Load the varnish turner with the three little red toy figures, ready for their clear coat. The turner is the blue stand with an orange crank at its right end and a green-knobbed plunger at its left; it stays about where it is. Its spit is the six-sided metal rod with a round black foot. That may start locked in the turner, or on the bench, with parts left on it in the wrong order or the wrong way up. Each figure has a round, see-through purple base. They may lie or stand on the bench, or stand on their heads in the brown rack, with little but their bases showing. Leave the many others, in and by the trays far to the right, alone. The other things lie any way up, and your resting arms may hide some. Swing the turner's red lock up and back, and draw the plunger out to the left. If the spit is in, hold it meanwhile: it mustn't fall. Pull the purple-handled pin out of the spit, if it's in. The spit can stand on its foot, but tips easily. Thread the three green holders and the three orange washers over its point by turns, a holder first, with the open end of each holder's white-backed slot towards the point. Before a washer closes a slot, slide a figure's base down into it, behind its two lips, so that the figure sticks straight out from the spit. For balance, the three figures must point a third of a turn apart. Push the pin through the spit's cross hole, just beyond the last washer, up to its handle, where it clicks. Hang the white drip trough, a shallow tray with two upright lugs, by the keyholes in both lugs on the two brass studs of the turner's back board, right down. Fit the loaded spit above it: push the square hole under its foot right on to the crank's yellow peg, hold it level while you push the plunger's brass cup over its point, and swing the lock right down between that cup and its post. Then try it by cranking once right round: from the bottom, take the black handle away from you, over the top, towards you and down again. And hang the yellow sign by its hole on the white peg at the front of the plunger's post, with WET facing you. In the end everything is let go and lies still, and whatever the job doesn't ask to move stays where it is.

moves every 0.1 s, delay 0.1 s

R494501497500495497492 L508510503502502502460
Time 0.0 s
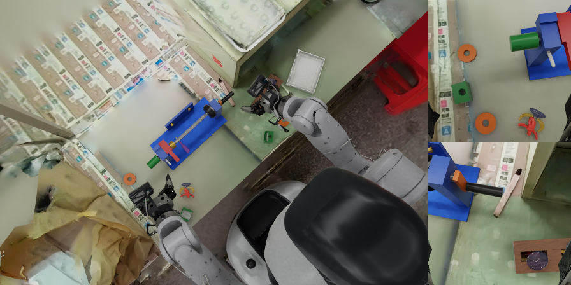C581 R529790339433559546558503581121e625783262 L445783258453558567581499558121e524778161

R487502494500490494493 L515521506505503503460
R483501494501487493486 L523532507505504502460
R482501494502487493490 L524533507505504502466
R487501496501491495494 L518525505503503501478
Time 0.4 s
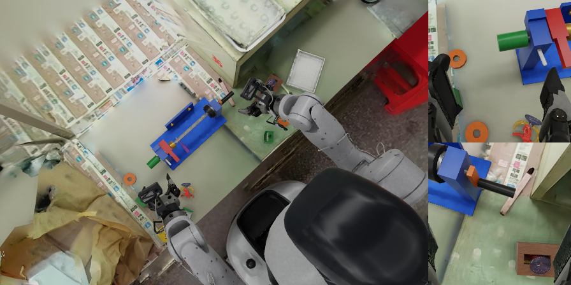C581 R524791336432564536546499589109e623783268 L450790261453550573584500555071e530777157

R486501495501490494484 L518525505504503502490
R484502493501487492485 L520526507506504504500
R486500496501490495490e496494527 L519526504503504501500
R485500496501490494483e496492530 L517523504503503501500
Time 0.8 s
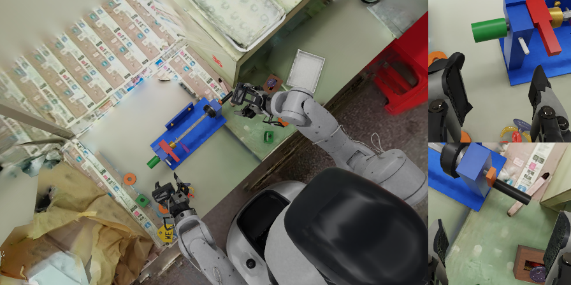C581 R518792333433570526532495595092e619781277 L457799263454542578586500550056e536775152

R483502494501486491484 L517523507505503503500
R479501493502484491476 L514520503502503501500
R479501494502484491484 L506509500
R479502492501484491476e485481538
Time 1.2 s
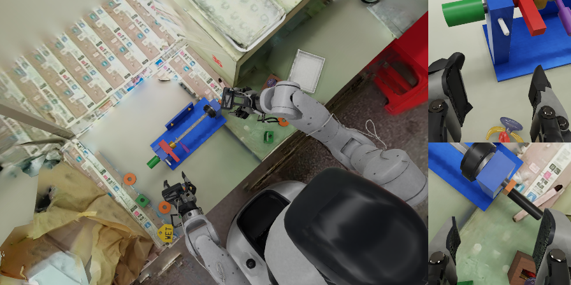C581 R511793329438577514511491599068e614778288 L462806265456538582588500547056e538774151

R478501493501484491483e485477541
R481502497503484490486
R480501496502484491493
R478500492501484491493e473476526
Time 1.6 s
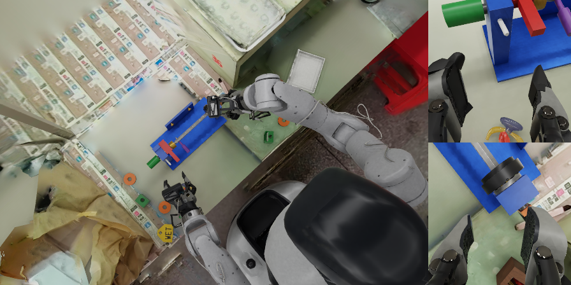C581 R503795325447585501486490599045e605770301 L462806265457538582588500547056e538774151

R477500491501485491495e473472527
R480501495502484490500
R480501495502484490500
R477500492501484491500
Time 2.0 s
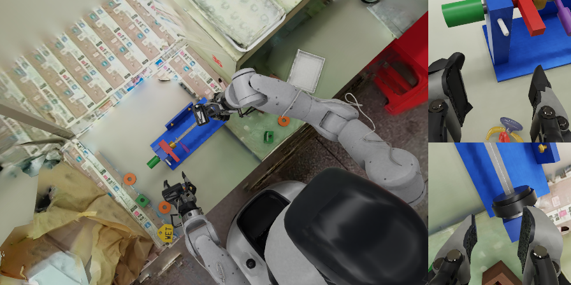C581 R495796321460591491463493593039e594761308 L462806265457538582588500547056e538774151

R479500493502485492500
R487499497502491495500
R489499496501493495500e482477507
R489501496500492495500e480474506
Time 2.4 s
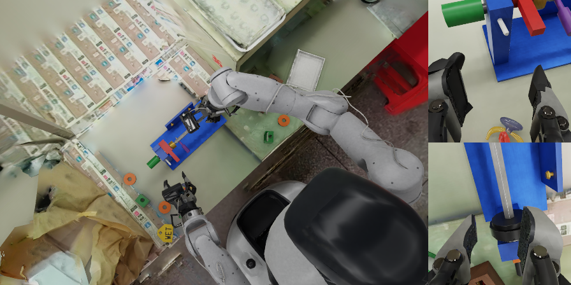C581 R489797318471595486447496584039e583751312 L462806265457538582588500547056e538774151

R488500498501492495500
R491500498501494496500
R492499496501495497500
R493500496501495497500e488480502
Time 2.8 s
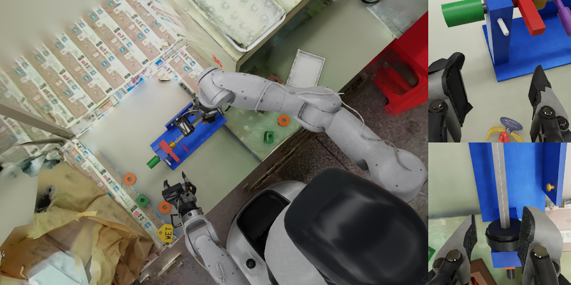C581 R485797317478596484438499579039e575743312 L462806265457538582588500547056e538774151

R493500496500495497500e488477503
R494499502502495497500
R493499500501495497500
R495500497500497499500
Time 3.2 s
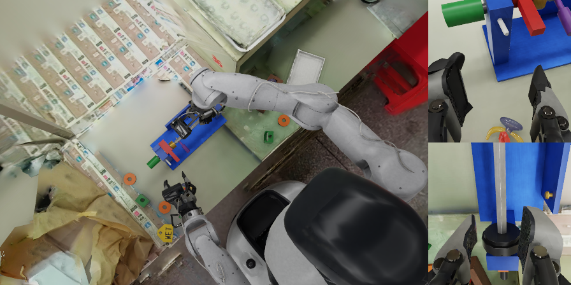C581 R483797316484597483433502574039e571737312 L462806265457538582588500547056e538774151

R498499498e498493501
Re500494503
R501499503
hold
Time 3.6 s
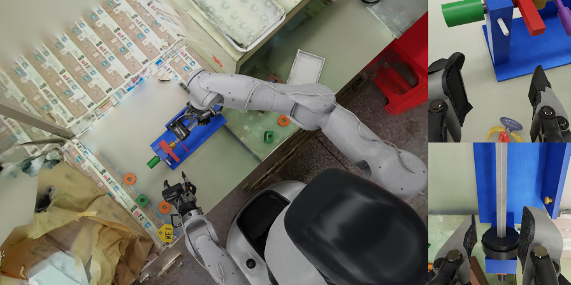C581 R482797315484597483431502573039e569735311 L462806265457538582588500547056e538774151

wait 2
R499509500502500501500
R498518498503500502500
R499524496503500502500
R500522496e504501503
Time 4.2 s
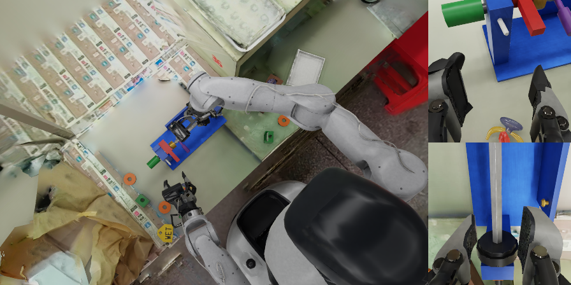C581 R481801315482597486432498573039e570736312 L462806265457538582588500547056e538774151

R500516497501500501500e503495504
R501512502
R500510502
R499510499501500500500
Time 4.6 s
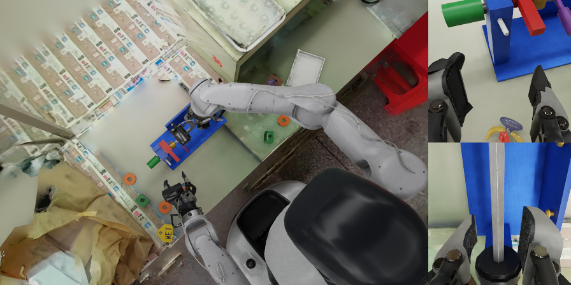C581 R480807314480597488432495573039e571737312 L462806265457538582588500547056e538774151

R499510498
R499509497
R499509497e498497500
R499509497e497496500
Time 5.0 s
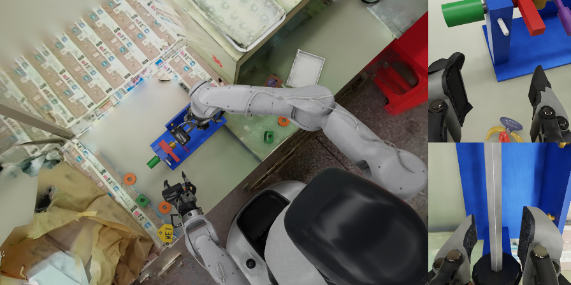C581 R480810314480597488432495573039e570737311 L462806265457538582588500547056e538774151

R500505501
R499501501501500500460
R499500500500500500460
R499500499500500500474
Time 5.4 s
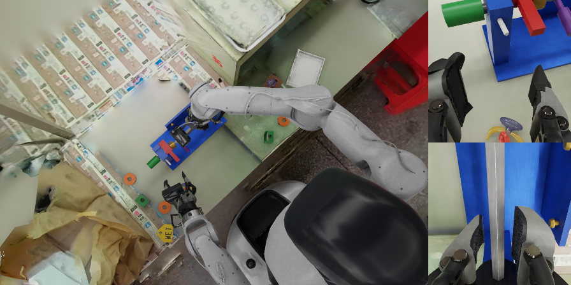C581 R480812314480597488432495573020e569736311 L462806265457538582588500547056e538775151

R499500499500500500488
R499500499500500500488
R499500499500500500488
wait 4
L494505512
L488510523
L486509528
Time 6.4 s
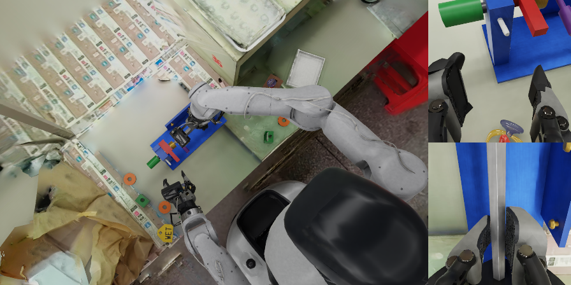C581 R480812313480597488432495573013e569736311 L461808267457538582588500547056e536775153

L487508527
L489504522
L491499518
L495484510
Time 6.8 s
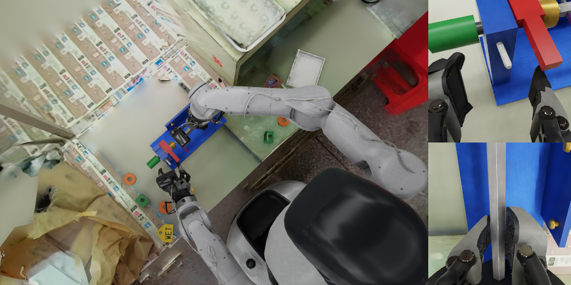C581 R480812313480597488432495573013e569736311 L456811277457538582588500547056e531778161

L499472504
L498464504
L496466506
L491467510
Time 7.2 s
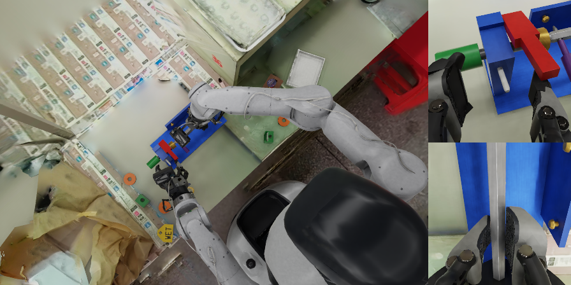C581 R480812313480597488432495573013e569736311 L455802278457539581588500547056e529779163

L488467514
L484470517
L483474520
L484482518
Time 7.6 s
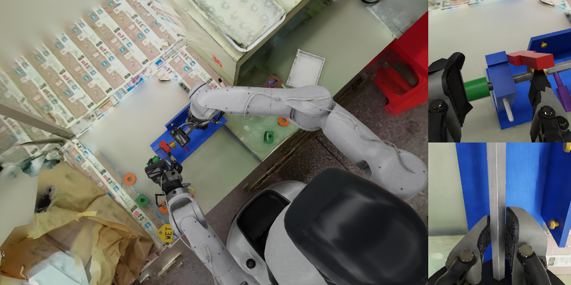C581 R480812313480597488432495573013e569736311 L450791284457538582588500547056e525779169

L487488514
L490493511
L492494509
L495495506
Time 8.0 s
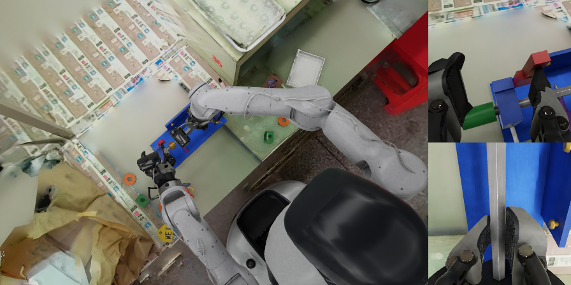C581 R480812313480597488432495573013e569736311 L445787289457538582588500547056e520779175

L495496505
L495498506
L495498506
L495498506
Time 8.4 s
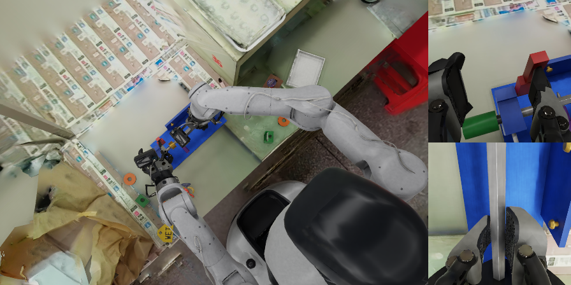C581 R480812313480597488432495573013e569736311 L444787291457538582588500547056e518779177

L495497506
L497498504
L499498502
hold
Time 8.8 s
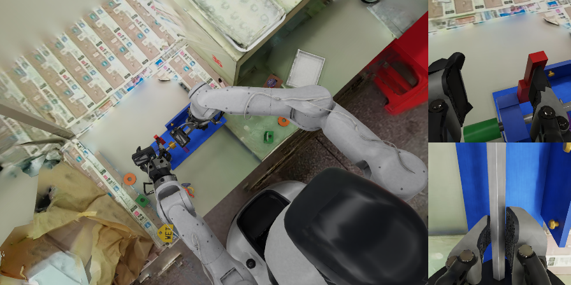C581 R480812313480597488432495573013e569736311 L442786292457538582588500547056e517779179

hold
hold
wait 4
L503492495
L507485489
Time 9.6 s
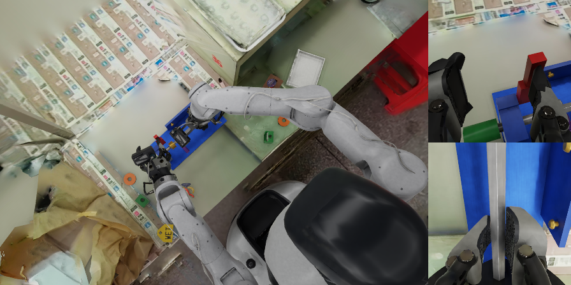C581 R480812313480597488432495573013e569736311 L442786292457538582588500547056e517779179

L507483486499501502500
L506485485496504503500
L502492486493508506500
L499499489492510508500
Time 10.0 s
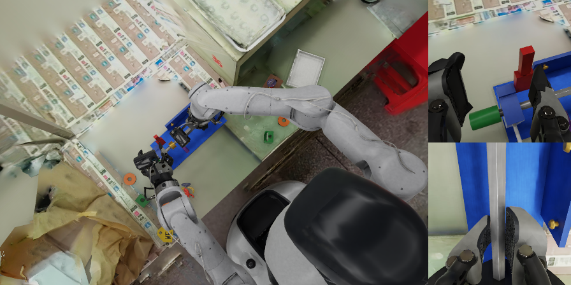C581 R480812313480597488432495573013e569736311 L445780287460540582590504543056e516779175

L497506490491511509500
L497507492490513509500
L496509492489513509495
L495509492490513510495
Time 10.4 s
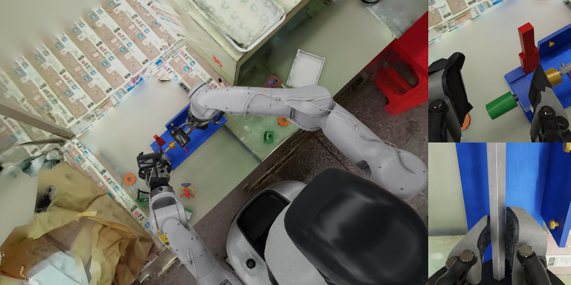C581 R480812313480597488432495573013e569736311 L445782284469546583595520524055e508777170

L496510492490513510500
L496510492489513509500
L497509493489513509500
L496509493489513509500
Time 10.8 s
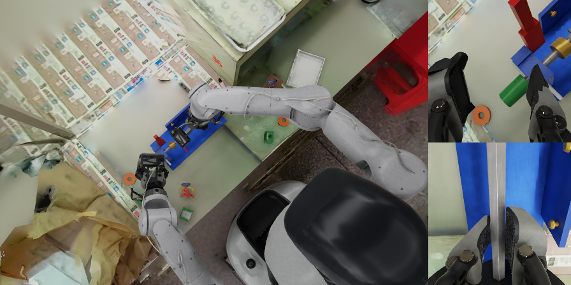C581 R480812313480597488432495573013e569736311 L444785281479555580594534501051e498773166

L497509493490513509500
L496509493490513510500e469480488
L496510492489513510500e465476486
L496510491488514510500
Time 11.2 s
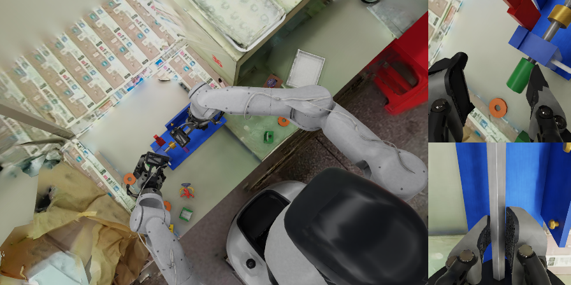C581 R480812313480597488432495573013e569736311 L444789278486565575587544478051e488767163

L497509492489514510500
L496508493490512509500e474477495
L497506495494507505500e477477492
L496505495495507505500
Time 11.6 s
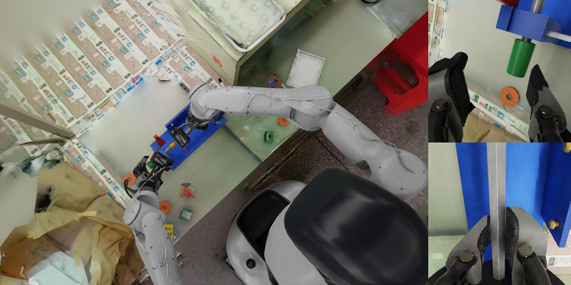C581 R480812313480597488432495573013e569736311 L443792275490573567576549457051e478760161

L499507495494508506500
L497507495493508506500
L498504497495505504500e483480497
L497503496496505504500e481476495
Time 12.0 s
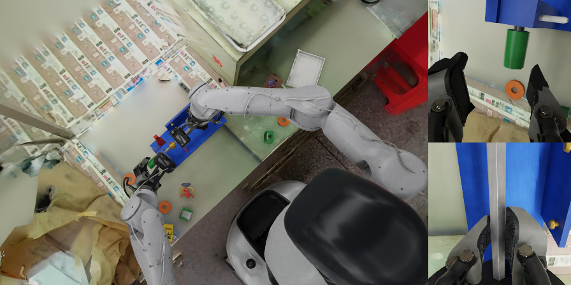C581 R480812313480597488432495573013e569736311 L443794274492578563567550446051e474755161

L497506493494508506500
L497506495494506505500
L498503498497502502500e493489500
Le494491498
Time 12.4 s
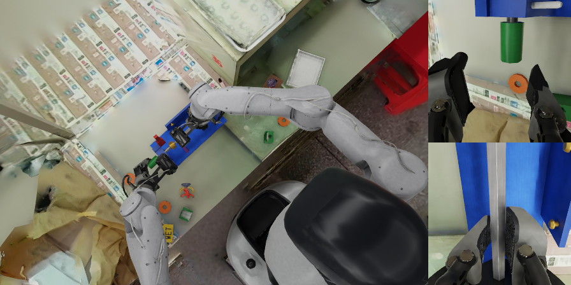C581 R480812313480597488432495573013e569736311 L442796273493581558560550438051e469749160

L499501497
hold
hold
hold
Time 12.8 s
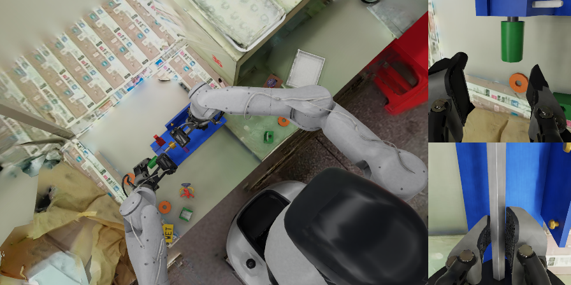C581 R480812313480597488432495573013e569736311 L442796272492581558560550437051e468747161

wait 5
L500513506
L500525511
L501530513
L500528513e495497514
L500523511e493493512
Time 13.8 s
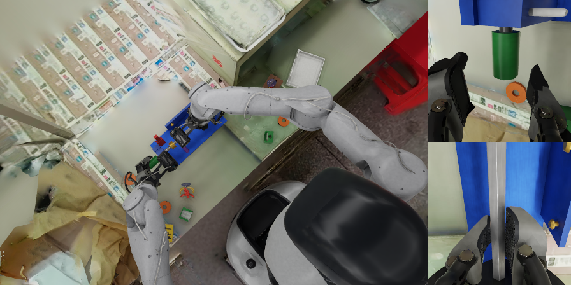C581 R480812313480597488432495573013e569736311 L442805276492581558560550438051e468749164

L499519507
L498509505500501501494
L500502503500501500494
L499499502500500500488
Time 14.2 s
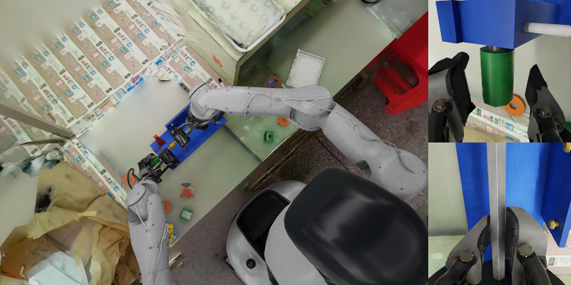C581 R480812313480597488432495573013e569736311 L442811279493581558559550437048e467748167

L500499501500500500488
L500499501500500500488
L500499501500500500488
L500499501500500500488
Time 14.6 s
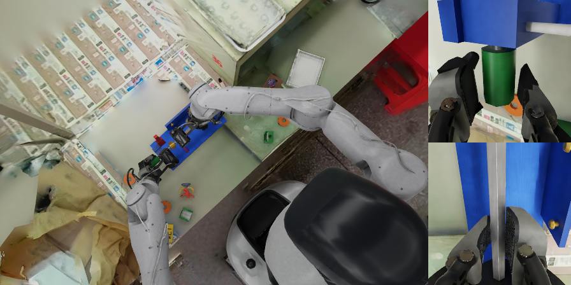C581 R480812313480597488432495573013e569736311 L441811279493581558559550437032e467748167

L500499501500500500488
L500499501500500500494
L500500501500500500494
L496500497500500500494
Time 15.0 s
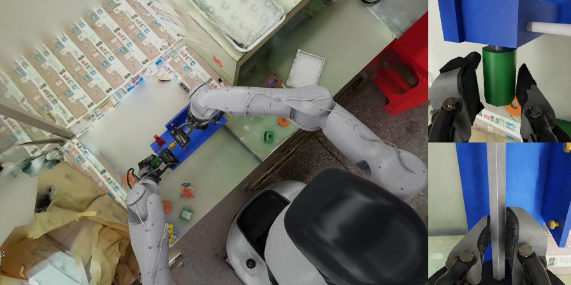C581 R480812313480597488432495573013e569736311 L441811279493582557559550437030e467748167

L492499494500500500504
L489500491
L490500491e493487494
L491500493e492487495
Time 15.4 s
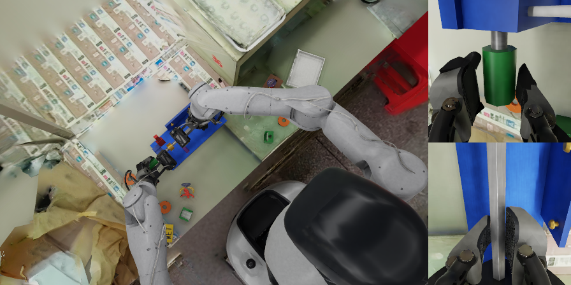C581 R480812313480597488432495573013e569736311 L439811277493581558560550437030e466747166

L493500494
L494500495
L493500495
L493500495
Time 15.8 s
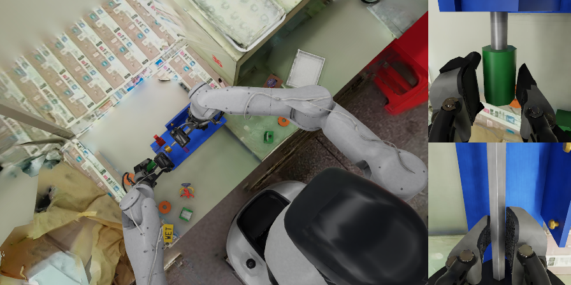C581 R480812313480597488432495573013e569736311 L437811275493581558560550437030e465743165

L492500494e495491496
L494500496e496491497
L495500497
L495500497500499501518
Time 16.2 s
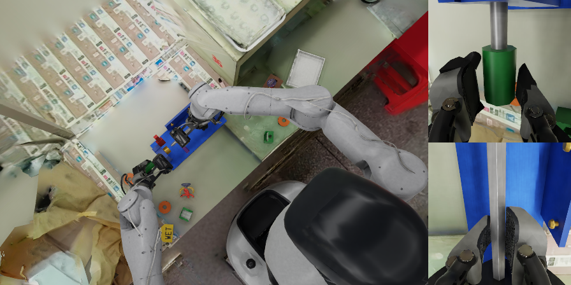C581 R480812313480597488432495573013e569736311 L437811274494581558560550437030e464741164

L495500497500499501518
L497500498500500501513
hold
hold
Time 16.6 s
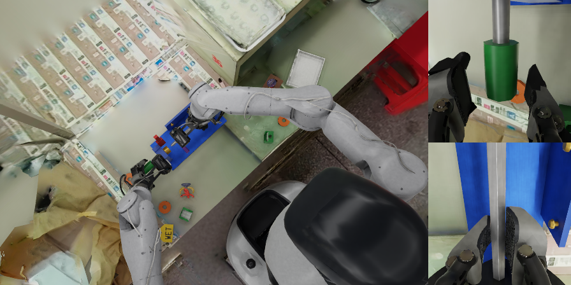C581 R480812313480597488432495573013e569736311 L435811274493581558560550437047e464741164

hold
hold
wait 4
R498500498 L501489495
R497500497 L502477490
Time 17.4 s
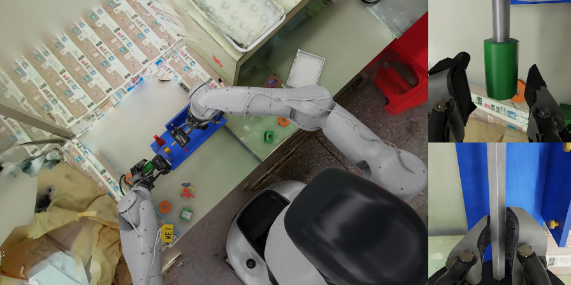C581 R479812313480597488432495573013e569736311 L436810273493581558559550437047e463740163

R495500495 L505472487502498497500
R495500495 L510473487504497495500
R497500497 L518483488506496491500
L523489489508495489500
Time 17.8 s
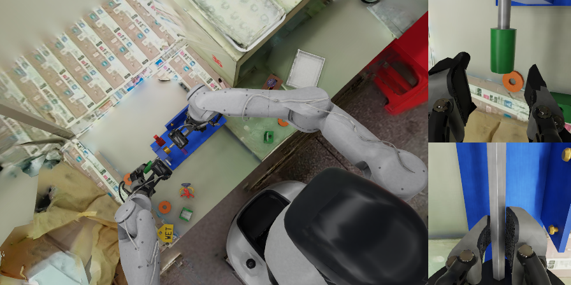C581 R478812312480597488432495573013e568736310 L439800268495579561564549441047e463737155

R503490498 L528496489509494487500e505491474
R505481495 L530497489510494485500
R507473493500500502490e515488517 L531500488510494485500
R509472493500501503490e519487519 L530500489509493485500
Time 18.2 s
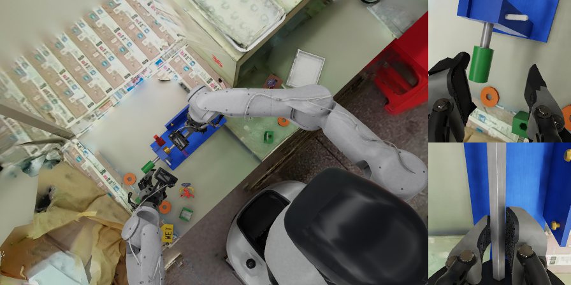C581 R479807309480597488432495573013e570735312 L450797265503569572577544454047e466733145

R513477494499502506490 L532499489509493485500
R513481493497503510490 L531498489510494485500
R515488493495505513490 L531500489510494485500
R517493492494506515490 L530500489510493485500
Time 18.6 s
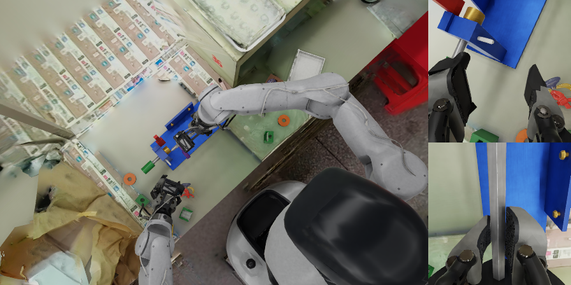C581 R483798306469594486436490576013e581734320 L462796262509555583589532469047e469731137

R519497492494506516490 L532500489509494485500
R519498492494506516490 L532501488509494484500
R519500491493507515490 L532500489509494484500
R518501491493507515490 L531501489509493485500
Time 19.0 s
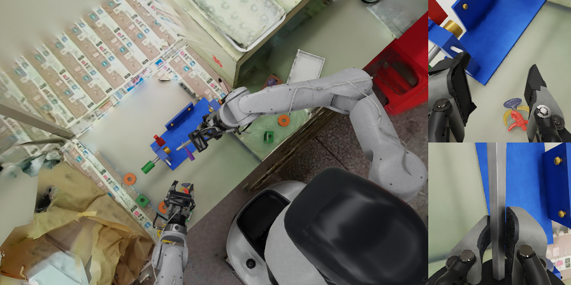C581 R488796302446582482447483583013e600739324 L474794259511539591597516482047e472729132

R519503490493507516490 L528500490508494487500
R519504490493507516490 L526501491507495487500
R520507490494506515490 L515501495504497492500
R519507490494506515490 L507502498
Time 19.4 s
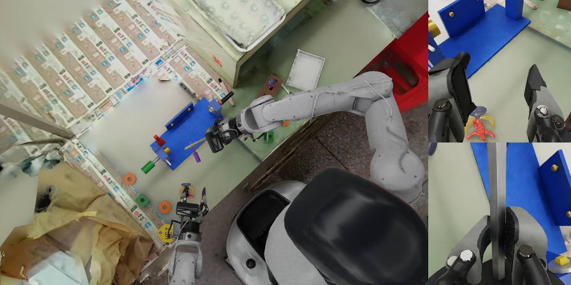C581 R493795299426564482460480589013e617744323 L484794255509527596600501491047e474730130

R520508489493507515490
R520508489493507515490
R520511488493506514490
R519512488493506514490e525513483
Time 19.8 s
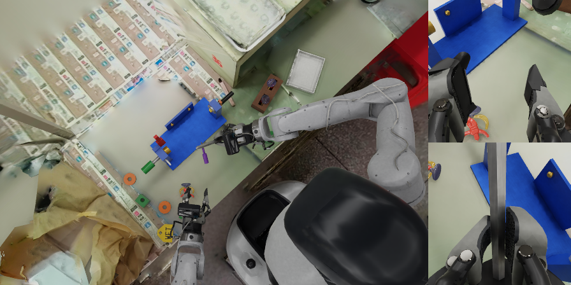C581 R499796295411543485474480594013e630747319 L485794255509526596600500491047e475731130

R519512488493506515490e521515482
R519513489493507515490
R519515490493507514490
R518516488493506514490
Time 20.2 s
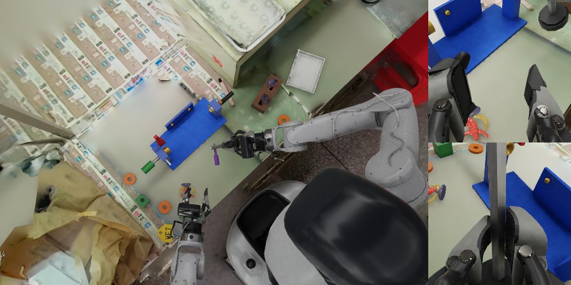C581 R505798292402519491488484598013e637753313 L485794255509526596600500491047e475731130

R517517487493506515490
R517519487493506515490
R516521486493506514490
R514521488493506513490
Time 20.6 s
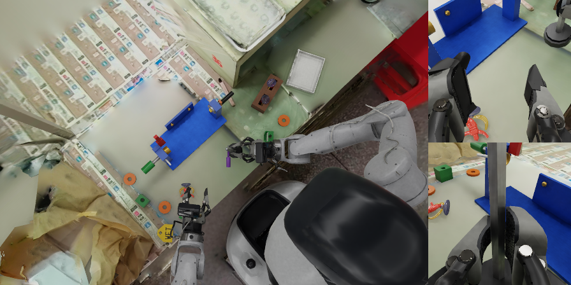C581 R512803288400495499500491600013e638760305 L485794255509526596600500491047e475731130

R508515491495504508490
R505514494497503504490
R504512497498502505490
R504514497498502504490
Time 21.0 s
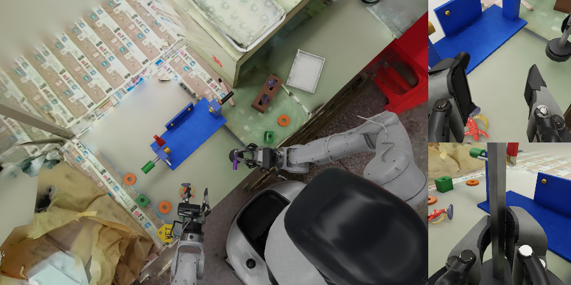C581 R515808286401484505506497600013e636767299 L485794255509526596600500491047e475731130

R502509497498501503490
R501507497
R500507499
R500507499
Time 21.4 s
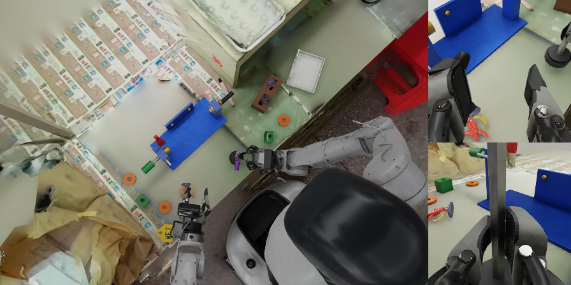C581 R516812285402480507507499600013e634770295 L485794255509526596600500491047e475731130

R500506499
R501507499
R501506499e499505492
R500504498e500504493
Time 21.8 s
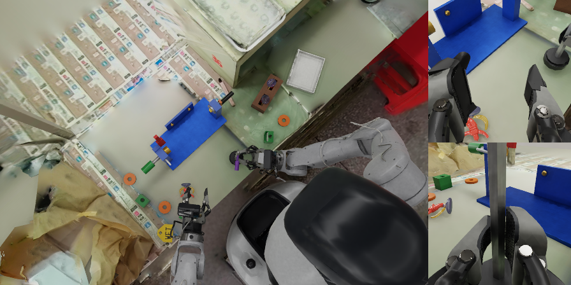C581 R516815285402480506507499600013e633771294 L485794255509526596600500491047e475731130

hold
hold
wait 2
R501503499499500501490 L508498504495501499500
R502506499500500502490 L515496507490502498500
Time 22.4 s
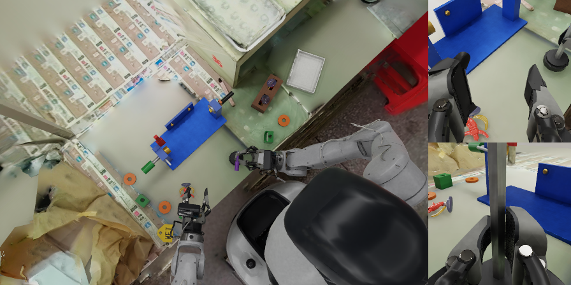C581 R516816285402480507507500600013e633772293 L486795255509528596600499491047e475731130

R502508499 L520490511487502498496
R501508499500500502490 L522490511485502498500
R500504499 L525487513485503497494
L525487514485503496500
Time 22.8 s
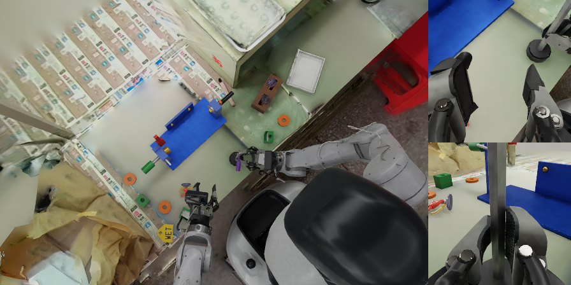C581 R517818285403478507507500600013e631774291 L494794258513548587599493490044e473731132

L525486514486502496500
L525486514486502497500
L526487515485503497500
L524486515486503497500
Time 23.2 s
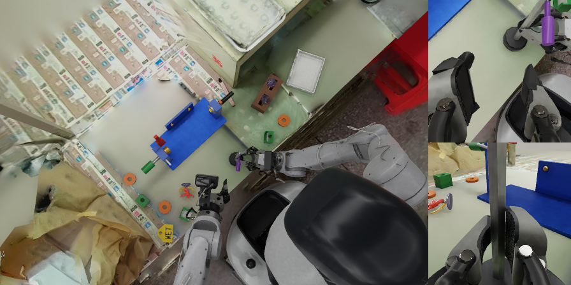C581 R517819285403477507507500600013e631774290 L504791262518567572598484490041e471738141

L515489511493502498500
L513492509494502499500
L512497506491501498500
L514493509493501498500e500514529
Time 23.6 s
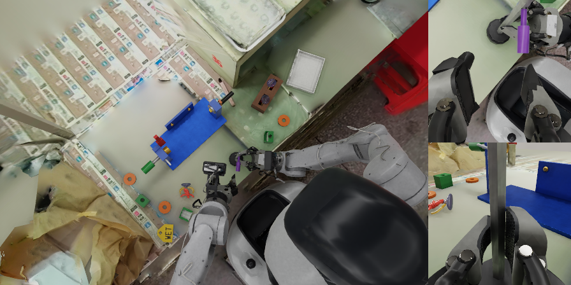C581 R517818285403477507507500600013e631774290 L511788266522576561597479491041e469745153

L509496507494501499500e501511523
L507496507496501499500
L505497505496500500500
L505497504496501500500
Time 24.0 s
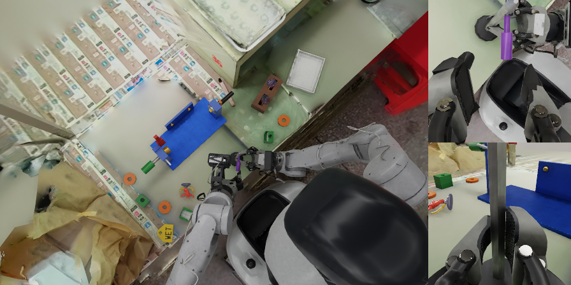C581 R517818285403477507507500600013e631774290 L515786268525581554597476492041e469749162

L506497504497501499500
L505498504497500499500
L506499503496501500500
L503499502
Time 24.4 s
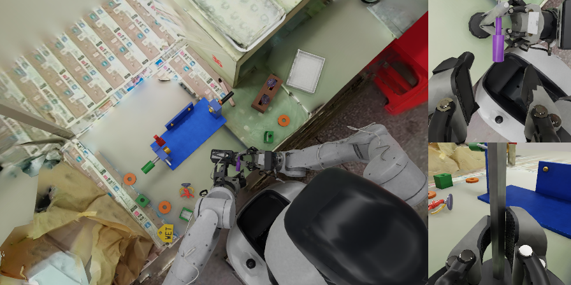C581 R517818285403477507507500600013e631774290 L517785269526583549596474493041e469750167

L500499502e496495503
Le496495500
L498501500
hold
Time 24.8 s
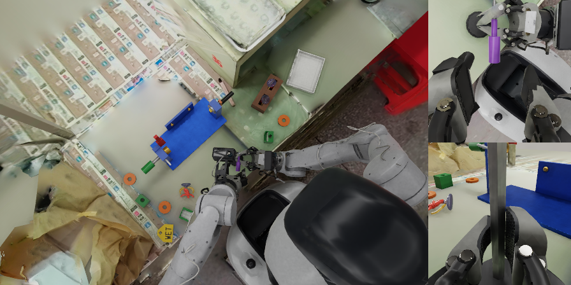C581 R517818285403477507507500600013e631774290 L518785270526584548596474492041e468749170

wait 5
L501509503
L503518506501500499500
L505523507
L505521506500501499500
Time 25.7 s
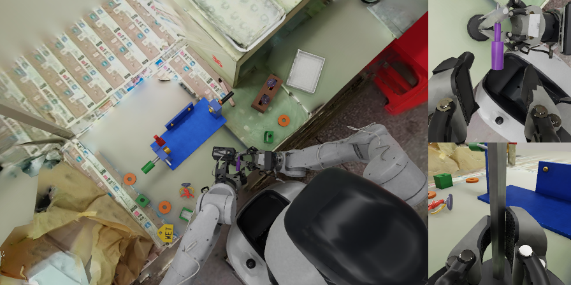C581 R517818285403477507507500600013e631774291 L518789271526583549596474492041e469750170

L504516504
L504513503
L504511503
L504509503
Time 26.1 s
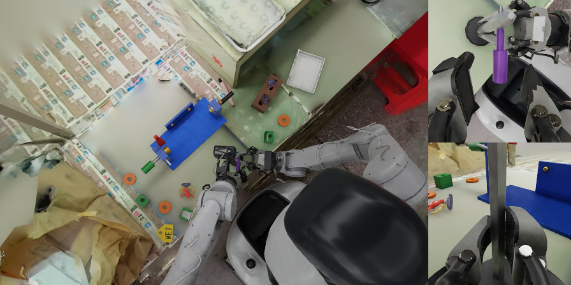C581 R517818285403477507507500600013e631774291 L519795273527583549596474491041e470753170

L502508503
L502505502
L502505501
L503506502
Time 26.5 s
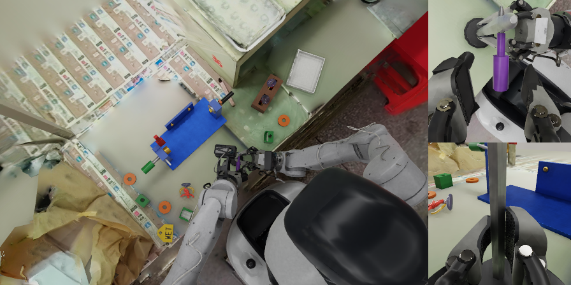C581 R517818285403477507507500600013e631774291 L520798274527583549596474491041e471754171

L503507502
L503506502
L502503501501501500460
L501501501501501500460
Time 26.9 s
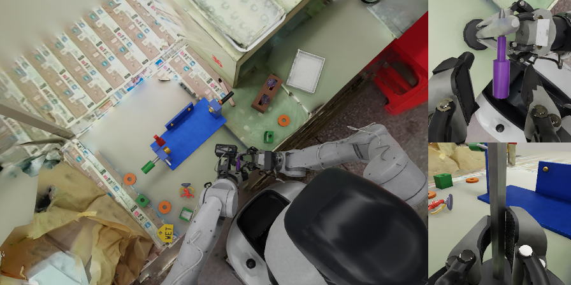C581 R517818285403477507507500600013e631774291 L520800275527583549596474491034e472754171

L500501500500500500473
L500501500500500500486
L500501500500500500486
L500501499500500500486
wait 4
L499501497
L499501494
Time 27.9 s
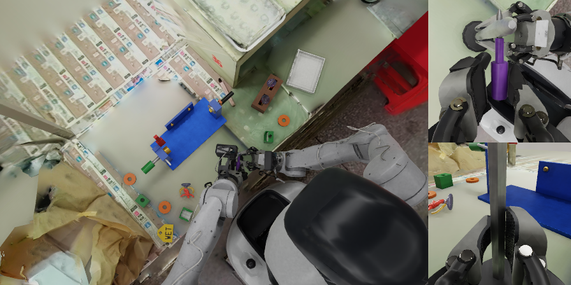C581 R517818284403477507507500600013e631774290 L521800275527582550596474490015e472754171

L499501492
L499501490
L499500489
L499500490
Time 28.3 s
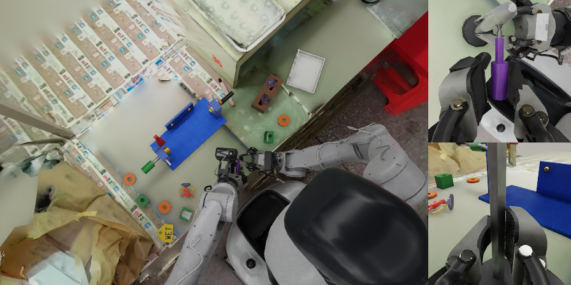C581 R517818284403477507507500600013e631774290 L520800272527582550596474490015e472754168

L499500492
L499500493
L500500493
L500499494
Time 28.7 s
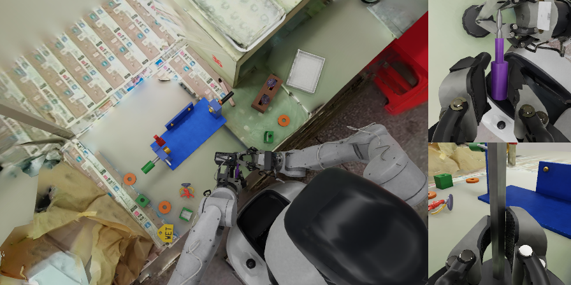C581 R517818285403477507507500600013e631774290 L520801268527583549596474490015e471753164

L500499494
L500499496
hold
hold
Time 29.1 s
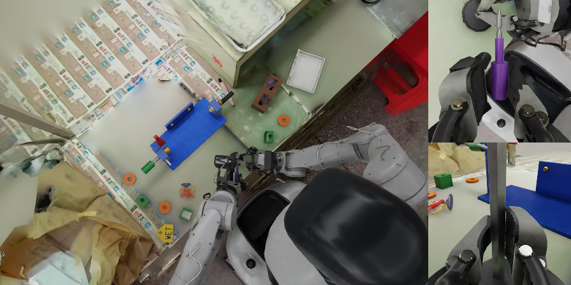C581 R517818285403477507507500600013e631774290 L519801266527583549596474490015e471752162

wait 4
R500500500500500500526 L489510502499496500490
R500500500500500500526 L478520503498492500490
R500500500500500500520 L480517501498493500490
R500500500500500500505 L480517501498493501490
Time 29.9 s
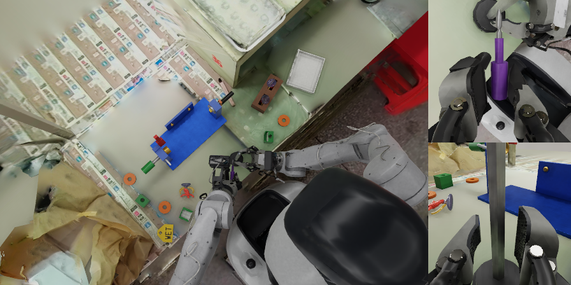C581 R517818285403477507507500600035e631774290 L515805267524583550596474496015e472752161

L476521502498492501490
L473524502498491501490
R509502499 L472524502498491501490
R518504498 L471525502498490501490
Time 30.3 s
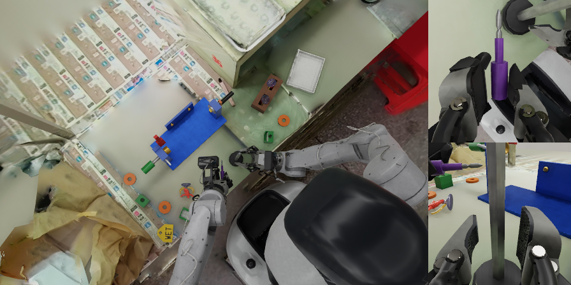C581 R517818285403477507507500600037e631774291 L506813268518584551596475508015e473753160

R522507497 L472525502498490501490
R526507496500499499500 L475525502498491501490
R529506496500497498500 L475526503498491501490
R524506496500497498500 L480520502498493500490e508509502
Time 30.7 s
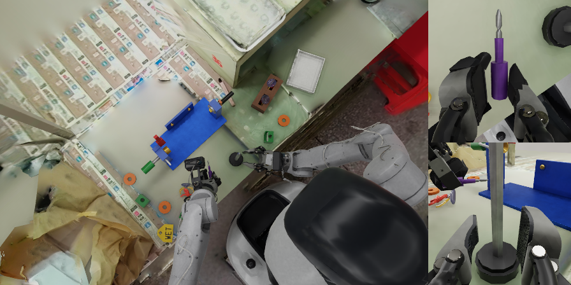C581 R526819284403477506506500600037e635772291 L494823268510586550595476521015e474755160

R520499497501493498500 L486519501499495500490e508509502
R519494496502489498500 L489521502499496500490
R516488500504485496500 L494522500
R511483500505482495500 L498519500
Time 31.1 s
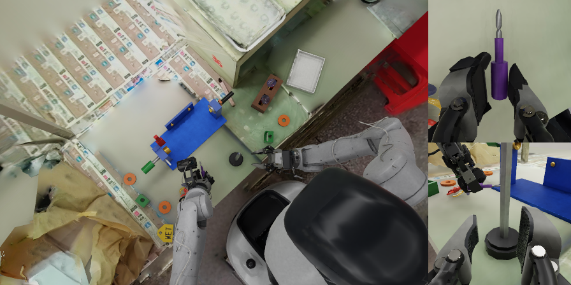C581 R533818283402479493494498600037e641767296 L488831269507587550593477528015e477758161

R510482504506482496500 L501517499
R512485506506483496500 L501515500
R514491508507483494500 L501509500500500501517
R516495511509484493500 L501504500500500501517
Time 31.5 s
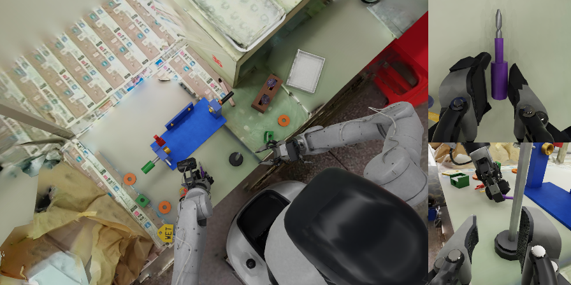C581 R538812283407487467468491594037e644757306 L488837269506587550593477529016e478759162

R518499514510485493496 L501501500500500500514
R519501515510485492500
R520503518511486492500
R521504521511487492500
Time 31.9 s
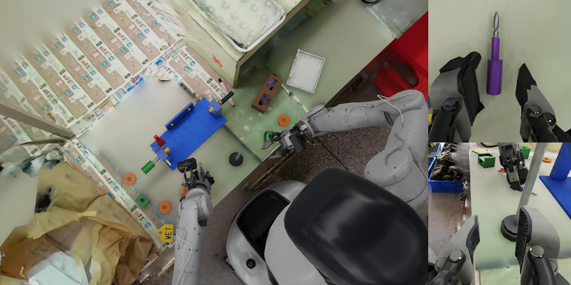C581 R545812287416502445446484582034e646748312 L488837269506587550593477529030e478760162

R523506525512488491500
R523507529513489490500
R523507531512490490500
R523507531512491491500e503490503
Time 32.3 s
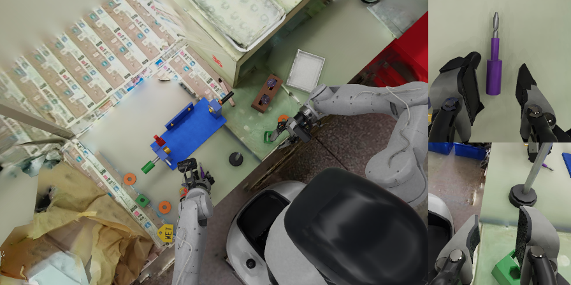C581 R555814296429522433429479568034e647741315 L488837269506587550593477529030e478760162

R515505522508494494500e502495501
R514504522508496494495
R520507525510493492500
R517505524509495494500
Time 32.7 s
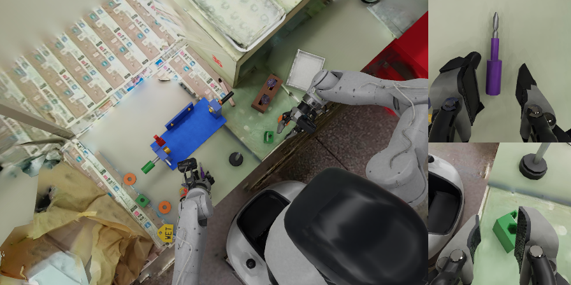C581 R562817305440539430420479556031e647738317 L488837269506587550593477529030e478760162

R515504525508497494500
R520505526509496492500
R518504528510496493500
R517503528510497493500
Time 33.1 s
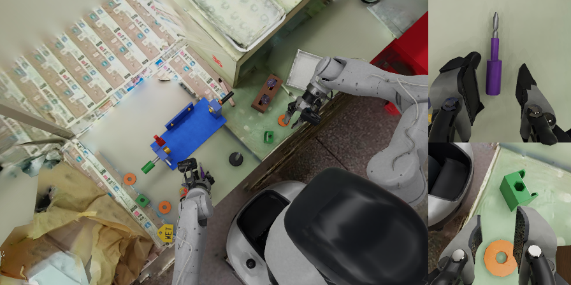C581 R569819316449553432415479548030e647735318 L488837269506587550593477529030e478760162

R519503530510497492500
R520503531510498492500
R519503531510498493500
R521503531510498492500
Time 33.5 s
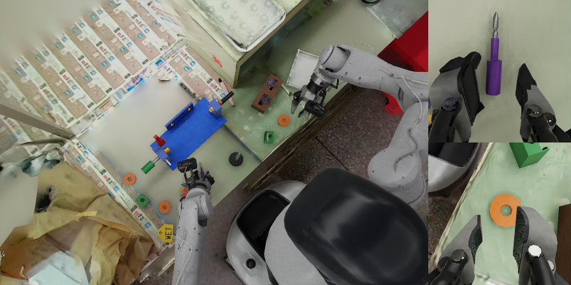C581 R577821327459568439410482541030e647732319 L488837269506587550593477529030e478760162

R520503531510498492500
R520502530510498493500
R520502530510499492500
R521502531510500492500
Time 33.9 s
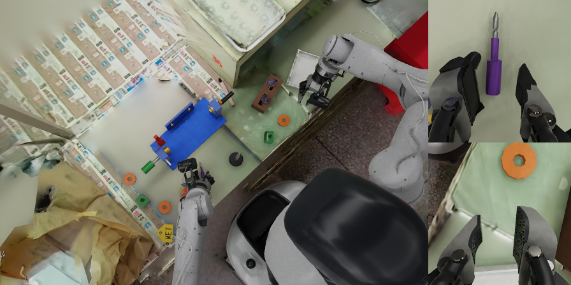C581 R585822339469580449407486535030e647730320 L488837269506587550593477529030e478760162

R521501532510501492500
R523501532510501492500
R523501532510501492500
R515501520506501495500
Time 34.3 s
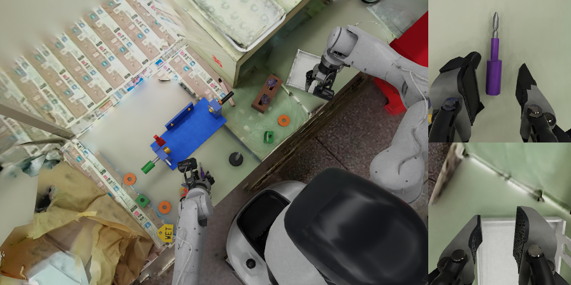C581 R593822352478590461406492533030e647728320 L488837269506587550593477529030e478760162

R514501519507501495500
R518502524508501494500
R519500525508501494500
R515501520507501495500
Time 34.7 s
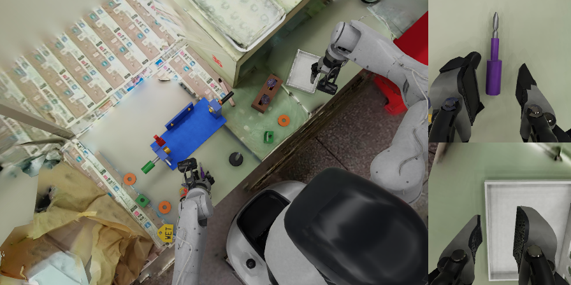C581 R600823361485595471406495533030e647727320 L488837269506587550593477529030e478760162

R512501515505501496500
R511501513504501496500
R509501512504501497500
R507501509503500498500
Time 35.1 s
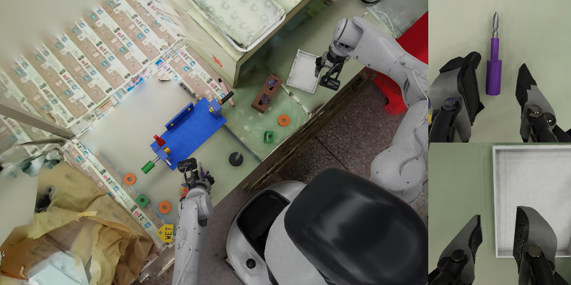C581 R604823368490597479406498534030e647726320 L488837269506587550593477529030e478760162

R506501507502500498500
R505501506502500498500
R504501505
R504501505502500498500
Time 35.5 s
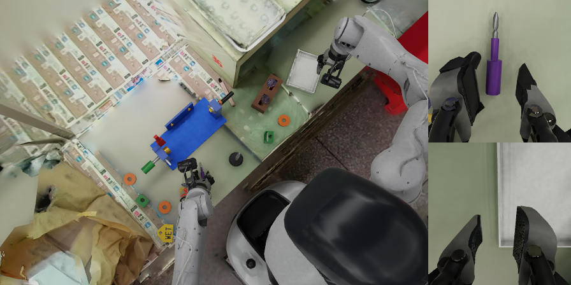C581 R607823371492598482406499534030e647726321 L488837269506587550593477529030e478760162

R504501505
R502501503
hold
hold
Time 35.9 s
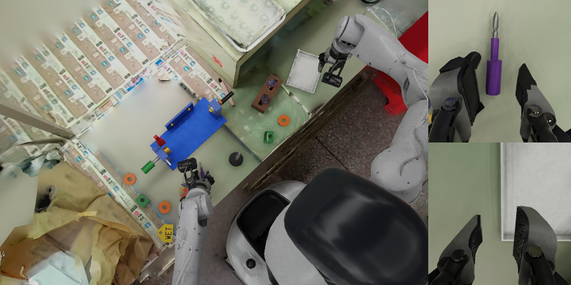C581 R608823373493598484406499534030e647726321 L488837269506587550593477529030e478760162

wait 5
R499510499
R498519499
R499525497500500499500
R499523497
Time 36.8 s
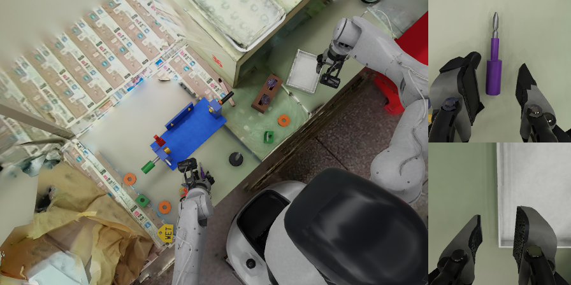C581 R607827373493598484406499534030e645728321 L488837269506587550593477529030e478760162

R499518497
R500514497
R500512498
R500511498
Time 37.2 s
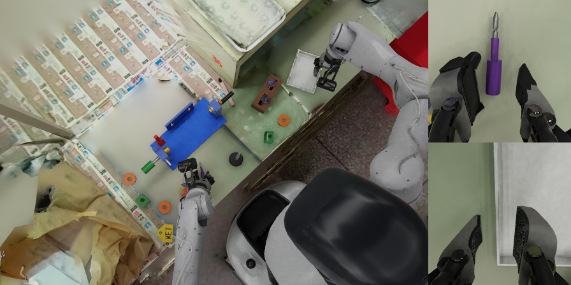C581 R607834372494598484406499534030e642731322 L488837269506587550593477529030e478760162

R500510498
R501506498
R501506499
R501507499
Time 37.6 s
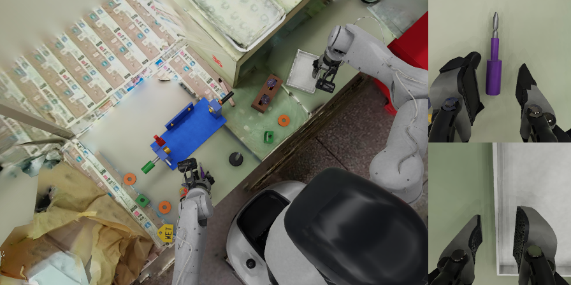C581 R606837372494598484406500534030e641733322 L488837269506587550593477529030e478760162

R500508498
R501507498
R501504499500500499470
R501502499500500499470
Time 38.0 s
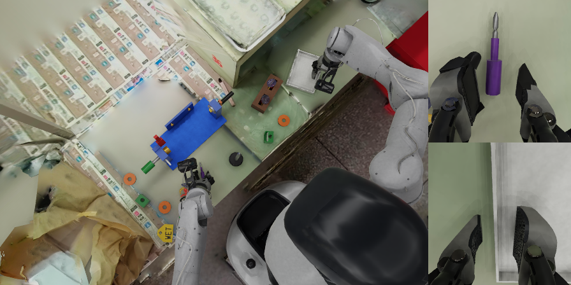C581 R606839372494598484406499534024e640734322 L488837269506587550593477529030e478760162

R502502499500500499483
R502502499
R502502499
R502502499
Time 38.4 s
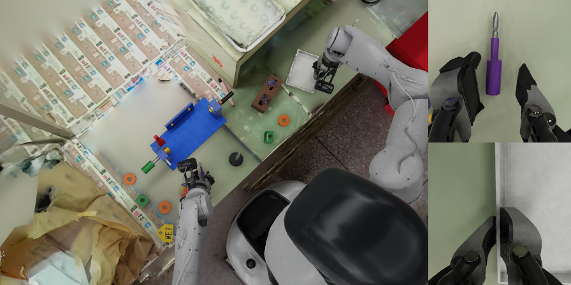C581 R606839372494598484406500534003e641734322 L488837269506587550593477529030e478759161

R502502499
R502502499
R502501499
R502501499
R502502499
R502502499
R502501499
R502501499
R502502499
R502502499
R502501499
R502501499
R502502499
R501487499 L500489496
R500472498 L499477492
R492458496502501504498 L493469488499499500500
R485453494504501507498 L489468486
R482459491504501508498 L482476488497497500512
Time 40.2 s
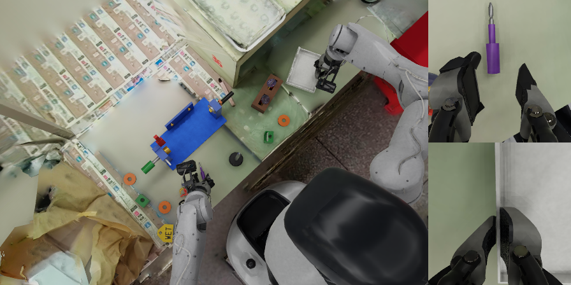C581 R604828369492598485406497534003e647728320 L488829265507587549593477529030e476756158

R481466489504501508498 L478485489495494500512
R481470487504500508498 L476489490495494500507
R488480491503500505498 L484492493497497500500
R488481491503501505498 L478496493496495500511
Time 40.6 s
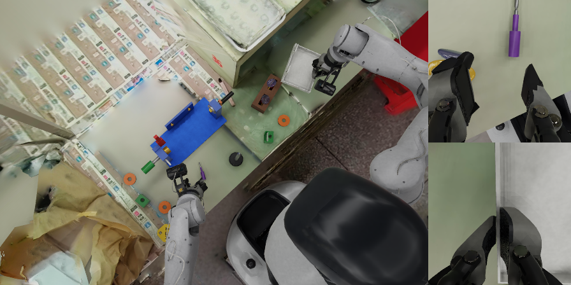C581 R596815365481598490407485534003e655721316 L481823261504590544591478536042e473752155

R483477488503501507498 L472498490493493499511
R480472486503500508498 L464498489492491500507
R487479491503500506498 L474497493495494500500e499500502
R485480490503501506498 L475498492495494500506e499500503
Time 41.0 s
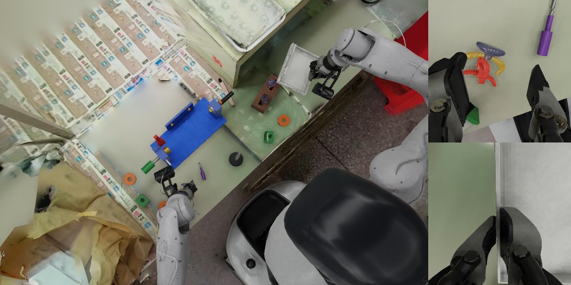C581 R589807360471596493409475535003e660717313 L471822256502593536587481546052e471750156

R480477488503502507498 L472500490493492499506
R475473485503502508498 L466499490492491499500
R483480491503501506498 L475497495495494500500
R482483490502502506498 L476497494495494500500
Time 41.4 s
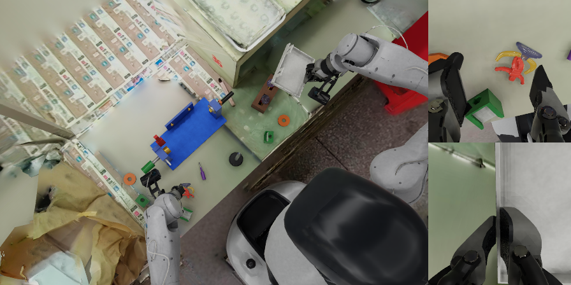C581 R581799355462593497413466536003e663713310 L460822252500596526581484556058e470749158

R478482487502504507498 L472498491493493499500
R473479482502503508498 L466498489492491499500
R482485487501502505498 L477498494495494500500
R482487487501503505498 L478499494495494500500
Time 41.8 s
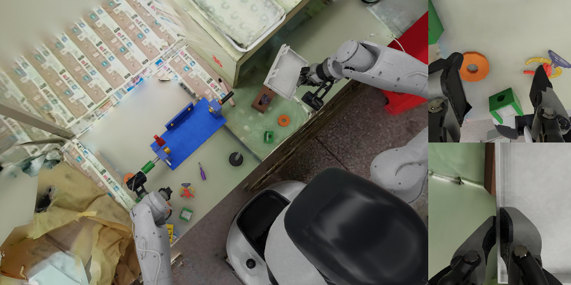C581 R572793349454589501419457539003e665711308 L449822248499598517575489565058e468747162

R476484485501504506498 L473499491493493499500
R472482480500504507498 L466498489492491500500
R480487487501503505498 L476498493495494500500e491488511
R479488486500503504498 L481499495496495500500e491487510
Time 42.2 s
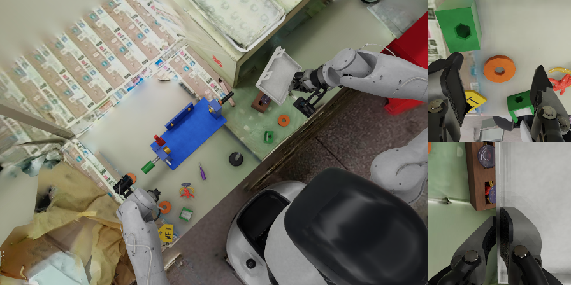C581 R564788343447585504425451544003e665711308 L439822245500600508568494573058e466745166

R474487484499504505498 L477498492494495500500
R468485479499504506498 L474498491493494500500
R478489485499503504498 L482498495496496500500
R477490484498502503498 L492499498
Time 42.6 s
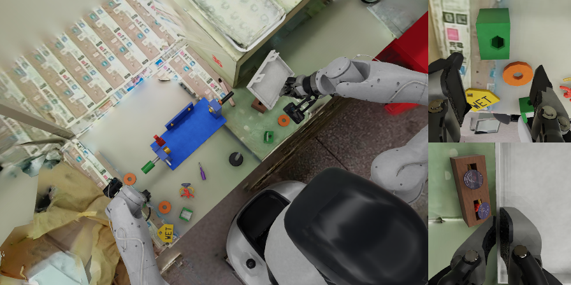C581 R555784337443582507431448550003e664713310 L431822241500600501563500578058e463742171

R472490483497505503498 Le495491501
R466488478497505504498 Le495490501
R476491483498502503498 L497498498
R476492483497502501498 L498498499
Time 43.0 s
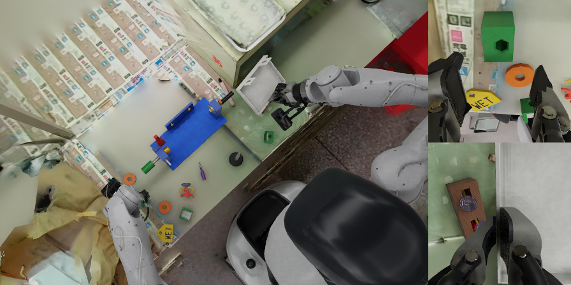C581 R545781330441580507436448557003e659717314 L430822241500600500563500578058e462739172

R471493483496504500498
R464490477496503502498
R475492483497502502498 Le496491501
R476495483496501500498e476522510 Le495490501
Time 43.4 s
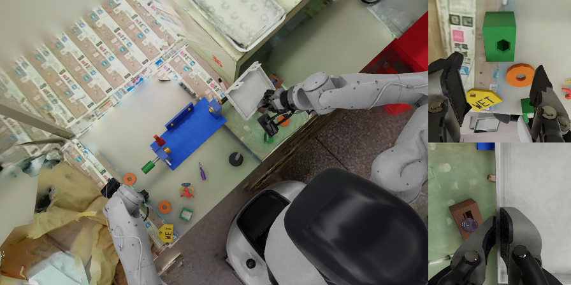C581 R535779324441581507440451564003e650723319 L430822241500600500562500578058e462739172

R472497482495502498498e466528512 L498499499
R466499475493502498498
R475499482495501498498
R475499483496501498498
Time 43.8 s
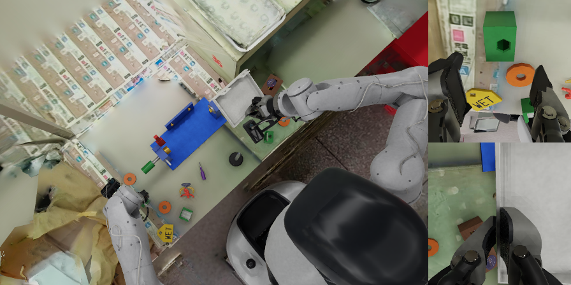C581 R525779317445583503441458569003e638731323 L430822241500600500562500578058e461737172

R472502482495502496498
R466502476493501496498 Le497492501
R475500484495500498498 Le496491501
R477504485496499496498 L498499499
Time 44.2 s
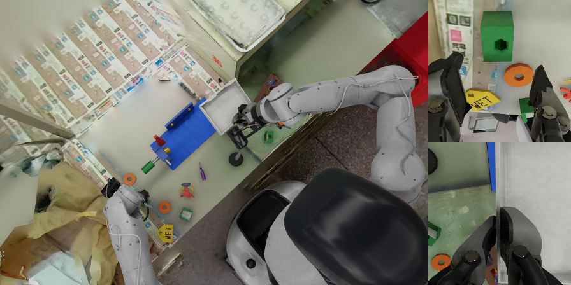C581 R515780310450586498441467574003e623736326 L430822241500600500562500578058e460735172

R475510484495499493498 L499500499
R469511478494499493498
R478506485496499496498
R479508486496498495498e469492501
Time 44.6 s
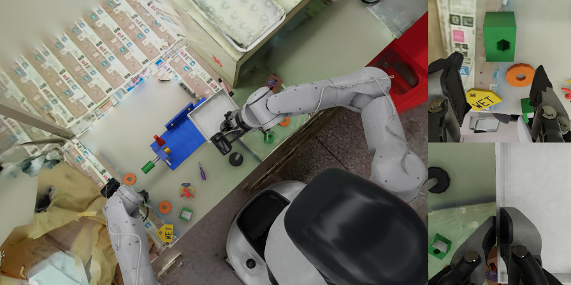C581 R506785303458590492438478575003e609739325 L430821241500600500562500578058e460734172

R476514485496497492498e462490499
R471516483496497491498 Le498494502
R479510486497498494498 Le497493502
R481514488497498495498 L498499499
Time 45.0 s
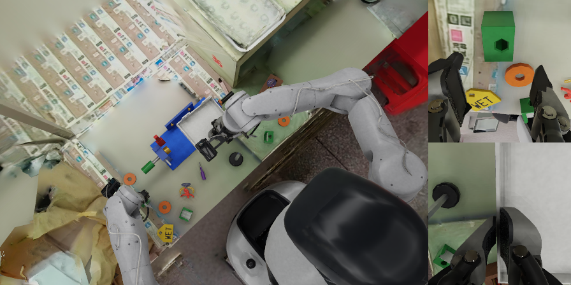C581 R498790297468594485434489575003e595737324 L430822241500600500562500578058e459733172

R480521489496498494498e470493492
R480522488496498494498e469491491
R485525496499498497498
R488530500499499498498
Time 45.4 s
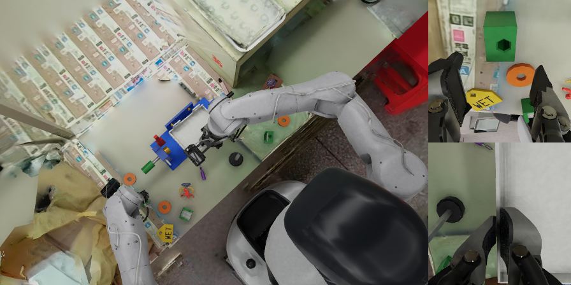C581 R491799293475595480432498573003e584737320 L430822241500600500562500578058e459733172

R494530500
R496530501
R496532502
R498531503 Le498494502
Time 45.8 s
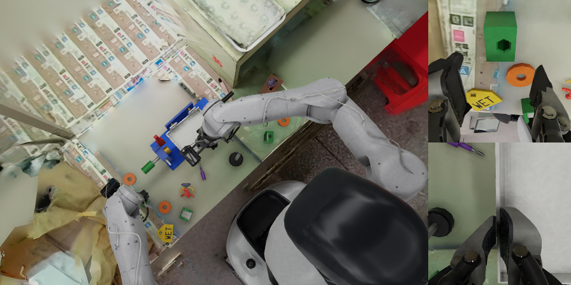C581 R488811294477595480432499573003e580740317 L430822241500600500562500578058e459732172

R498525503 Le498494502
R498521504
R499518504
R499515502
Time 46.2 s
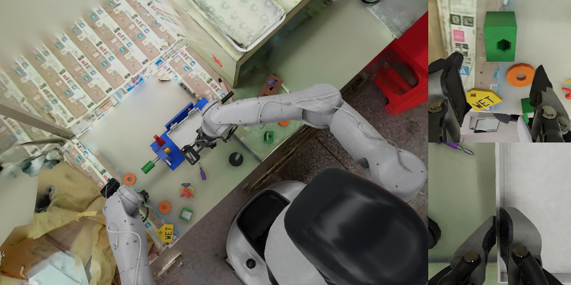C581 R487821296477595480432499573003e578743314 L430822241500600500562500578058e458731173

R499509500
R499507501
R499506502
R499507502
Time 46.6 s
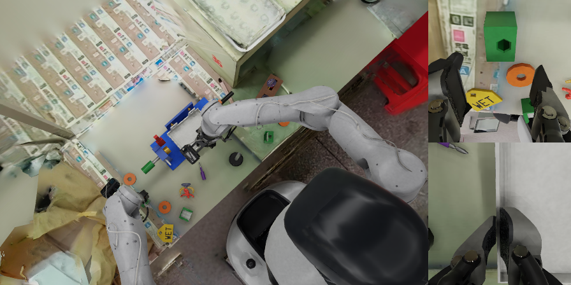C581 R486824297477595480432499573003e577744313 L430822241500600500562500578058e458731173

R499507501
R499506501
R499506501
R499504501
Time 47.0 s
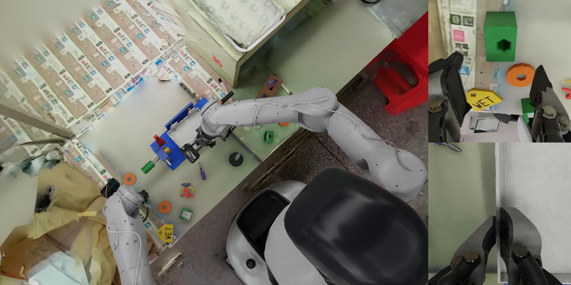C581 R486827298477595480432499573003e576745312 L430822241500600500562500578058e458731173

R500502499 Le498495502
Le498495502
hold
hold
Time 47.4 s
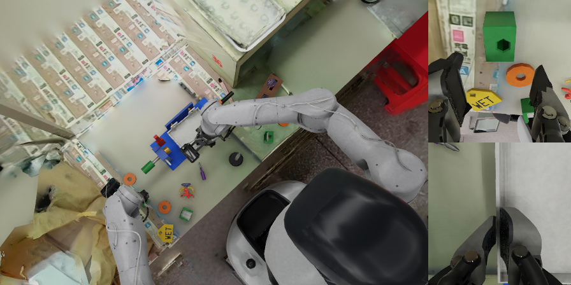C581 R486828299477595480432499573003e576745311 L430822241500600500562500578058e458730173

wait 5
R500500501502500498498
R501501502504500495498
R500500503505500494498
R499499504506500495498
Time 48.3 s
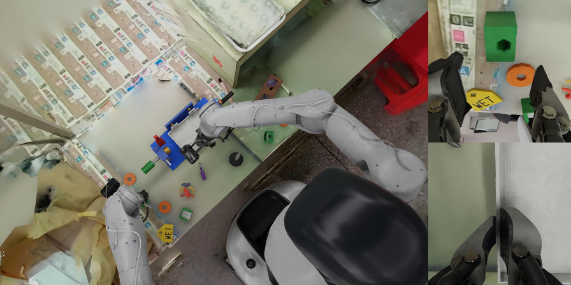C581 R487829299482597482431500573003e574745310 L430822241500600500562500578058e458730173

R499499504505500496498
R499499503503500496498
R497499505
R495499505
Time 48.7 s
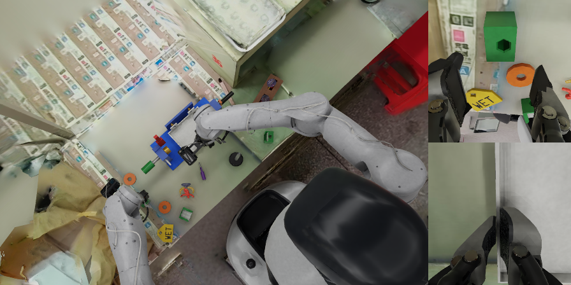C581 R487829300487598488431500573003e570744308 L430822241500600500562500578058e458730173

R495499506
R495498507
R494498507
R493498507
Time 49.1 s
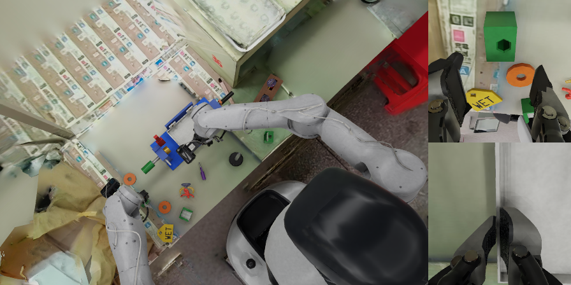C581 R485829301488599488431501572003e568743306 L430822241500600500562500578058e458730173

R496499504
R498499503
R499501502
R500502502
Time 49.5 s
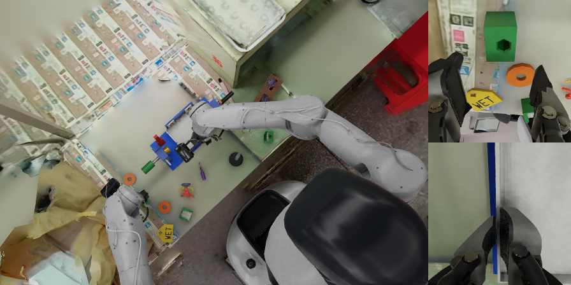C581 R484829302488598488431501572003e567743305 L430822241500600500562500578058e458730173

R500504502
R501506502
R501507501
R501508501
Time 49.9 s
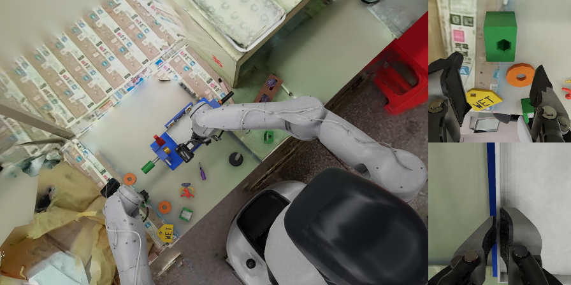C581 R484830302488598488431500572003e566743305 L430822241500600500562500578058e458730173

R501505501
R501504501e500497502
R502504501
R502504501
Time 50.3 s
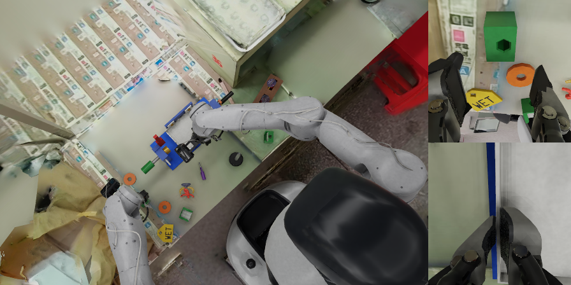C581 R484831302487598488431500572003e566743304 L430822241500600500562500578058e458730173

R502504501
R502504501
R502504501
R502504501
R502504501
R502504501
R502504501
R502504501
R502504501
R502501501
R502498501
R502496501
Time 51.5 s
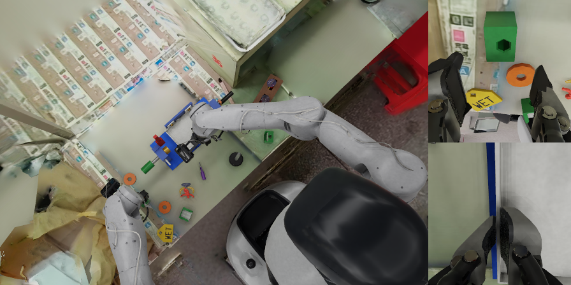C581 R484831302487598488431500572003e566742305 L430822241500600500562500578058e458730173

R501494501
R500495501
R500497501
hold
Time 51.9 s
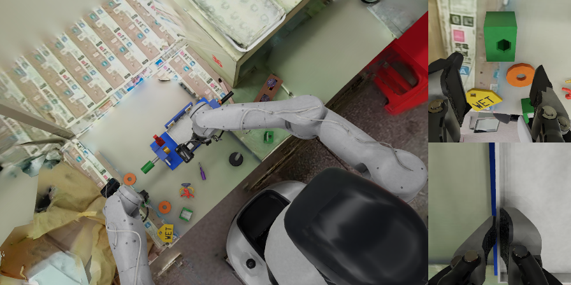C581 R484830302488599488431500572003e566742305 L430822241500600500562500578058e458730173

hold
hold
hold
hold
hold
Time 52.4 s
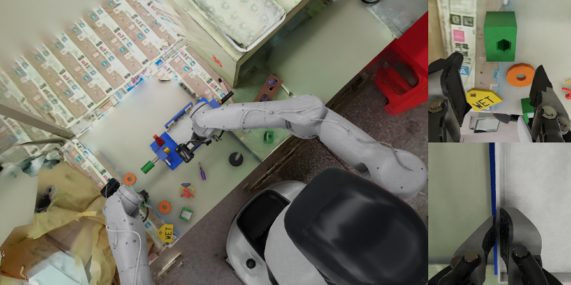C581 R484829302488599488431500573003e567742306 L430822241500600500562500578058e458730173

hold
R499499502
R499500502
R500502501
R499503500
R500505500
R500507500
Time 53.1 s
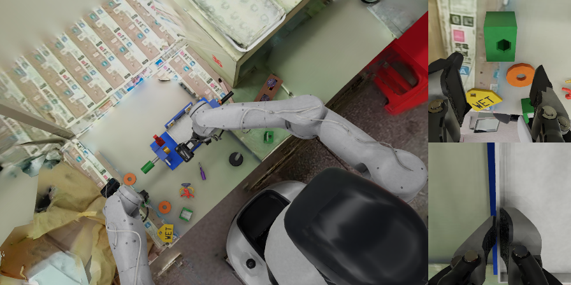C581 R484829302488599488431500573003e566742305 L430822241500600500562500578058e458730173

R500507500
R501505500
R501503500
R501502500
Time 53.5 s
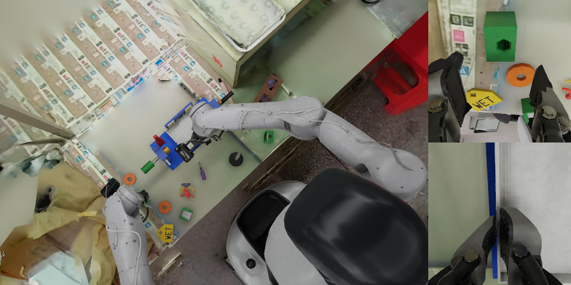C581 R484831302488599488431500573003e566742305 L430822241500600500562500578058e458730173

R501502500
R501502500
R501502500
R501502500
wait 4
L500509500
L500519500
L503525500
L504523500
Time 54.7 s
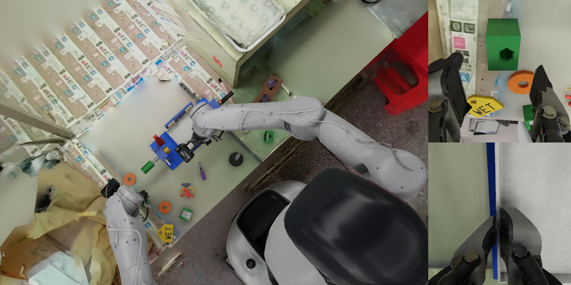C581 R484831302488599488431500573003e566743305 L429826241499600500562500578058e459731174

L503517500
L503514500
L502512501
L503511501
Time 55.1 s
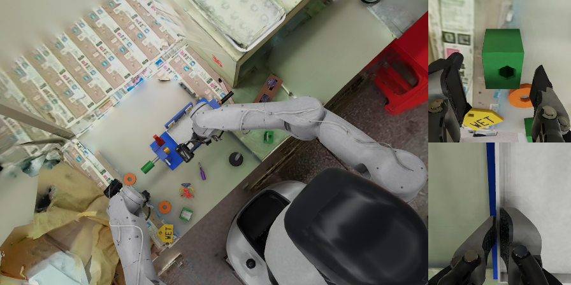C581 R484831302488599488431500573003e566743305 L429832241499600500562500578058e460735176

L502509501
L502506500
L502506500
L503507501
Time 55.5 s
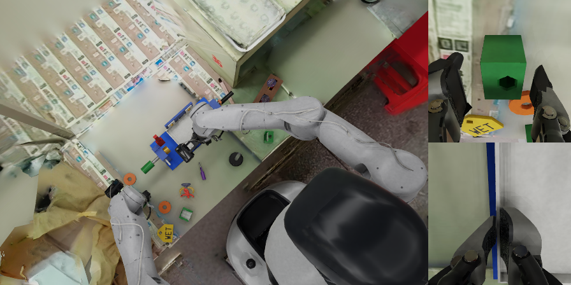C581 R484831302488599488431500573003e566743305 L429835241499600500562500578058e460736177

L503508501
L503507501
L502504501500499499460
L502502501500500499460
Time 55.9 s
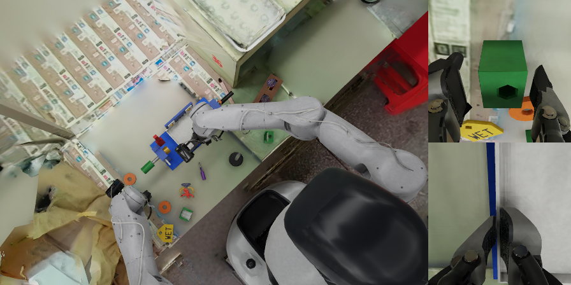C581 R484831302488599488431500573003e566743305 L429837241500600500562500579052e461737178

L502501501500500500460
L502501501500500500465
L502501501500501500465
L502501500500501499465
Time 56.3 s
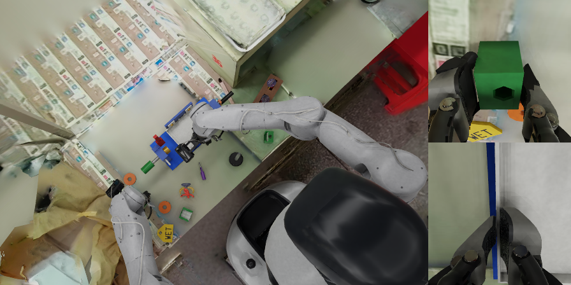C581 R484831302488599488431500573003e566743305 L430837241500600500561500579036e461737178

hold
hold
hold
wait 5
R500500500499500500519 L502486501
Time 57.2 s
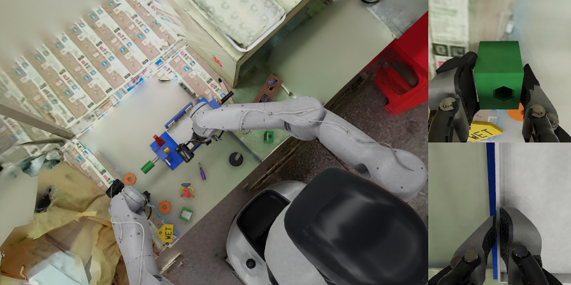C581 R484831302488599488431500573003e566743305 L430837241500600500562500579036e461737178

R500500500499500500519 L502472501
R499500499500500500514 L502463507505501499490
R499500497 L505463511508502498490
R499500497 L504476508506501499490
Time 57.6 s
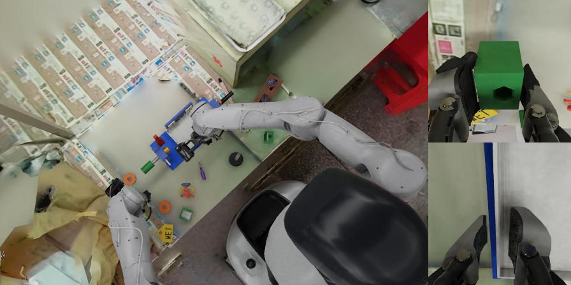C581 R484832303488599488432500573020e566742305 L432828242503600503563496578036e459733174

R500487499 L509479513509503497490
R501475500 L518476518514505494490
R501463503499499502500 L521473522517505493490
R502460504499499503500 L522474522517505493490
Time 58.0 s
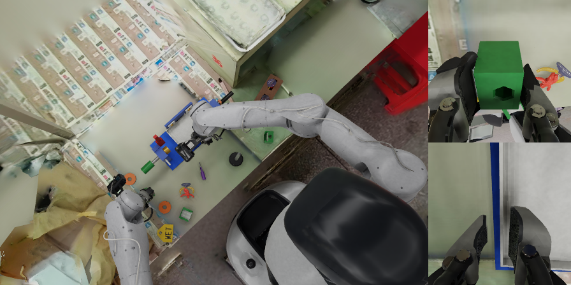C581 R485826303488599488431501573020e568741308 L439818249510598518566480572036e459731168

R504459504499498507507 L523475522517506492490
R506460503498497511507 L523475522517506492490e505507486
R510462504496496514517 L522475522517505493490e505509488
R511463504496495516514 L524475523517505492490
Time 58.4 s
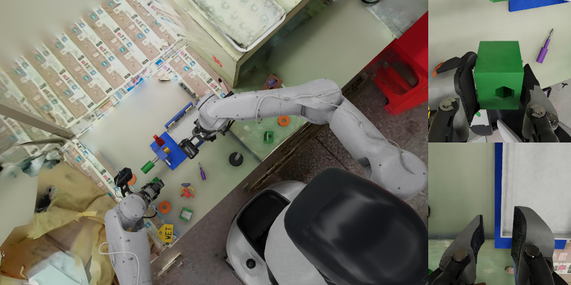C581 R487811303478596484429495570028e578737317 L449808258524589539569456558036e460732162

R512464504496495517520 L523475522517505492490
R513464503496494518513 L522475522517505492490
R514466503496494518520 L522475522517505492490
R515466502495495517514 L523475523517505493490
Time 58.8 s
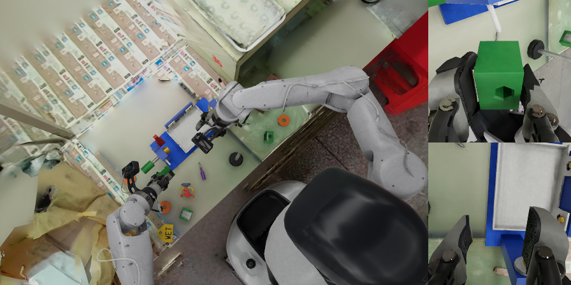C581 R490796304456587476427481565052e596735325 L459798267538573557566436538036e461734159

R515466502495495517513 L524475523517506492490
R514466502496495517507 L525475523517506492490
R515467502496495517507 L523475523516505492490
R515466501496494517500 L524475523517505492490e508519510
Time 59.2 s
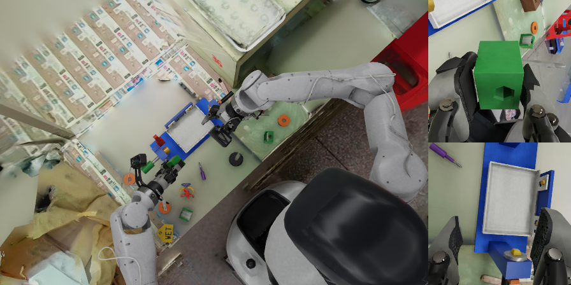C581 R495782304439571466428467561067e612735327 L470788277551552568561422515036e463738161

R515467502496495516500 L523475524517505492490e509521513
R514467502496495516500 L524476523517505491490
R514467502496495517500 L524474523517505491490
R514468502496495516500 L523475523517505492490
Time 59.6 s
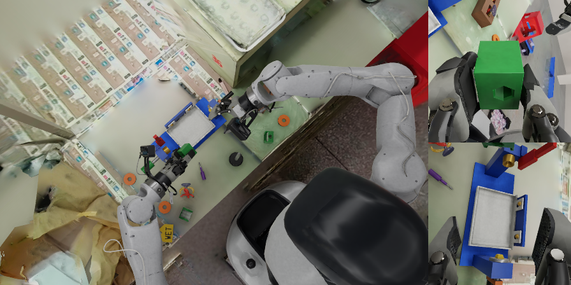C581 R499768305426552457433454558070e625734327 L480778286562528574551415489036e466745167

R513472502496495514500 L523474524517506492490
R511474502497496513500 L523475523516506492490
R506486502498498507500e509492500 L516482517511504494490
R503496501e504493501 L507488511507501496490
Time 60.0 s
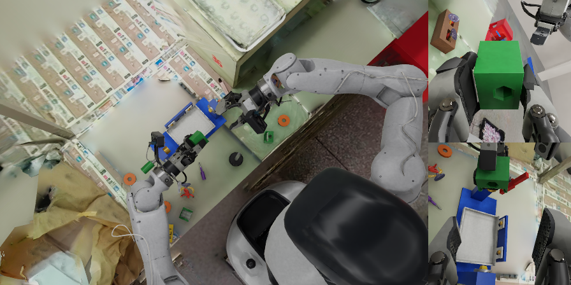C581 R504757305421535450439444557070e632733325 L490769295570504571540415466036e469751176

L502492507504500498490
R500498500 L503493505503500498490
R500498499 L503493505504501499490e506507506
R500498499 L502493505504501499490e507508507
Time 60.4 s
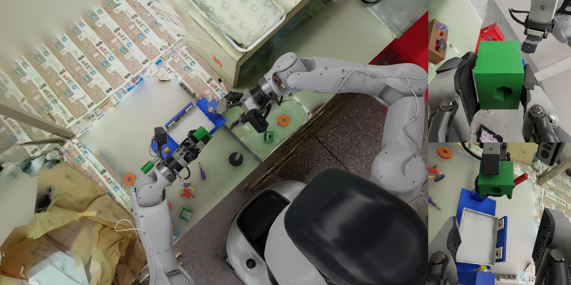C581 R504757305421534449440444557070e633731325 L492767297571498570537416460036e471753179

R500498499 L502494505503500498490
R500498499 L502495504502500499490
R500498499 L501497502
L499497501
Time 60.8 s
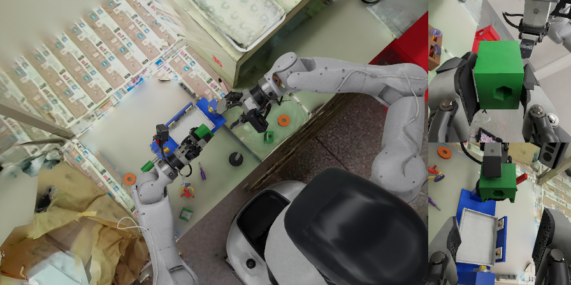C581 R504757305421534449440444557070e633731325 L494765298572494569535417457036e472755181

L498498501
L498498501
L498498501
L498497501
L498497501
L498497501
L498497501
L499497501
L499498500
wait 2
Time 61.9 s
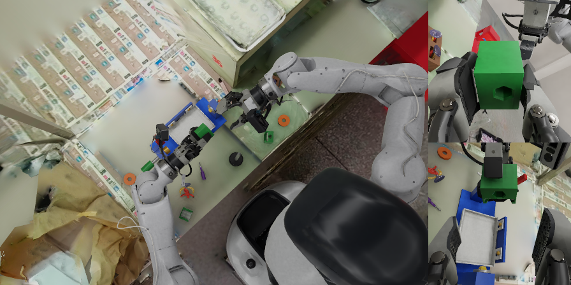C581 R504757305421534449440444557070e632732326 L494765299572494569535417456036e472755182

hold
R492504495
R484507490
R479509486
R481509486500501500500
R485507489
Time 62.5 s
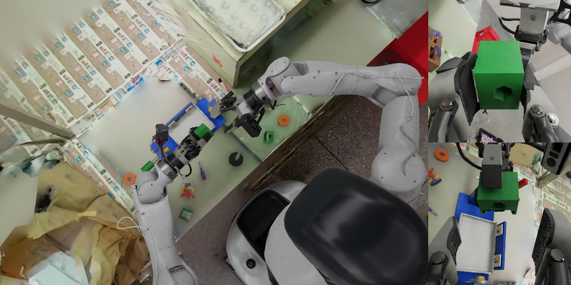C581 R498759302420534450440444557070e628734326 L494764299572494569535417456036e472755181

R489506490
R490505492
R491506494
R492505495
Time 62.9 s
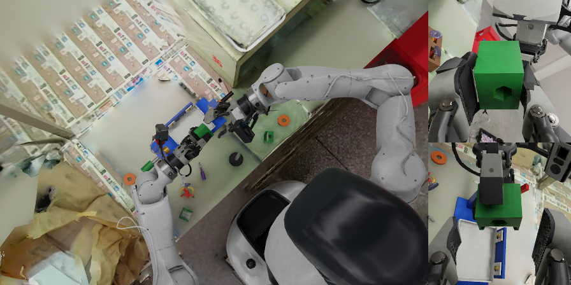C581 R494761299420534450440444557070e624735326 L493764299572494569535417456036e472755181

R495504497
R495503497
R494504497
R493504496
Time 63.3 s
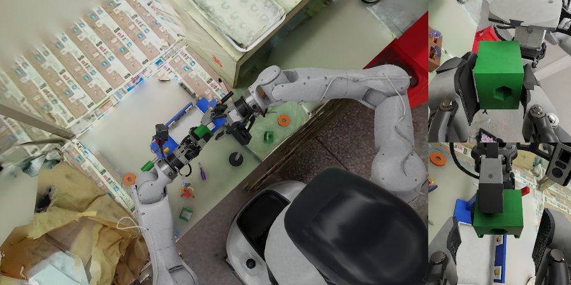C581 R492761297420534450440444557070e622736326 L493764299572494569535417456036e472755181

R494504497
R496503498500500499460
R498503499500500499460
R499502499499500500460
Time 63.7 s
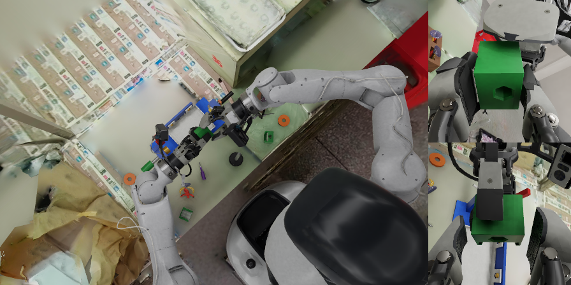C581 R491762296421535450440444557053e620737326 L493765299572494569535417456036e472755181

R499501500499500500460
R499501500500500500460
R499501500500500500460
hold
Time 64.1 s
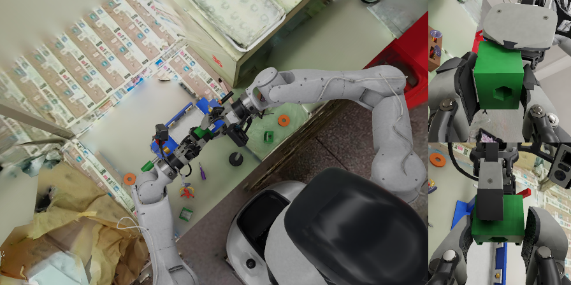C581 R490762296421535450440444557048e620737326 L493765299572494569535417457036e472755181

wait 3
L500500500501500500517
L500499501501500500517
L490501491500500500515
L479503480
L480504482
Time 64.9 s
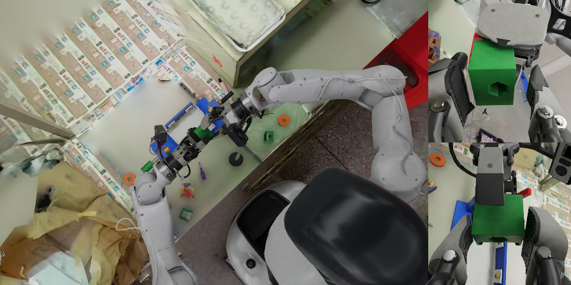C581 R490763296421535450440444557048e620737326 L491764296572493569535418455052e472754180

L480504483499499504500e500501489
L478503479500500506500e500501487
L481502485500499504500
R504502497504500496490 L487501490501499508500
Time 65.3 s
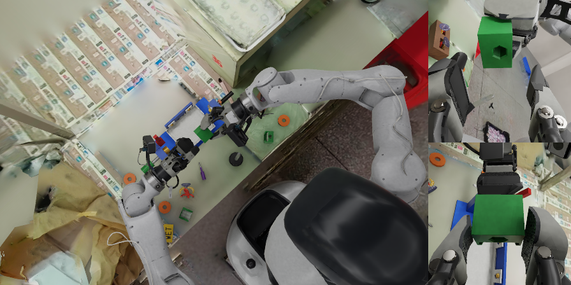C581 R490763296421535450440444557048e620737326 L483765289572497570539420455052e471753175

R508504495509499492490 L490501490501499514500
R512503494513498490490 L487499491502498518500
R512503495514498489490 L488497492502498519500
R513504493514497489490 L489497493502499519500e499498489
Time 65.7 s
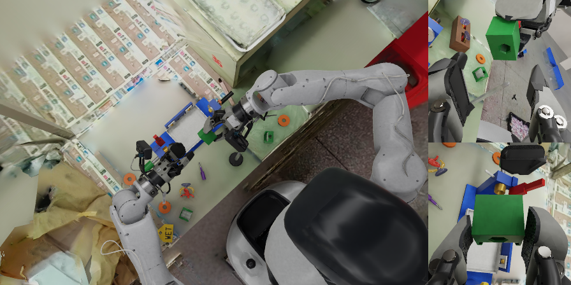C581 R494766295426551455432445549048e619734327 L478765285570509571555430455052e469751170

R513504493515497489490 L489497493502499519500e500499489
R512503492515497488490 L490498493502498518500
R512502491515497488490e485478506 L490498492502498518500
R511503491515497489490e483476506 L490499492502498518500
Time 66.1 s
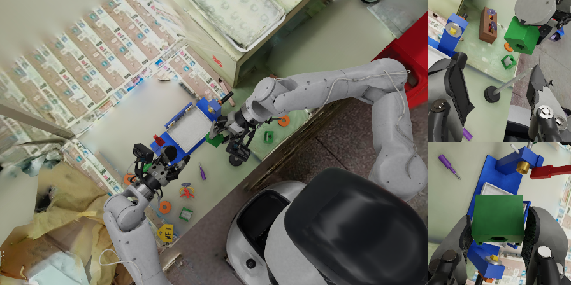C581 R499769293439571466422450537048e616729329 L474764282563526573573449454052e468749166

R512504493515497489490 L490498493502498519500
R512503493515497488490 L489498493502498519500
R512503492515497488490 L489498492502498519500
R511503491515496488490 L489499492502498518500
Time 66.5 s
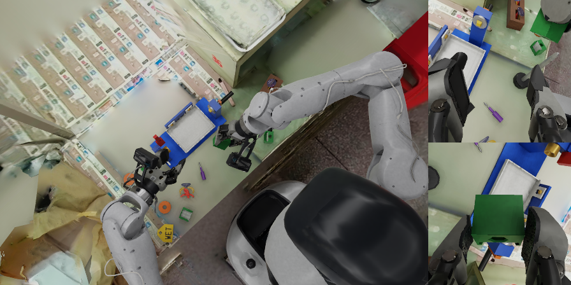C581 R505772290453586481413458525048e608721330 L470763279552539576585473455052e468747160

R511504492515496488490 L490499493502498518500
R511504492516497489490e469470496 L491499494501499516500
R511504492516497488490e467465493 L492498494501499514500
R512504493516496488490 L495499496501499508500
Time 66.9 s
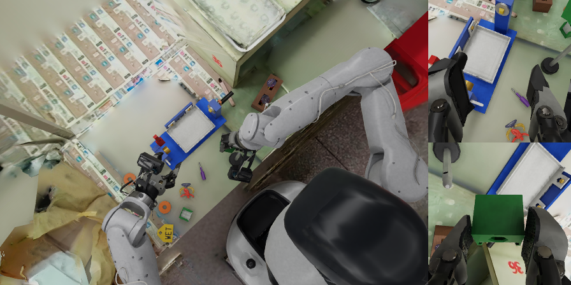C581 R511774287470595498406471515048e597711329 L466762277540549578590495456052e468745156

R510503495516497488490 L498501498
R511504494515497488490e464465482 L499502499
R510504494515497488490e464462477
R505501499511498493490 L499502500
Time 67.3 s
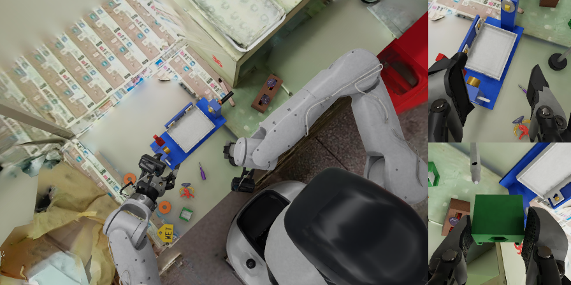C581 R516777285487598518401486507048e584700324 L465762276538550578590499457052e468744154

R503502499508498495490 L499502500
R505504499508499494490e481477482
R505505498508499494490e480472478
R502501501507498497490 Le497493498
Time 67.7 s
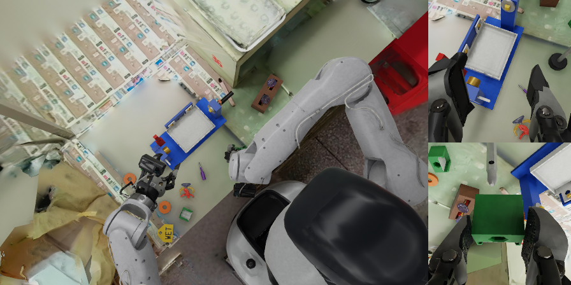C581 R519779283496596528400495504048e575692317 L465762276538550578590499457052e468744154

R501502501504499498490 Le496493497
R502504500503500498490e492483486
R502505501503500498490e490479482
R501503503504499498490
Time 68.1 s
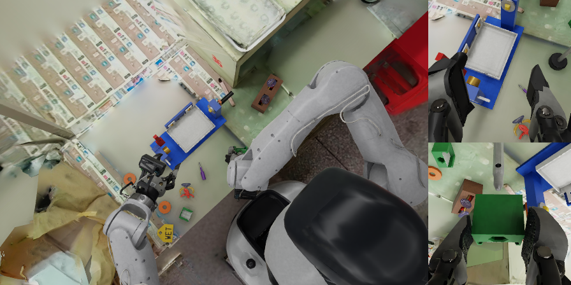C581 R520781283499594533400498503048e571686312 L465762276538550578590499457052e467743153

R500502502503499499490
Re496489490
Re498489492
R499498503
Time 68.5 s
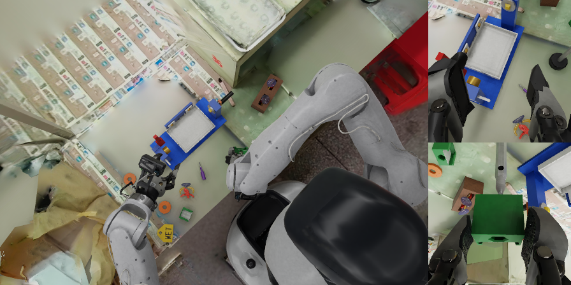C581 R520782283500594535400500502048e569682308 L465762276538550578590499457052e467743153

R499499501
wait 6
R500503500
R500507500
R500511500
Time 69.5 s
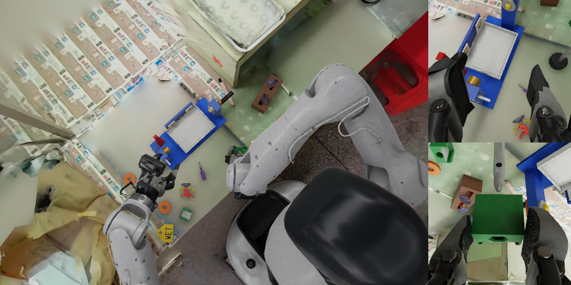C581 R520782283500593536400499502048e568681306 L465762276538550578590499457052e467743153

R501514500499501499490e493498492
R501515500e492498491
R500513503
R500514501
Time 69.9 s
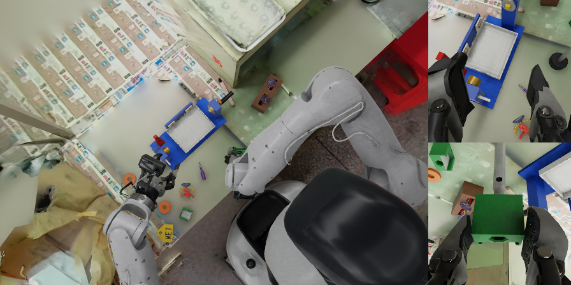C581 R520787283501594535400500503048e566682305 L465762276538550578590499457052e467743153

R501516499
R501523499
R501529499
R503535499
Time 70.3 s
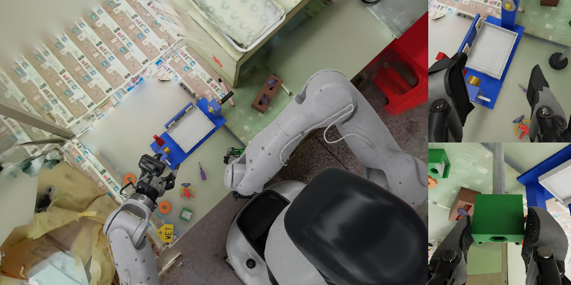C581 R519794284500593536400499503048e563686304 L465762276538550578590499457052e467743153

R503538499
R503525499
R503524498
R500531499
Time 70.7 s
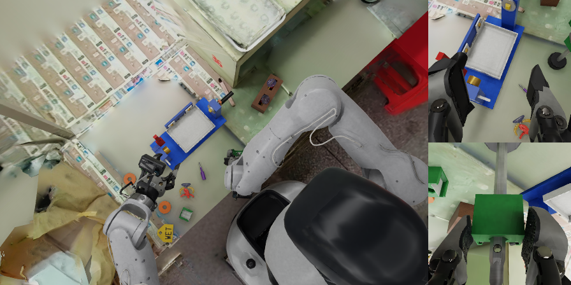C581 R520806284501593536400499503048e559694304 L465762276538550578590499457052e467743153

R503524498e495523501
R503523498e497523502
R501526499
R503525499
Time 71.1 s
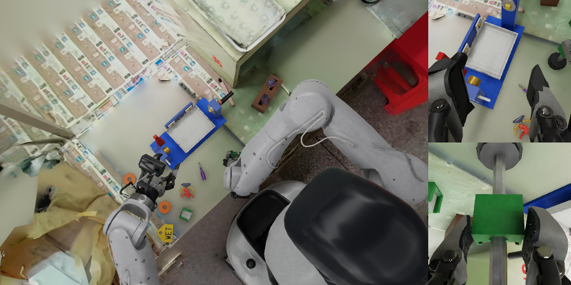C581 R519815284500593536400499503048e557702304 L465762276538550578590499457052e467743153

R502521498
R501518499
R502515499
R502512499
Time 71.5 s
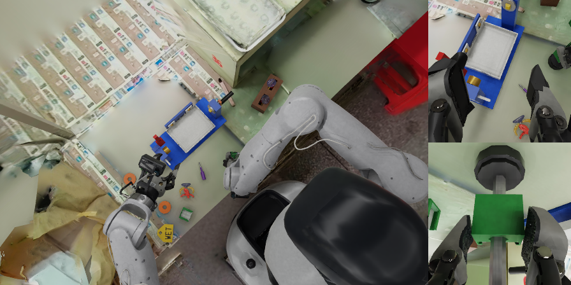C581 R520823284501593536400500503048e556708303 L465762276538550578590499457052e467743153

R501510499
R501507499
R501507499e501510502
R501508499e502511502
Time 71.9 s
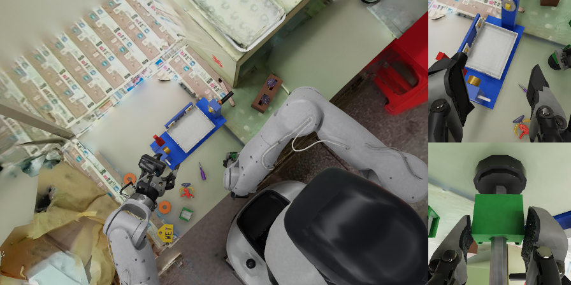C581 R520826284501593536400500503048e555711303 L465762276538550578590499457052e467743153

R502508499
R501507499
R501505500500500499516
R502503499500499499516
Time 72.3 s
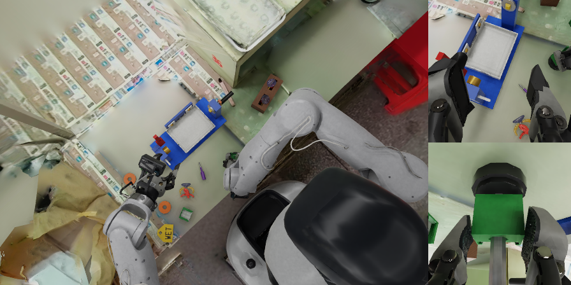C581 R520829284501593536400500503048e556713303 L465762276538550578590499457052e467743153

R502501499500499500514
R502501499
hold
hold
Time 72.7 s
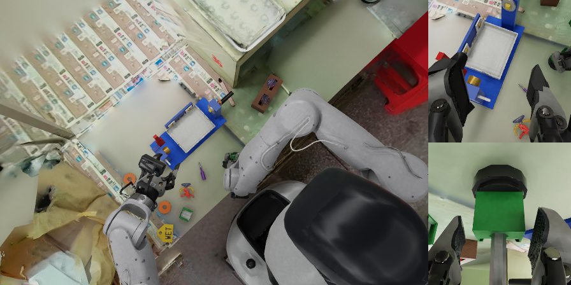C581 R520829284501593536400500502062e556713303 L465762276538550578590499457052e467743154

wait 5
R500488495 L505501504499499495500
R500476491 L510502508498499489500
R496466490 L515503511499499485500
R496463491501501501500 L515503513499499485500
R496472494 L512503509499500489500
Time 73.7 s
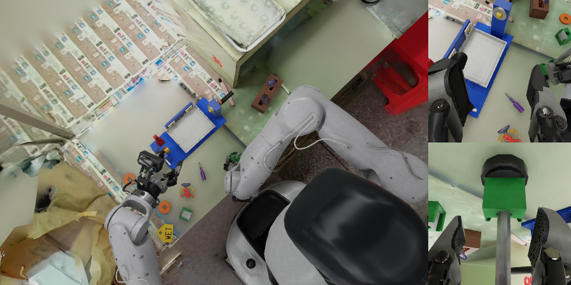C581 R521820280502593535400501503062e556708303 L468763279543545578590485459052e467744156

R497472496500502502500 L511502508499500490496
R499466497500504501500 L512502509498499488500
R497464498500504502500 L513503510498499488500
R496463500500505502500 L513502510499499488500
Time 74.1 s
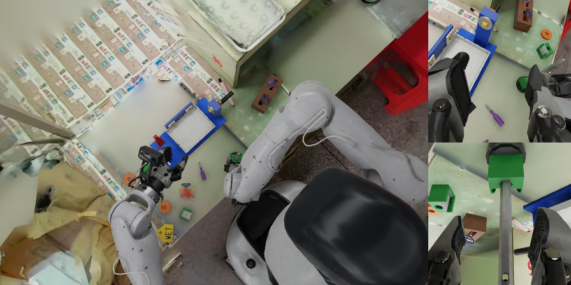C581 R521808278502594535400500507062e558700304 L473764283549539578587469461049e468747160

R498462502501506502500 L513502509499499488500
R497460502501506503500e509465495 L513503509499499487500
R497474501500503502500e505470491 L509503506499500492500
R496473503501503502500 L509503506499500492495
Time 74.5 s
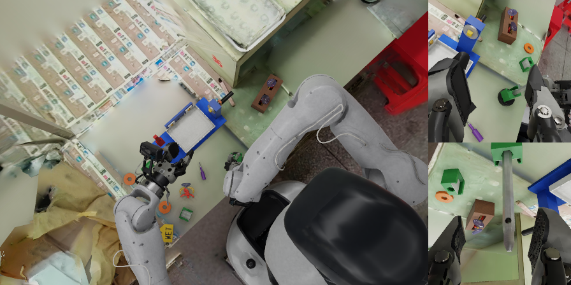C581 R521795278503594534401498515062e561690304 L477765286553532578581456463048e469750163

R500468502501505501500 L510501508499499489495
R498461502501506503500 L513503509499499488500
R497474502501504502500e509473490 L509503505499500492500
R498474502501504502500e509471487 L509502506499500491500
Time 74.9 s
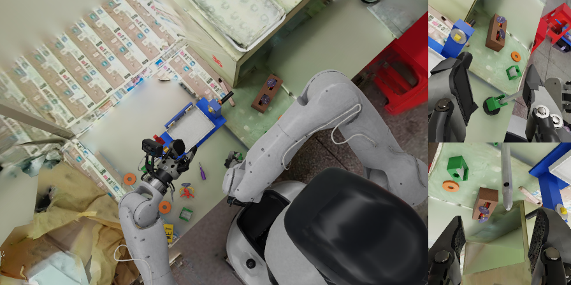C581 R521783278504594534403496522062e565681303 L480766289556526579575445464044e471752165

R499466504502505502500 L511501508499499489500
R498460504501506503500 L514503509499499488500
R502464511500509503500 L515504511498499485500
R505466518500511504500e526470494 L517504513498499482500
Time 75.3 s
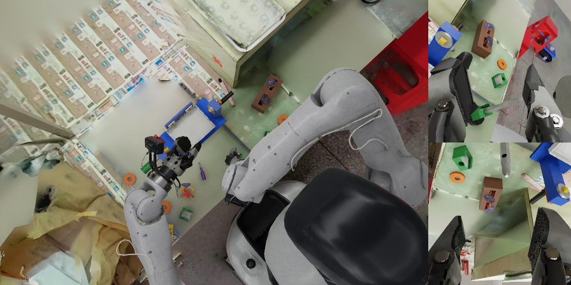C581 R521771279505594534405494531062e570671300 L484766292558518579566433467044e473755168

R504478514501508503500e518473488 L513503508499500488500
R506487522502509503500 L511503508499499490500
R512494529501512503500 L512502510499499487500
R512495527500511503500 L513502509499499488500
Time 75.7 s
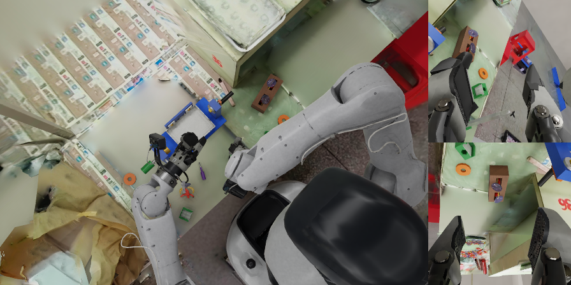C581 R524764287506594534410490544062e578664299 L489767296560509580554422469044e476759171

R512497526500512503500e519491503 L512503509498499488500
R514498530500514503500e520492503 L513502510499499486500
R513497531501512503500 L513503509499499487500
R513498529500512503500 L513504509498499487500
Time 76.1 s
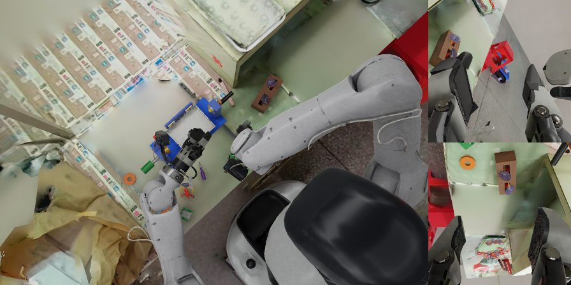C581 R529763298508594533420487558062e585662302 L493768300559500581539413471044e480762174

R514499531500514504500 L513502510498499486500
R512499527500513503500 L513503509499499488500e516512508
R512499527500512503500 L512503509499499487500e517512508
R513498531500514504500 L512502510499499486500
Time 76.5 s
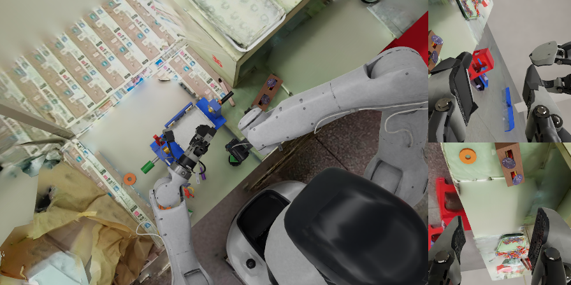C581 R534764309510595531432484571062e592662307 L498770304557491582524407473044e485766177

R511498528500513503500 L511502509499499488500
R511498528500512503500 L510502508499499490500
R513498532500514504500e517500505 L510502508499499489500
R512498530500513504500e515500504 L509501507499499490500
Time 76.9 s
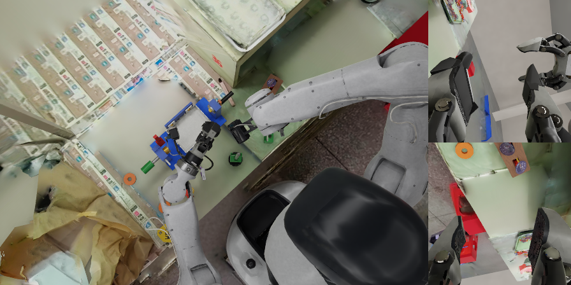C581 R539764320511595529446482582062e599663310 L502771307554484583509404475044e489769180

R512498530501513503500 L506501503499500495500
R513500532501514503500 L502500501
R512500528500512503500
R510510524500512503500
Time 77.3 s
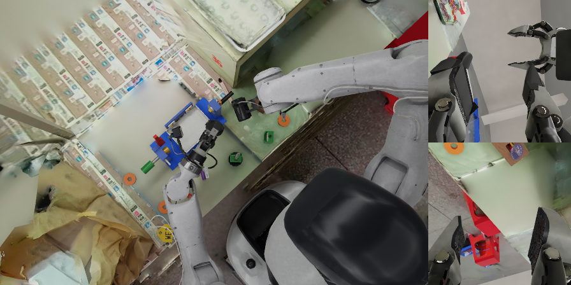C581 R544764332512596527463479591062e604664312 L503771309552481583503403476044e491770181

R509520524500514504500 L501498500
R508516515500509502500 L501498500
R505521507500506501500
R501530504500507502500
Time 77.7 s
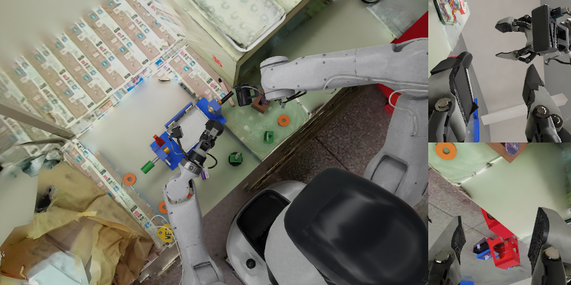C581 R547770340512596526478478595062e606668316 L503771309552481583503403476044e491770181

R503535503499507501500
R502535502499507501500e493523514
R501536502500507501500e493525514
R501539499499507501500
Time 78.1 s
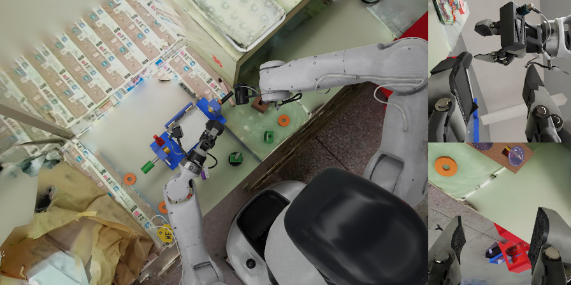C581 R547783341512596525488477597062e602674320 L503771309553481583503403476044e491770181

R500525499499504501500
R500524500499504501500
R499528502500505501500
R502531500500505500500
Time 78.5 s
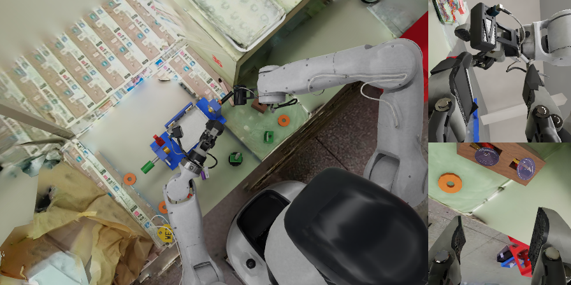C581 R547795341512597523496477597062e599682323 L503771309553481583503403476044e491770181

R501525499500504500500
R500519499500503500500e498517506
R500516500500503501500e500515505
R500514499499503501500
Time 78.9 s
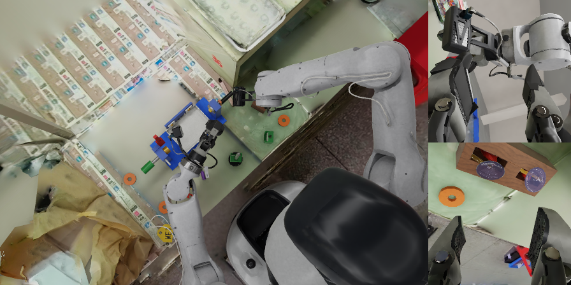C581 R548804341512597523501477597062e597688325 L503771309553481583503403476044e491770181

R500510500
R499508501500502500500
R499507501
R498506500
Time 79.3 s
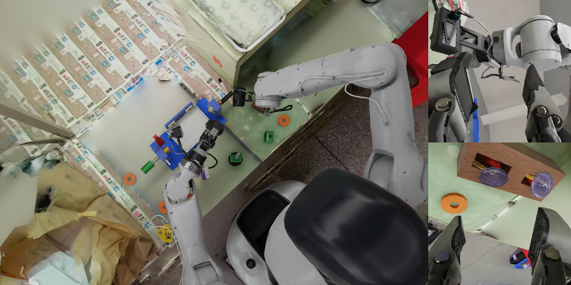C581 R548808341513597522504477597062e596691326 L503771309553481583503403476044e491770181

R498506500500501501500
R498506500
R499504500
hold
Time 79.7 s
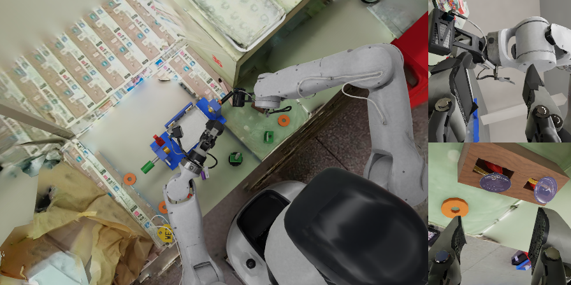C581 R548811341512597522505478597062e595693326 L503771309553481583503403476044e491770181

hold
R498499501
R498499501
hold
hold
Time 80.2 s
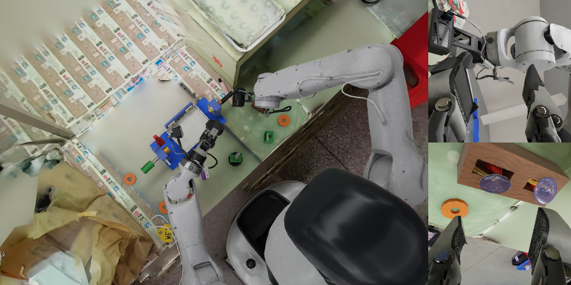C581 R548811342512597522506478597062e595694326 L503771309553481583503403476044e491770181

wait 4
R501510501500501499500
R502519502
R504524502
R504522503500501499500
R504517503
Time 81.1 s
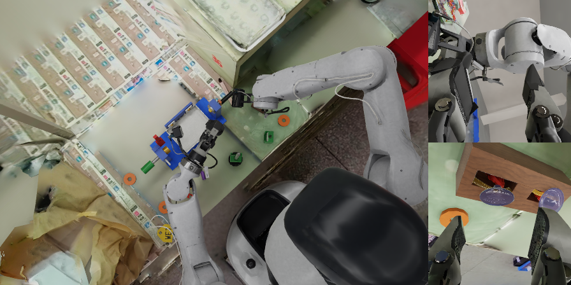C581 R548818342513597521506478597062e593698327 L503771309553481583503403476044e491770181

R503514502
R502512502
R502511502
R502509502
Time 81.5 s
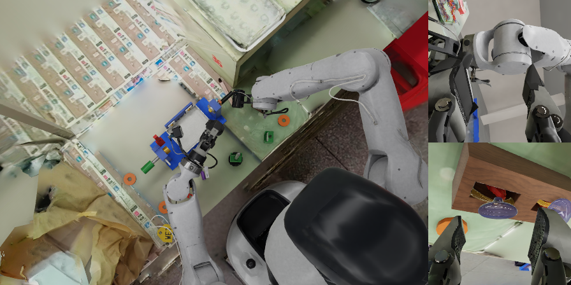C581 R549823343513597521507478597062e591701327 L503771309553481583503403476044e491770181

R502506501
R502505501
R501506501
R502508501
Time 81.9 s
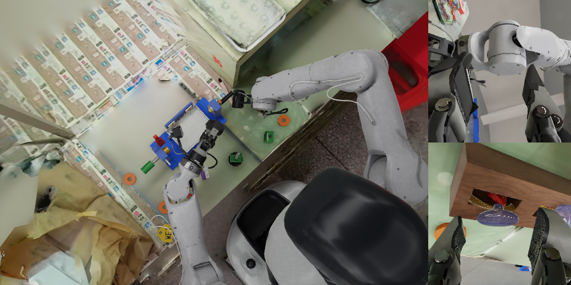C581 R549825343513597521507478597062e591703327 L503771309553481583503403476044e491770181

R502507501
R502504501501500499460
R501503501501500499460
R502502502501500499460e504505502
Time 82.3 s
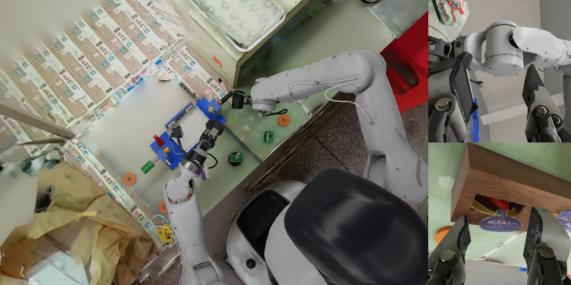C581 R549827343514597521507478597043e590704327 L503771309553481583503403476044e491770181

R503499502501500499466e504505502
R503500500500501500466
R502500500500500500466
hold
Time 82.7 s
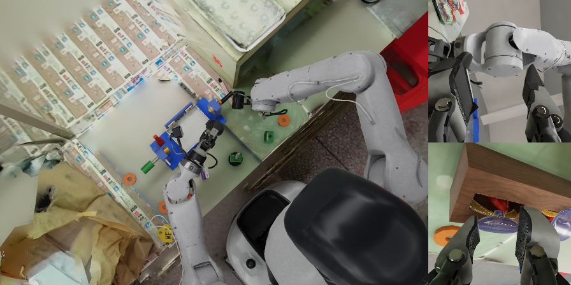C581 R549827343514597522507477597035e591705327 L503771309553481583503403476044e491770181

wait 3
R501490500
R501480500
R501472501
R501470500
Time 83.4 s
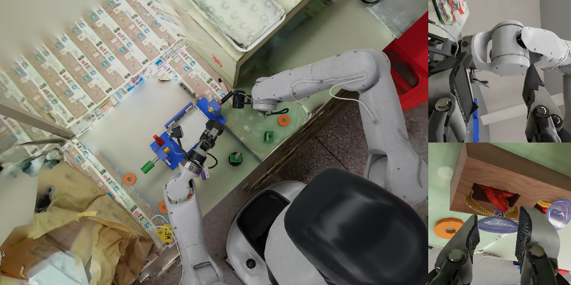C581 R549822343514596522506477597035e593702328 L503771309553481583503403476044e491770181

R502472498496501501490
R502476496492502502490e524491503
R503482495488503504490e529498505
R503487492484503506490
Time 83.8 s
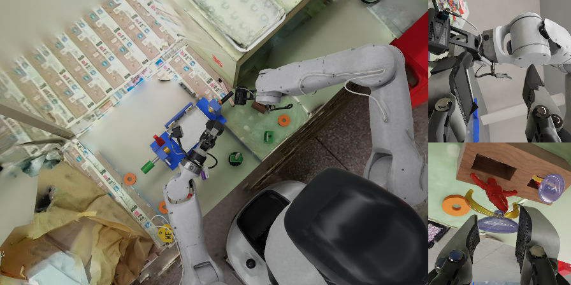C581 R550812341513598514508485599035e600697328 L503771309553481583503403476044e491770181

R505490492483504506490
R505490494482505506490
R505491493482505506490
R506492494482505506490
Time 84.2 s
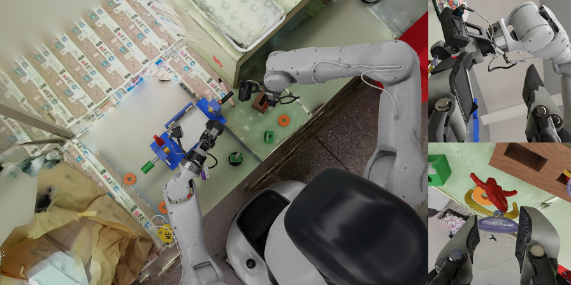C581 R552808337506599487512512599035e610698330 L503771309553481583503403476044e491770181

R506493492482504506490
R505493493482505506490
R504493492482506506490
R504493493483507505490
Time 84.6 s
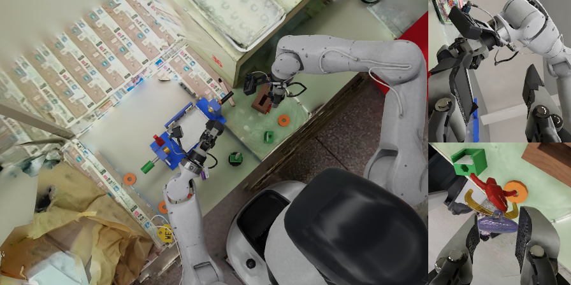C581 R554804332496592461515539591034e616702330 L503771309553481583503403476044e491770181

R503493493483508505490e513517501
R502493493483508506490e512518500
R502494493483509507490
R503494493483509506490
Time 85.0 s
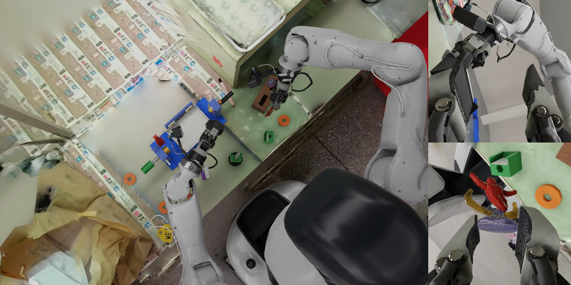C581 R554800328484579440519562576034e620708331 L503771309553481583503403476044e491770181

R503493493483508506490
R502493493484508506490
R500494493484509505490
R499493494484510505490
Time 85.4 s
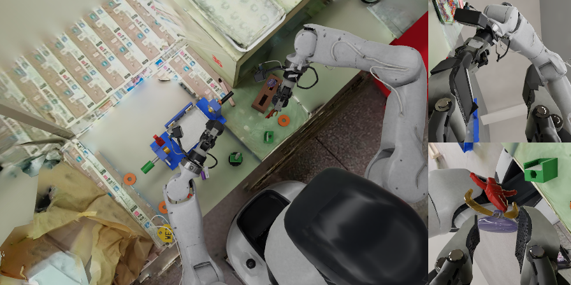C581 R554796325469560426521580556034e623713330 L503771309553481583503403476044e491770181

R497493494485511505490
R496493495485512505490
R495492495485512505490
R495493495485512504490
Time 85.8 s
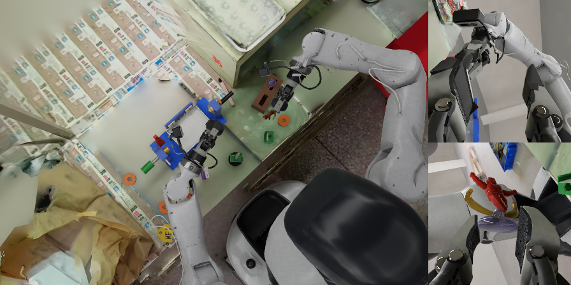C581 R552792322453539421521592533034e626718330 L503771309553481583503403476044e491770181

R495492494485512504490
R495492494485512504490
R494492494485512504490
R493492494485513504490
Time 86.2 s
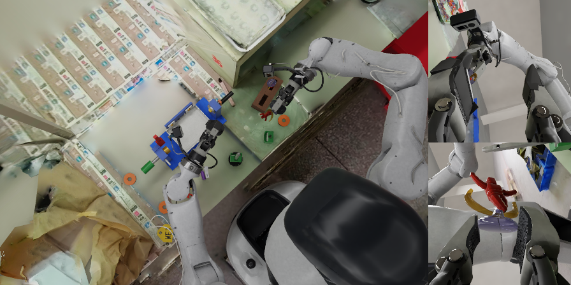C581 R549788321437519424519598509034e630722328 L503771309553481583503403476044e491770181

R491491494486513503490
R490491494486514503490
R488490495486515503490
R489490495486515502490
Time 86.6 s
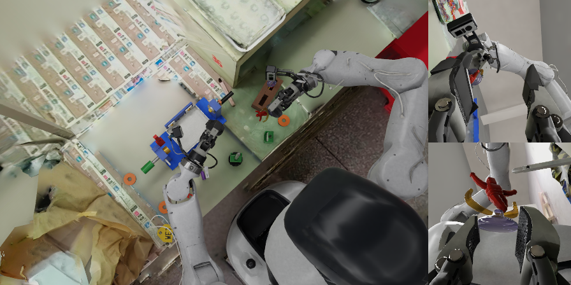C581 R544784319423502437513598486034e634725326 L503771309553481583503403476044e491770181

R489489495487514502490e517505492
R488489495487514502490e516506492
R487489496486515502490
R488490495486515502490
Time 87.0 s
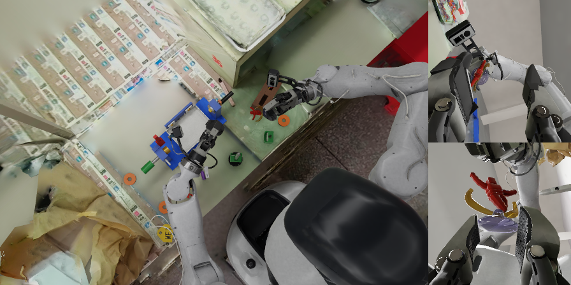C581 R539780318411489456506594466034e640726324 L503771309553481583503403476044e491770181

R486489495487515502490
R484489496488515501490
R481489496488515500490
R480489496488515499490
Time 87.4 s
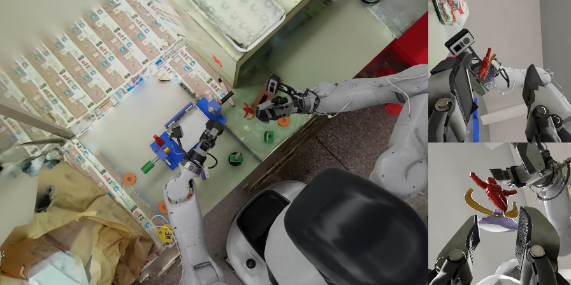C581 R532775318404482480494586450034e643726323 L503771309553481583503403476044e491770181

R480488496488515499490
R481488496488515499490e501507498
R487493495492508500490e501508497
R489493495494507501490
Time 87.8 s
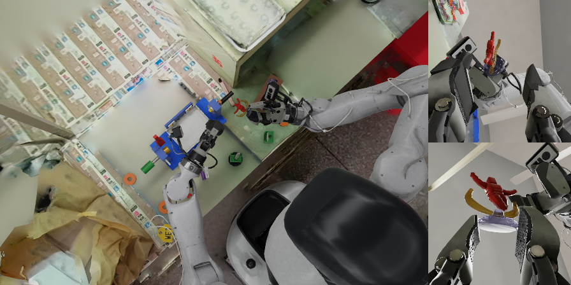C581 R524771317402483504484578440034e643727322 L503771309553481583503403476044e491770181

R489495499494509499490
R487492494493507500490
R490493496495505501490
R491494497496504501490
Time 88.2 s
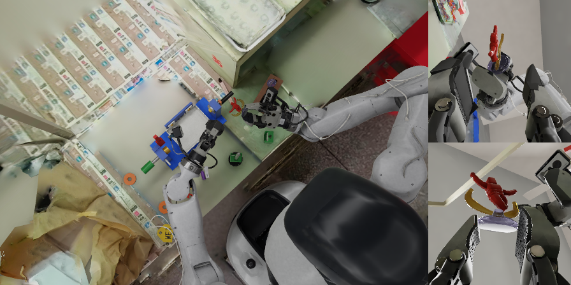C581 R521769317403484516477573436034e642729322 L503771309553481583503403476044e491770181

R493496498496504500490e500509497
R493496497496504500490e501510496
R494497498496504500490
R494497498497504500490
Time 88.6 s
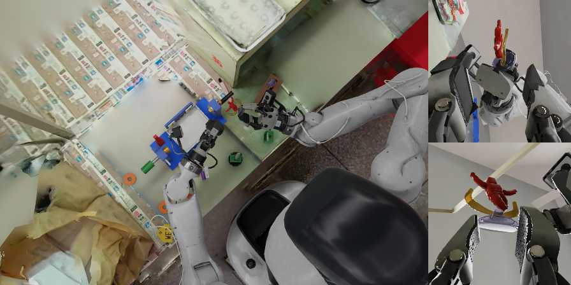C581 R518767317404485523473570434034e641732322 L503771309553481583503403476044e491770181

R494497497498503500490
R496498497
R498498498e503505497
Re504504497
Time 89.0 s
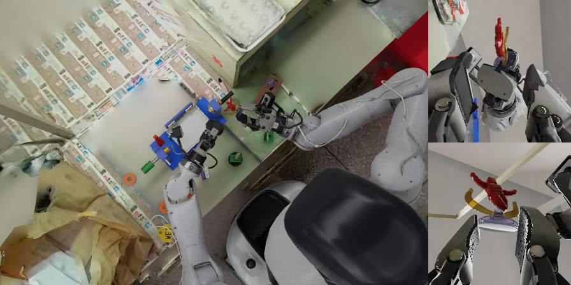C581 R516767317405486527471569433034e640733322 L503771309553481583503403476044e491770181

hold
hold
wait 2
L505498508501499499500
L511496517502499498500
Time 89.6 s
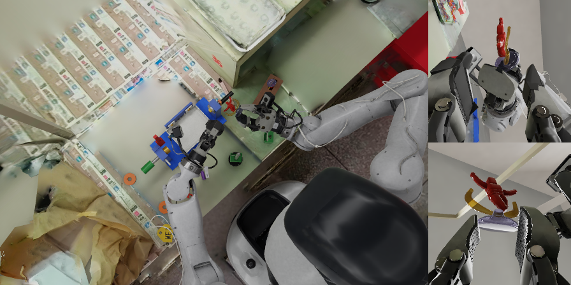C581 R516767316405486527471568433034e640734322 L503771309552481583503403476044e492770182

L515494521502500498500
L512494519501499498500
L509496515
L508498512
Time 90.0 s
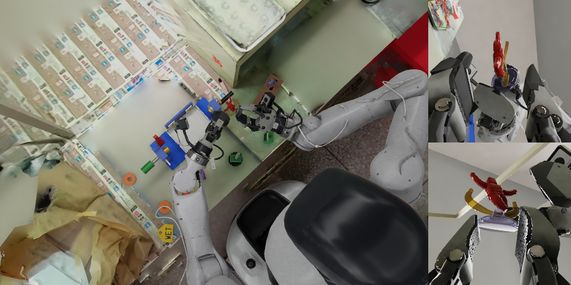C581 R516767316405486527471568433034e640734322 L508769316550477583500404474044e494770188

L506498510
L505498509501500500500
L504499507
L503499505
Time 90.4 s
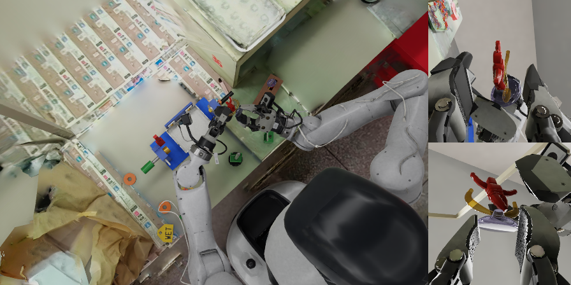C581 R516767316405486527471568433034e640734322 L510768320550477583500404473044e496770191

L503499505
L503499506
L504499506
L503499505
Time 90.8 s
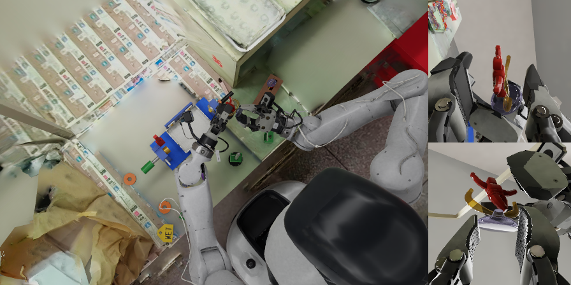C581 R516767316405486527471568433034e640734322 L512767322550476583500404473044e496770193

L502500503500500500460
L501501502500500500460
L500501501500500500469
L500500500500500500485
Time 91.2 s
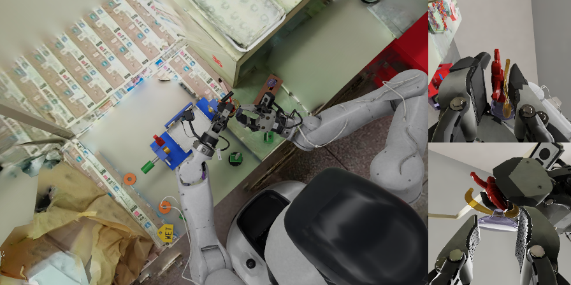C581 R516767317405487527471568433034e640734322 L512767323550476583499404473016e497770194

L500500500500500500485
L500500500500500500485
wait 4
R500500500500500500521
R500500500500500500521
R514502496500500500518
R528505491
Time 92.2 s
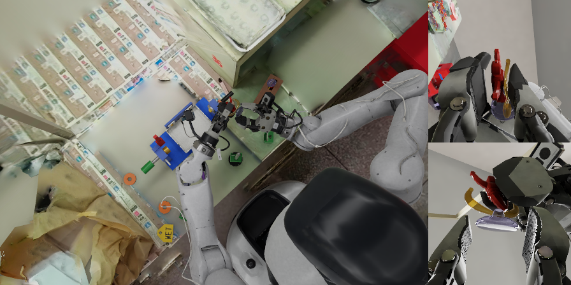C581 R517766316405486527471568433051e641734321 L513767323550476583499404473015e497770194

R527508492e524497488
R523512487499498496500e522497488
R524516481500495495500
R519515484500496495500
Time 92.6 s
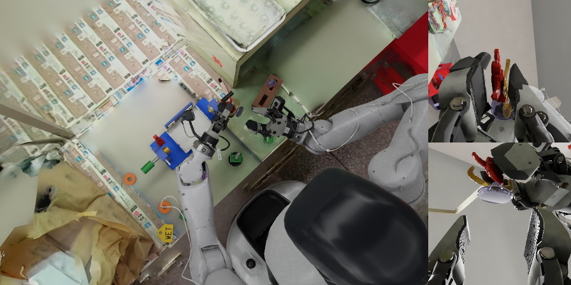C581 R527769311404487524474569433053e649732318 L513767323550476583499404473015e496770194

R509518482500494493500 L501504499498502504490
R502521474501491491500 L502508497497505508490
R502519478501492492500 L502507496498505508490
R500519477501492491500 L502510497497505509490
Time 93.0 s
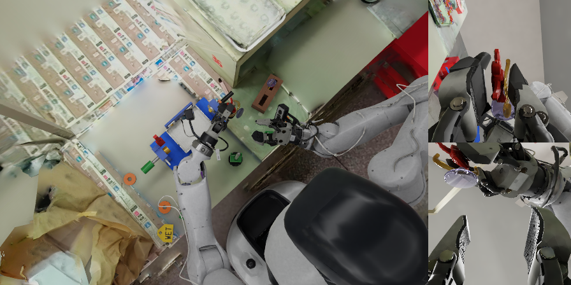C581 R530776303401496514488572432053e652731317 L513769322555481581504403475015e494769194

R497522474502490490500 L504514495496507511490
R497518476501491491500e501505498 L502511496497506511490
R498519477502491491505e501505497 L502512496497507512490
R501524474503490490505 L503514494496508513490
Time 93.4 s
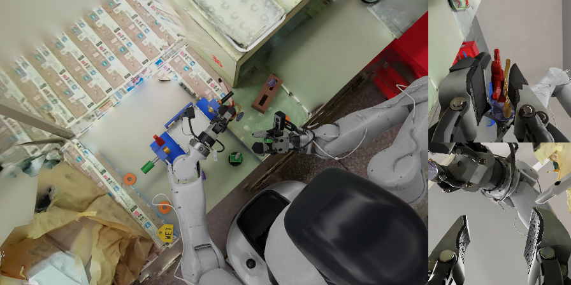C581 R529784293400509501507575434054e652731316 L515773321564493577516404478015e490766196

R502520480503492492500 L501511496496506510490
R505521482504492491500 L502512496496506511490
R509526480507491488500 L504516494496508514490
R506518487505494492500 L502511495497506510490
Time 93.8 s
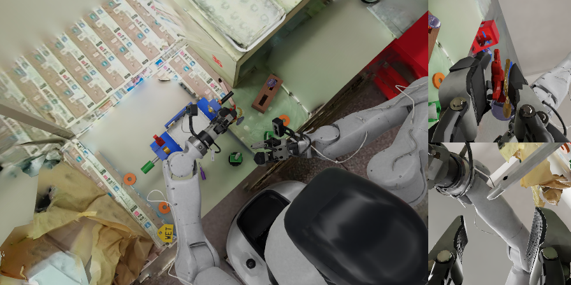C581 R531793284403523489525577441058e652732316 L516778319571508570529406481015e486762198

R507517487505493492505 L501511496497506510490
R511525483508490489505 L503516494495508513490
R508517487505493492500 L501510496497506510490
R509517489505494492500 L501510496497506510490
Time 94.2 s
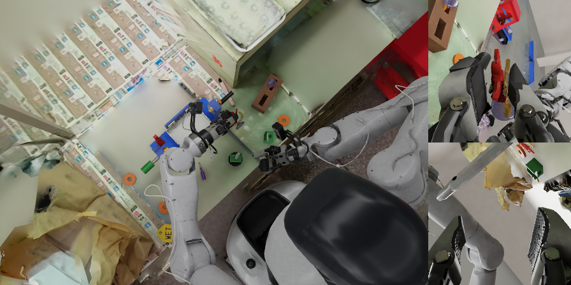C581 R535801278409537481542577452062e651732316 L517783317575523562542411483015e483759201

R513524485509491490500 L503516493495509514490
R517527488511489489500 L504517493495510516490
R517525493512490489500 L504516494495510516490
R519523501513491489506 L504517494495510516490
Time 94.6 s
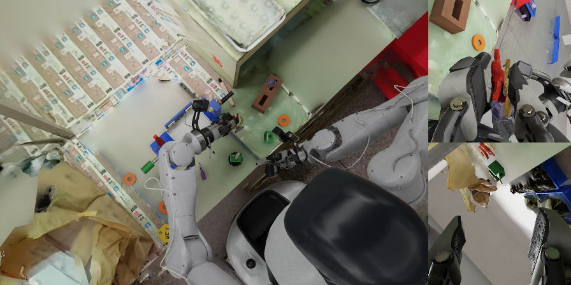C581 R541811273418552475558576470062e651732317 L518789314576541551556419482015e481754204

R521522503514491489506 L504516494495510516490e502491515
R521522506515491490506 L505516493495510516490e503491515
R521522504514491490500 L505515494495510516490
R521520508514492491500 L504516494495511516490
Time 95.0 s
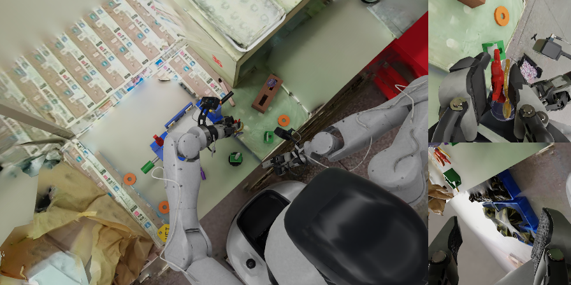C581 R550821275431569478571570494069e651731317 L520796311570561537570432479015e481750210

R520517510515492491500 L504516494495511516490
R519514516516492492500 L504517493495510516490
R517510520516492493500 L504516493495510516490
R517509524517493493500 L504516493495510516490
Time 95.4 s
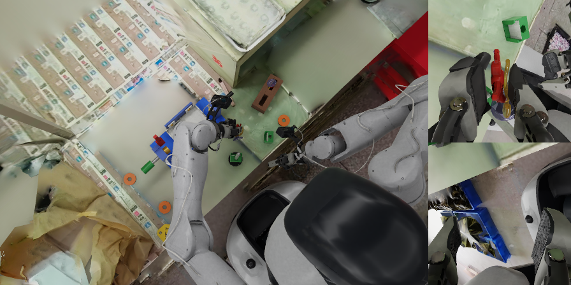C581 R558828280442581487578559519069e652730317 L521802308559578522580447472015e482745216

R516507524517493494500e507498496 L504516494495510516490e506483519
R517507524517492494500e507498495 L504516493495510516490e508482519
R519508523516493493500 L502516493495510517490
R516505524516493494500 L502516492495510516490
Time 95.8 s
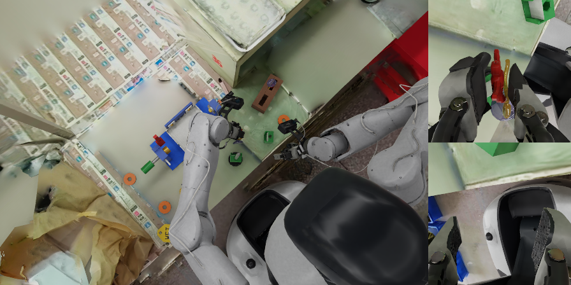C581 R564831290450587502579545541070e654729316 L523809305542590508586463464015e485740223

R514501525517492495500 L503516492495510515490
R511495527517493496500 L502515490496507511490
R509492527517493496500 L502514487498505508490e500493504
R507490529518493497500 L499513485499502505490e491494498
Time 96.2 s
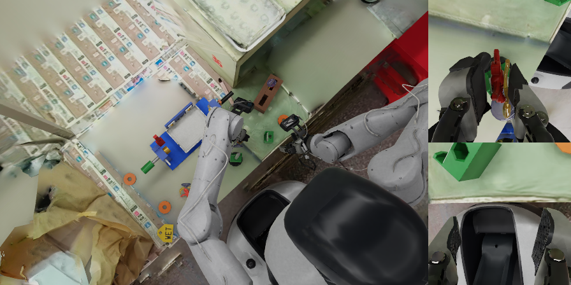C581 R569831301455587519576527559070e655727315 L524815302526597499587476456015e489738228

R506490528517493497500 L496511485499501503490
R505494517510496498500 L496507491
R504494514508497498500 L499503496
R504493516510496498500
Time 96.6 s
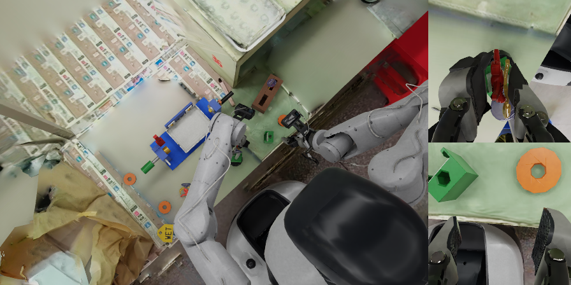C581 R571827311455583532571511569070e656725315 L524818298523597498587479455015e487737227

R504494516509496499500 Le497491503
R504496511507497499500 Le497489504
R504497510506498498500 L496500500
R503498509505498498500
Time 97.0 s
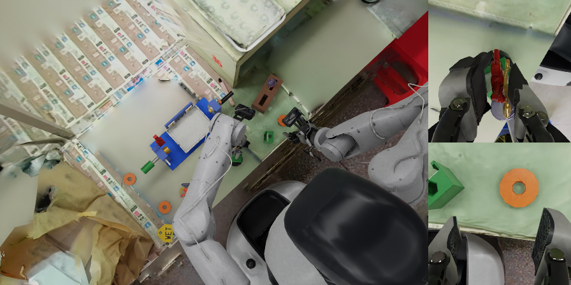C581 R572825316454580539567502574070e657724314 L524818297523597498587478455015e486735227

R502498508504499499500
R503498508504499499500
R503498508504499499500
R503498508504499499500 Le499492503
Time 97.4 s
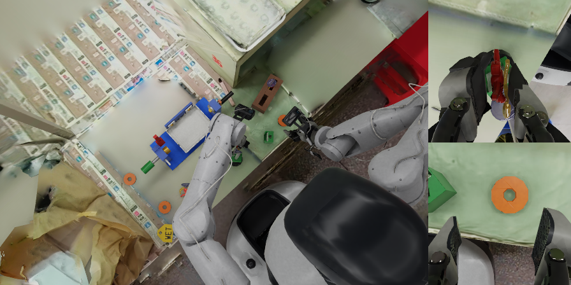C581 R572824319454578543565497576070e657724314 L524818297523597498587479455015e486734227

R503498507503499499500 Le499491504
R503500504
R502500502
hold
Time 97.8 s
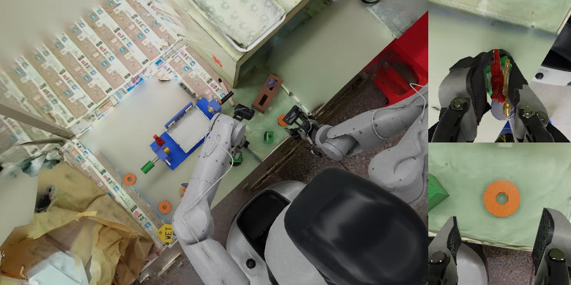C581 R572823320454577545564494576070e658723314 L523819297522597498587479455015e486732228

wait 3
L501503500500501500490
L501506499500502501490
L500509499
L500510499499502500490
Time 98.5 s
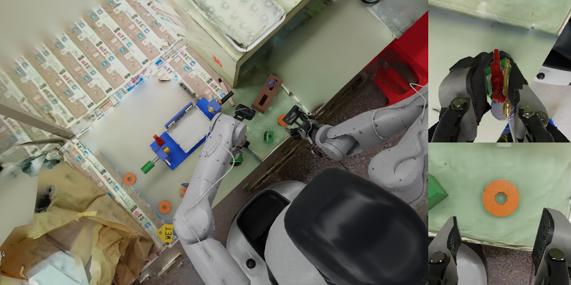C581 R573823321454577545564494576070e658723314 L524820297522598497586479454015e486733228

L499510498
L500510498
L500511498
L500512499
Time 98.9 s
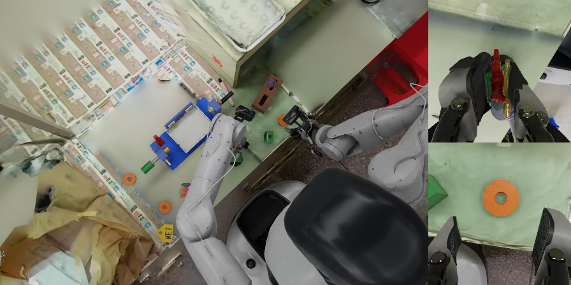C581 R573823321454577545564494576070e658723314 L524823297522597496586479453015e488734229

L499512499
L499510499
L500509499
L500507499
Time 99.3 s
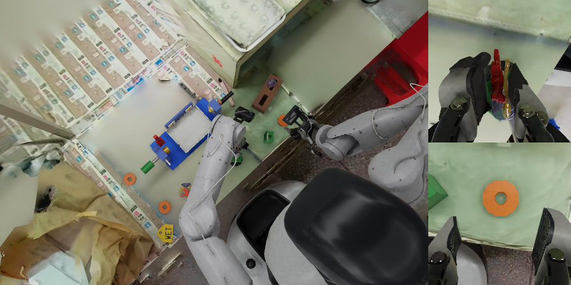C581 R573823321454577545564494576070e658723314 L524827297522597496586479453015e490736229

L500506499
L500507499
L500508499
L500506499
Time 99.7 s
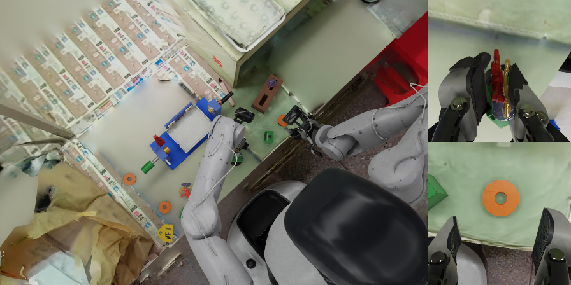C581 R573823321454577545564494576070e658723314 L524830297522597496586479453015e491737229

L500503500500500500518
L500502500500500500518
L500501499500500500515
hold
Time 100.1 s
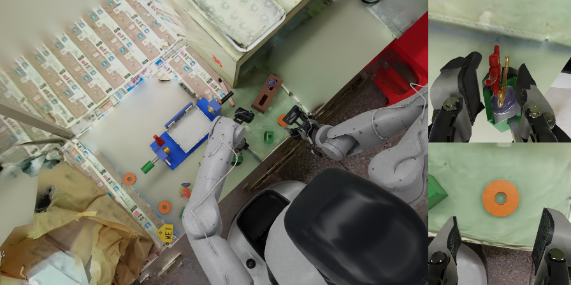C581 R573823321454577545564494576070e658723314 L524830297522597496586479453031e492737230

hold
L498501500
L498501500
hold
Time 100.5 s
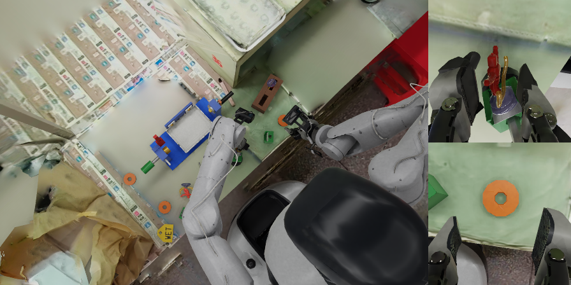C581 R573823321454577545564494576070e658724314 L524830297522597496586479453032e491737229

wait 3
R497509504
R494518507
R492522507
R492521505501499501500
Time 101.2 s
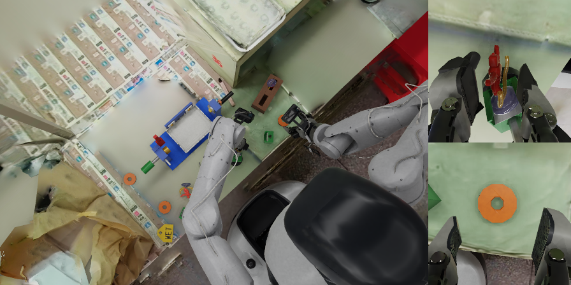C581 R572828323455577545565493576070e656726315 L524831297522597496586479453032e492738229

R493516504
R495514502
R495511502
R495510502
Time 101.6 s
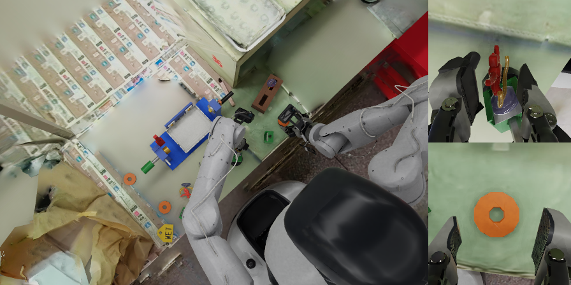C581 R570834325454576546564493576070e652730317 L524831297522597496586479453032e492738229

R495508501
R496505500
R497505500
R497506500
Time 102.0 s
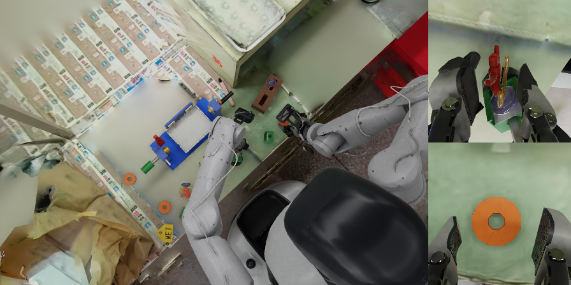C581 R569836326454576546564493576070e650732317 L524831297522597496586479453032e492738229

R496507501
R496506500
R497504500499500500460
R498502499499500500460
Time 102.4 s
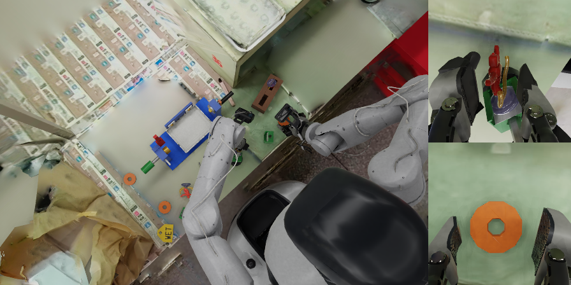C581 R568838327454576546565493576064e649733318 L524831297522597496586479453032e492738229

R499501498499500500460
R500502496499500500460
R500502496499499500460
R500502496499499500460
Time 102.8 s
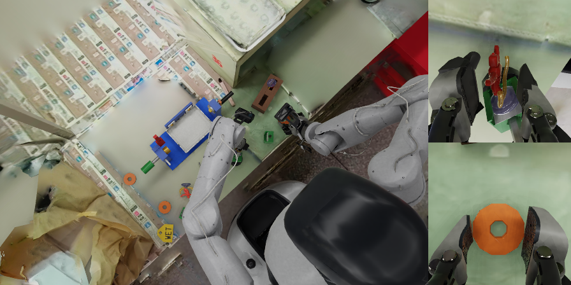C581 R568838327454575547565493576048e649733318 L524831297522597496586479453032e492738229

R500503497
R500503497
R500502497
R500502497
R500503497
R500503497
R500502497
R500502497
R500502497
R500502497
R500503497
R500502497
R500502497
R500502497 L497488500
R500502497 L495475501
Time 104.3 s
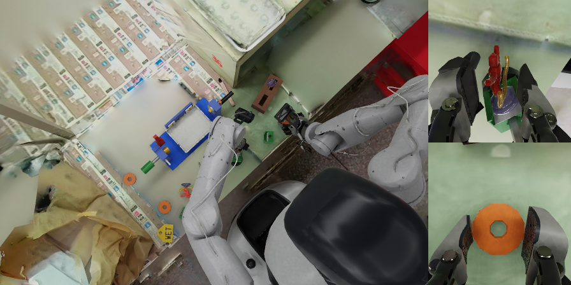C581 R567838327454575546564493576048e649733318 L524830297522597496586479453032e491737229

R500502497 L491466503500501501500
R500502497 L490464503
R500502497 L491472503500501501500
R500502497 L489472504500503502500
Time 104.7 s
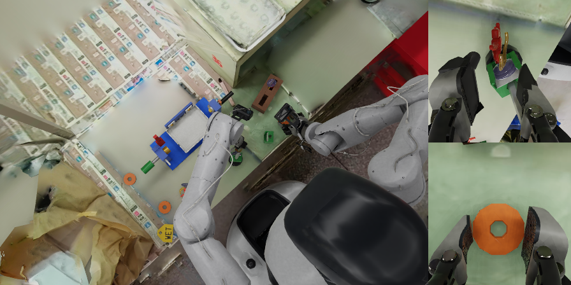C581 R567838327454575546564493576048e649733318 L520818297521598495585479452032e486731229

R500502497 L487469503499505503500
R500502497 L485467505499505503500
R500502497 L484467505499506503500
R500502497 L483467505499507504500e499469507
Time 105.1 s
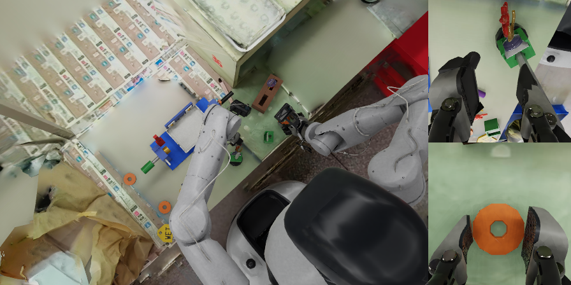C581 R567838327454575546564493576048e649733318 L515807298517598492583481447032e484724230

R500502497 L482466505499507504500e501466508
R500502497 L486478504499504504500
R500502497 L486479503499504504508
R500502497 L485474501499508505508
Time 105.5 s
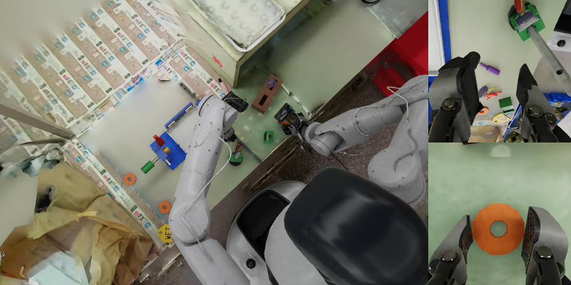C581 R567838327454575546564493576048e649733318 L509796299512599489579484441033e484714232

R500502497 L483470504499508505506e504471504
R499488497 L482474501500510505506e502469502
R499474497 L475476499501514508505
R492464499500498502490 L478483495502515507508
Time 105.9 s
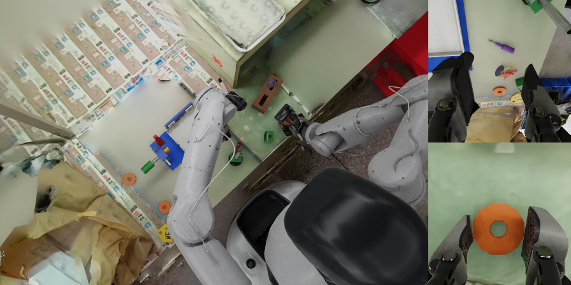C581 R568836326454577545564494577048e650732317 L502785299503599487570488430043e484706232

R487463499499497503490 L480490494502514506506
R487470499499497503490 L486495494501511504500e496478494
R482472498499496504490 L487495494502509504506e498474495
R477472494498495504490 L484494492502511506506
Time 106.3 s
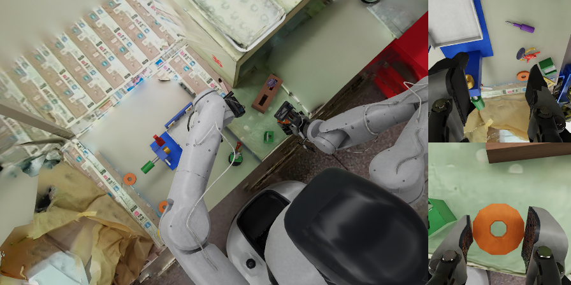C581 R563824324450577541561497579048e654726316 L495782297495599490557495418050e482699230

R473469494498494505490 L483495491501512506500
R472470493498493506490 L487499490502511505506
R472471493498493506490 L489502489502511505506e493484489
R472472492497492505490 L489503486501511505500e493484489
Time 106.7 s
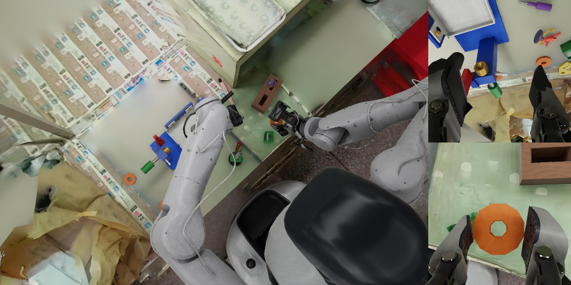C581 R554814319442575532553505585048e655723316 L490781294486599495542501409058e479693226

R481480496499495503490 L490500491501507504500
R481480496500495504490 L492503489501507503505
R477478490498492504490 L492506486502510504505
R472472488498490505490 L491508482502511504500
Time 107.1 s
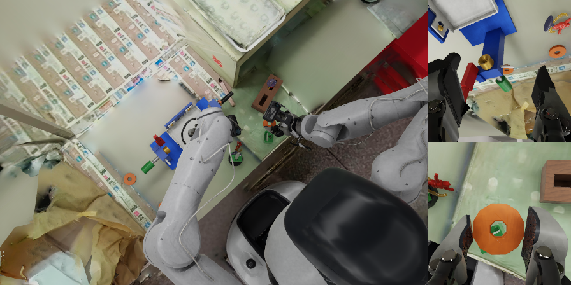C581 R546806316437574523545510589048e654723317 L486782290479598499530506405063e476690222

R481480494499494504490 L494505488501507502500
R481481492499493504490 L495506487501507503500
R477479487499490503490 L493508483502510504500
R472473486499489504490 L492511478501511504500
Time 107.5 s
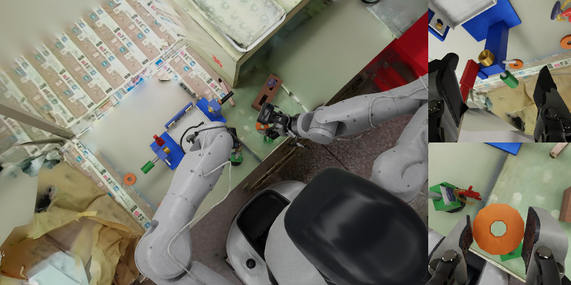C581 R538799311432572513533515593048e653722318 L483784284474597505517509402065e471690216

R482482491500493504490e496505502 L495507486500506502500e495496491
R483482491500492504490e496505502 L496510482500507502505e494496490
R482482483499488502490 L492512476501510505505
R480479486500489503490 L493515471500510504500
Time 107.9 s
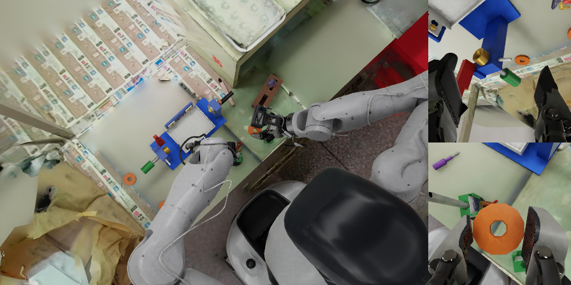C581 R531791305428569502519518596048e650723319 L480788278470595510504512401068e467689211

R481479488501489503490 L495516471499509503500
R483481487502488503490 L495517468499509503500
R483481487502488503490 L495519465499510503500
R489488493501493502490 L498513477499506501500
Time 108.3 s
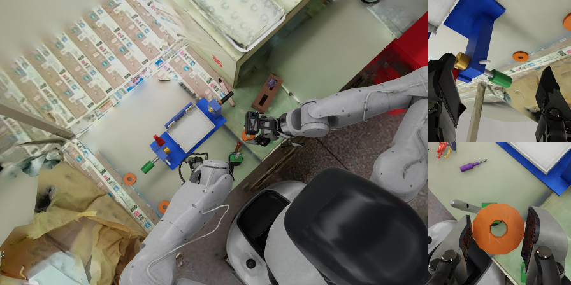C581 R524784299426567489502518598048e646724322 L477794266467593515489511401069e463691203

R490489494502493502490 L499514478498505500500e498497493
R490488490503490501490 L497517475499507502500e497498492
R488485488503488502490 L495521466498508503500
R491489493502493502490 L498514477498504501500
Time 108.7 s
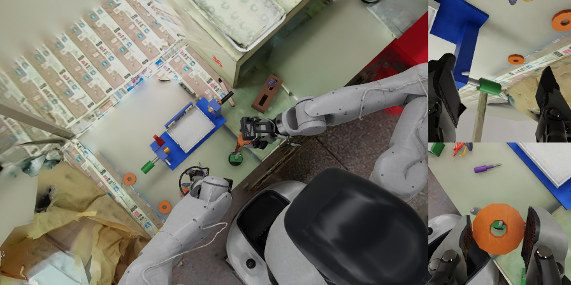C581 R521780294428566481488516598048e643724323 L476800257466592517479510403069e461692198

R493492495503493501490 L500515477497503499500
R494492492504490501490 L500519475498505500500
R492490490504489501490 L500525467496505500500
R494493494503493501490 L501517478497503499500e499503498
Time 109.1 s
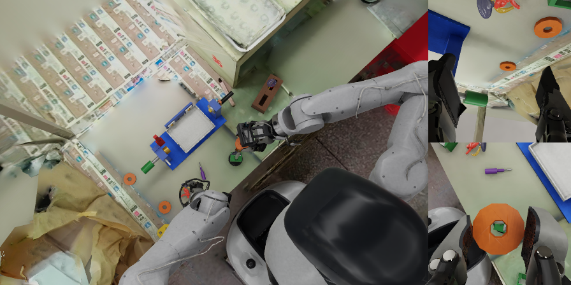C581 R519777290430567474475512596048e640724325 L475807247466593517472507404069e459694194

R494495495504493501490 L501516479497503499500
R496497494505490500490 L499519476497505500500
R495496492505489501490e489506503 L501524468496505500500
R495496496503494501490e493506501 L501516479497502500500
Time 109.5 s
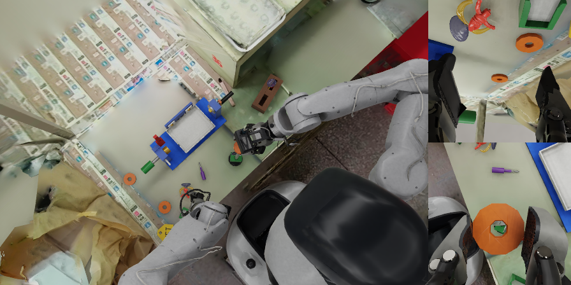C581 R518776287434568469463507593048e636725326 L475814238467593515466504406069e458697193

R497501496503493500490 L501514482498502500500
R499504495505491500490 L500514483498503500500
R498504496505492500490 L500515478497503499500
R499503497504493500490 L501512484498502499500
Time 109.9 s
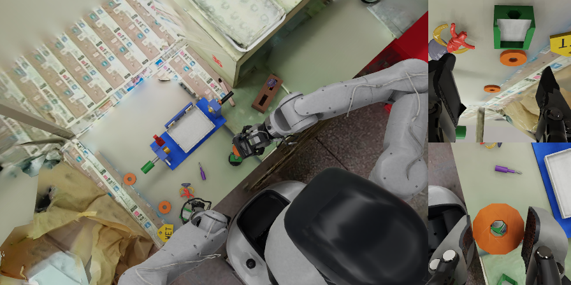C581 R517777285438570465453502588048e633726327 L476820231468594514462501407069e457700192

R499505497505492500490 L500507490
R499508497506491500490 L501502497
R499508496505492500490 L500500500
R499504498503496500490
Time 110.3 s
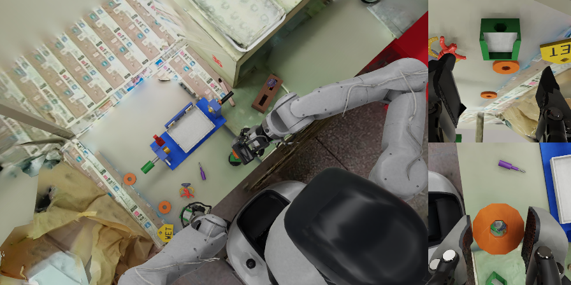C581 R518780283442573463442496582048e630727327 L476823228469594513461500408069e457701191

R499504499502498500490
R499505500502498500490
R499506499502497500490
R499506499501497500490
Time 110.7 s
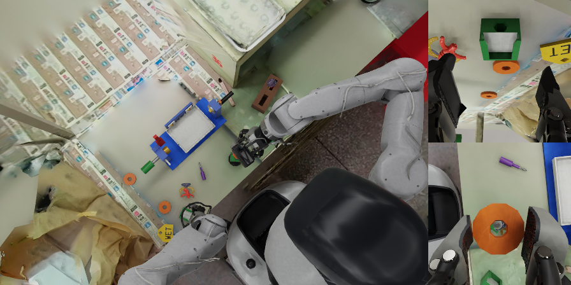C581 R518782283444574463439493579048e629727328 L476823228469594513461500408069e457701191

R499506499
R499503500
hold
hold
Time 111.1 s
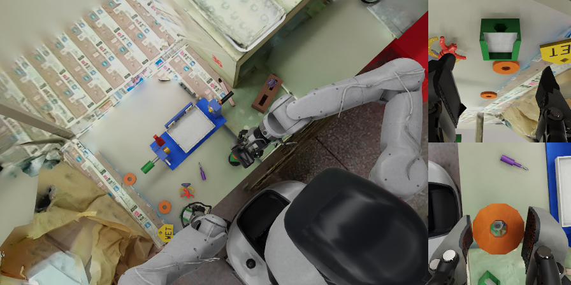C581 R518783283445575462438493578048e628728328 L476823228469594513461500408069e457701191

hold
R499503500501499500490
R500507500502499500490
R500511500
R500512499
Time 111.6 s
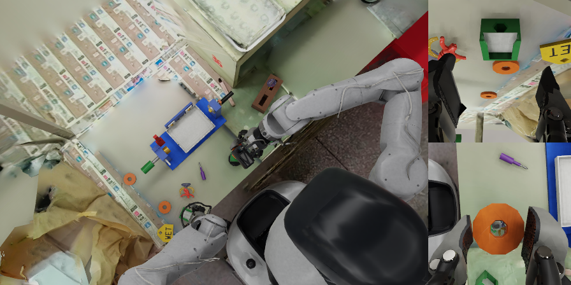C581 R517785283445575463437492577048e628728328 L476823228469594513461500408069e457701191

R500514500
R500515500
R500516500
R500515499
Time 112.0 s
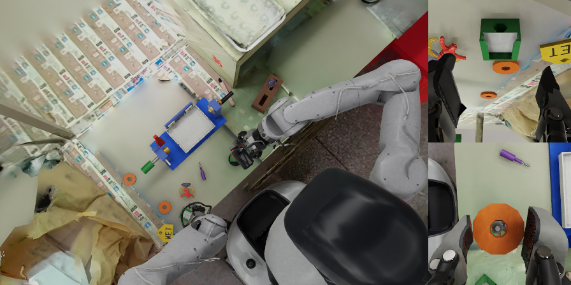C581 R517790283445575463437492577048e627730327 L476823228469594513461500408069e457701191

R500521500
R500526500
R501532499
R501532499
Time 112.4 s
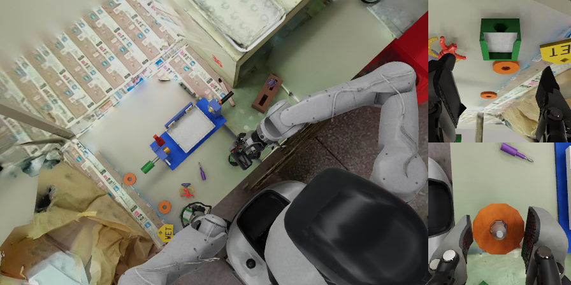C581 R517799283445575463437491577048e626733327 L476823228469594513461500408069e457701191

R501526499e499514495
R500521500e499513496
R500517499
R500514499
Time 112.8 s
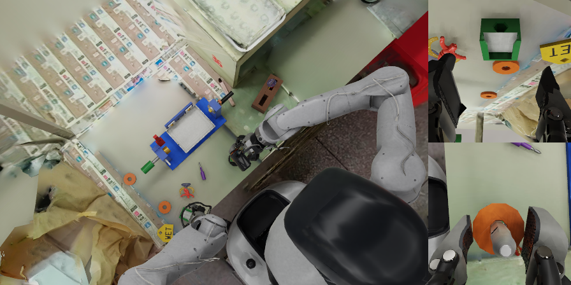C581 R517809283445575463437492577048e625737325 L476823228469594513461500408069e457701191

R500512499
R500510500
R500507500
R500506500
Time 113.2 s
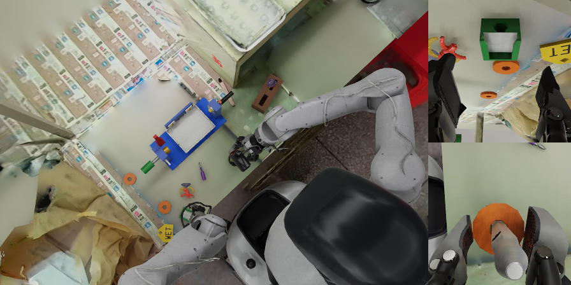C581 R518813283445575463437492577048e624739325 L476823228469594513461500408069e457701191

R499506500
R499508500
R499508500
R500505500501501500517
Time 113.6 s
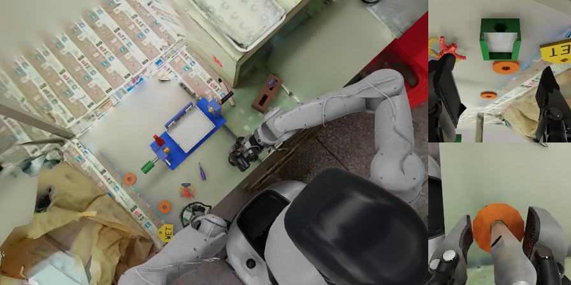C581 R517816283445575463437492577048e624740324 L476823228469594513461500408069e457701191

R500501500501501500517
R500500499500500500515
hold
hold
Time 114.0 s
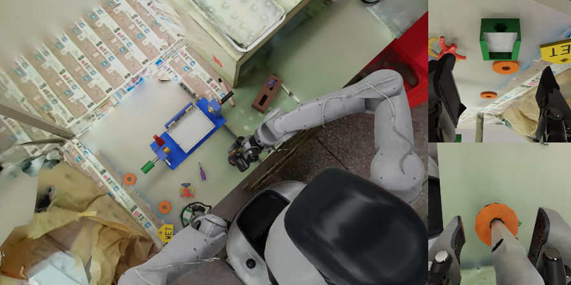C581 R517817283445575464437491577063e624741324 L476823228469594513461500408069e457701191

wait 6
L497509501
L494518502
L493523502
L494521501
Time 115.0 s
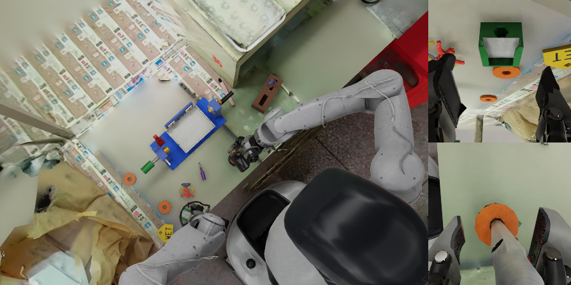C581 R517817283445575464437491577063e624741324 L474827229469594513461500408069e457704192

L496516501
L497513501
L497511501
L497509501
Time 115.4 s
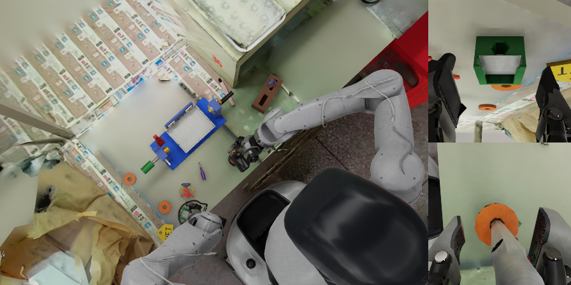C581 R517817283445575464437491577063e624741324 L472833229469594513461500408069e457708194

L498508500
L500505500
L500505500
L499506501
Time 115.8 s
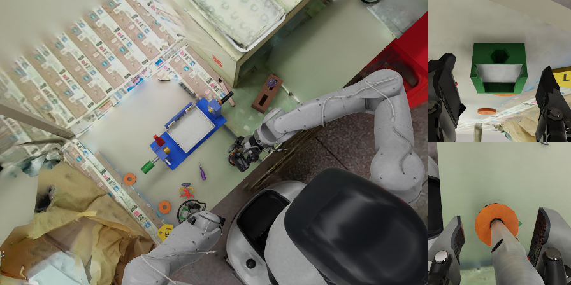C581 R517817283445575464437491577063e624741324 L471836230469594513461500408069e458710195

L498507501
L499506500
L500504500500501500460
L501502500500501500460
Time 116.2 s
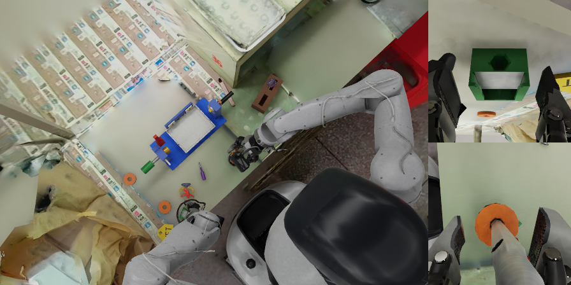C581 R517817283445575464437491577063e624741324 L470838230468594513461500408063e458711196

L501501500500500500460
L501500500500500500460
L501500499500500500460
L501500499500500500460
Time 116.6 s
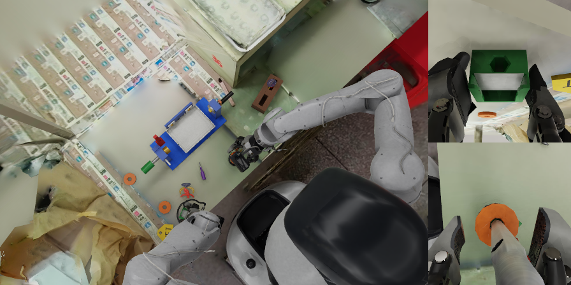C581 R517817283445575464437491577063e624740324 L470838230468594513461500408048e458711196

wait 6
R505490503 L500487501
R509480506 L500473501
R512471512501501501500 L503463507501499496490
R513468514500501502500 L506461510501497493490
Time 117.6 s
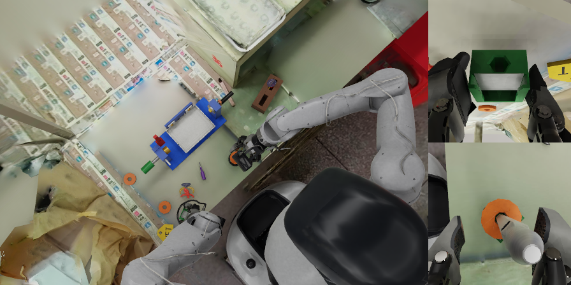C581 R520812283446575463437493577063e627738324 L472831230470595512461500408048e457706194

R514471517498503504500 L510463517501495489490
R513474520497506506500 L514466521501494486490
R514481522494508507500 L515469524502493485490e499483483
R515485522492509508500 L516471524502493485490e500487485
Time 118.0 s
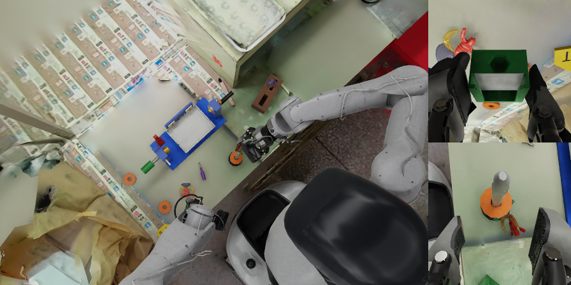C581 R525801289439569462441492581063e637732324 L477818235487599511469506405048e457695187

R512494516495506504500 L509482516502495491490
R512495517495507505500 L509482517501495490490
R511490519492509508500 L516479518500494484490
R515494524492510507500 L516475526502493483490
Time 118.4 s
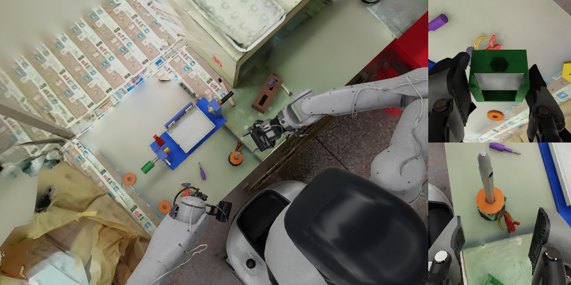C581 R528796294429558461450496586063e646728321 L484810241505599511478512403048e457692184

R514494521493508507500 L516477524502492484490
R509498512497505503500 L516478524501492484490
R505502506 L517478523501493483490e502496506
L517480523501493483490e502497508
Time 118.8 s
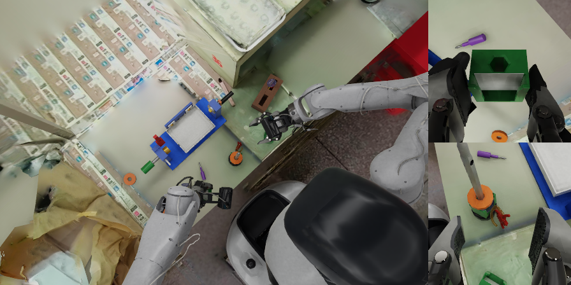C581 R532794301421550464458499591063e652725318 L491801251528595514493517402048e457691183

L517481522500493483490
L518482523500493483490
L519483523501493483490
L519484522501493483490
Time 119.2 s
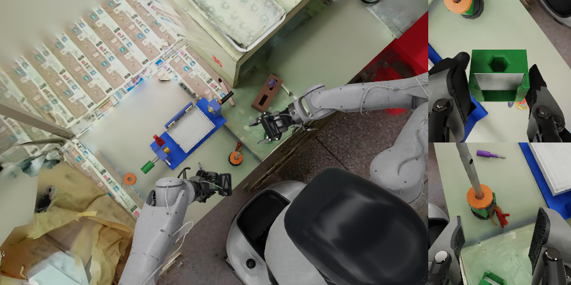C581 R532794301421550464458499591063e652725318 L499793260549585519508518402048e457692185

L519485521500493483490
L519485521500493483490
L519486522500493483490
L519487522500493482490
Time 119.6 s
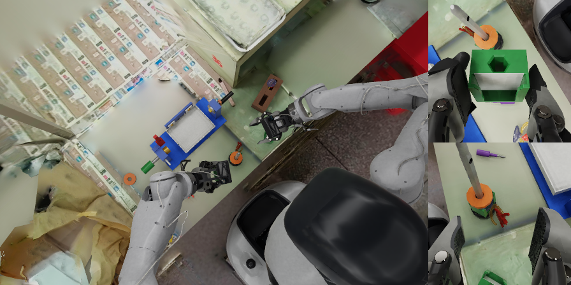C581 R532794301421550464459499591063e652725318 L507786268567570526523515404048e457696188

L520489522501493482490
L519491520501493483490
L517493518500494485490e502512513
L513496513500496489490e503507512
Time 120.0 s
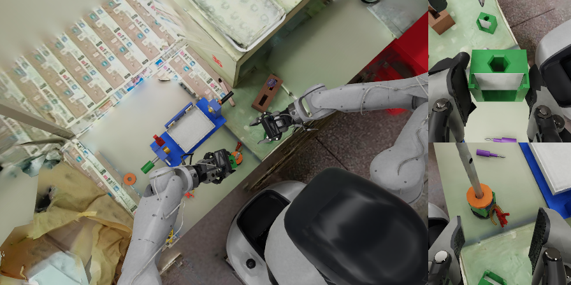C581 R532794301421550464459499591063e652725318 L514781277579551535536508407048e457702192

L510499510500497492490
L509500509500497492490
L508499509500497493490
L507499508500498494490
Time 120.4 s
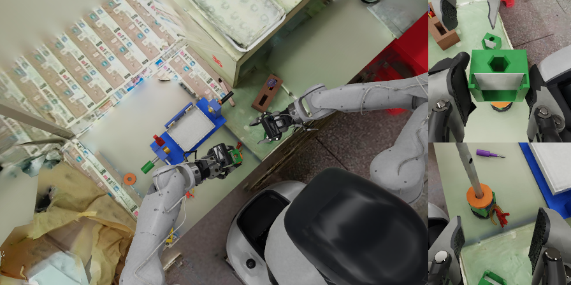C581 R532794301421550464459499591063e652725318 L518781281583541539541504409048e458706195

L505498506500499496490
L505501504500499497490
L505502504501499496490
L505503504501499496490
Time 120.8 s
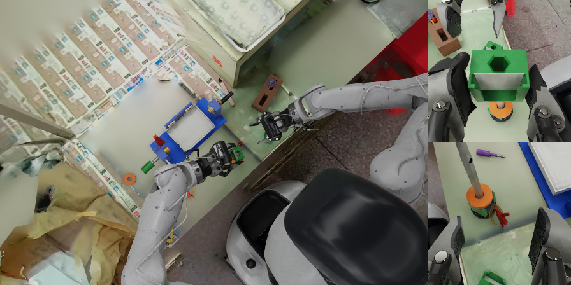C581 R532794301421550464459499591063e652725318 L520781283584536541543501410048e458708197

L504504505500499497490
L503502503
L502500502
L501498501
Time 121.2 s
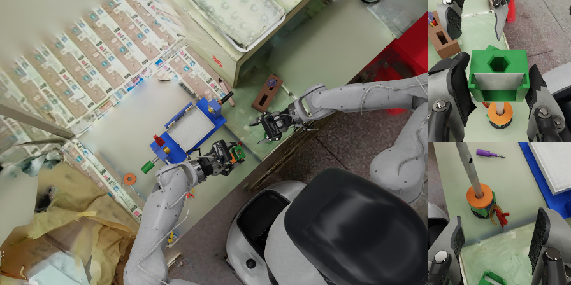C581 R532794301421550464459499591063e652725318 L521782284585533542544500410048e459711198

L501498501
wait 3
L501502501
L501506501500501500490
L501511500
L501513500499501501490
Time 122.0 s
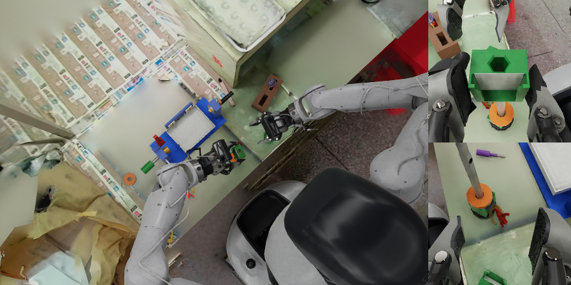C581 R532794301421550464459499591063e652725318 L521783285585533542544500410048e459712199

L500514499
L500515499
L500516499
L500516499
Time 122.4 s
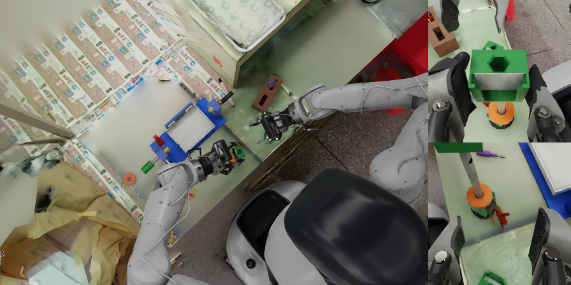C581 R532794301421550464459499591063e652725318 L521788285585534541544500410048e460715200

L500519499
L500522499
L501529498
L500535499
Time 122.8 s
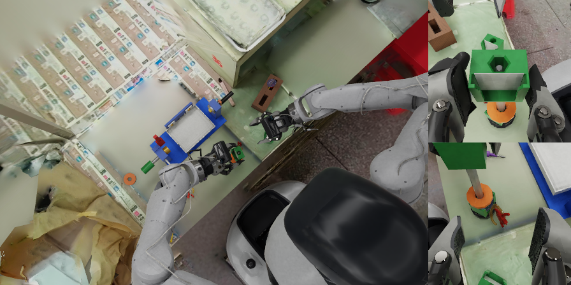C581 R532795301421550464459499591063e652725318 L521795285585533541543500410048e462720203

L500537498
L500532498
L501525499
L501520499
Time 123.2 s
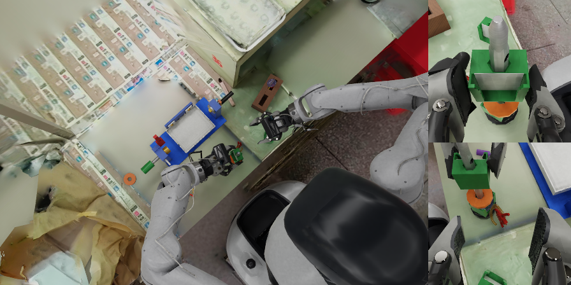C581 R532795301421550464459499591063e652725318 L521808285585534541543500410048e465728206

L500517499
L500515498
L501512499
L501510499
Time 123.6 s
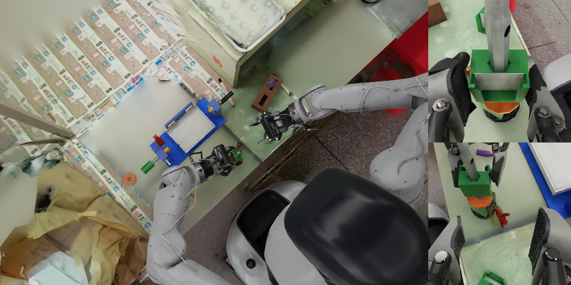C581 R532795301421550464459499591063e652725318 L521814285585534541544499410048e468732208

L500507499
L500507499
L500508499
L501509498
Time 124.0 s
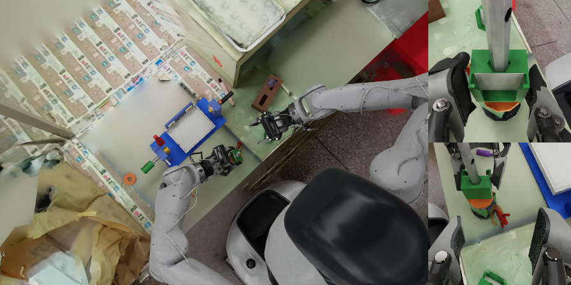C581 R532795301421550464459499591063e652725318 L521816285585534541544500410048e469734208

L500508498
L500505499500501500516
L500503499500501500516
L501502499500500501514
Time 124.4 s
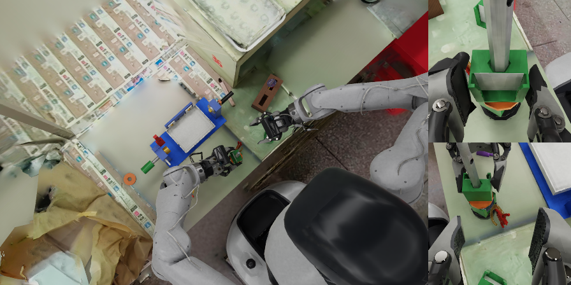C581 R532795301421550464459499591063e652725318 L521818285585533541543500410054e470736209

L501502498
hold
L498500500
L498501500
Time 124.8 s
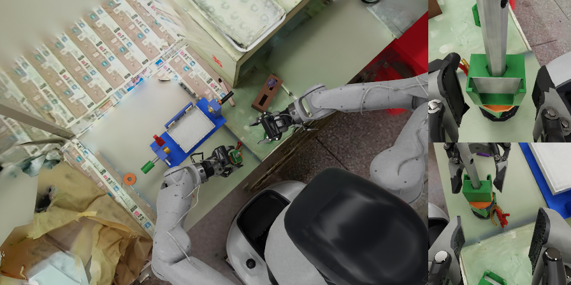C581 R532795301421550464459499591063e652725318 L522818285585534541543500410062e470736209

hold
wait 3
L491491495
L482483491
L474478489501501501500
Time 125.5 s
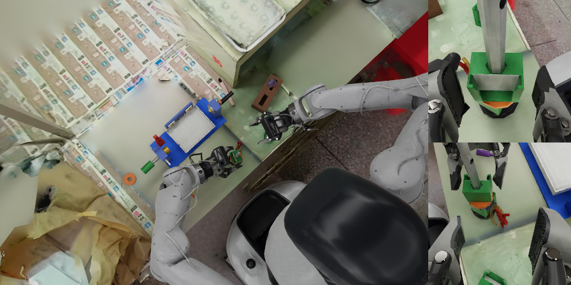C581 R532795301421550464459499591063e652725318 L520816284585534541543500410062e469734208

L473478487501503502500
L476485488503506505500
L480492489505508508500
L485499490506511511500
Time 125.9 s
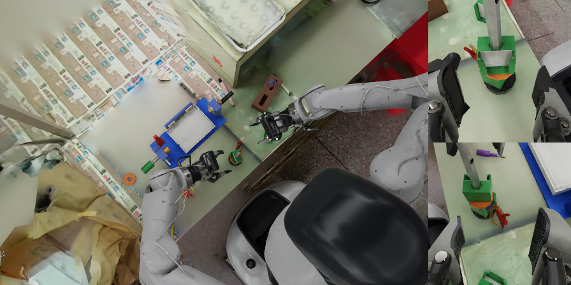C581 R532795301421550464459499591063e652725318 L510809279586536536537505407062e464727204

L486503490507513512500
L487505491508514513505
L487505490507513513505
L487504491507513513506
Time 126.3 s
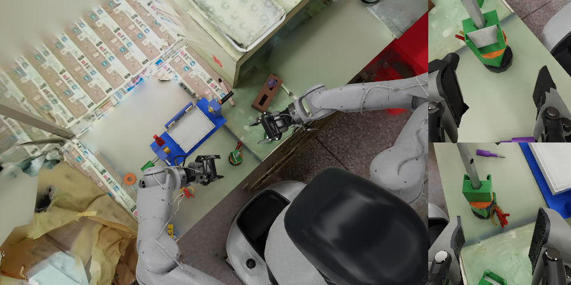C581 R532795301421550464459499591063e652725318 L505810274584548525518519404065e464722206

L488504491507514512500
L489505490507514512505e499491500
L488505490508514513500e497490498
L488504492508513512505
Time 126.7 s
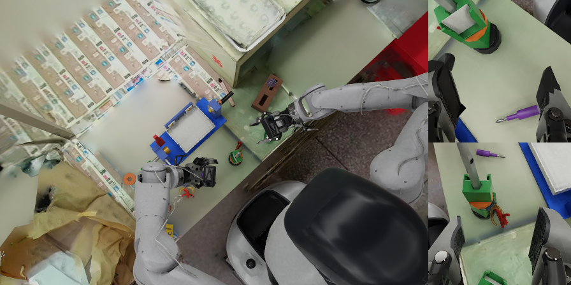C581 R532795301421550464459499591063e652725318 L500813270578561514494530405071e463718207

L488503492508513512500
L487505490507513513505
L487504489507514513500
L487504490507514512505
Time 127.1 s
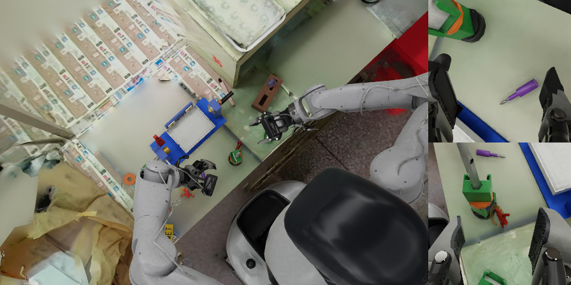C581 R532795301421550464459499591063e652725318 L495815266568573508470537412077e462712207

L487504490507513512500
L486505490508513513500
L487504490508514512500
L487504490507513512500
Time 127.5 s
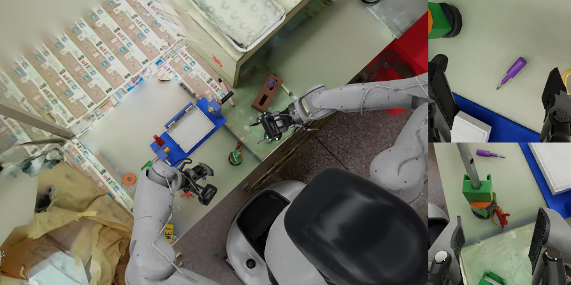C581 R532795301421550464459499591063e652725318 L490817262555583504447539425081e462706206

L487504490507513512500
L487504489507514512500
L487504490507513513500
L488504490507513513500e497489491
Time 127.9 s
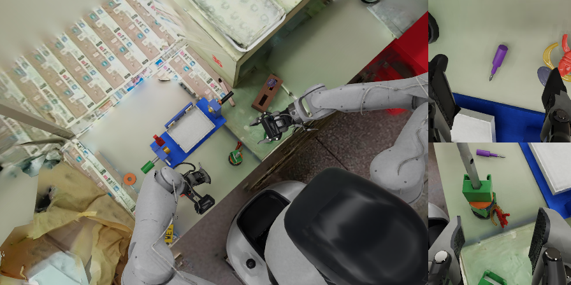C581 R532795301421550464459499591063e652725318 L485819258540592504427534441081e462700205

L488504490508514512500e497490491
L489504490508513511500
L488504489507513512500
L488504489507513512500
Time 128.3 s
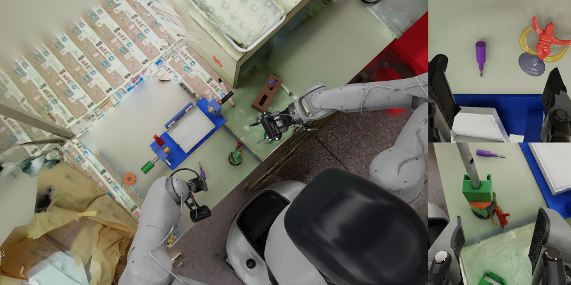C581 R532795301421550464459499591063e652725318 L480821255524597508411525461081e461696202

L488503490507513512500
L492502493504508507500
L494502494503506505500
L493502495504507507500
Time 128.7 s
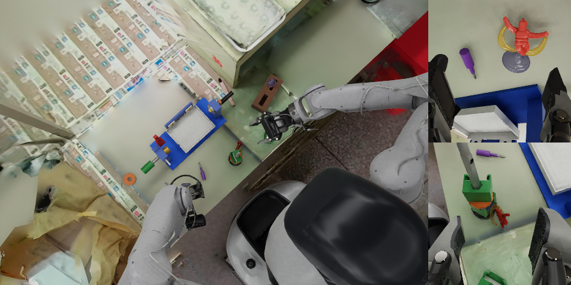C581 R532795301421550464459499591063e652725318 L476823252512598513404515476081e461693201

L494502494504507507500
L495501496503506505500
L495501496503505504500
L494502496503505505500
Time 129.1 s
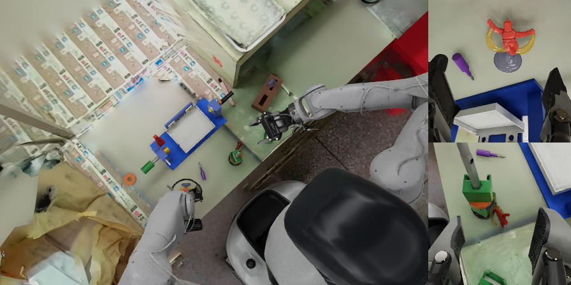C581 R532795301421550464459499591063e652725318 L474824250505598518401508486081e461692201

L494502495503506505500
L496501496502505504500
L498500498501502502500
hold
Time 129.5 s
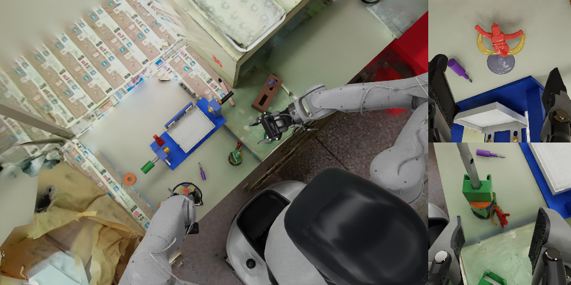C581 R532795301421550464459499591063e652725318 L472824248501598521400502492081e461691201

hold
hold
L500509502501500501500
L500519504
L502524504501501501500
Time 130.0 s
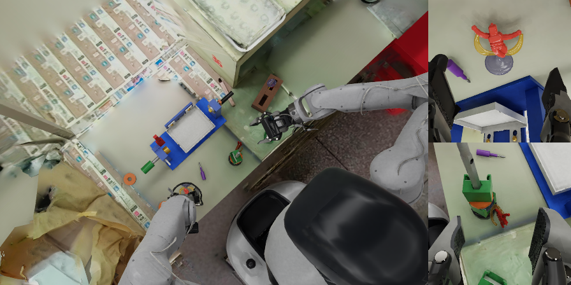C581 R532795301421550464459499591063e652725318 L471826249499598522400501492081e461693201

L501521505
L501516503501500501500
L501513504
L502512503
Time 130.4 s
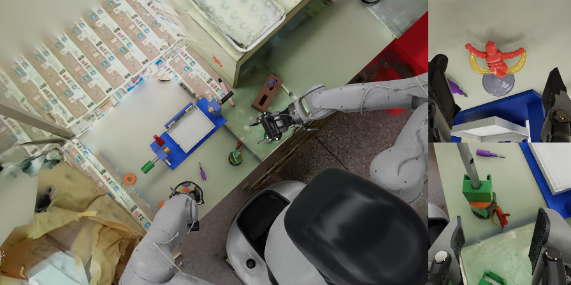C581 R532795301421550464459499591063e652725318 L471834250498597523400500493081e462700205

L501510503
L501508502
L501505502
L502505502
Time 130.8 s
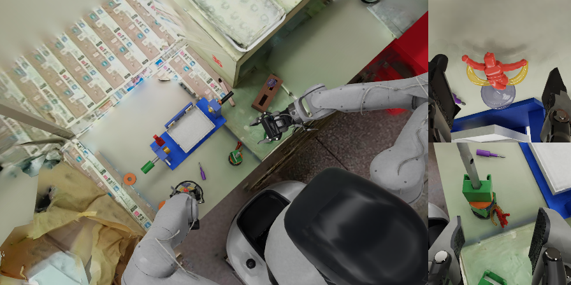C581 R532795301421550464459499591063e652725318 L471837251498597523400499493081e462703206

L502506502
L502507502
L501506502
L501503502500500500460
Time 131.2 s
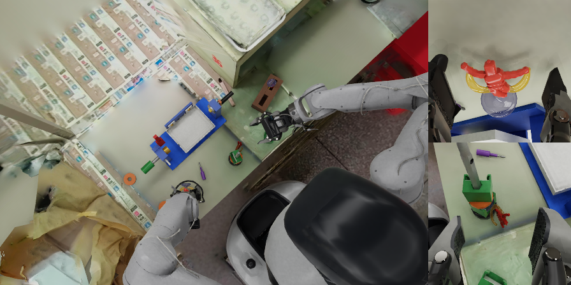C581 R532795301421550464459499591063e652725318 L471839252498597523400499493081e462705207

L501501501500500500460
L500500501500500500460
L497502498500500501460
L497501497500500501460
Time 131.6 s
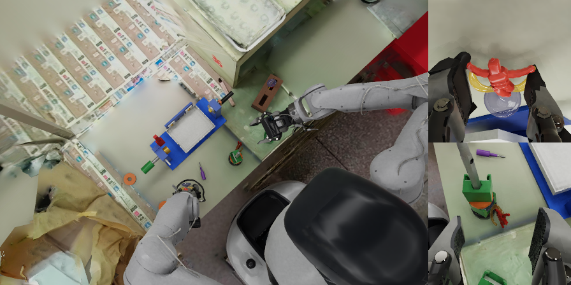C581 R532795301421550464459499591063e652725318 L472839253498597524400500493046e462705207

L498501497500499501460
L498501497499499500460
L499501497
L498501497
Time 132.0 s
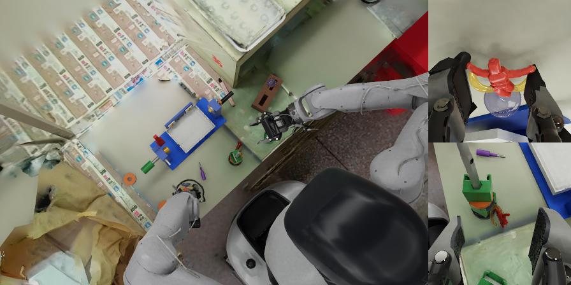C581 R532795301421550464459499591063e652725318 L472839253498597524400500493046e462705207

L499501497
L499501497
L499501498
L499501498
L499501498
L499501498
L499501498
L499501498
L499501498
L499501498
L499501498
L499497498
L499493498
L500486500
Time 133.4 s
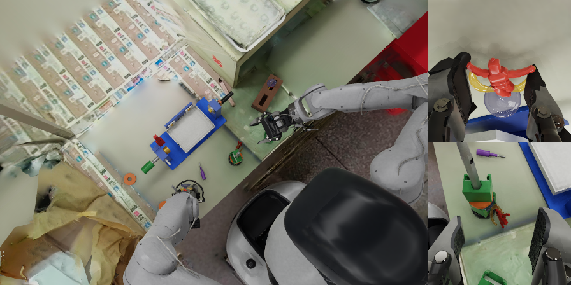C581 R532795301421550464459499591063e652725318 L472839252498597523400500493046e462704207

L500481502
L500479502
L500478502
L500486502
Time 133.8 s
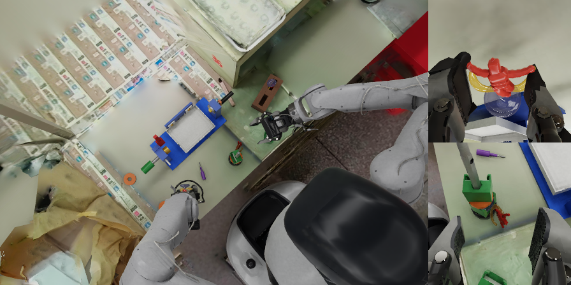C581 R532795301421550464459499591063e652725318 L472832251498597523400500493046e462699205

L500494502
L501499501
hold
L501499501
L501499501
L501499502
L501499502
L501499502
L501499502
L501499502
L500499502
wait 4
L506495505501506501490
L512492509502512501490
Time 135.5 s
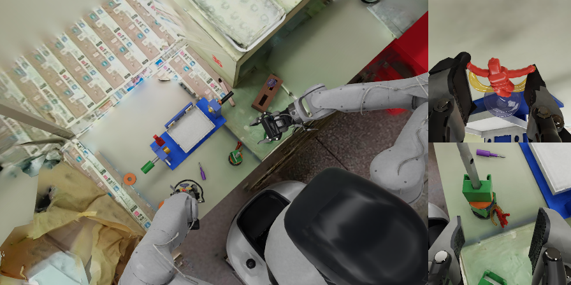C581 R532795301421550464459499591063e652725318 L472830252498597523400499494046e462696204

L517489512503517501490
L518488512503518501490
L519487514503519501490
L519487514503519501490e518483521
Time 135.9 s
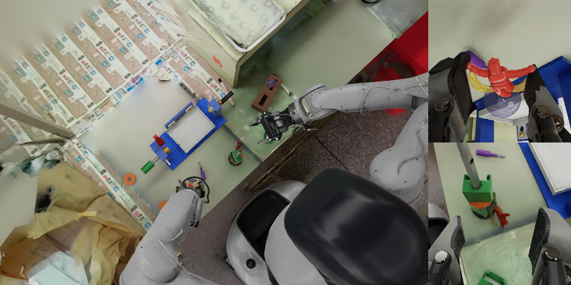C581 R532795301421550464459499591063e652725318 L478825257503596527401498517046e465692208

L518487514503519501490e522481525
L517487512502520502490
L517487513502520502490
L518487514503519502490e525484521
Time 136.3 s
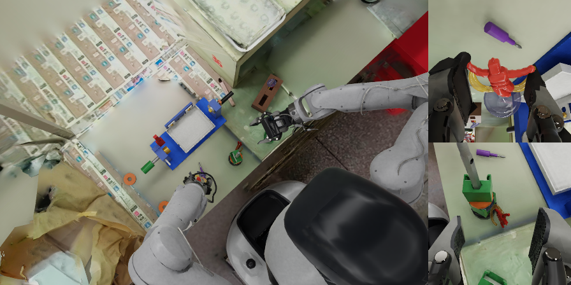C581 R532795301421550464459499591063e652725318 L486820263510595529410496543046e472686216

L519487515504519501490e529484523
L517488512503519502490
L516488512502519502490
L518487514503519501490e530488518
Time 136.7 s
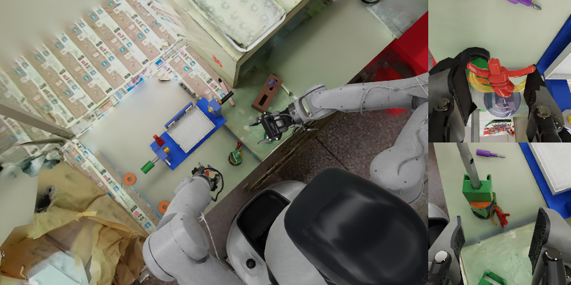C581 R532795301421550464459499591063e652725318 L494815269517594530425492566046e482680223

L518486516504519501490e539487522
L515488513503520503490
L515489513503519503490
L515491512502516502490
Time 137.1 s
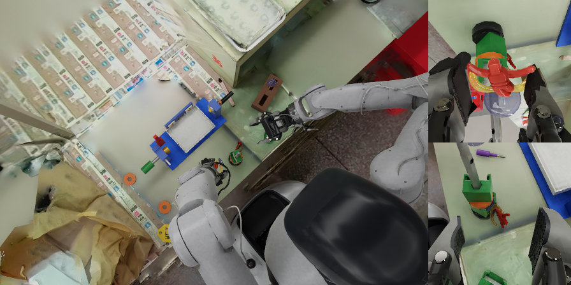C581 R532795301421550464459499591063e652725318 L502809275525592529446488583046e495676230

L508495507501510502490
L506500505501506502490
L508502505500505501490
L510502505500505501490
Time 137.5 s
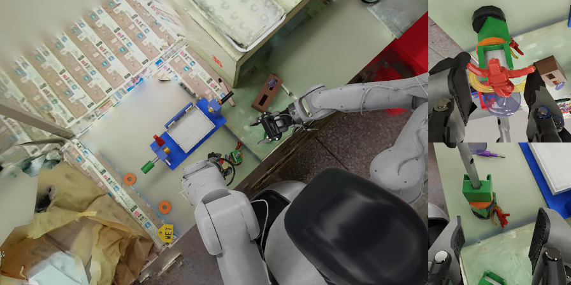C581 R532795301421550464459499591063e652725318 L507807278527592528457486589046e506676235

L507501503500504501490
L506502502
L505503502
L506504502
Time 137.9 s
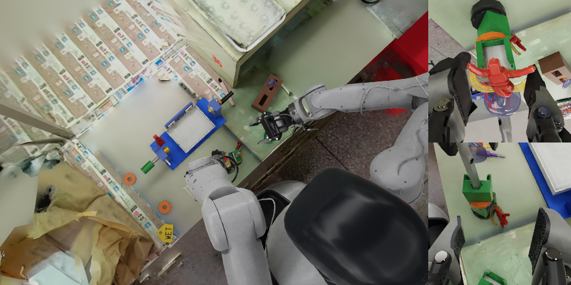C581 R532795301421550464459499591063e652725318 L509808280527593527461485591046e509676237

L506505502
L506505502e493503500
L504504501e492502499
L503501500
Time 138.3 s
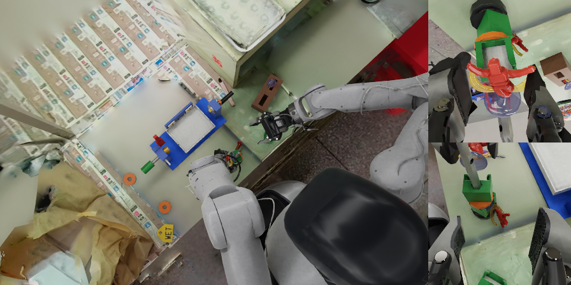C581 R532795301421550464459499591063e652725318 L511810281527593526461485591046e509677237

hold
hold
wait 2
L499503500501499500490
L499506500502498500490
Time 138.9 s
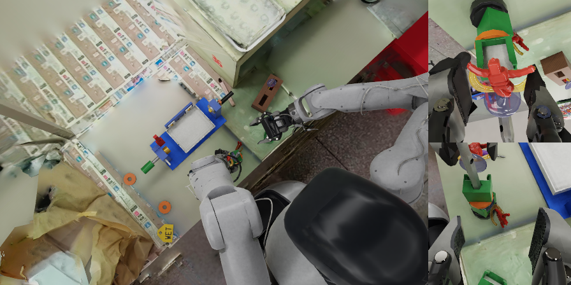C581 R532795301421550464459499591063e652725318 L512810281527592527461485591046e508678237

L500509498
L499509498
L499509500
L500510500
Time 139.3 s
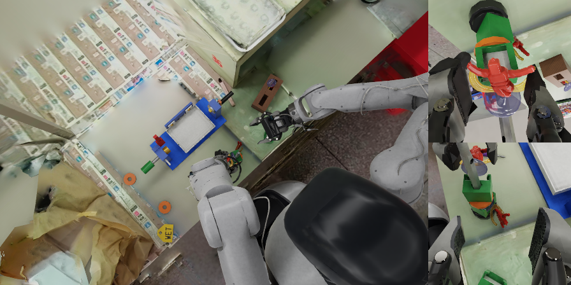C581 R532795301421550464459499591063e652725318 L512813281527592529460484590046e507680238

L501511499
L501512499e494510502
L500512500e494510502
L501510500
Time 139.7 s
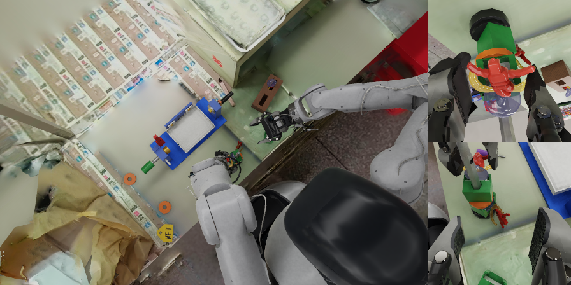C581 R532795301421550464459499591063e652725318 L512817281526592529460484590046e506683239

L500508500
L499506500
L499506499
L500507499
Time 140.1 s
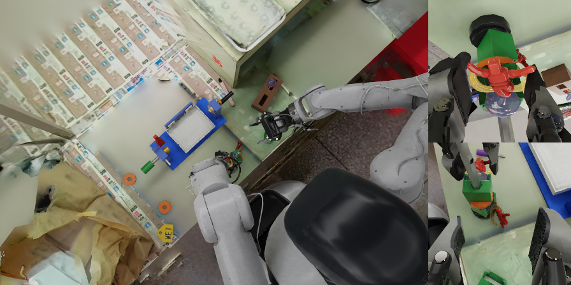C581 R532795301421550464459499591063e652725318 L512820281527592529459484590046e504686239

L500508499
L500506500
L500503500501500501526
L500501500501500501526
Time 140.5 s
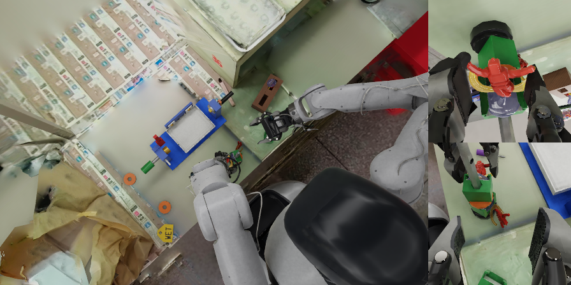C581 R532795301421550464459499591063e652725318 L512822281526592529460483590047e504688240

L501501498500500500522
L500500500500500500505
hold
hold
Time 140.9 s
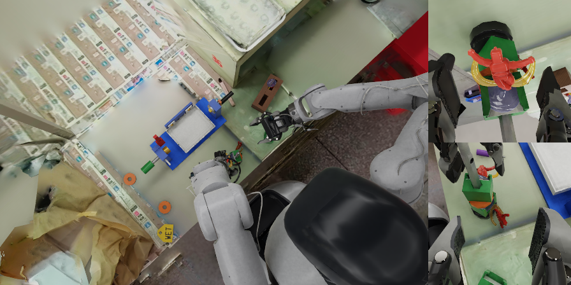C581 R532795301421550464459499591063e652725318 L512822281526592530460483590071e505687240

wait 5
Le499500500
hold
hold
hold
hold
L497488496
L494477492
L490470491499499500500
L488469489499497499500
L487476490498493498500
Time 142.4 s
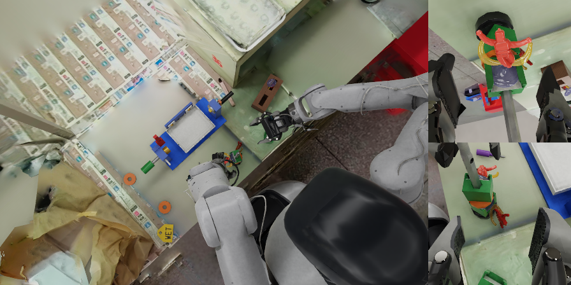C581 R532795301421550464459499591063e652725318 L509813278526592529458484590071e505680237

L487485490496490498500
L486495491494486497500
L485500491493483496500
L484503491493482496500
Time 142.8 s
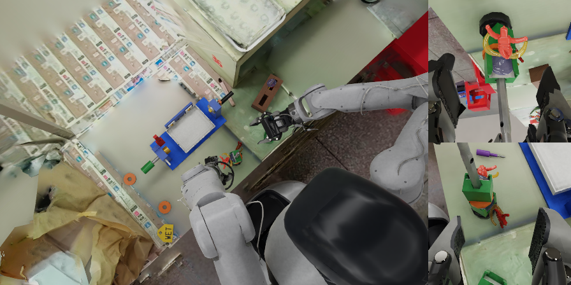C581 R532795301421550464459499591063e652725318 L504808274525593527444492582071e502675233

L485504491493482496500e477502491
L485505490493482496500e475503490
L488504492493482495500
L488504491493483495500
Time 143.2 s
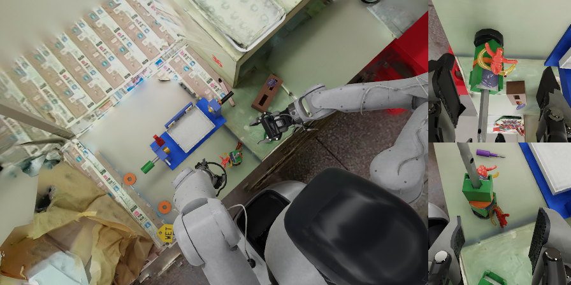C581 R532795301421550464459499591063e652725318 L498810270524594523424504565071e495675230

L485504491493483496500
L484505490493482496500e480505490
L485505491493482496500e480505490
L488504492493482495500
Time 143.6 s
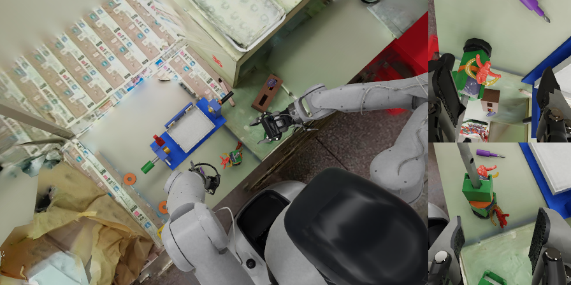C581 R532795301421550464459499591063e652725318 L492811266525595519411514543071e489677228

L488504492493483495500
L485505490493483496500
L484505490492482496500
L485504490492482496500
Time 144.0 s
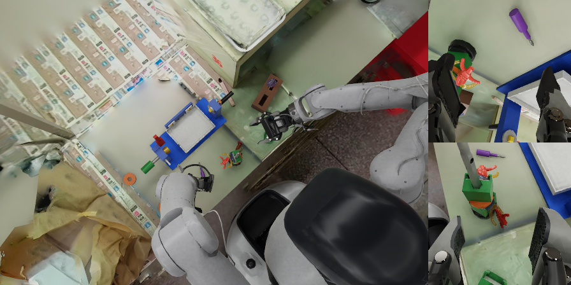C581 R532795301421550464459499591063e652725318 L487813262527595516405524518071e484679225

L485504491493482496500
L486505490493483496500
L486505490493483496500
L486505490493482496500
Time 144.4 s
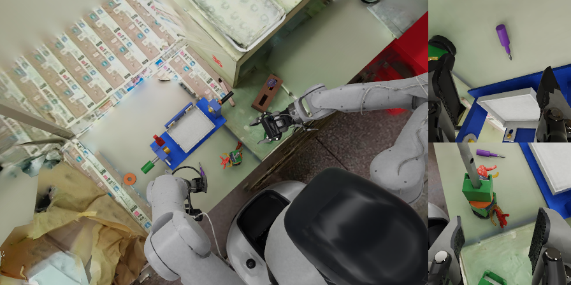C581 R532795301421550464459499591063e652725318 L481814258529595513405530491071e480681223

L485505490492482496500
L485505490492482496500
L485505491493482496500
L485505490493482496500
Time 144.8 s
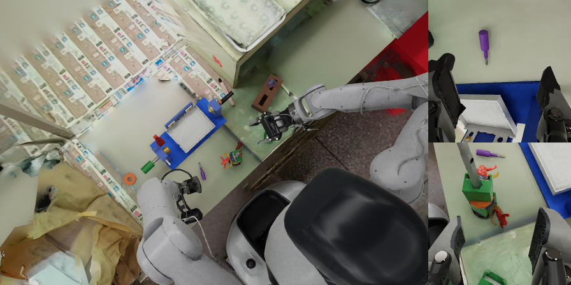C581 R532795301421550464459499591063e652725318 L476816255532594510413534463071e476684220

L485505490493482496500
L485505490493483496500
L486505490493483496500
L486505490492482496500
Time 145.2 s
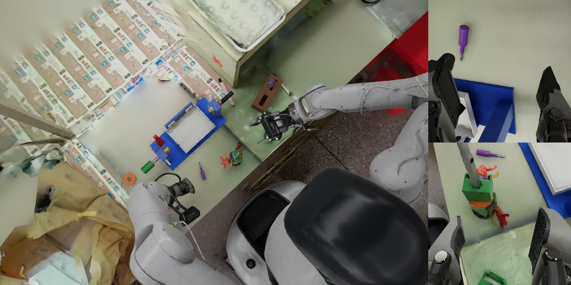C581 R532795301421550464459499591063e652725318 L470817251535593509428533440071e471688216

L486505490492482496500
L485505491493482496500
L485505490493482495500
L486505490493482495500
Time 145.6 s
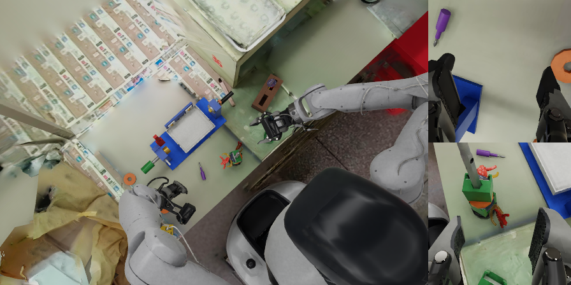C581 R532795301421550464459499591063e652725318 L464819247539592509448530420071e468692212

L486505490493483496500
L486505490492483496500
L485505490492482496500
L485505490493482496500
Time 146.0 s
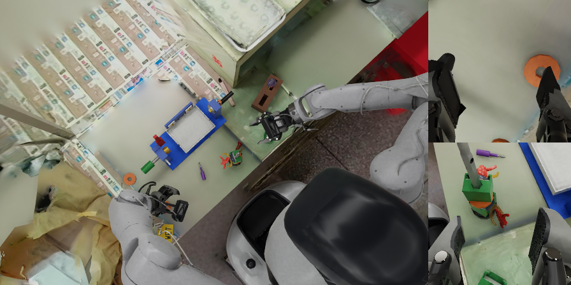C581 R532795301421550464459499591063e652725318 L459820243542590509472523407071e464696209

L486505490493483496500
L486505490493483496500
L487505490493483496500
L491504493495489497500
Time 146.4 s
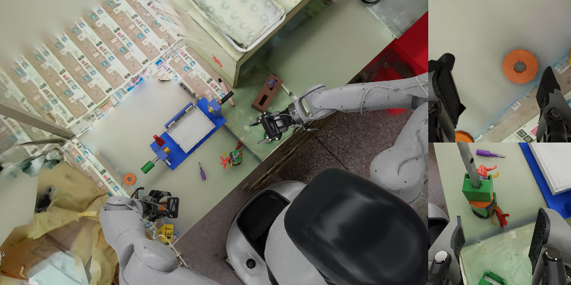C581 R532795301421550464459499591063e652725318 L453821240545589511497514401071e462701206

L493503494496491498500
L493503495496490498500
L493503495496491498500
L495503496497493498500
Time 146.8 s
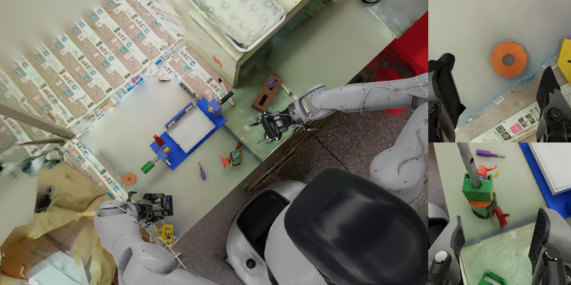C581 R532795301421550464459499591063e652725318 L450822237546588512512507401071e461704204

L495502496498494498500
L495502496497493498500
L495502496497493498500
L496502497498494499500
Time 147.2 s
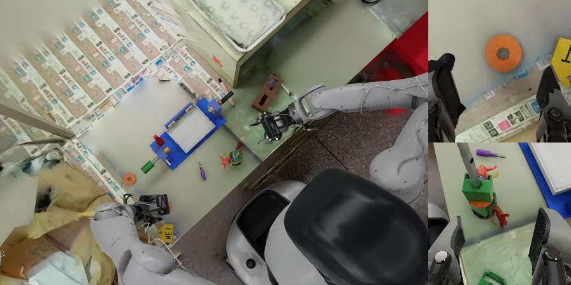C581 R532795301421550464459499591063e652725318 L447823236547587513521503402071e460706203

L498502497499496499500
hold
hold
hold
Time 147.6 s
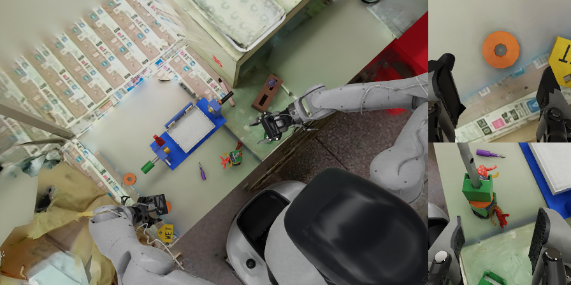C581 R532795301421550464459499591063e652725318 L447824235548587514525502403071e460708201

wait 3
Le495502487
Le490505473
L499499503e489510467
L500499505e491513467
L500499505e494516468
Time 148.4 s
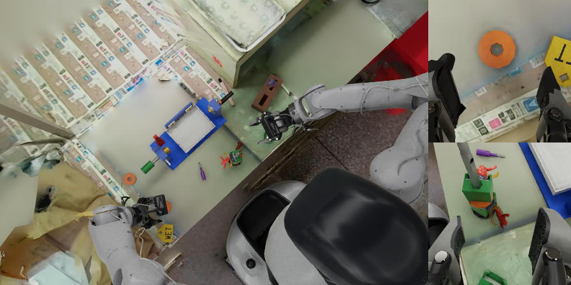C581 R532795301421550464459499591063e652725318 L447824234548587513525500403071e457710192

L501500503e496520469
L501499504e498523471
L501500503e501526473
L502499504e504528476
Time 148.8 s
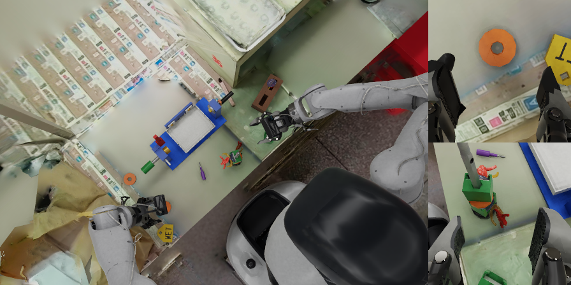C581 R532795301421550464459499591063e652725318 L446824234547587513525500403071e456719180

L502500504e506530479
L502500504e508529484
L502500503
L501500502
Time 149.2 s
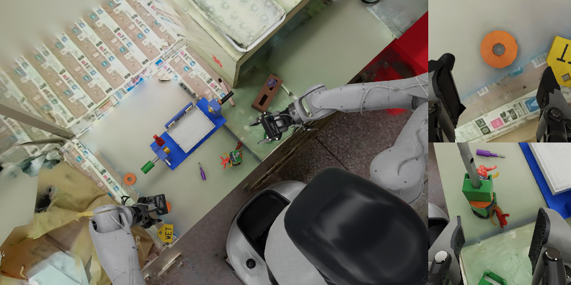C581 R532795301421550464459499591063e652725318 L447824235548587513525501403071e458729173

hold
hold
hold
L503509501
L506518502
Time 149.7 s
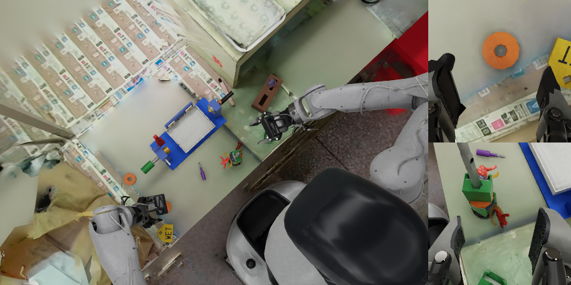C581 R532795301421550464459499591063e652725318 L447824235548587514526502403071e458730172

L509523502
L509521502
L507516502
L505512502e500500509
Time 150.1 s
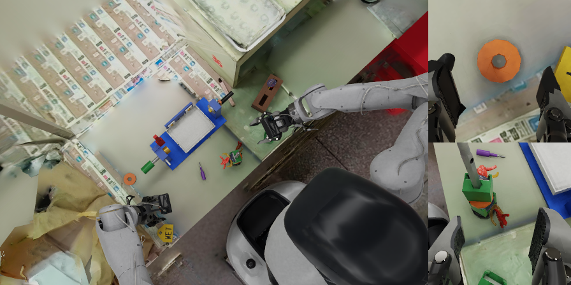C581 R532795301421550464459499591063e652725318 L449832236548587514526501403071e459734174

L504510503e500498509
L502509500
L503508501
L502505501
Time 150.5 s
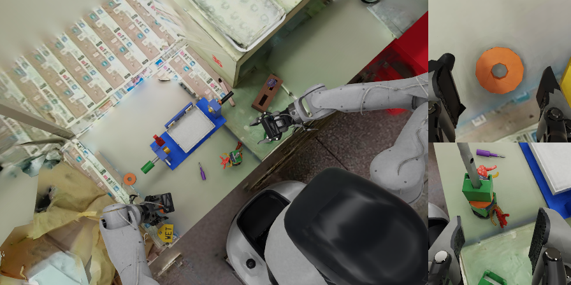C581 R532795301421550464459499591063e652725318 L451836236548587514526502403071e460735177

L502505501
L503506502
L504507501
L503506502e499497508
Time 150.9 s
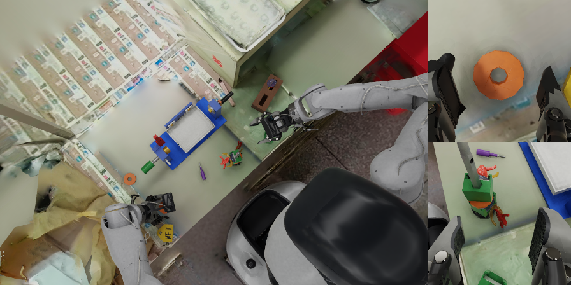C581 R532795301421550464459499591063e652725318 L452838236548587514526501403071e460736178

L501503501499500500460e499496507
L499501499498501501460
L499501499499500501460
L500501499500500501460
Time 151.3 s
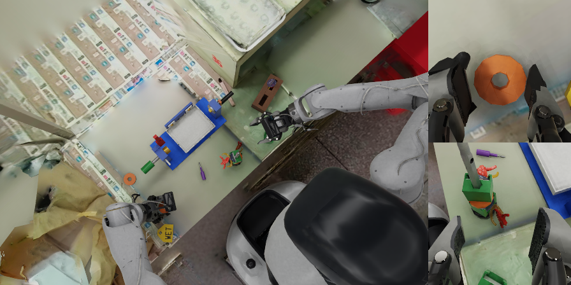C581 R532795301421550464459499591063e652725318 L452839237548587514526501403047e460735180

L500501499500501501460
L500501499500500500460
hold
hold
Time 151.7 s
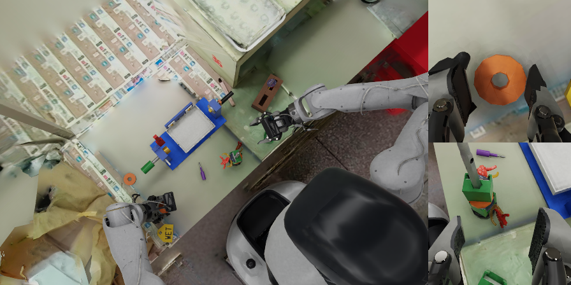C581 R532795301421550464459499591063e652725318 L452839237548587514526501403047e460735179

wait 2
R502509501502502496500 L501488500
R504517502504505491500 L501474500
R506520501504506489505 L504464507
R507520500504506489505 L509463511501498500490
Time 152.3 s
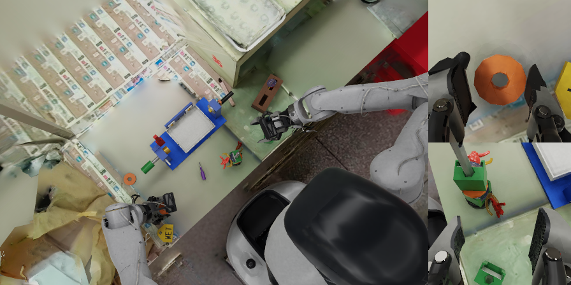C581 R534799303424558471463498593064e652725318 L453833236548587513526500404047e459732176

R506516500503505492500 L510471510
R508513499502505492500 L513474512501497500490e494477493
R511514501502506491500 L518474515501496501490e493469498
R511514501502506491500 L519473514500497501490
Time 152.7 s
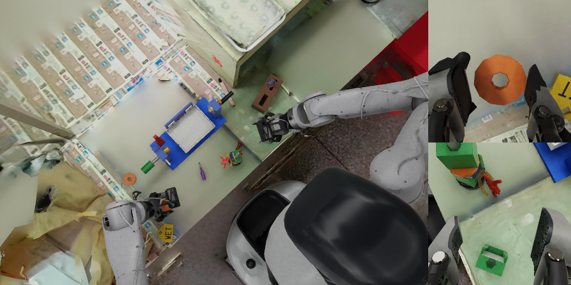C581 R537806304430569481472498596068e652726318 L458822241547587516531501405047e457725171

R514513502502506491500 L520475513500496500490
R515512502501506490500 L523475515501496500490
R517512502501507490500 L524475516501496500490
R510507501501504495500 L515484510e498484503
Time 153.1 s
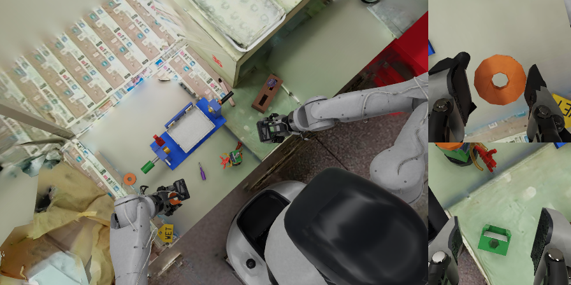C581 R543811306439579490481498598068e652726318 L467812247546587519537501407047e455716170

R512506500500504495500 L515485511500498500490e498482506
R518508503500506492500 L520483513499496501490
R521510502500507490500 L527478519501496500490
R513506501500504494500 L518486511
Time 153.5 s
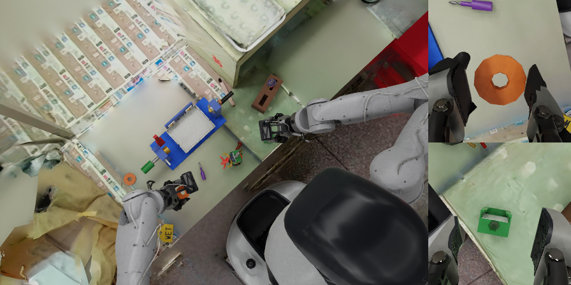C581 R548814308447585495488498599068e653725318 L474806252544587522543501410047e455710172

R514505500499504494500 L517486511500498500490e500482510
R520507501499506492500 L522483516500495501490e500477513
R522507502500507491500 L527479518500496501490
R514505500500504494500 L517487510
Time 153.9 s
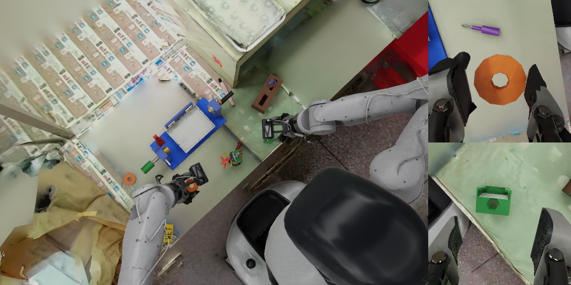C581 R555817309456590499496499600068e653724317 L482800258543587525549501413047e454705175

R512503499500503495500 L517488511501498500490
R516504500499505494500 L522485516501496500490
R519505500499506493500 L530481519500496500490e503484517
R513504500500503496500 L518487512e502487512
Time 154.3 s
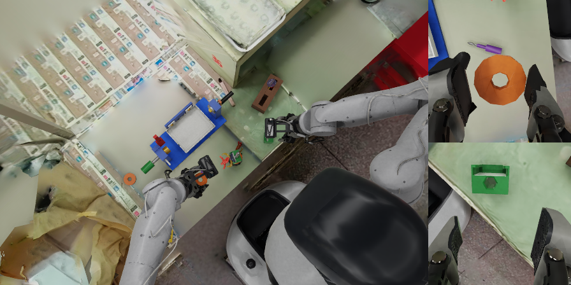C581 R561818309463593501503499600068e654724317 L490795264541587528554501416047e455701178

R505502498 L518489511500498500490
L522487515500495500490
L531483519501496500490
L519488512
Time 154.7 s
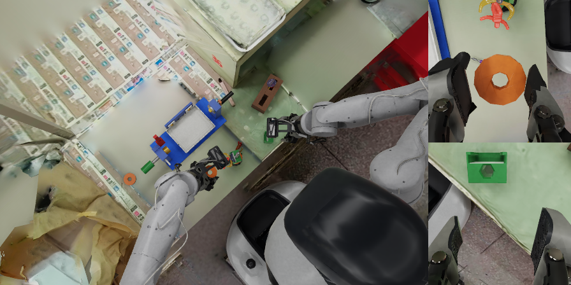C581 R563819309466594502504499600068e655723316 L498790270539587530560501420047e456697184

L520490511500498500490
L524489517500495500490
L531486520501496500490
L520491512
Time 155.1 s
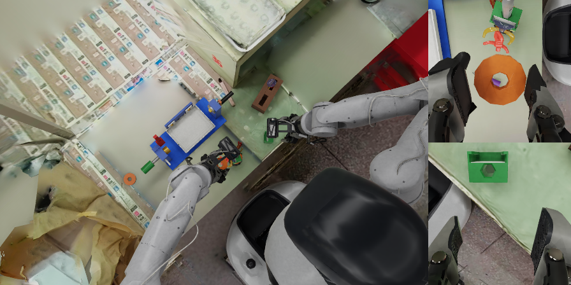C581 R563819309466594502504499600068e655723316 L507786277537587533565502424047e457695190

L518494509500499500490
L517496511500497500490
L519495512501497500490
L515497509
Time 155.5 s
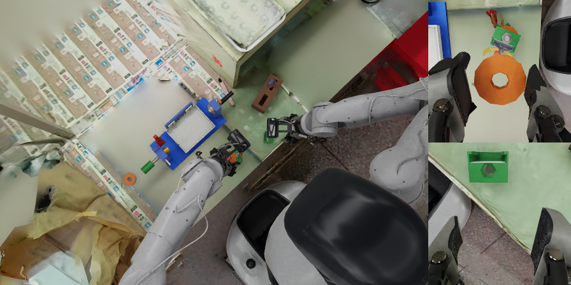C581 R563819309466594502504499600068e655723316 L514784281535587535568502427047e459695196

L513498506500499500490
L508498504
L507499503
L506501504500499500490
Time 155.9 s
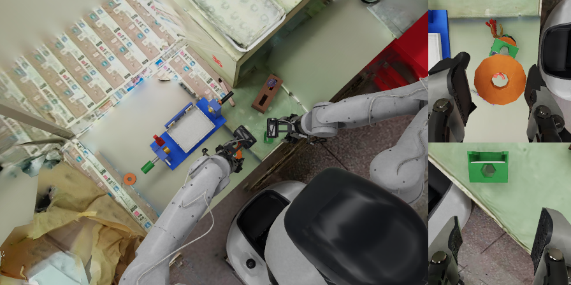C581 R563819309466594502504499600068e655723316 L518783284534587536569503428047e460695199

L507502504
L507501503
L507501504500499500490
L506501504
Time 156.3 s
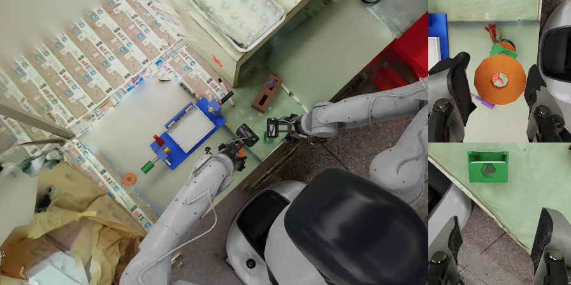C581 R563819309466594502504499600068e655723316 L520784285534587537571503429047e461695201

L504500502
L502499501
hold
hold
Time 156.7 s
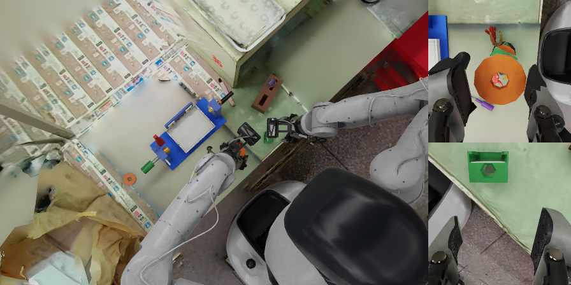C581 R563819309466594502504499600068e655723316 L521784286533587537571503430047e461696203

hold
L501502500499500500490
L501506499498500501490
L501509499
L501511499
L500513500
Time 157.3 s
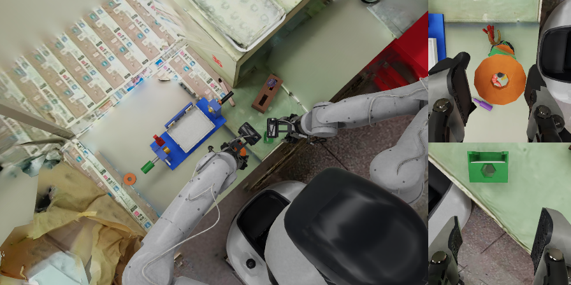C581 R563819309466594502504499600068e655723316 L521787286533588535571502430047e462696204

L500514500
L500514500
L500514499
L500515499
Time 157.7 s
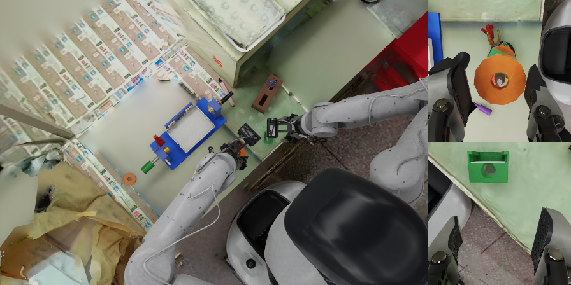C581 R563819309466594502504499600068e655723316 L521792286533588535571502430047e462699206

L500517499
L500522500
L500525500
L500521499
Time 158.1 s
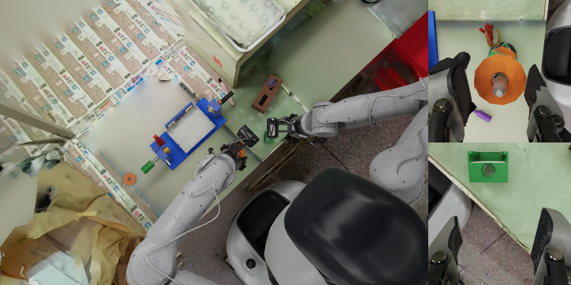C581 R563819309466594502504499600068e655723316 L521799286533588535571502430047e463703207

L500517499
L500514500
L500513499
L500510499
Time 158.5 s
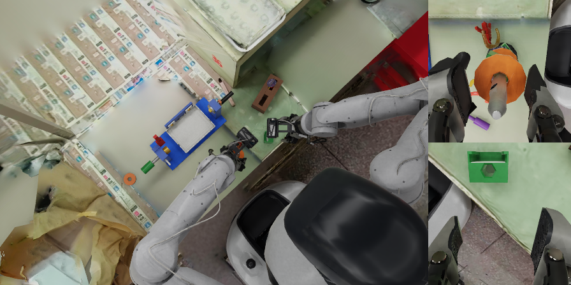C581 R563819309466594502504499600068e655723316 L521806286533588535571502430047e463707209

L500509500
L500506500
L500505500
L500506500
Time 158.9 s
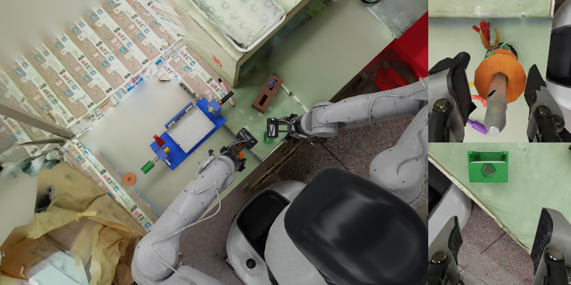C581 R563819309466594502504499600068e655723316 L521809286533588535571502430047e464709209

L500507500
L500506500
L500503500500500500518
L500501500500500500518
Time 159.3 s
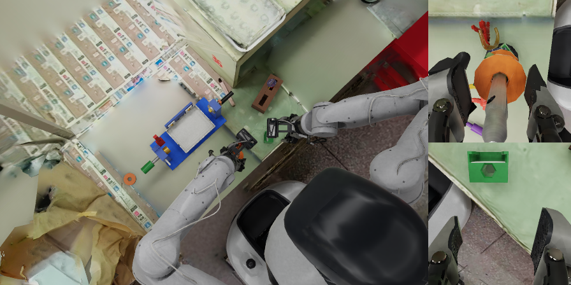C581 R563819309466594502504499600068e655723316 L521811286533588535571502430048e464710210

L500501500500500500515
hold
hold
hold
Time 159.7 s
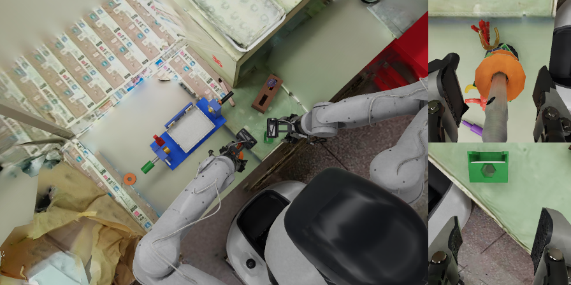C581 R563819309466594502504499600068e654724317 L521811286533588535571502430064e464710210

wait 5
R494507499
R488514497
R483520495
R481522493499500499500
R488515495
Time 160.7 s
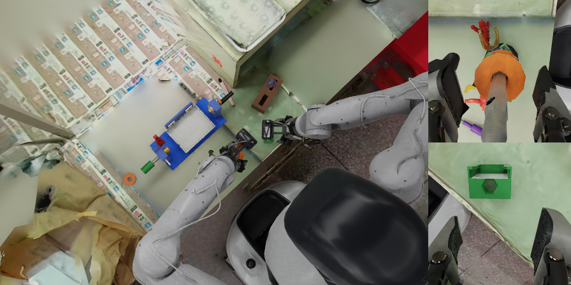C581 R559825308466594502505499600068e650728319 L521811286533588535571502430064e464710210

R490513496
R491515498
R491514497
R493512498
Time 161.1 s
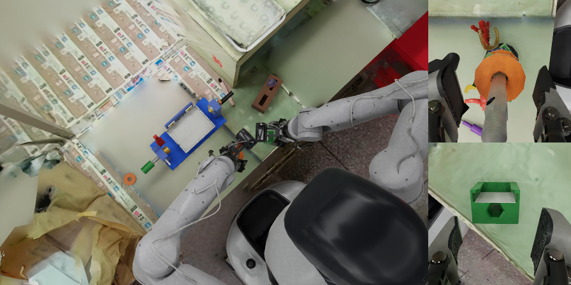C581 R555830307466594502504500600068e644733320 L521811286533588535571502430064e464710210

R495510499
R496509499
R497508499
R497508500
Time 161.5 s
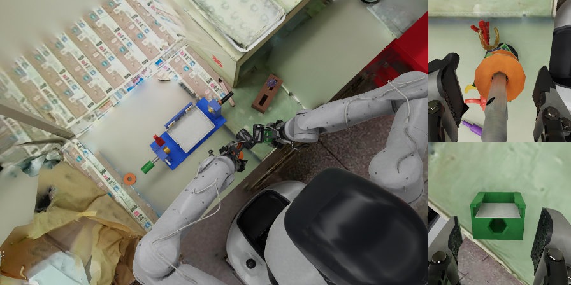C581 R553834306466594501504500600068e642735321 L521811286533588535571502430064e464710210

R498508500
R498508500
R498506500
R499503500500501500460
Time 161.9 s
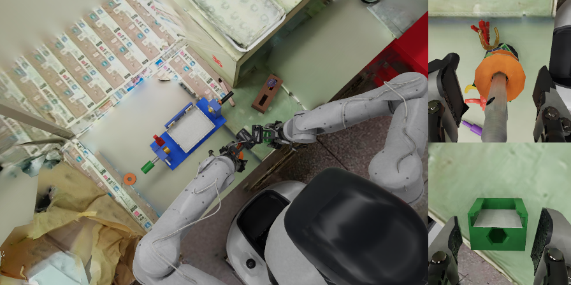C581 R552836307466594501504500600068e640737321 L521811286533588535571502430064e464710210

R499501500500501500460
R499500500500500500460
R499500500500500500460
R499500500500500500460
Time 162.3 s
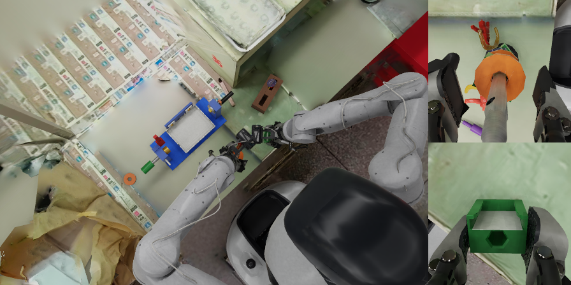C581 R552837307466594502505500600048e640737321 L521811286533588535571502430064e464710210

R499500500500500500460
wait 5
R500486500 L497488497
R500472500 L495476494
R497462500500496501490 L489468493500498500500
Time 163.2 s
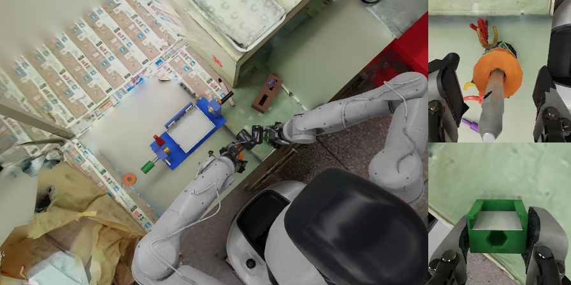C581 R553834306467594501505500600048e641736321 L521809285533588535571501430064e463708208

R496462500501492501490 L487466491501497500500
R494467499501487501490 L480473490503494500500
R493472497501483501490 L475480490504490500500
R493475498501481501490 L469490488505486499500
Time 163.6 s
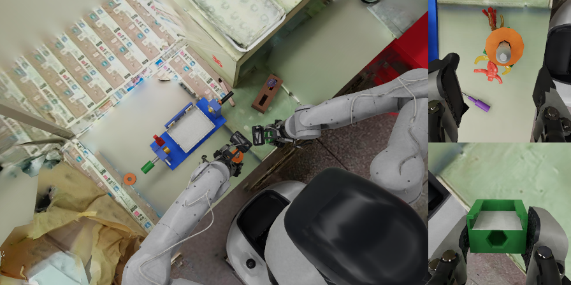C581 R551821304467594496489501599048e643731321 L515798281530587539576503435064e459702199

R493476497501481501490 L467495486506484499500
R495484500501489501490 L478499489503490499500
R495485499501489501490 L480500490503490499500
R495482495500484500490 L472499489505486499500
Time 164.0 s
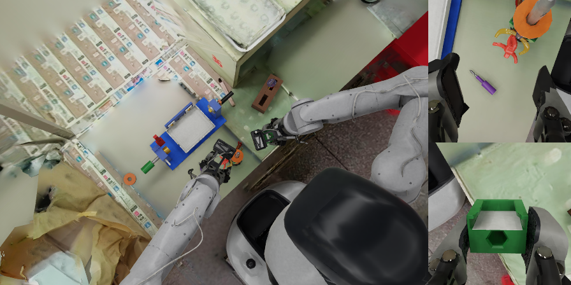C581 R549814303469594489467500594048e643728322 L504796277523584550586507450064e456701186

R494485498500489501490 L478501489503490499500
R493486498501489501490 L479501490503489499500
R494485496501484500490 L471499489505485499500
R493488498500489501490e495504501 L478501490503490499500
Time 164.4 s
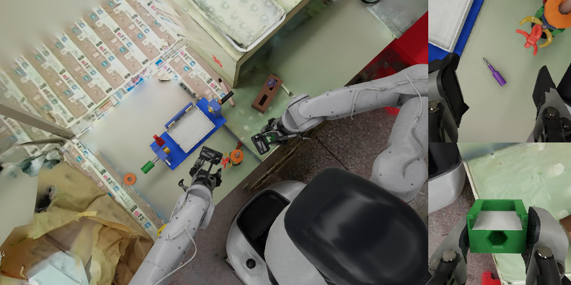C581 R548808300472594483449501586048e641728323 L493795274513580559594509466064e455703177

R492488498500489501490e494505501 L479501490504490499500
R494487494500484500490 L472499489506486499500
R494490496500488501490 L478501489503489499500
R492488498500488501490 L479501490503489499500
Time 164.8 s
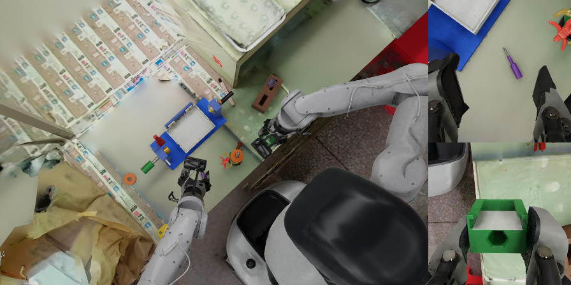C581 R546803299476594478433500574048e638729324 L483795270504576565598510483064e455705166

R493486495500484500490 L472499489505485499500
R492488497501489501490 L478501489503489499500e503508479
R492489498501489501490 L480501489503490498500e504508480
R493488496500484500490 L472499489506486498500
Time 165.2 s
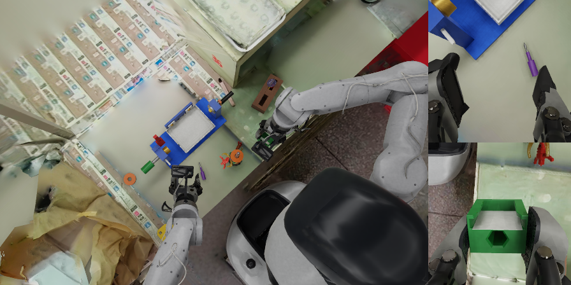C581 R544799297480594474421500561048e634728326 L474795266493572569600509500064e456707159

R492490497500489501490 L478500491504489499500
R492490497501488501490 L478501490503489499500
R492488495501483500490 L471499489505485499500
R492491497500489501490 L478501490503489499500
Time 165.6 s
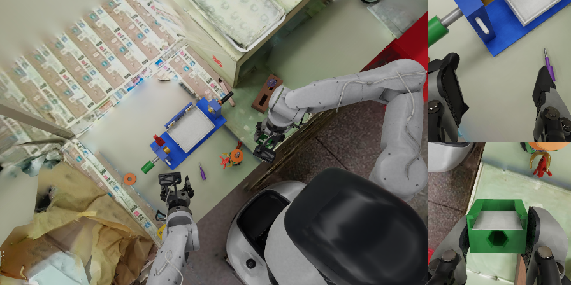C581 R542795295486594470410500544048e628727328 L464795262481567572598508518064e458709153

R492492497500488501490 L478501491504489499500
R493490496500483500490 L470499489506485499500
R493491496500489500490 L477501489503489499500
R496490503503486499490e469423505 L478500490503489499500
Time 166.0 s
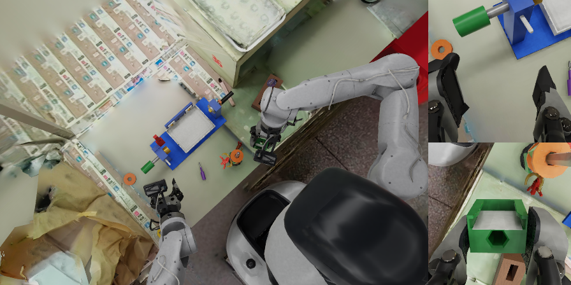C581 R539792292491594466404500527048e620720330 L454795258469563571593505535064e459711148

R492488502503482500490 L470499489506485499500
R496490505504487499490e466432492 L478501491503490499500
R495491506504487499490e468449487 L482501492502492499500
R492491500502482500490 L477499492504489499500
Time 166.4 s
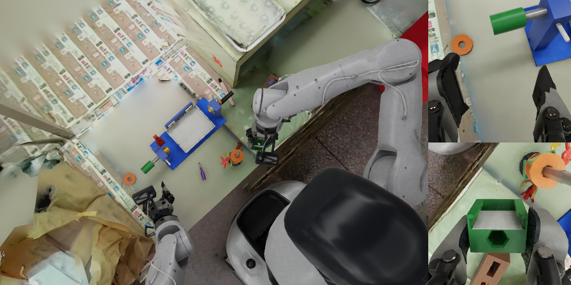C581 R536789291497594466400500508048e608695329 L445795255459559569587502549064e460712146

R491491497502480500490 L483500492503492499500
R490492497502480499490 L495501496
R490493496501480499490e467479483
R489493496501480500490
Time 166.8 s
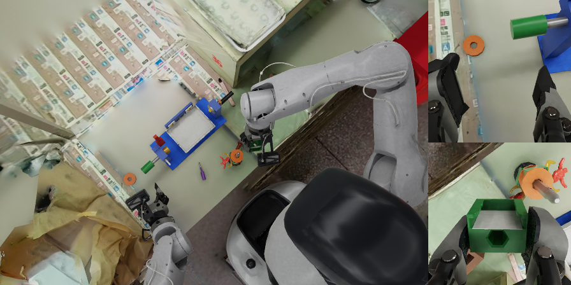C581 R533785290506594467402499480048e595684323 L440795253454558568583500556064e461712145

R489494495501480500490
R488494493500480500490e472489483
R488495492500480499490e469484477
R489495496502480499490
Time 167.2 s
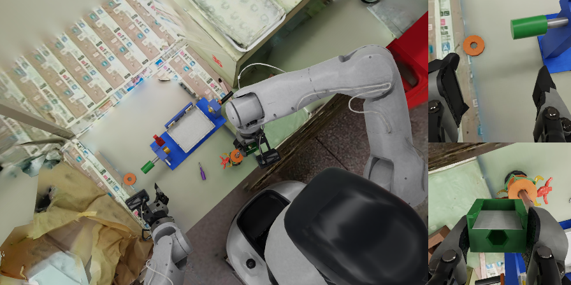C581 R528783287515594470412499452048e584680317 L440795253454558568583500556064e461712145

R488495495502480500490
R489496495501482500490e475489475
R493497497500489500490e482489479
R495499500502490499490
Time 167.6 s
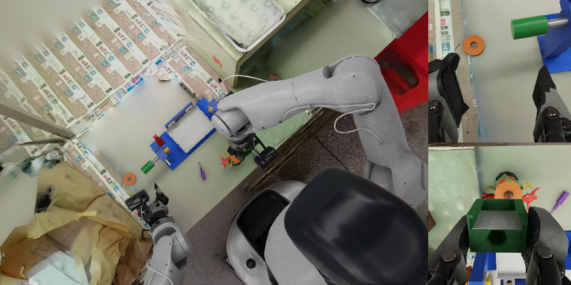C581 R524781285522594476427499431048e575676308 L440795252454558568583500556064e461712145

R495500499501489499490
R494500497500489500490
R497501498500494500490
R498503498500496500490
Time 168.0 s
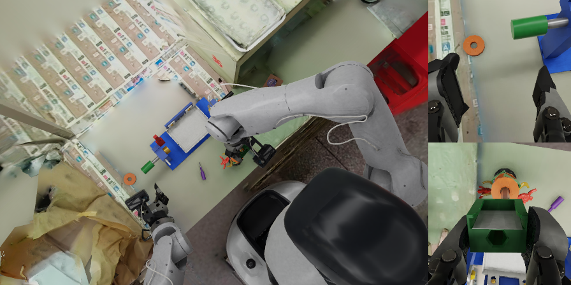C581 R522781285525595480437501422048e570675304 L440795252454558568583500556064e461712145

R498505497500496500490
R498506497499495499490
R499504497499497499490
R500502499
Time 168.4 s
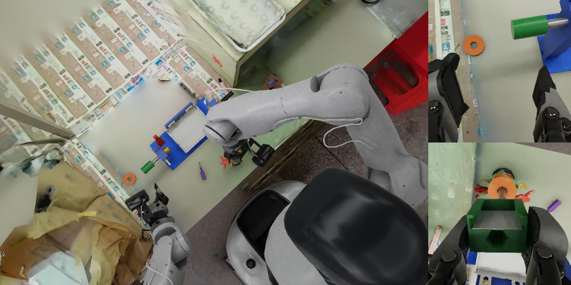C581 R521782284527595482442501419048e568676303 L440795252454558568583500556064e461712145

hold
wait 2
R501504500
R501507500
R501510500
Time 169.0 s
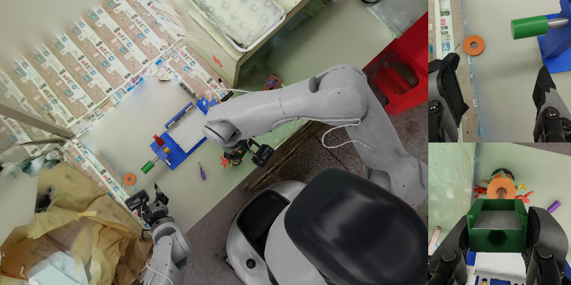C581 R521783284527595482442501418048e567677303 L440795252454558568583500556064e461712145

R501512499500501500490
R501514499
R501515499
R501515500
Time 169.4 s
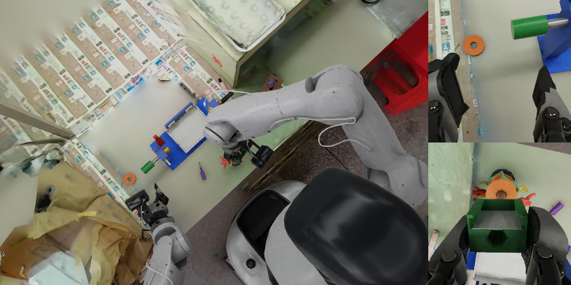C581 R521788284526595482441501419048e566679303 L440795252454558568583500556064e461712145

R500515500
R500520499
R501524499
R502517499
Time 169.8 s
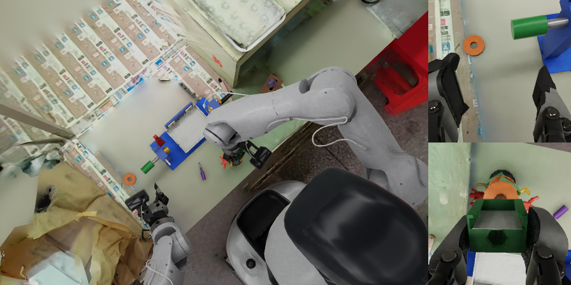C581 R521795284526595482441501419048e564684304 L440795252454558568583500556064e461712145

R501514500
R500514500
R501515499
R501512499
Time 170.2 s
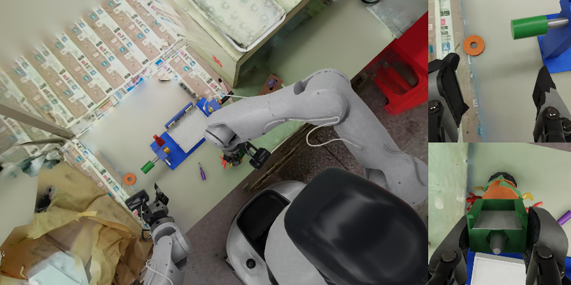C581 R521801284526595481441501419048e562688305 L440795252454558568583500556064e461712145

R500510500
R500507500
R500507500
R501507500
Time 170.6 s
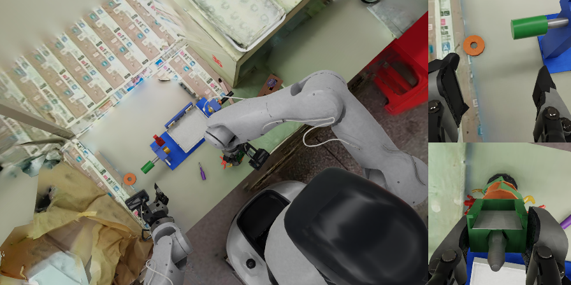C581 R521805284527595481441501419048e561691305 L440795252454558568583500556064e461712145

R501508500
R500507500
R500504499500500500516
R500502499500500500516
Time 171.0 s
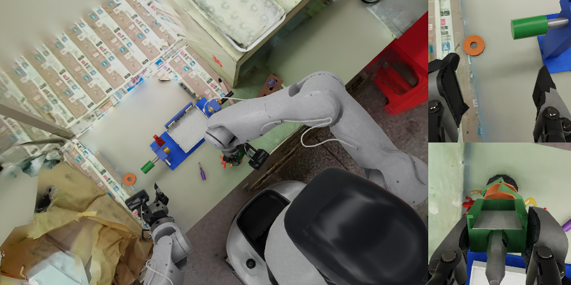C581 R521807284527595481441501419048e561692305 L440795252454558568583500556064e461712145

R501501500499500500513
hold
hold
hold
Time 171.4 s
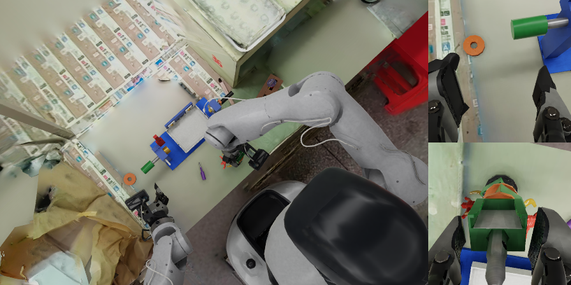C581 R521807284526595481441500419062e561692305 L440795252454558568583500556064e461712145

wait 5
R497488502
R493476505
R489467509501501501500
R489466510501503501500
R494472512500508501500
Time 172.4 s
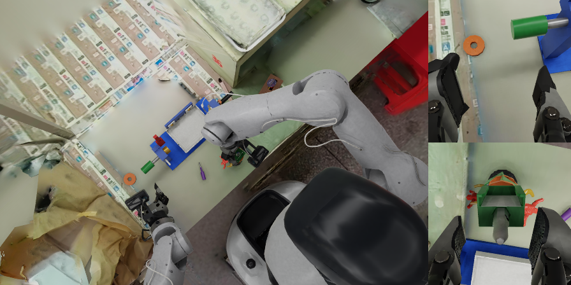C581 R519799286527594480440500420062e563688305 L440795252454558568583500556064e461712145

R498480514500512502500
R504489515499515502500
R508494515498518502500
R511496516498520502500
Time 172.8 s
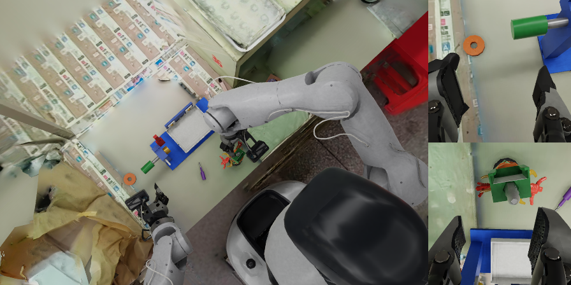C581 R519792291521594475427498432062e569684308 L440795252454558568583500556064e461712145

R511497517498520501500
R511497517498519501500
R510497517498519502500
R511498516498520502500e522492508
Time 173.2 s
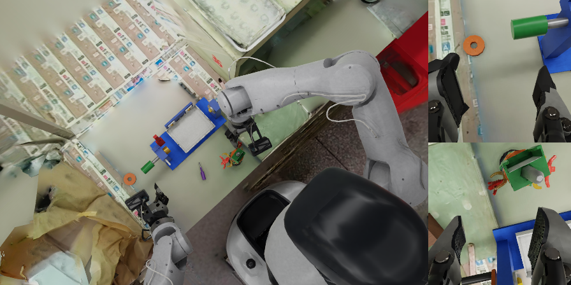C581 R523791297511594467411495455062e579683316 L440795252454558568583500556064e461712145

R511499516498520501500e520490505
R512500518499519501500
R511500517499519501500
R512501517498519501500
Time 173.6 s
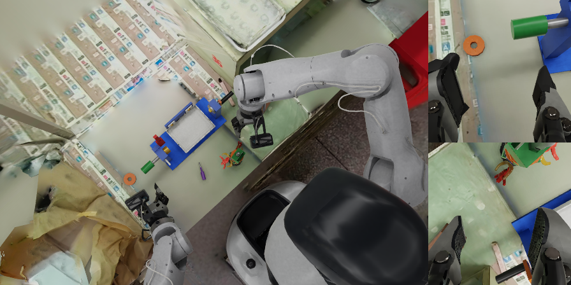C581 R527791304499593463402492482062e588681319 L440795252454558568583500556064e461712145

R511501516498519501500e519494503
R512502516498520501500e517492501
R512501517499519501500
R512502517499519501500
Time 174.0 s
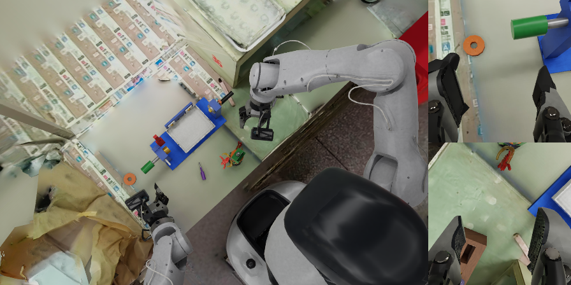C581 R531792310487592462401490510062e596680321 L440795252454558568583500556064e461712145

R511502517498519502500
R511502516498519502500
R511503516498519501500
R511503515498519501500
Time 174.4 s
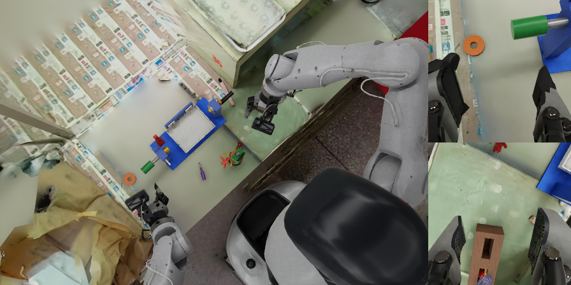C581 R535794317475590465408488537062e605680323 L440795252454558568583500556064e461712145

R511503516498519501500
R511503516498519501500
R510504516498519502500
R511504515498519502500
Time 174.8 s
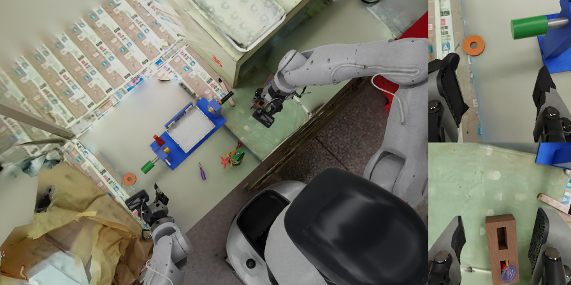C581 R538795324464589471422488561062e613681324 L440795252454558568583500556064e461712145

R512504515498519501500
R511504515498519501500
R511505515498519501500e524509501
R511505514498519501500e525511501
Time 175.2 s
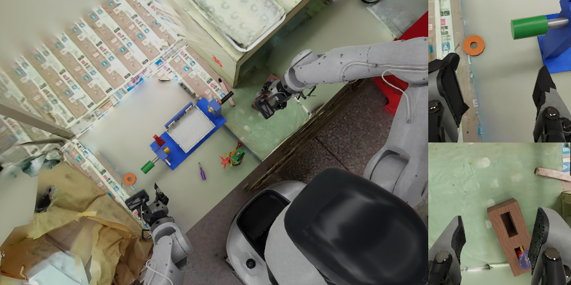C581 R543797331456588481442489581062e621683324 L440795252454558568583500556064e461712145

R510505514497519502500
R510505514497519502500
R511506515498520502500
R510506514498519502500
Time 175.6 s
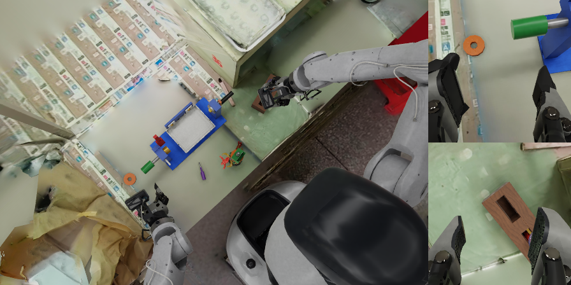C581 R547800337450586491467490594062e629687325 L440795252454558568583500556064e461712145

R510506514497519501500
R511507515497519501500
R511508514498518502500e518514498
R511510514498519502500e518516498
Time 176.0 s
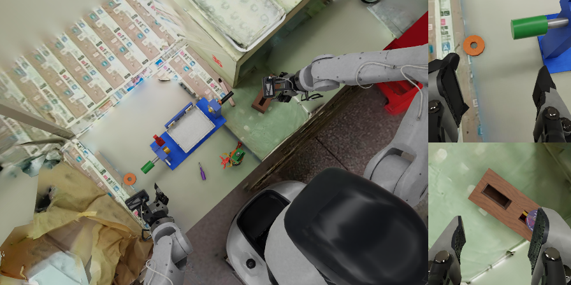C581 R551803344447585504495493600062e635691324 L440795252454558568583500556064e461712145

R509510513497519502500
R509510513497519501500
R510510513498518501500
R506507507498511501500
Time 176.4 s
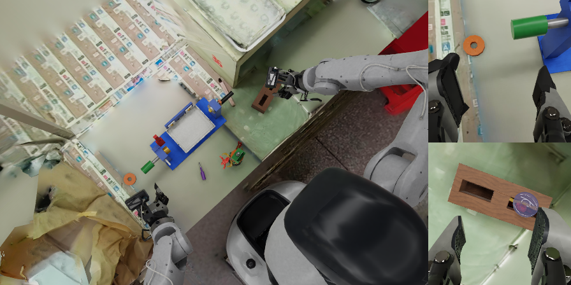C581 R555807351448584516523495597062e639696324 L440795252454558568583500556064e461712145

R504506505498509501500
R504505508499510501500
R505505508499510501500e506510499
R503504506499507501500e506509499
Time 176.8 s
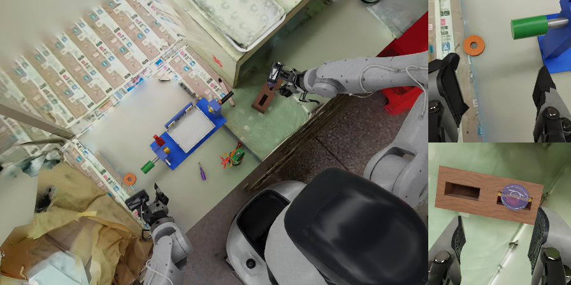C581 R557810354450584522537497593062e641699324 L440795252454558568583500556064e461712145

R503503505499506501500
R503503505499506501500
R503503504499506501500
R502503505499506501500
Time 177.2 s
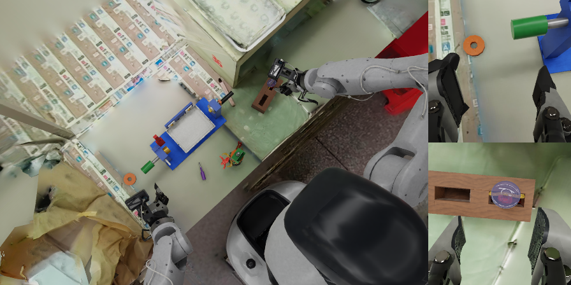C581 R559811356451584526545499589062e643701324 L440795252454558568583500556064e461712145

R502503504499505500500
R500501502
hold
hold
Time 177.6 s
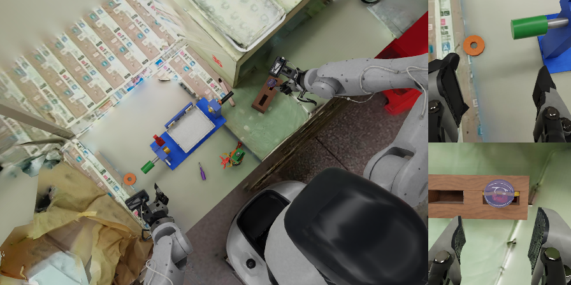C581 R560812358453584528550500586062e642702324 L440795252454558568583500556064e461712145

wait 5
R497509502
R494517504
R493522504500500499500
R493521503
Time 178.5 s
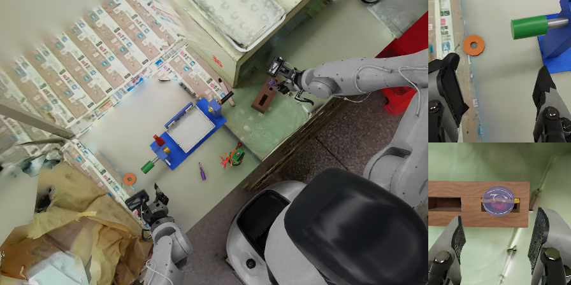C581 R558816359453584528551500586062e638703326 L440795252454558568583500556064e461712145

R495516502
R496513501
R496511501
R496509501
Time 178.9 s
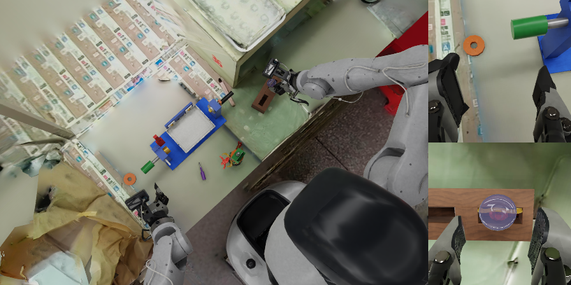C581 R556822360454584528551499586062e632706328 L440795252454558568583500556064e461712145

R497508502
R498504501
R498504501
R497505501
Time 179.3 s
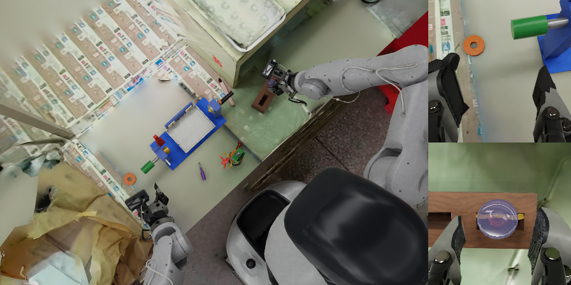C581 R555825361454584528551499586062e629707329 L440795252454558568583500556064e461712145

R497506501
R498505501
R499503501500500500460
R499501500500500500460
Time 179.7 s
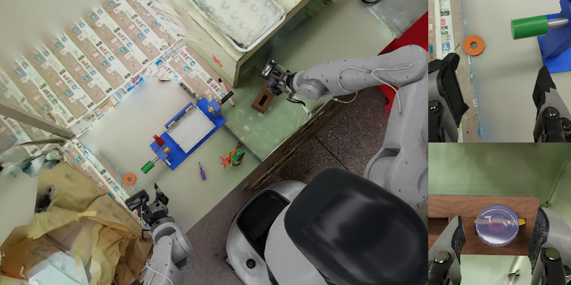C581 R554827361454584528551499586056e627708329 L440795252454558568583500556064e461712145

R499500500500500500460
R499499500501500500465e504503499
R500499500501500500465e504503499
R500500500500500501465
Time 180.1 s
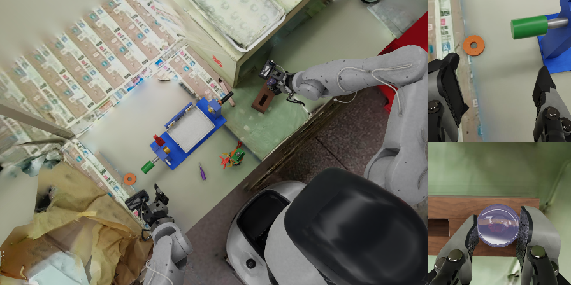C581 R554827361454584529551498586036e627709330 L440795252454558568583500556064e461712145

hold
hold
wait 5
R500490500 L508494506505502497500
R500481500 L517489511510504494500
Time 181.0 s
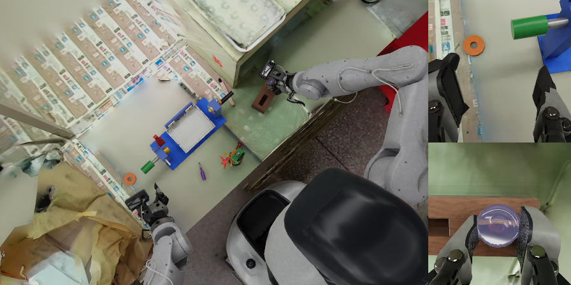C581 R554826361454584528551499586036e629709329 L440794253455557569583498556064e461712145

R499473501 L523485512513505492492
R498470501499501500490 L526484513515505491492
R498471498497502501490 L526484514516506491489
R497473496495503503490e523497491 L527485514515506491493
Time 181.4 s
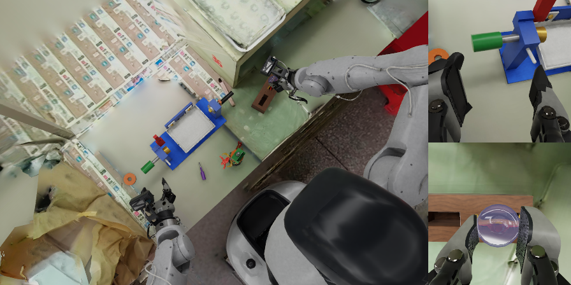C581 R554817361454584527551500586036e634705327 L450788259467546583586478546056e462713142

R498479491490505504490e523502491 L526484513515506491490
R497482488486507506490 L528483514515507490493
R497485487484507506490 L527484515515507490493
R498487486484507506490 L526484515516506491500
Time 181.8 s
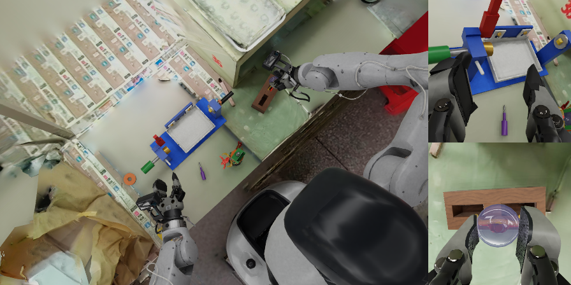C581 R553809356451586517557517581036e642705324 L461780265481529594585457530044e462715143

R498487488484508506490 L527485515515506491500
R498487487483508506490 L528486515515507490500
R497487487484508506490 L528484515515507490500
R496487487484508506490 L528485515515507491500
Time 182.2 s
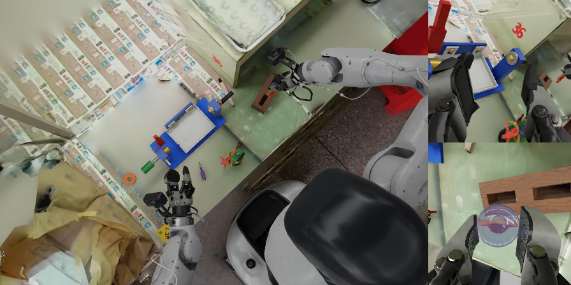C581 R553805350445584501563540567036e646706322 L472773271492507599580441511042e460719149

R494487486484507506490 L528484515516507491500
R493488486484507506490 L528485515516507491500
R493489485483507506490 L526487514513506492500
R494489484483508505490e506509496 L523488512512505493500
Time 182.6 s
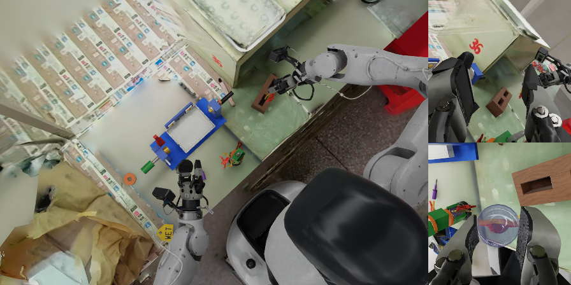C581 R550799344438577488565559548036e649708321 L482766277501485599572431489042e459725157

R493489485483508505490e506509497 L513493507507503496500
R492489483483507506490 L506499503
R490490483483507505490
R487489483483507505490
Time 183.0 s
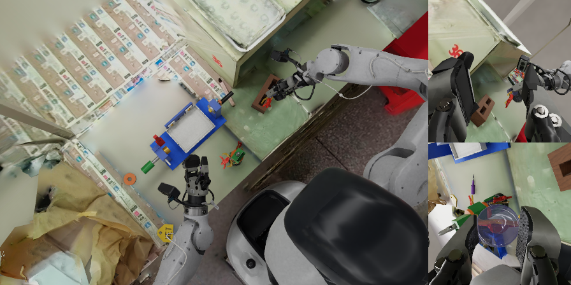C581 R546794337430568477563573524036e651711320 L487763280503477597568429481042e459729162

R484489482483507505490
R483489481483506505490
R482489480483506505490
R482489480483506505490
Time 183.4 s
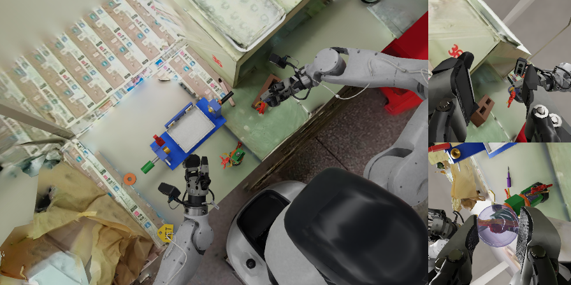C581 R540789331422555470559581497036e649711321 L487763280504476597568429480042e459729162

R481489480483506506490
R479489480484506506490
R477490478484506505490
R476489477483506505490e490507505
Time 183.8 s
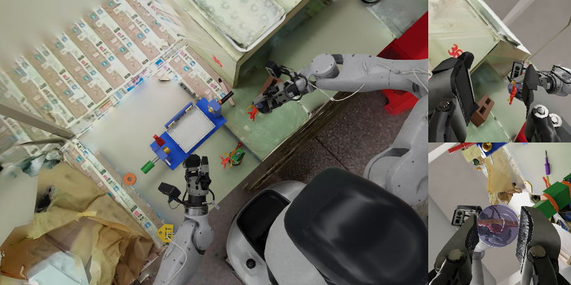C581 R532784324415541468550582472036e646712323 L487763280504476597568429480042e459729162

R475488477483506505490e489509505
R474489478482506505490
R473489477482506506490
R473489476483506506490
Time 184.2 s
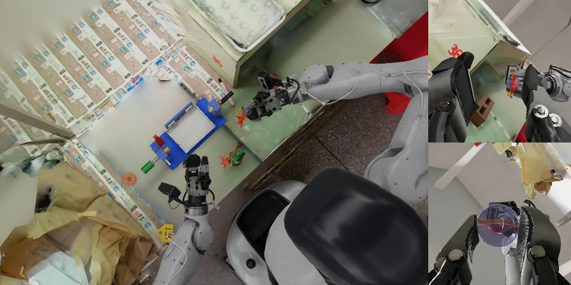C581 R522778317408525469539575447036e641714325 L487763280504476597568429480042e459729162

R472489475484505505490
R470489476484504505490
R479493482489502503490
R479494482490502503490e486512503
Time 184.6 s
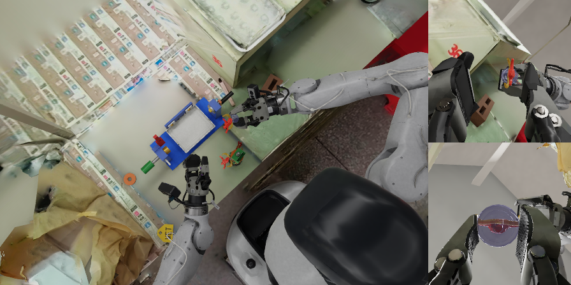C581 R511774310404512474528564428036e634717328 L487763280504476597568429480042e459729162

R473490483487505504490e482516503
R477492482489503504490
R479493481490502503490
R479493485490503503490
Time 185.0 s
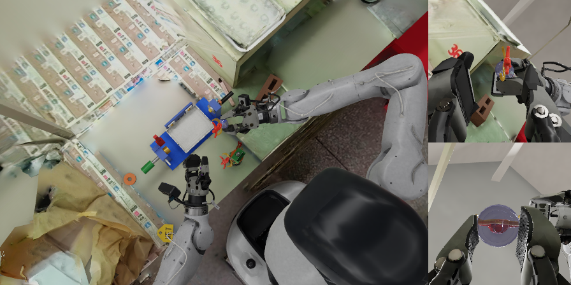C581 R502770306402504479520553418036e627722329 L487763280504476597568429480042e459729162

R480492484491502503490
R485495486493502503490
R488495489494501502490
R490496490494500502490
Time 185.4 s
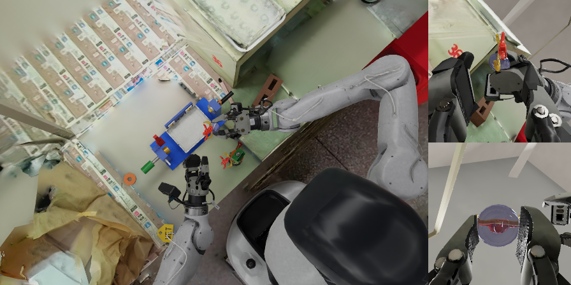C581 R495768302401498483514544412036e621725329 L487763280504476597568429480042e459729162

R491496492496501502490
R492498493497501501490
R493498493497500501490
R494497494497500501490e497508498
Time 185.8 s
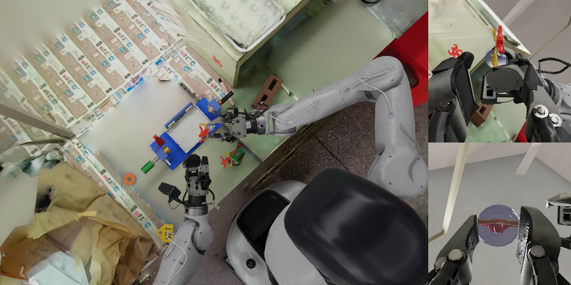C581 R492767300401496485512540409036e618727329 L487763280504476597568429480042e459729162

R494497495497501501490e497508498
R494498495497501501490
R496499495
R499499496
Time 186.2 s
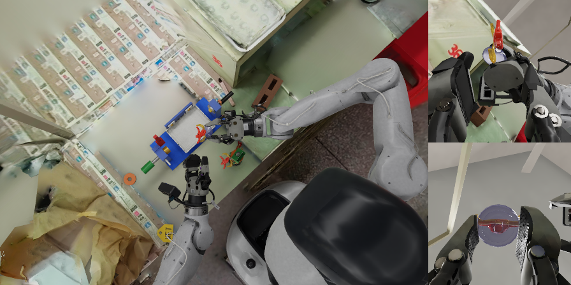C581 R490766298401494487510537408036e617729329 L487763280504476597568429480042e459729162

hold
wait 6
L500498510
L500496520500500499500
L500493525501501498500
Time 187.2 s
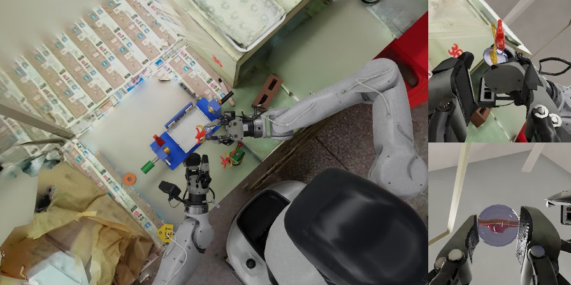C581 R490766298401494487510536407036e617730329 L487763282504477597567429481042e459729163

L500493522
L499494517
L499495514
L499496512
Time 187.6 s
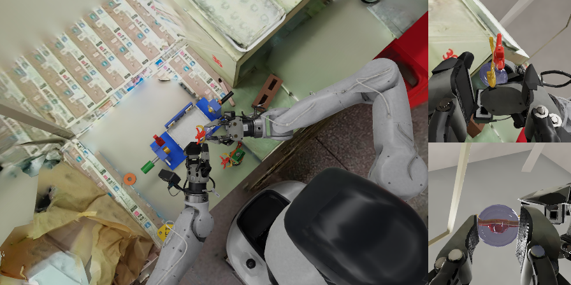C581 R490766298401494487510536407036e617730329 L487761290504476597566428480042e458731169

L499497510
L499498508
L499498506
L499498505
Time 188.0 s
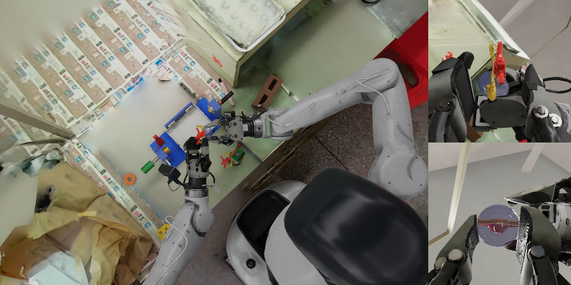C581 R490766298401494487510536407036e617730329 L487760294504476597566428479042e458731172

L499498506
L499498507
L499497507
L499498504500500499460
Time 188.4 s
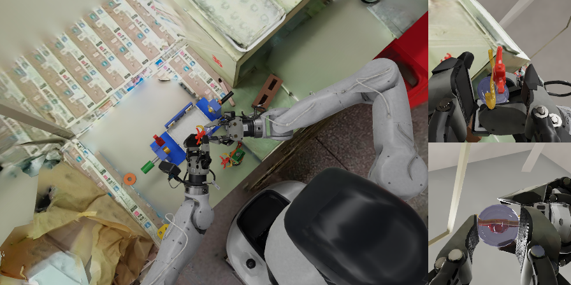C581 R490766298401494487510536407036e617730329 L488760296504476597566428479042e458731174

L499499501500500499460
L499500500500500500472
L500499500500500500485
L500499500500500500485
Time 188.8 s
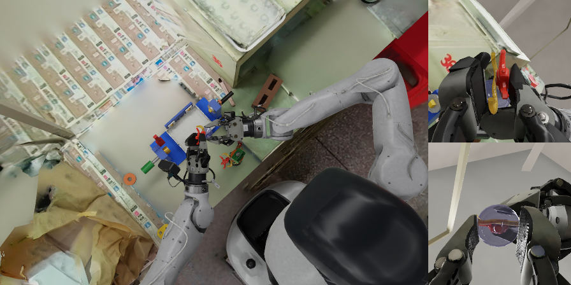C581 R490766298401494487510536407036e617730329 L487760297504477597565427480016e458731174

L500499500500500500485
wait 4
R499500501500500500519
R499500501500500500519
R515501502500500500516
R530501503
R527502505
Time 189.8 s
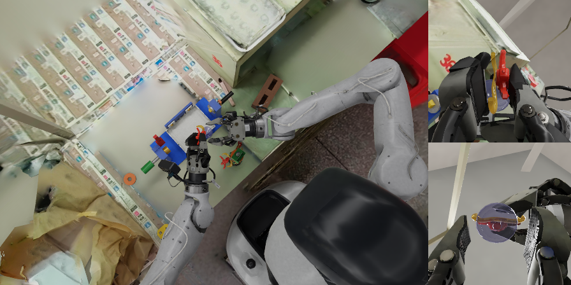C581 R493766298401494486511536407052e619729329 L487759297504476597565427480016e458731174

R526500506503499501500
R530498504507498502500
R525499507512498503500 L503501497500502506490
R516498506515497504500 L508501493499504512490
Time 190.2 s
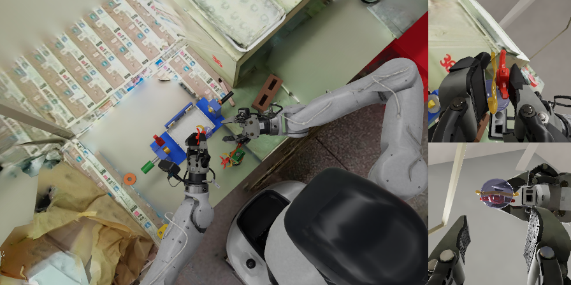C581 R504767299402494484512543411053e629727328 L488759297505476597566428479016e458731174

R508497506517496504500e510498498 L509502491498506515490
R506497506518496504500e508499498 L511501490498507517490
R505497506518496504500 L511502489499507518490
R505498506518496504500 L512501489499507518490
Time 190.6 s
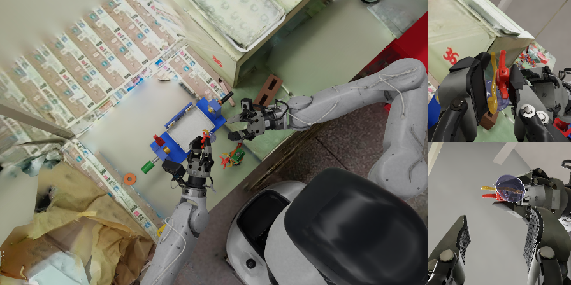C581 R508766300403493475514564425053e633725327 L492760293518481596579444474016e457727171

R504497506518496505500 L511502490498507518490
R504497505518495505500 L511501490498507517490
R504497505519495504500 L511502490498507518490
R504496505519495504500 L512503490498507518490
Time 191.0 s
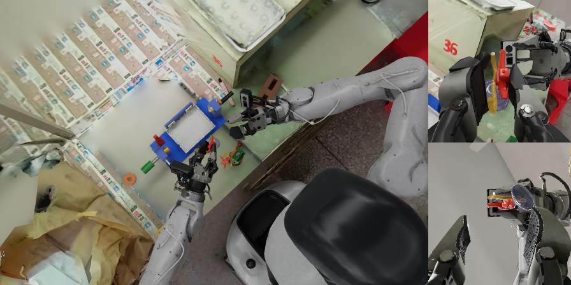C581 R509766301406495467514583446053e633723327 L497761289533490594587465466016e456721168

R505496506519496504500 L512503491499507518490
R505497506518496505500 L512503491499508518490
R504497506518496505500 L512503491498508518490
R504498504519495504500 L512503492498507517490
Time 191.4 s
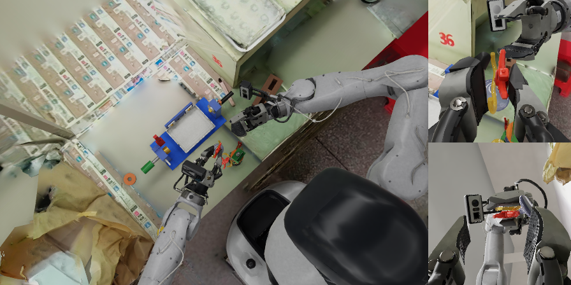C581 R511765303409499460512595471053e634721327 L503762285544503590589488457016e455716166

R504497505519495504500e507499498 L513504493499507517490
R505497506518496504500e508500497 L513506493499507518490
R505497506517496504500 L513506493498507518490
R505497505518495504500 L514506494498507518490
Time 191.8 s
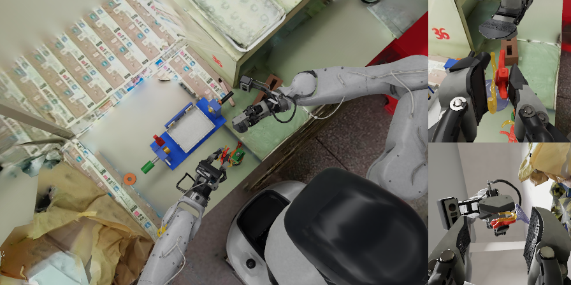C581 R513765304412505453507600498053e635720327 L508765282551518584584509447015e455711165

R504495505519495505500 L514507494499507518490
R504496505519496505500 L515507494499508518490
R504496505518496505500 L516508494499508517490
R504495504518495505500 L516508496499508517490
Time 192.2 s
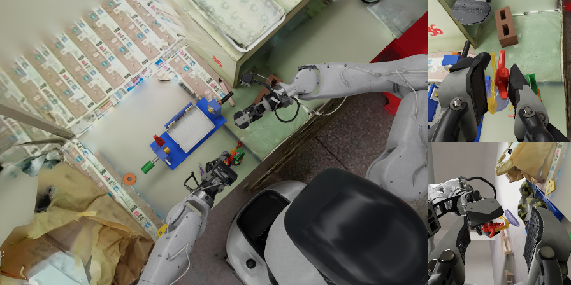C581 R515765305415513450500597525053e637718327 L513769280552534578573529439015e455707167

R504495504518495504500 L517510495498508518490
R504495504518495504500 L517509496498508518490
R504496504519495505500 L517510496499508517490e500495515
R504496504519495505500 L516510496499508518490e500495518
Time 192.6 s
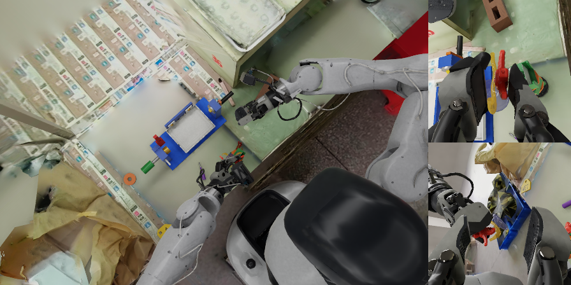C581 R516765306417522448492587549053e638716326 L519773278549550571557544430015e455703172

R504495504518495504500 L517511497498508517490
R504495503518495504500e508502496 L519510497499509517490
R504495503518495505500e509502496 L518512498499509518490
R505498503518496504500 L518514498498508518490
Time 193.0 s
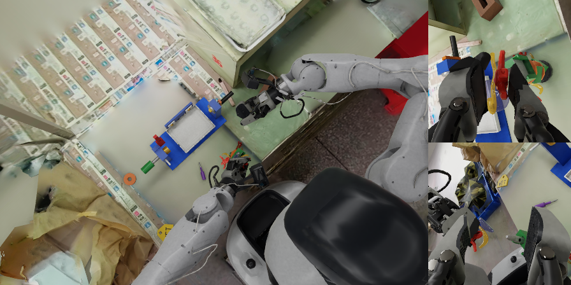C581 R518763308420530449482570569053e641715325 L525778277542564565536554424015e455700181

R505498503518496504500 L519515499498508518490
R504495503518495505500 L519515499499509517490
R504496504518495505500 L518515500499508516490
R504496504518495504500 L515515500499507516490
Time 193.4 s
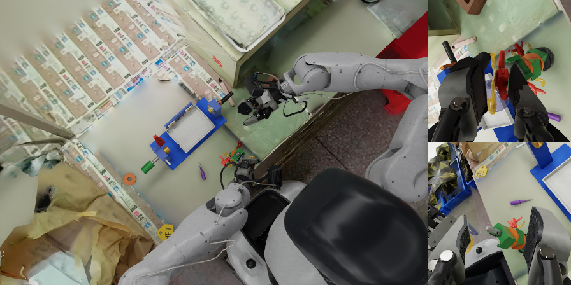C581 R519764309421538453473548584053e643715324 L531785277531575559512558420015e459697196

R503497502511497502500 L510508500499505509490
R502496501510497503500 L504507503499503505490
R503498502513497503500 L498510506500502505490
R503497502511497503500 L499509504500502505490
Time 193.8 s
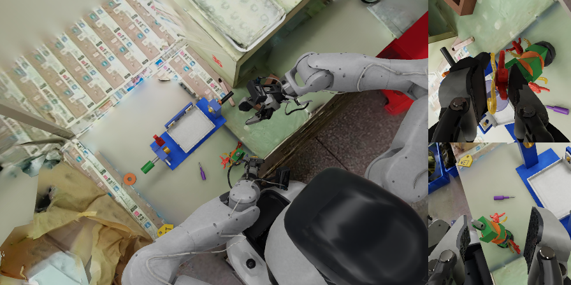C581 R520763310421544456467530589053e645714323 L534788278524579556500558419015e463696205

R503497502509498502500 L498508502
R503498502508498502500 L497506502
R502497502508498502500 L496505502
R502498502507498501500 L496505502
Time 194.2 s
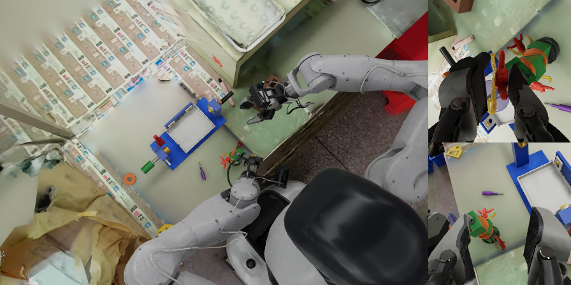C581 R521763311421546459463517591053e647714322 L533791279522580556497558419015e464696208

R501498501507499501500 L496505503
R502498502510498502500 L497504501
R503497503513497503500
R502497502508498502500
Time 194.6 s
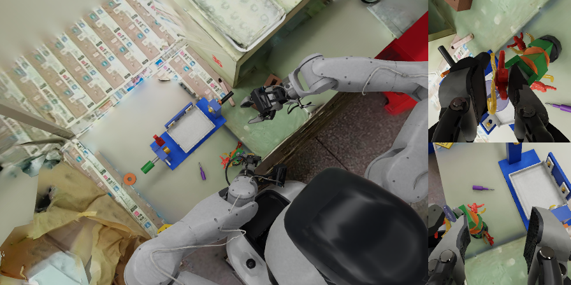C581 R522763311421550463460505591053e648714322 L532792280522580556497558419015e464697208

R501498501
hold
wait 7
L501503500
L501506500
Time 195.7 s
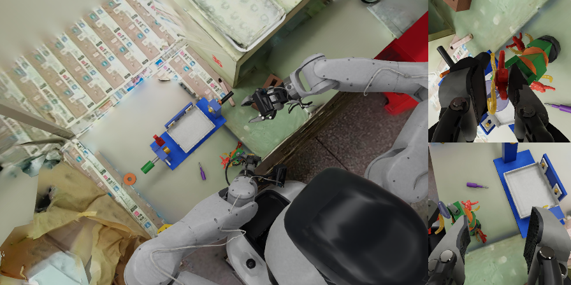C581 R522762312421550464459500591053e649714321 L532793280522580556497558419015e464697208

L501509499
L501509499
L501510500
L501510501
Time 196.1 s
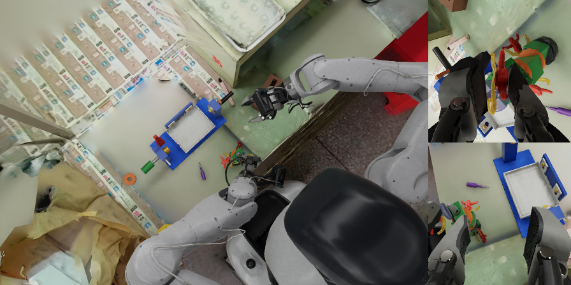C581 R522762312421550464459500591053e649714321 L531796280522580556497558419015e464699209

L501510500
L501509500
L501508500
L501505500
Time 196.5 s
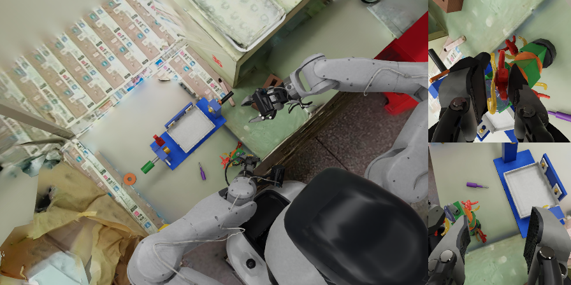C581 R522762312421550464459500591053e649714321 L531799280522580556497558418015e464702210

L501505500
L501506500
L501507500
L502506500
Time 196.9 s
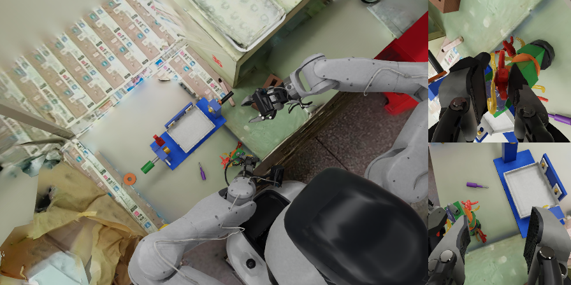C581 R522762312421550464459500591053e649714321 L531802280522580556497558418015e464703210

L502503500499501500517
L501501500499501500517
L500500500500500500515
hold
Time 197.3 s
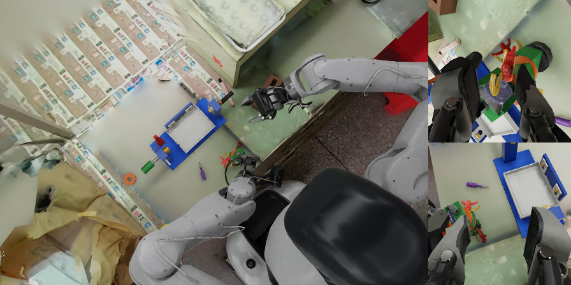C581 R522762312421550464459500591053e649714321 L532803280522580555496557418030e465704211

hold
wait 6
L498489493
L495478486
L491473483500497499500
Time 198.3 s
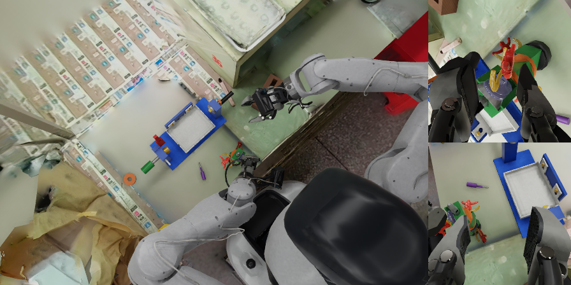C581 R522762312421550464459500591053e649714321 L531800278522580555496557418032e464702209

L490473484500495499500
L493481489500491497500
L494487494501487495500
L496495496500484493500
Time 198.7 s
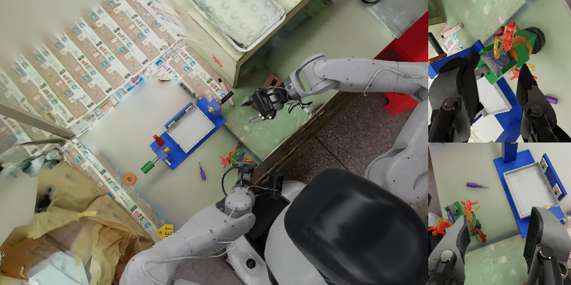C581 R522762312421550464459500591053e649714321 L528792272519580558506558419032e460697201

L497499497500483492500
L494500498500482492509
L489501498500481492509
L478501498500482493511
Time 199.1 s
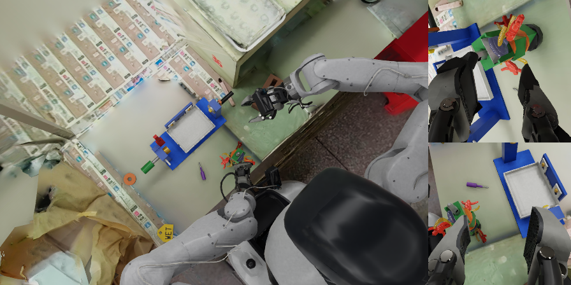C581 R522762312421550464459500591053e649714321 L525791272511577563532557424037e458702197

L468501496499484493506
L474500498499489495500e492507473
L473501498500490496506e494506473
L468500498500488495505
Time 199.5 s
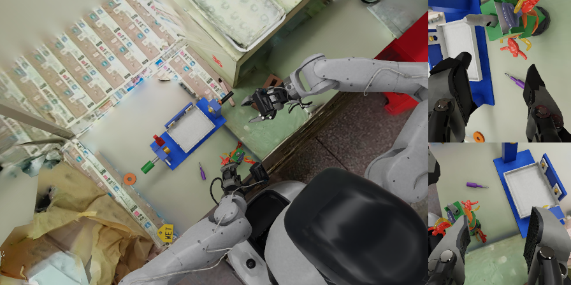C581 R522762312421550464459500591053e649714321 L515791270505577564551553432046e456704188

L461500497500486495500
L475500498500492497500
L475500498500492497506
L468500498500489496506
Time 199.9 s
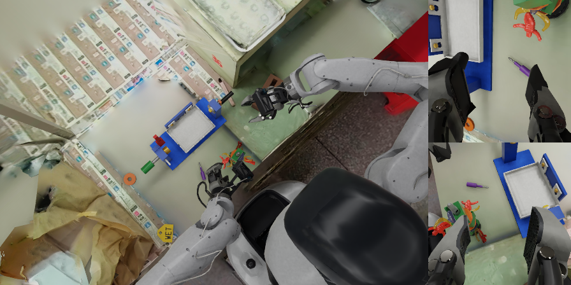C581 R522762312421550464459500591053e649714321 L503791269501577564563550440051e455705178

L460500498500487495500
L476500499500492497500
L475499499501492497506
L469499498501489496505
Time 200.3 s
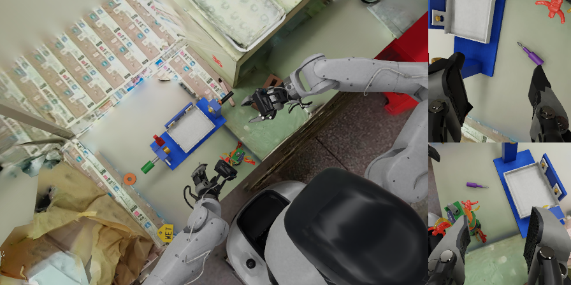C581 R522762312421550464459500591053e649714321 L492791268496577564573546449056e455705170

L461500497500486495500
L463500498500487495506
L461500498500487495506
L464500498500487495500
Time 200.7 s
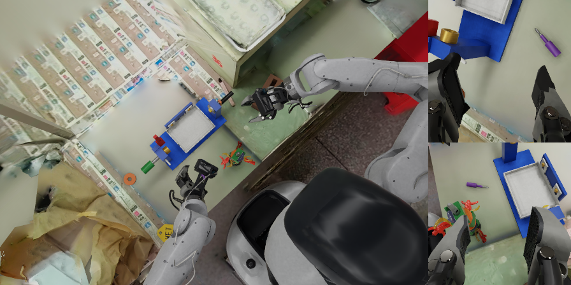C581 R522762312421550464459500591053e649714321 L478791267490577563583541463064e455705163

L464499498501487495500
L463499498501487495500
L463500497500487495500
L464500497500487495500
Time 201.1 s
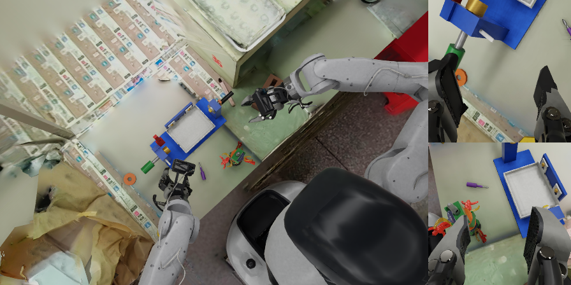C581 R522762312421550464459500591053e649714321 L463791266484578561591535479066e456706159

L463499497501487496500
L462499497501487496500
L462500497500488495506
L462500498500488495506
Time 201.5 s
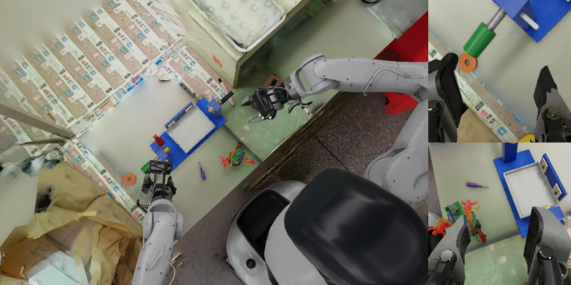C581 R522762312421550464459500591053e649714321 L449791264479579558596529496067e457706157

L461499498501487495500
L476499499501492497500
L476500499501492497500
L470501498500489496500
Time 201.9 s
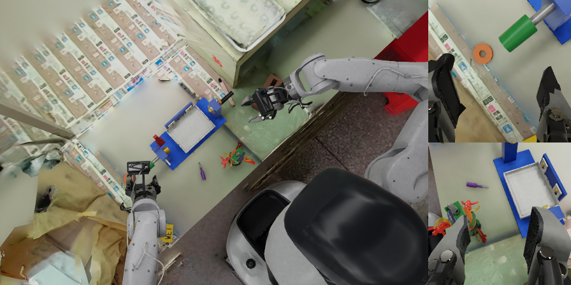C581 R522762312421550464459500591053e649714321 L436791263475580555597523510071e456706157

L462501497500487496500
L466509498501486494500e498510508
L469518498501484493500
L481516498500488495500
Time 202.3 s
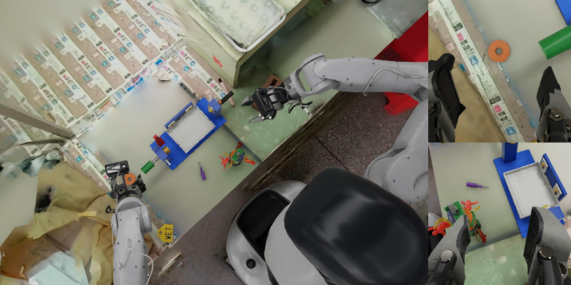C581 R522762312421550464459500591053e649714321 L422794262471581550594516529071e456708160

L491521500500490496500
L494530501500488495500
L497532499500489495500
L498531500500489495500
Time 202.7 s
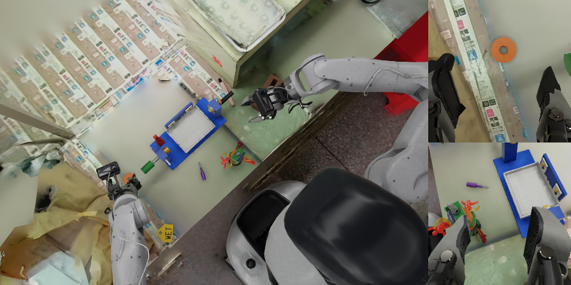C581 R522762312421550464459500591053e649714321 L418803261468583545589510545071e455713165

L498530500500489495500
L500528500500490496500
L499521500500492497500
L500517501500494497500
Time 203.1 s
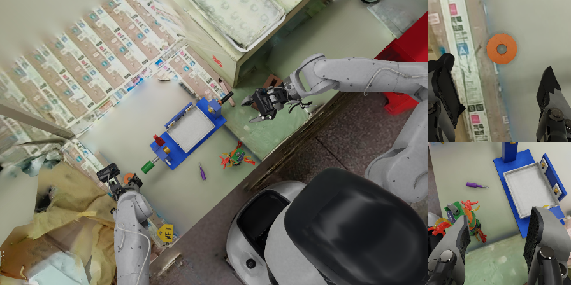C581 R522762312421550464459500591053e649714321 L417814261467585540582505557071e455719170

L499514501501495498500
L499512500501496498500
L499510499500496499500
L499508501500497499500
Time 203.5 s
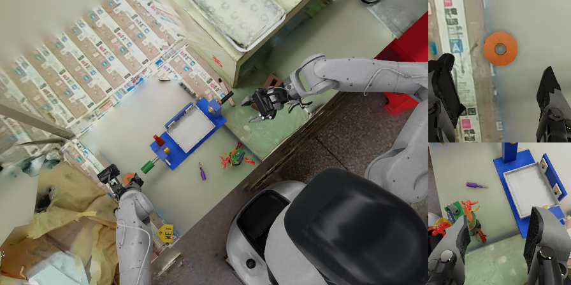C581 R522762312421550464459500591053e649714321 L417820261466586538578503562071e456722173

L501507502501497498500
L500507501501497499500
L499507500500497499500
L500506500
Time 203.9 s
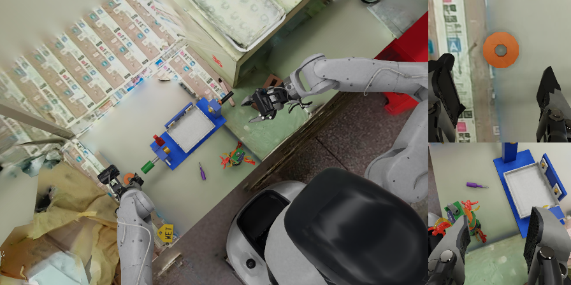C581 R522762312421550464459500591053e649714321 L417823261466587537576502565071e456724174

L500503500
hold
hold
hold
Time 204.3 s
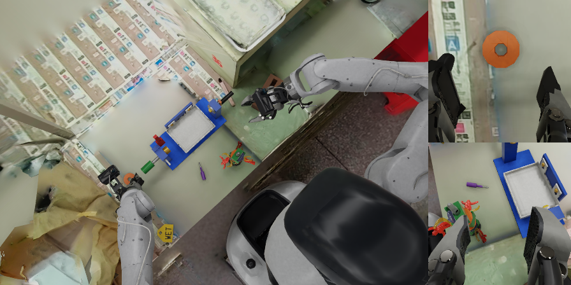C581 R522762312421550464459500591053e649714321 L417824261466587536575502566071e457725175

L497509503
L495518506
L496522506
L496520505
L496515504
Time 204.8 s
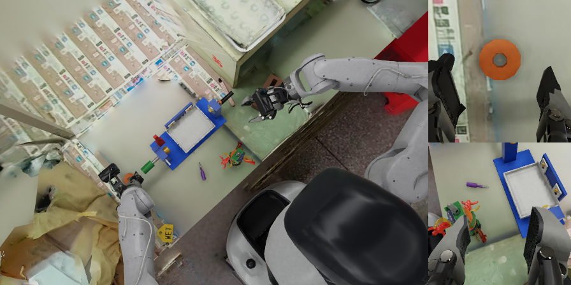C581 R522762312421550464459500591053e649714321 L415830263466587536575502566071e458728179

L497512503
L498510503
L498509502
L498508502
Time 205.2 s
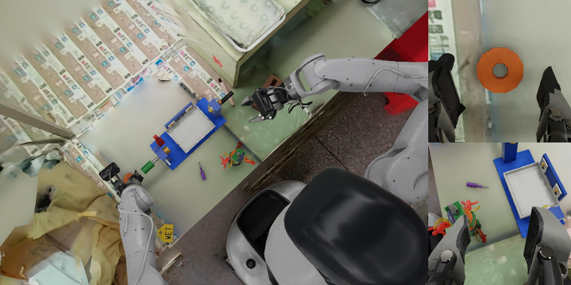C581 R522762312421550464459500591053e649714321 L413835264466587536575502566071e459732183

L499505501
L500505502
L499505502
L499506502
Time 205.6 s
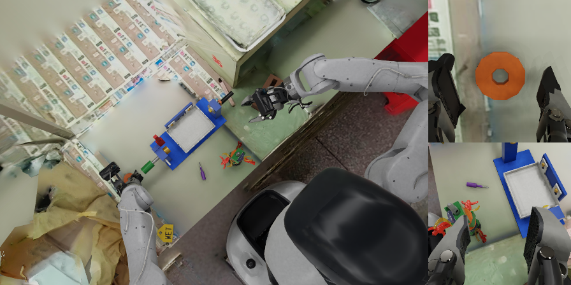C581 R522762312421550464459500591053e649714321 L413837265466587536575502566071e460733185

L499505501
L500503501501499500460
L500501501501500500460
L501501500500500499460
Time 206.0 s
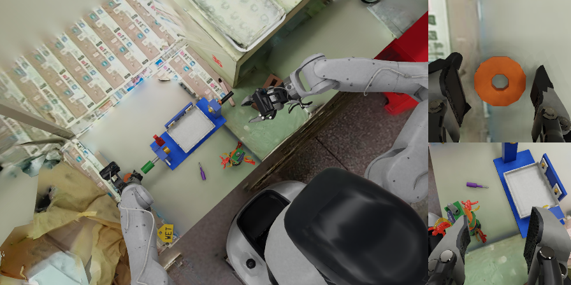C581 R522762312421550464459500591053e649714321 L412839265465586537574501567054e461734186

L501502499499500499460
L501502499499500500460
L501501499500500500460
L502501498
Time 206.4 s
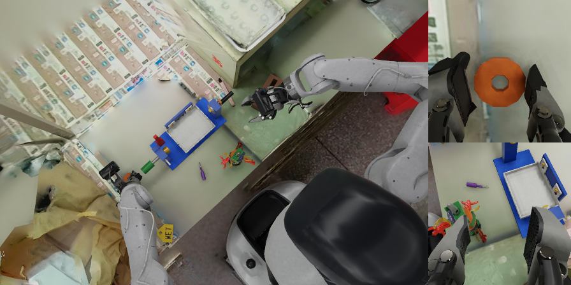C581 R522762312421550464459500591053e649714321 L412838266465586537574501567048e461735186

L501502498
L500502498
L500502498
L501502498
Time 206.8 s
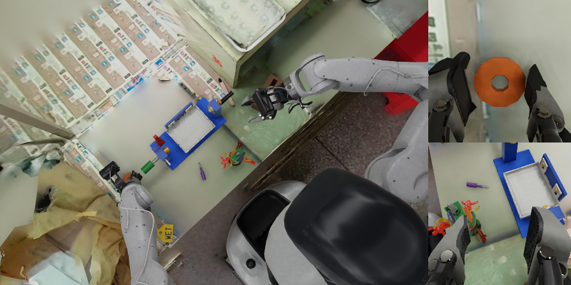C581 R522762312421550464459500591053e649714321 L412838266465586537574501567048e460734185

L501502498
L501501498
L501501498
L501502498
L501502498
L501501498
L501501498
L501502499
R500500513 L500487499
R501500526 L501472498
R499499533 L498460501500501500490
R499498530 L498459502500503500490
R499498526 L498462502
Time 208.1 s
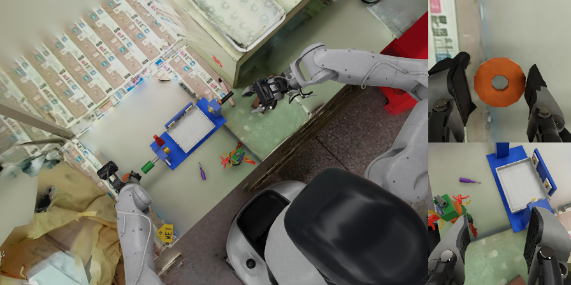C581 R523762321422550464458500591053e647714322 L413828265467587536575501566048e458728181

R499499524 L498463500501502501490
R498499523 L500462500501504501490
R498499522 L499460500500504501490
R499499515 L498473501
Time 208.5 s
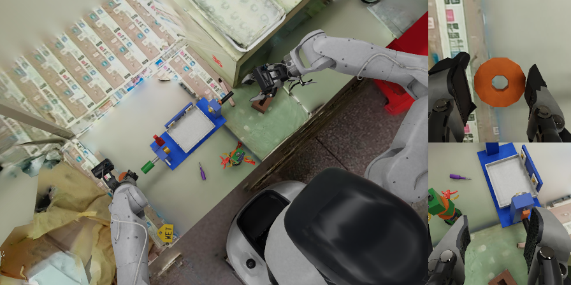C581 R523762330421550464459500591053e645713324 L414814265468587538578501563048e456720176

R499500506 L499473501501502501490
L501467500500504500490
L498459501500504501490
L498471502
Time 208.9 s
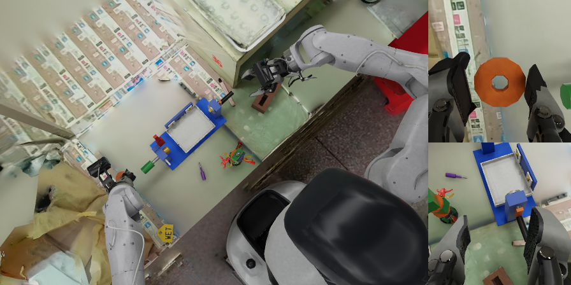C581 R523762333421550464459500591053e643713324 L414802265470587539580501560048e455714172

L501472502501503501490
L504467500500504500490
L503461501501504500490
L513467505501505501490e501492489
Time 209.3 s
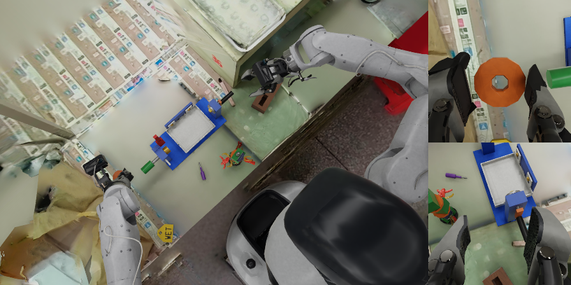C581 R523762333421550464459500591053e643713324 L416791266472587540583501556048e455709169

L523474506501506501490
L522483505501505500490
L523490504500504500490
L530495506500504501490
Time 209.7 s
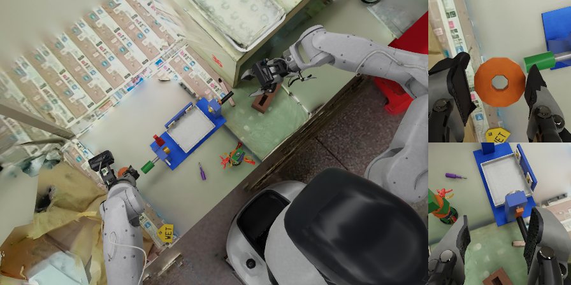C581 R523762333421550464459500591053e643713324 L424782268475587543587501550048e455707166

L537497508501505501490
L524498505501504500490
L523498505500504500490
L529498506500504500490
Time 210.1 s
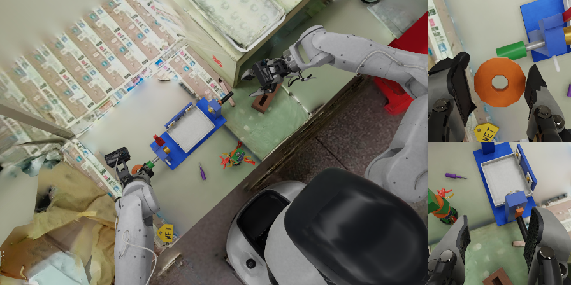C581 R523762333421550464459500591053e643713324 L435782270477587544589501546048e455707166

L537498508500506500490
L525498506500504501490
L525498506501504501490
L531498507501505500490
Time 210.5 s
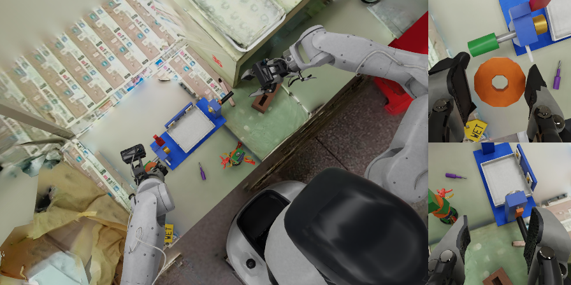C581 R523762333421550464459500591053e643713324 L447781272479587545591501541048e455707167

L538499507500506500490
L526499505500504500490
L526499506500505500490
L530499507500505500490
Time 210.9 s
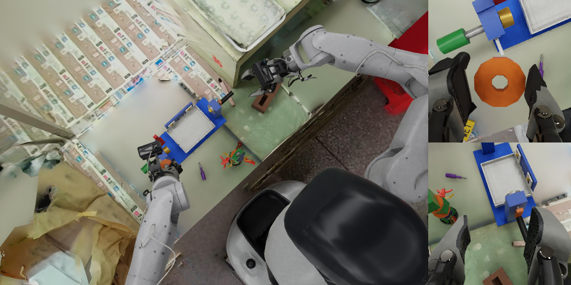C581 R523762333421550464459500591053e643713324 L459781275482587546594500535048e455707170

L538498508501506500490
L526499505501504500490
L526499505500505500490
L531499507500505501490
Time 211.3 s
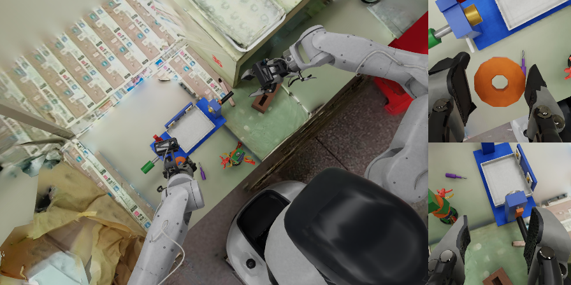C581 R523762333421550464459500591053e643713324 L471781277485587548596500529048e454707175

L538499508500506500490
L526499506501504500490
L525499505501504500490
L531499506500505500490
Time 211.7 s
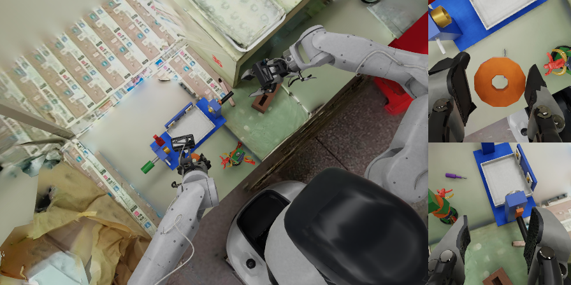C581 R523762333421550464459500591053e643713324 L482781280488587548597500523048e455708181

L538498508500506500490
L526499505500504500490
L527500504500504500490
L531499506500504500490
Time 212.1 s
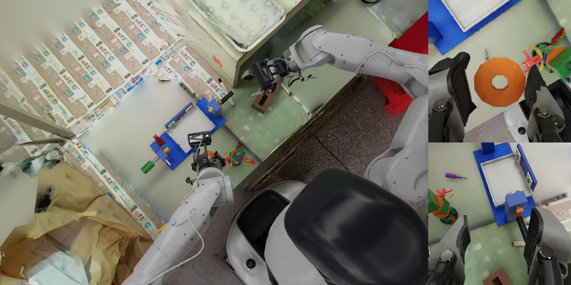C581 R523762333421550464459500591053e643713324 L494781282491587549598501518048e456709188

L539499507500506500490
L526499505500504500490
L525499504500505500490e505506514
L525499505501506500490e505506514
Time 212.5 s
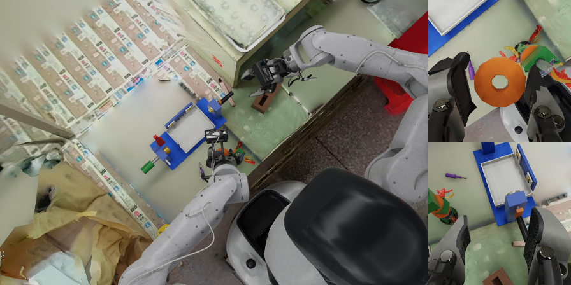C581 R523762333421550464459500591053e643713324 L506781285493587549599501512048e458710196

L526499505501506499490
L520499504500505500490
L511499503
L508500502500504500490
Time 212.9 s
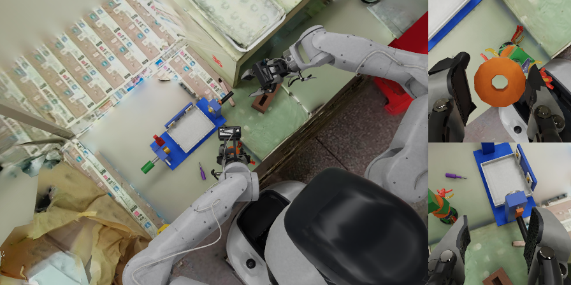C581 R523762333421550464459500591053e643713324 L515781286497587550600500505048e460711201

L509501502500506500490
L509502502501506500490
L507501502501505501490
L505501501500504501490
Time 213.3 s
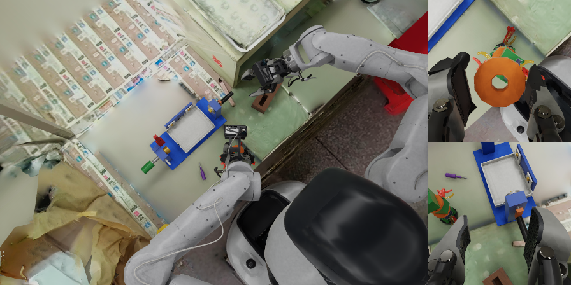C581 R523762333421550464459500591053e643713324 L518782287501586550600500497048e460711202

L504503501500504500490
L501504502500504500490
L500506501500504500490
L499505501
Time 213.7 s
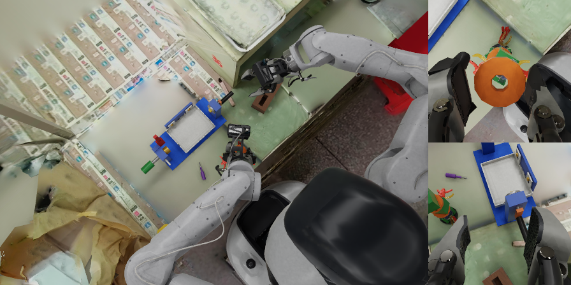C581 R523762333421550464459500591053e643713324 L520783287505587550600500491048e461711203

L499503500
hold
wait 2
L499503500
L499506500500501501490
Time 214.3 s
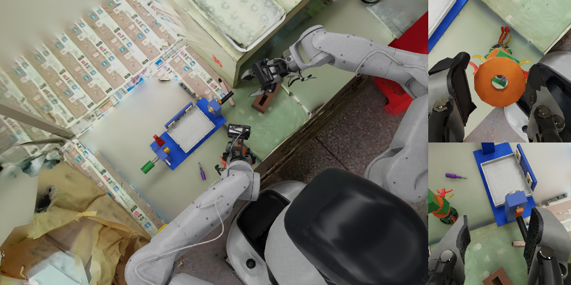C581 R523762333421550464459500591053e643713324 L520784287505586550599500490048e461712203

L499510499
L499511500
L500513500
L501514500
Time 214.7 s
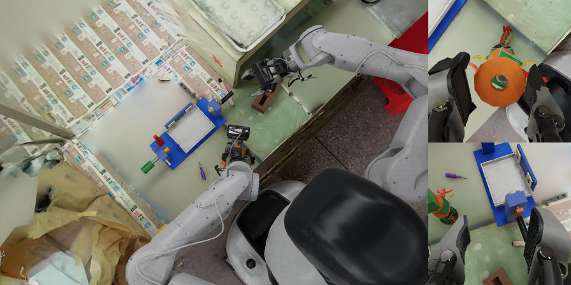C581 R523762333421550464459500591053e643713324 L520788287505587550599501489048e461713203

L501515499
L500515499
L500509500
L501507500
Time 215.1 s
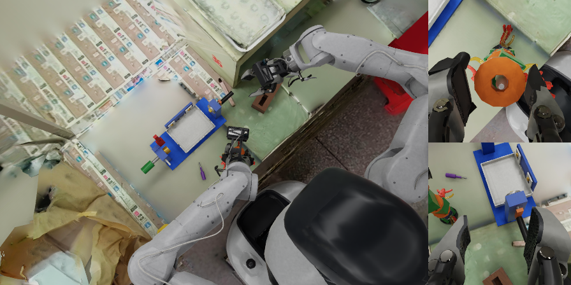C581 R523762333421550464459500591053e643713324 L520793287505587550599501489048e461716203

L501507501
L500509499
L500506500
L500505500
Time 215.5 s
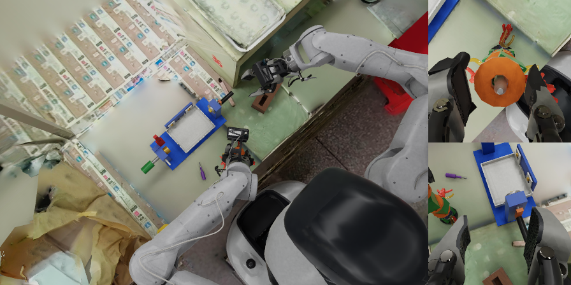C581 R523762333421550464459500591053e643713324 L520796287505587550599501489048e462718204

L500506501
L500507500
L500506500
L500503500500500501517
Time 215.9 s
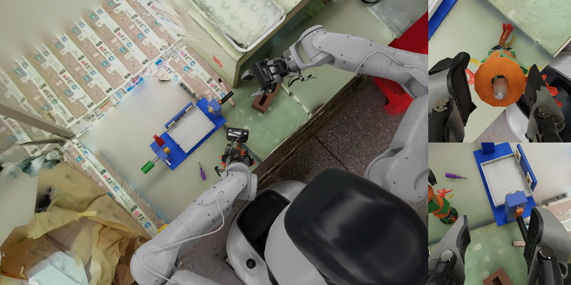C581 R523762333421550464459500591053e643713324 L520798287505587550599501489048e462719204

L500501500500500501517
L500500500500500500515
hold
hold
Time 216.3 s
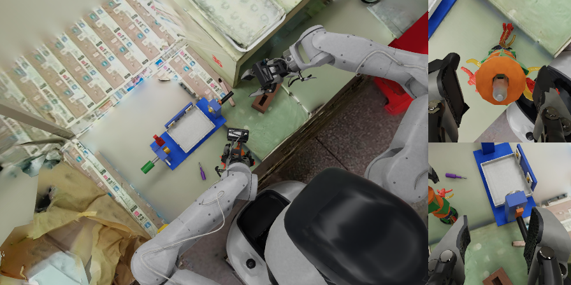C581 R523762333421550464459500591053e643713324 L520799287504587550599501489063e462719204

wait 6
L500488496
L499476492
L496470489
L493472487501499500500
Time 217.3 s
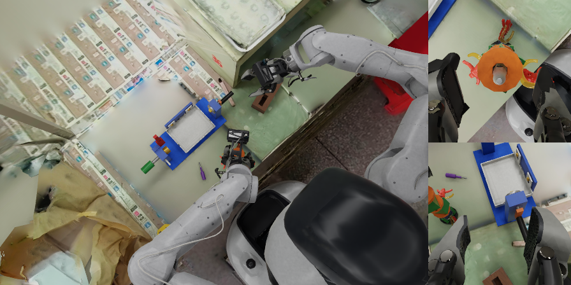C581 R523762333421550464459500591053e643713324 L520793285505587549599501489063e461717202

L486490484502496500488
L479506483503494500488
L477521482502493499482
L478526483501493499489
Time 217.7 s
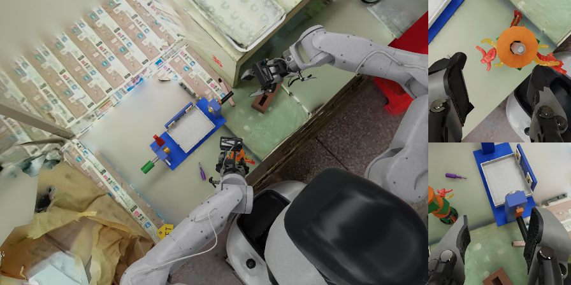C581 R523762333421550464459500591053e643713324 L513791279502585553600501495051e457715193

L478528484501493499494
L487518489501496500500
L486519489501496500500
L482523489502495499500
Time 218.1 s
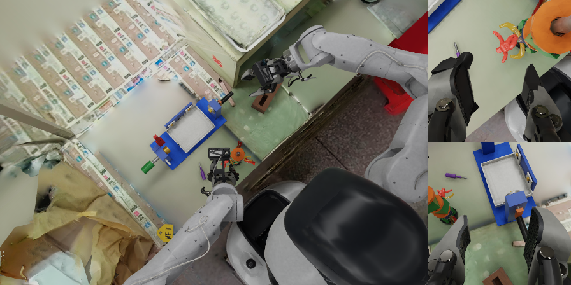C581 R523762333421550464459500591053e643713324 L506799274499584555600500503043e456720184

L477530484501493499500
L486519489500495500500
L486519489500496499500e502513482
L483521490502495499500e503514479
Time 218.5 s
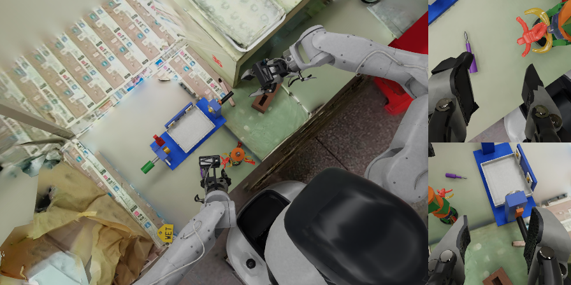C581 R523762333421550464459500591053e643713324 L500808270496582557599499510043e456724177

L480525486501494499500
L486519490501496500500
L488515491501496500500
L491512493501497500500
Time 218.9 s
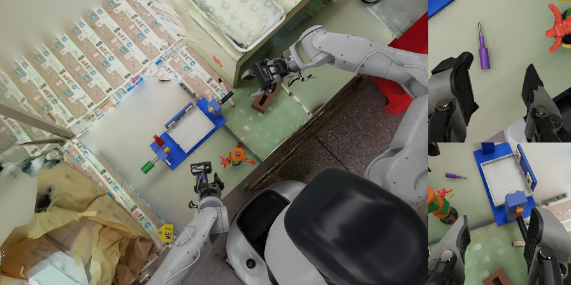C581 R523762333421550464459500591053e643713324 L493815266492581558599497517043e457728171

L492511494
L493509496500498500500
L494507496
L496506496501498500500
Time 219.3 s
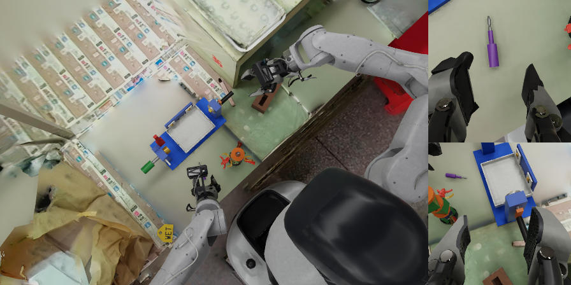C581 R523762333421550464459500591053e643713324 L490819264491580559598497520043e458729169

L496505497
L496506497
L495506497500499500500
L497504498
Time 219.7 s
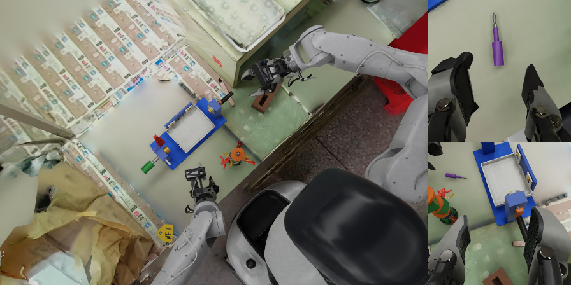C581 R523762333421550464459500591053e643713324 L488821263490580559598497521043e458730167

L499502498
hold
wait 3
L500509504501497501500
L499518509503495502500
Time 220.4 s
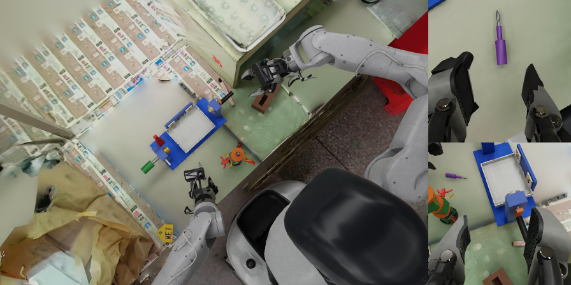C581 R523762333421550464459500591053e643713324 L487822263489580559597497523043e459731167

L502522510503495502500
L501521508502496501500
L502516507501497500500
L500512506
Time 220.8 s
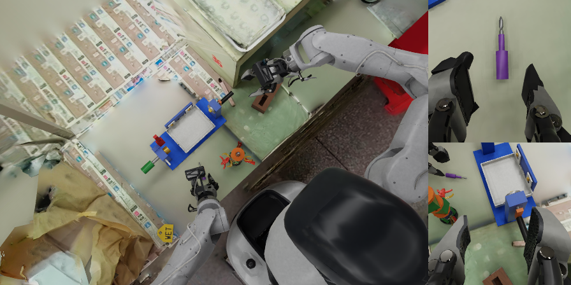C581 R523762333421550464459500591053e643713324 L487830266483577561596498529043e461738171

L500510506501499501500
L500509505
L501507504
L500504504
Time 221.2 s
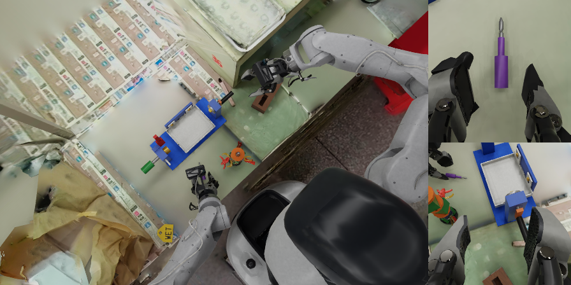C581 R523762333421550464459500591053e643713324 L487834268481577561595499530043e463741173

L500503504
L500505504
L500506505e505508500
L500505504e504508500
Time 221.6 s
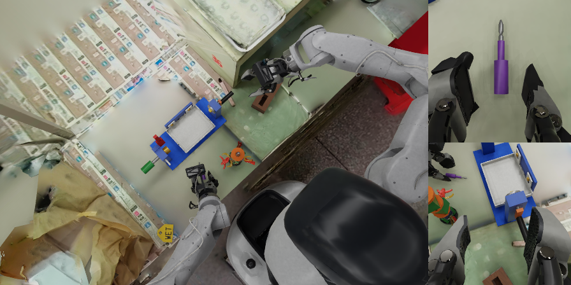C581 R523762333421550464459500591053e643713324 L487836269481576562595499530043e463742174

L501502502500499500460
L501500502500499500460
L501499502501500500471
L501499501501500500487
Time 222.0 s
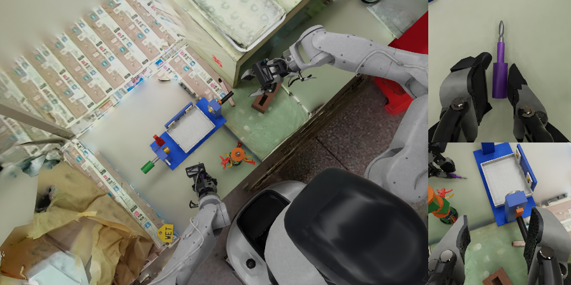C581 R523762333421550464459500591053e643713324 L487837269481576562595499531014e464744174

L500500501500500500487
L500500501500500500487
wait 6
R505513496498502502508 L500487500
R511526491496505504508 L500475500
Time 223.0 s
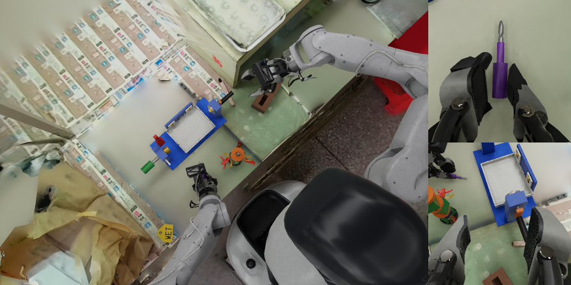C581 R522762333420549465459500591054e644714324 L487836269481576562595499531014e464744174

R513526491496505502505 L499477501
R513526489496504502507 L502476500501501498490
R511528487496504504506 L505472498500502496490
R514536484495504503500 L504468499501502495490
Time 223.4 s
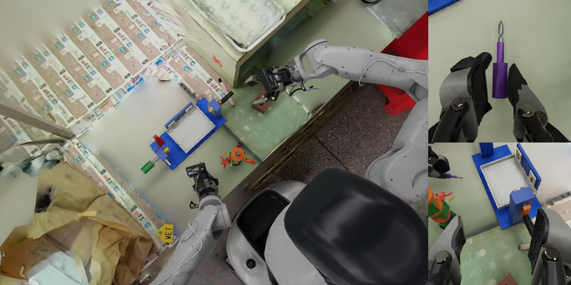C581 R526771329416543468465501594063e648716322 L489827269484577562595497530014e462739171

R511535482496503503505 L508468500502503493490
R509534480497503503500 L511469498501504492490
R509534478497502504500 L512468497501504491490
R507521484 L506479499501502495490e499493487
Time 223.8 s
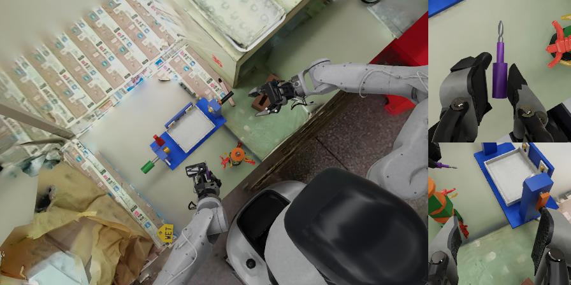C581 R529784323412536470469503595069e649719321 L493815268495577564596486524014e460733166

R505521483498500502500 L506482499501502494490
R502523480499501505500 L513480496501504490490
R505533473498500504500 L514475496502504489490
R504522482 L506484498501502494490
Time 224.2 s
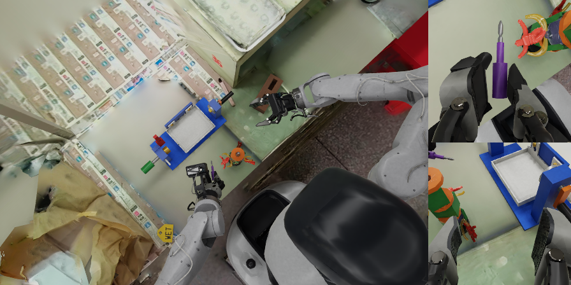C581 R531792316409530471470503595069e648722321 L498806268508576565595474519014e459730161

R502520482499499502500 L507487498501502494490
R500522478499499506500 L513484497501504491490
R503530470498498505500e487523501 L514480497501505490490
R503521480498498502500e494517499 L507487498501502494490
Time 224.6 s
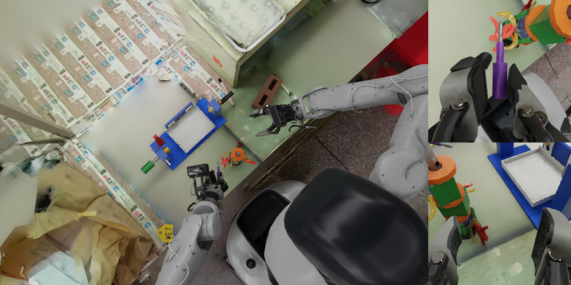C581 R531800308408523469469501595069e644727322 L504800267521573565592462513014e459727158

R501517481498499503500 L507489498501502494490
R500519477499499506500 L513488497501504490490
R501525469498497506500 L514487496501505489490
R502526469498497505500 L513490497501504490490
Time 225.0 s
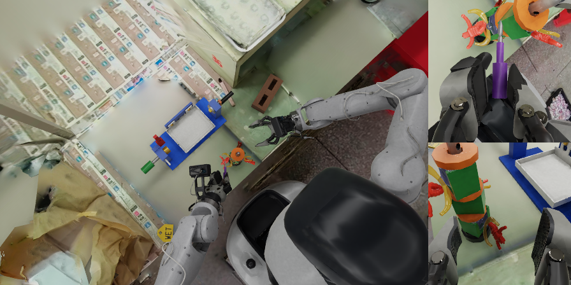C581 R532807300407516467467501594069e639734322 L509795266534568565587451507014e459726155

R501522473498498505500 L513494497501504490490
R501517477498498504500 L511496498501503492490
R501512485 L505498498500502495490
R501506493 L507502501500502495490
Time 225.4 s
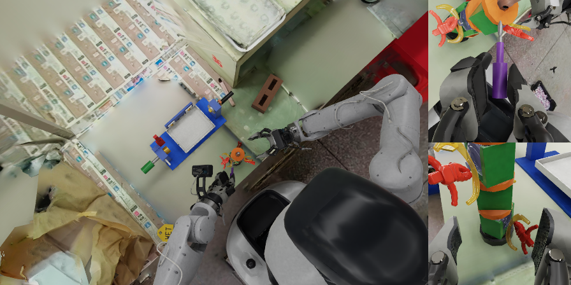C581 R532814291407509464464500593069e633742321 L514792265545562564580440501014e460726155

R501503498 L508505504500502494490
L508506505501502495490
L504506504
L502506504
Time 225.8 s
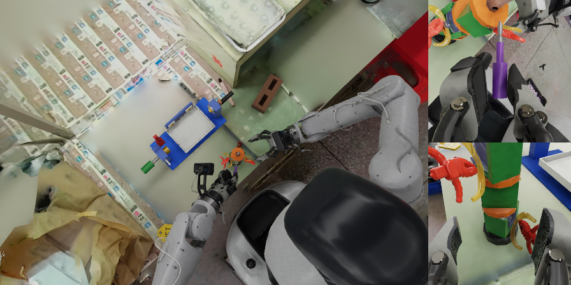C581 R532815290407508464464501593069e633743321 L517793267551558563576435498014e460728157

L502506504
L501506504
L501506504
L501505503500500499490
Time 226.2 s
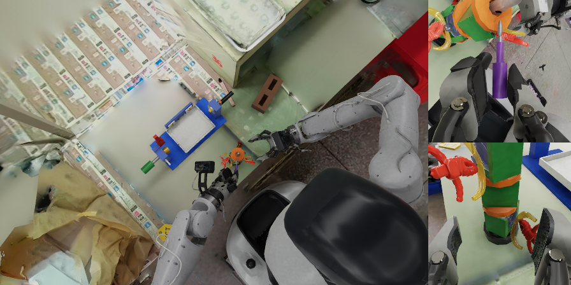C581 R532815290407509464464501593069e633743321 L517795269551558563576435498013e460729159

L501503501
hold
hold
hold
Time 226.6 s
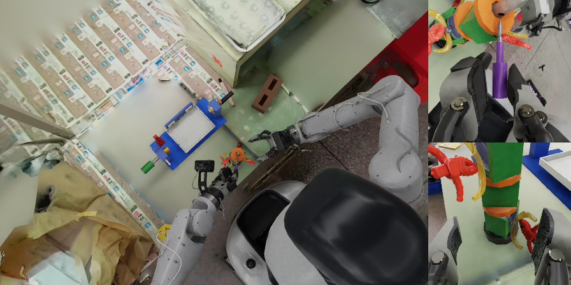C581 R532815290407509464464501593069e632743321 L517796269552557563575434498013e460730160

R491500496 L501500500501501499490
R482501493 L501501500
R476501491 L499502501502501500490
R477501492 L500501501502502499490
R482500494
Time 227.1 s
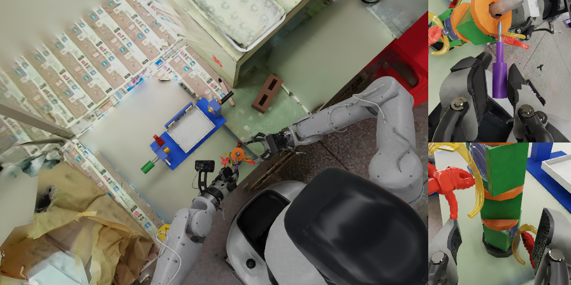C581 R526816287407509464464501593069e629745321 L518796269554555564574433495013e460730160

R486500495
R488501497
R489500497
R491500498
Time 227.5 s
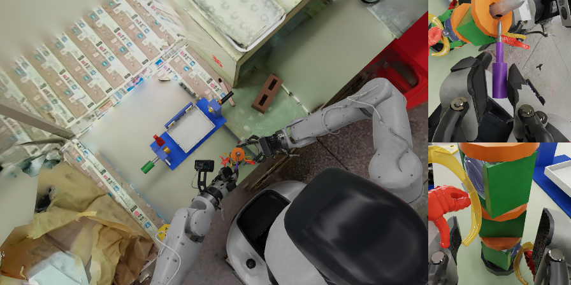C581 R521817285407509464464501593069e625747321 L518796269554555564574433494013e460731160

R494500499
R494500499
R493500499
R492500499
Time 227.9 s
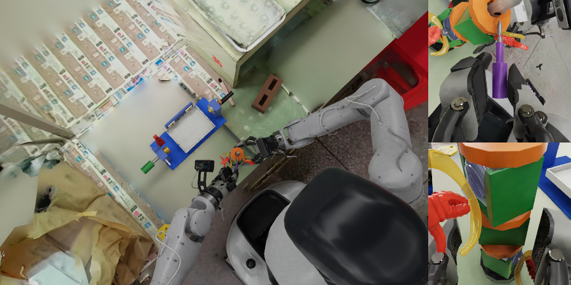C581 R518817284407509464464501593069e623748320 L518796269554555563574433494013e460731160

R493500500
R496500500500500500460
R498500501500500500460
R499500501500500500460
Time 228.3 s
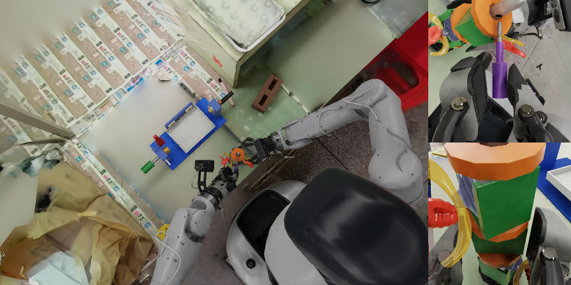C581 R516817283407508464464501593053e622749320 L518796269554555563574433494013e460731160

R499500501500500500460
R499500501500500500460
R499500501500500500460
hold
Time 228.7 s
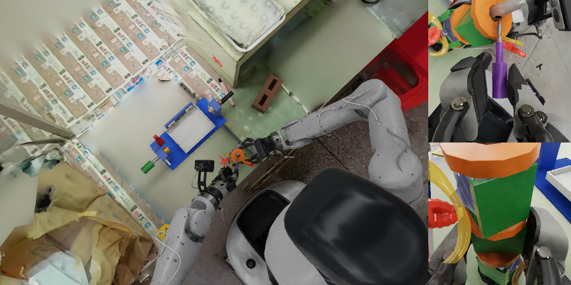C581 R516817283407508464464501593048e622749320 L518796269555555563574433494013e460731160

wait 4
L499500501
L500500502
L500500503
L500500505
L499500506
L500499507
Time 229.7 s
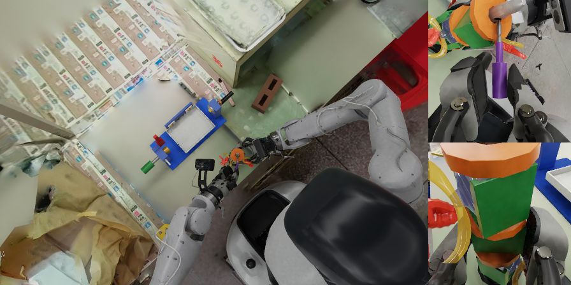C581 R516817283407508464464501593048e622749320 L518797270555555563574433494013e460731161

L499499508
L499499509
L498499509
L497499509
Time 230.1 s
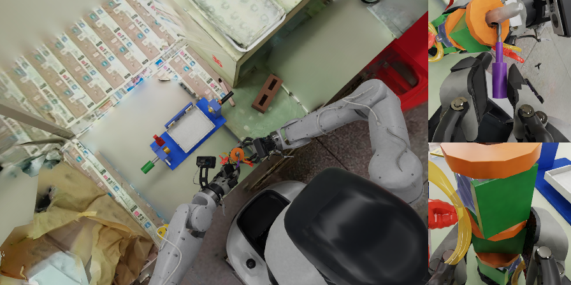C581 R516817284407508464464500593048e622749320 L519797272556555563573432494013e460732164

L496499509
L495499509
L495500508
L495500506
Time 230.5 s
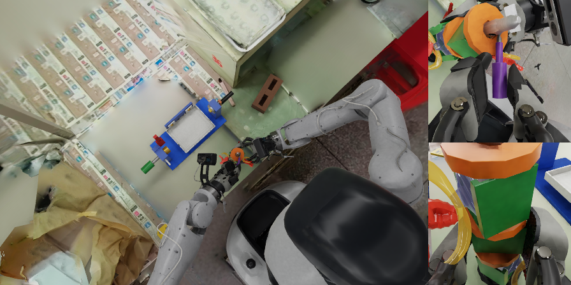C581 R516817284407508464464500593048e622749320 L520797275556554563573432494013e460733166

L495499504
L495500502
L495500502
L495500502
L495500502
L495500502
L495500502
L496500502
L496500502
L497500501
L497500501
L497500501
L497500501
L497500501
L497500501
L497500501
L497500501
L497500501
L497500501
L497500497
L496499493
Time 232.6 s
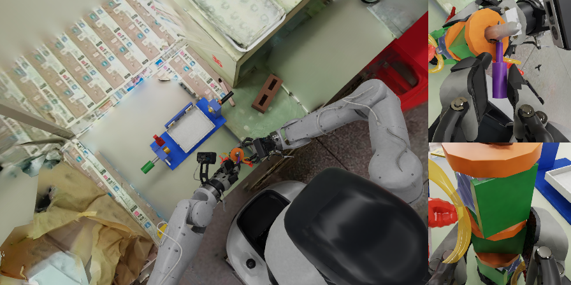C581 R516817284407508464464501593048e622749320 L519797275555555563573432494013e460733166

L497500490
L499500489
R501501503 L500501489
R501502503 L501502491
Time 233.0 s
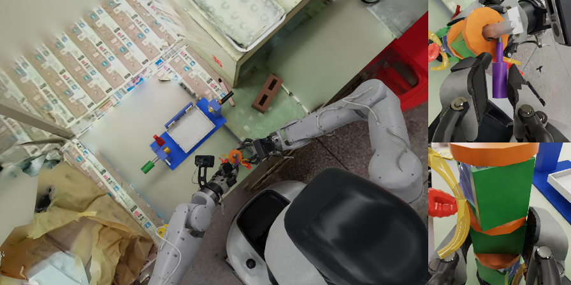C581 R516816283407508463463501593048e622749320 L518796273554554564574433494013e460732163

R501502503 L502502492
R501502503 L502501492500501500490
R501502503 L501501491
R501502503 L503501493
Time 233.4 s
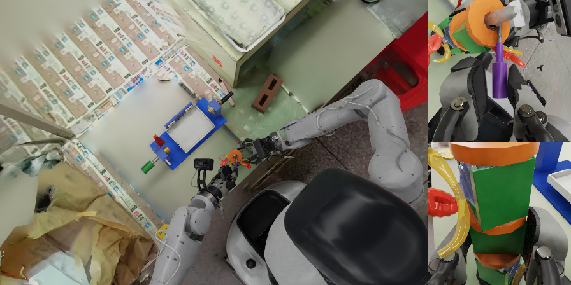C581 R516816283407508463463501593048e622749320 L517796270554555564574433494013e460731161

R501502503 L504501496
R501501502 L505500497
R501501502 L505500497
L505500497
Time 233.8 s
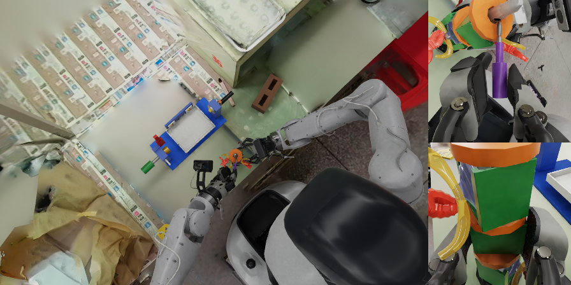C581 R516816283407508464464501593048e622749320 L516796270554555564575434495013e460730160

L506500498
L506500498
L506500498
L506500498
L506500498
L506500498
L506500498
L504500498
L502500499
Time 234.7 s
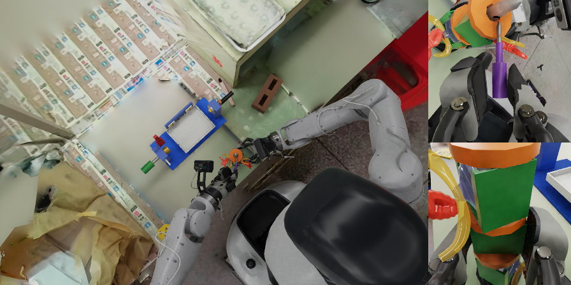C581 R516816283407508464464501593048e622749320 L517796269554555564574433494013e460730160

hold
hold
L500500499501499500490
L499500499502499500490
L497500499503498500490
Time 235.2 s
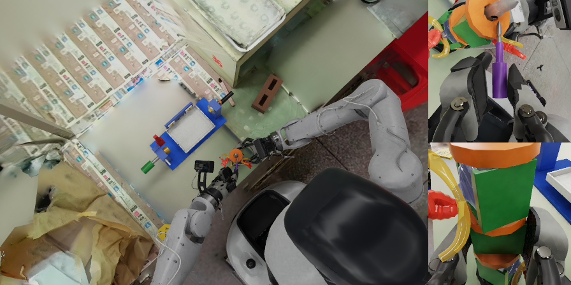C581 R516816283407508464464501593048e622749320 L517796269554554565574433494013e460731159

L496501499503498500490
L498501499
L498501500501499499490
L498500501
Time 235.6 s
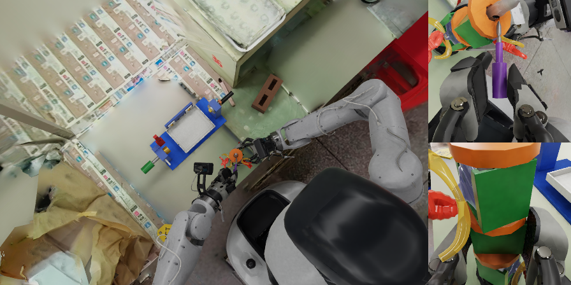C581 R516816283407508464464501593048e622749320 L517796269553552567574433492013e460731158

L499501501
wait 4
L499500501
L498500501
L498500501
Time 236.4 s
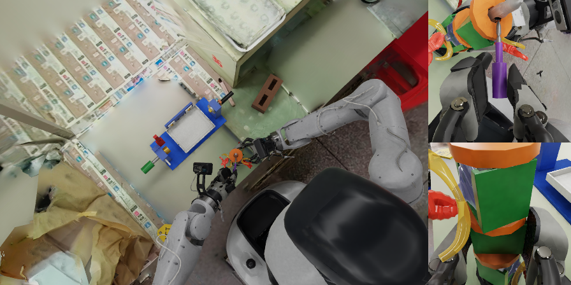C581 R516816283407508464464501593048e622749320 L516797269553551568574433493013e460731158

hold
L500499502
L500499503
L500499503
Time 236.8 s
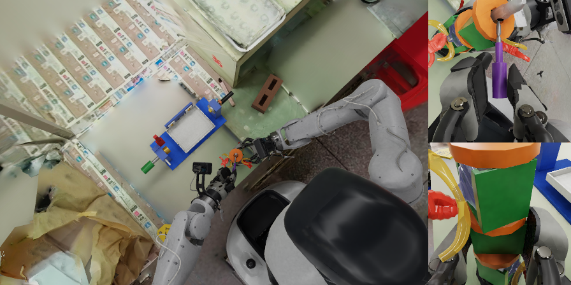C581 R516816283407508464464501593048e622749320 L516797270553551568574433493013e460731158

L500499503
L500499504
L500499504
L499499502
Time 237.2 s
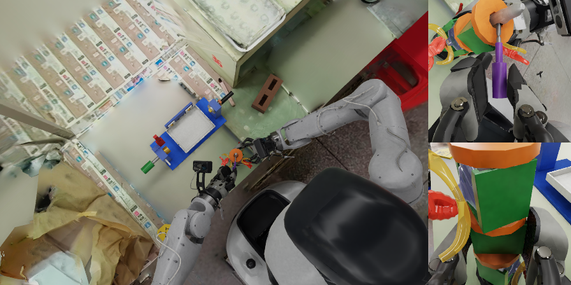C581 R516816283407508464464501593048e622749320 L516797271553551568574433493013e460732159

hold
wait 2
L499500503
L500500506
L500500508
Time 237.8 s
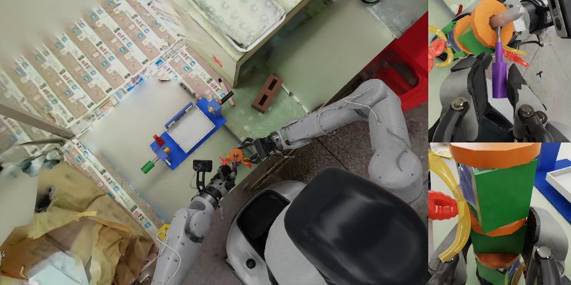C581 R516816283407508464464501593048e622749320 L516796272553551568574433493013e460732160

L500500508
L500500506
L500500506
L500501506
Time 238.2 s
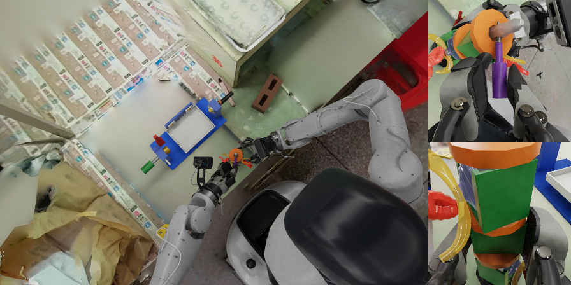C581 R516816283407508464464501593048e622749320 L517796274553551568574433493013e460733162

L500501505
L499500502
hold
hold
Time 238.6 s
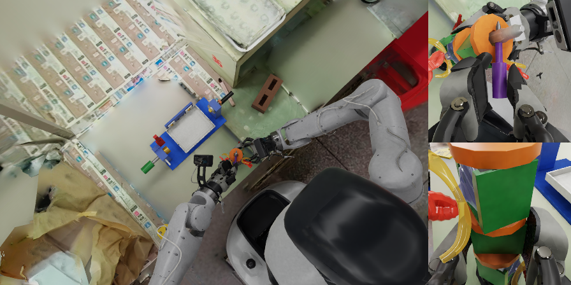C581 R516816283407508464464501593048e622749320 L517797276553551568574433492013e460733164

hold
L499500501500500501519
L499500501500500501519
R499490499 L500500500500500500515
R499479499
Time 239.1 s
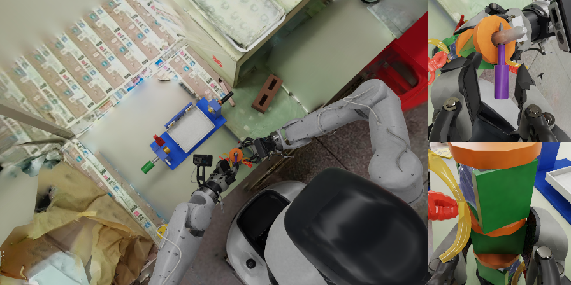C581 R516816283407509464464501593048e623748321 L516797276553551568574433493029e460733163

R497472501503501500490 L496490493
R492467501505502500490 L491480487
R488472501509503499490 L483474484502500501500
R485477502513504498490 L480473484503501502500
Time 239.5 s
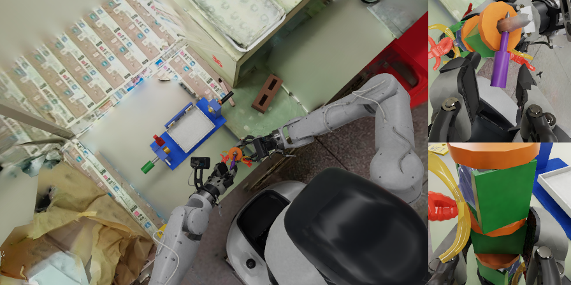C581 R516811285407517468467495594048e627743323 L514792273553551568574433493031e460730160

R488482499508502500490 L487483490
R487482499508502499490 L481488495506501503511
R485486502513504496490 L473490494510503505511
R488484498509502499490e500498501 L475495496506500505508
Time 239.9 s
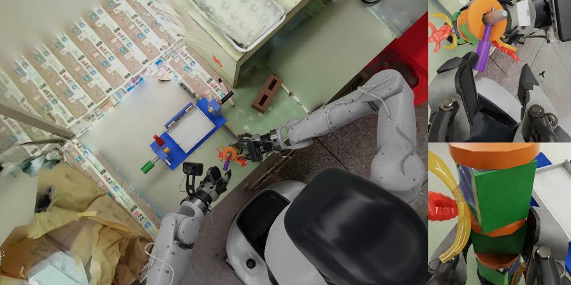C581 R512809288407528478472481594048e627739324 L507785269553548570576437486037e460725153

R488485496508501500490e499500500 L476498499507501505514
R487487500511503498490 L471497501512503507512
R487485497509502499490 L470501501510501506507
R485483495509502499490 L471501500510502506513
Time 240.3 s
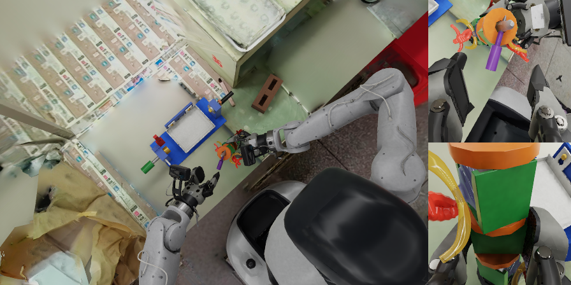C581 R509807291408537488476468592048e626738325 L495783268551543575581446476053e461723149

R484486497512503497490 L468500500512503507513
R485485494509501499490 L471501500509502506508
R485484493509501499490 L472502500509502506505
R485486498512503497490 L469499502512503507500
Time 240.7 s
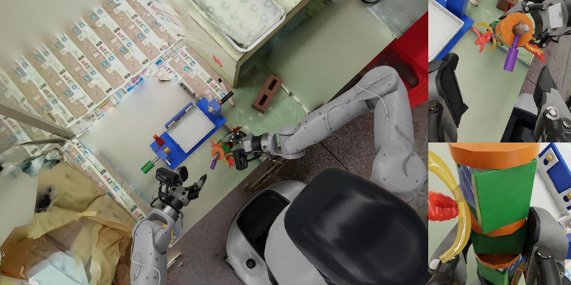C581 R505805293410544501479456587048e621737326 L483783268550536579584458466066e461723149

R485485494510501499490 L473501501509502506500
R484485493510500499490 L473501501510502506500
R484487496512502497490 L469500501512503507500
R484486494510501498490 L473502500509502506500
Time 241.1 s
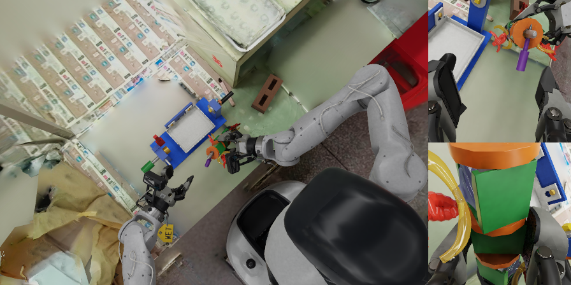C581 R502804296415550515480443580048e613736327 L471782269550528582586473457069e461726151

R484486492510500498490 L473501501510503506500
R484487496512502497490e472501497 L470500501512504507500
R484487495510501499490e478503497 L473501501509502505500
R483487495510501498490 L475501501509502505500
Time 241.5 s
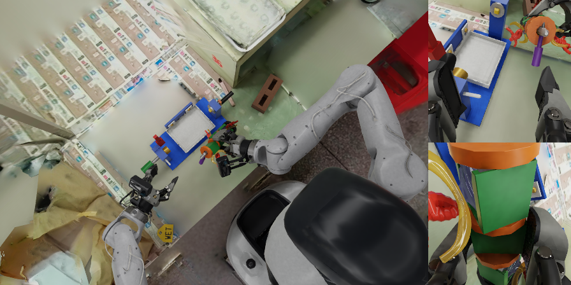C581 R498802298419552528480431570048e602735326 L459781269551520584586489450069e460730157

R483489498514503495490 L473501501511503506500e497505524
R478485497517503495490 L481502501506501504500e496498518
R477486496517503495490 L495503501
R478486496516502495490e459497484 L502500500
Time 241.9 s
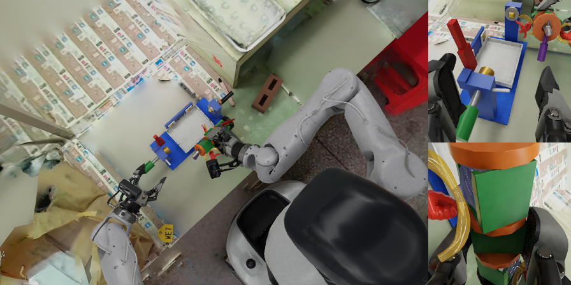C581 R494800301428552546478420556048e589734323 L451781269552514585585501448069e459731163

R478487497516502495490e461498482 L502501500
R479489498515503495490
R478491498515502495490
R480497499511501497490 L502500500e497492504
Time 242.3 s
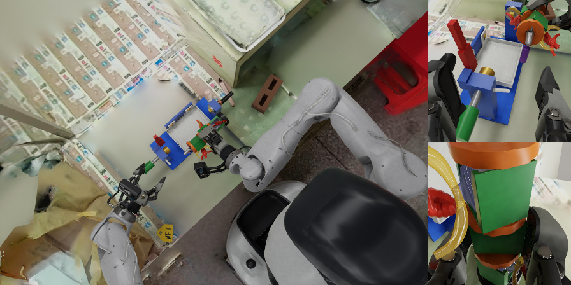C581 R488797304437546562473412538048e575733317 L451781269552514585585501448069e459731163

R483501499506499499490 L502500499e496491504
R487504499504499499490 L502501499
R491502496
R492502495
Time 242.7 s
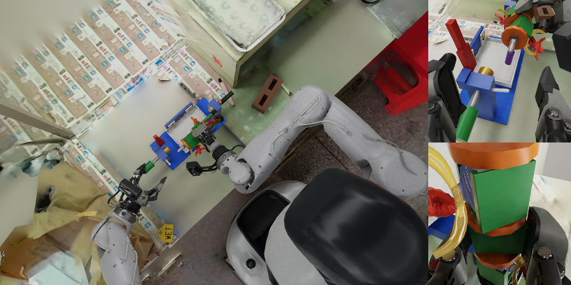C581 R483798306440542568471409530048e569733312 L451782269552514584585500448069e458729164

R493503496e494496497
R493503497e494495497 Le498493504
R491500496500497502490 Le497492504
R491501497
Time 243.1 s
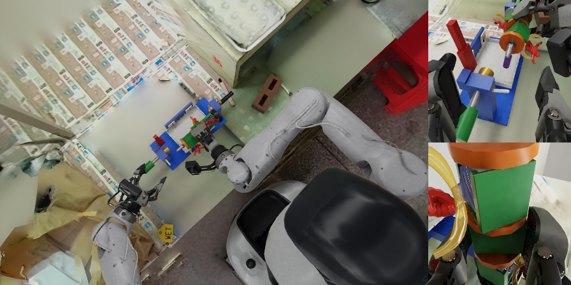C581 R482800308440542568471409530048e568733311 L451781269552514585585500448069e458728165

R492502497
R494501495
R496500494e494495497
R496499493e494495497
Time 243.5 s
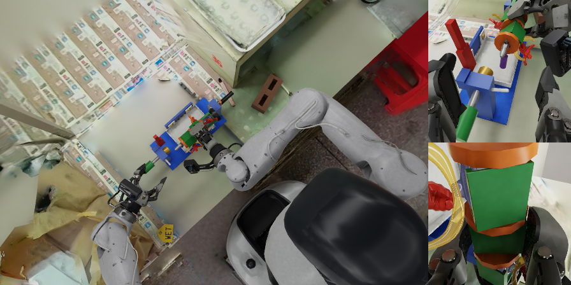C581 R481802309440542568471409530048e568734311 L451782269552514584585500447069e458727165

R494496493
R495496494
R495496493
R495496494
R495497493
R495497493
R495497493
R496497493
R496497493
R496497495
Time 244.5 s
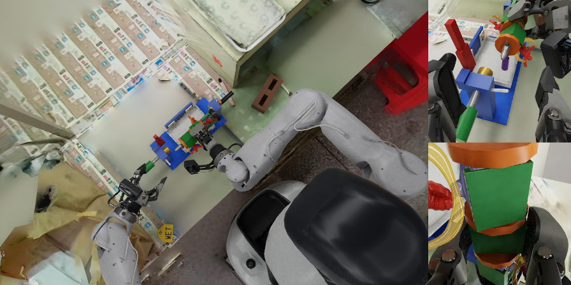C581 R481802308440541568471409530048e567732310 L451782269552514584585500447069e458727165

R496497495
R496497495
R496497495
R496497495
R497497495
R498498497
R498499498
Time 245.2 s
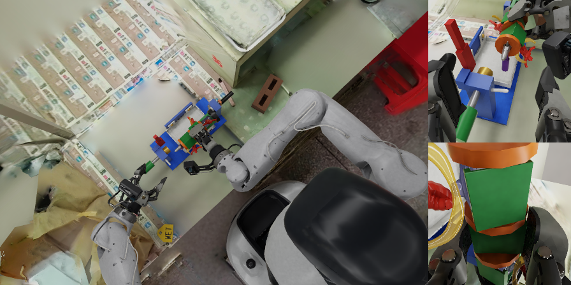C581 R480801307439541567471409530048e566732310 L451782269552514584585500447069e458727165

R499499499
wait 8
R497504502500500499490 L496504500498500505496
R495507505499501499490 L493507499497501511500
R495511507499502498490 L489509497496501515490
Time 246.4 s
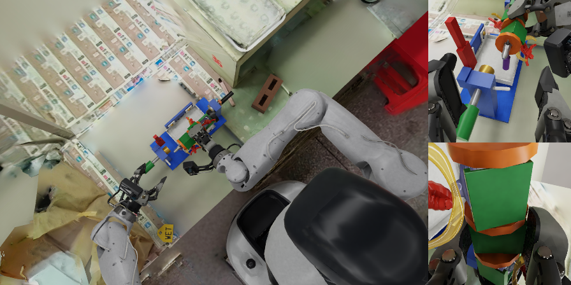C581 R479801308438542567471409530048e566733310 L451783269552518584585503447067e457726165

R494513506 L487511496495501517492
R493513506499501498490 L487511496495501518488
R494514506498501498490 L487511497495501518492
R494512505498501498490 L486511497495501518493
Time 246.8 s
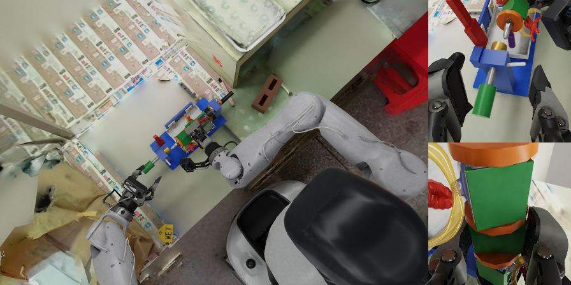C581 R476806311440544567469410531048e566735309 L446787268546536581581520445054e457723164

R495512505e494501494 L486511497495501518500
R497507503e494498495 L487511496495501518500e498487496
R499501501 L487511496495501518500e499488496
R500499501 L488510496495501517500
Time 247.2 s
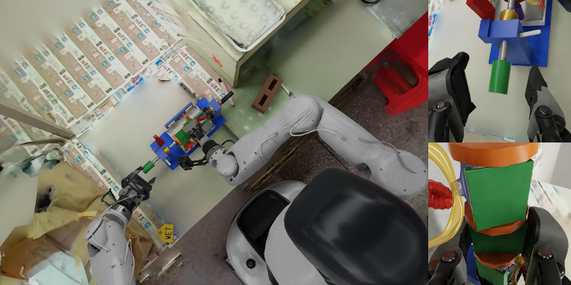C581 R475809312441546567468411533048e565735307 L441792268536552577573536442049e456719163

R502501501 L489508497496501514500
R502501501 L492506497497501511500
R503501503 L493505497498500509500
R503501503 L494505497498500508500
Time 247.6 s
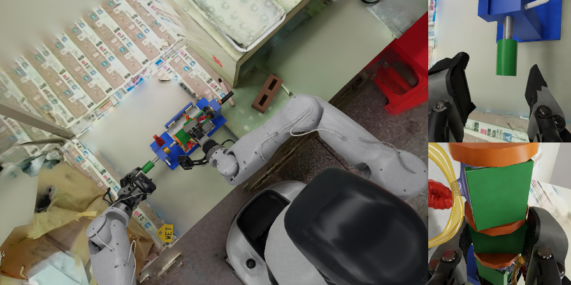C581 R475809312441546567468411533048e565735308 L437795267526562574564546439049e456717162

R504501503 L493506497498501508500
R503500502e497494500 L494504498498501506500
R503500504e497493501 L497502499499500503500
R504500504
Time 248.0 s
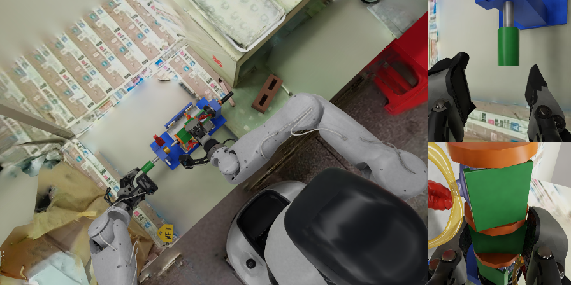C581 R476809313441546567468411533048e565734308 L435797266521566572560550437049e456716161

R503500504 L499501499
R503500504 L498501498
R502500504 L498501498
R502500504 L498501498
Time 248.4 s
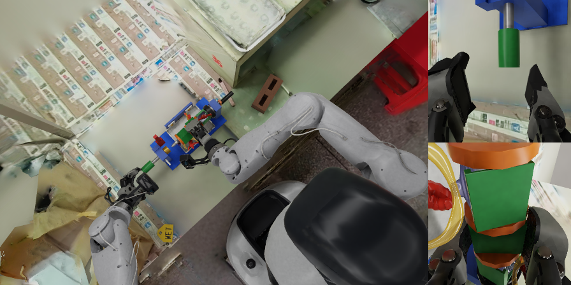C581 R477809313441546566468411533048e565733309 L435797266521566572559550437049e456716161

R502500504 L498501498
R502500504 L498501498
R502500504 L498501499
R502500504
R502500503
R501500503
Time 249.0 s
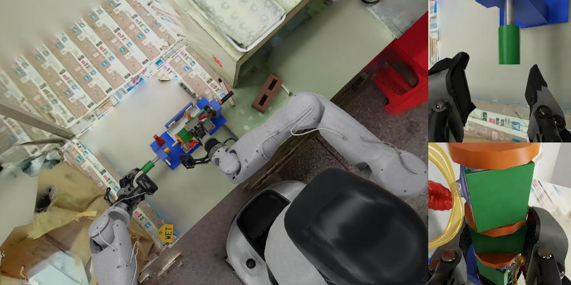C581 R477809314441546566468411533048e565733309 L435797266521566572559550437049e456716161

hold
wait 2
R500500501500501500490
R499500501500502500490
hold
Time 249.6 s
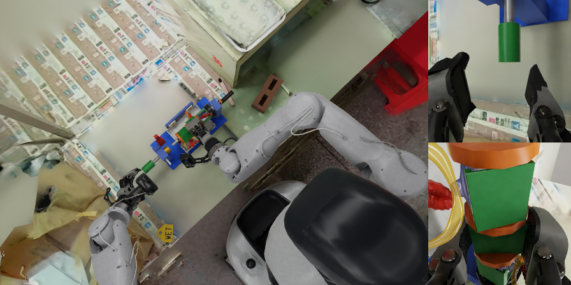C581 R477809315442546567468411533048e565733309 L435797266521566572559550437049e456716161

R499500498
R499500498
R499500498
R499500498
R499500498
R499500498
R499500498
R499500498
R499500498
R499500498
R499500498
R499500498
L504511508
L507522516
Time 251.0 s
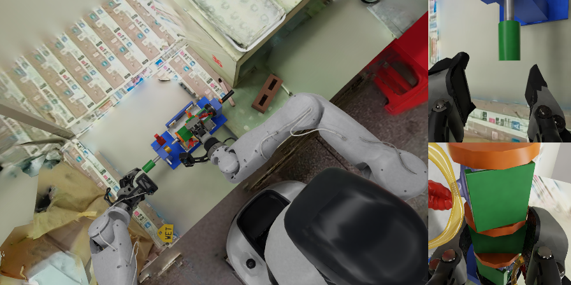C581 R477809315443546568469411533048e564733308 L435798267521566572559550437049e456717162

L510527518
L507526516499499500500
L504516509
L503512506
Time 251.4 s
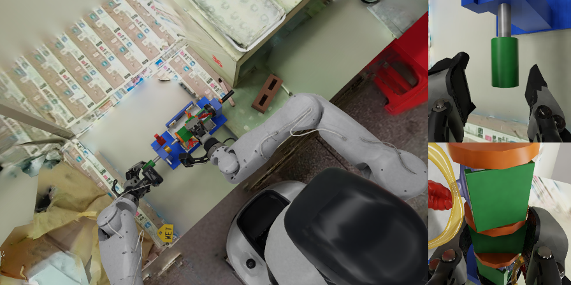C581 R477809315443546568469411533048e564733308 L438807273520566572559550437049e456721169

L501513507
L503510506499500499494
L502504502499500499494
L499500500500499500488
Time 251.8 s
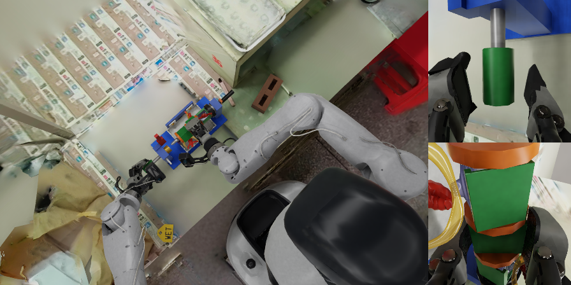C581 R477809315443546568469411533048e564733308 L439811276520567571559550437045e456724172

L499499500500500500488
L499499499500500500488
L499500499500500500488
L500500500500500500488
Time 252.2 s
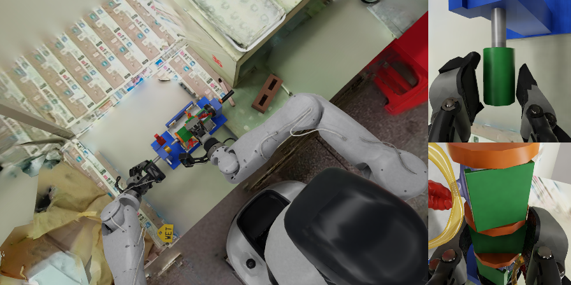C581 R477809315443546568469411533048e564733308 L438811276520567572560550437031e456724173

L500500500500500500488
L500500499500500500494
L500500499500500500494
L503500503500500500494
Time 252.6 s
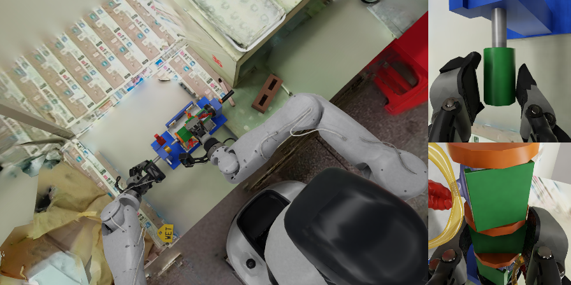C581 R477809315443546568469411533048e564733308 L438811276520567572560550437030e456724173

L507500506500500500504
L509500509
L509500508
L507500506
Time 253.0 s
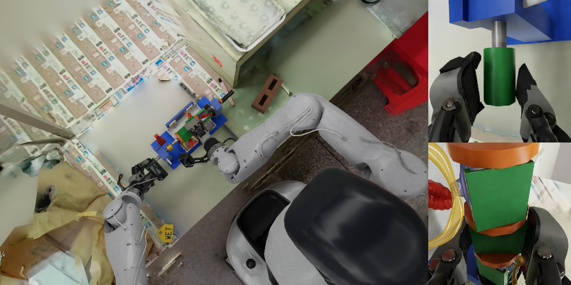C581 R477809315443546568469411533048e564733308 L441811278520567572559550437030e456724173

L504500504
L505500504
L506500505
L506500505
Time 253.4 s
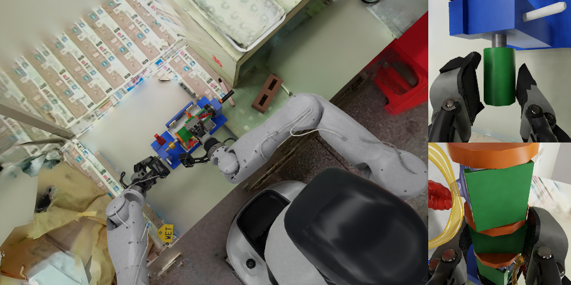C581 R477809315443546568468411533048e564733308 L442811279520567572559550437030e456724174

L506500505
L505500504
L503500502
L503500502500500500518
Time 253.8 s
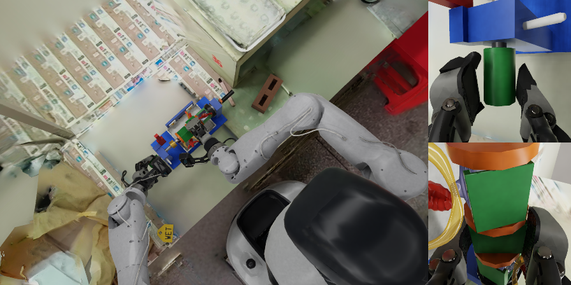C581 R477809315443546568468411533048e564733308 L443811280520567572559550437030e456724175

L503500502500500500518
L502500501500500499513
hold
hold
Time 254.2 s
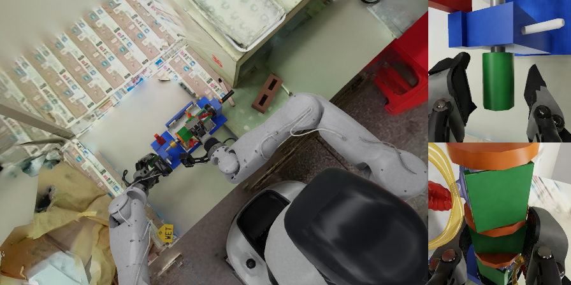C581 R477809315443546568468411533048e564733308 L444811281520567571559550437047e456724175

hold
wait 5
R500500500500499500490 L498490495
R501500500499498500490 L496481489
L492471490502498500500
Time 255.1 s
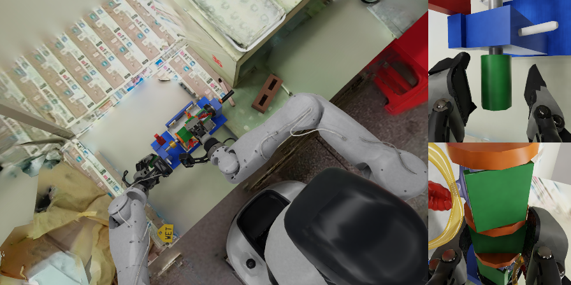C581 R477809314442546567468411533048e565733308 L444809280521567571560549436047e456723173

R502500502499498501490 L491468494504497498500
R501500501 L492466504506496496507
R502500502500498500490 L491465511508495494507
R502500501 L494477509506497496500
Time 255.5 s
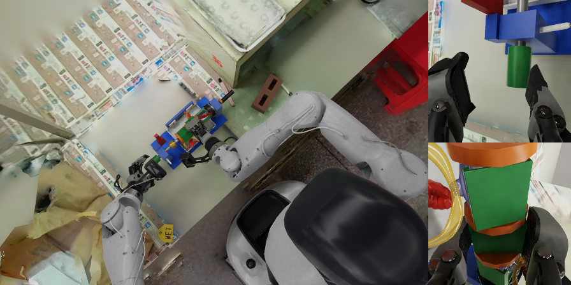C581 R477809314440546565469411534048e566733310 L442796279521561576565550442051e456719167

R502501502500498500490 L493480512506496496500
R502501502 L493475518508494494500
R502500502500499500490e500494502 L494476518507495494500
R502500501500498500490e500494502 L495479516506496495500
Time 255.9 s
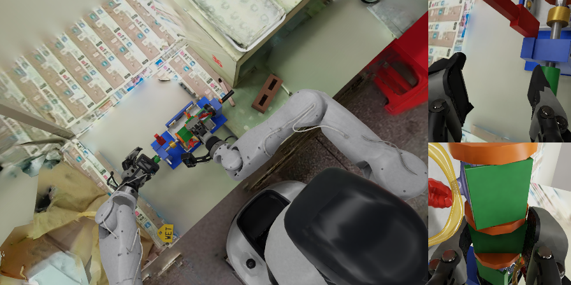C581 R477809315438546564468411534048e567732311 L439787285520552583572550452054e456719167

L495480515507496495500
R501500501500499501490 L496481514507496495500
L497487510504497496500
L497490509503498497500
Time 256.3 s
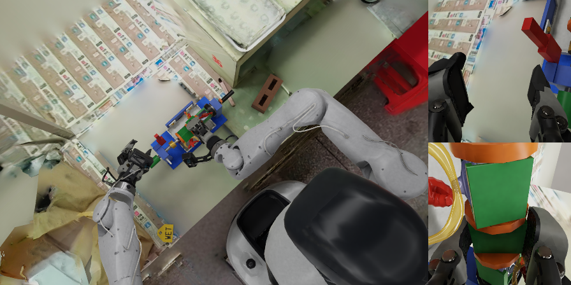C581 R477809315437546563468411533048e567731311 L438779291519542589578548460054e456719169

L497491508503498498500
L498492506503498498500
L498493505502499499500
L498495504502499499500
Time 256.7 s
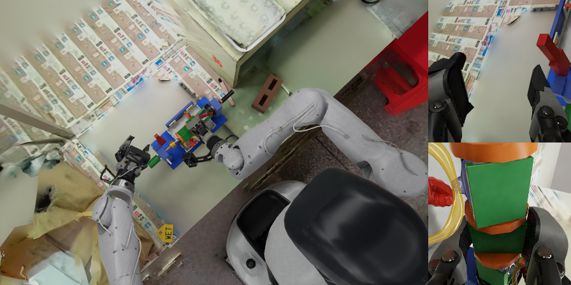C581 R477809315437546562469411533048e567731311 L437775293518538591581547464054e456720170

L498494504502499498500
L498494504502499498500
L499494505
L499497503
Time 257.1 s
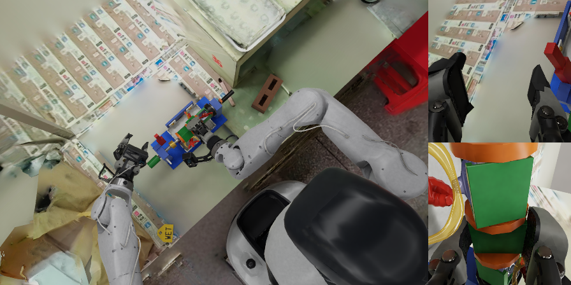C581 R477809315436546562469411533048e567731311 L436773295518535592582546466054e456720171

hold
hold
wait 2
L497511490
L494522481
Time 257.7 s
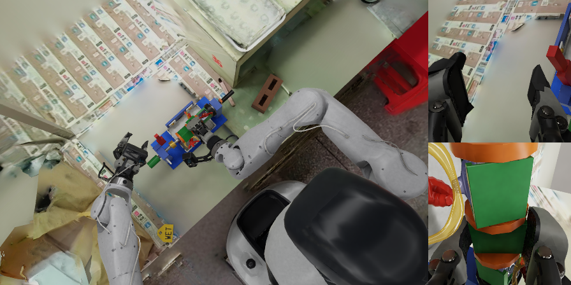C581 R477809315436546562469411533048e567731311 L436773295518535592582546467054e456720171

L493522482
L493522482
L493524479
L491528476
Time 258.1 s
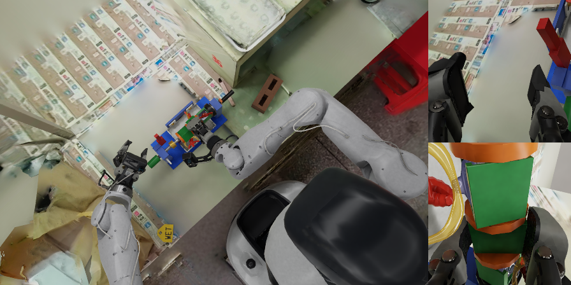C581 R477809315436546562469411533048e567731311 L434780289518534592582546467054e456722169

L491528477
L491528477
L493528478
L495529482
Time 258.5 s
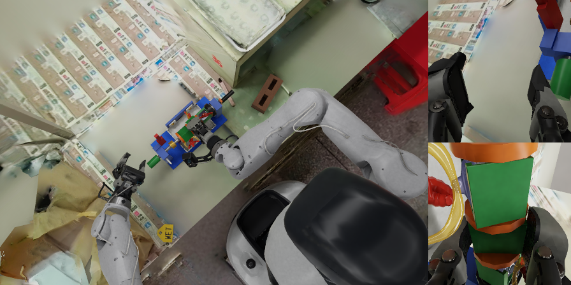C581 R477809315436546562469411533048e567731311 L431790280518535592582546467054e457726167

L496531485
L500532491
L503529498
L506518503
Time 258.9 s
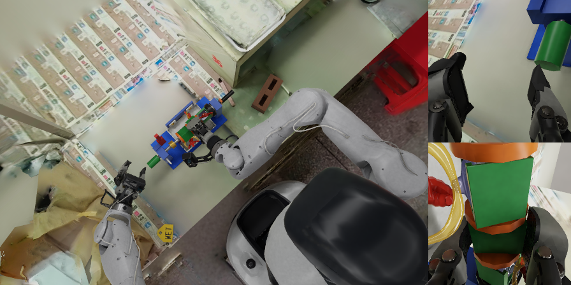C581 R477809315436546562469411533048e567731311 L429801276517535592582546467054e458730169

L507511504
R501500501 L505504504
L506502504
L504501502
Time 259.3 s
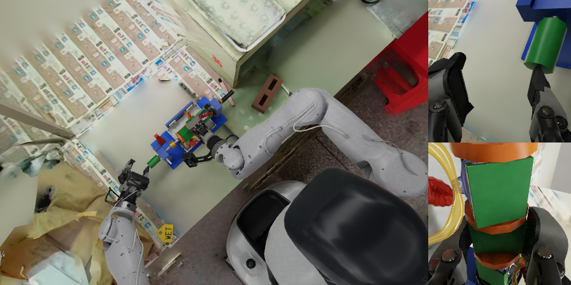C581 R477809315436546562469411533048e567731311 L432805277518535592582546467054e459733171

R501500502
hold
hold
L497493497
L494485494
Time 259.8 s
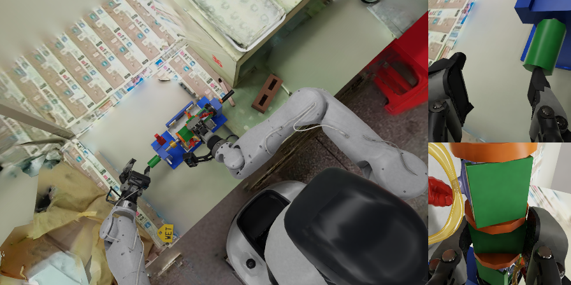C581 R477809315436546562469411533048e567731312 L432805278518535592582546466054e459732171

L493473499
L497466505
L500473506
L502476512
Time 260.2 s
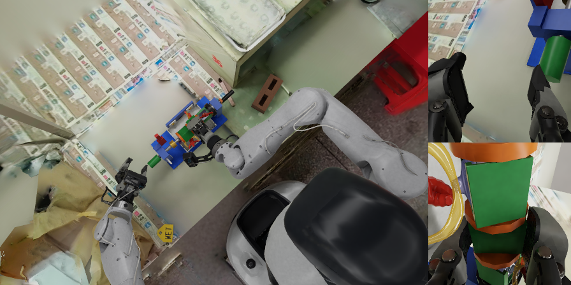C581 R477809315436546562469411533048e567731312 L431795278518535592582546466054e458727167

L505475518
L505472520
L504474519501499500500
L504477518
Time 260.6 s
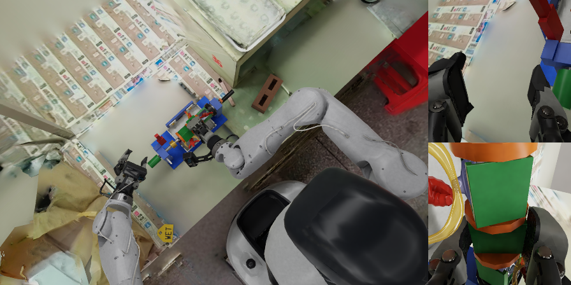C581 R477809315436546562469411533048e567731312 L433786285517535592583546467054e457724167

L506477517
L504484513
L504488511
Re498495500 L503489509
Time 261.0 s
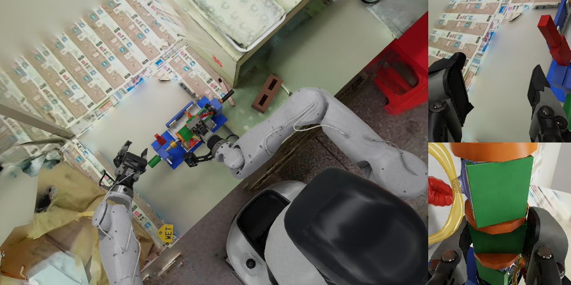C581 R477809315436546562469411533048e567731312 L434779290517535592583546468054e456722168

Re498495500 L503489509
L502491507
R499499497 L502493506
R499499497 L501494505
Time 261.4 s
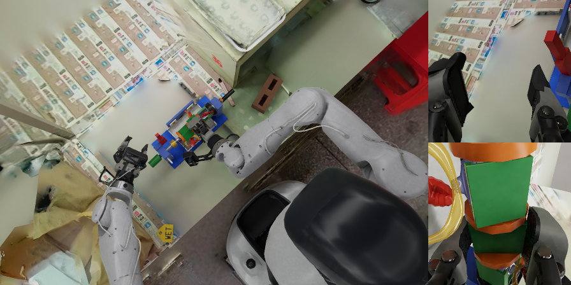C581 R478809316437546563469411533048e567730312 L435775293517535592583546468054e456721170

R499500498 L502494505
R499500498 L502494505
R499500498 L502495505
R499500498 L501497503
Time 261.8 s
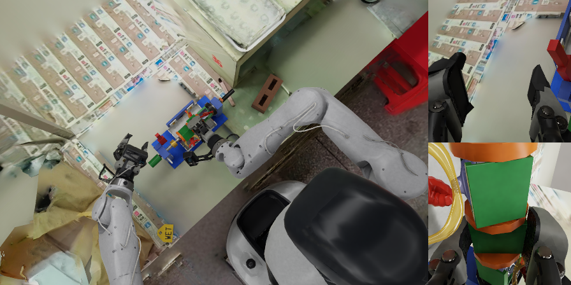C581 R478809316437546563469411533048e567730312 L436773295517535592583546468054e456720170

R499500497
R499500498
R499500498
R499500498
R499500498
R499500498
R499500498
R499500498
R499500498
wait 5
L503509510
L506518521501500500500
L508523524
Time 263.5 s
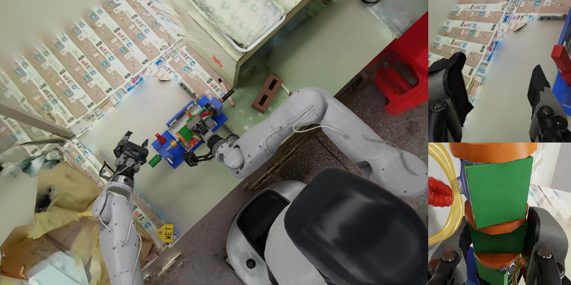C581 R478809315437546563469411533048e567730311 L436774299516534592583546468054e456721173

L506524521
L505519515
L507515510
L512506494
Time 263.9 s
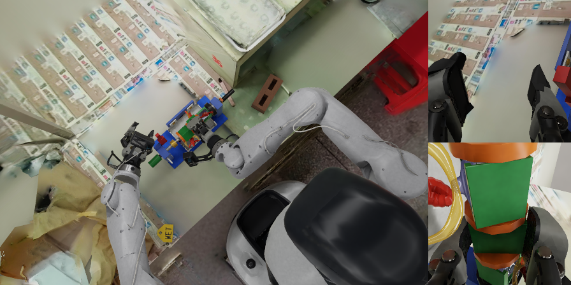C581 R478809315437546563469411533048e567730311 L439781307517534593583546468054e457726181

L519500481
L522501473
L523505474
L522511475
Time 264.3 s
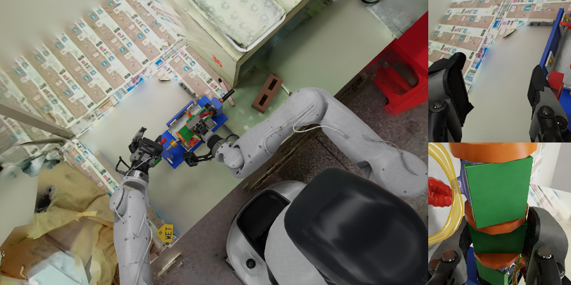C581 R478809315437546562469411533048e567730311 L446781301516534593583547469054e457725174

L521515475
L519521477
L516523480
L511518487
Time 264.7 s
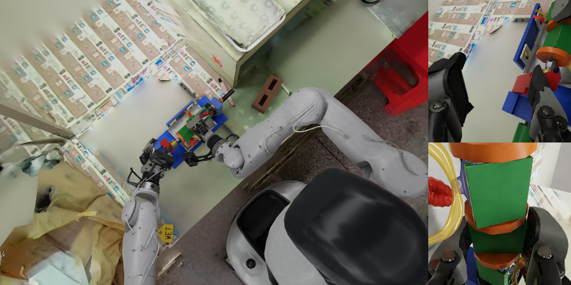C581 R478809315437546562469411533048e567730311 L454787292516534593583547468054e457725167

L507516490
L505515493
L505516492
L504514494
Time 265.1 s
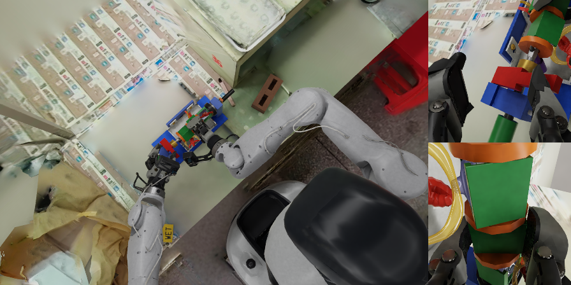C581 R478809315437546562469411533048e567730311 L457792289517534593583546468054e458727165

L503510496
L502509497
L502508497
L502509497
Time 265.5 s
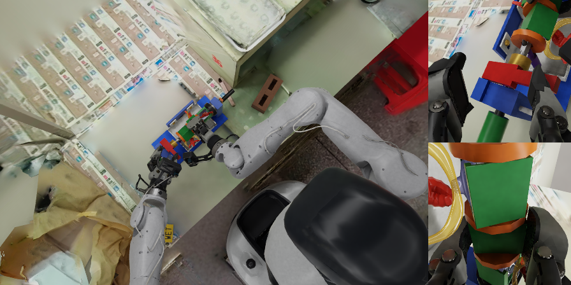C581 R478809315437546562469411533048e567730311 L458795288517534593583546468054e458728165

L502509497
L501510497
L501507498
L501505498
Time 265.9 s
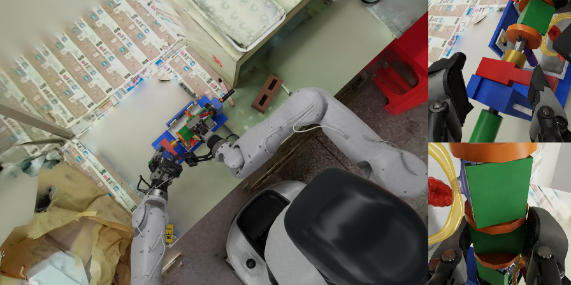C581 R478809315437546562469411533048e567730311 L459798288517534593583546468054e458729166

L500503498
L500502498
L500502499
L500502499
L500502499
L500502499
L500502499
L500502499
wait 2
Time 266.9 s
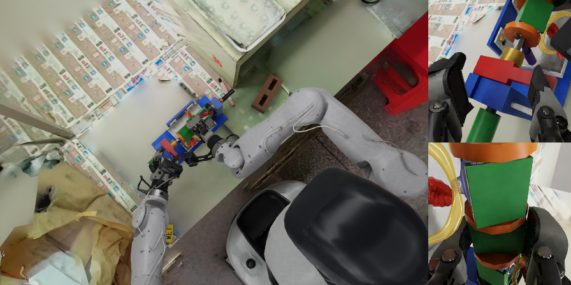C581 R478809315437546562469411533048e567730311 L459799287517534593583546468054e458729165

hold
R500500500500499500516 L495494495
R500500500499499500516 L491486490
R501500501500500500514 L486483485500496499500
R503501503 L485483483499493498500
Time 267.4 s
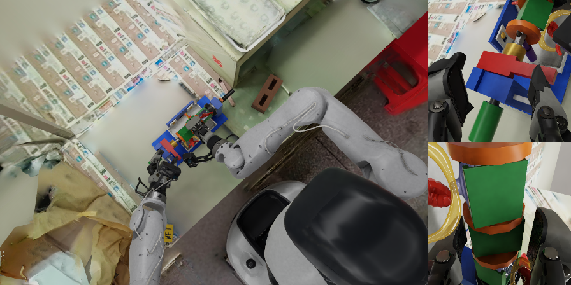C581 R477809315435546561469411533060e567730312 L457796284516535592583546468054e458728163

R509496496 L490492479498489495500
R516492488 L493497479498486494500
R521488482 L500506477497484492506
R524487482 L501508477496483491506
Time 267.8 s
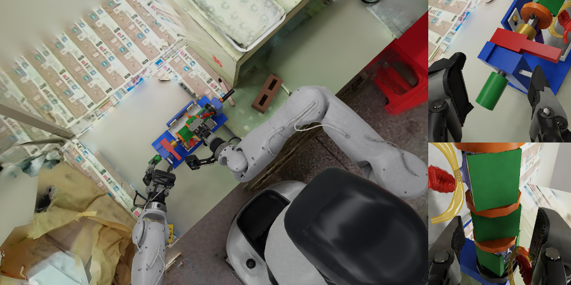C581 R481806311436545562469411533062e567728312 L453795276502537593590539482055e460724154

R522487485497501501500 L503510476496483491508
R521489488495503503500 L502508477496483491505
R518491496492505507500 L502509477496483491508
R515494499490506510500 L501508477497482491506
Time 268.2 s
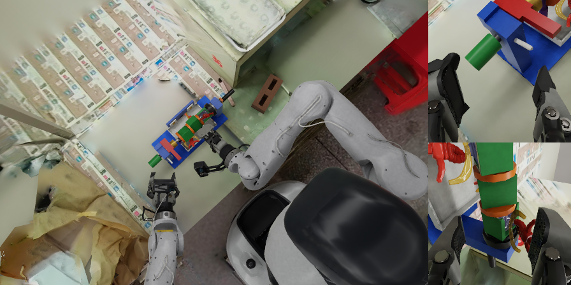C581 R488801305435546561474412539062e569725315 L453799267484543589596527504064e462724147

R515495505488507511500e528516515 L502509477496483491509
R516498504487508511500e534524515 L503510477496483491506
R518500506486509512500 L502508478496483491508
R518501505486508511500 L503509478496483491505
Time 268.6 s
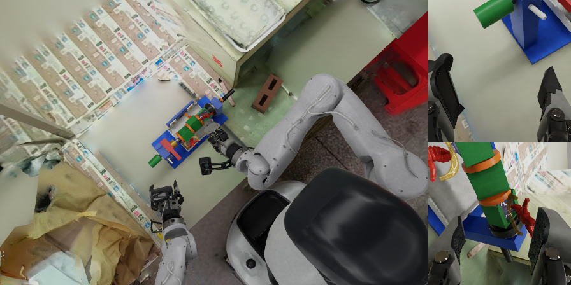C581 R493797305432544559494416554062e579730320 L453803257467551580595516528074e463724143

R516499505487508511500e536525507 L501508478497483491508
R515499506487508512500e540531504 L503509478497483491505
R518504506486509511494 L501509478496483492507
R517504506486508511494 L503509479496483491505
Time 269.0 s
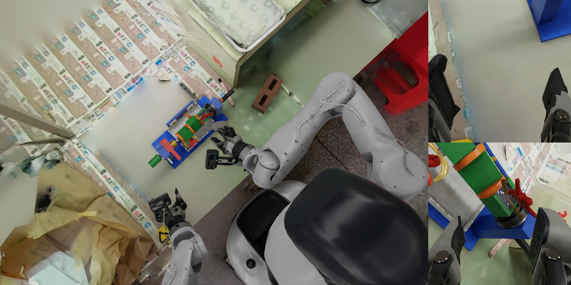C581 R497795307430542558514429569062e592739322 L453808247455560566586507551083e465725142

R516505505486508511494e547540488 L503508480497483491500
R517507507486509511500e547540482 L503508480497483492500
R517509506485509511500 L502509479497483492500
R516508505485508511500 L503509480497483491500
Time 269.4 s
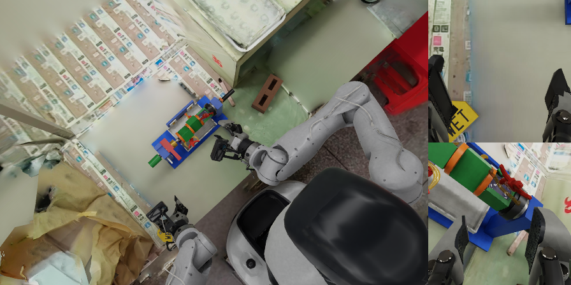C581 R501793309428539557533447578055e608753318 L454812237448569550570501571087e465726142

R516506505486508511500 L502509479497483491500
R516507505486508511500e537527470 L501507479496483492500
R515508505485508511494e533524470 L499506480495483493500e485482524
R515509504485508511494 L498505481496483494500e492492514
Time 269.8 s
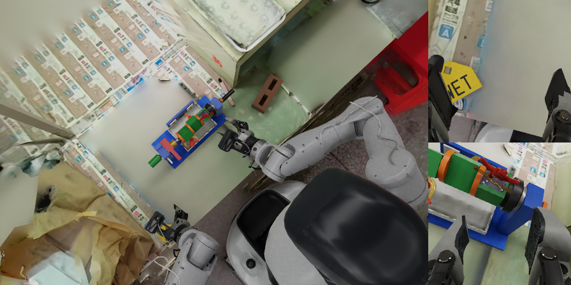C581 R505793311427537557549470582054e622763309 L456817228447579533550497587087e462724145

R513508505486508511494 L499507480497483493500
R512509506487507511500 L501509479497483492500
R511508507487507512500e524520459 L500509479496482492500
R510509506486507512500e522521452 L500508479496482492500e498497503
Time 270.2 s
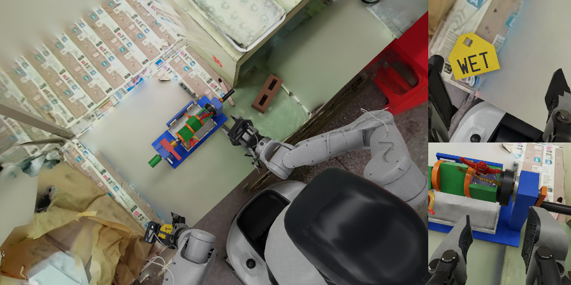C581 R508794314426533558560495580048e631769299 L456821218451586515526498597087e461722148

R512512506484509512500 L499507482497484493500e497494504
R511511506485508511500 L498505485498487495500
R509509506486507512495 L498502492499493497500
R509509506486507512495e507511457 L498500498
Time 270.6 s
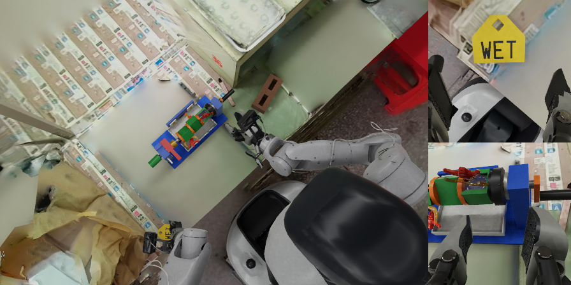C581 R511795317426531559566522572047e637775283 L457824211457590502506501600087e460722149

R509511507486508512500e504511455 Le496493507
R509511508485508512500 L499498501e495491509
R507511508485507512500 L499498502
R507510508486508512500 L499498502
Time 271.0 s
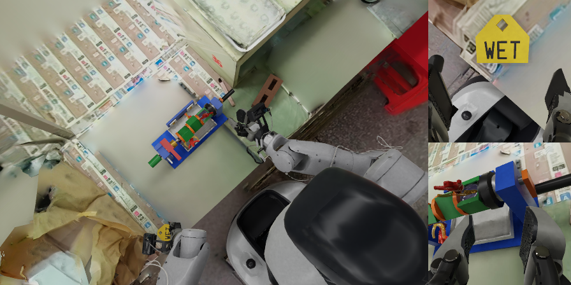C581 R514797321426529561566547559044e639778270 L456824210458591501505501600087e460720150

R506511508486508512500
R506511508486507512500 Le497493507
R506510509486507512500 Le496492509
R506510509486507513500e491503475 L499498502
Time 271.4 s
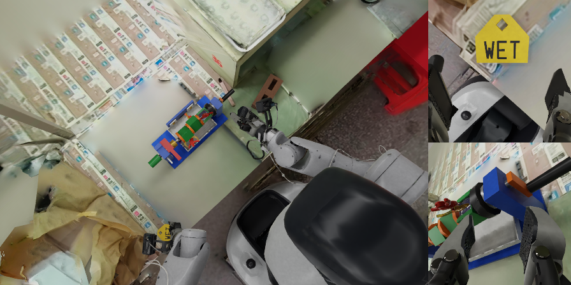C581 R516800325427527563561568541044e637779260 L456824210458591501505501600087e459718151

R505509509487507513500e489503476 L499498502
R505510510486508512500 L500499501
R503509511486508512500 Le497493508
R502509511486507513500 Le496491510
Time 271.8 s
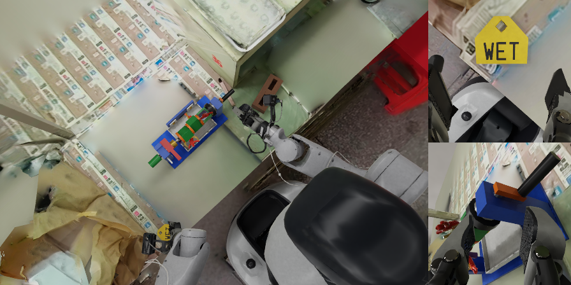C581 R518802330429526565550584521044e633780252 L456824211458591501505501600087e458717153

R502509511487507513500 L499498502
R502508511488507512500 L500498502
R500505507492504508500
R500504506493503507500
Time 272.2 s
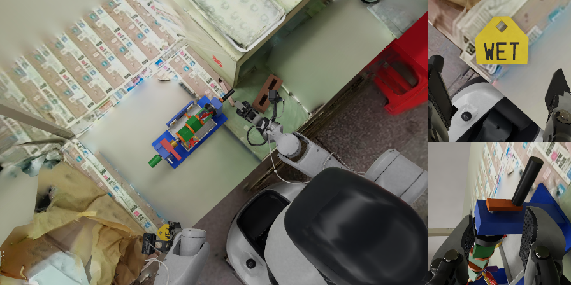C581 R519805334431525568536593501044e628781248 L456824211458591501505501600087e457715155

R500504506492504507500 Le497492510
R500504506493504507500 Le496491511
R499502504495502506500 L499499501
R499503503494502505500
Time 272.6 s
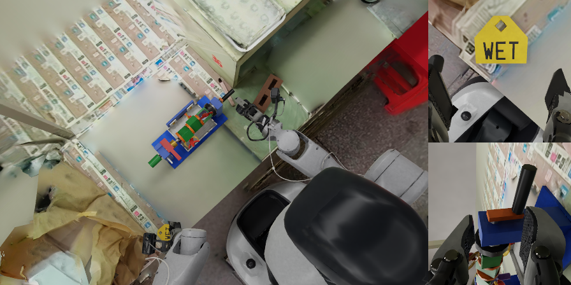C581 R519806337432525569526596491044e625781246 L456824211458591501505501600087e457713158

R499503504494503506500
R499504505493503506500 Le498494508
R499504503495502504500 Le498493509
L498499501
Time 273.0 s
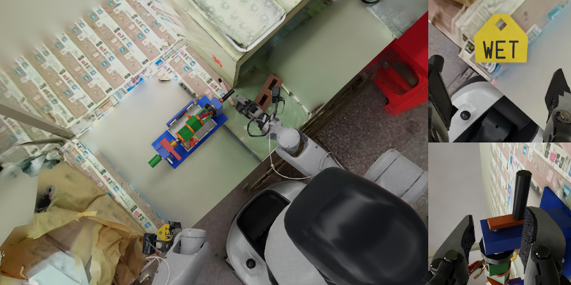C581 R519807339433526570519597483044e623782245 L457824211458591501505501600087e456712159

R498501498 L499499500
R499500498
hold
hold
R499500499
R499500499
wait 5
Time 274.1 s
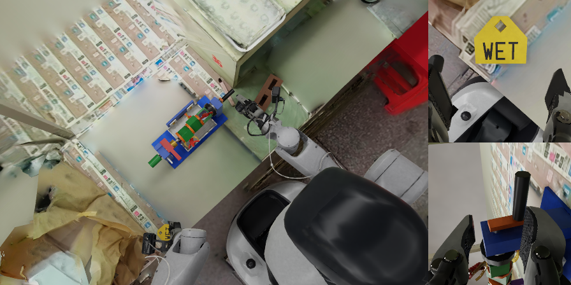C581 R519807339433526570518597481044e622782245 L456824211458591501505501600087e456711160

R492508507
R484516514
R482520518
R482518518
R485515515
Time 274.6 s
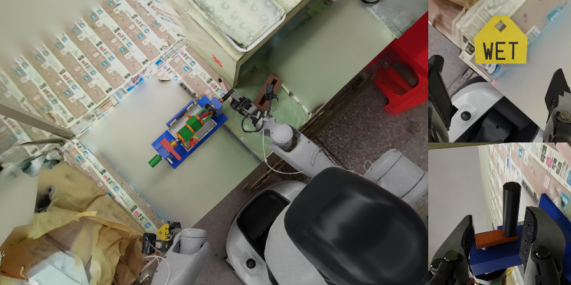C581 R514813344433526569518597481044e617783250 L456824211458591501505501600087e456711160

R488512513
R493507507500499500494
R498503503500499500494
R500501501500500500488
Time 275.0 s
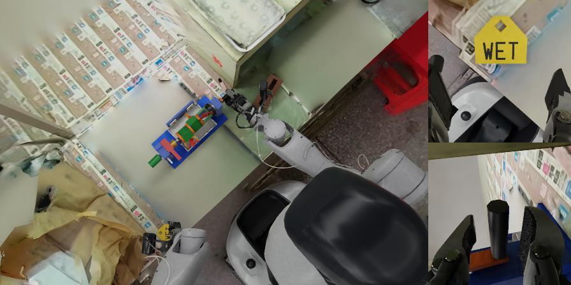C581 R510817348432526569518597481040e612784254 L456824211458591501505501600087e456711160

R501501501500500500488
R501500501501500500488
R501500501501500500488
R501501501500500499488
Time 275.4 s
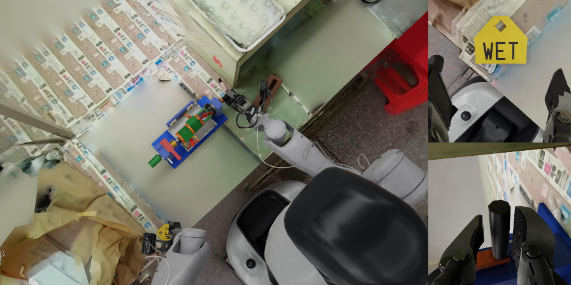C581 R510816348432525569517597482024e612784254 L456824211458591501505501600087e456711160

R501502501500500499488
R500500501500500500490
R500500501500501500494
R500500501500501500494
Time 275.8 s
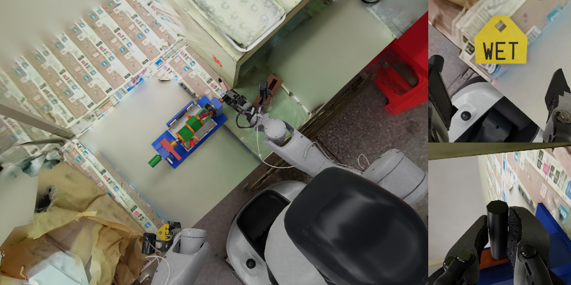C581 R510817348432526569518597482018e612784255 L456824211458591501505501600087e456711160

R496499506500500500494
R492497510500500500504
R490493512
R490490512
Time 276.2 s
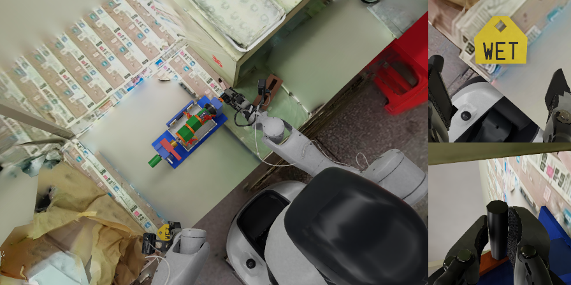C581 R508816350432526569518597481018e610784256 L456824211458591501505501600087e456711160

R492486510
R494484508
R497482505
R498479504
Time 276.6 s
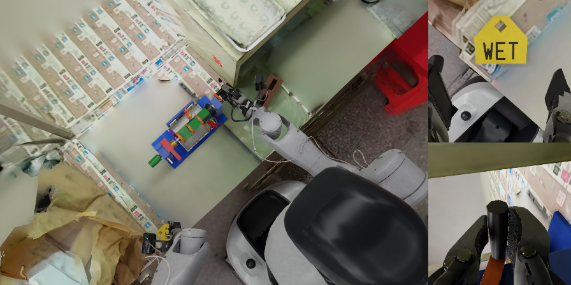C581 R505812353432527569519596481018e608784258 L456824211458591501505501600087e456711160

R501479500
R503481497e500500491
R507483494e503500488
R509486492
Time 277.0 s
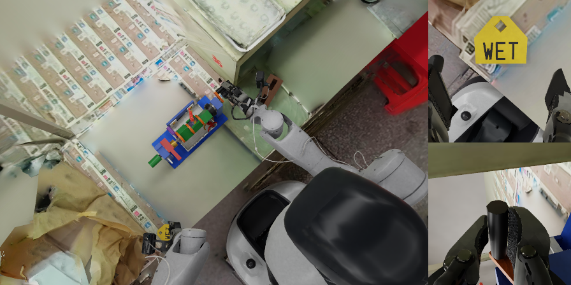C581 R506805352432526569518597481018e608784257 L456824211458591501505501600087e456711160

R511490490
R512493489
R512498488
R513501488
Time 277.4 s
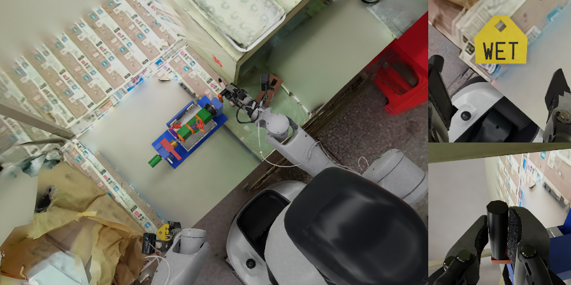C581 R509801348432526569518597481018e612783252 L456824211458591501505501600087e456711160

R512506488
R512509488
R510514490
R509517492
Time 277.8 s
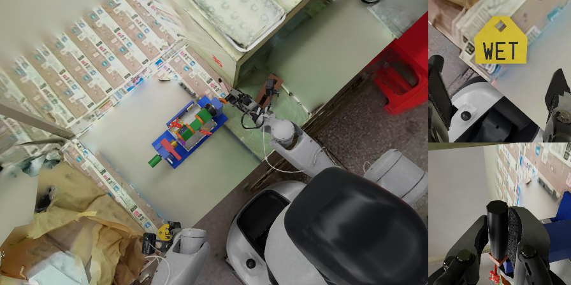C581 R514803344432525569517597482018e616783248 L456824211458591501505501600087e456711160

R506519495
R504523497
R501525500
R499522502
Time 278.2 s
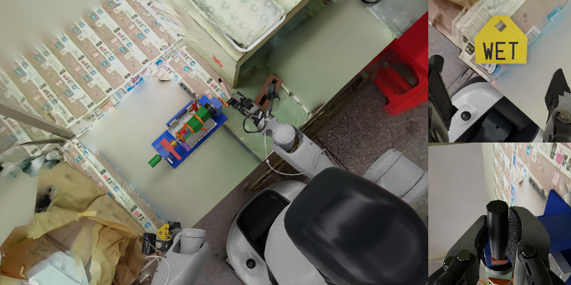C581 R515809342432525569517597482018e617783247 L456824211458591501505501600087e456711160

R495517506
R493516508
R495509506
R495506506
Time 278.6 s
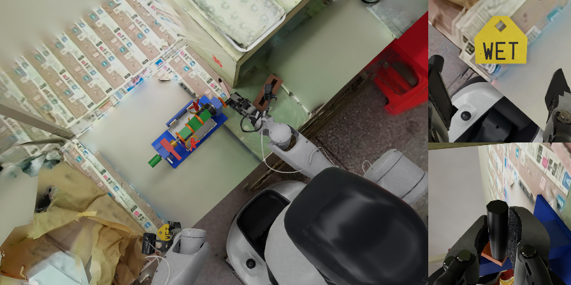C581 R513815344432525569518597482018e615783249 L456824211458591501505501600087e456711160

R494505507
R493505508
R496503506
R497501505
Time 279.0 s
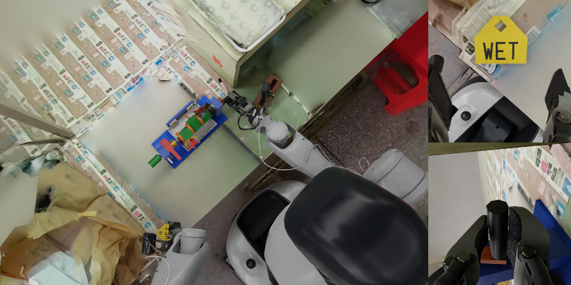C581 R511817347432526569518597482018e613783252 L456824211458591501505501600087e456711160

R496500505e492500501
R495500506e491500502
R495499506
R496499506
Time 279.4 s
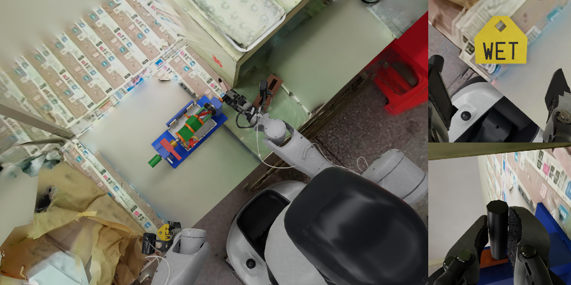C581 R510817348432526569518597482018e610784253 L456824211458591501505501600087e456711160

R498499504
R499499502
R500500501500500500524
R500500501500500500524
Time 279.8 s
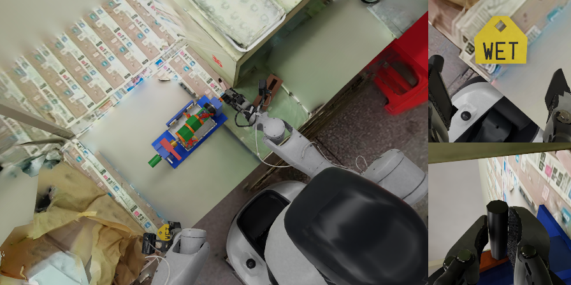C581 R509817349432526569518597482021e609784254 L456824211458591501505501600087e456711160

R500500501500500500517
hold
hold
hold
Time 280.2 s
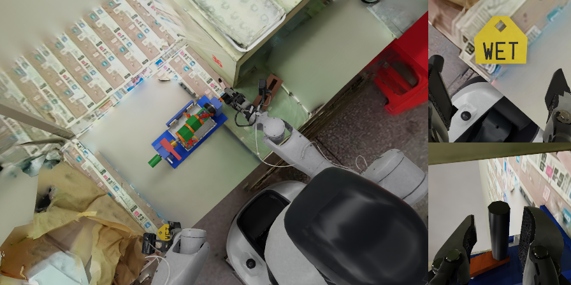C581 R509817349432526569518597482040e609784254 L456824211458591501505501600087e456711160

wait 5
L497509500
L495518500
L494523500
L495522500
L496517499
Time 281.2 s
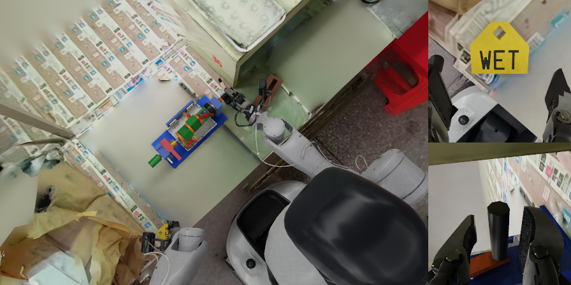C581 R509817349432526569518597482040e609784254 L454830211458591501504501600087e456714163

L497513499
L497511500
L498510500
L498509500
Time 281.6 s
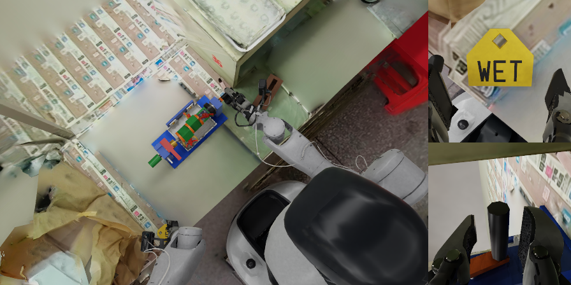C581 R509817349432526569518597482040e609784254 L453835211458591501504501600087e455716166

L499506500
L499505500
L499506501
L498507501
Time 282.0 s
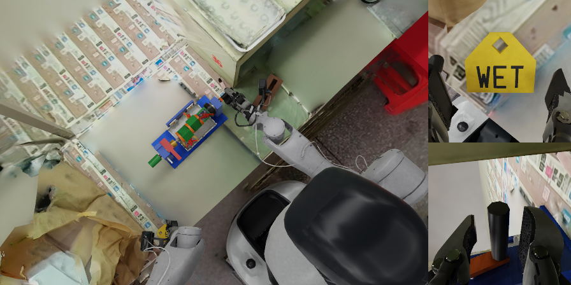C581 R509817349432526569518597482040e609784254 L452837211458591501504501600087e455717167

L499506500
L500504500500500500460
L500502501500500500460
L500501501500500500460
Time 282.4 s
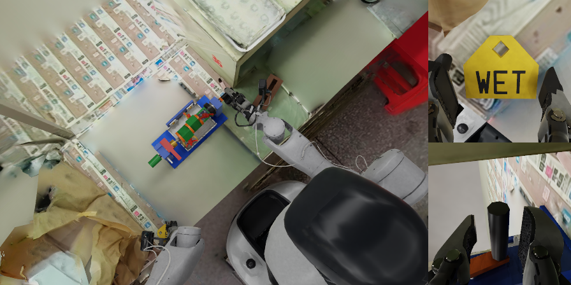C581 R509817349432526569518597482040e609784254 L452839211458591501504501600071e456718168

L501501501500500500460
L501501500500500500460
L501500500500500500460
hold
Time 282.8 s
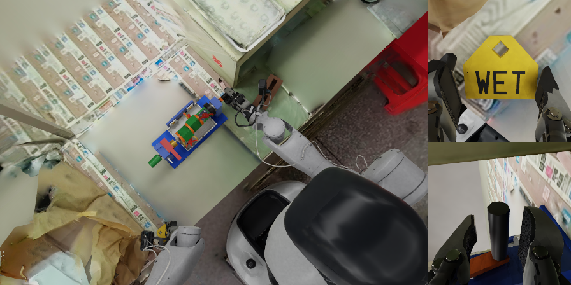C581 R509817349432526569518597482040e610784253 L452839211458591501504501600068e455718168

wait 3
R507492493 L500487501
R513484486 L500473501501501501490
R515480481503498499500 L500468508503502504490
R514479480505497498500 L502469513503504507490
R509481484509494496500 L506477522505507510490
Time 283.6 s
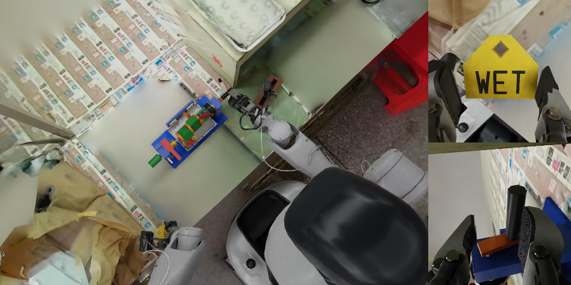C581 R513810345432524569519597484040e615783250 L452830213454589503506500600068e455715165

R504481487512491495500 L508484528507509512490
R501482490514489495500 L512490530507510513490
R499482491514489494500 L512492531507511514490
R499484492515489494500 L513493532506511514490
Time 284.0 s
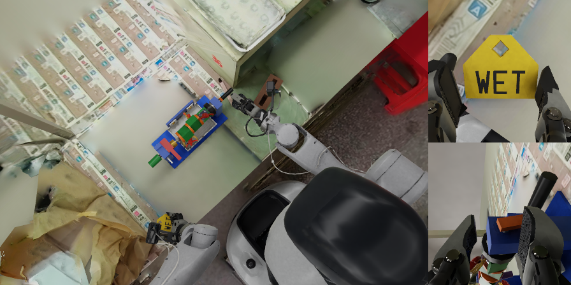C581 R515802340425518563526597504040e624782251 L454822224439578517519493598068e455717170

R498483492515489494500 L512493531506511514490
R499484492515489493500 L512493532507511515490
R498482491515489494500 L511493531507511515490
R499483492515489494500e515496514 L512493531507511514490
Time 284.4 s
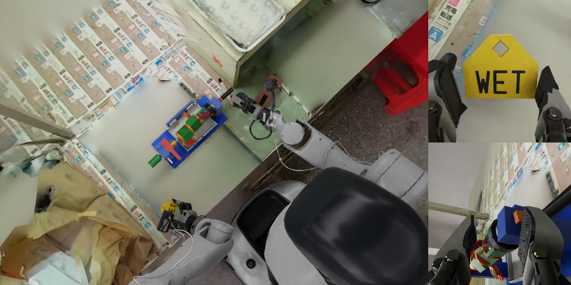C581 R514796338417512554531591528040e631781257 L458818237428560534535490593068e458727179

R498483491515488494500 L511493531507510514490
R499483493515489494500 L507496520507506513490
R499482494515489494500 L509496524507507513490
R498481492515489495500 L510494529507509514490
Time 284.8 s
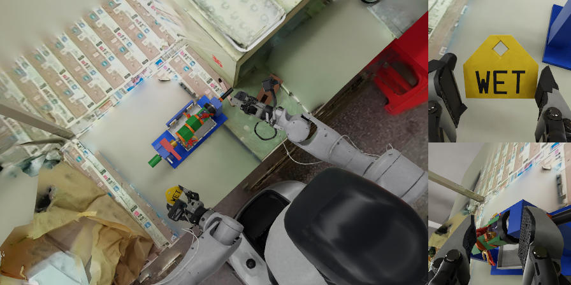C581 R513789334410509543532580551040e637779264 L461814250423539551552491585068e464744172

R498481492516489495500 L511493530507510515490
R498482492515488494500 L510492530507510515490
R498481493515488494500 L510493530506509515490
R498480494516489494500 L505495528505508512490
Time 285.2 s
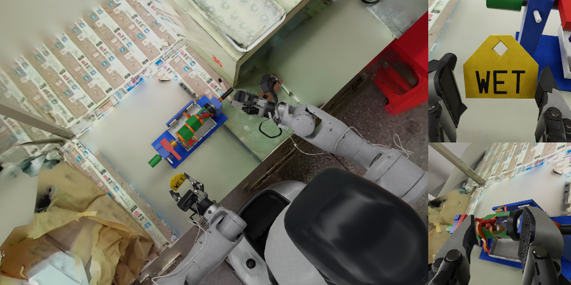C581 R513783331405509529528564571040e642776273 L465811262425517564564495576068e469751175

R498481494516489494500 L501498526504507510490
R498481493516489495500 L494500522503504506490e507508506
R498481493516489495500e504491519 L492503519502502503490e507508502
R498482492515489494500 L493504508
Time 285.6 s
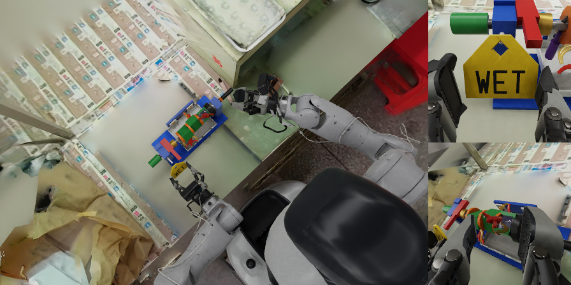C581 R512776329402512516520544587040e645772282 L464810272430505571571500571068e472754180

R498481494515489495500 L498501504
R499480494516489495500
R499482494515490495500 Le503505492
R498488495509493497500 Le504505491
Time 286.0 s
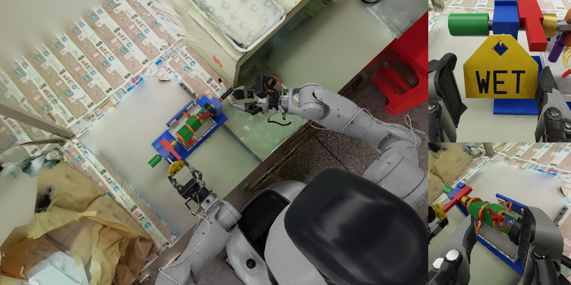C581 R512769326402517504508524597040e645768290 L463811274429504571571500571068e473755181

R498490495508494497500 L499500498
R499491494508494497500
R499490495509494497500
R499493496507495498500
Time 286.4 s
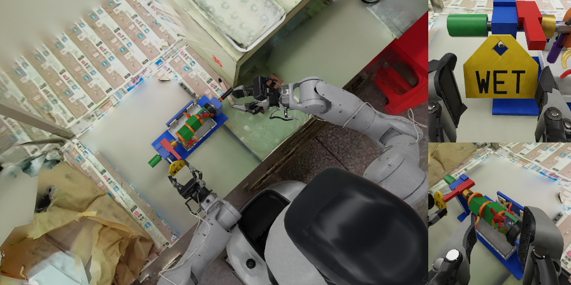C581 R511765325402521498500512599040e645765295 L463810274429504571571499571068e474757178

R499493496506496498500 Le503504493
R499494496505496498500 Le504505492
R499492496506495498500 L499501499
R499493496506495498500 L500501500
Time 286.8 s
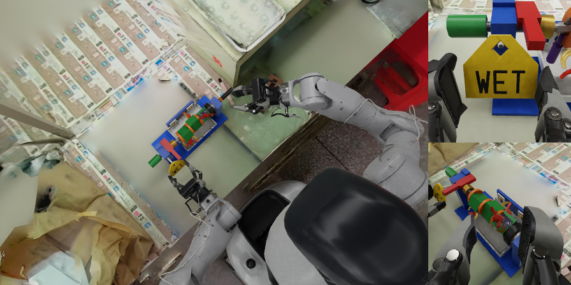C581 R511763324403525494495504600040e645763299 L463810274430504571571500571068e475758177

R499495497503497499500
R499498498
R499500498
R500501498
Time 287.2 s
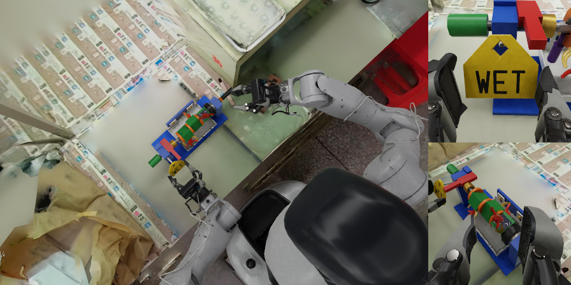C581 R511761323404526492492500600040e644762301 L463811274429504571571500571068e475758177

R500501498
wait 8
L498501501
L497501503499500500490
L495501505
L494501506
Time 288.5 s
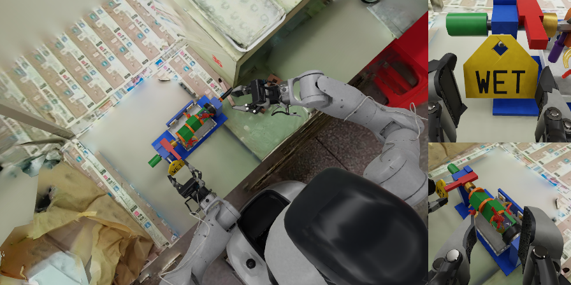C581 R511761323404526492491500600040e644762301 L463811274429505571571500571068e475758177

L494503506
L495502506
L495502506
L497501504
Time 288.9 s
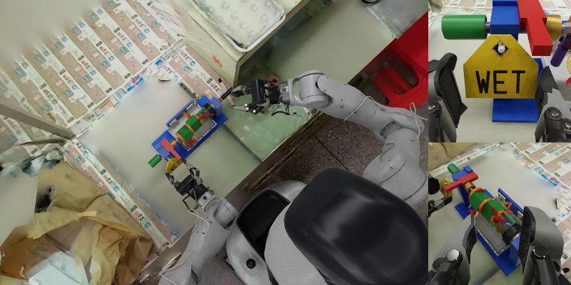C581 R511761323404526492491500600040e644762301 L460812277429505571571500571068e475758179

L497501503e502502498
L496501504e502502498
L494502504
L497501503
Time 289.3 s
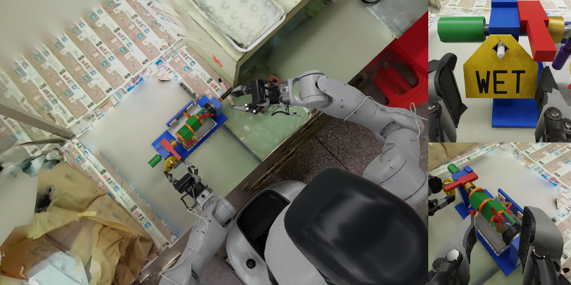C581 R511761323404526492491500600040e644762301 L459813278429505571571500571068e476758179

L499500502
hold
hold
hold
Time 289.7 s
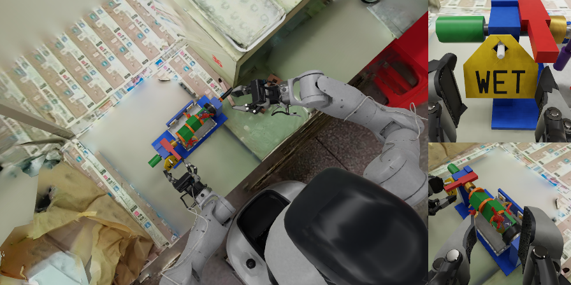C581 R511761323404526492491500600040e644762301 L458813279429505571571500571068e476758180

L499499500500501500515
L499499500500501500515
L499500499500500500513
hold
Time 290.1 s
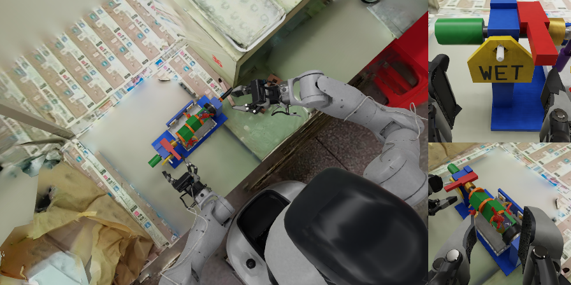C581 R511761323404526492491500600040e644762301 L458813279430505571571500570080e475758180

hold
hold
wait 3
L502489498
L503479496
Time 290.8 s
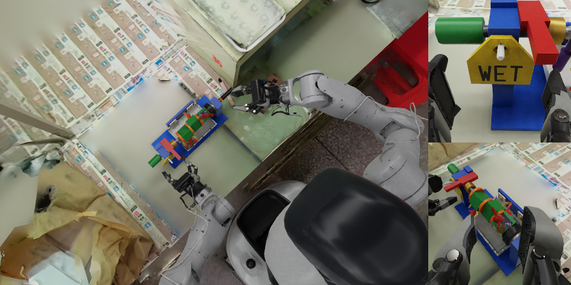C581 R511761323404526492491500600040e644762301 L459812279430505571571500570081e475758179

L503469496
L502466494
L500463493
L497462492
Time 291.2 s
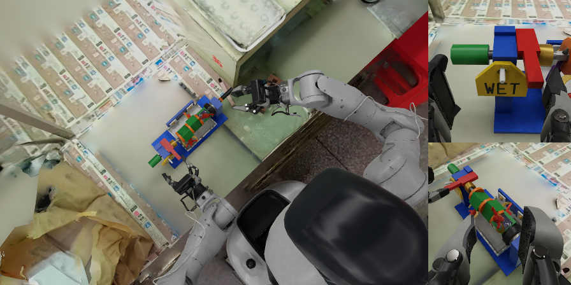C581 R511761323404526492491500600040e644762301 L460801276429506570571500571081e470752176

L495462493
L492465492
L494480495
L498492499
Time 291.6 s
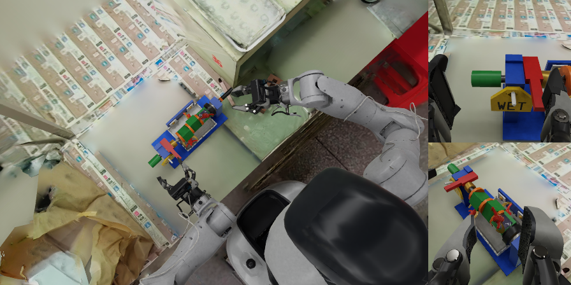C581 R511761323404526492491500600040e644762301 L458788273430505571571500571081e462739178

hold
hold
hold
L500500499499505503493
L500501498499510505493
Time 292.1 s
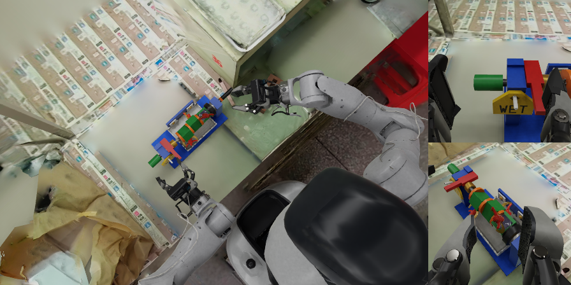C581 R511761323404526492491500600040e644762301 L458787273431505572572500569080e461737178

L498502497498513507487
L498501497498514509491
L497501497498515509486e494483493
L497502497498515509490e495485491
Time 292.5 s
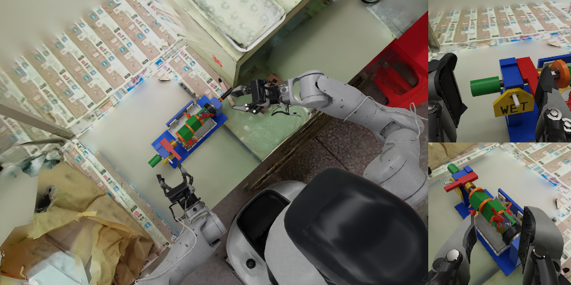C581 R511761323404526492491500600040e644762301 L458787272446500584584509554065e458730177

L496502495498514509492
L498502496498515508500
L497502496498515508500
L497501497498515509500
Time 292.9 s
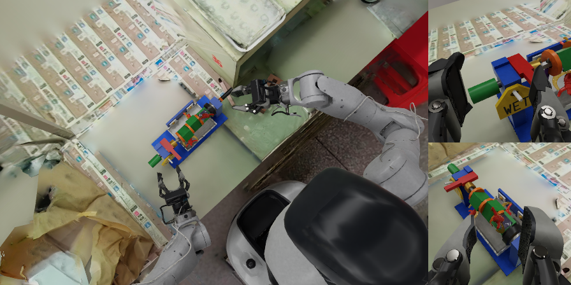C581 R511761323404526492491500600040e644762301 L459788271466497594592519534056e456724176

L497502497498515509500
L497502497499515509500e499492497
L498502498499513508500e499495496
L496502497498511507500
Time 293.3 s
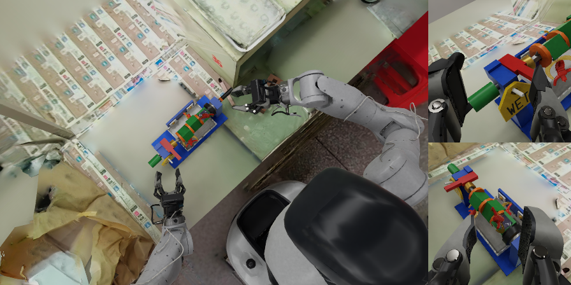C581 R511761323404526492491500600040e644762301 L459788270488496599594531513056e455719176

L498501498499506504500
L498500499
hold
hold
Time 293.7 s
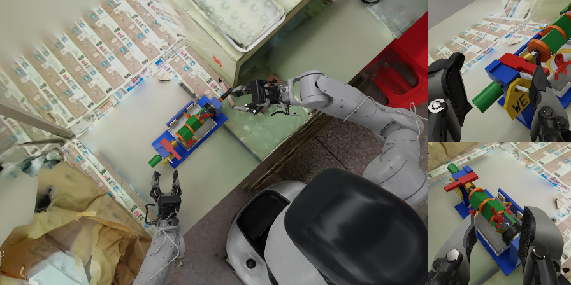C581 R511761323404526492491500600040e644762301 L458789269495496600593535506056e455718176

L501506511
L501511521
L501512525
L500511522
L500508516499501500500
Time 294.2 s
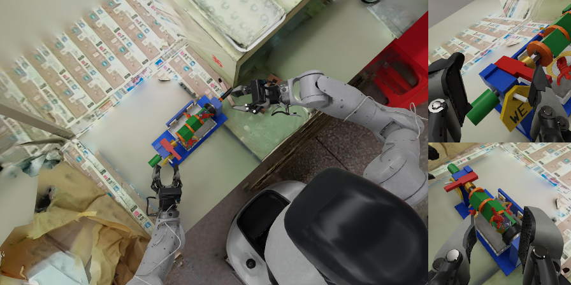C581 R511761323404526492491500600040e644762301 L458792277495496600593536506056e456722182

L501507513
L500506512
L500506511
L500503506
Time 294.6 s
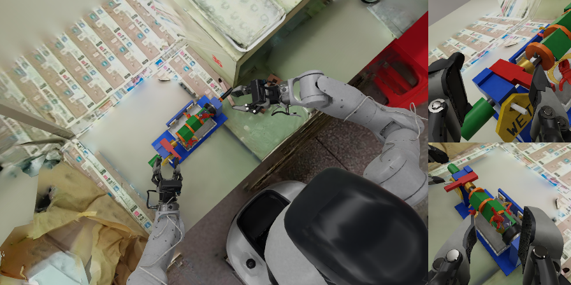C581 R511761323404526492491500600040e644762301 L458795282496497600593536505056e457724186

L500505503
L500507502
L501507502
L501507502
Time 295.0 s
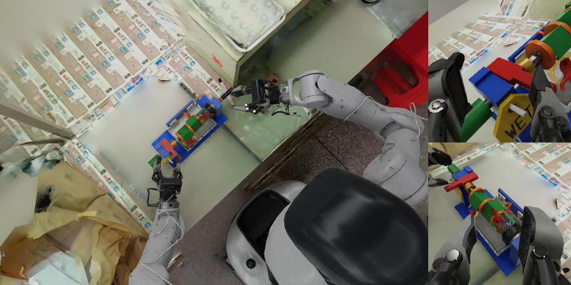C581 R511761323404526492491500600040e644762301 L458797283496497600593536505056e458726187

L500507502
L500505501
L500503501e501505497
L501503500e500504496
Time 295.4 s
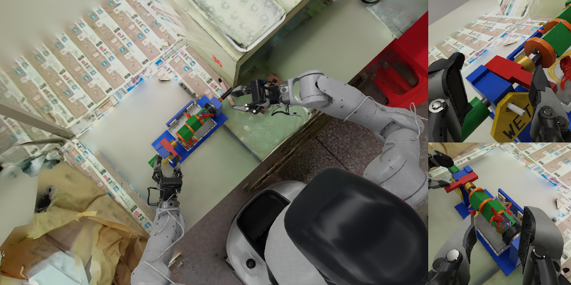C581 R511761323404526492491500600040e644762301 L458798284496496600593536505056e459728188

L500503499
L500503499
L500503499
L500503499
L500503499
L500503499
L500503499
L500503499
L500503499
L500503499
L500503499
L502500494
L505498488
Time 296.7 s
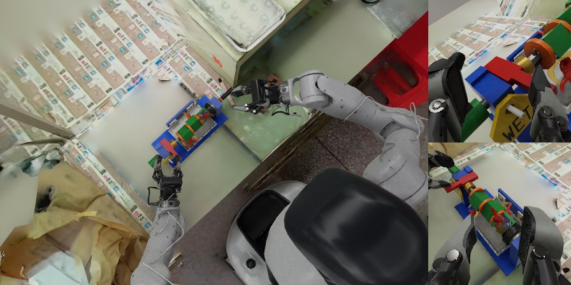C581 R511761323404526492491500600040e644762301 L458798284496496600593536505055e459728187

L507495482
L507491479
L503484478
L500480478
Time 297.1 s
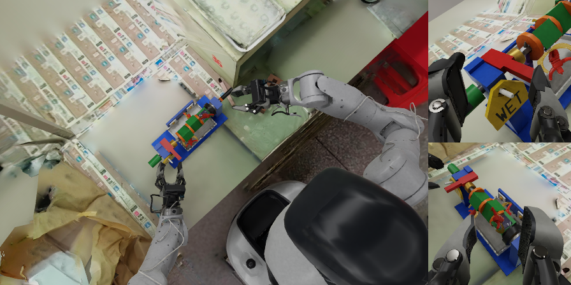C581 R511761323404526492491500600040e644762301 L461797277496498600593535504055e457725182

L495475483
L492471487
L493480494e498488484
L497491498e500497491
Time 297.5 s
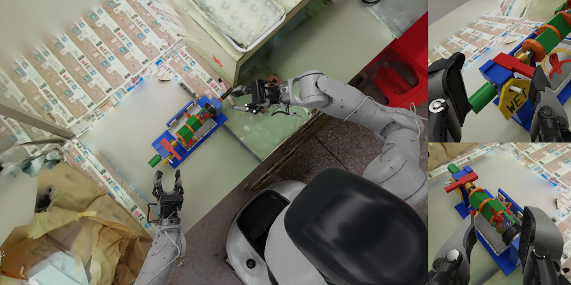C581 R511761323404526492491500600040e644762301 L459789270496498600593535504055e455718175

L499496501
L500497501
L500497501
L500497501
L500497501
L500498501
hold
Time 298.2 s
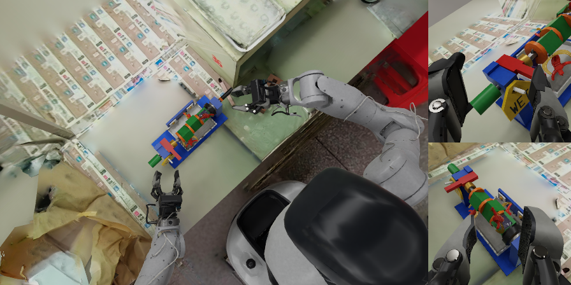C581 R511761323404526492491500600040e644762301 L459788270496498600593535504055e455717173

hold
hold
hold
hold
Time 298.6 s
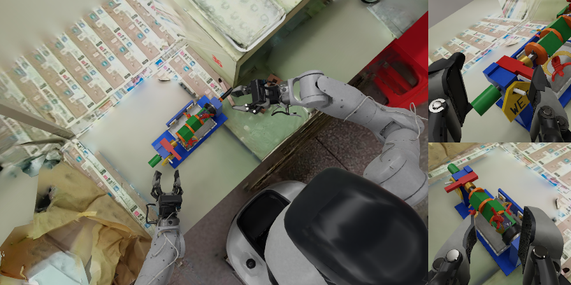C581 R511761323404526492491500600040e644762301 L459787270496497600593535504055e455717173

hold
hold
hold
hold
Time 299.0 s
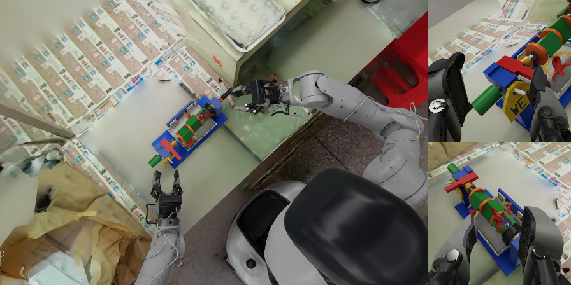C581 R511761323404526492491500600040e644762301 L459787270496497600593536505055e455717173

hold
hold
hold
hold
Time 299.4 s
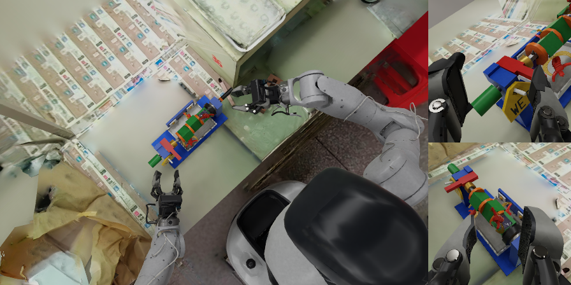C581 R511761323404526492491500600040e644762301 L459787270496497600593536505055e455717173

done
